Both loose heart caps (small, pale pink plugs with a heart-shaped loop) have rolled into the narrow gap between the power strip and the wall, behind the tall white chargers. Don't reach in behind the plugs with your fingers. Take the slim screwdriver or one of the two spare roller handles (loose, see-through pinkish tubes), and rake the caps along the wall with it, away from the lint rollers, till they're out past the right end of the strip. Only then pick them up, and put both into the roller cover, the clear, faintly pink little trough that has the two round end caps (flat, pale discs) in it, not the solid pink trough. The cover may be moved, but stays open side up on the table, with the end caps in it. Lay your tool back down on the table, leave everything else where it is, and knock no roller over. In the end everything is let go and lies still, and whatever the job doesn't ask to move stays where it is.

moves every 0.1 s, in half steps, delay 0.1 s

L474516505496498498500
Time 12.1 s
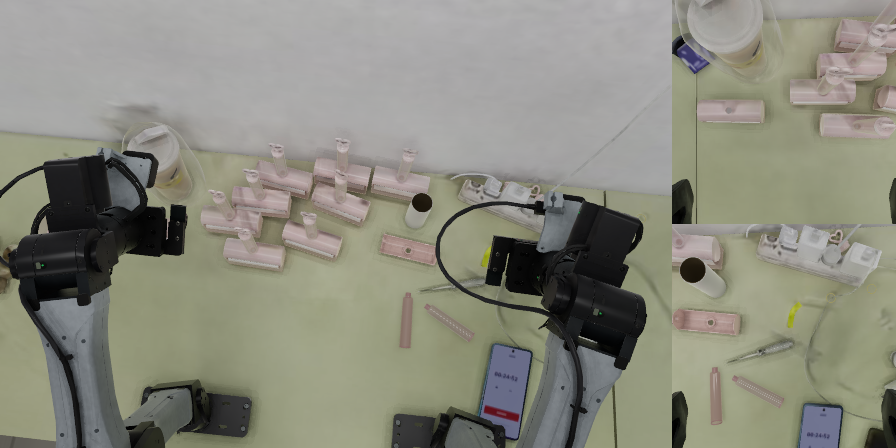C572 R570688298505589546599501487098 L431687316505587549599502486099

L451532509492498499500
L431546515488496497500
L453538517490502497500
L456536519492502497492
L451534515494498499492
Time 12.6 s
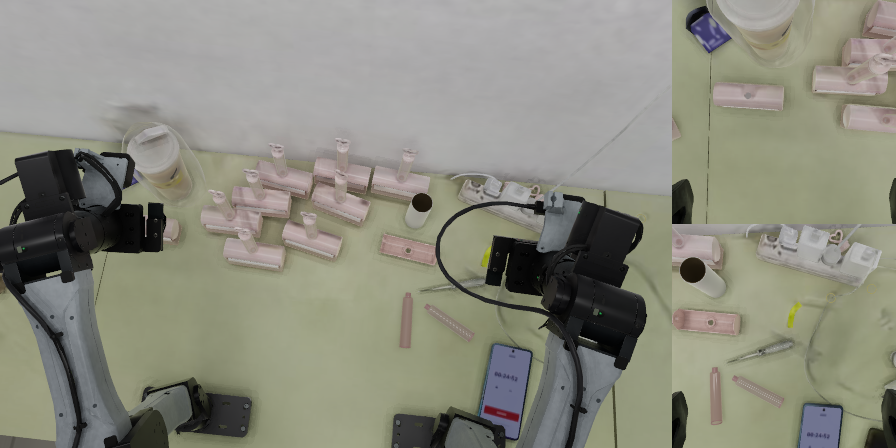C572 R570688298505589546599501487098 L421694317504591542600501490095

L433542515490490497500
L443536514492492497500
L443540516490492497495
L441540514490492497495
L429544515488488497500
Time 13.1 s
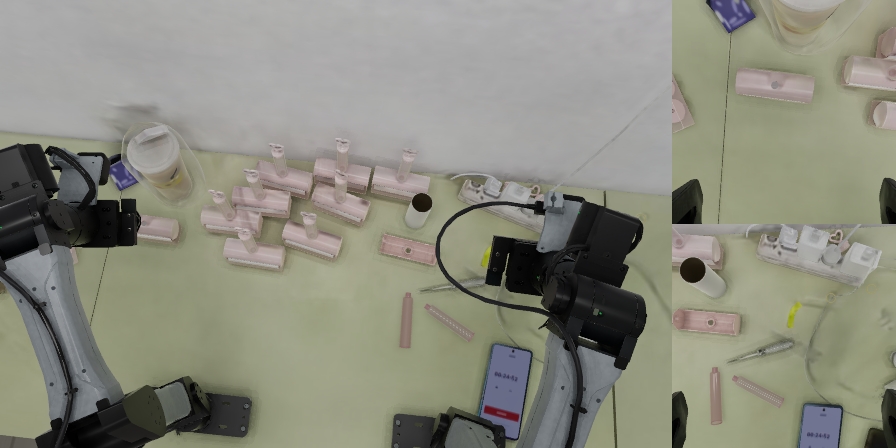C572 R570688298505589546599501487098 L408701318501594534600499499087

L441536514492490499500
L439534514492490499500
L433530513492490501500
L421536512488486501500
L435530513490490501500
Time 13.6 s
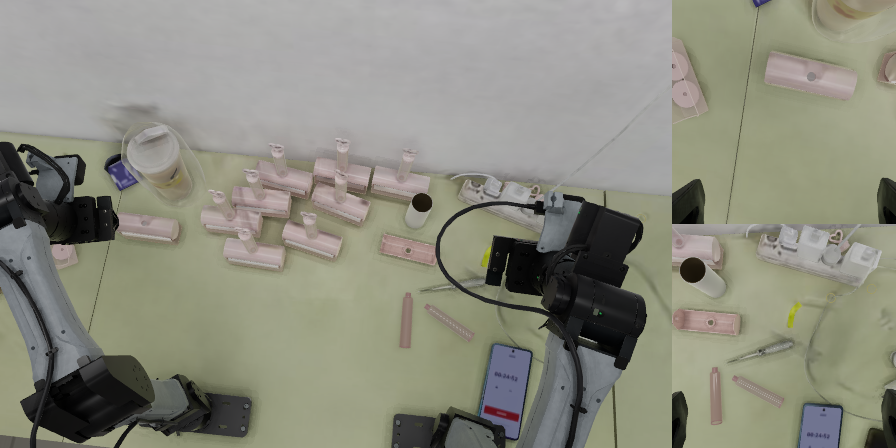C572 R570688298505589546599501487098 L395711319501597525600497509087

L437530512490490501492
L435532513492490501492
L423538512488486501500
L439534508490488501500
L443538512490488501500
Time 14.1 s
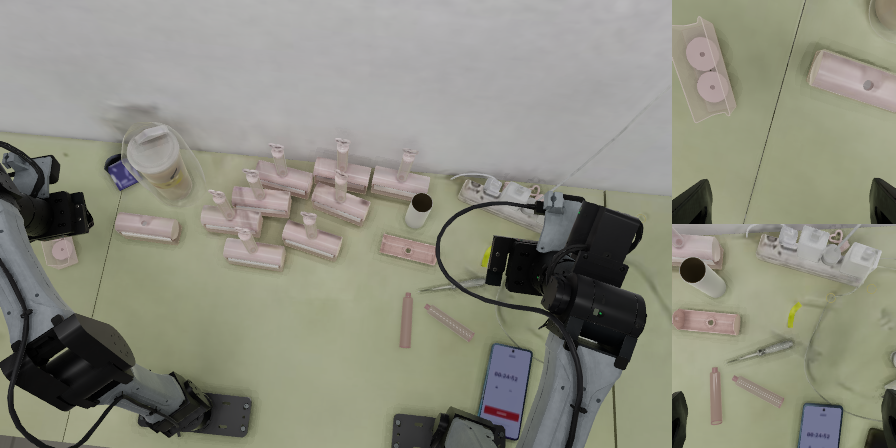C572 R570688298505589546599501487098 L384718320500598517599497517079

L443542514490488501500
L432550519490484501500
L443542514492486501500
L447548513492486501494
L449548515492486501494
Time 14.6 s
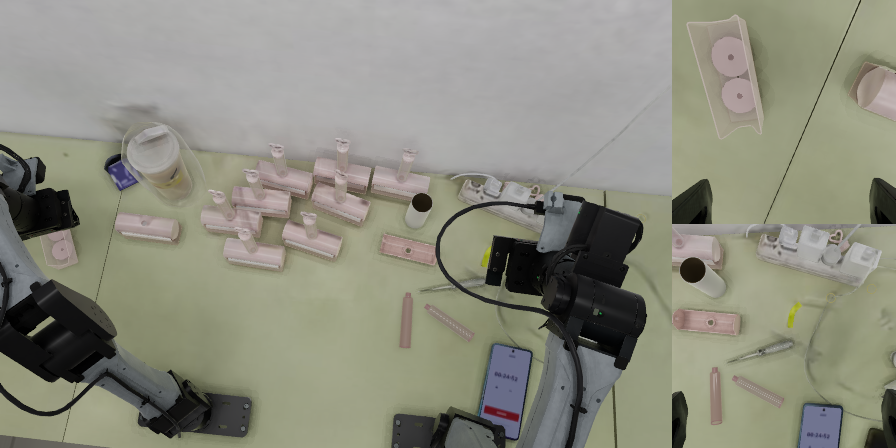C572 R570688298505589546599501487098 L374729323500600509597498524076

L446554519492484501500
L453550515492486499500
L461546508492486499500
L467534507492488499500
L471530507494490499500
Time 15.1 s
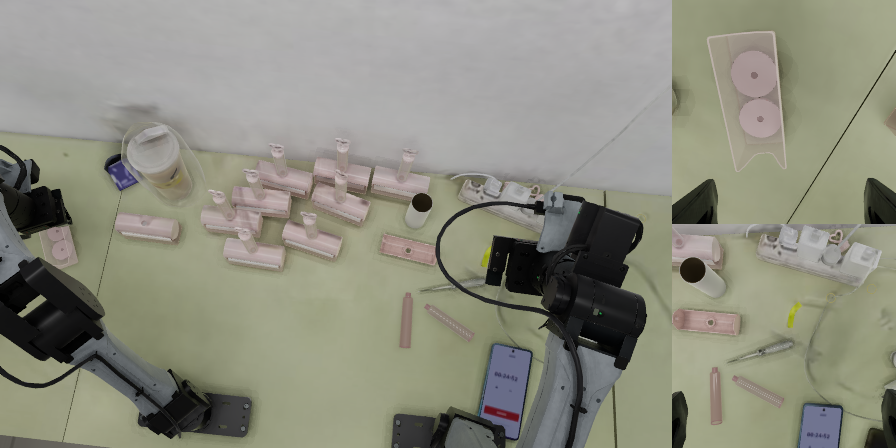C572 R570688298505589546599501487098 L366738326500600504595499530074

L476528502494492499500
L482528498492492497500
L486520497494492499500
L486518499496494498500
L488518497496494496500
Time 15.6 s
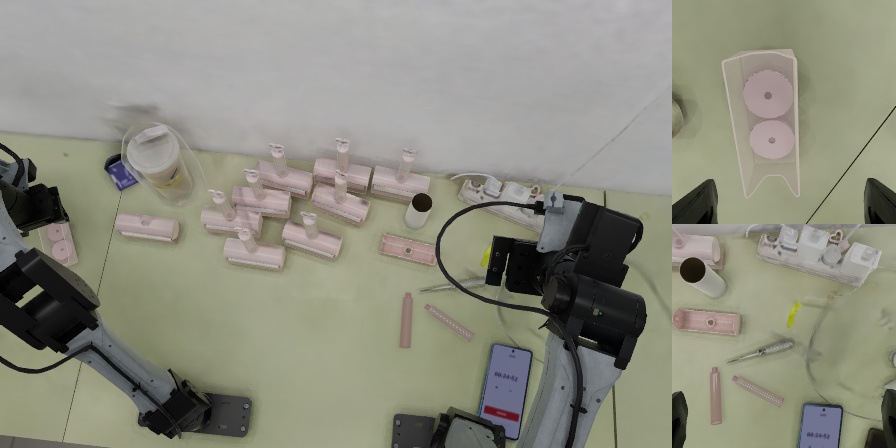C572 R570688298505589546599501487098 L363742328500600503595499532074

L486520499496496496500
L484522500496496496500
L490518497496496496500
L492512497496496496500
L494506497
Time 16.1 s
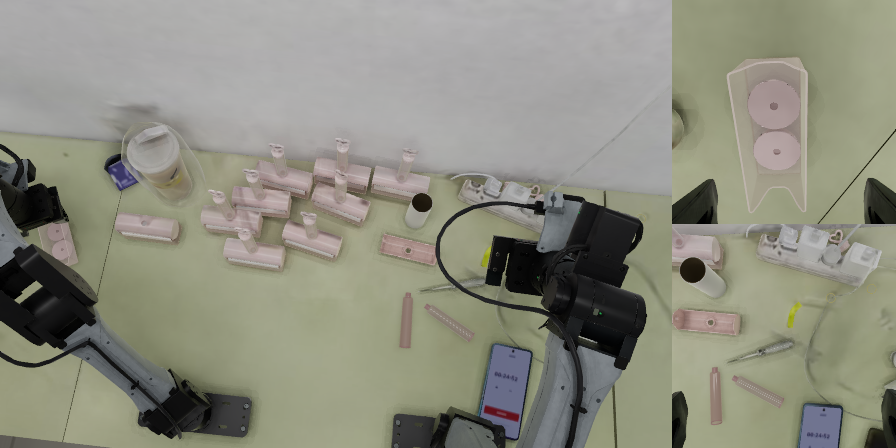C572 R570688298505589546599501487098 L361745329500600502594499533074

L495506494
L499508490496496496500
L499508490496496496500
L499508490496496496500
L499506494
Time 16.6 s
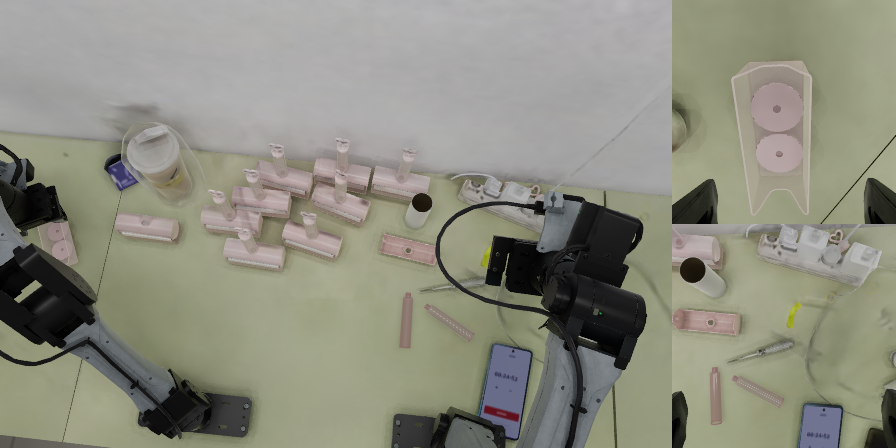C572 R570688298505589546599501487098 L361745329501600501594499534074

hold
hold
hold
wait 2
L488520503507502505500
L479540506509502509500
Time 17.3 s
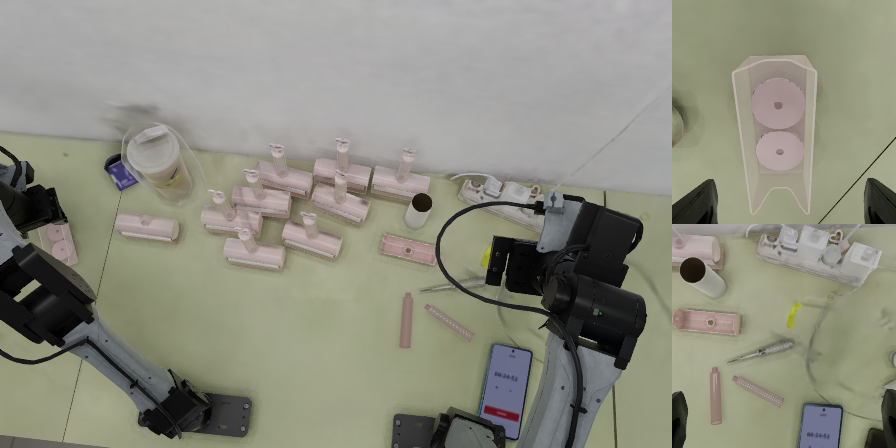C572 R570688298505589546599501487098 L361746328502600500594498535074

L478540504509502507500
L480532504509500507495
L484526504509502507495
L494530499504502504500
L498526498
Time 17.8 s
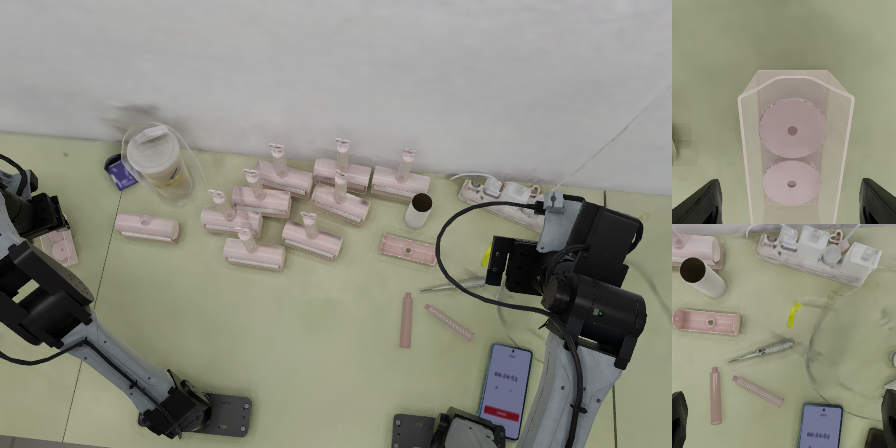C572 R570688298505589546599501487098 L359755327501600501593499536069

L496520500
L498520500
L498516498502502502500
L498508500
L500508496
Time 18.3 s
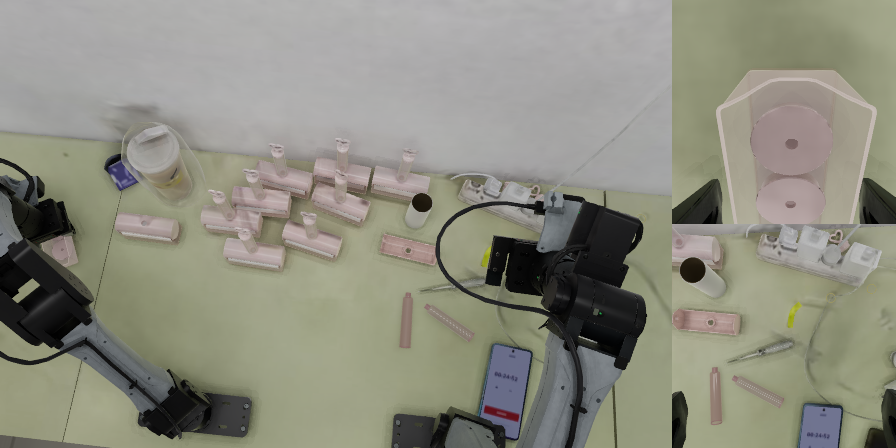C572 R570688298505589546599501487098 L359759327501600501593499536069

L505512491498502498500
L509516487
L507510491498502498467
L505510491498502498467
L504506496500502500483
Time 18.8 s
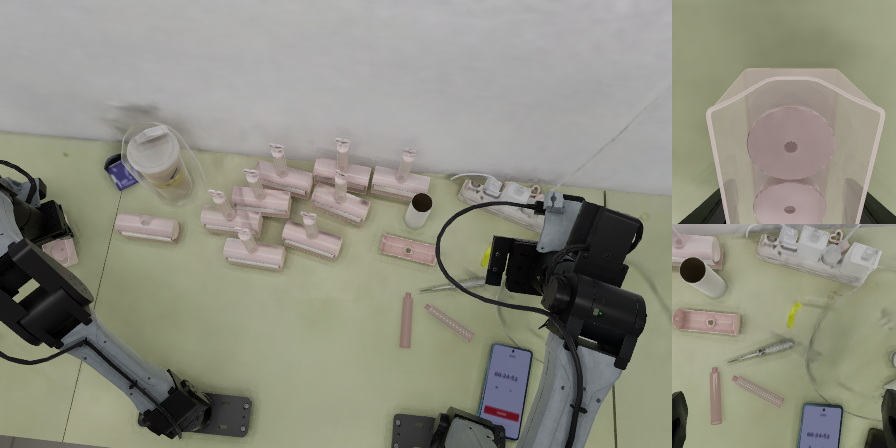C572 R570688298505589546599501487098 L360760326501600501593499536046

L502506496500502500491
L502506496500502500491
L504506496500502498491
L504506496
L503506494
L503506494
L503506494
L503504494
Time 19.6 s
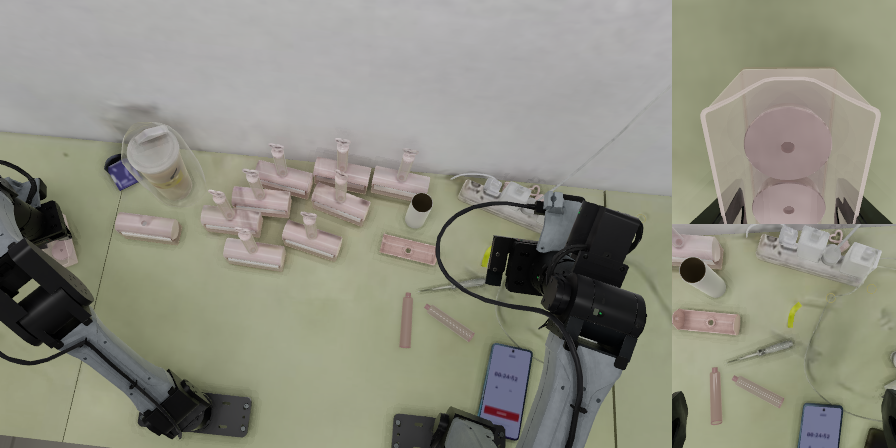C572 R570688298505589546599501487098 L360760326501600501593499536046

L503504494
L501504494
L501506494
L516470474496514496490
L528436457491526493490
L536420454496538496490
L538406462502542502490
L553416465509550507490
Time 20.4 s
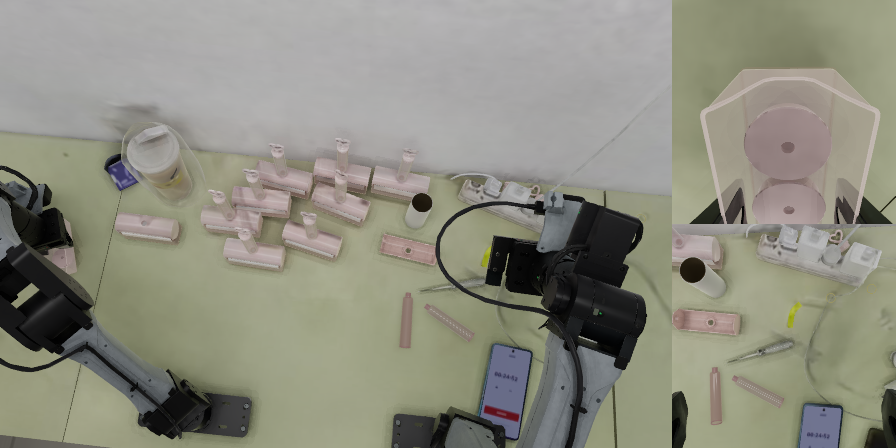C572 R570688298505589546599501487098 L364755320504600497597497523046

L565434465511554509490
L573454465509554507490
L572464473509554507490
L551468489511544507490
L551470485509542507490
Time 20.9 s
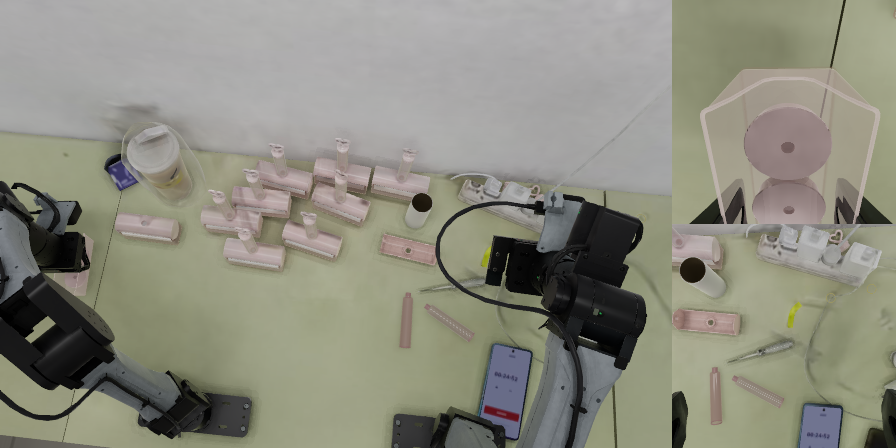C572 R570688298505589546599501487098 L379748309504600497600496493046

L552470481509542505490
L554472481507538505490
L558470478506538503490
L562470474506540503490
L556474474506536503490
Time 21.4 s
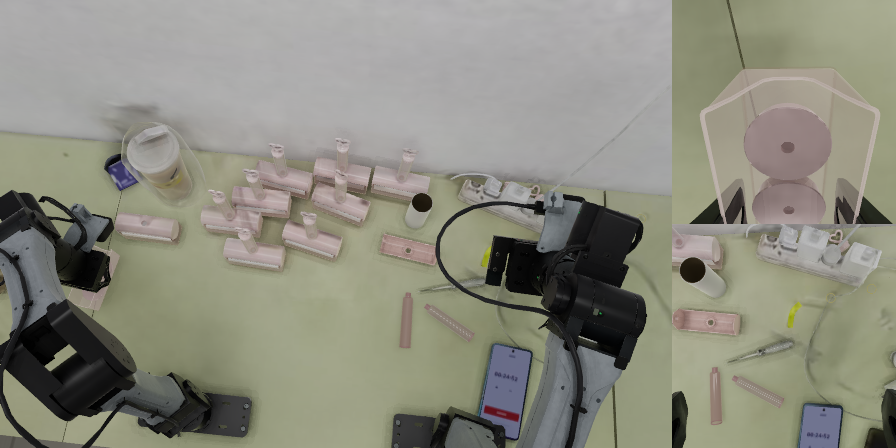C572 R570688298505589546599501487098 L390746302503600497595496470046

L562474476506538503490
L568476475506538501490
L562480478504534502490
L568482477504534500490
L574486479504534500490
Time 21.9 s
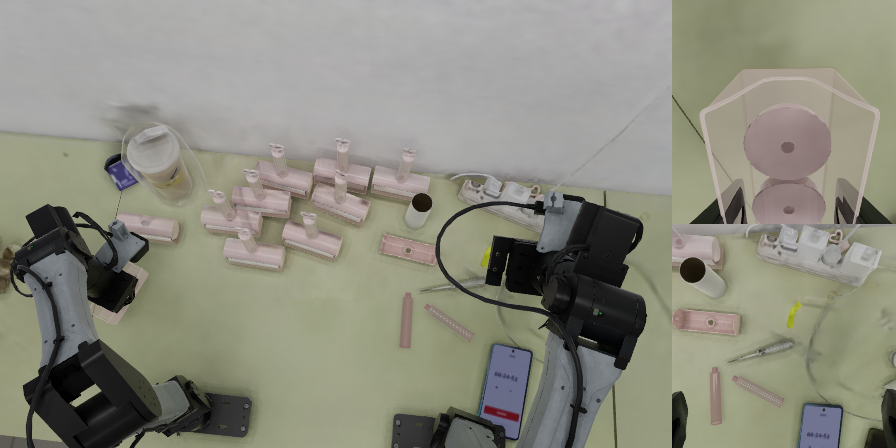C572 R570688298505589546599501487098 L403744296502600498586498449046

L572488479502530500490
L576488480502530500490
L578490480502530500490
L576492478502528500490
L576492476502526498490
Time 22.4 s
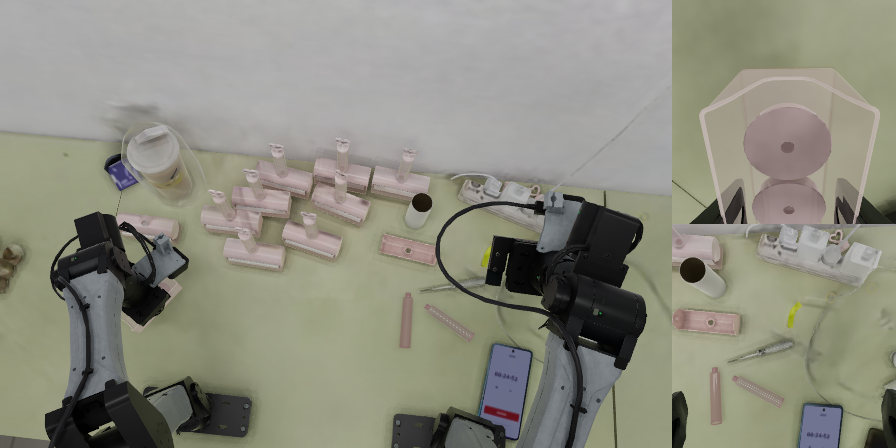C572 R570688298505589546599501487098 L419745292501600498571498430046

L578492476502524498490
L574492479500522498490
L578492476502522498490
L580494476502522498490
L574494477502520498490
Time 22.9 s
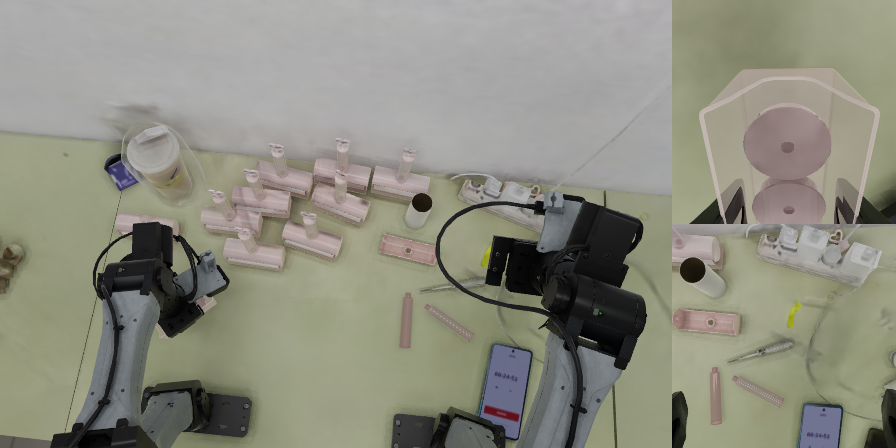C572 R570688298505589546599501487098 L434745288500600498555498416046

L577494484502520498490
L580496492504518498490
L582498496506518497490
L583502508506516495490
L584506518506514495490
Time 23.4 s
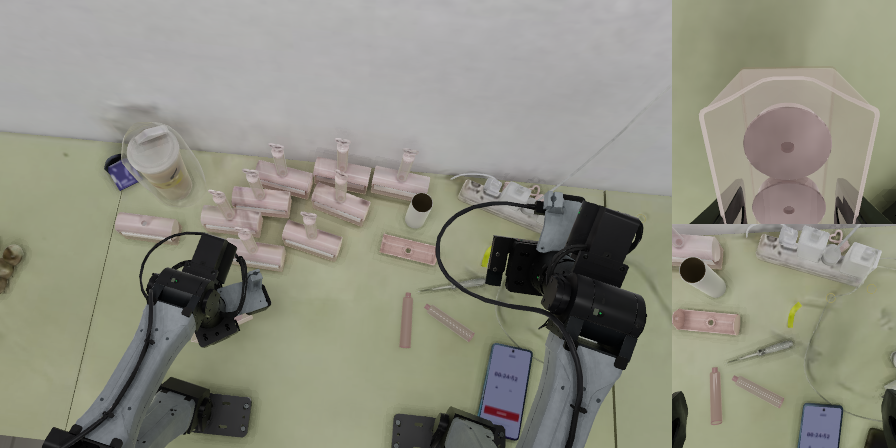C572 R570688298505589546599501487098 L450746284500600499536499407045

L591506525507516493490
L577498528511512493490
L584492536513514491490
L590492537511518491490
L602496536509524491490
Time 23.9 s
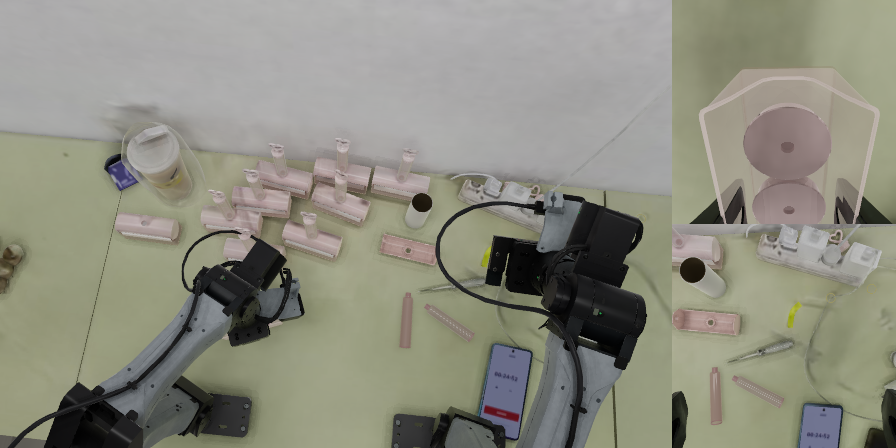C572 R570688298505589546599501487098 L464750285499600497522498402045

L583492530507518491490
L583496530509518491490
L587500527507520491490
L591504527505520491490
L585510526505516491490
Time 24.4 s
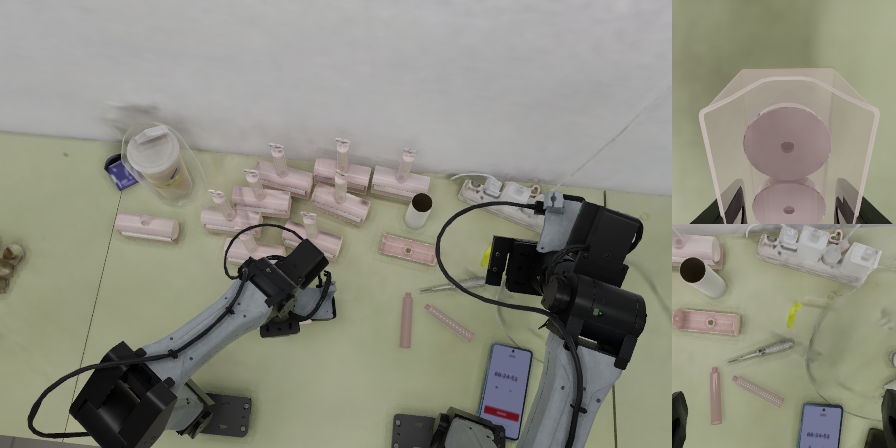C572 R570688298505589546599501487098 L478754288498600498506498400045

L571510525507510489490
L559508522507508489490
L552504519507506489490
L544502518505504491490
L538502516505502491490
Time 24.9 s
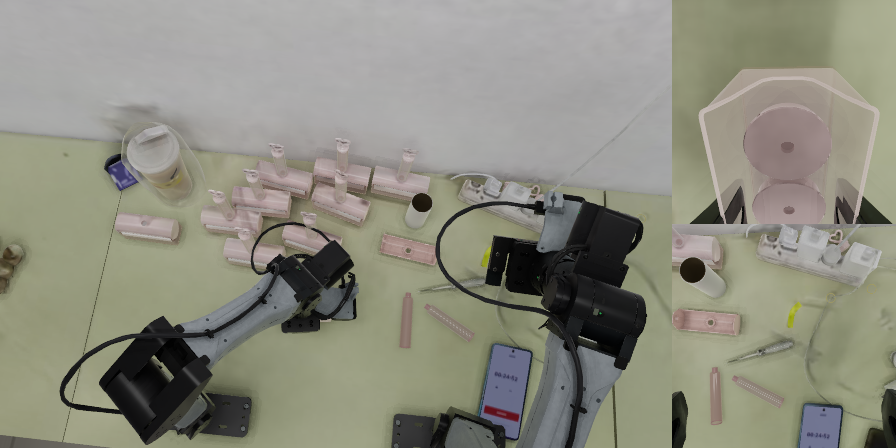C572 R570688298505589546599501487098 L485759290499600499500499400045

L532504515503500492490
L529502511503500494490
L523502506
L516504500500500498490
L514504499
L514504499
L514504499
L514504499
L514504499
L514504499
L514504499
L514504499
L514504499
L512504499498500498520
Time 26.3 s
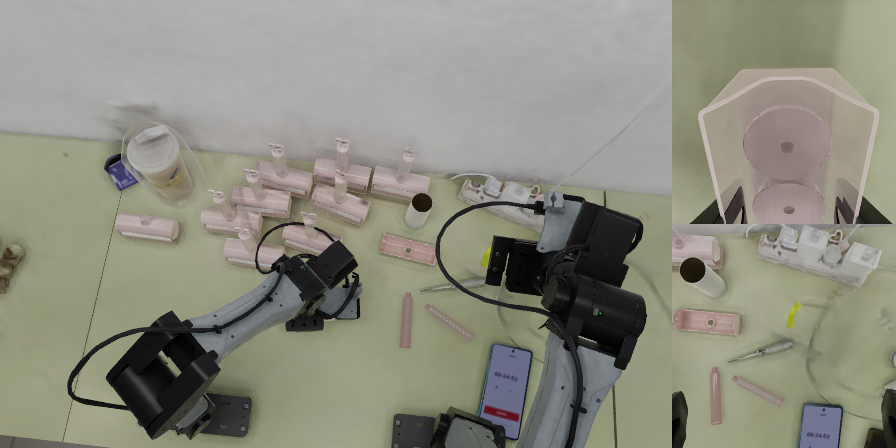C572 R570688298505589546599501487098 L486760291499600499500499400045

L512504499498500498520
L512502499498500498514
L512494501
L510490503
L508490503
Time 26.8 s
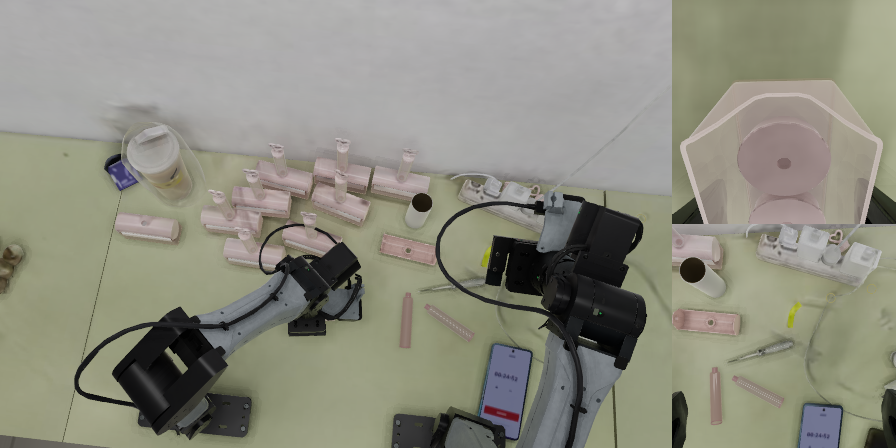C572 R570688298505589546599501487098 L487762290499600498500498400064

R496508500496490496494 L496464496498500502500
R494516501491480491494 L482440486493500509500
R492524501489476489500 L474426477491500511500
R490532499484466485493 L470412479497492506500
R488536499482460482493 L466408483500484502500
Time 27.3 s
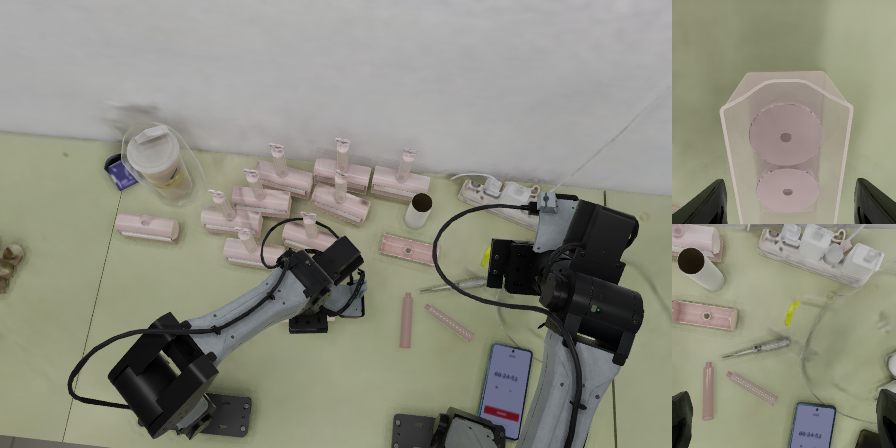C572 R569690298505590544600498493091 L488754290499600497500497400064

R492528499484466483500 L471430487500484502500
R490528499484464483492 L461432490504474498509
R490530497482460482492 L449434491506464495509
R492528497484468485500 L453446493506468497505
R490530497482466484493 L451440493508466495507
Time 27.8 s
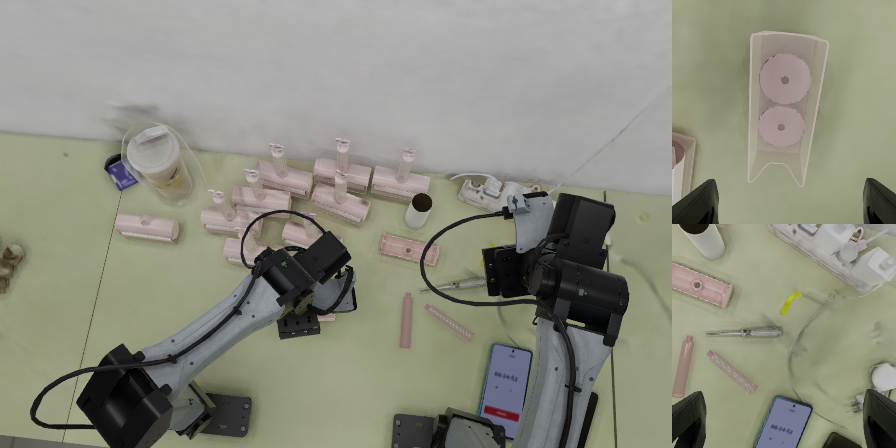C572 R567695298505593536598488518079 L482738289504600502516501401073

R491532495482462482493 L447440491508462495507
R492528497484468485500 L453450495506466497500
R492530497482466484493 L449438497510462495507
R492530499482462482493 L447434497512460495507
R492526497484468485500 L452448499510466495500
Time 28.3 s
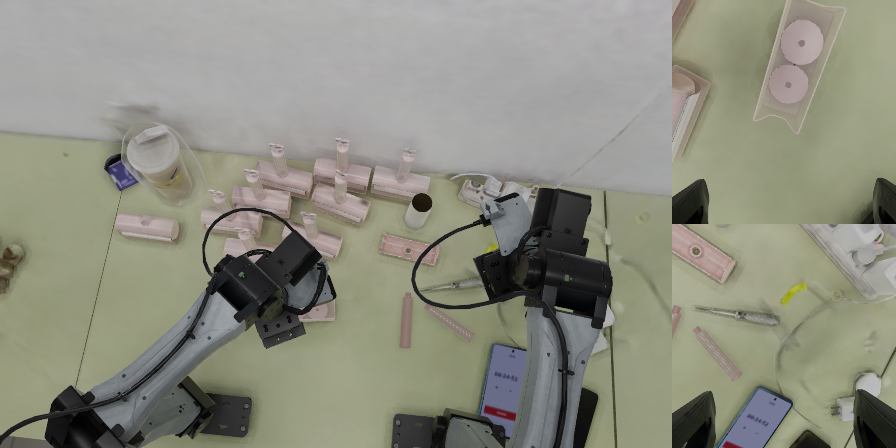C572 R566700298508595529591481538067 L475728288508599507537504407086

R494530497482466484493 L449440497512464495507
R496530498482462482493 L445438495510460495507
R494526499484468485500 L451448497508466497500
R494530499482466484493 L448442503512466495505
R492532497482462482493 L442440508512464495505
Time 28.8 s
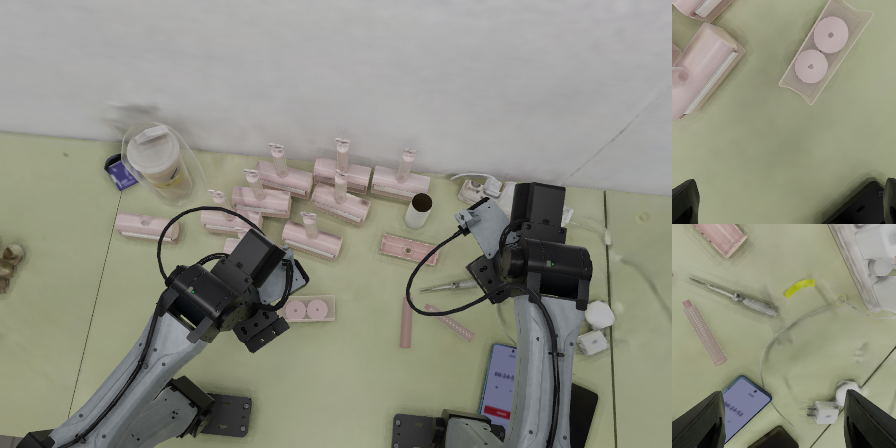C572 R565705299512597523579477556057 L467717288512598515556506418095

R492526497484470485500 L453452509510470497500
R492528497482468486492 L454452521514472495500
R494528499482466484492 L451454533513470493500
R494528497482470486500 L457462534511474493500
R492532497482470486494 L458458538513474491500
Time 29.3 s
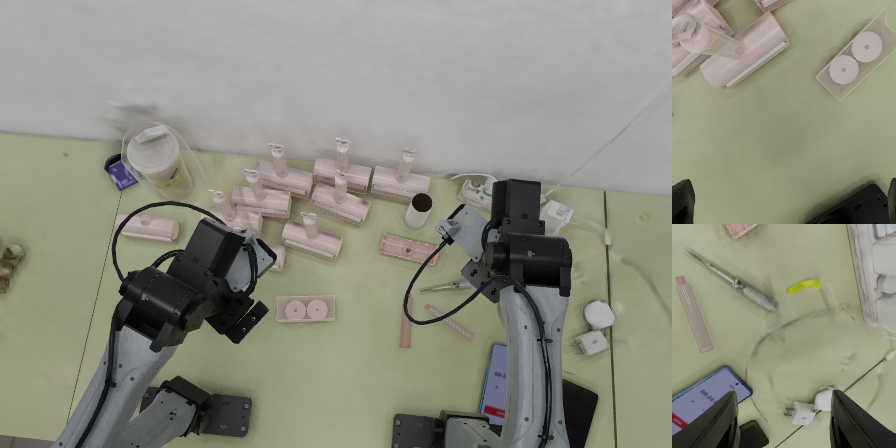C572 R563709299516597518564476573047 L457707294513596526575508434097

R492534497482468484494 L456458541513474491500
R490532497484470485500 L458462538511476491500
R488538499482468484500 L456462543513474493500
R486544501484468483500 L454462545511472491500
R488540499484472485500 L458466542511474493500
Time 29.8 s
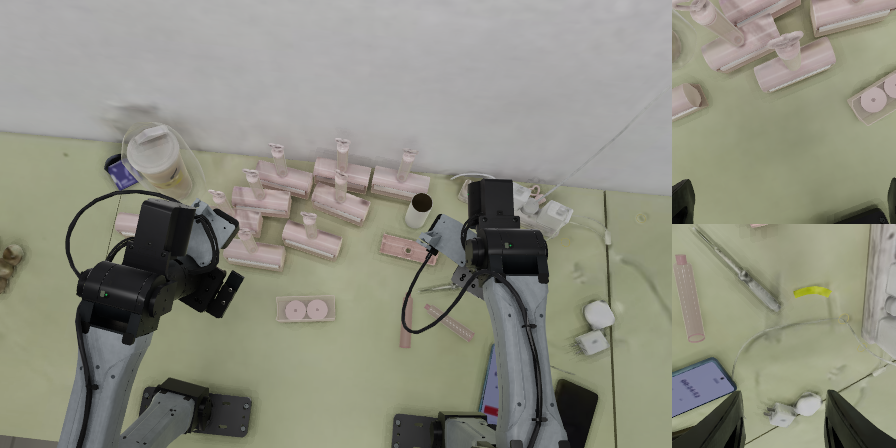C572 R560715300522597514548477585042 L448699301513593535587507451097

R484546500484470485493 L454460545511472491500
R482548502484468483493 L452458547513470491500
R484546500484472483500 L456462543511472491500
R482552500482468482500 L454462543511468491500
R482556500482464480500 L450460547513464489500
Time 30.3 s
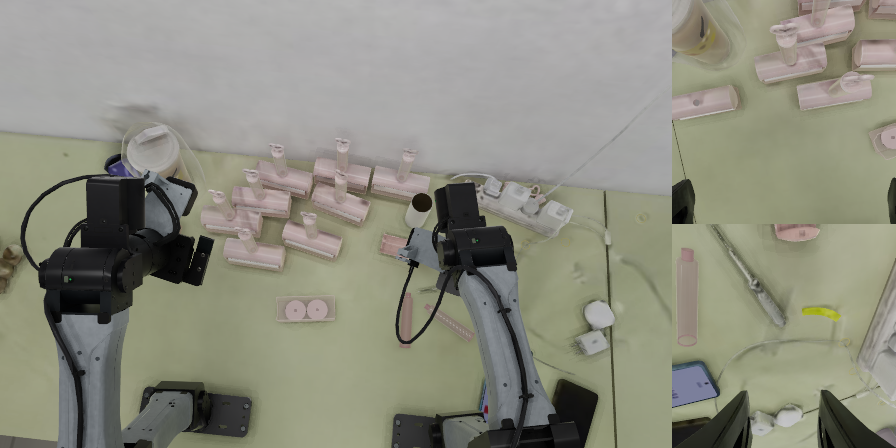C572 R556724301528595512530479593035 L439692309510590542595504469097

R486544497484472483500 L462468538511470493500
R484548498482468484494 L469474529510480497500
R484550500482466482494 L474478523508486499500
R480560496478462480494 L478482520508490501500
R479560494478462480500 L483488514506494501500
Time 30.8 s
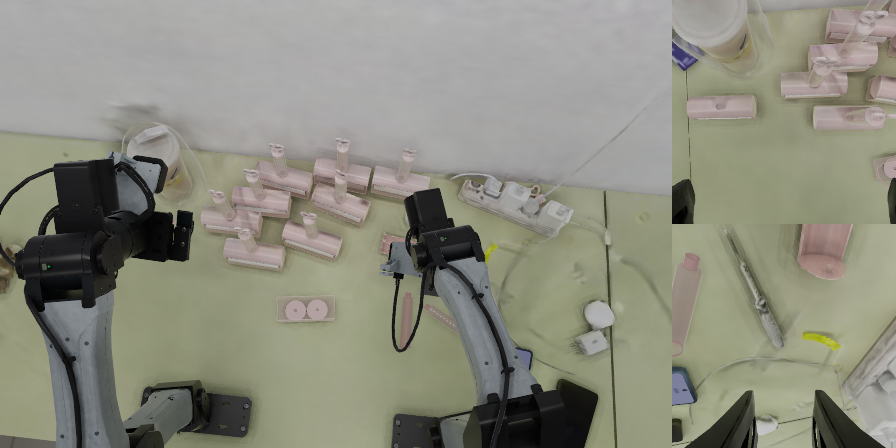C572 R551735302534593510508486599029 L433688315507588547599501484097

R486548497482468482500 L491494507
R489536495484474483500 L493494507
R493528493486478485500 L493494507
R497526488485482487500 L493494507
R499524486485484489500 L493494507
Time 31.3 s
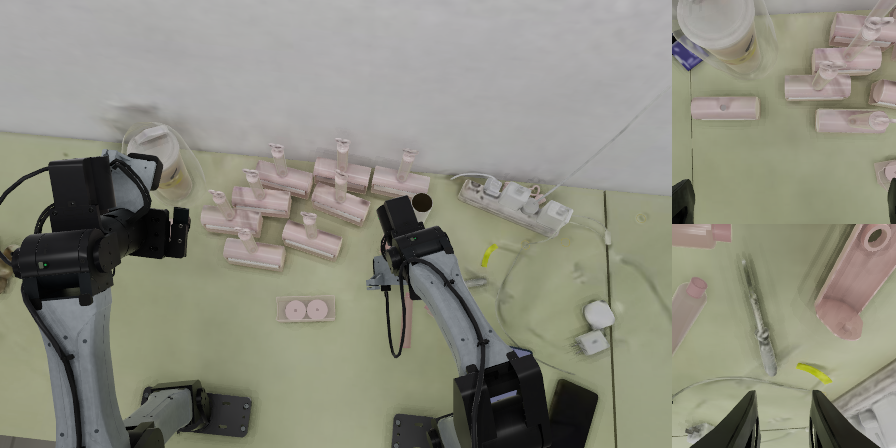C572 R548742303539592510493492599027 L433688315507588547599501484097

R501520486487488489500 L495494507
R500518482485490491500 L497494506
R500518478485492491500 L498496504
R501518474483492492500 L498496502
R504514476485494491500
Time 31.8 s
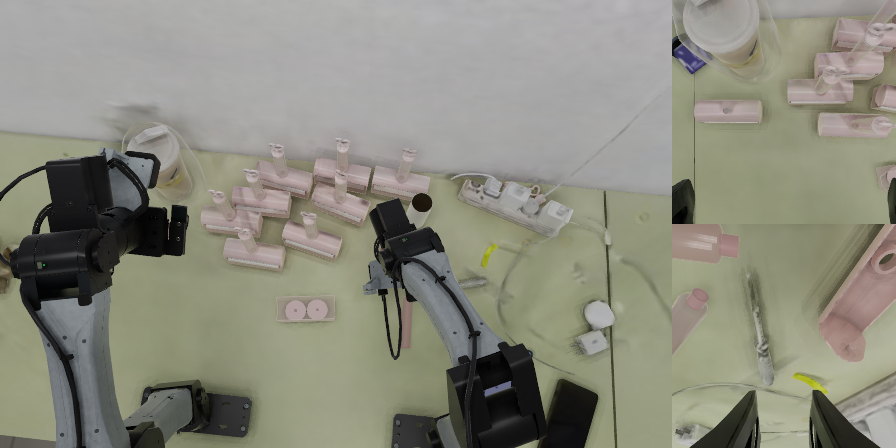C572 R546745303541591509488495599027 L432687316506587549599501485097

R506510477485496493500
R506506481487496493500
R506506481487496493500
R506506481487496493500
R506504481489496493500
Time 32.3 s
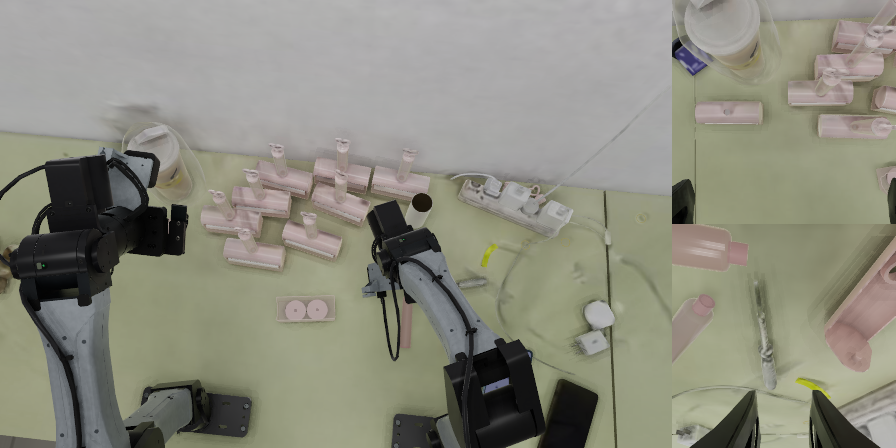C572 R546746302541591508487497599027 L432687316506587549599502485097

R506502481489496495500
R504500483492498497500
R505500487494498497500
R503502492
R502502496
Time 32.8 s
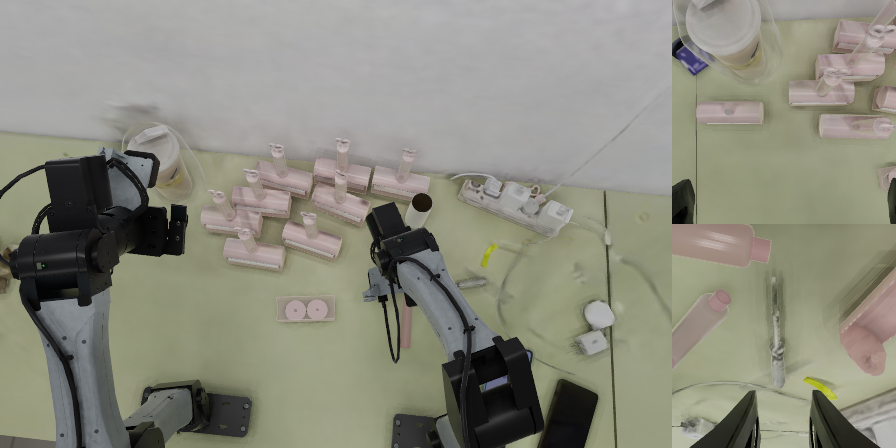C572 R547746300543590505485501599027 L432687316506587549599502485097

hold
hold
hold
R498506500500502500494
R496512500500502500494
R494516499
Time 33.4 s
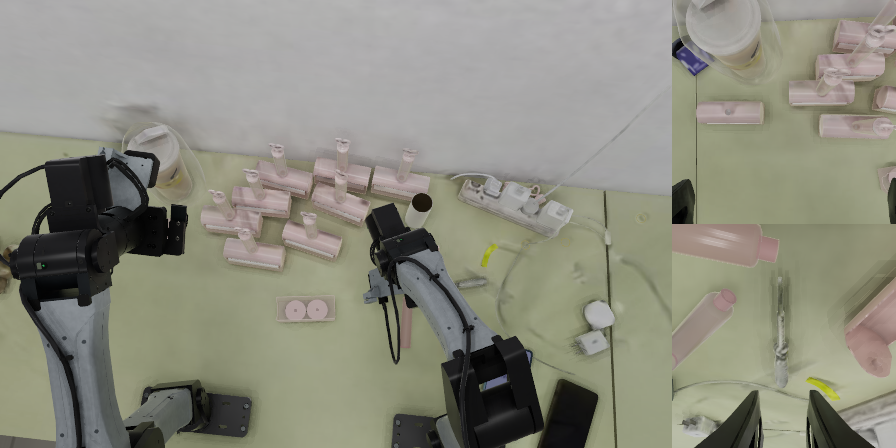C572 R547747300544590504485503599022 L432687316506587549599502485097

R494518501
R492518503506502501500
R493518507508504501500
R493512509508504501500
R493512511508504501500
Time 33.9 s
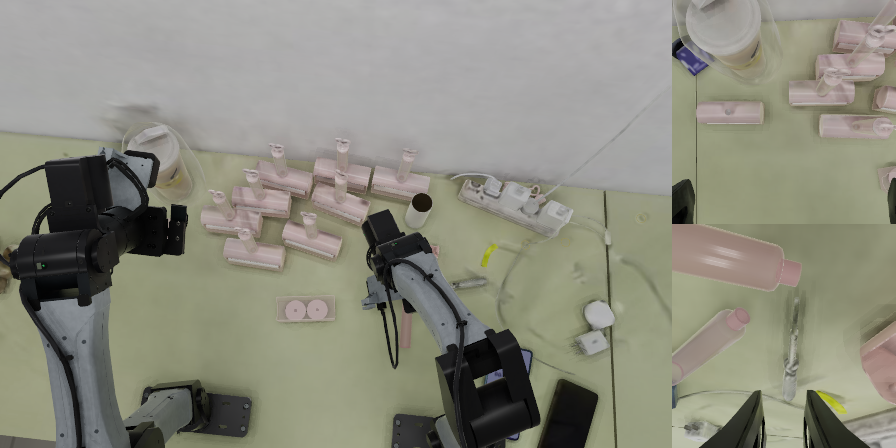C572 R546750298545589503484505599022 L432687316506587549599502485097

R493514511508504501500
R493518509506506501500
R493518507506506501500
R491518509508506501500
R493516507508504501500
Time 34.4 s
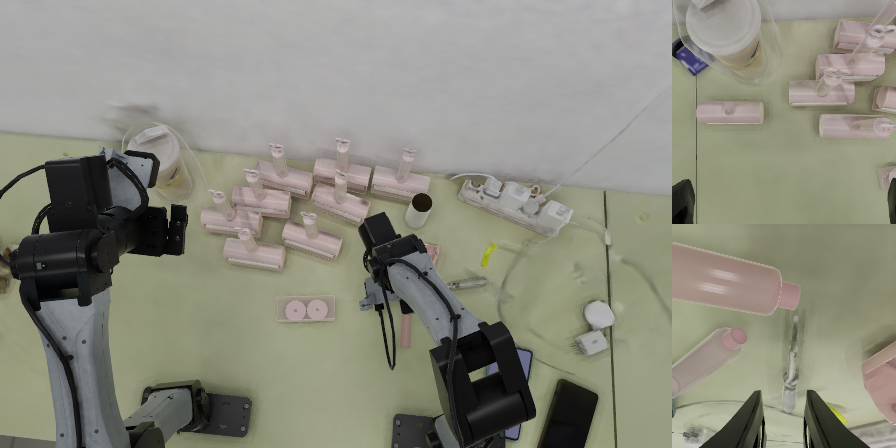C572 R545753298545589503484505599022 L432687316506587549599502485097

R493516509508504501500
R495516511508504501500
R495518513508504503500
R495518511506504503500
R497518510506504503500
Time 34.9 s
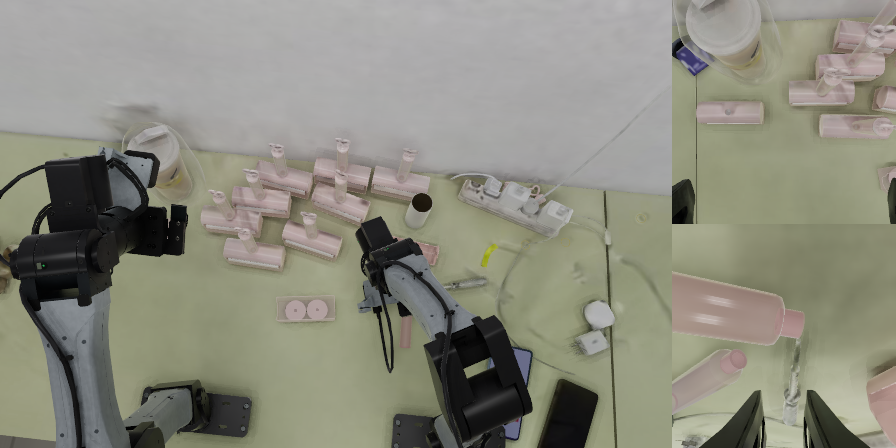C572 R545757297546589503484505599022 L432687316506587549599502485097

R497518510506504503500
R497518510506504503500
R497516510506504503500
R495512511506504503500
R497510510506504503500
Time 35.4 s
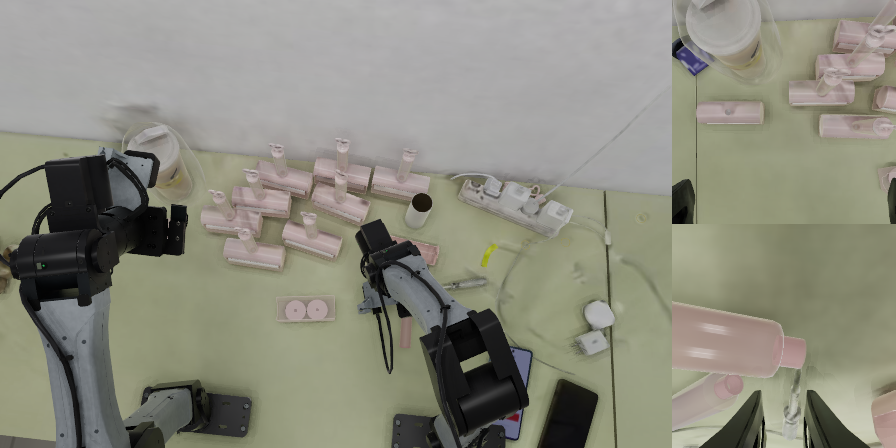C572 R545760297546589503484505599022 L432687316506587549599502485097

R497510510506504503500
R497512508506504501500
R497512508506504501500
R497512508506504501500
R497510508506504503500
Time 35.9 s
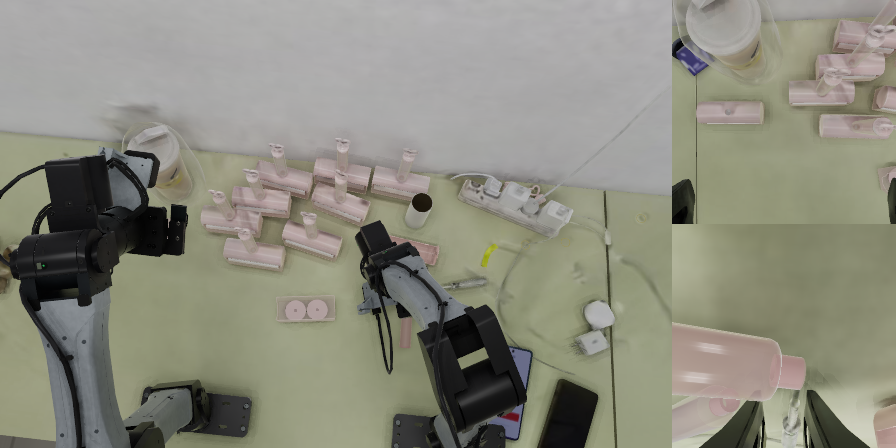C572 R545762297546589503484505599022 L432687316506587549599502485097

R497510510506504503500
R497510510506504503500
R497512510504504502500
R497512508504504504500
R497512508504504504478
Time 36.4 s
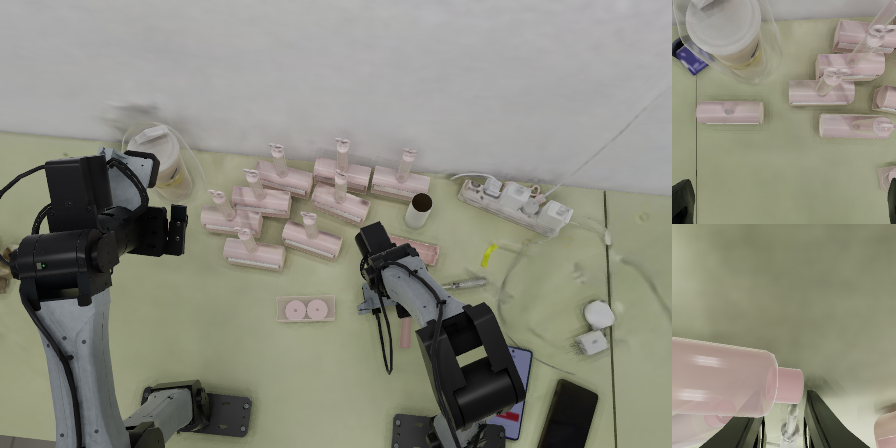C572 R545762298546588504484504599022 L432687316506587549599502485097

R500500500500500500478
R500500500500500500494
hold
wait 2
R503466492503508506497
R504434483505516514497
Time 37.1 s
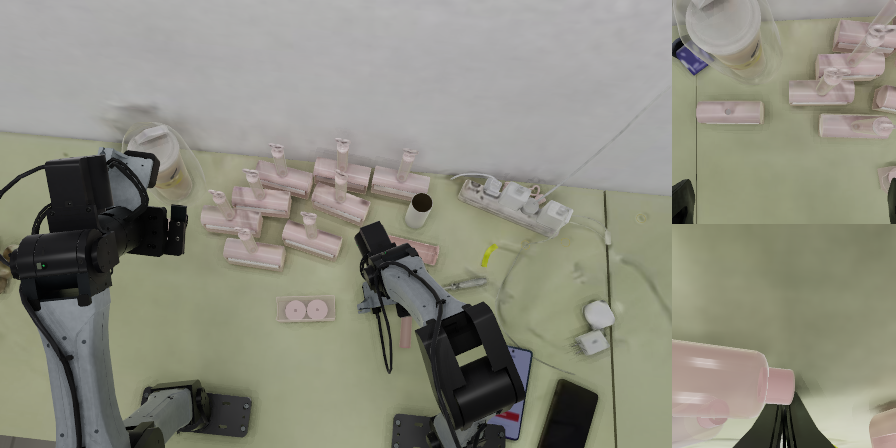C572 R545762298547588505484503599004 L432687316506587549599502485097

R504410498516524522497
R498398520529530529497
R500406536535534533497
R498418542538534534497
R500424542538534536497
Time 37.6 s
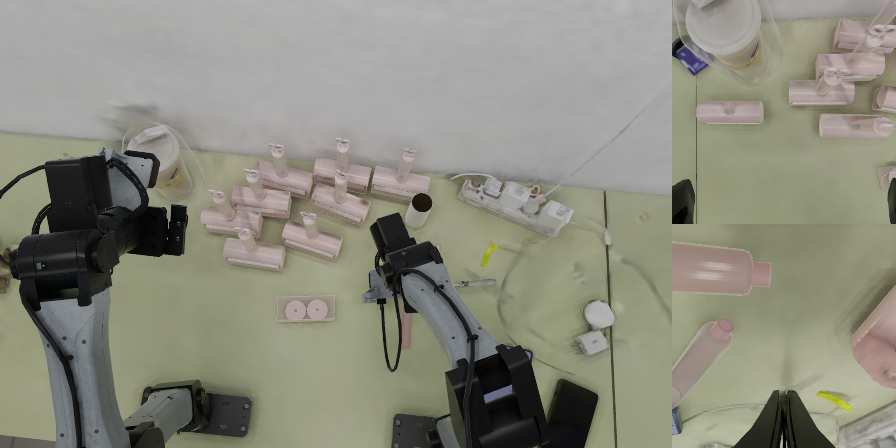C572 R547749299538592510496491600004 L432687316506587549599502485097

R499422546540534538497
R497418553542534540497
R495414555544536540497
R496412557546536540497
R496410559548536539497
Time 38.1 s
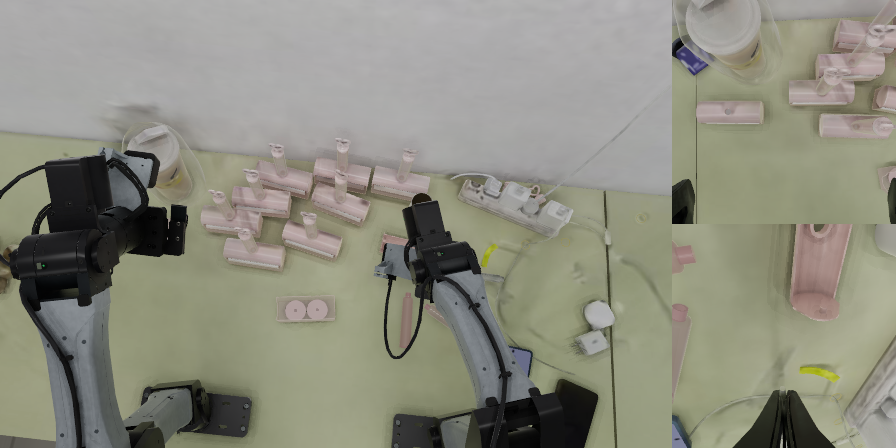C572 R549737305523595522521473594004 L432687316506587549599502485097

R498408560550536539497
R498404562550536539497
R499400566552534541497
R499396568554534541497
R503394574556534541497
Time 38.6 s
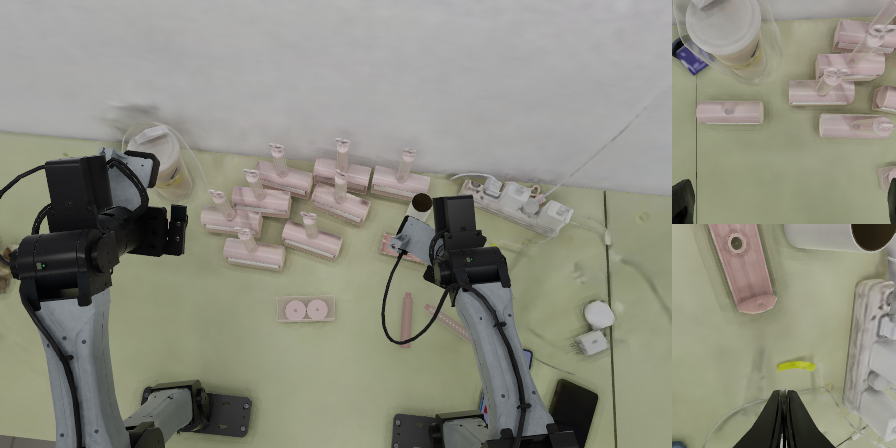C572 R552726311513592536546462580004 L432687316506587549599502485097

R508394578558536540497
R517396587560536540497
R523398594560534540497
R530396600562534540497
R533394605564532538497
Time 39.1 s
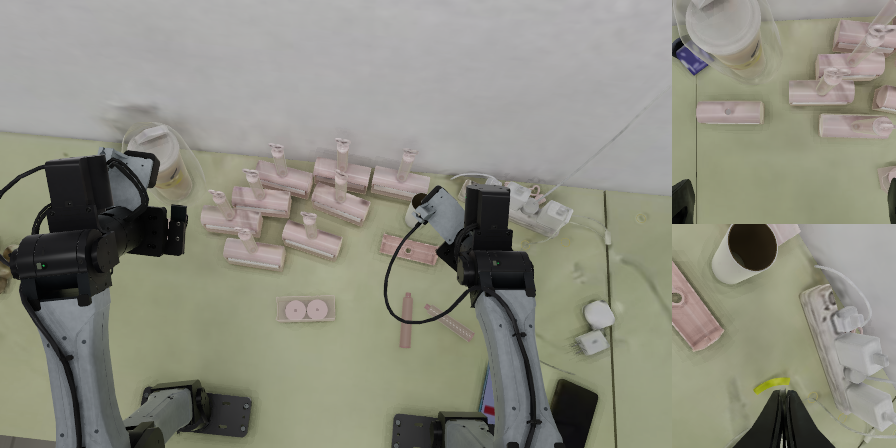C572 R557718320507585553570458558004 L432687316506587549599502485097

R535396607564532538497
R535400609564530538497
R539398607564532538497
R541392606564532536497
R543388606566532536497
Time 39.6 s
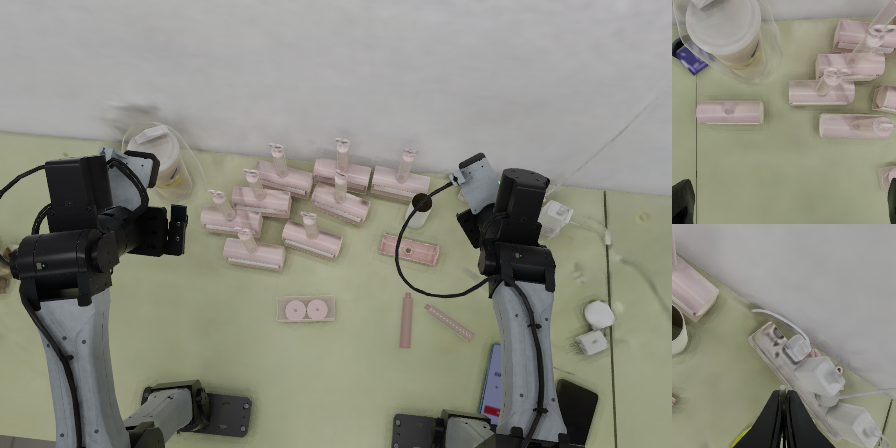C572 R565712333506572569587462532004 L432687316506587549599502485097

R545386606568532535497
R541406606568532533497
R537420607568532533497
R532444601567528525497
R531466591564526518497
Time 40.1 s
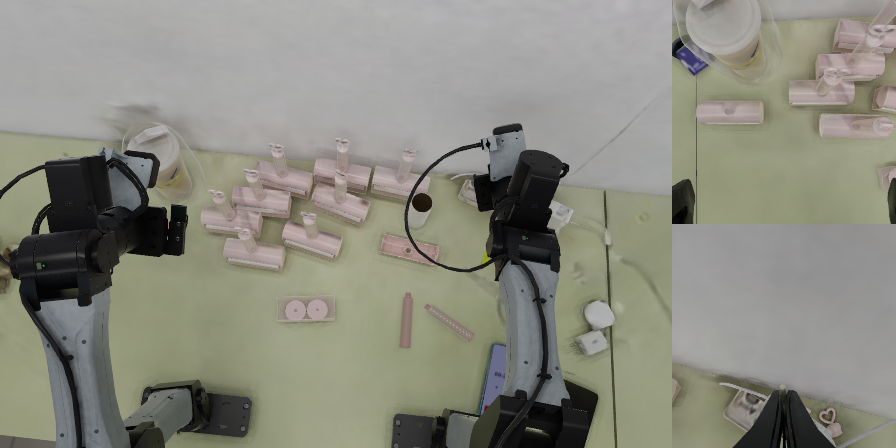C572 R570708347510557581596473508004 L432687316506587549599502485097

R524484564549516509497
R519480546541510504497
R513466533534504501497
R511464527530502499497
R508464523526502499497
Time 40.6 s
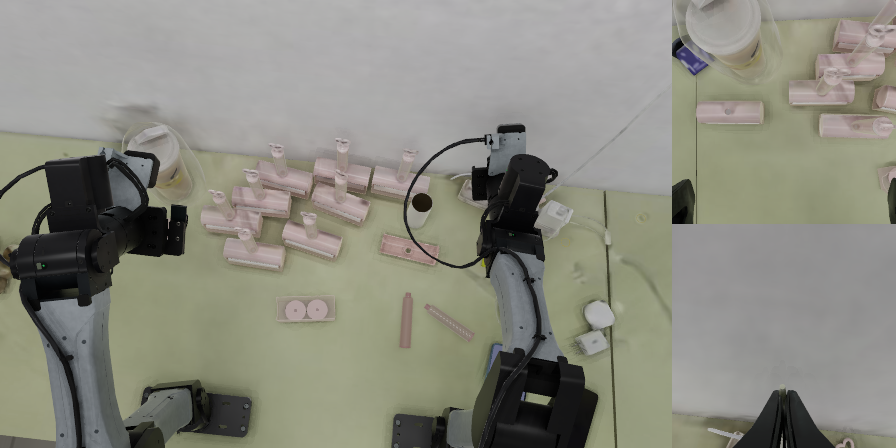C572 R573717354514549586597477497004 L432687316506587549599502485097

R508472517520502500497
R507478513516502502497
R507480511514502503497
R507484509512500503497
R505488508510500503497
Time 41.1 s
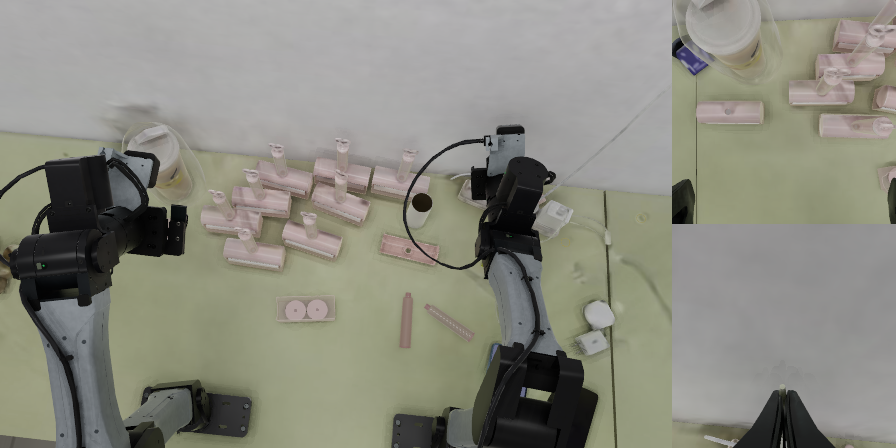C572 R573718355514547587597477497004 L432687316506587549599502485097

R505494508508500503497
R503496506506500503497
R503494506506500503497
R503492506508500503497
R503490506508500503497
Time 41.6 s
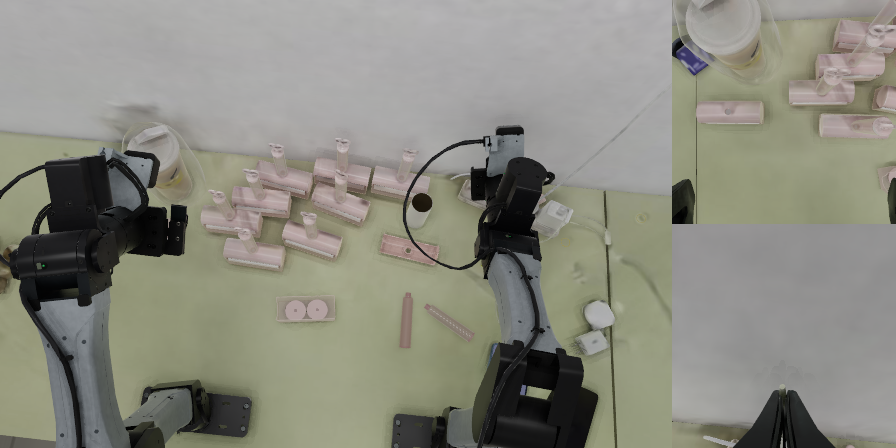C572 R573719355514547587597477497004 L432687316506587549599502485097

R503490506506500503497
R503490506506500503497
R503490506506500503497
R503490506506500503497
R503488506506500503497
R502488504506500501497
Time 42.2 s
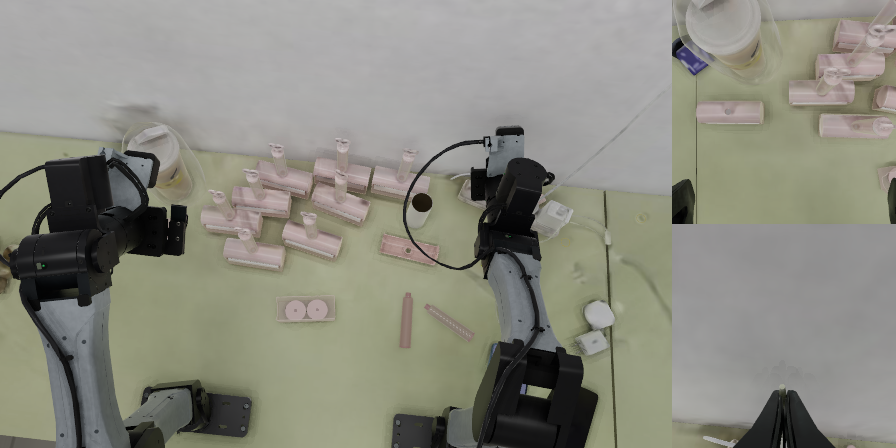C572 R574719355514546587597477496004 L432687316506587549599502485097

R500488504506500501497
R500488504506500499497
R500488504
R500488504
R500488504
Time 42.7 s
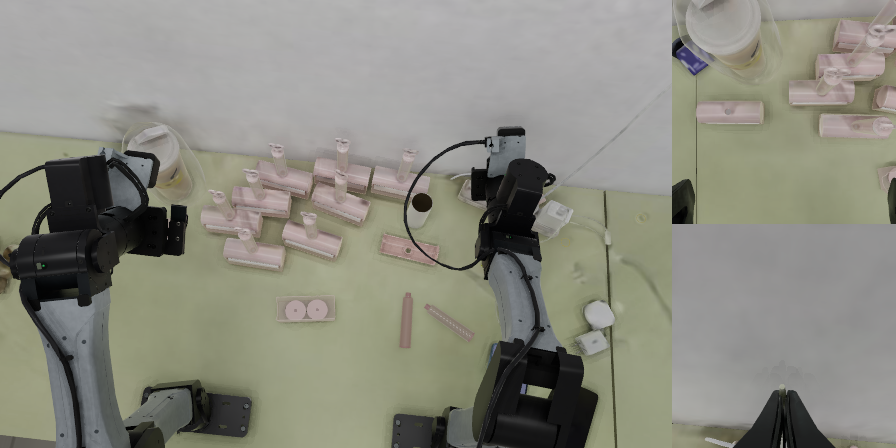C572 R574719355514546588598478496004 L432687316506587549599502485097

R500488504
R500492502
R500492502
R500494502
R500494500
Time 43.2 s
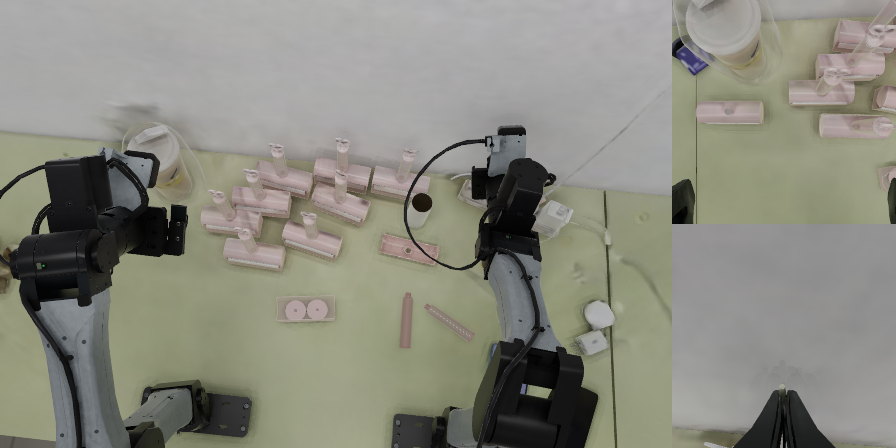C572 R574718355514545588598478496004 L432687316506587549599502485097

R500494500
R502496500
R502496500
R502496500
R500496500
R500496500
R504498502
R510502503502502500497
R512504503
R516510502
R516518502500504500497
R514522503
R508530501
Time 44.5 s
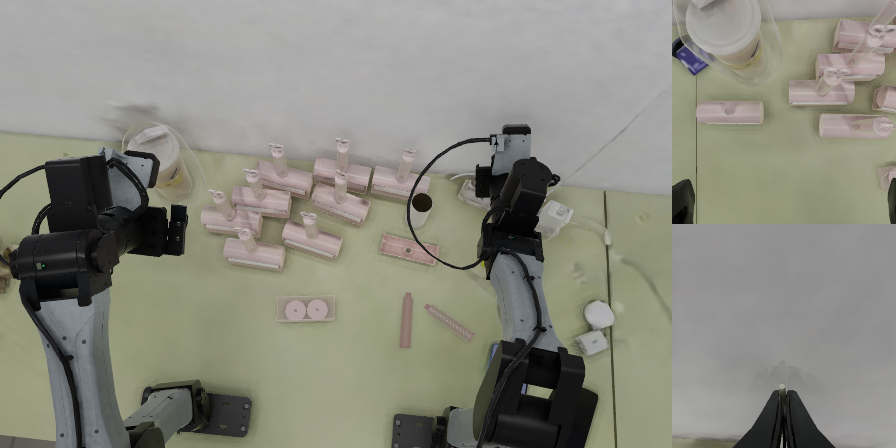C572 R575717356515542590597478494004 L432687316506587549599502485097

R506536499
R506538497
R506540497
R506540497
R506536497
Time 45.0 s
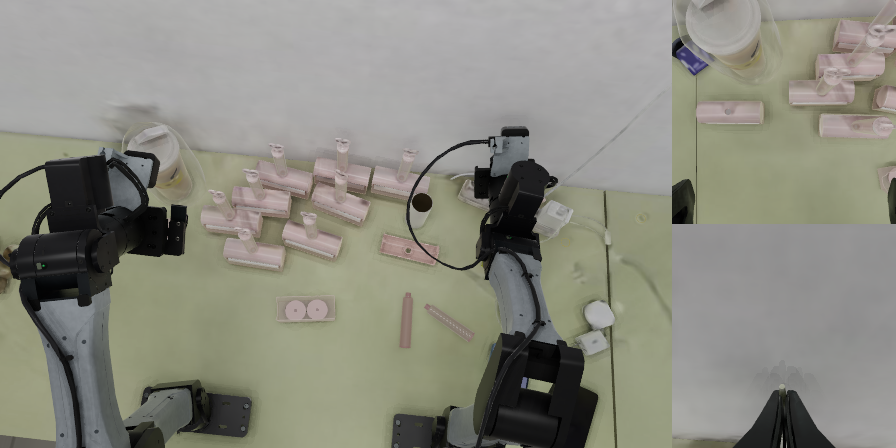C572 R576720356515542589597478494004 L432687316506587549599502485097

R506536497
R506536497
R506536497
R506538495
R504538496
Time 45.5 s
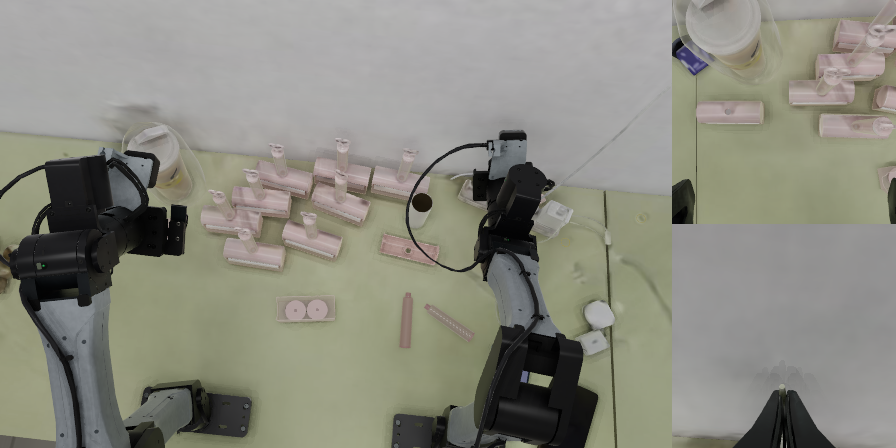C572 R576723356515542589597478494004 L432687316506587549599502485097

R504536498
R504536498
R504536498
R504538496
R504538496
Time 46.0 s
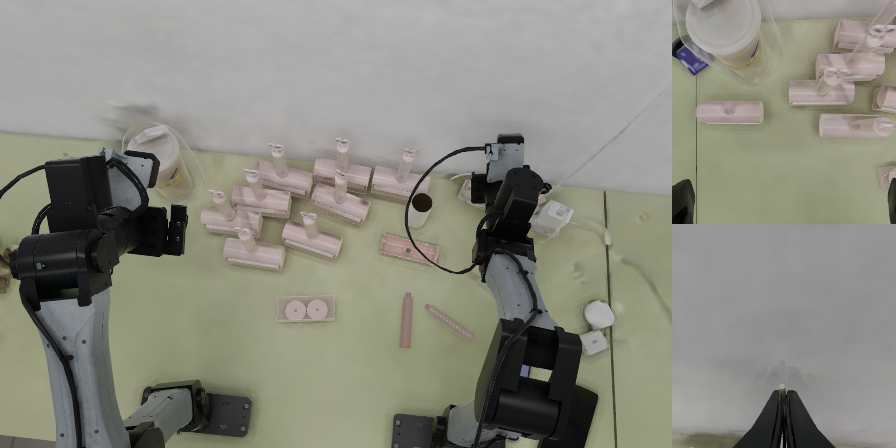C572 R576726356516542590597478494004 L432687316506587549599502485097

R504538496
R504536498
R504536498
R504538498
R504536496
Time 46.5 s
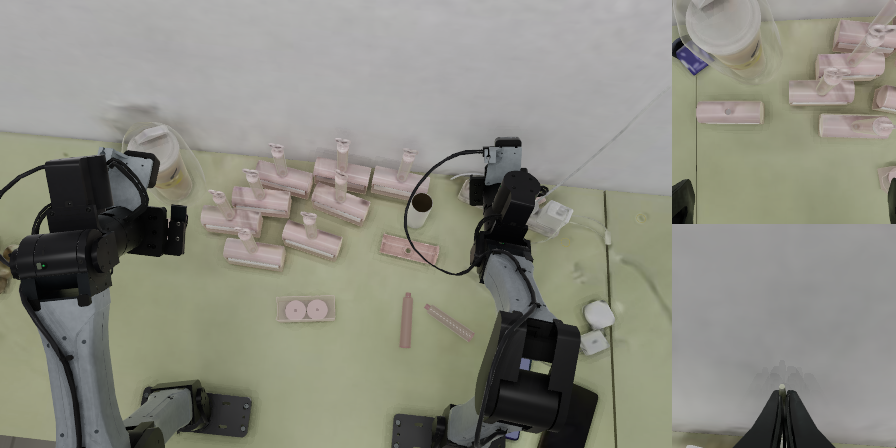C572 R576729357516542590597478493004 L432687316506587549599502485097

R504536496
R504534496
R504534496
R503534494
R503534494
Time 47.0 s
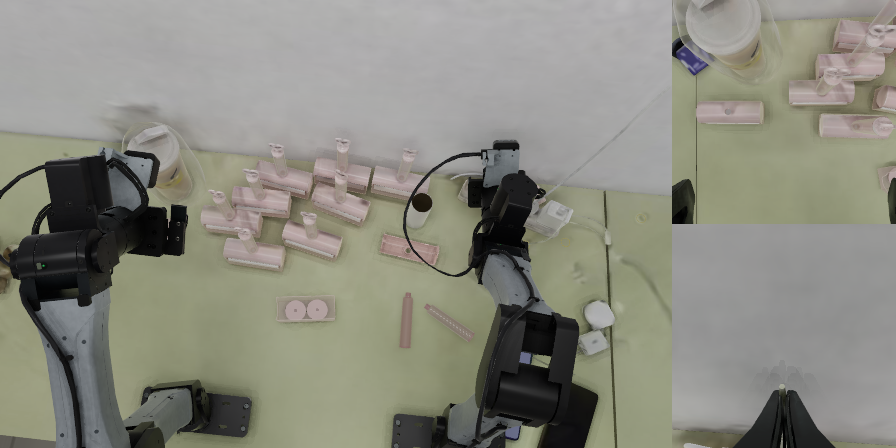C572 R576732356516542590597478493004 L432687316506587549599502485097

R504534496
R504534496
R504536496
R503536494
R503534494
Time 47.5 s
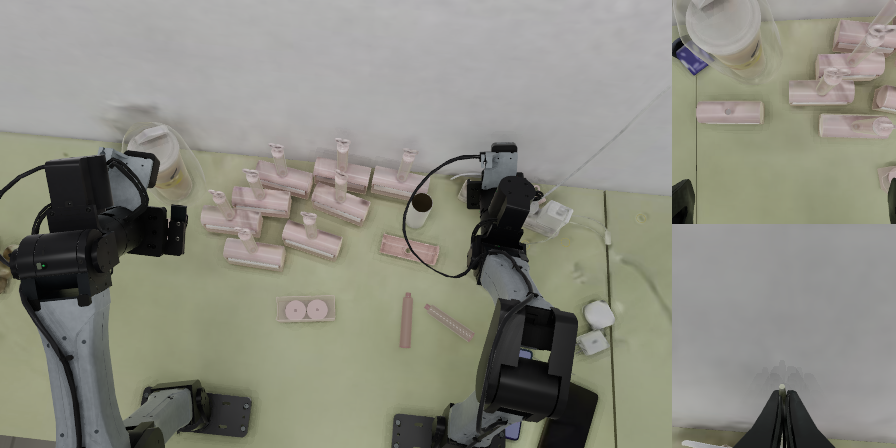C572 R576734357516541590597478493004 L432687316506587549599502485097

R503538492494502503497
R503542492492502503497
R503544492492502503497
R500500500500500500497
hold
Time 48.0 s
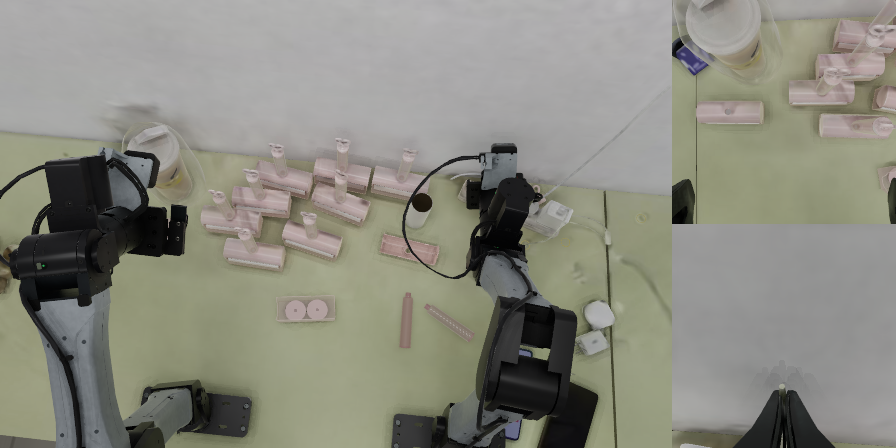C572 R576734357516540590597477493004 L432687316506587549599502485097

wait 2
R515510484490504503497
R529516469480510504497
R541504470488512503497
R550492473496514502497
R548494477500514502497
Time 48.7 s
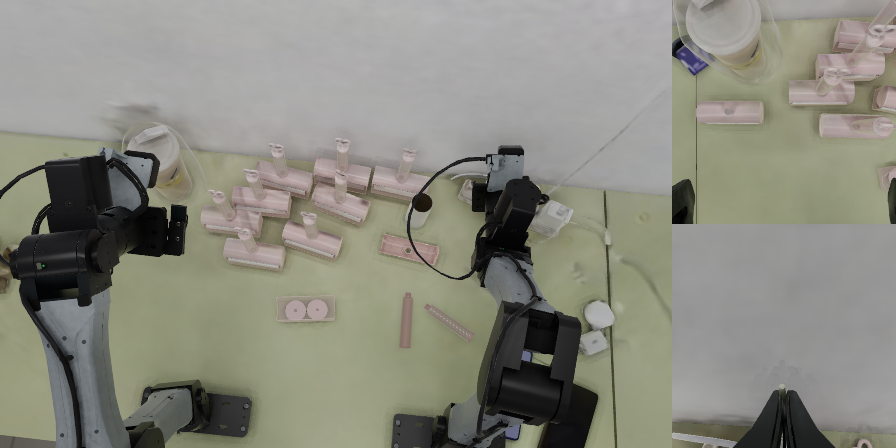C572 R581734354519542589597478490004 L432687316506587549599502485097

R544496478500514502497
R542504476492514503497
R542514474484514504497
R542510478484510504497
R545506483486506503497
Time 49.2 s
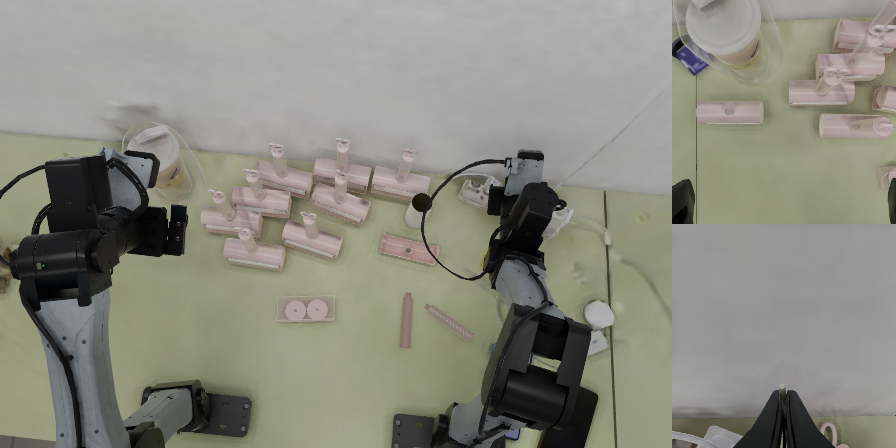C572 R589734352525544586596478483004 L432687316506587549599502485097

R543500488492502499497
R540494494497496494497
R532492501501492486497
R529488505504488478497
R525492508505486473497
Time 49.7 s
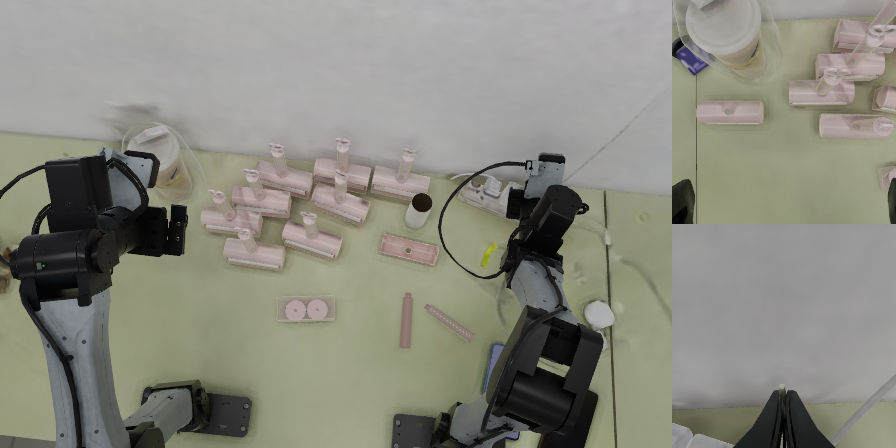C572 R598733349529545585595473482004 L432687316506587549599502485097

R523498508503484470497
R519510504499482466497
R514518503494482462497
R512530499489484467497
R509542493485486473497
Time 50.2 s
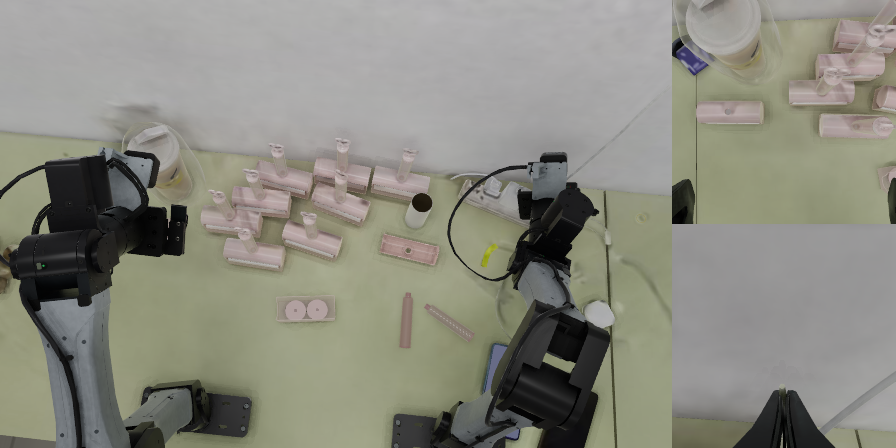C572 R602732351530538588589455489004 L432687316506587549599502485097

R505540493488490483497
R501534494491492491497
R477516492488498499497
R457502490484502504497
R441480490483506508497
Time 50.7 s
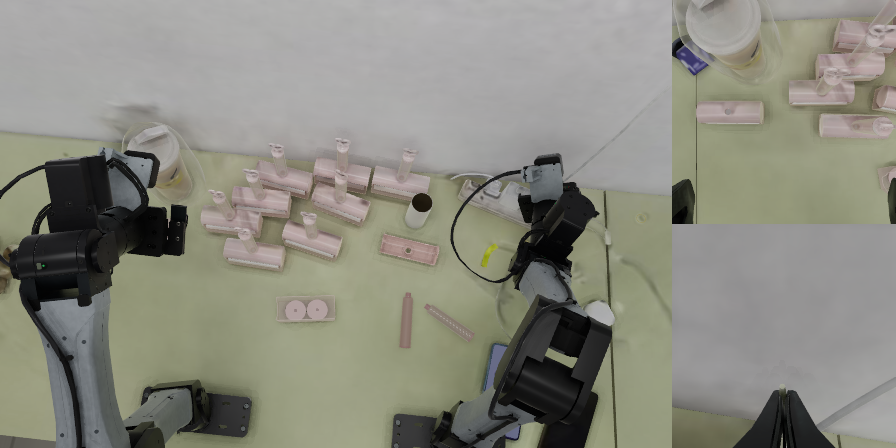C572 R602734350531540586585448494004 L432687316506587549599502485097

R429454491485506510497
R442428484484516522497
R460418478479524532497
R477410470476532541497
R484416459473536547497
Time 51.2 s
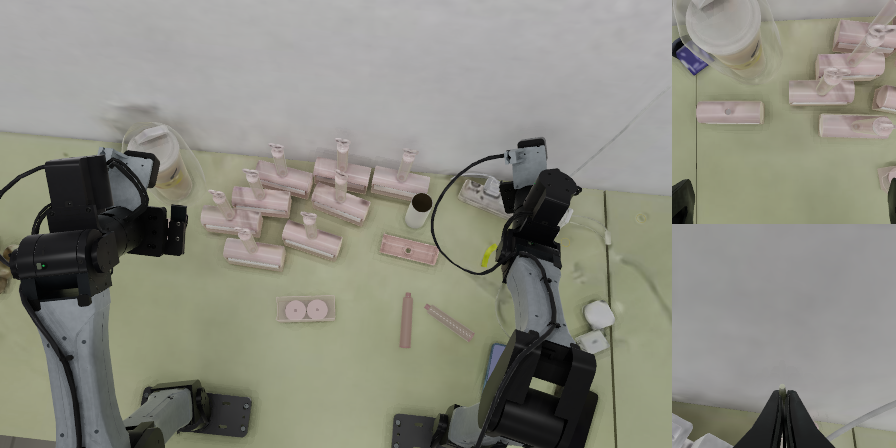C572 R591721351530548583589455494004 L432687316506587549599502485097

R501448446471532553497
R514478436472526557497
R535504428474524557497
R553510424475522555497
R535510444482516542497
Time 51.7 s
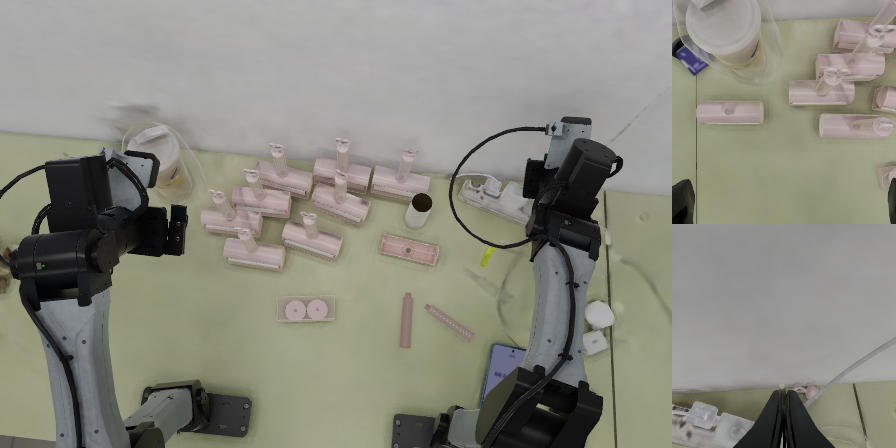C572 R597706343529564571596482478004 L432687316506587549599502485097

R525512453484512540497
R520520460484510538497
R521522464483508536497
R519520468485508530497
R514516479490506521497
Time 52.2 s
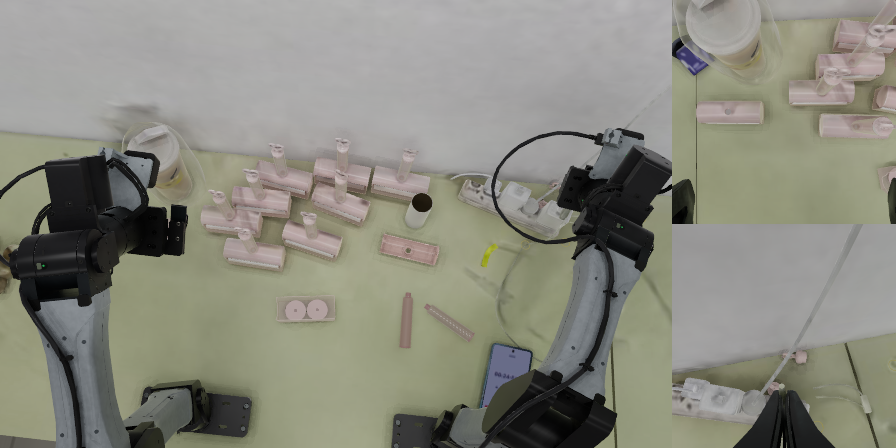C572 R606705336524572565595496469004 L432687316506587549599502485097

R507510489493504515497
R510506495497502510497
R512502499499504506497
R514502499499504506497
R512502501498502504497
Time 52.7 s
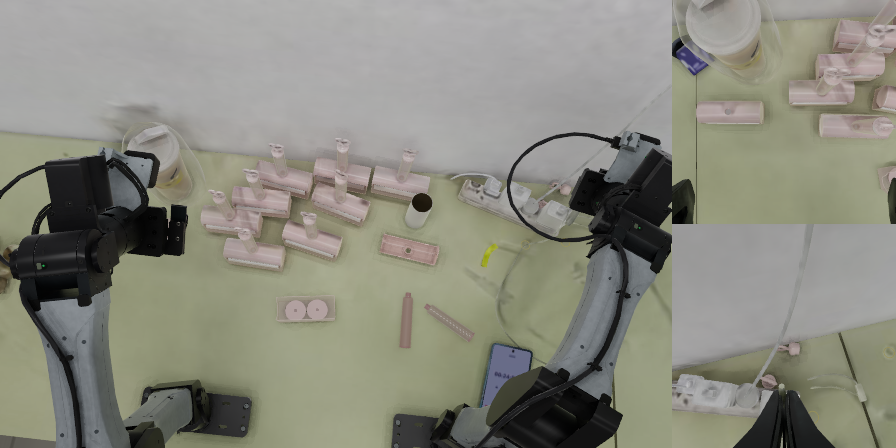C572 R608704334523573565595499467004 L432687316506587549599502485097

R516500500498504504497
R516502500
R510504499
R504508498497502506497
R500510498497500506497
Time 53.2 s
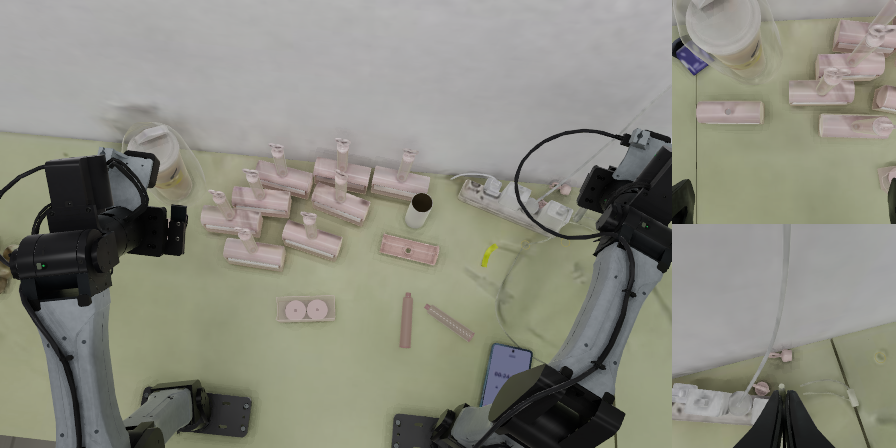C572 R611702335525572565594498466004 L432687316506587549599502485097

R498510498497500506497
R498512498497500506497
R498510498497500506497
R500510498497500506497
R500506498
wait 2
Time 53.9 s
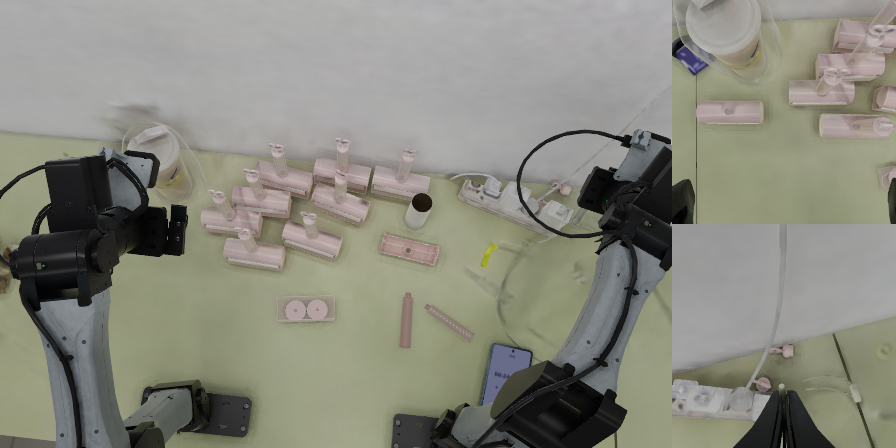C572 R611704334523574564594500466004 L432687316506587549599502485097

hold
hold
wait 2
R480494522511494489497
R458488544520486478497
R462488540520488480497
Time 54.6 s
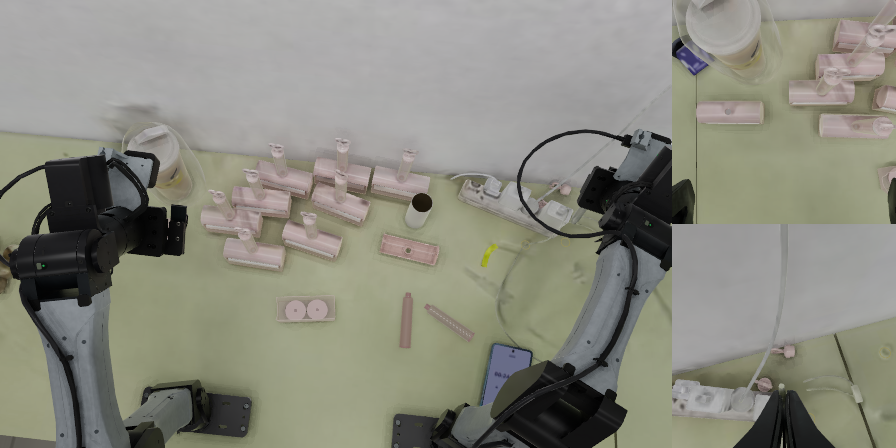C572 R610705336523572566594500467004 L432687316506587549599502485097

R448472547525484473497
R453450553535484466497
R466450540531488469497
R459448548535486464497
R459446554538486460497
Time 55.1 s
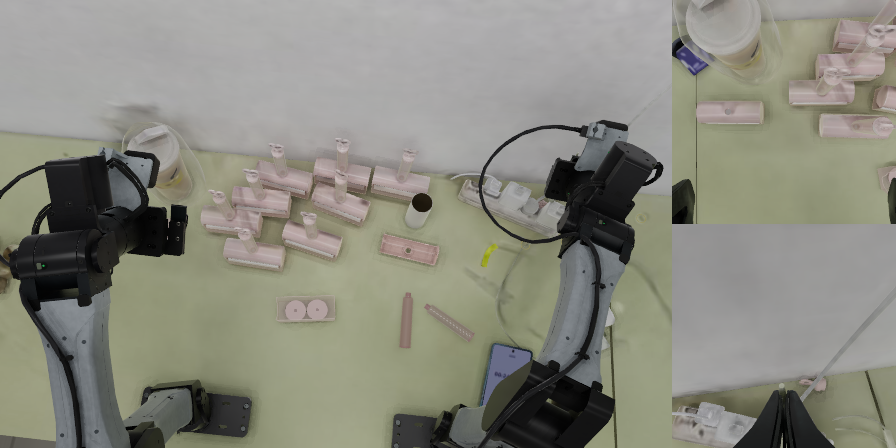C572 R600706345521563575597494477004 L432687316506587549599502485097

R464480544534488462497
R473506533529492465497
R493530515521498472497
R507540507518502474497
R509536507514504479497
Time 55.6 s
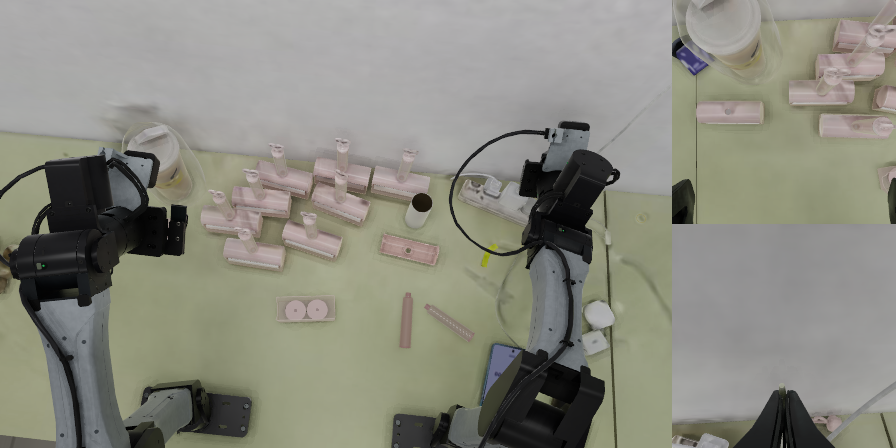C572 R594712351523551583597483483004 L432687316506587549599502485097

R505550506506502483497
R500566502499502488497
R498562500495502492497
R498566498491500495497
R496566498490500497497
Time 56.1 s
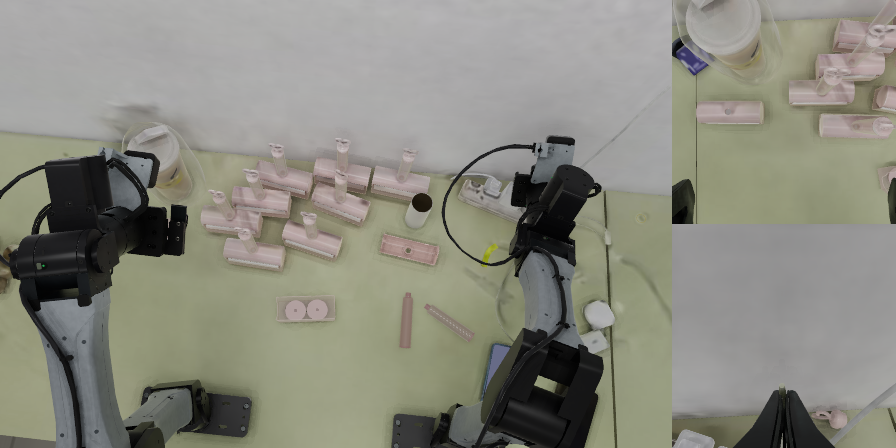C572 R594724351526551582596480483004 L432687316506587549599502485097

R496560496490500497497
R493554493490500497497
R493534493493500495497
R493520495495500494497
R503520490489496495497
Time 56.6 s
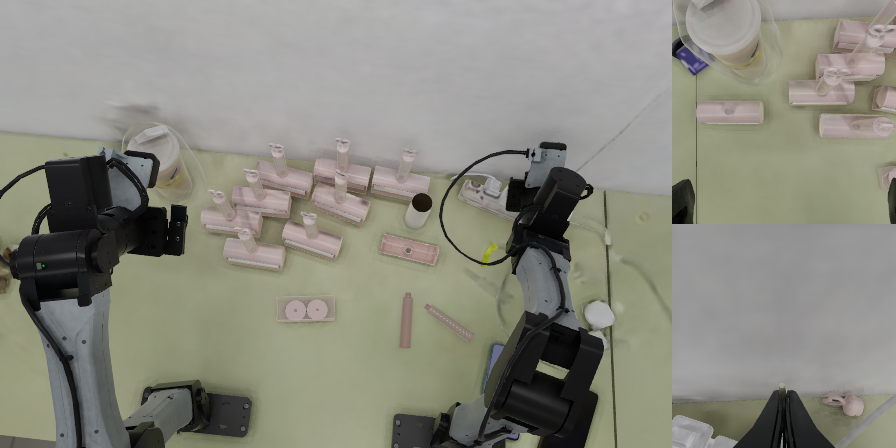C572 R594732351525555579597480484004 L432687316506587549599502485097

R510530483480492496497
R521526486479488488497
R525514493482486480497
R527510493486484477497
R524508498490482477497
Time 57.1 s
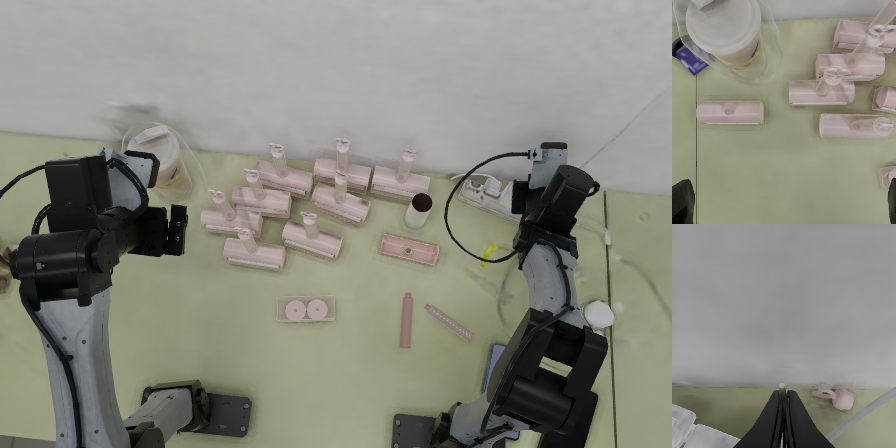C572 R598734350524561576596474491003 L432687316506587549599502485097

R520508498489478473497
R518510498489476467497
R514512499489478469497
R514512501491480473497
R510508501496486480497
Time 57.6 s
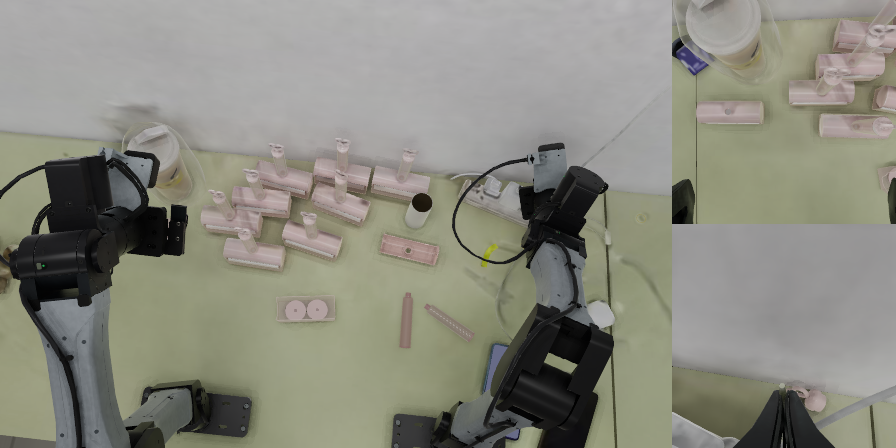C572 R601736349524562574592460504003 L432687316506587549599502485097

R508502503499490486497
R483484508497498492497
R461470510494502497497
R447448511492506499497
R435430513494508503497
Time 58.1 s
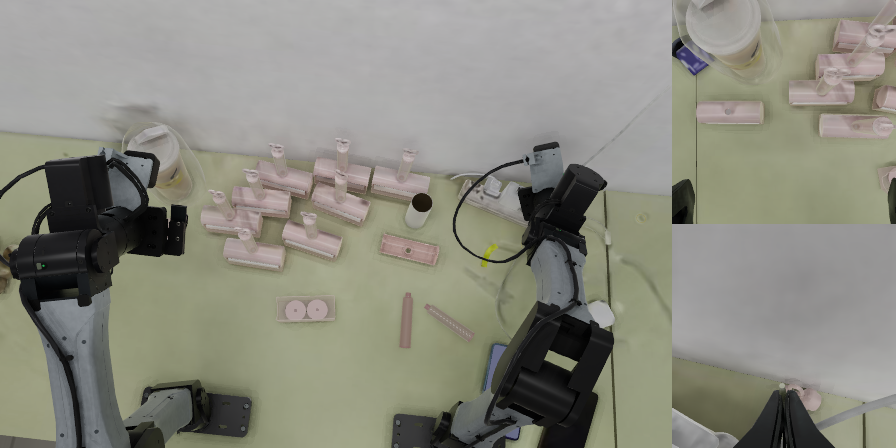C572 R598736350524565572590458508003 L432687316506587549599502485097

R441406494495516511497
R453390477494526519497
R470382465494532525497
R478384458495534527497
R505412449499532532497
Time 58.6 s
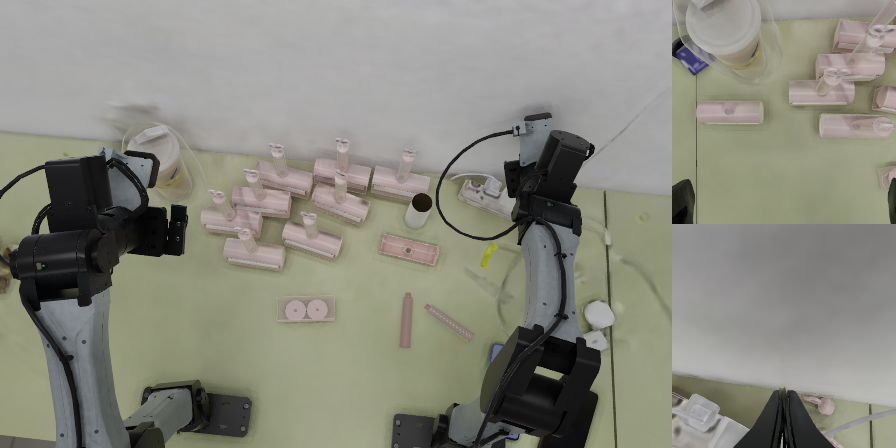C572 R589715352523568570595468499003 L432687316506587549599502485097

R527438445501530534497
R550466437502530536497
R566474433502530536497
R547476447503522528497
R532472457504518524497
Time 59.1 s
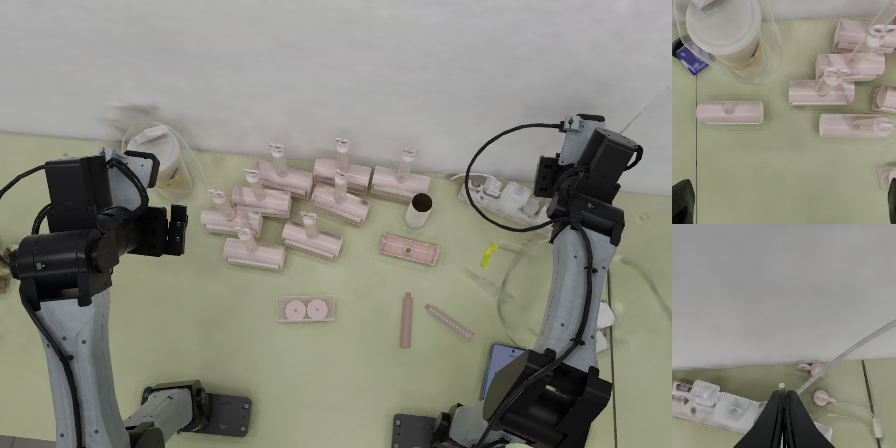C572 R601710342523573564597488479003 L432687316506587549599502485097

R524470463504514522498
R523470466504512520497
R525472467504512516498
R514482475503508512498
R506488483503506506497
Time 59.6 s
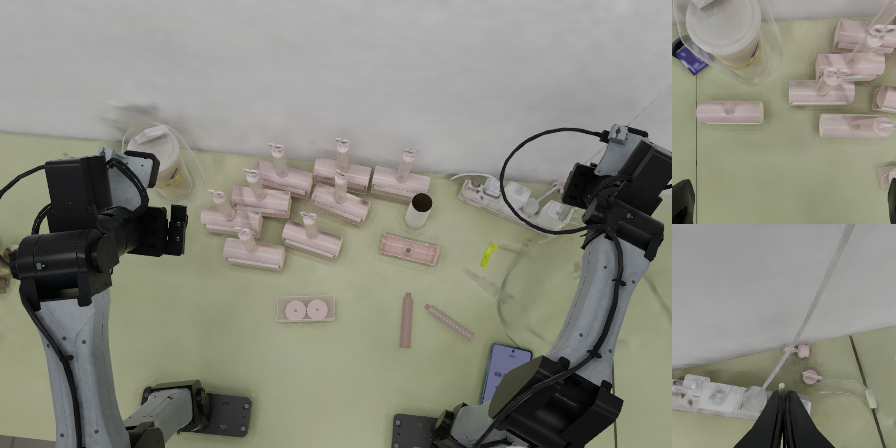C572 R607707337521575563595500469003 L432687316506587549599502485097

R505486489
R511482491
R515480490504504498498
R515480492504504498498
R513486493504504496498
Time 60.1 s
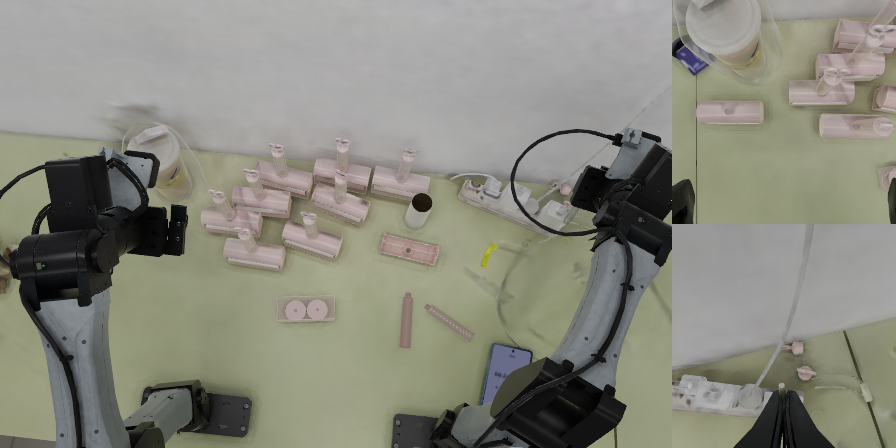C572 R609706336521574563594501467003 L432687316506587549599502485097

R514486495504504496498
R512486495
R508486497
R506486497
R504486500
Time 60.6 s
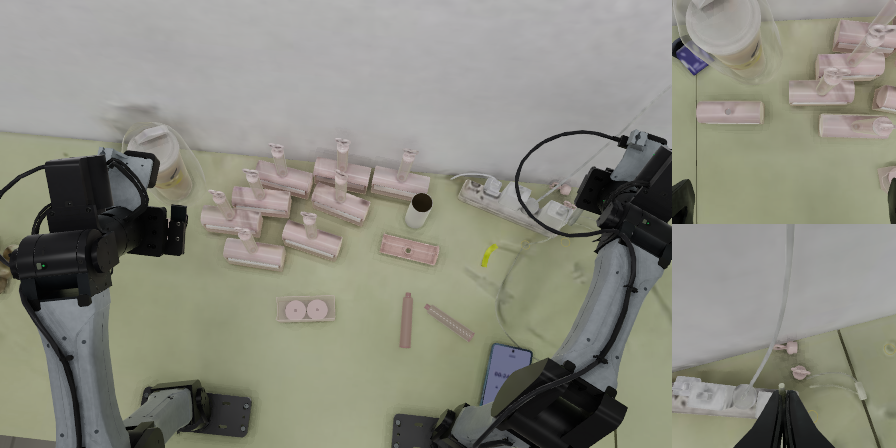C572 R610705335522574563594501466003 L432687316506587549599502485097

R504488500
R504488500
R504488500
R504488500
R502488498
R502490498
R500490498
R500492498
R500496498
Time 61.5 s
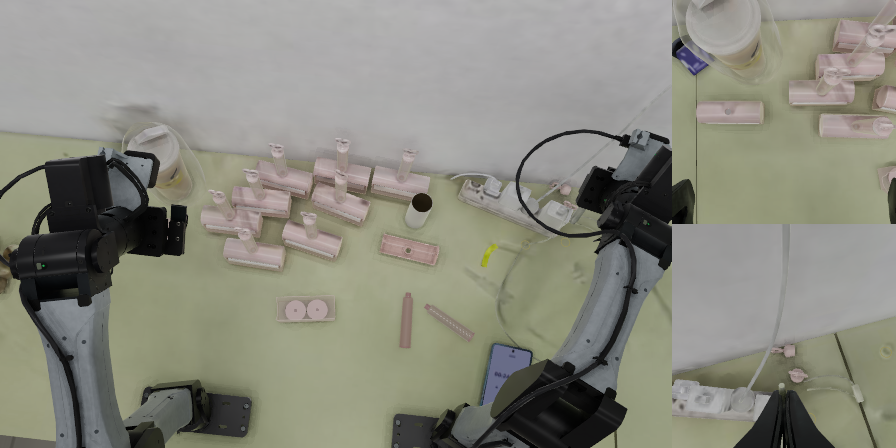C572 R611704335523573564594500465003 L432687316506587549599502485097

hold
hold
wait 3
R499498512511498493498
R499492526526498483498
R497490534536496478498
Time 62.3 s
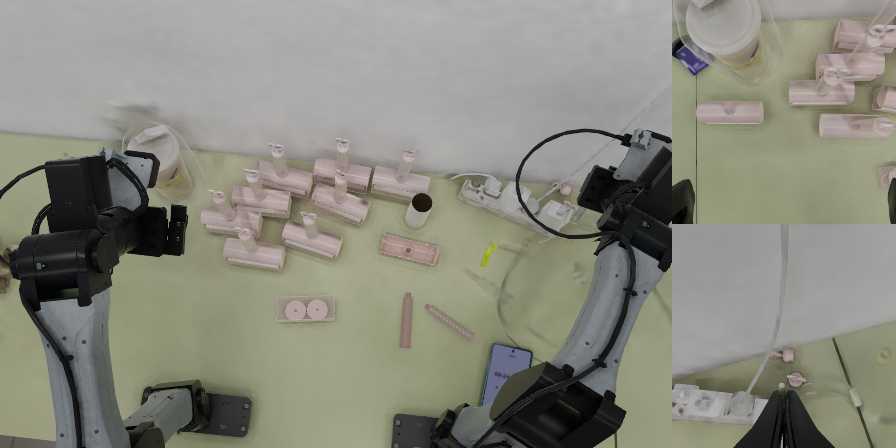C572 R611703335526569567594499465003 L432687316506587549599502485097

R498484542542496474498
R499474552547496471498
R497472555551496469498
R498500544544496476498
R500526536538498480498
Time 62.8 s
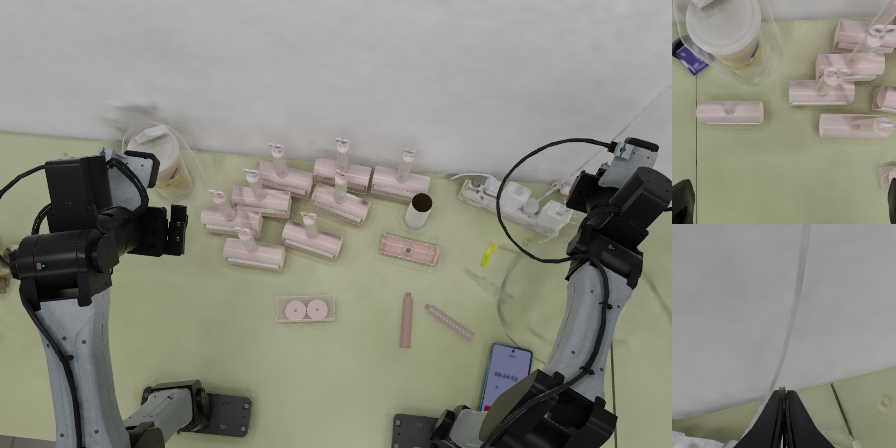C572 R611705340532551580594493466003 L432687316506587549599502485097

R499550526525498487498
R496566522516498494498
R496566522510498497498
R494586517498498504498
R491600511489498509498
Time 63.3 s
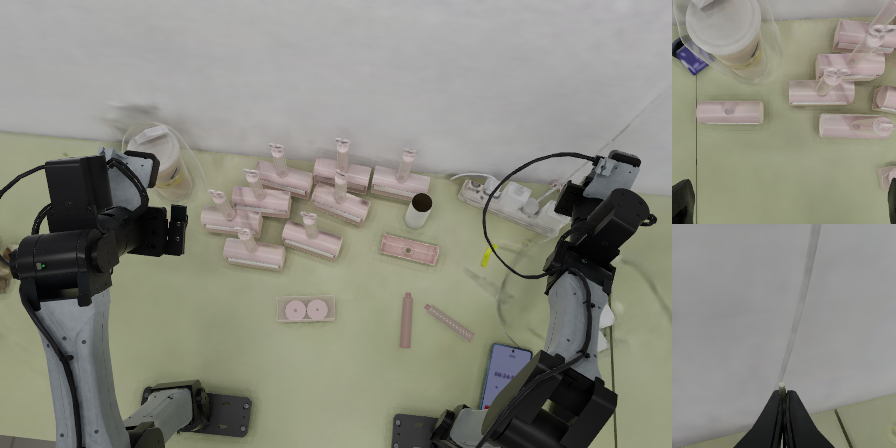C572 R612714343535538586593491466003 L432687316506587549599502485097

R491592509485500512498
R491594509483500514498
R491596509483500514498
R491592509483498512498
R491580507485498512498
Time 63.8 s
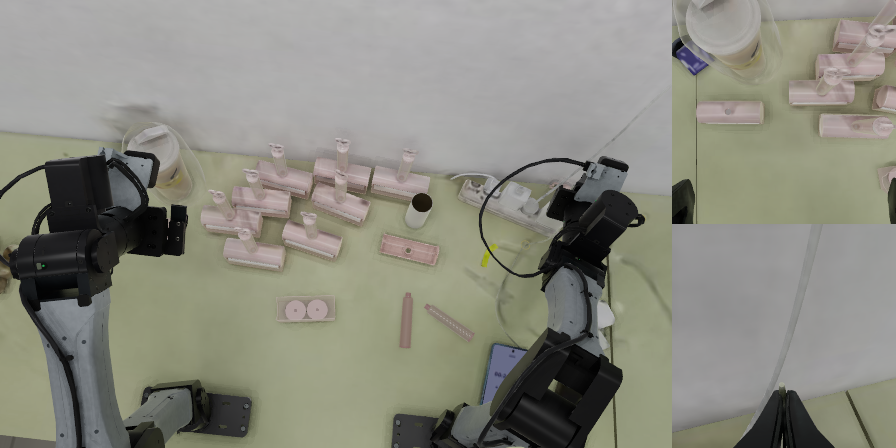C572 R612726343533546582594493466003 L432687316506587549599502485097

R491558507491498507498
R491542507493498507498
R502538504494496505498
R512538503495494507498
R526536503494496505498
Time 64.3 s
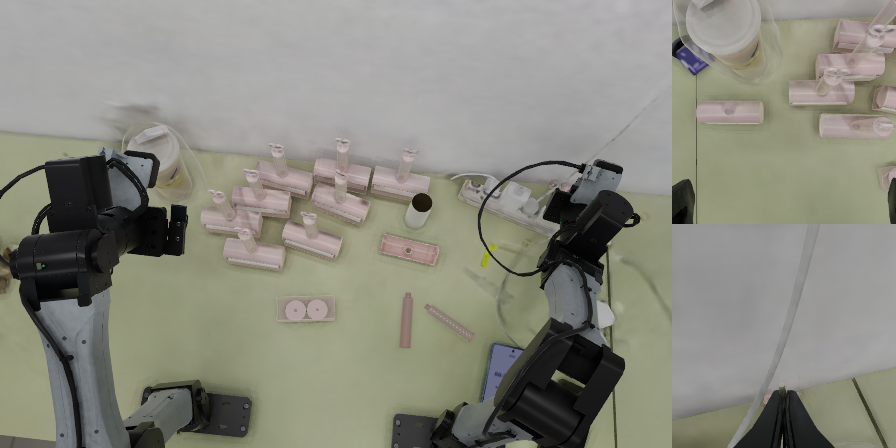C572 R613729343532548581594494466003 L432687316506587549599502485097

R534532503494496505498
R536528502494494505498
R532530503494492505498
R534534501492494505498
R534536501492496505498
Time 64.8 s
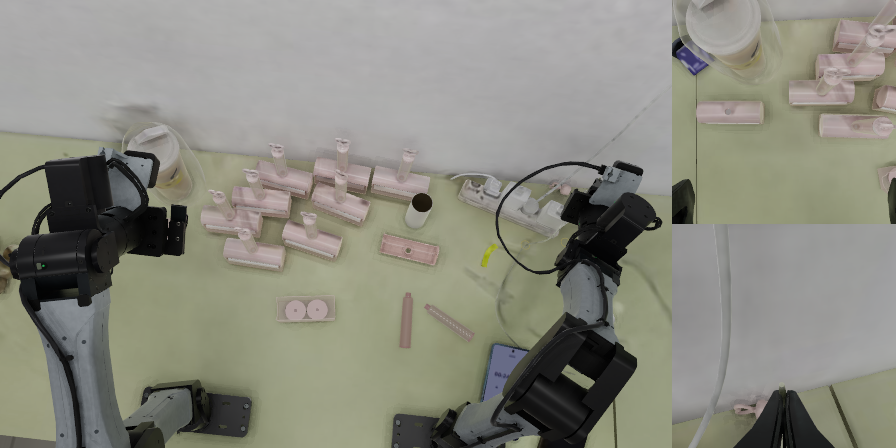C572 R622728343534547582593493465003 L432687316506587549599502485097

R520538502493496507498
R504538504493494507498
R488508499504502516498
R481478494514510523498
R481468492521518532498
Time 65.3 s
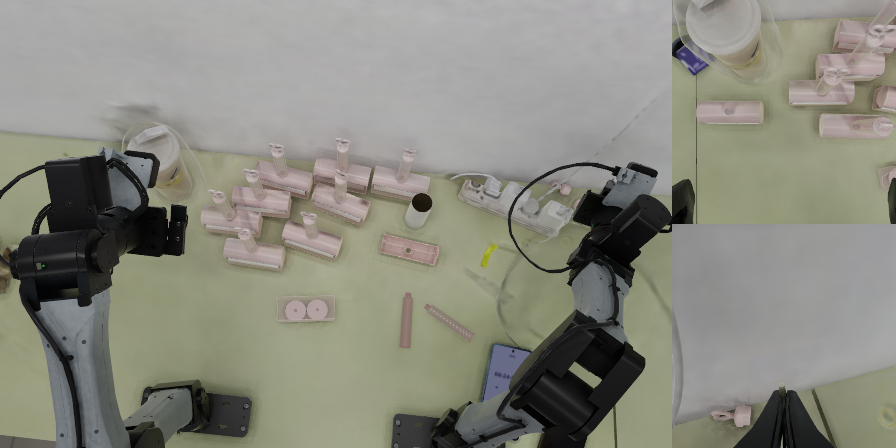C572 R626728342535547581593497462003 L432687316506587549599502485097

R479462492524522538498
R482482500522522542498
R482510506519522546498
R481530512515520547498
R479534516515520547498
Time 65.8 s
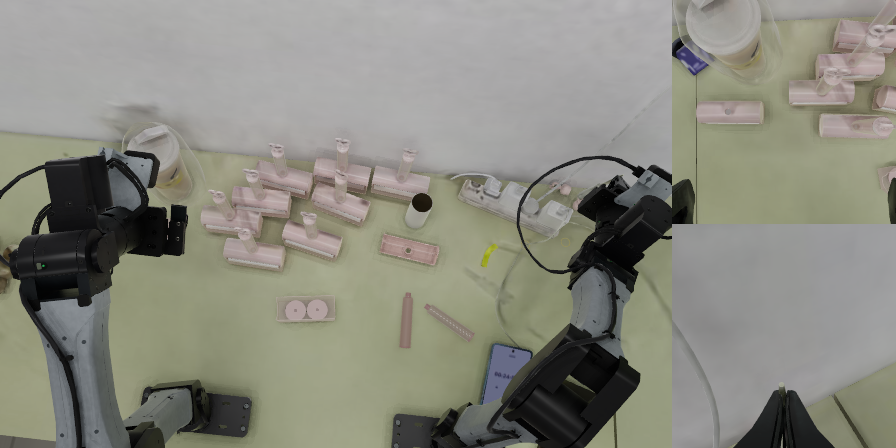C572 R625720342537542583585522452003 L432687316506587549599502485097

R480540518512518543498
R482544518510518541498
R482560518501510532498
R482574520494504523498
R484586520488498517498
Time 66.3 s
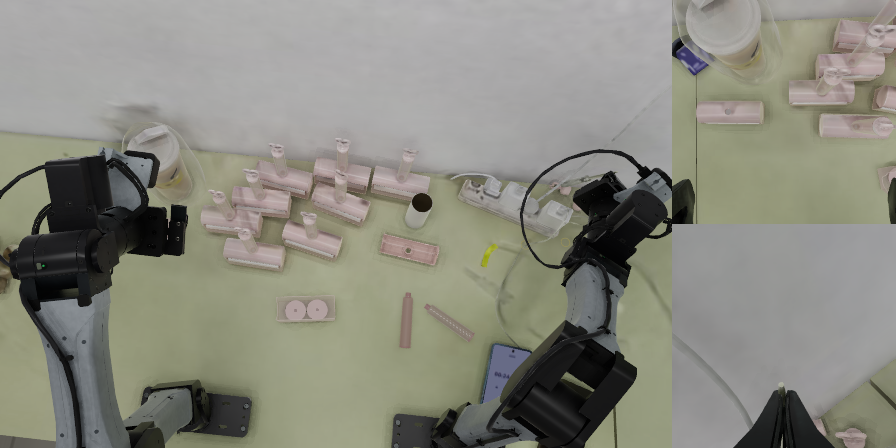C572 R622723344536543583574541447003 L432687316506587549599502485097

R484588522485496512498
R484574520489496509498
R486560520491496507498
R490540517494498505498
R493530515
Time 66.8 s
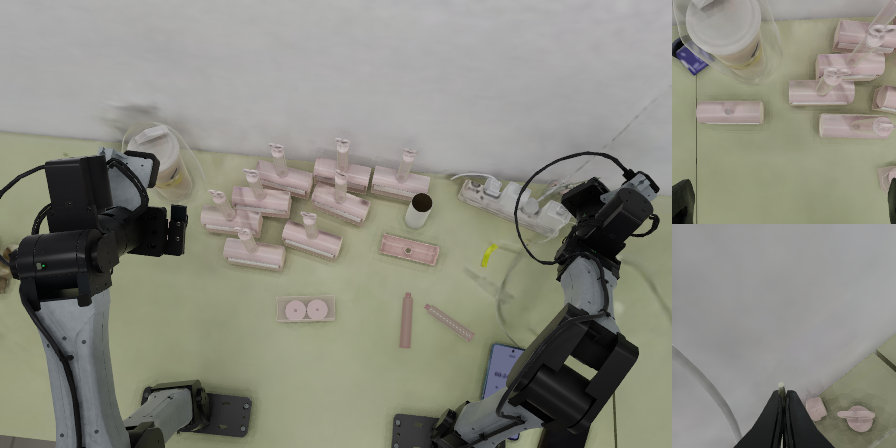C572 R620732345533549581573541445003 L432687316506587549599502485097

R506528516496496502498
R518530516494496505498
R530532515494496505498
R533536511492496505498
R537540504492494505498
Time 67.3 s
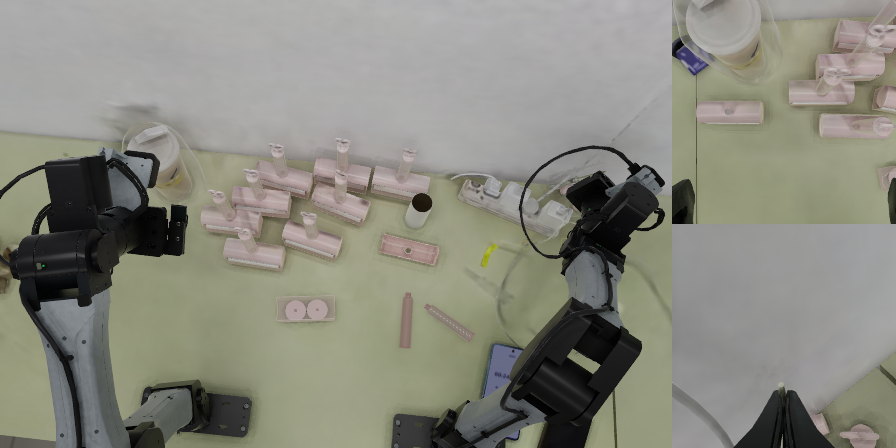C572 R625731348534547581573542446003 L432687316506587549599502485097

R534544503491494507498
R532544501493492507498
R532542501493492507498
R530542499493492507498
R530542499493492507498
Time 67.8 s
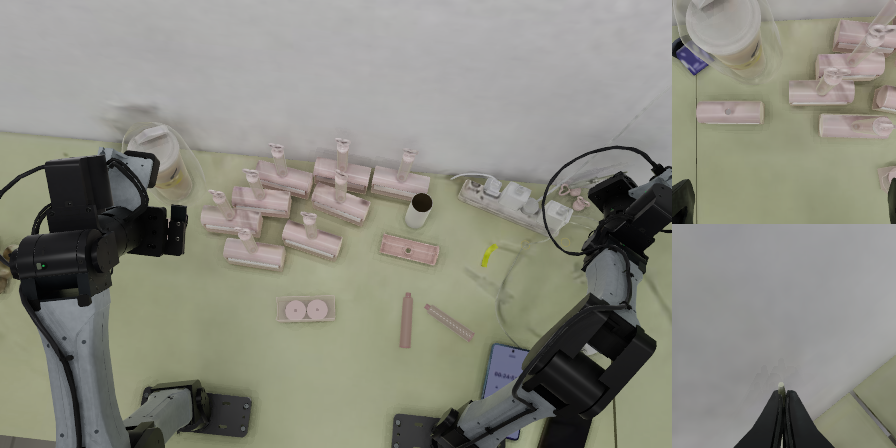C572 R634731347534547581573542446003 L432687316506587549599502485097

R528542497492492505498
R524544496491492507498
R516546496491492507498
R510544499493494507498
R506546499493494507498
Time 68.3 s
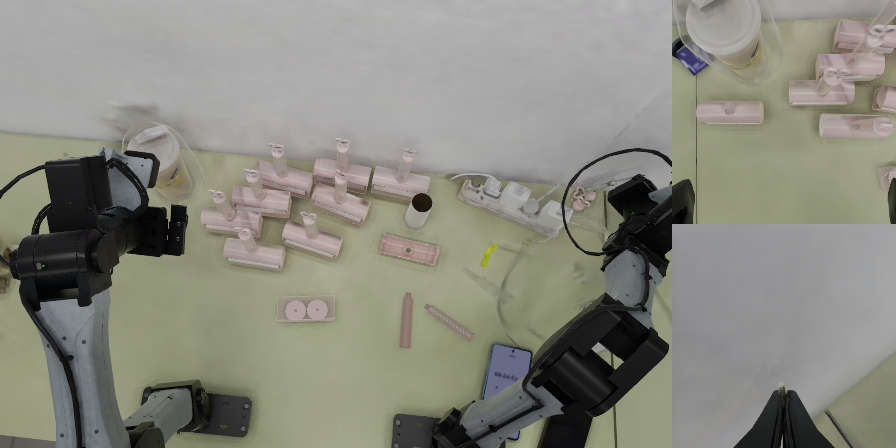C572 R641730346534547581573541446003 L432687316506587549599502485097

R506546499493496507498
R508544499493496507498
R510544497493496507498
R508544497493496507498
R502544500493496507498
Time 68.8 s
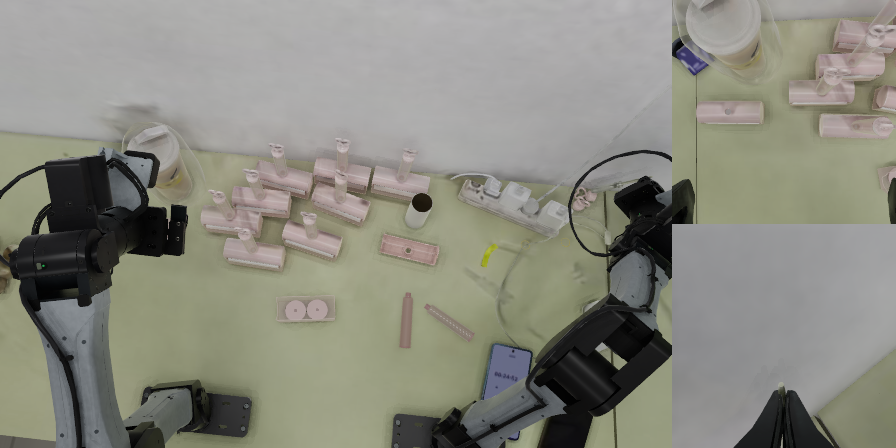C572 R644730345535547581573541445003 L432687316506587549599502485097

R496544504493494507498
R493544507495494507498
R493544507495494507498
R492544505495494507498
R492544505495494507498
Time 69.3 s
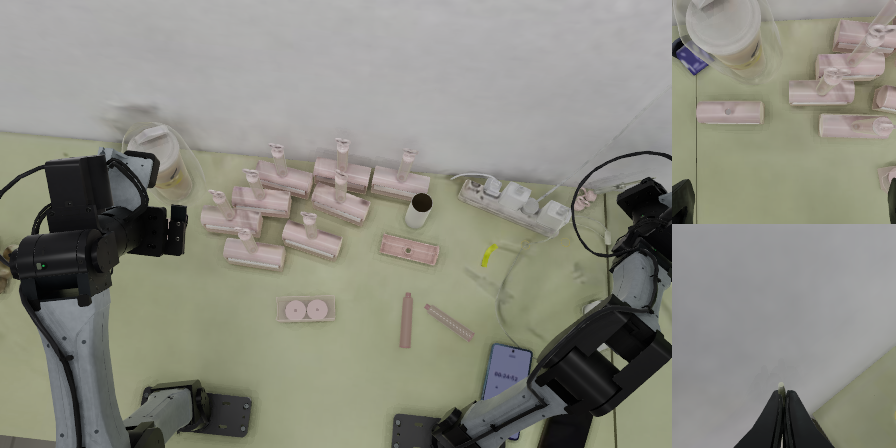C572 R644731345534548581573541445003 L432687316506587549599502485097

R494538505494496505498
R494528501494498505498
R496510500
hold
hold
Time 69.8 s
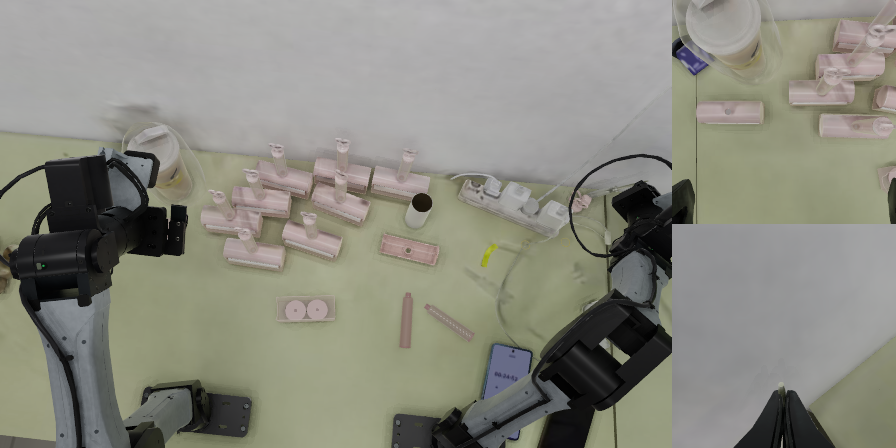C572 R644735345532550581573542445003 L432687316506587549599502485097

R489486493488498503498
R479470486476496504498
R474446482472492499498
R472420479471490493498
R463410470470486481498
R456408460467482473498
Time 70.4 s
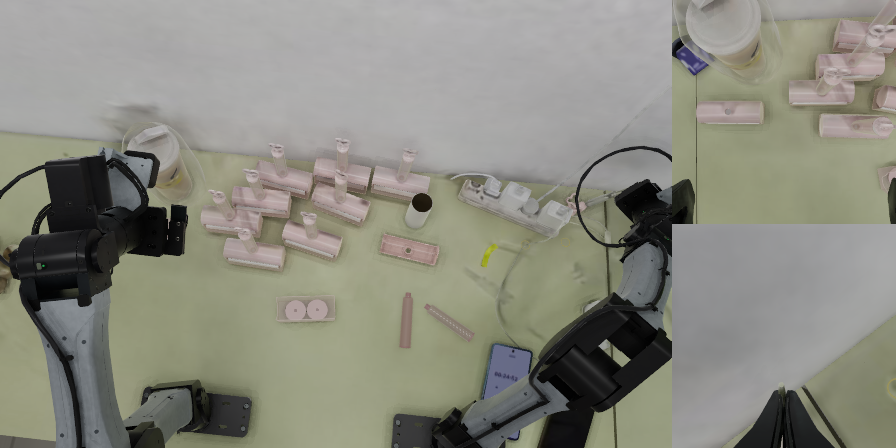C572 R642731343527562573575534444003 L432687316506587549599502485097

R453424450465482469498
R459442448465482471498
R469458455471486475498
R476466460478490478498
R480468464482492480498
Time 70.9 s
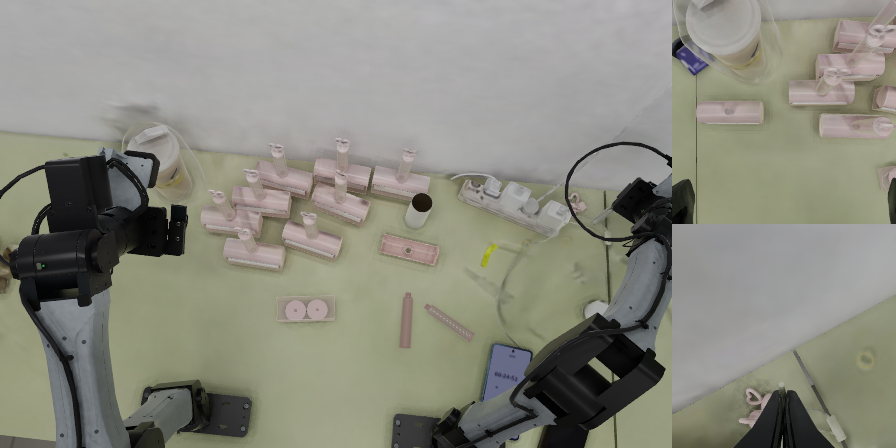C572 R635724336527572564585513449003 L432687316506587549599502485097

R481466468488494481498
R479468472490494483498
R479474472490496485498
R484480478493498489498
R480478482497500490498
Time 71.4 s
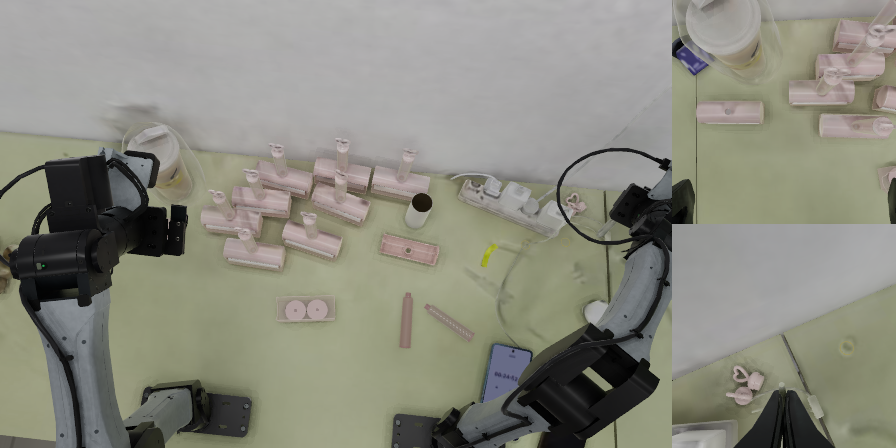C572 R633721332530574560588503453003 L432687316506587549599502485097

R478474484501502494498
R480472486503502494498
R487470491503502494498
R491472493503502494498
R493476493503502494498
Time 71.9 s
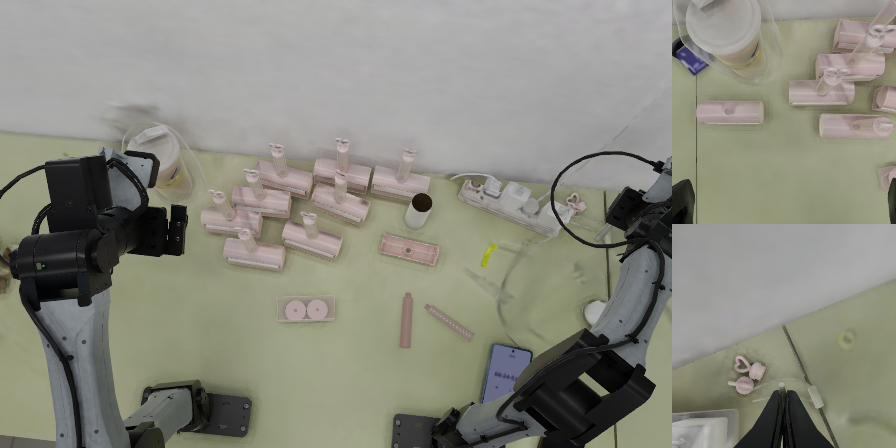C572 R631721331530575559588502453003 L432687316506587549599502485097

R493476493503502494498
R493476493503502494498
R496476496504502496498
R498484500
R500494500
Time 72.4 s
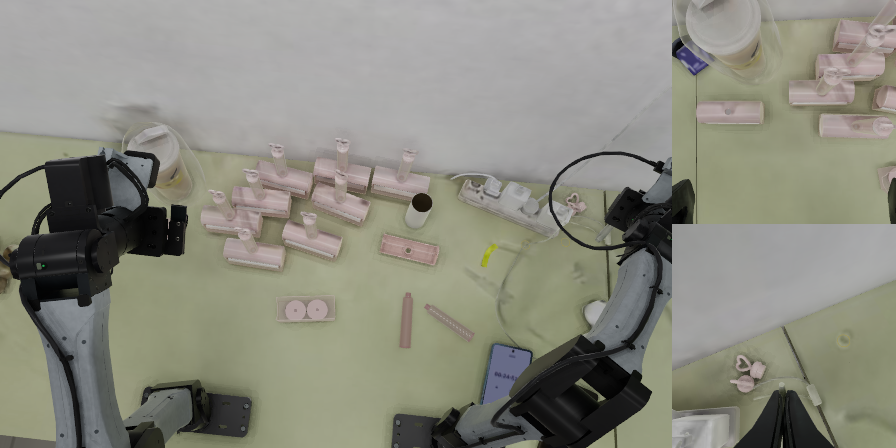C572 R630717330532573560588501453003 L432687316506587549599502485097

hold
hold
hold
R487500513511498493498
R472496525522494484498
R461492536532490477498
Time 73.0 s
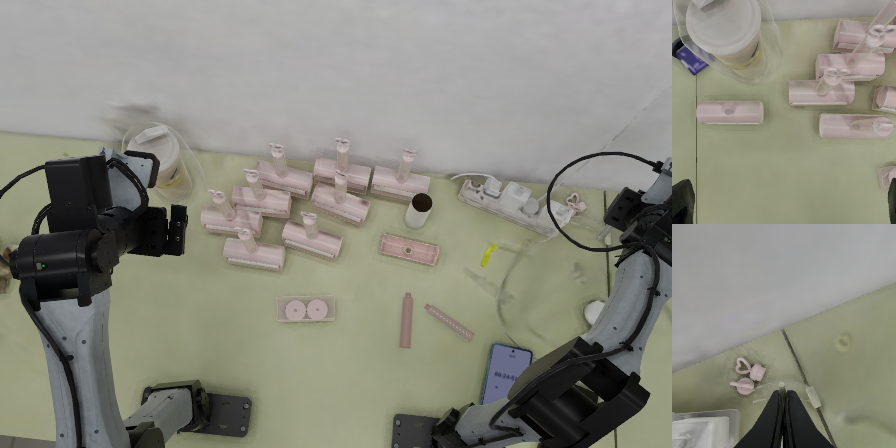C572 R628720330532572562589500454003 L432687316506587549599502485097

R463474548539488472498
R470456557547488467498
R470448559551488465498
R464452558553488467498
R459454554551486467498
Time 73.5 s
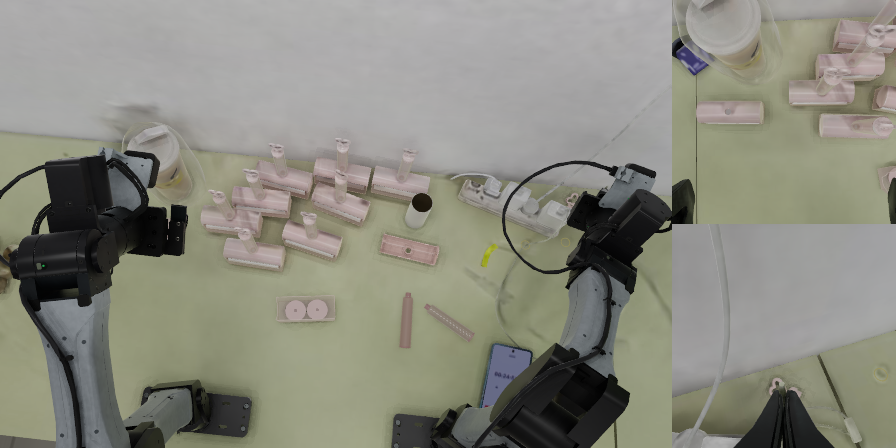C572 R616721337535552578592495462003 L432687316506587549599502485097

R474482539534490481498
R489500527517496490498
R502518518504498500498
R501532512
R503552510493500507498
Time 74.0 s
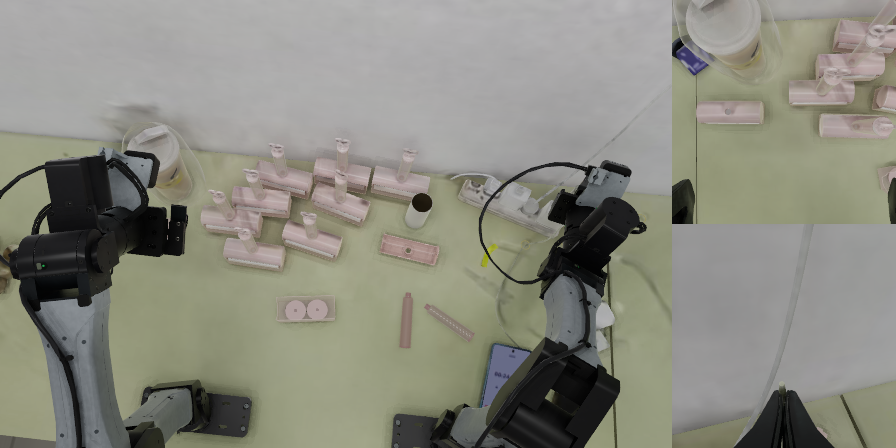C572 R612720341535540585594492466003 L432687316506587549599502485097

R503558510491500507498
R503558510489500509498
R503552508491500507498
R503544508491500507498
R503538508493500507498
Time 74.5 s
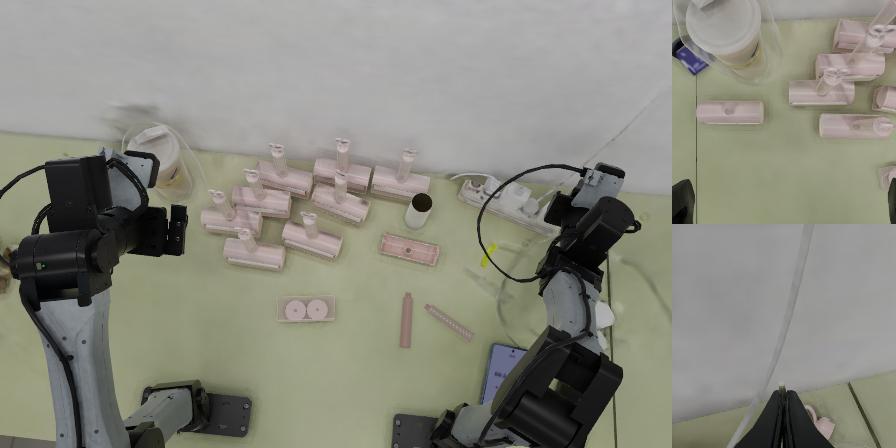C572 R612727342533544583594493466003 L432687316506587549599502485097

R503540510493500507498
R505540510493500507498
R505542512493500507498
R505532512494500505498
R505524512
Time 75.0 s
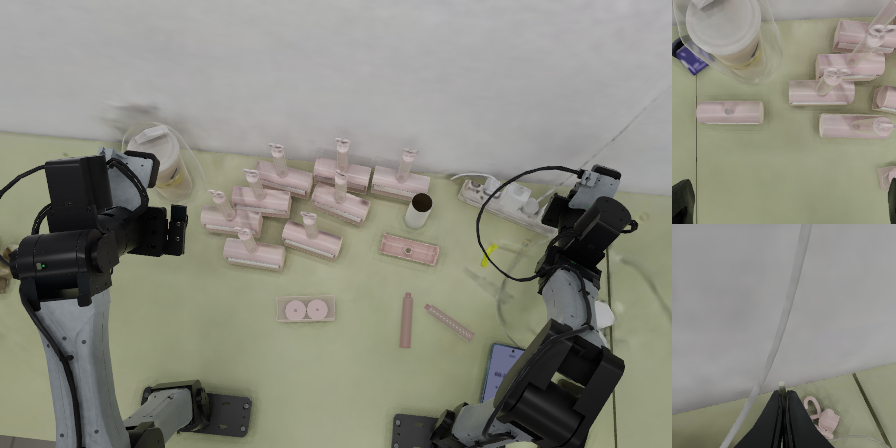C572 R612731342532548582594494466003 L432687316506587549599502485097

R505516512
R505514510
R505514510
R505514512
R505512510
R503506506
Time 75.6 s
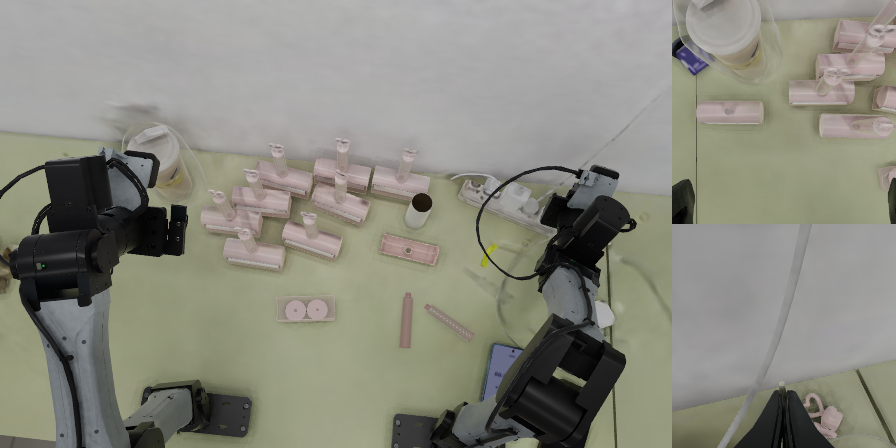C572 R612733343532549581594494466003 L432687316506587549599502485097

hold
hold
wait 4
R510500499498498502498
R522500498498496502498
R534500495
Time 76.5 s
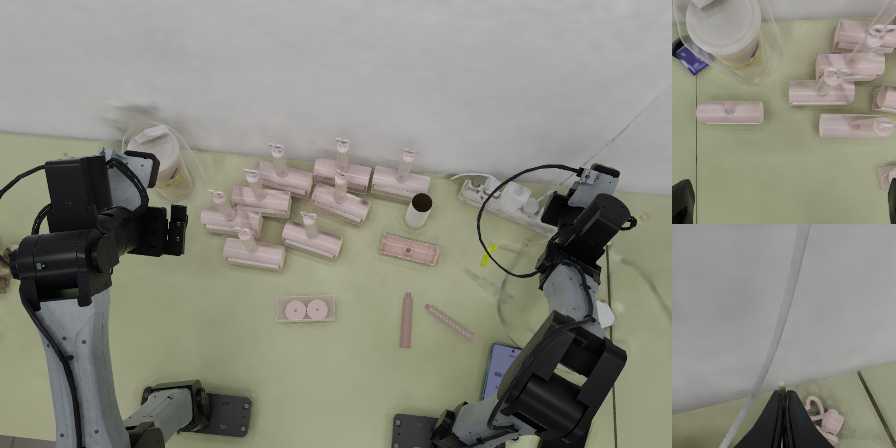C572 R613732344532548582594495467003 L432687316506587549599502485097

R537504490
R539510486
R537510486
R537508488498496500498
R539504488498498498498
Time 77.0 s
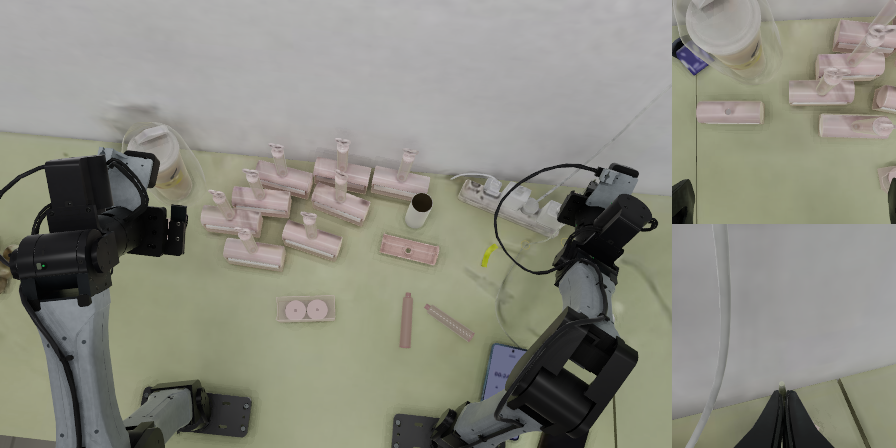C572 R621732343532549581594496466003 L432687316506587549599502485097

R527504491
R513504493
R501482490505504510498
R498460484512514519498
R497450490519522530498
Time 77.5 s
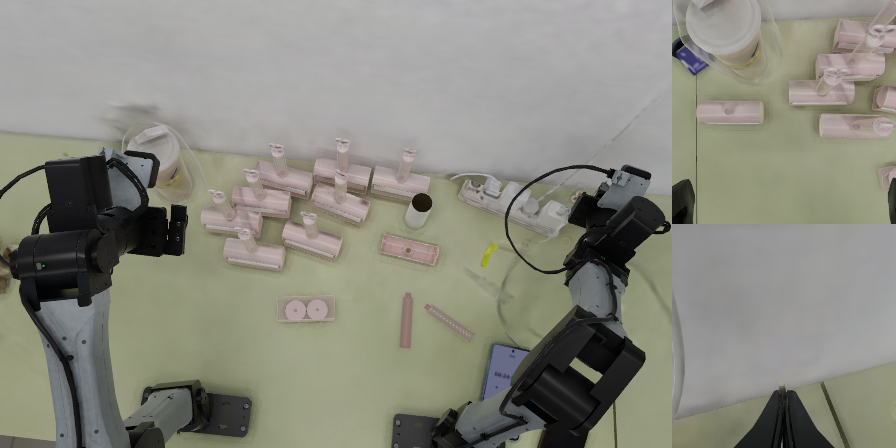C572 R625732342533549581593499463003 L432687316506587549599502485097

R498436498524528536498
R496446517522526536498
R493462533520524536498
R489488533511512525498
R491518527501504514498
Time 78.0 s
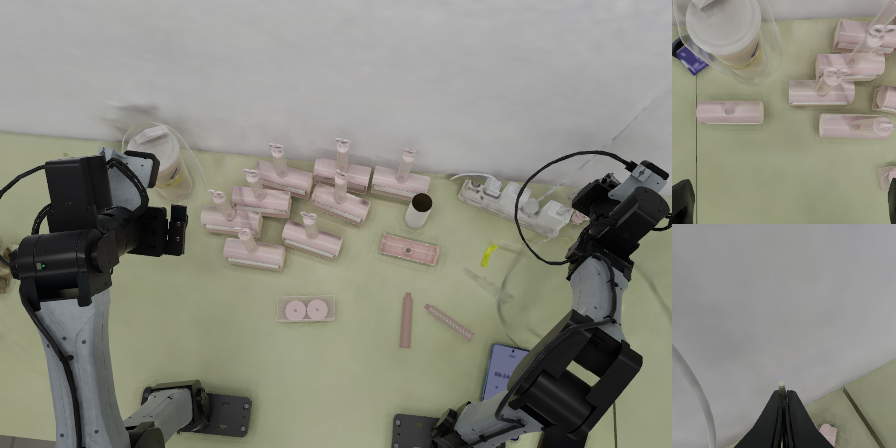C572 R623724347534545583585522453003 L432687316506587549599502485097

R495548515493500509498
R499560508489500507498
R499544506490500505498
R501526508494500503498
R500510504
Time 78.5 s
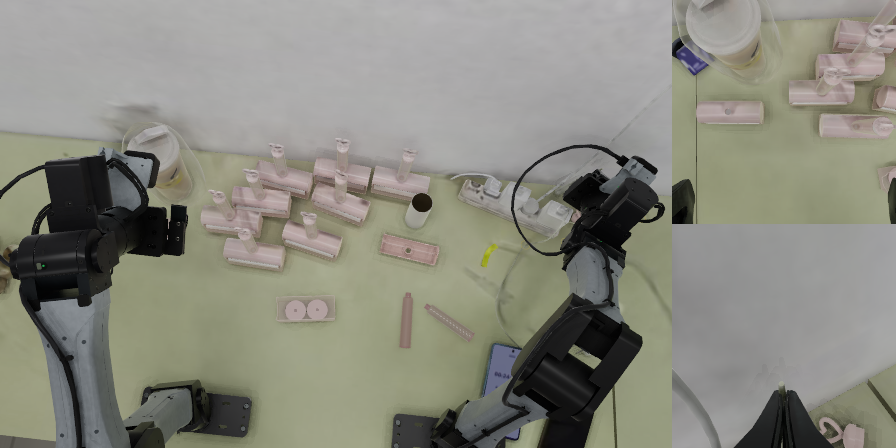C572 R623733350531550581584524452003 L432687316506587549599502485097

R502504502
R509504493498498500498
R519506486
R528506481
R534508477
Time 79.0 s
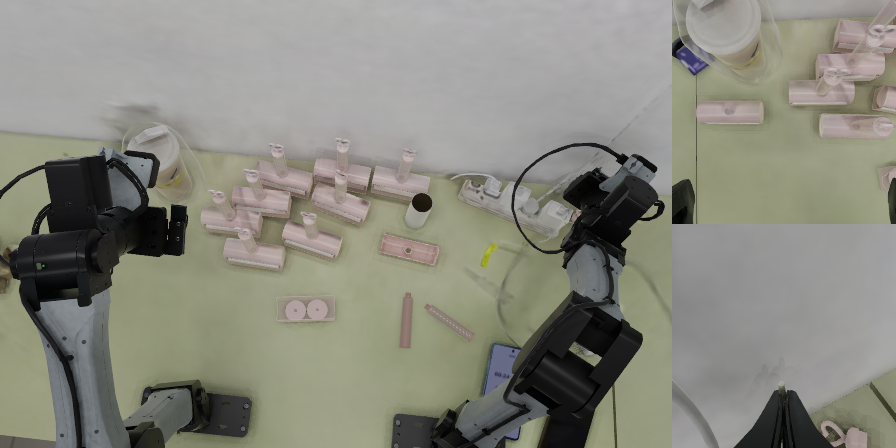C572 R624733350531550581584525452003 L432687316506587549599502485097

R540508476
R538508476496494500498
R534508477496494500498
R532508477496494500498
R532508475
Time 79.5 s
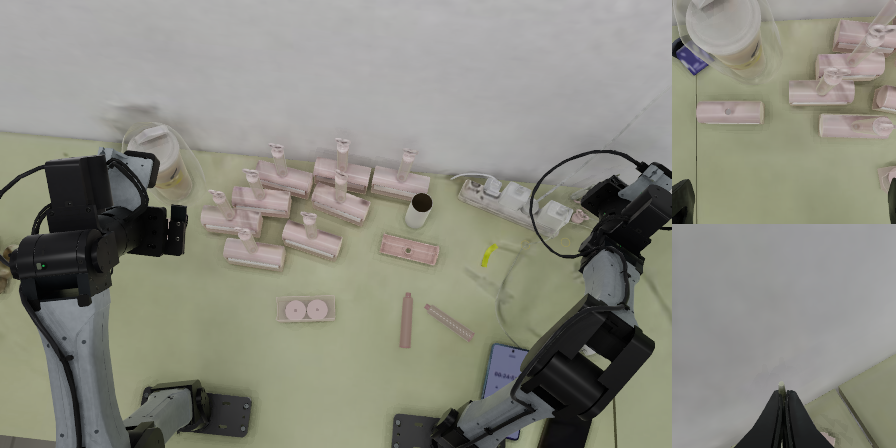C572 R632733346532550580584525451003 L432687316506587549599502485097

R535506472498496498498
R524508478
R513508487
R491492489488496503498
R479478486477496508498
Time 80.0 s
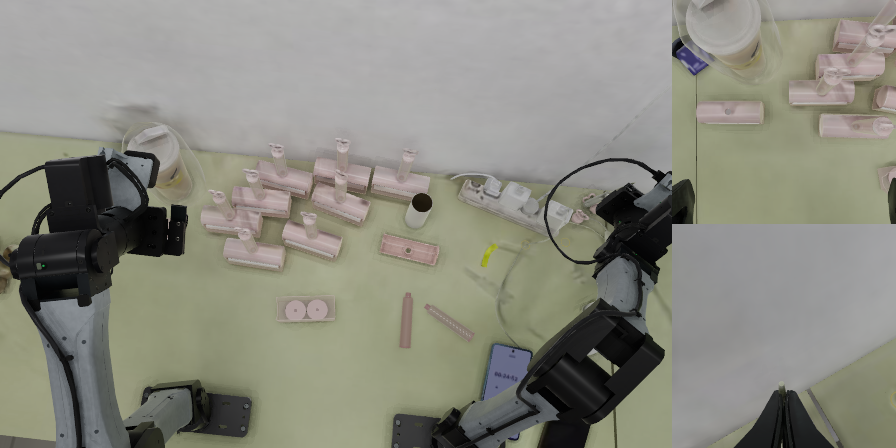C572 R637733342533551579583525450003 L432687316506587549599502485097

R476452480470494505498
R474430477470492499498
R472430459461490494498
R472438440455488488498
R475462434457488488498
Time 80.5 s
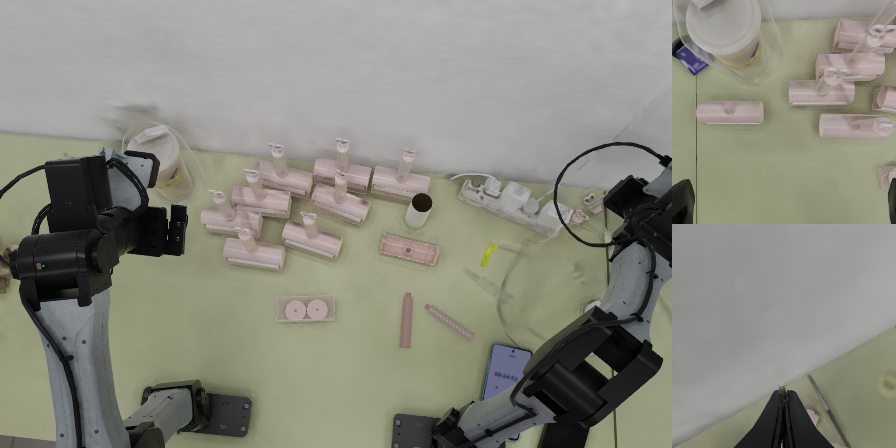C572 R635723341530564571585516449003 L432687316506587549599502485097

R475482434463490490498
R476494442469492491498
R481488452477494492498
R484478461483494490498
R487462471493494489498
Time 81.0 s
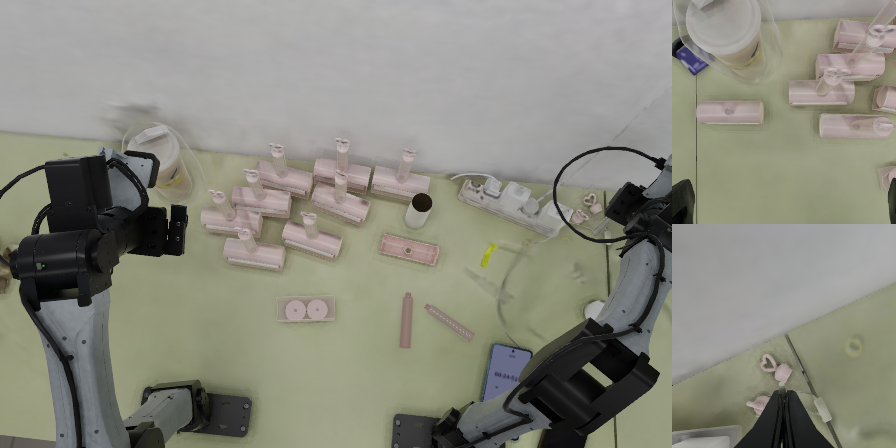C572 R632724333530575559587504451003 L432687316506587549599502485097

R490452481501496490498
R490454485505496491498
R491464487503498494498
R491474487501498494498
R491480489
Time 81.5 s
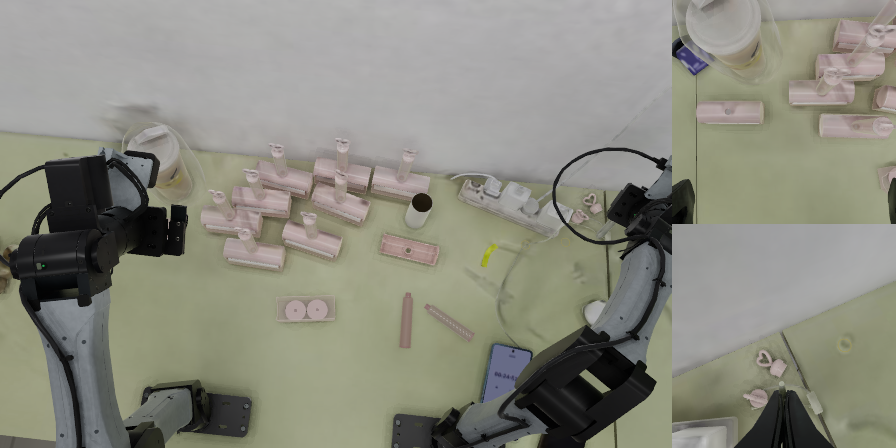C572 R632720332531574559587502451003 L432687316506587549599502485097

R491480489
R491480489
R491482489
R493492493
R495504494
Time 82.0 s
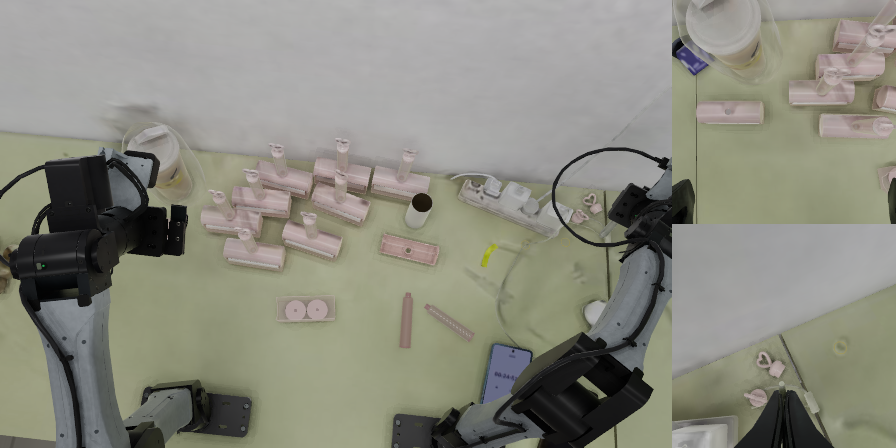C572 R631716331533572561588500452003 L432687316506587549599502485097

R498512496
R498510498
R500504500
hold
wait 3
R489510489488490499498
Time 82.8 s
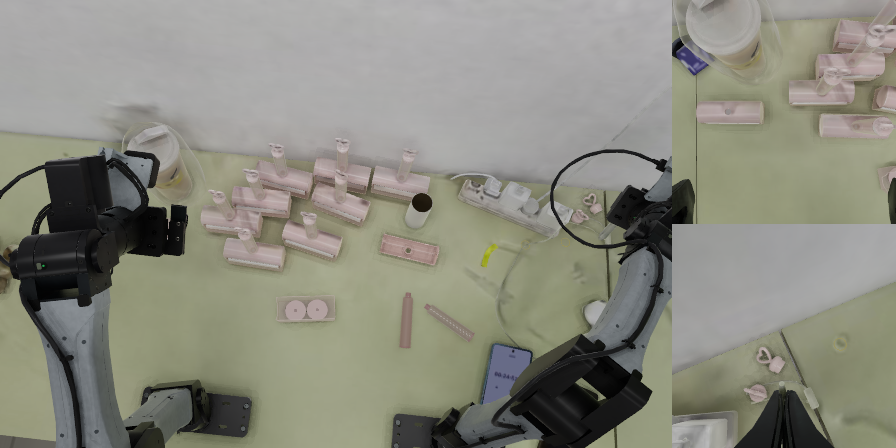C572 R631717330533573560588500452003 L432687316506587549599502485097

R476518478476480500498
R465524469466474499498
R460524466462470498498
R458526464460468498498
R458532458456466498498
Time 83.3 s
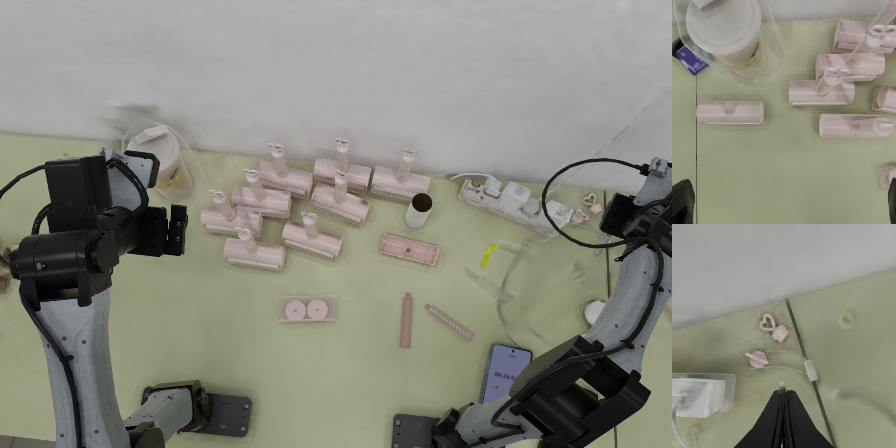C572 R625721325525583550594492466003 L432687316506587549599502485097

R459534456454466499498
R459536456454466499498
R459542454452468501498
R459546452450468501498
R457552450448468501498
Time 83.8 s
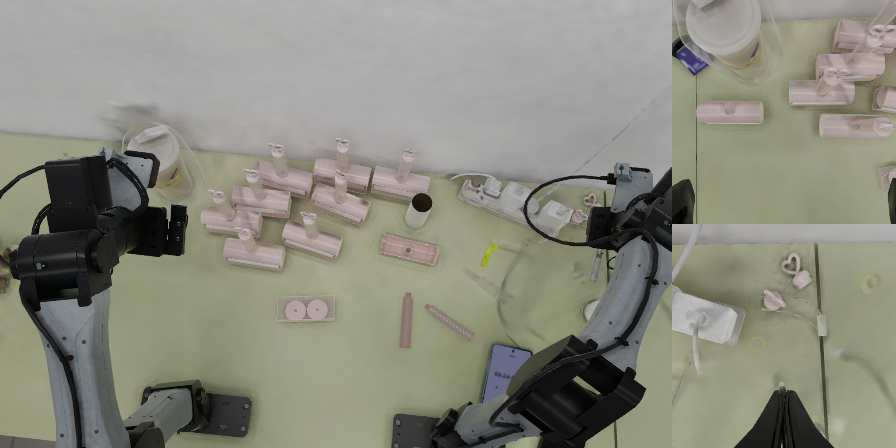C572 R618724319519592534598484486003 L432687316506587549599502485097

R453552448448466501498
R447556451446466501498
R443562451446468501498
R437570452444470500498
R435576448442470500498
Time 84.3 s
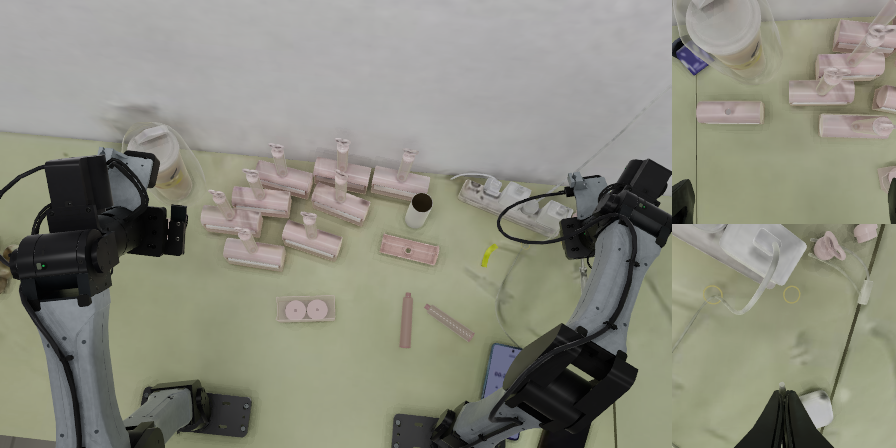C572 R606731313517598511597482515003 L432687316506587549599502485097

R435576448442472502498
R437574450444472502498
R437572448446474501498
R435570448446474501498
R435570450446474501498
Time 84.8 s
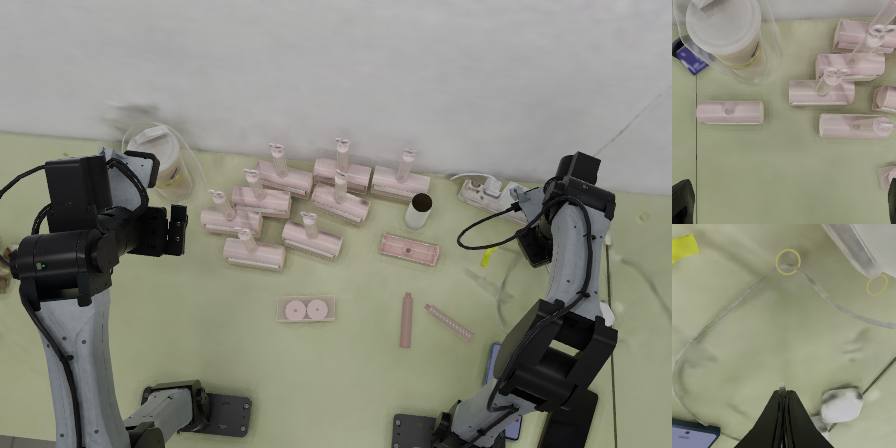C572 R593742310519597488591487538003 L432687316506587549599502485097

R439568452448476501498
R461550456460484500498
R474548460466490499498
R485546467472492501498
R485550469474494501498
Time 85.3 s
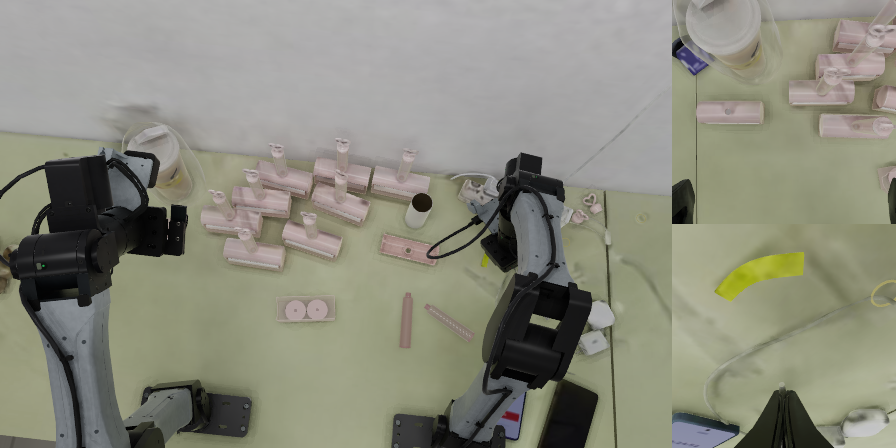C572 R585751308522594475586493551003 L432687316506587549599502485097

R487552471476494502498
R489546475480496502498
R496542476484498502498
R496538476484498502498
R495536474482496502498
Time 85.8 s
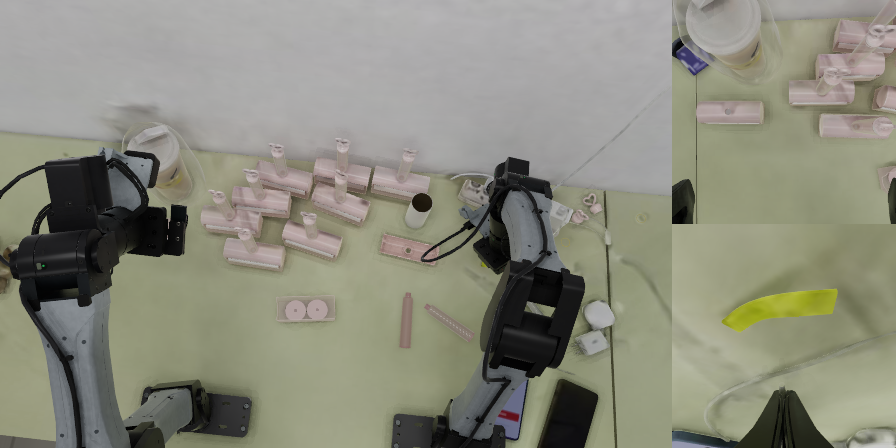C572 R583757308522594473585495553003 L432687316506587549599502485097

R495530474482496502498
R493528469480498502498
R492528463478498502498
R492528461478498502498
R492524463478498502498
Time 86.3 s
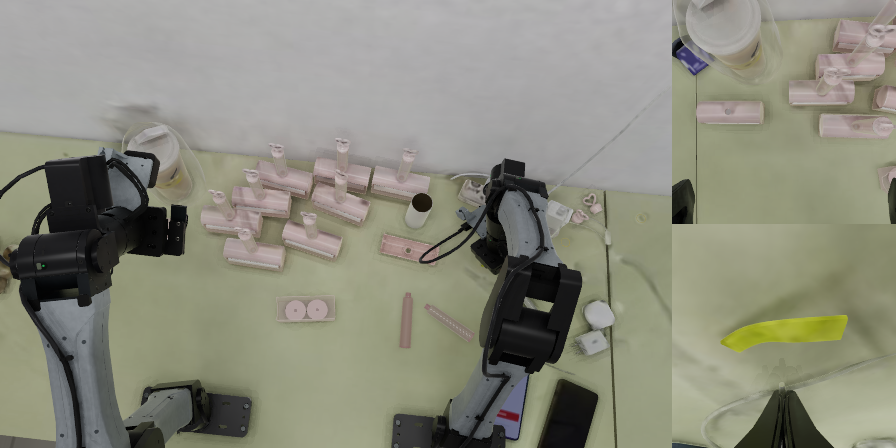C572 R583759308523593471584496555003 L432687316506587549599502485097

R492522465480500504498
R493522467480500504498
R493520467482500504498
R493520467482500504498
R491518471484502506498
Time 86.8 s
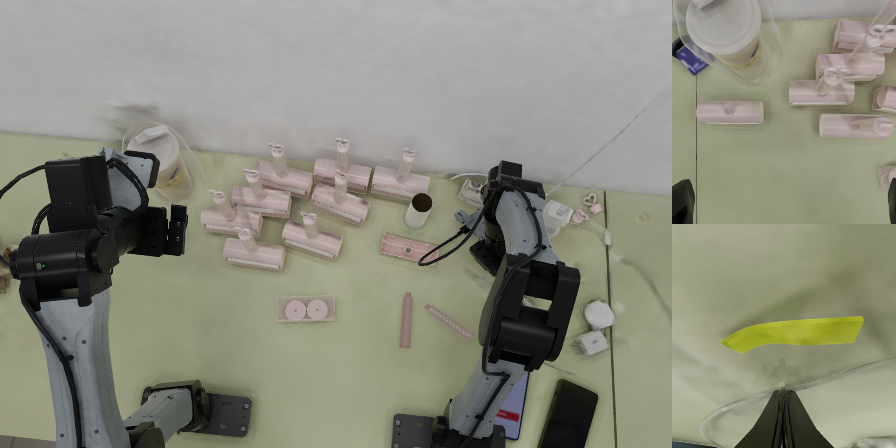C572 R583760307525592469583496555003 L432687316506587549599502485097

R492512479488502505498
R493506489494502505498
R496502496
hold
hold
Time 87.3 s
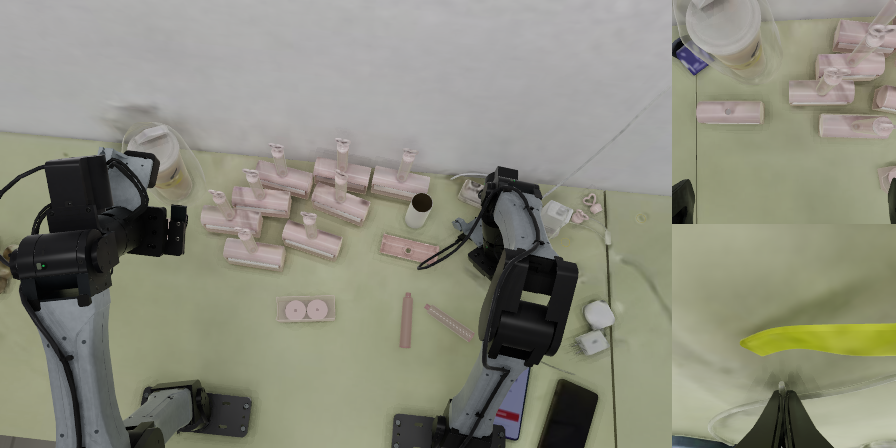C572 R582762304524590463583501555003 L432687316506587549599502485097

R498500500500502502520
R498500500500502502520
R500498502502500500515
R504496502
R506496501
R506496501
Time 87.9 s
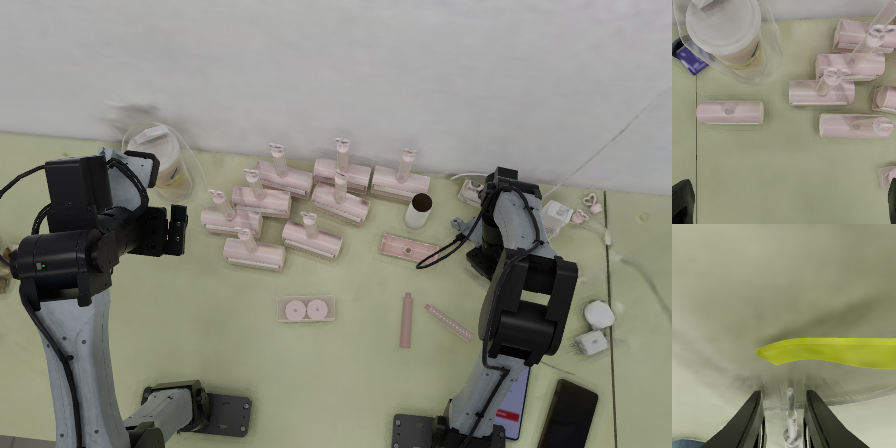C572 R581762304520591463584503555022 L432687316506587549599502485097

R506464499511496509500
R504432498520494520500
R519410506535492527500
R538396516545490530500
R552412521547490529500
R559432522543488530500
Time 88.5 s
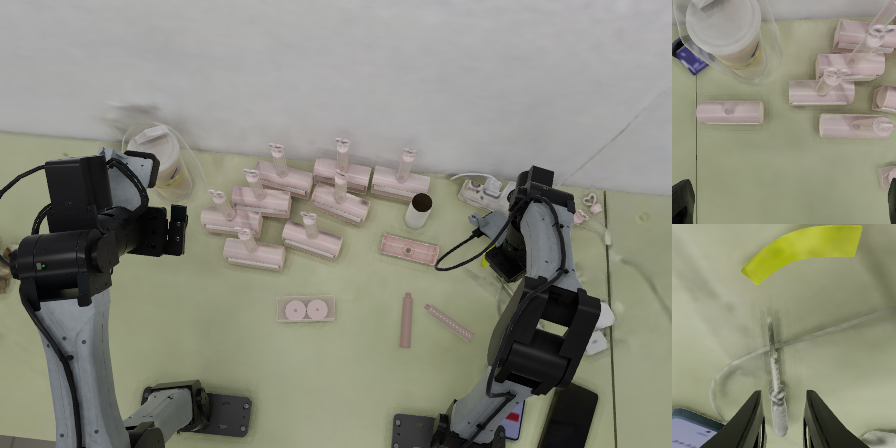C572 R586751303510597477583504555022 L432687316506587549599502485097

R545452528537486524500
R550448537542486522500
R555438543547488523500
R548440541544488518500
R560434538548492521500
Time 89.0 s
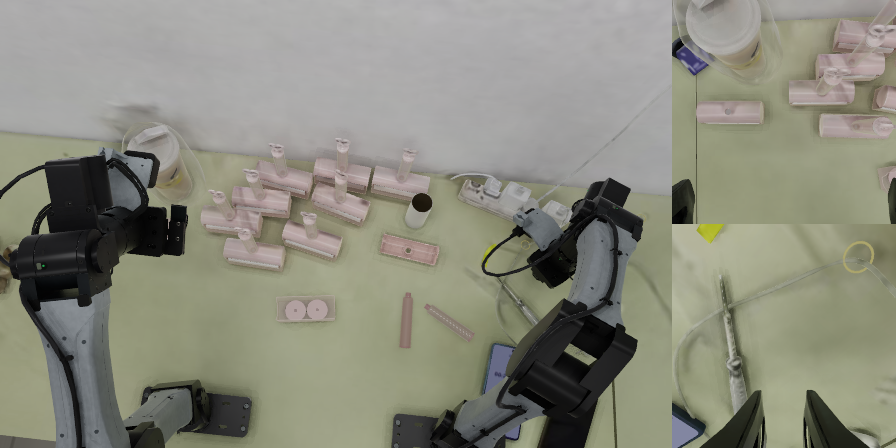C572 R599744305493600499582506557022 L432687316506587549599502485097

R558436532547492527500
R563440546553494531500
R566454554554496533500
R551480567552496533505
R540494580551496531505
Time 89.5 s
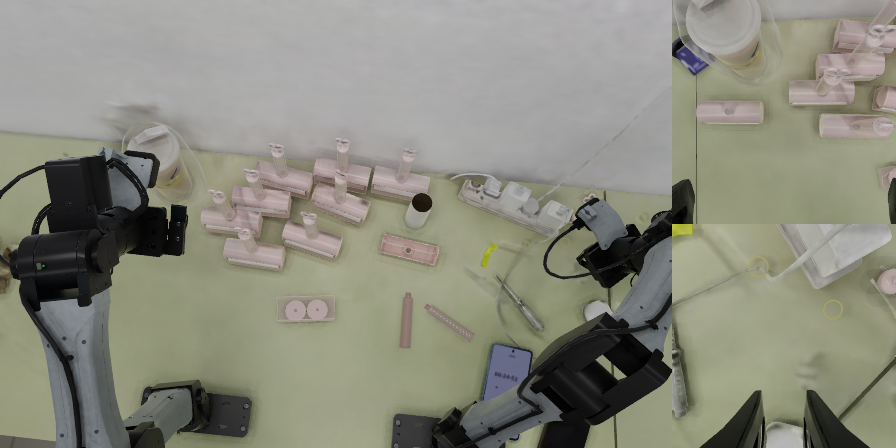C572 R615736311479594527583503555024 L432687316506587549599502485097

R523494572543496524500
R524494578544496522500
R528492580544496520500
R530492579544498518500
R529498565538500516500
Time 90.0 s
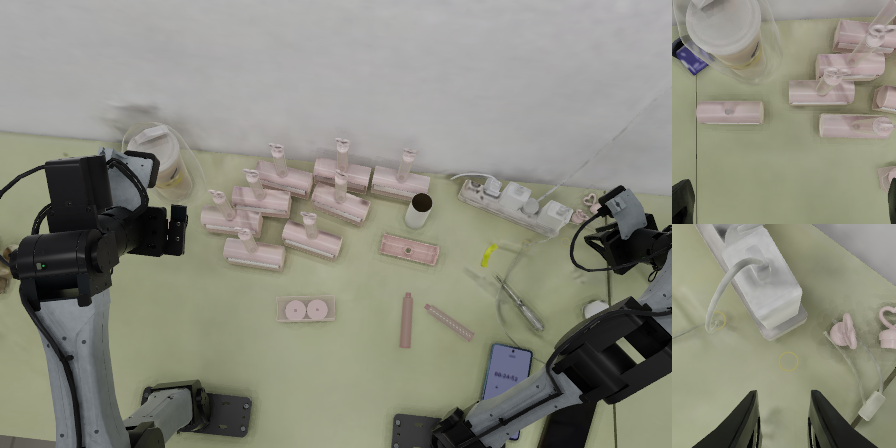C572 R620740323466583544583504556026 L432687316506587549599502485097

R523494554534500515500
R523490550531498511500
R520488544529498509500
R516486537525498506500
R515490527519500504500
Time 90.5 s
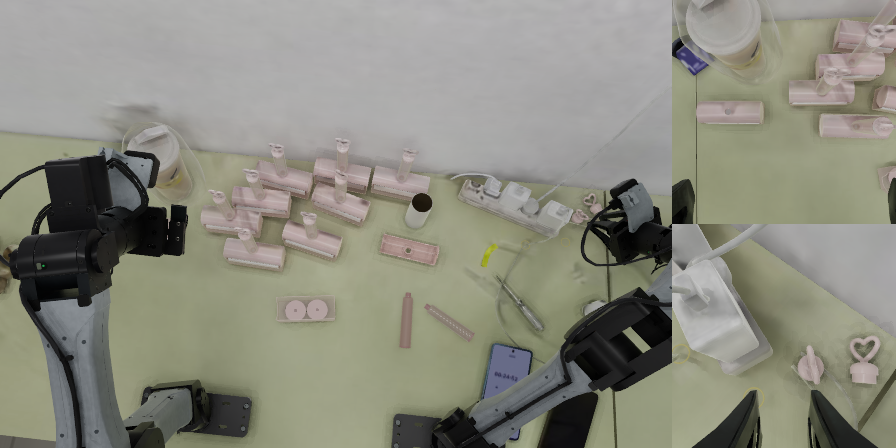C572 R623743329459574553583505556026 L432687316506587549599502485097

R516492522514500501500
R520494520512500499500
R522498520510500499500
R520498518510500499500
R513494513510500499500
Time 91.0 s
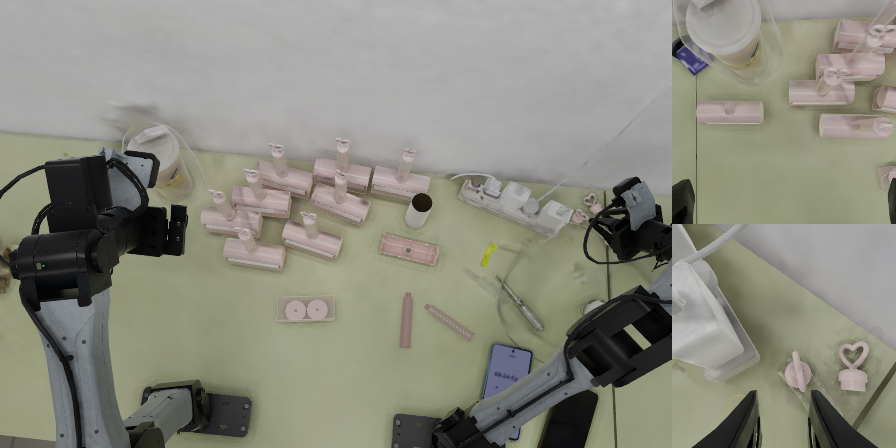C572 R625744331460573555583504556026 L432687316506587549599502485097

R509490509508500501500
R507488509510500501500
R507488509510500501500
R507488509510500501500
R507490509508500499500
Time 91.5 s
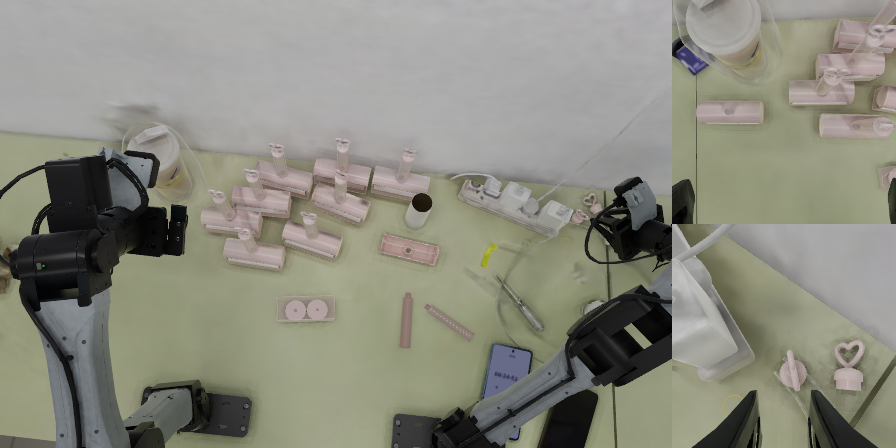C572 R626744331459573555583504556026 L432687316506587549599502485097

R505492510506500499500
R503496508
R500500504
hold
hold
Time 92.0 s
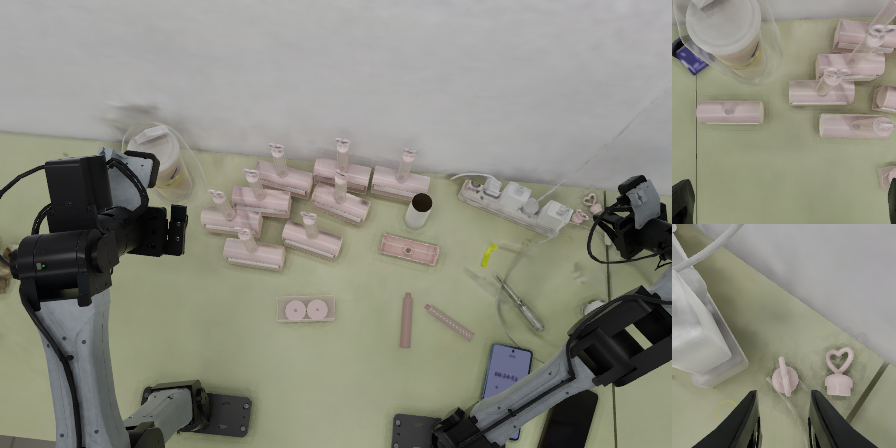C572 R626743332460571558583502556026 L432687316506587549599502485097

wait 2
R503522514504500496500
R506538523505500493500
R504544524503502494500
R496550517500502498496
R485546516
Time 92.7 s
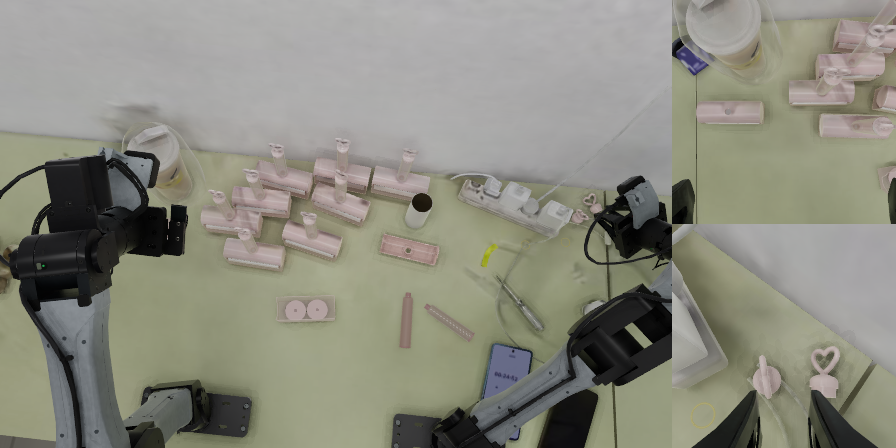C572 R629748334463571560583497555025 L432687316506587549599502485097

R483538514496500502500
R483536512
R485532510494502505500
R484528506494502505500
R484526504494502505500
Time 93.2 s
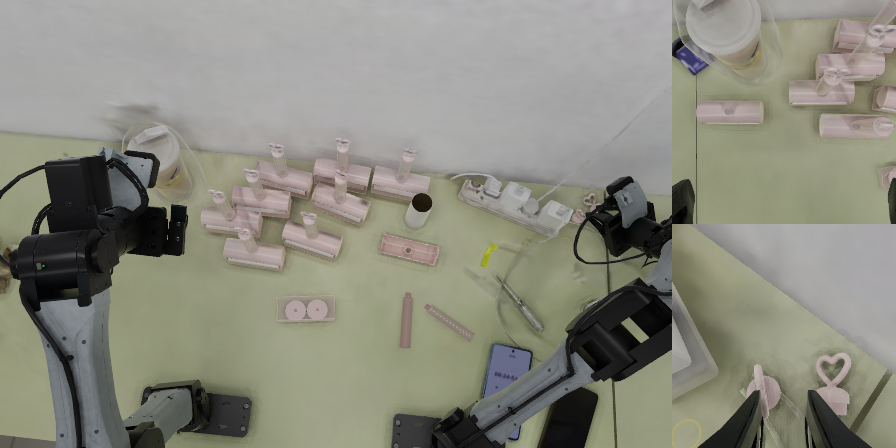C572 R627753337462570560583497556023 L432687316506587549599502485097

R480528502492502505500
R478528500493500507500
R478528496491500507500
R478528496490500505477
R479528494490500505477
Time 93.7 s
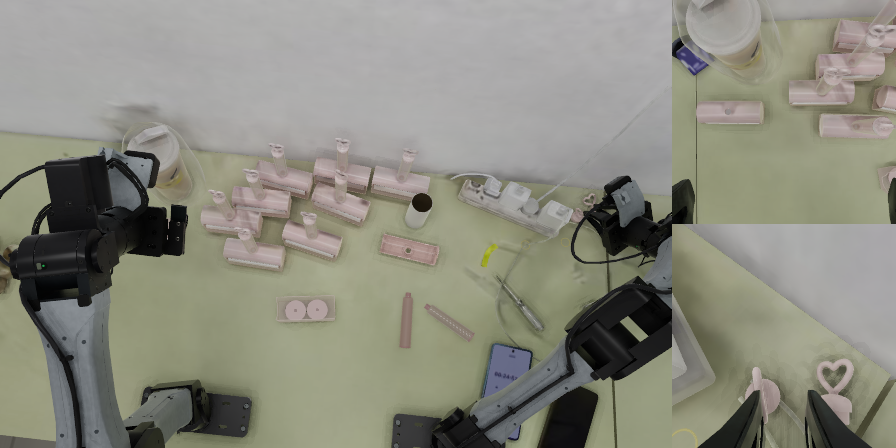C572 R626753337461569561583497556007 L432687316506587549599502485097

R481528494488500505493
R485528491488500503500
R485528491488500503500
R485528491488502503500
R489526491488502503500
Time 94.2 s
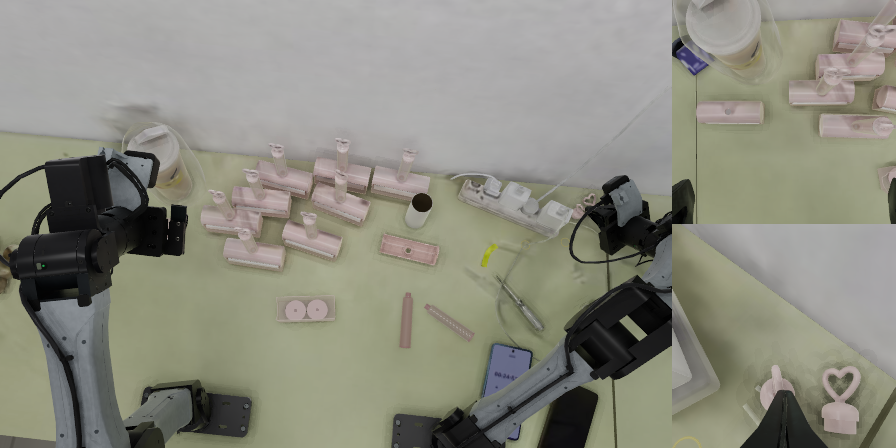C572 R625753338460568561583498556000 L432687316506587549599502485097

R493526491488502501500
R493526489488500499500
R493526489488500499500
R493526489488500499500
R493524489488500499500
R493524491488500501500
R493524489488500501500
R491508489486500503500
R489492489482500506500
R493484491484500506514
R499476494490500503508
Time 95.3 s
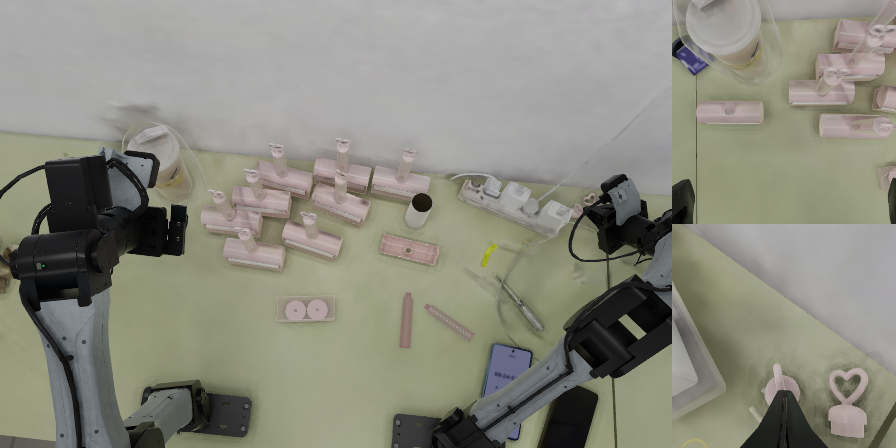C572 R624753338459570558583502556003 L432687316506587549599502485097

R506474497498502500523
R510470503504502496516
R513470505506502495511
R513470505506502495500
R511470507506502495500
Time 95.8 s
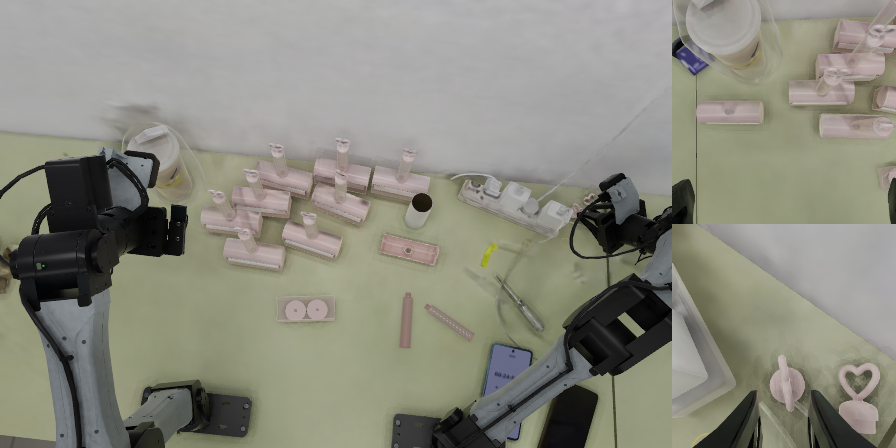C572 R624754337458572555583505556026 L432687316506587549599502485097

R511470507506502495500
R511470507508500495500
R511468507508500495500
R511468507508500495500
R509472505506500497500
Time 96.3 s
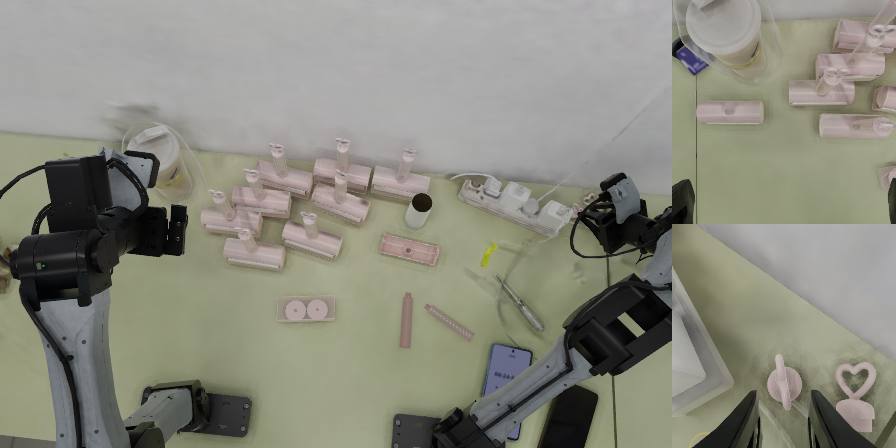C572 R625753337459572556583503556026 L432687316506587549599502485097

R504478502
R502484500
R498488500
R498490500
R498490502
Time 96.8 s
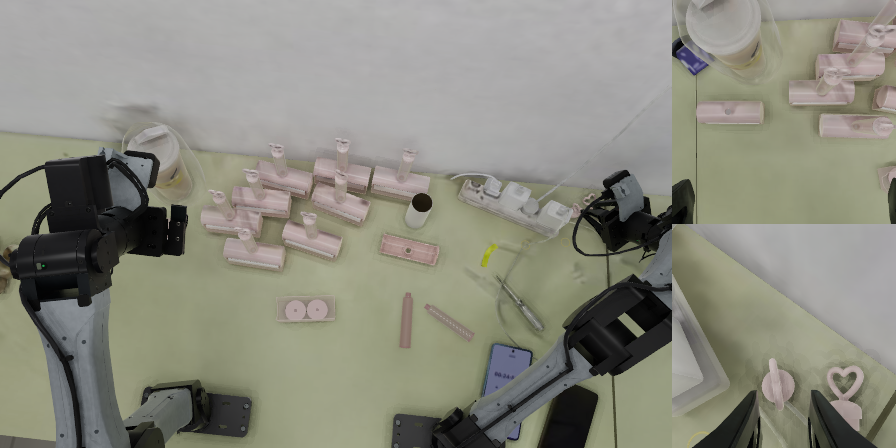C572 R625751338460572556583503556026 L432687316506587549599502485097

R500490502
R500490502
R500492502
R500492502
R500492502
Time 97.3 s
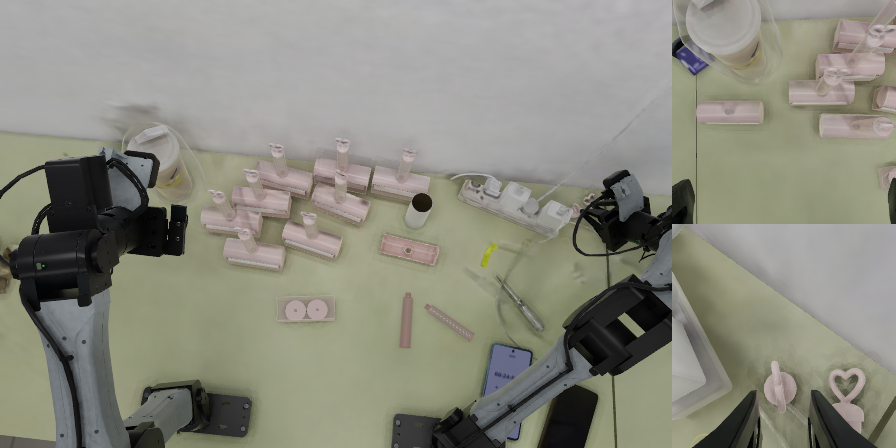C572 R624751338459571557583503556026 L432687316506587549599502485097

R502494502
R502494502
hold
hold
hold
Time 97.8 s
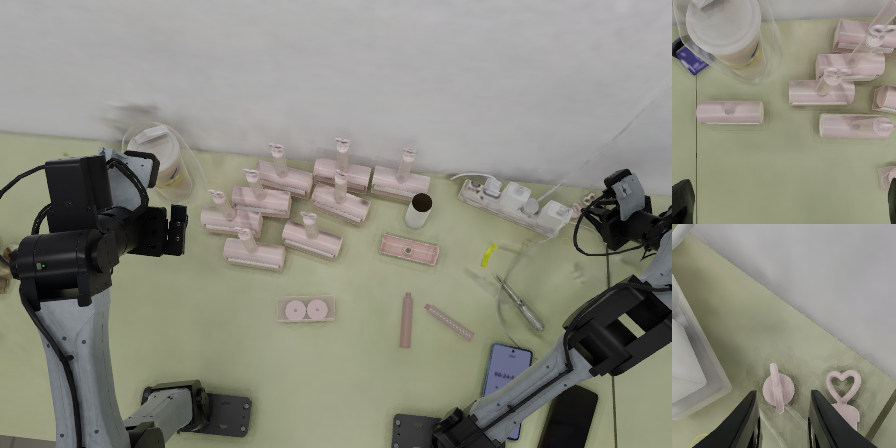C572 R625750338459571557583502556026 L432687316506587549599502485097

hold
R499512508502502498500
R497522514504502496500
R498528516506502495500
R493532513
R489532511500502500500
R487528509
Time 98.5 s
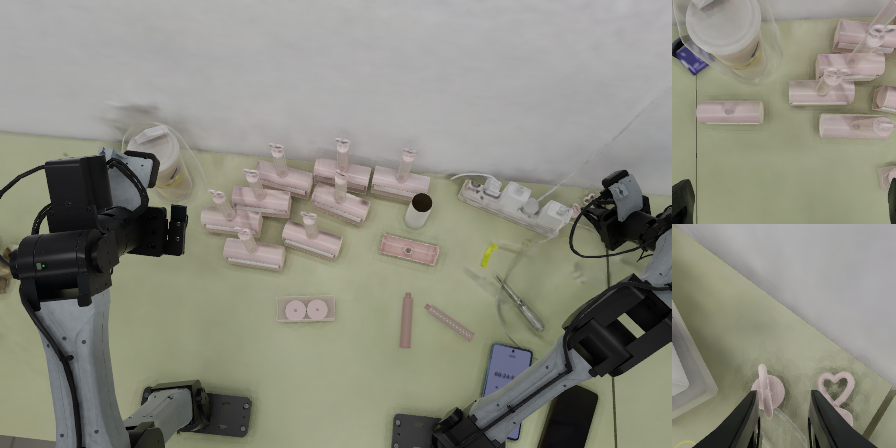C572 R625753339462571559583498556026 L432687316506587549599502485097

R487524507498502502500
R484524504496500504500
R484526498495500507500
R484524498495500507500
R486524497495500507500
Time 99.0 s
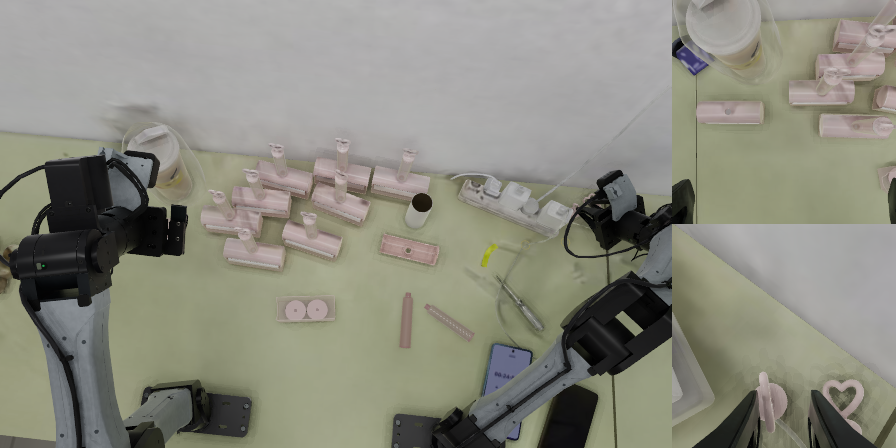C572 R624754340462571559583498556026 L432687316506587549599502485097

R486524497495500507500
R486524497495500507500
R486524497495500507500
R486524497495500507500
R486522497495500507500
R487522495495502507500
R494518497494502505500
R498514496
R502508500
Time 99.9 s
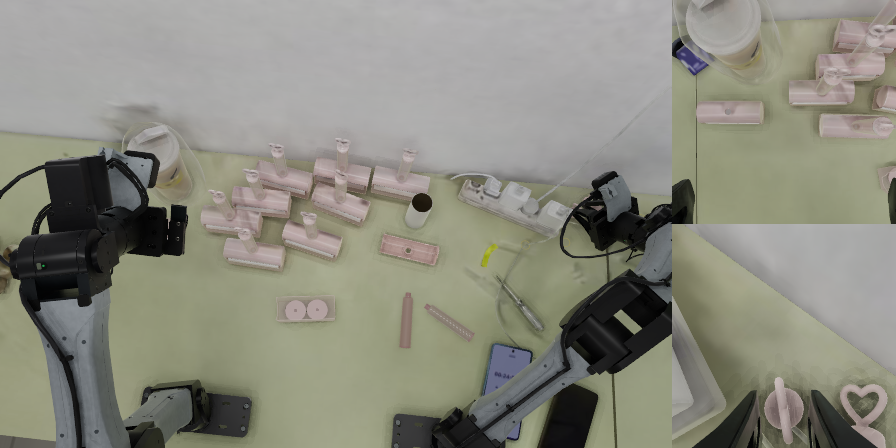C572 R622756340460571558583501556026 L432687316506587549599502485097

R502508500
R502508500
R502508500
R502508500
R502506500
R502506500
R502506500
hold
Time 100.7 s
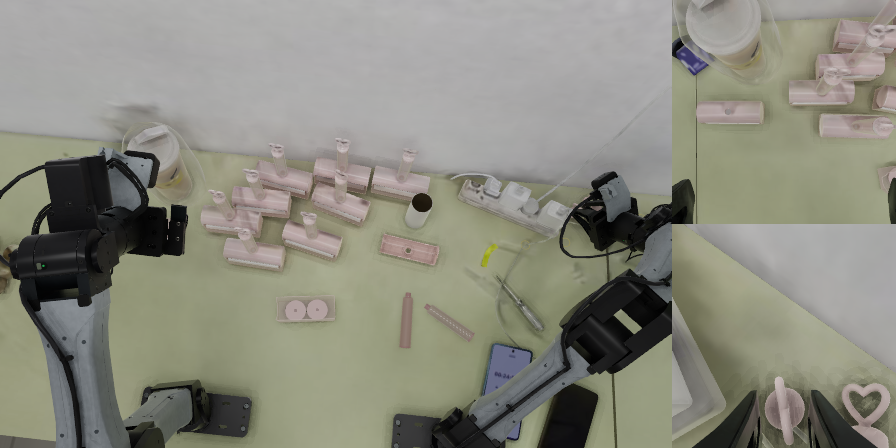C572 R622757340460571558583502556026 L432687316506587549599502485097

hold
hold
hold
R502498500500500498474
R502498500500500498474
R502498500500500498491
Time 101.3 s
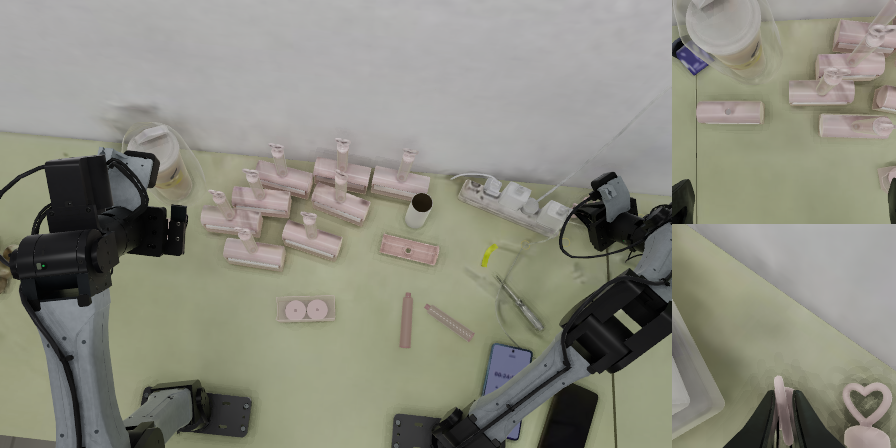C572 R622757340460571558583502556003 L432687316506587549599502485097

hold
hold
hold
R500470482496498504498
R498442462493496509498
R503418445494494505498
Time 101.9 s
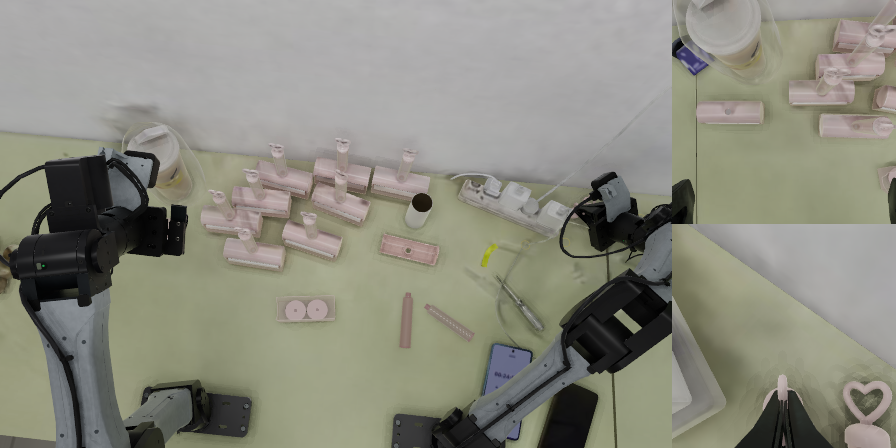C572 R622755339459572556583503556003 L432687316506587549599502485097

R503410431494490499498
R497406410493486489498
R490388400496480478498
R474386402497478472498
R460402403495476472498
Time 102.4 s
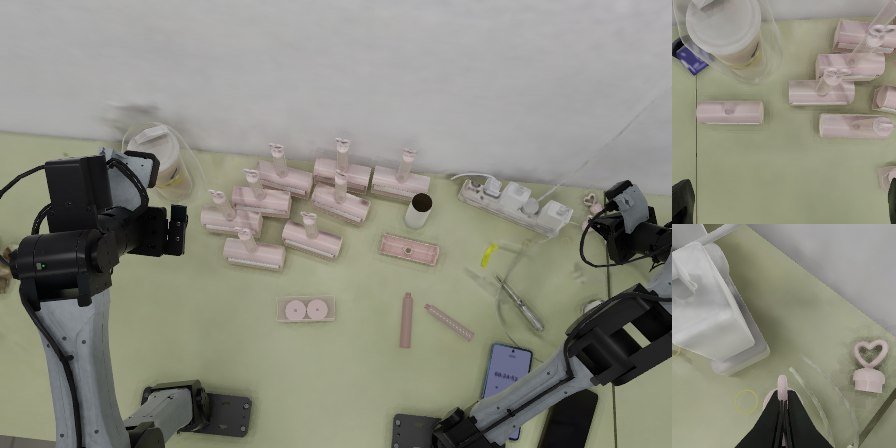C572 R622741326460577550578501562003 L432687316506587549599502485097

R459430416494480477498
R450452425490482477498
R441462432489484475498
R448468447492486477498
R444466463495488474498
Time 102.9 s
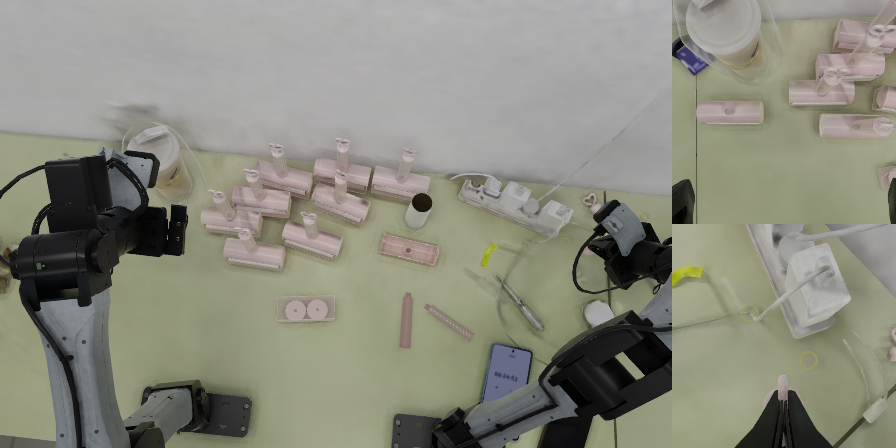C572 R612733312465584541571496570003 L432687316506587549599502485097

R435472474497486474498
R425482473494488477498
R425480473494488477498
R427480473494492479498
R424484467492492479498
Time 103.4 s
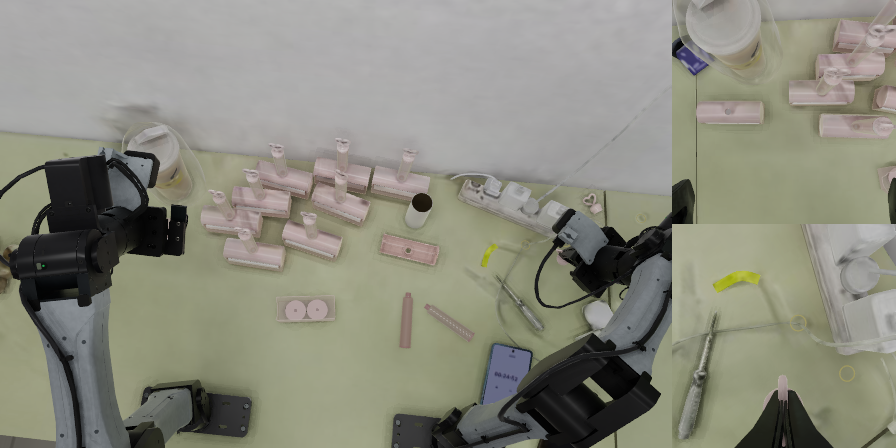C572 R597730308473590534562490578003 L432687316506587549599502485097

R447486473494496484498
R447488473492496485498
R441490470492498485498
R424492463488494483498
R439486470493496487498
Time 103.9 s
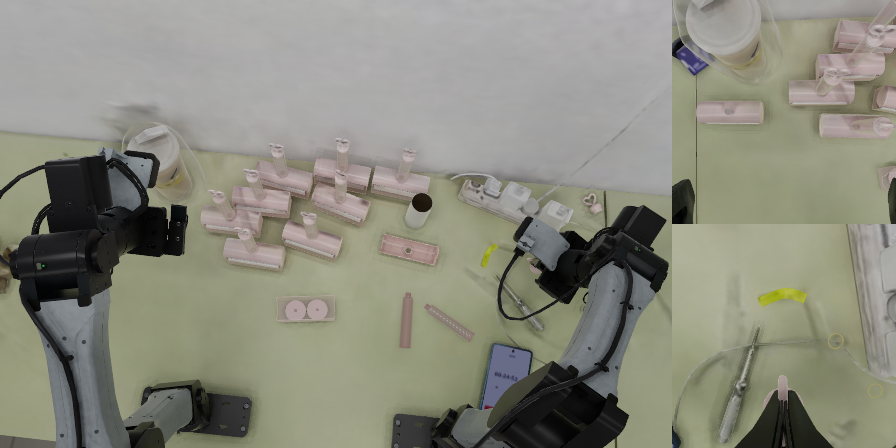C572 R583730304479594526555489583003 L432687316506587549599502485097

R445486471494498484498
R440492464490500485498
R425496457488498483498
R444492467493498487498
R448494467491502487498
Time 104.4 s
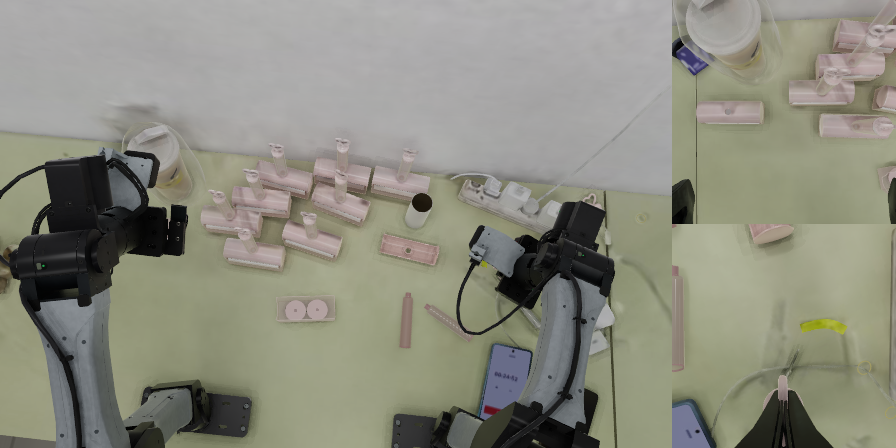C572 R570728301485596522548488587003 L432687316506587549599502485097

R444498465490502485498
R426500461488498483498
R418498462490498483498
R424498467492500483498
R427504471492502483498
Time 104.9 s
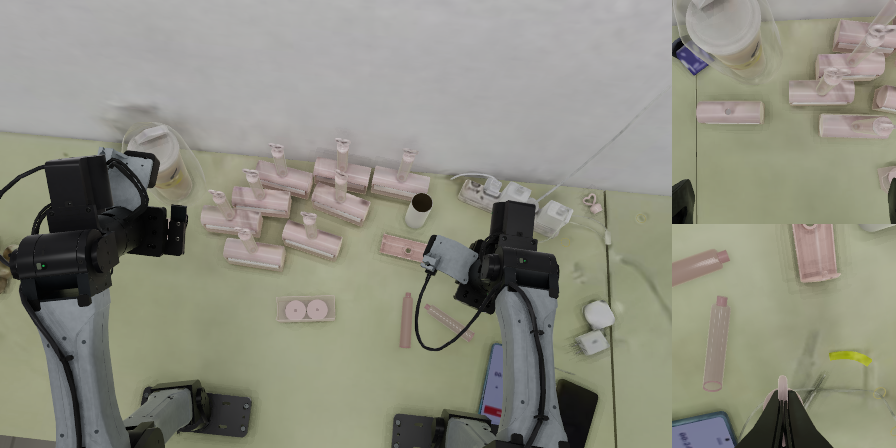C572 R552727297494599516538488591003 L432687316506587549599502485097

R457504476495506486498
R460506478495508486498
R454508480495506486498
R434512480494500484498
R450512483493500489498
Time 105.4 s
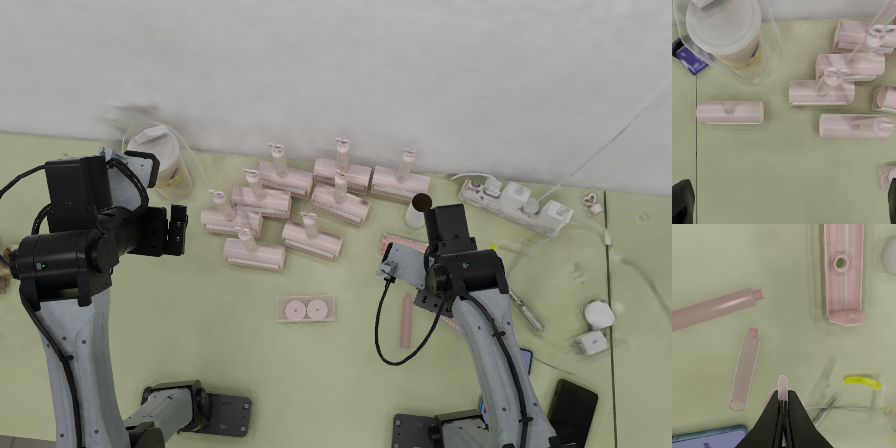C572 R538729295501599513532487594003 L432687316506587549599502485097

R454510486493502487498
R449506489495500486498
R431504491494496484498
R449500493497498490498
R453500493497500488498
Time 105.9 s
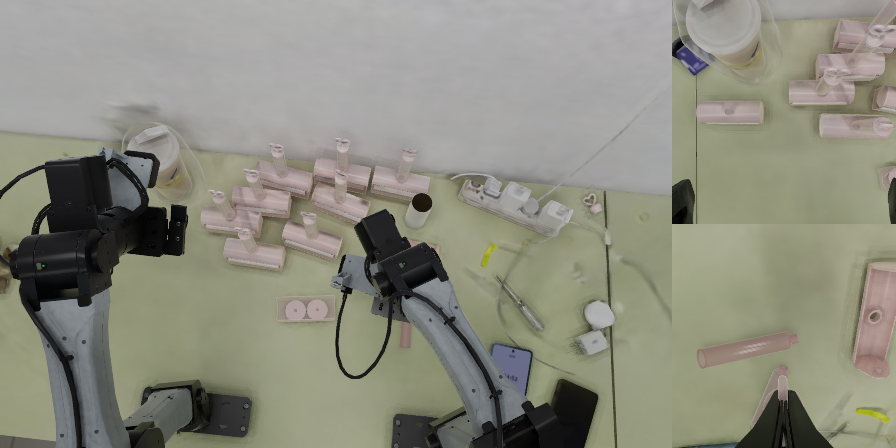C572 R523732292507599507523491597003 L432687316506587549599502485097

R449500489495498486498
R433504489492492483498
R453504489495494488498
R459502488495496486498
R454500486492496485498
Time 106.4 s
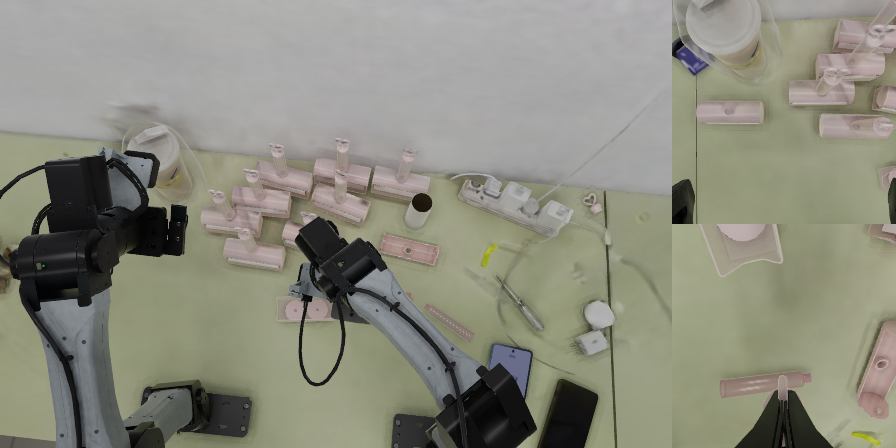C572 R511734291513599504517494598003 L432687316506587549599502485097

R435500488492492481498
R426508483490488481498
R434510480488488479498
R442508484490490477498
R453510489490490479498
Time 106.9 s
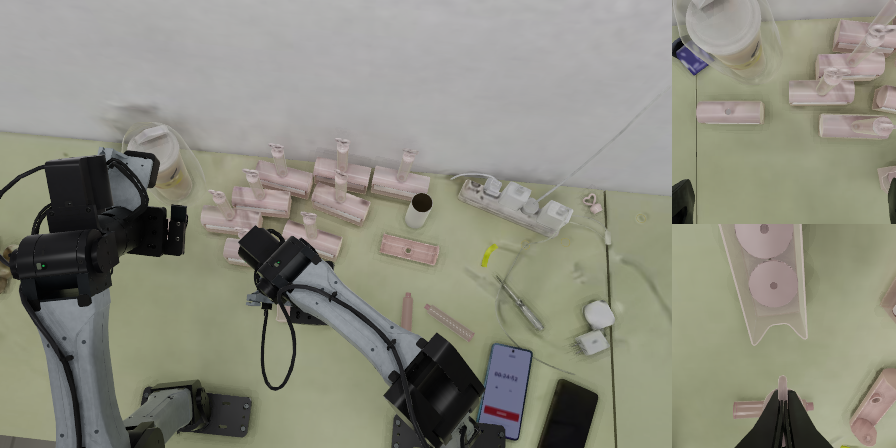C572 R492737290521598501506498600003 L432687316506587549599502485097

R465512489492492481498
R479510492494494484498
R487506495495494486498
R495502494497496488498
R498502498497496490498
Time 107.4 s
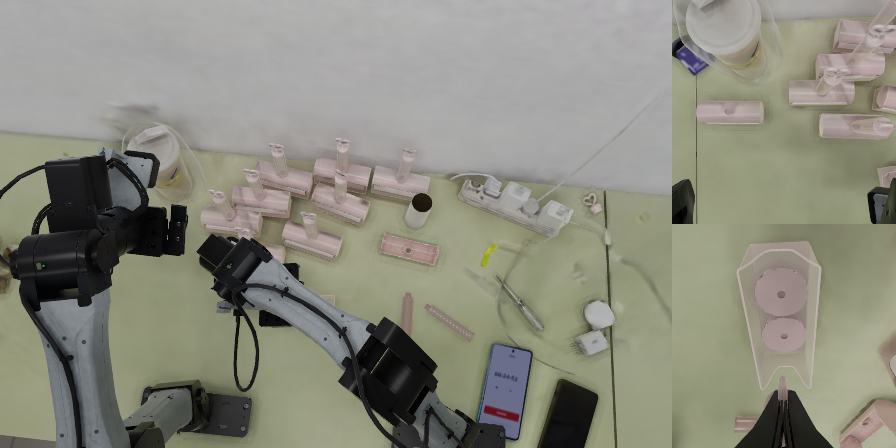C572 R483740289526596499500501600003 L432687316506587549599502485097

R500502498497498490498
R500504500499498492498
R500504500499498492498
R500504500499498494498
R498504502
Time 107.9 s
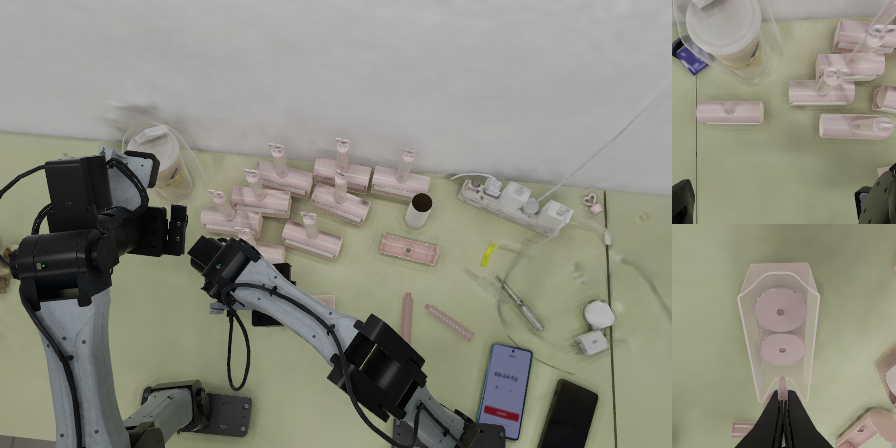C572 R480742290528596499498502600003 L432687316506587549599502485097

R502504502
R504500502
R506498499
R508496499
R510496499
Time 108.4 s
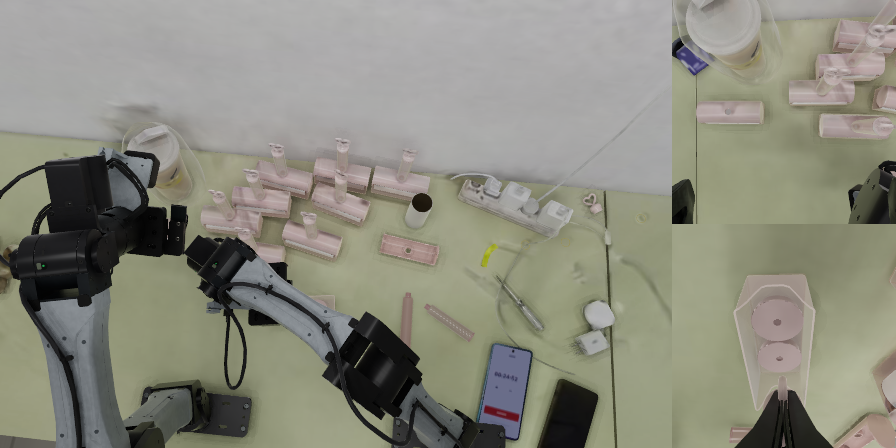C572 R479743290528596499498502600003 L432687316506587549599502485097

R510496499
R510498499
R508498497
R506500497
R504500500
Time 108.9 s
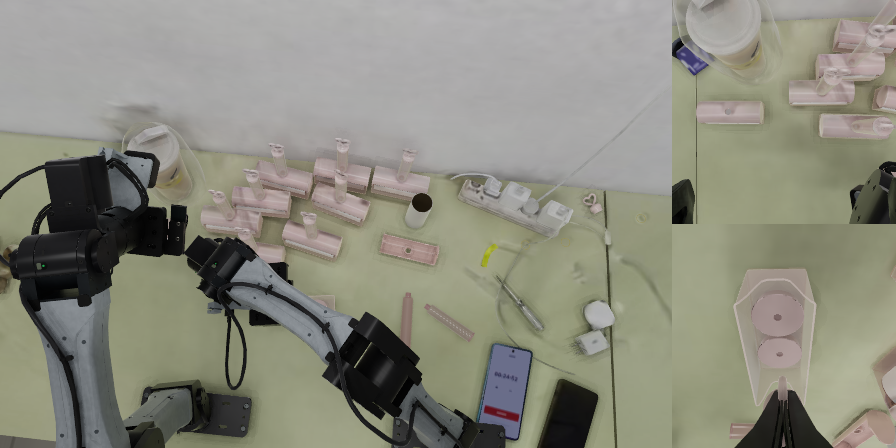C572 R480742290529596499498502600003 L432687316506587549599502485097

hold
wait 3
R492522503502498504498
R486542505505498508498
R484548506505498508498
R490550503505498506498
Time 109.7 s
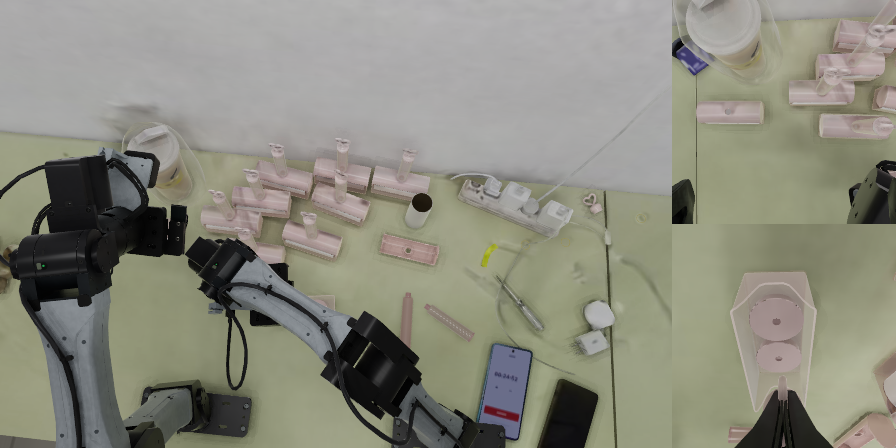C572 R480745290529596499498501600003 L432687316506587549599502485097

R490544501502500504498
R496542498
R498538498
R502534498
R500530498
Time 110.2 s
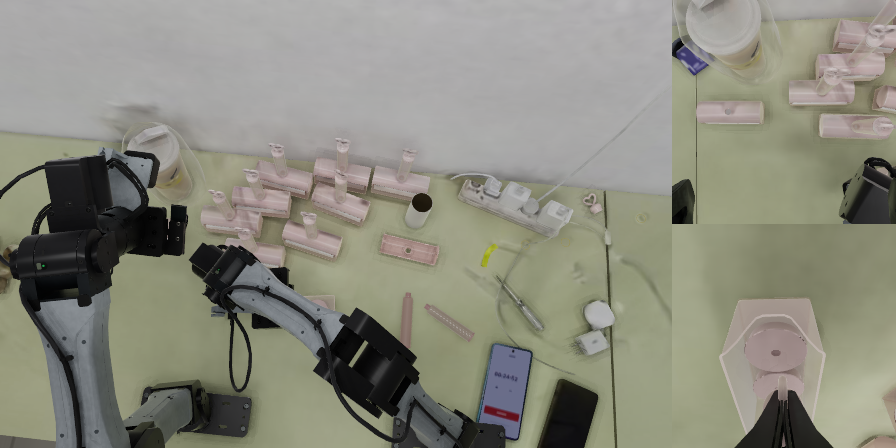C572 R479752290528596500498501600003 L432687316506587549599502485097

R500528498500498500498
R504526496498498498498
R509524491
R509520491
R505514493
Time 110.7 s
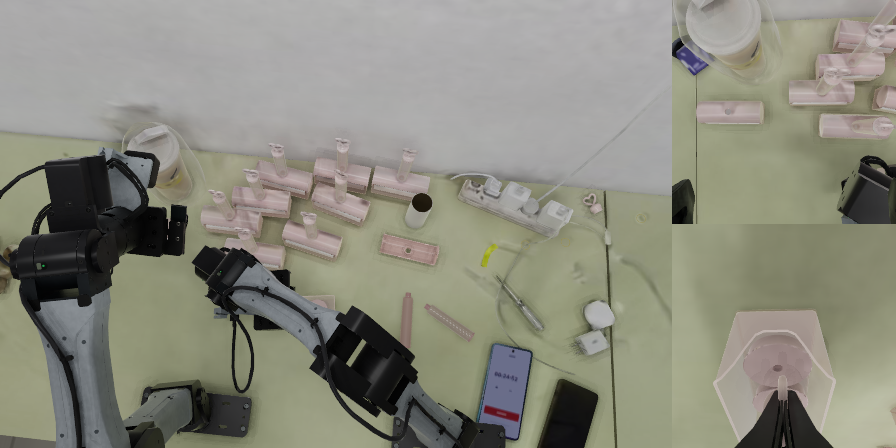C572 R480755289530595499498501600003 L432687316506587549599502485097

R500508498
R500508498
R502508498
R502508496
R502506498
hold
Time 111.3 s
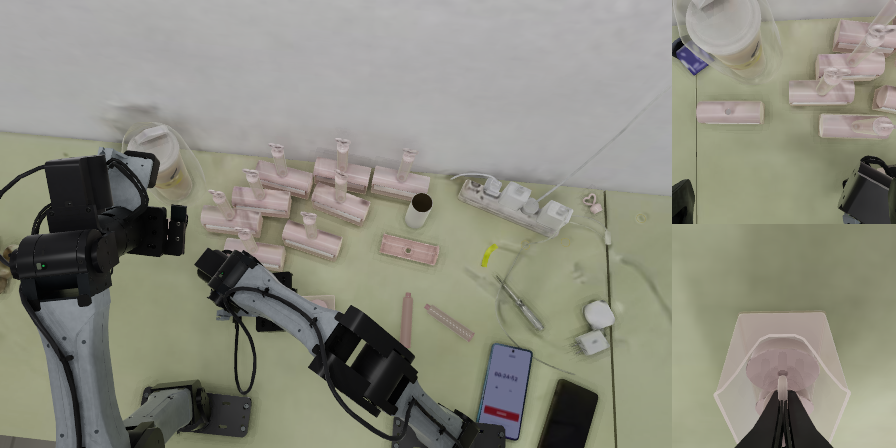C572 R481756289530595499498501600003 L432687316506587549599502485097

hold
hold
R498500498500500500514
R498500498500500500509
R498498500500500500506
hold
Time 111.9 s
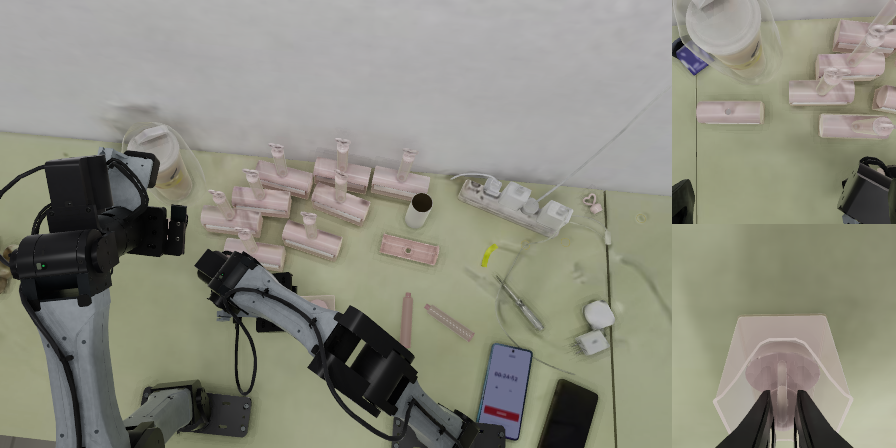C572 R481757289530595500497501600013 L432687316506587549599502485097

hold
hold
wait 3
R508468495498506500500
R511438493500510502500
R522424502507514513500
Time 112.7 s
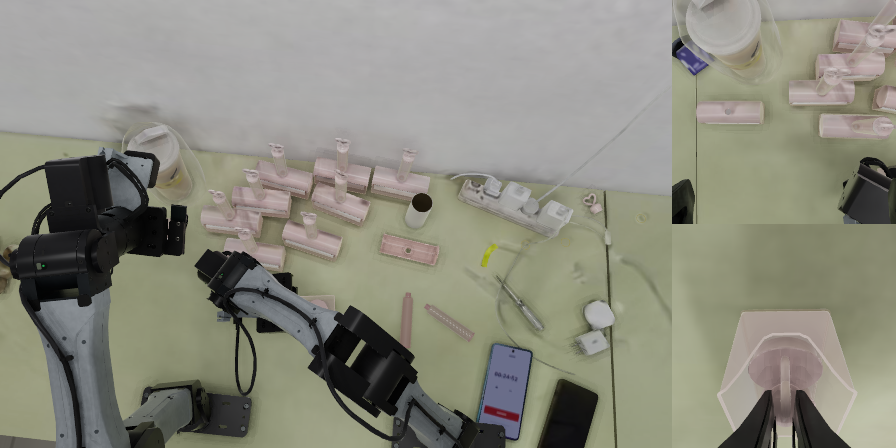C572 R481755288532595499498502600012 L432687316506587549599502485097

R531414513515518525500
R552420519519520530500
R567438529521522534500
R559462528519520530500
R557474524517516526500
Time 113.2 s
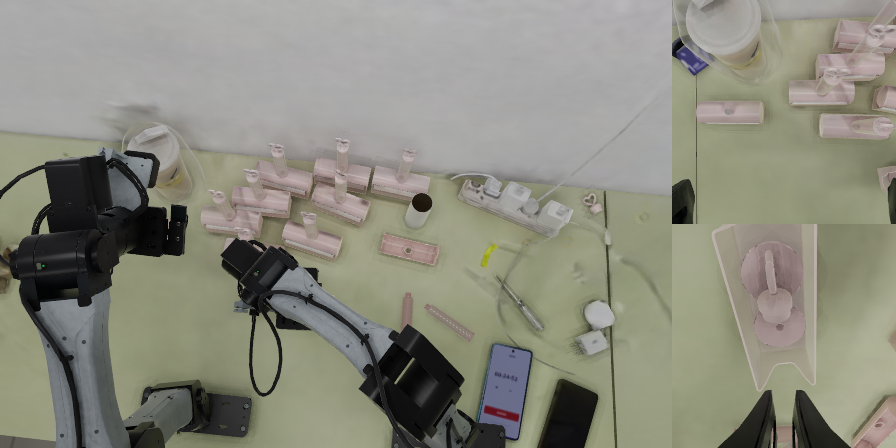C572 R494742290519598504510494599012 L432687316506587549599502485097

R555476523517512526500
R564474518515512525500
R548474519514508521500
R548474519514508523505
R554478515514508523505
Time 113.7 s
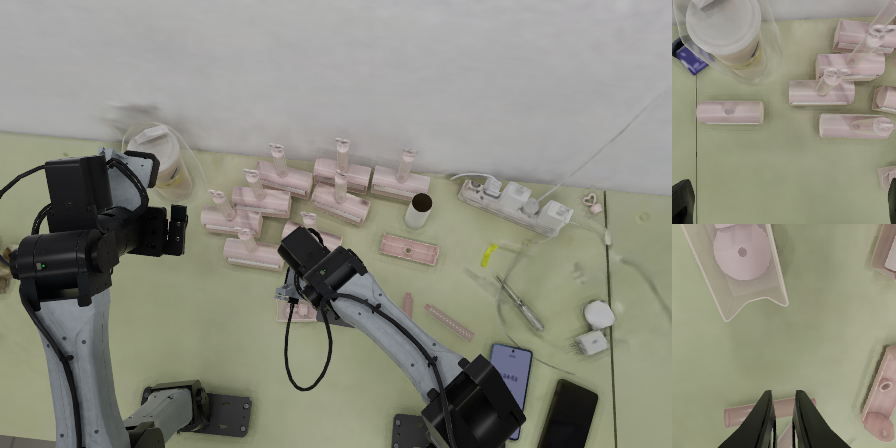C572 R507737292509599509519489597013 L432687316506587549599502485097

R569478509512510523500
R552476513512508519500
R548476513514506521500
R556478513512504521500
R569478507513506525500
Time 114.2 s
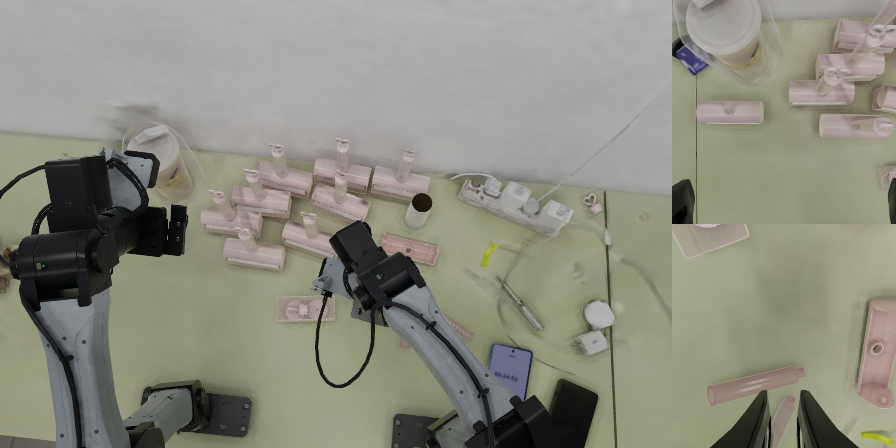C572 R521734292501599513528488595016 L432687316506587549599502485097

R549478511512504519500
R545480510514502521500
R549480511512502523500
R567478511515508525500
R574474519519508524505
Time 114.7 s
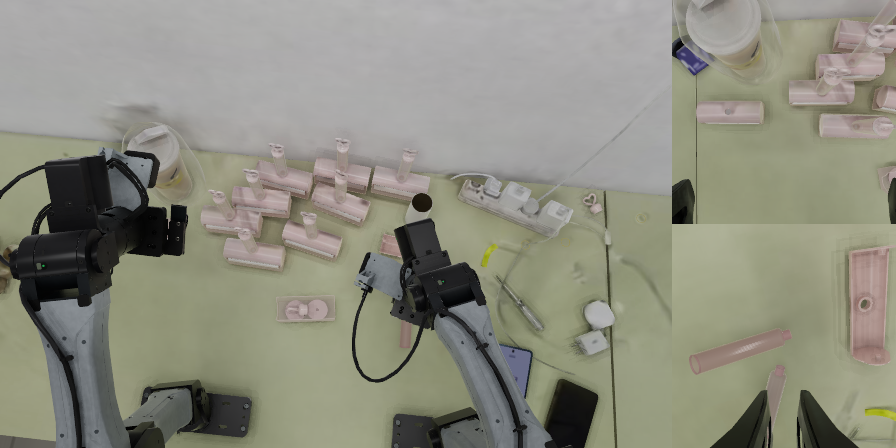C572 R534730293493598517538487592016 L432687316506587549599502485097

R566478520520504524505
R567482523520502524500
R538488520518498518500
R539490526520498518500
R546490534522500518500
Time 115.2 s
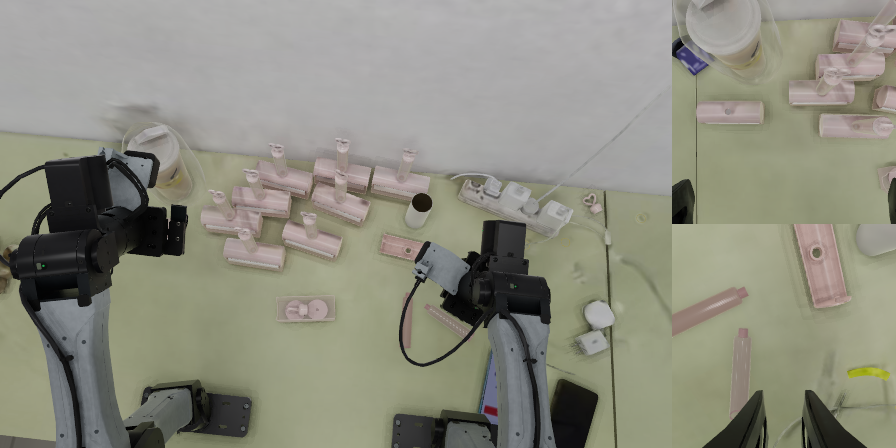C572 R550727295483595525548486587020 L432687316506587549599502485097

R568492539524508518500
R554494537520504514500
R552492541520504514506
R561488544521506514506
R577484549524510516500
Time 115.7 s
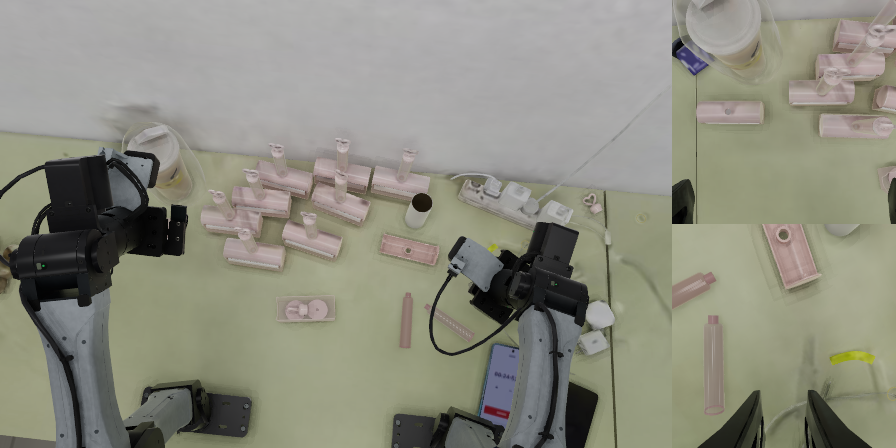C572 R563728298476592531557487581026 L432687316506587549599502485097

R562484542523508512500
R560486540521506512500
R564486540521508514500
R579488542522512516500
R562490534517510512500
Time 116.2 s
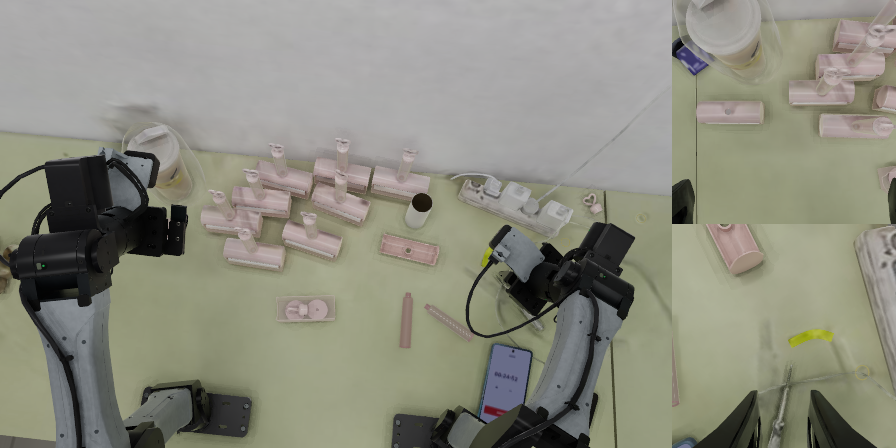C572 R576728302473588538565487575026 L432687316506587549599502485097

R560488534519508512506
R566486536519510512506
R580488540520514516500
R563490530515512513500
R559492528516510515500
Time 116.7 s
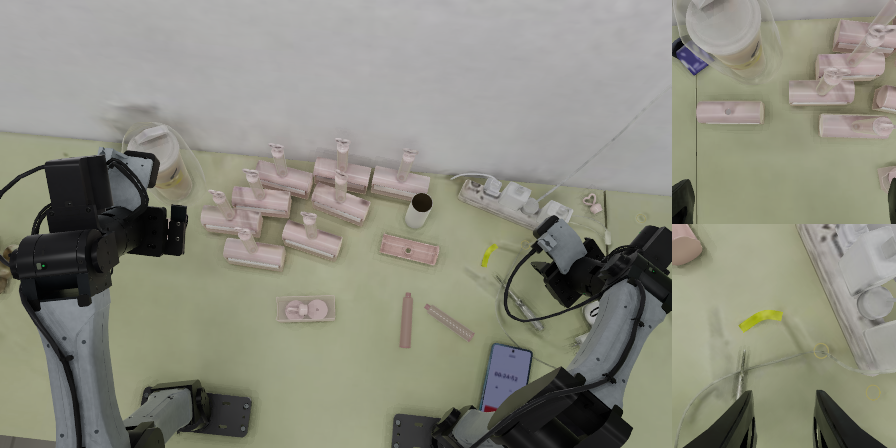C572 R591729307471584546574489567031 L432687316506587549599502485097

R561490528516510517500
R578490534518514518500
R561492524514512515500
R557494524514512517506
R561492528514512519506
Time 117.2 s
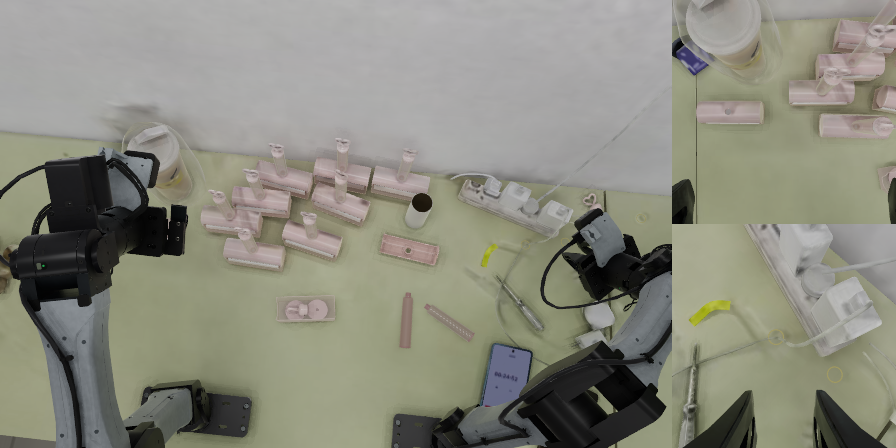C572 R605729311469580552580492560032 L432687316506587549599502485097

R578496534516516521500
R559498522514514517500
R551506525514514515500
R552508537514514515500
R569514551516516515500
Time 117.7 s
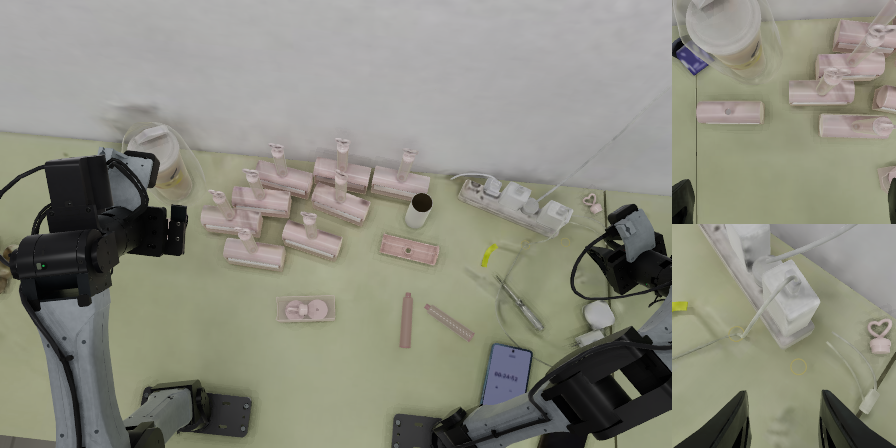C572 R618731316468575558585496553036 L432687316506587549599502485097

R557516543513514513500
R551524545513514511500
R551526549515514511500
R560530562517516508500
R552528555515514507500
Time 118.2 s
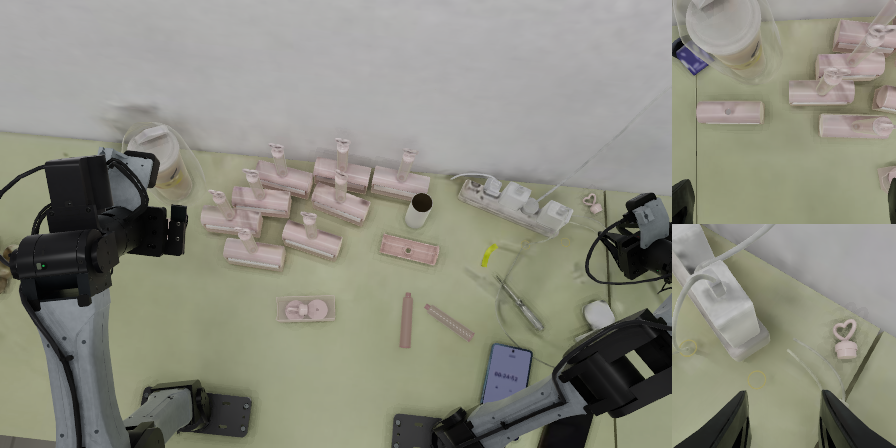C572 R628738324468571563588499547036 L432687316506587549599502485097

R543528548513512509500
R538520542513510507500
R534516543515508507500
R526516538513506507500
R519514532511506507500
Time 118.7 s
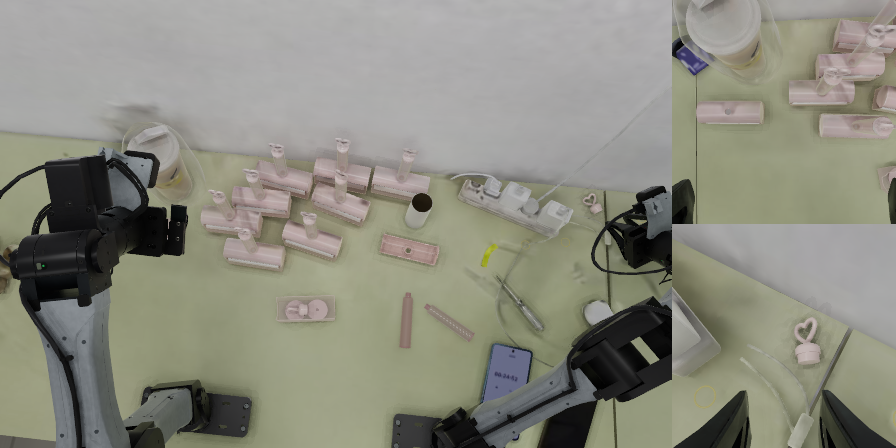C572 R634744330469568566591501541036 L432687316506587549599502485097

R517510530511504505500
R513508527511502505500
R511508527510500503500
R510510523508500503500
R508514521508500503500
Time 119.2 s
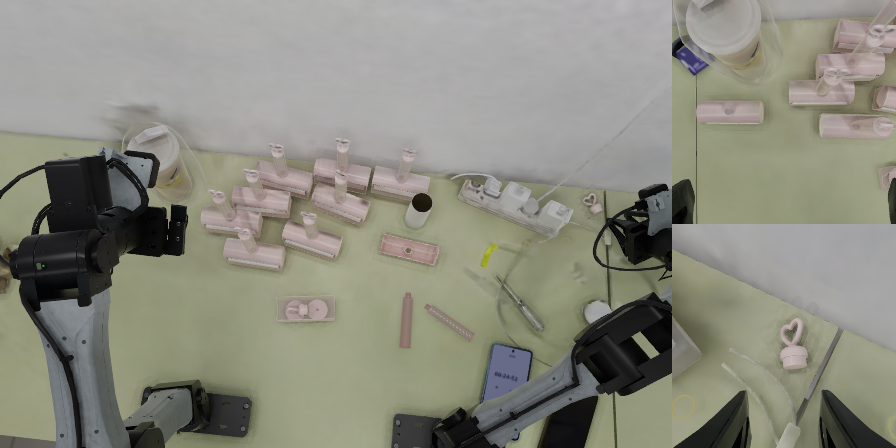C572 R636747332469568567592502540036 L432687316506587549599502485097

R506510521508500503500
R504506518508500503500
R506500518508500503500
R506498516508500501500
R506498516508500501500
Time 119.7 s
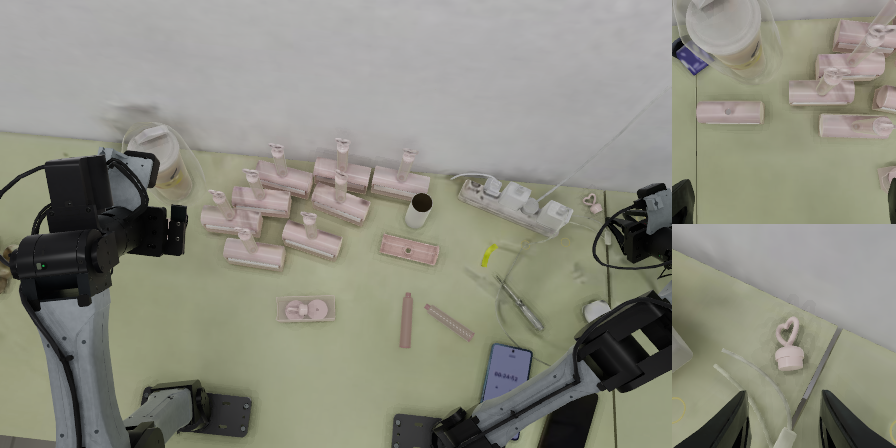C572 R637748333469568567592502540036 L432687316506587549599502485097

R501500514508500503500
R501500512506500503500
R501500510
R503498506
R500496504
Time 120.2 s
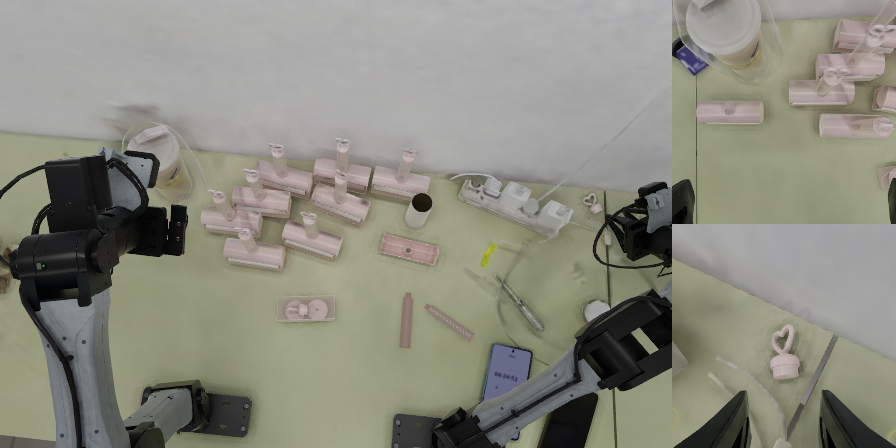C572 R637749334468565569592503540036 L432687316506587549599502485097

hold
hold
hold
R502520518502502496500
R503536532503502494500
R501538532503502494500
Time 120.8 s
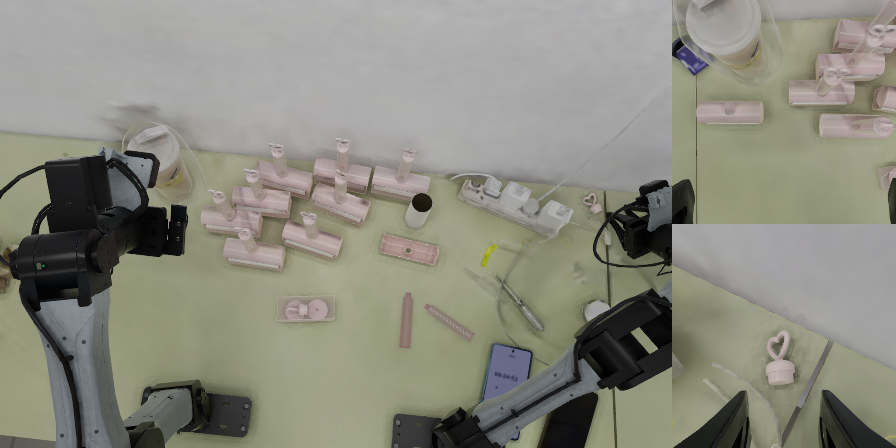C572 R638748337470564571592499540036 L432687316506587549599502485097

R492552525
R491554513496502502500
R493552509
R496540502
R494536501
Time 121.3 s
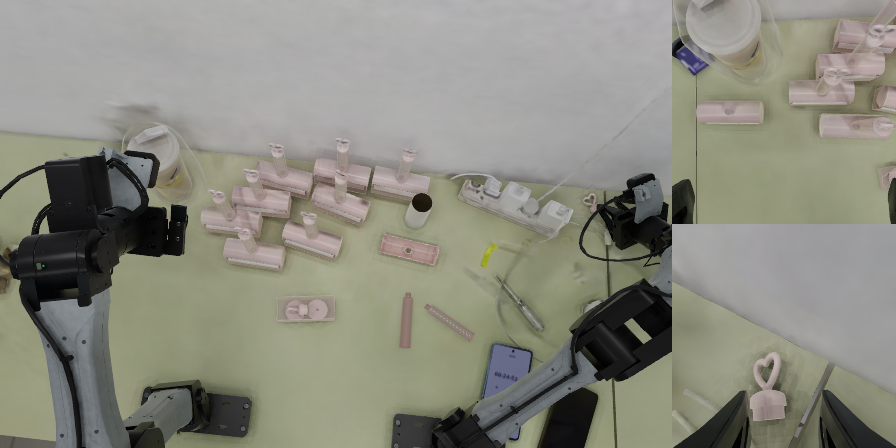C572 R636755342469563571591499540036 L432687316506587549599502485097

R494532501
R492536501494502503500
R492538501492502503500
R490538497492500503500
R489536495492500503500
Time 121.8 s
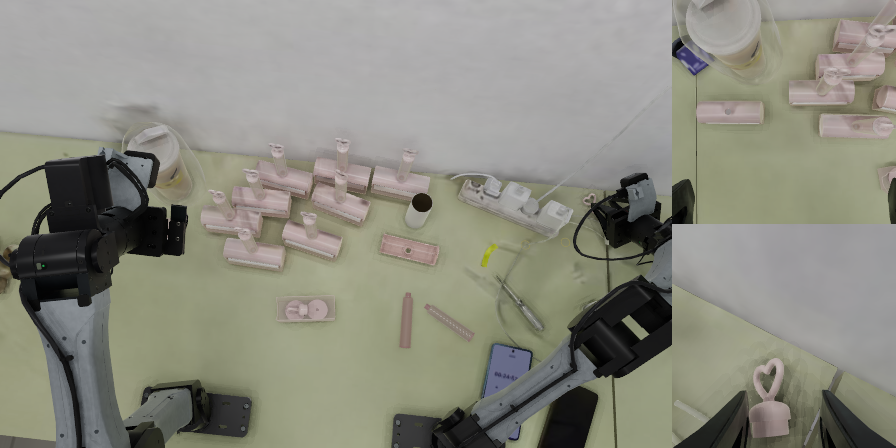C572 R635758343469563571591500540036 L432687316506587549599502485097

R491528493494500501500
R495524492494502501500
R495522492494502501500
R497520490494502501500
R497520490494502501500
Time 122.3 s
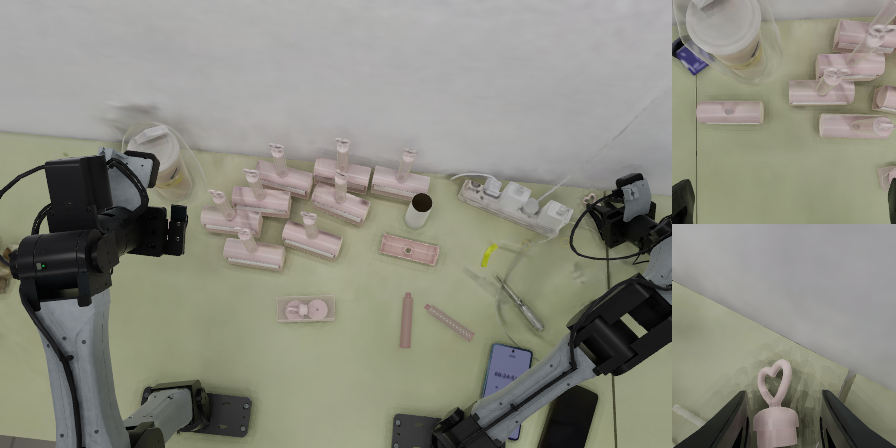C572 R634760344468563571591501541036 L432687316506587549599502485097

R497520490494502501500
R497516492494500501500
R501510494
R502506496
R502504498
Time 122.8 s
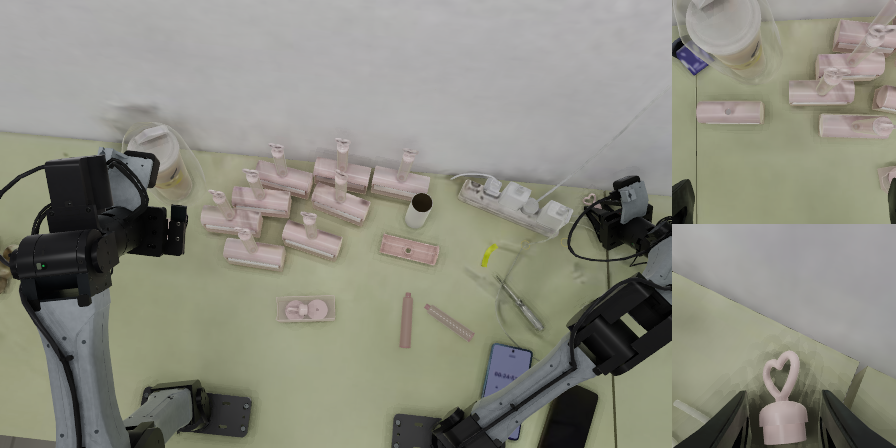C572 R633762343468564569591502540036 L432687316506587549599502485097

hold
hold
hold
hold
R502498500500500498473
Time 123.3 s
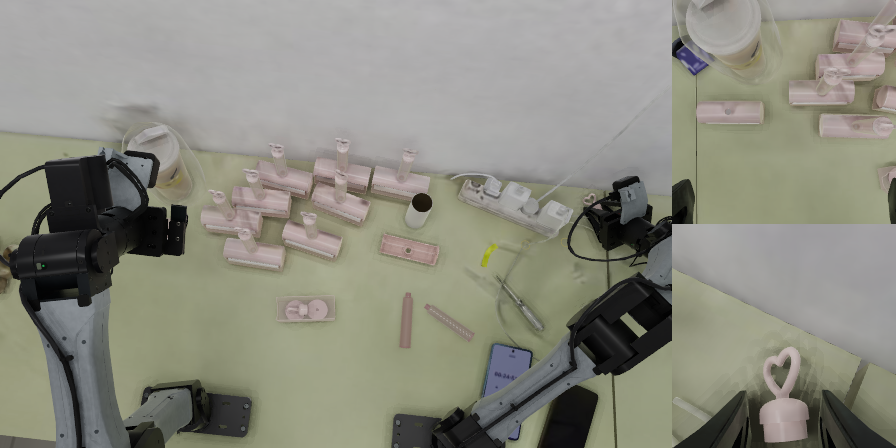C572 R633762343468565569591503540036 L432687316506587549599502485097

R502498500500500498473
R500498500500500498486
R500498500500500500489
R500498500500500500489
R500498500500500500489
R498470478498498502490
R495442454495496507490
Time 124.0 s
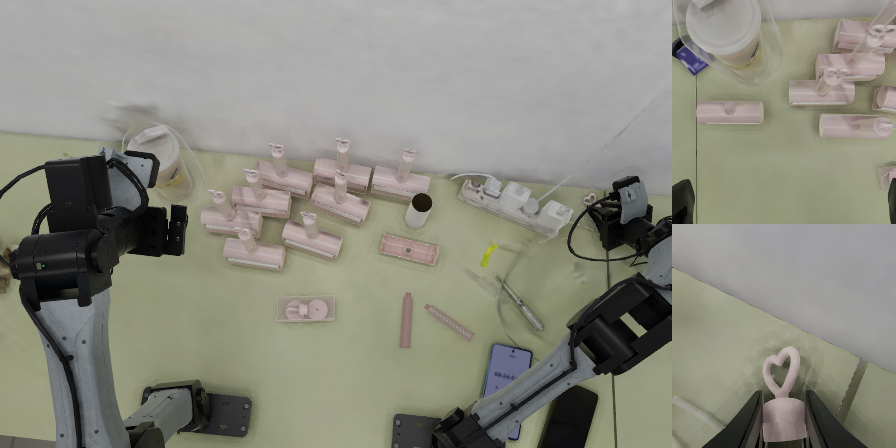C572 R633762343468565569591502541021 L432687316506587549599502485097

R498414438494500505490
R501386430494506501490
R496364420495514494490
R482360415493518491490
R457374408489520493490
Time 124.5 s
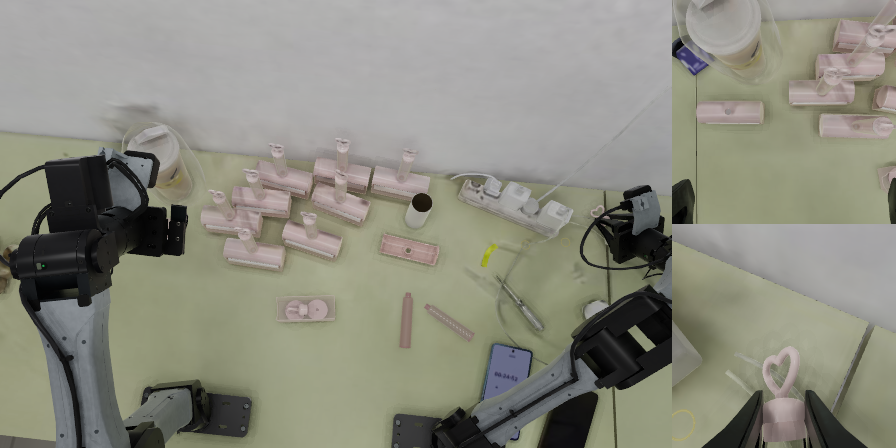C572 R632751331467569565592507539021 L432687316506587549599502485097

R444390405484522498490
R437416416482526500490
R437434430482528502490
R444452445484528502490
R442462460486530499490
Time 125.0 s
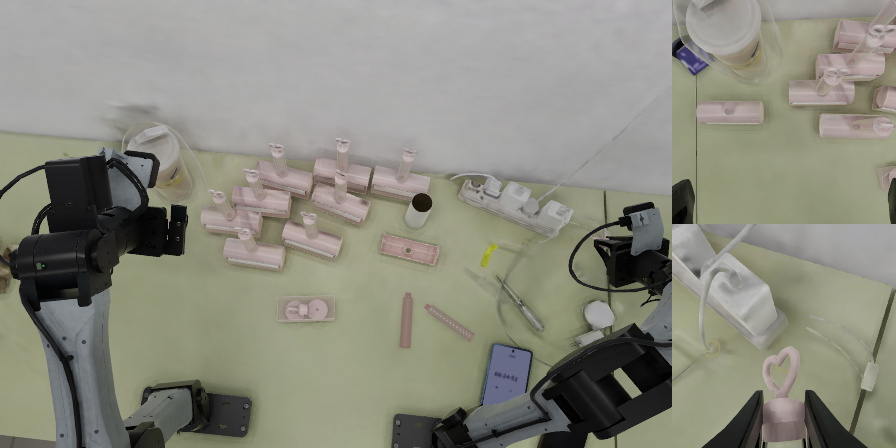C572 R619734314477577560596509525021 L432687316506587549599502485097

R429470471484530500490
R421470478486530499490
R426468481488530497490
R429472477488530497490
R427478475488530499490
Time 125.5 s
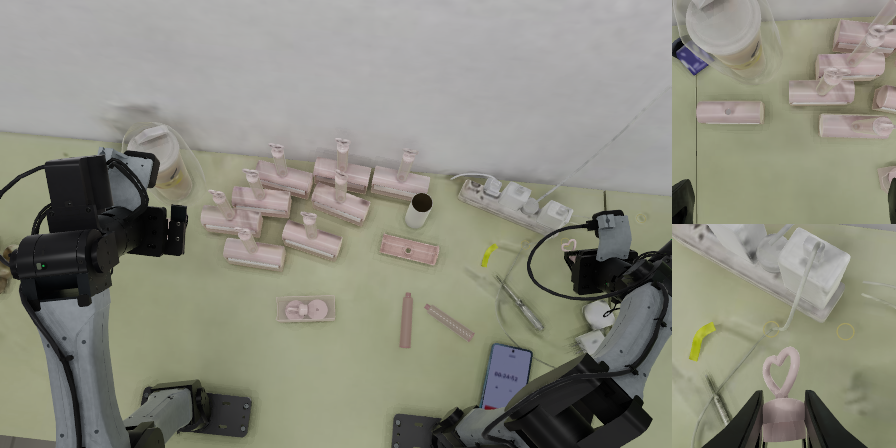C572 R602731308484584552599512510021 L432687316506587549599502485097

R446482479490526499490
R446482479490526499490
R439484476488528499490
R423486470486528501490
R437484472490526501490
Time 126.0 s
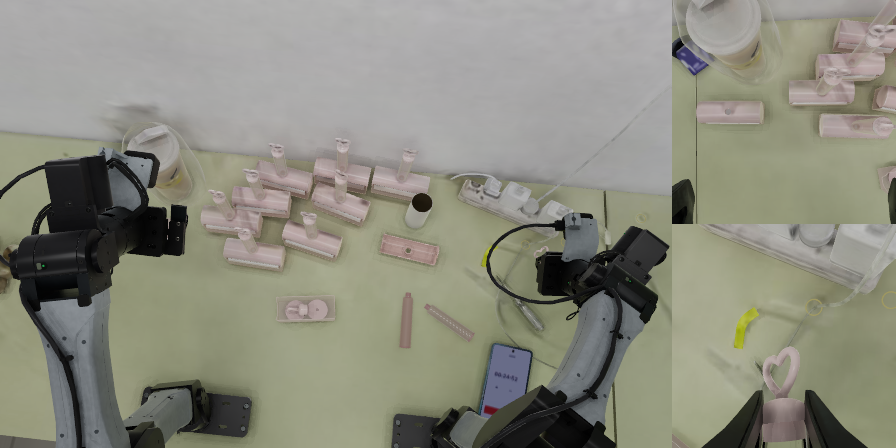C572 R589730305489588545599512500021 L432687316506587549599502485097

R441486472490528501490
R439490470488530501490
R422490466484530502490
R443488472490526499490
R447488469490530499490
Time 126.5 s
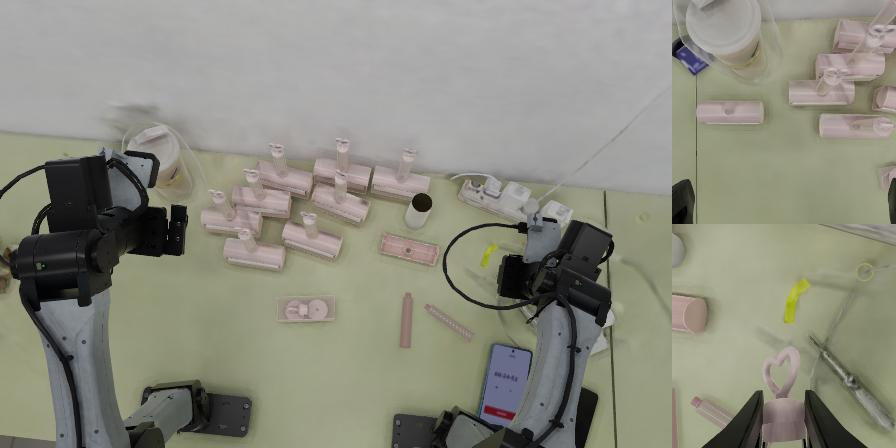C572 R572728301493593537599512489021 L432687316506587549599502485097

R441492470488532499490
R426494467488532499490
R447492473492528499490
R451496475494530499490
R448498479494532499490
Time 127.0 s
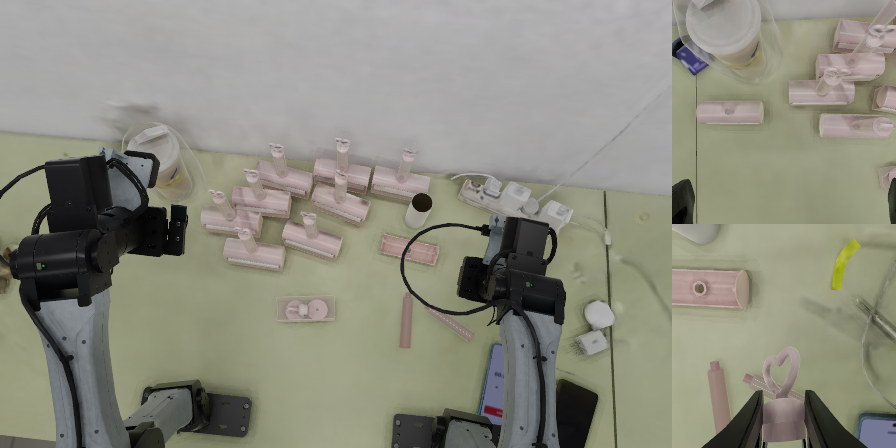C572 R559727297497596529597510478021 L432687316506587549599502485097

R428498481494530499490
R448496483498526500490
R454498486498530500490
R449502491498530500490
R431506491498528502490
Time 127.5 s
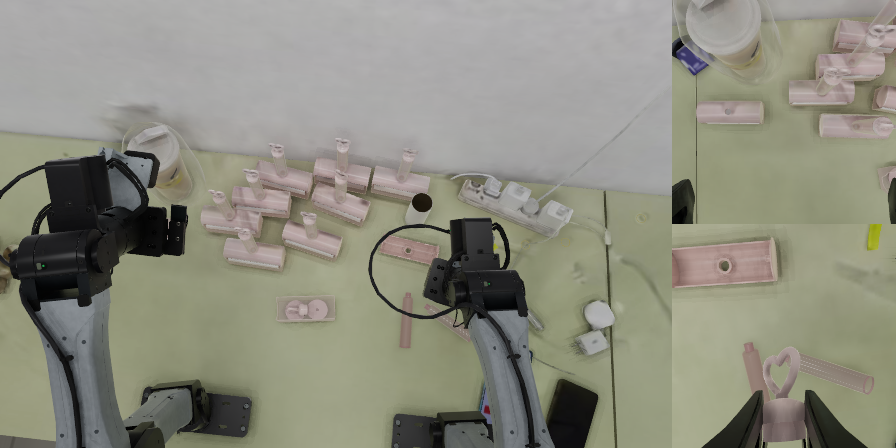C572 R546728295500597524595508470021 L432687316506587549599502485097

R443504496498524502490
R447504497498526502490
R441502498496526500490
R428502499496524500490
R444500500498522502490
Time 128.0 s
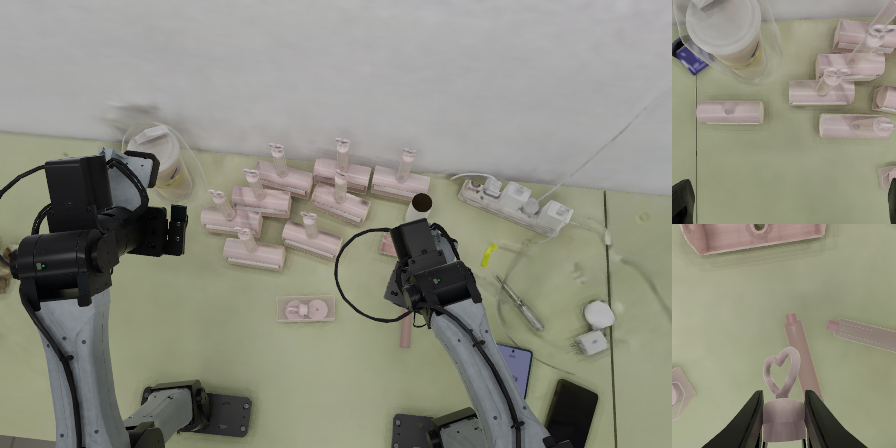C572 R529732292500599516593506463021 L432687316506587549599502485097

R446500499498526502490
R440500498498526502490
R423502496494524503490
R439502496496520502490
R441504494494520503490
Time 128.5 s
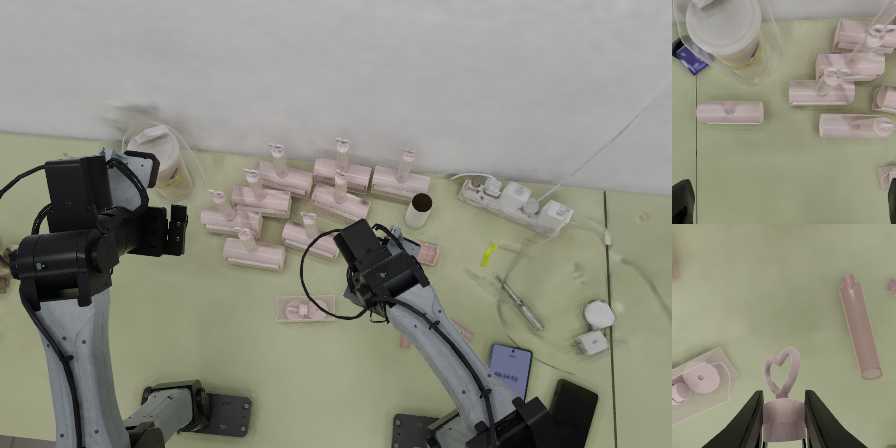C572 R515735291501599511590504457021 L432687316506587549599502485097

R437504490492520505490
R422506488490518505490
R435506488490518505490
R445506491492516505490
R455506492494516505490
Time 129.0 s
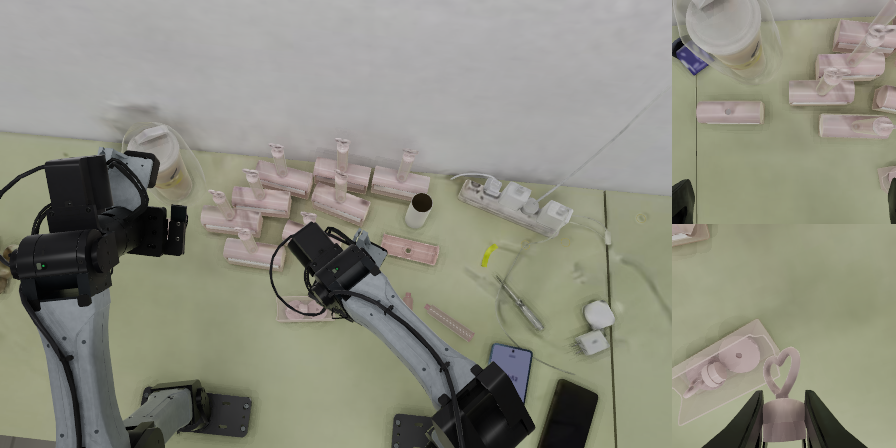C572 R502738289501600504587501451021 L432687316506587549599502485097

R459506494494512503490
R463504494496510502490
R470502497496510502490
R476500496498508504490
R484496498498508504490
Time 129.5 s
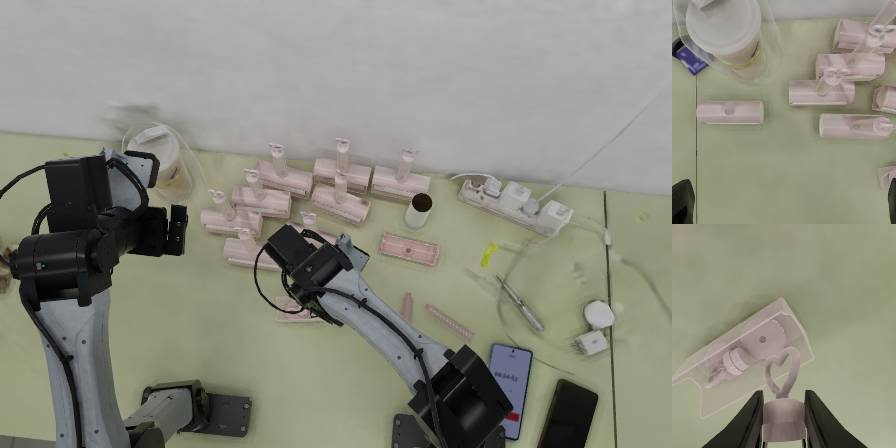C572 R495740288500600501586500448021 L432687316506587549599502485097

R486498499500504502490
R484500502500502502490
R482504502500498500490
R482504502
R486500503502498502490
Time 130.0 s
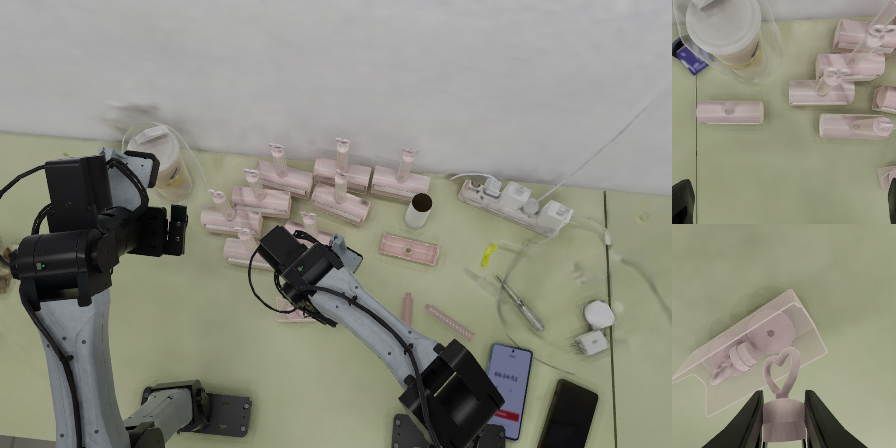C572 R492742288501600499586499449021 L432687316506587549599502485097

R490496503
R494494505
R494494505
R496494504
R496494504
R496494504
R498494502
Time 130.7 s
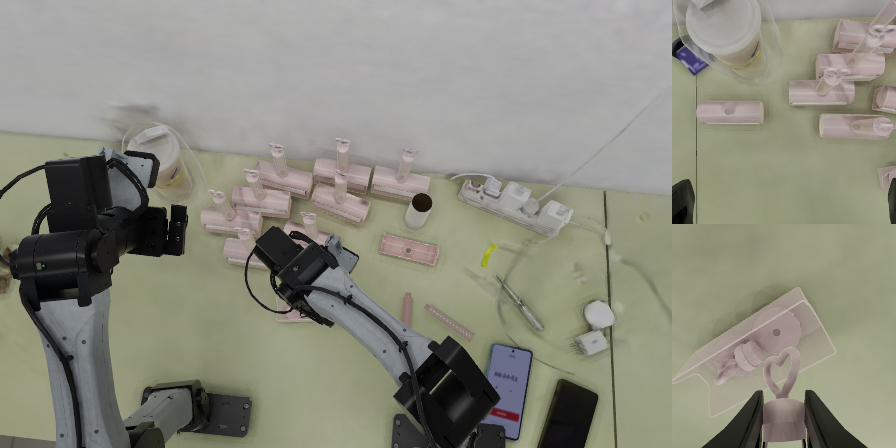C572 R491742288501600499586499450021 L432687316506587549599502485097

R498494502
R498494502
R498494502
R500494500
R500496500
R500496500
R500496500
R500496500
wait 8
R490518505502500502490
R481534510504500504490
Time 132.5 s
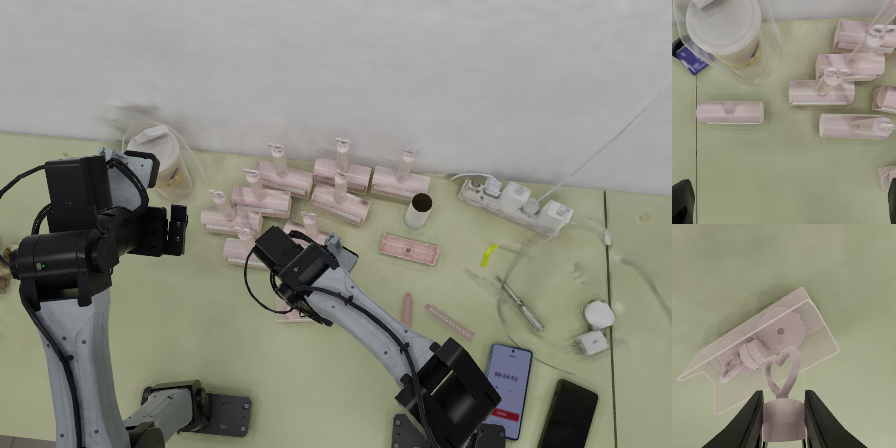C572 R491741289500600500586501449021 L432687316506587549599502485097

R481538512504502504490
R490550505
R502558498
R506558495493500495490
R507558493493498493490
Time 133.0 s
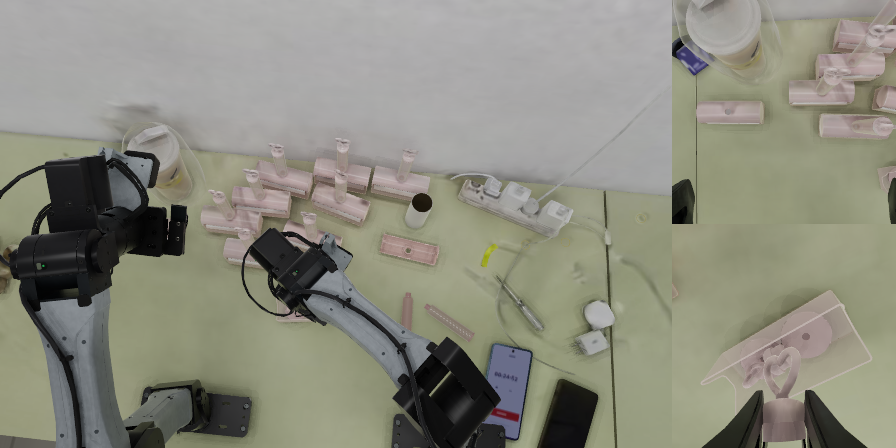C572 R488744290495600505586506449021 L432687316506587549599502485097

R506554495493498493490
R509556491493498493490
R509552491493498493490
R513550487491498491490
R517548486491498489490
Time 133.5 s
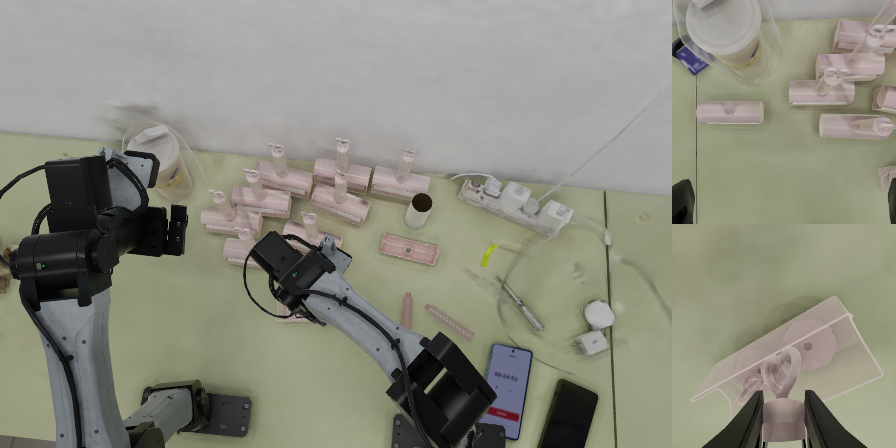C572 R487748291495600505586506449021 L432687316506587549599502485097

R517546484489498489490
R517542484491498489490
R515538486491500491490
R515536486491500491490
R515536488491498491490
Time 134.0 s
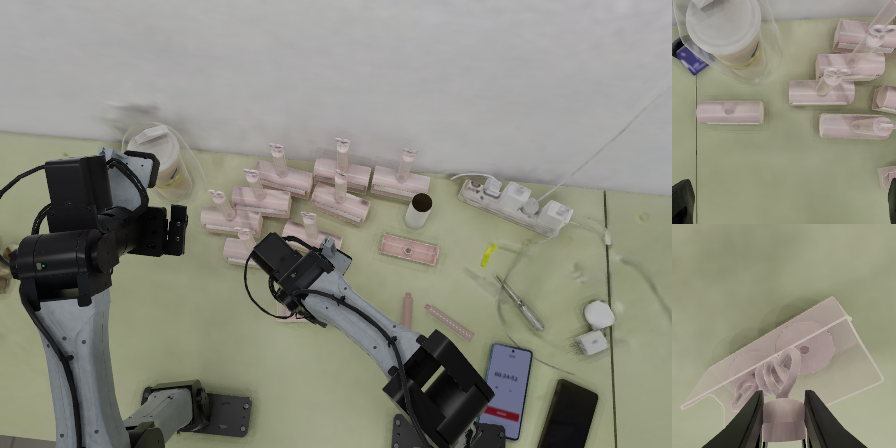C572 R488749290496600504586505449021 L432687316506587549599502485097

R515536488491498491490
R513530489493500493490
R507518493
R502504500
hold
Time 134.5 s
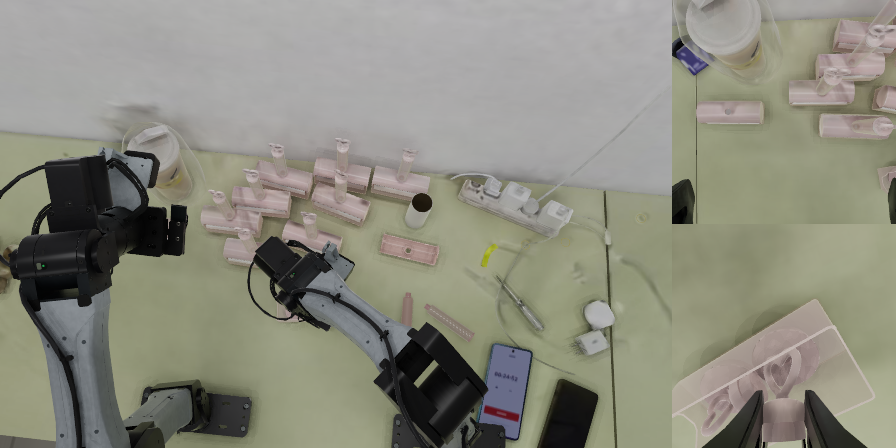C572 R490754288500600500586500449021 L432687316506587549599502485097

hold
hold
hold
R500500502500500500514
R500500502500500500508
R500500500500500500505
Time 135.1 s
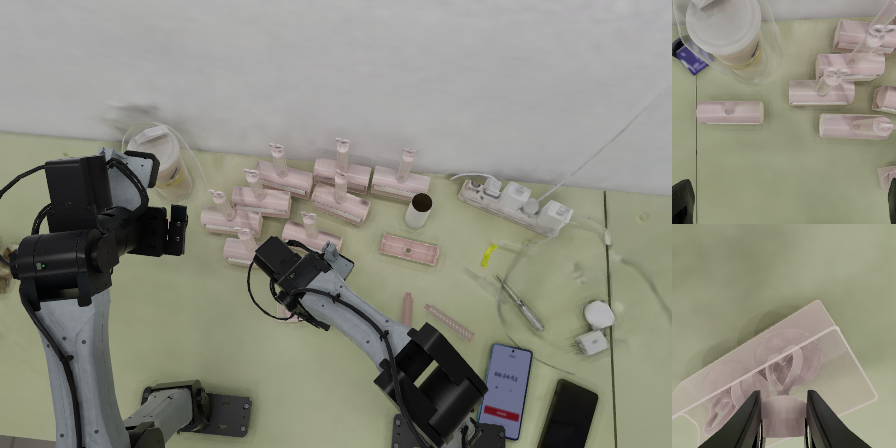C572 R489754288500600500586500449031 L432687316506587549599502485097

hold
hold
hold
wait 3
R509472493496498496500
R521446484493498491500
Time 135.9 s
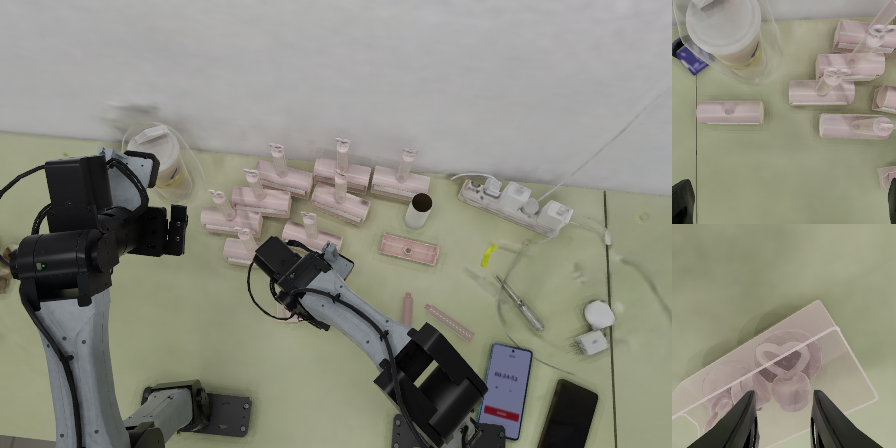C572 R490754288500600500586500449029 L432687316506587549599502485097

R531418489499494490507
R538400496509488491507
R560388502521478492518
R577378506529472491514
R593378507533468489523
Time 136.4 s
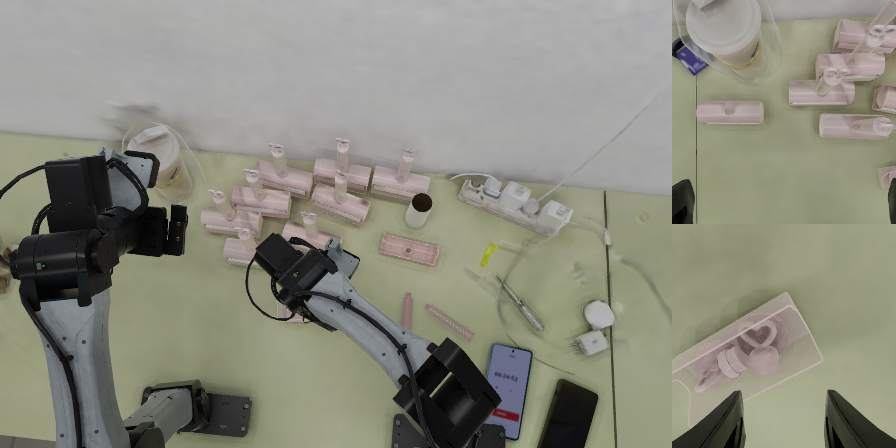C572 R495739287504600505590499456048 L432687316506587549599502485097

R605386504533468485517
R610396495530466481525
R610402493528466479517
R600408492526470481521
R592414495525472485513
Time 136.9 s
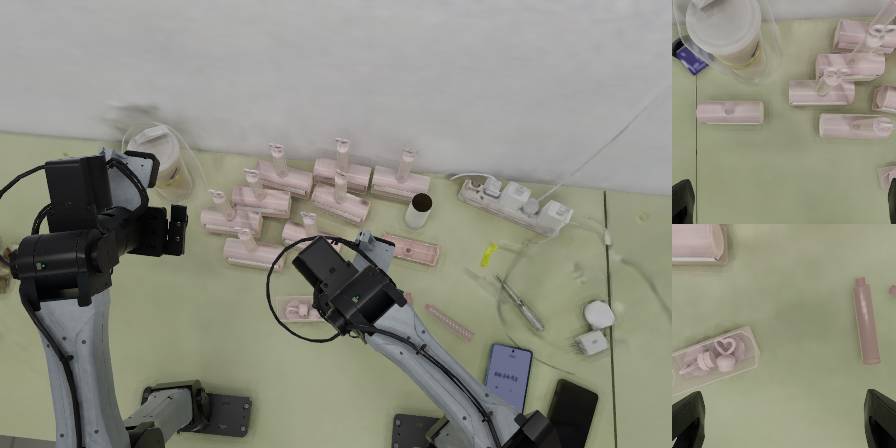C572 R513718289506596526596501473087 L432687316506587549599502485097

R566434497521482492512
R544448500518492500506
R522466500512496501500
R512478503508498501500
R506482503508500501500
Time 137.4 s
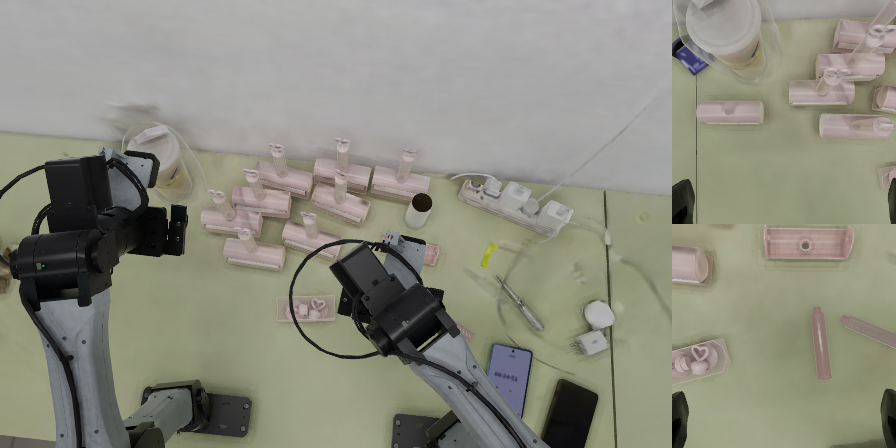C572 R521711288507594533598501479097 L432687316506587549599502485097

R506482503508500501500
R506482503508500501500
R506482503508500501500
R504482504506500501500
R502486504506500501500
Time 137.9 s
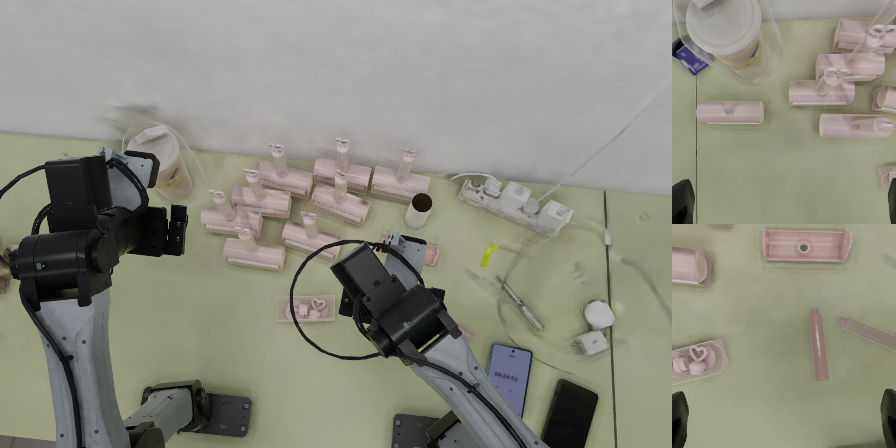C572 R522710288507594535598501479097 L432687316506587549599502485097

R500490504
R500494502
hold
hold
hold
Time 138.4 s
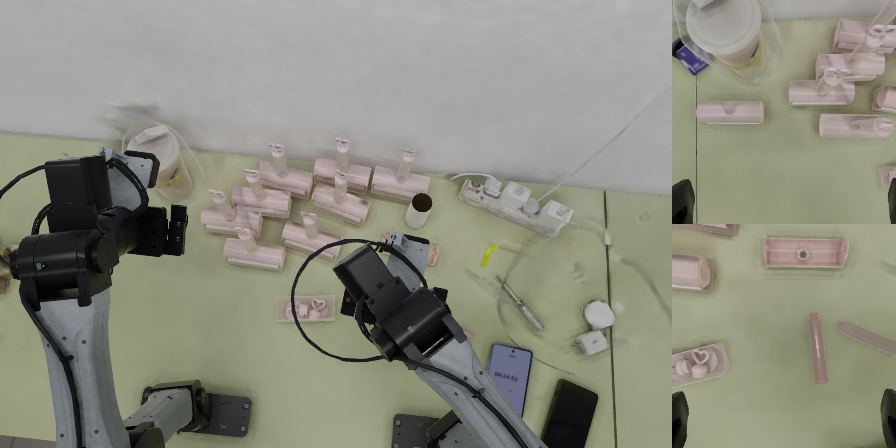C572 R522708288507593536598501479097 L432687316506587549599502485097

hold
hold
hold
hold
hold
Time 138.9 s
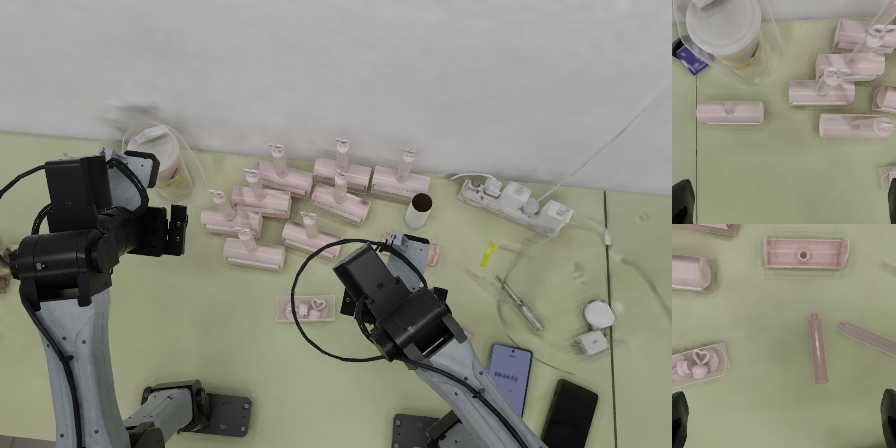C572 R522708288507593536598501479097 L432687316506587549599502485097

hold
hold
hold
hold
hold
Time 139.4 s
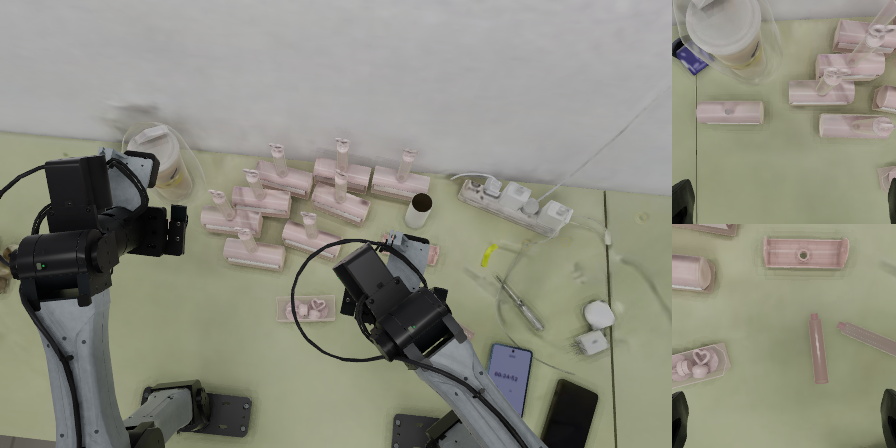C572 R522708288507593536598501479097 L432687316506587549599502485097

hold
hold
hold
hold
hold
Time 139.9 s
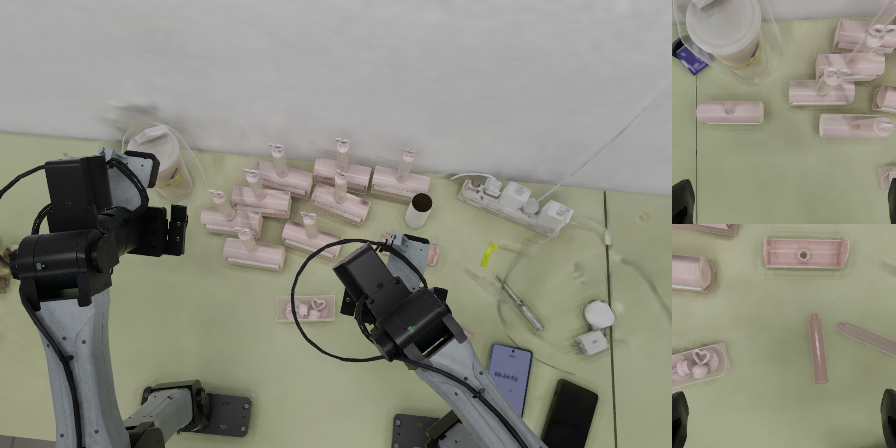C572 R522708288507593536598501479097 L432687316506587549599502485097

done
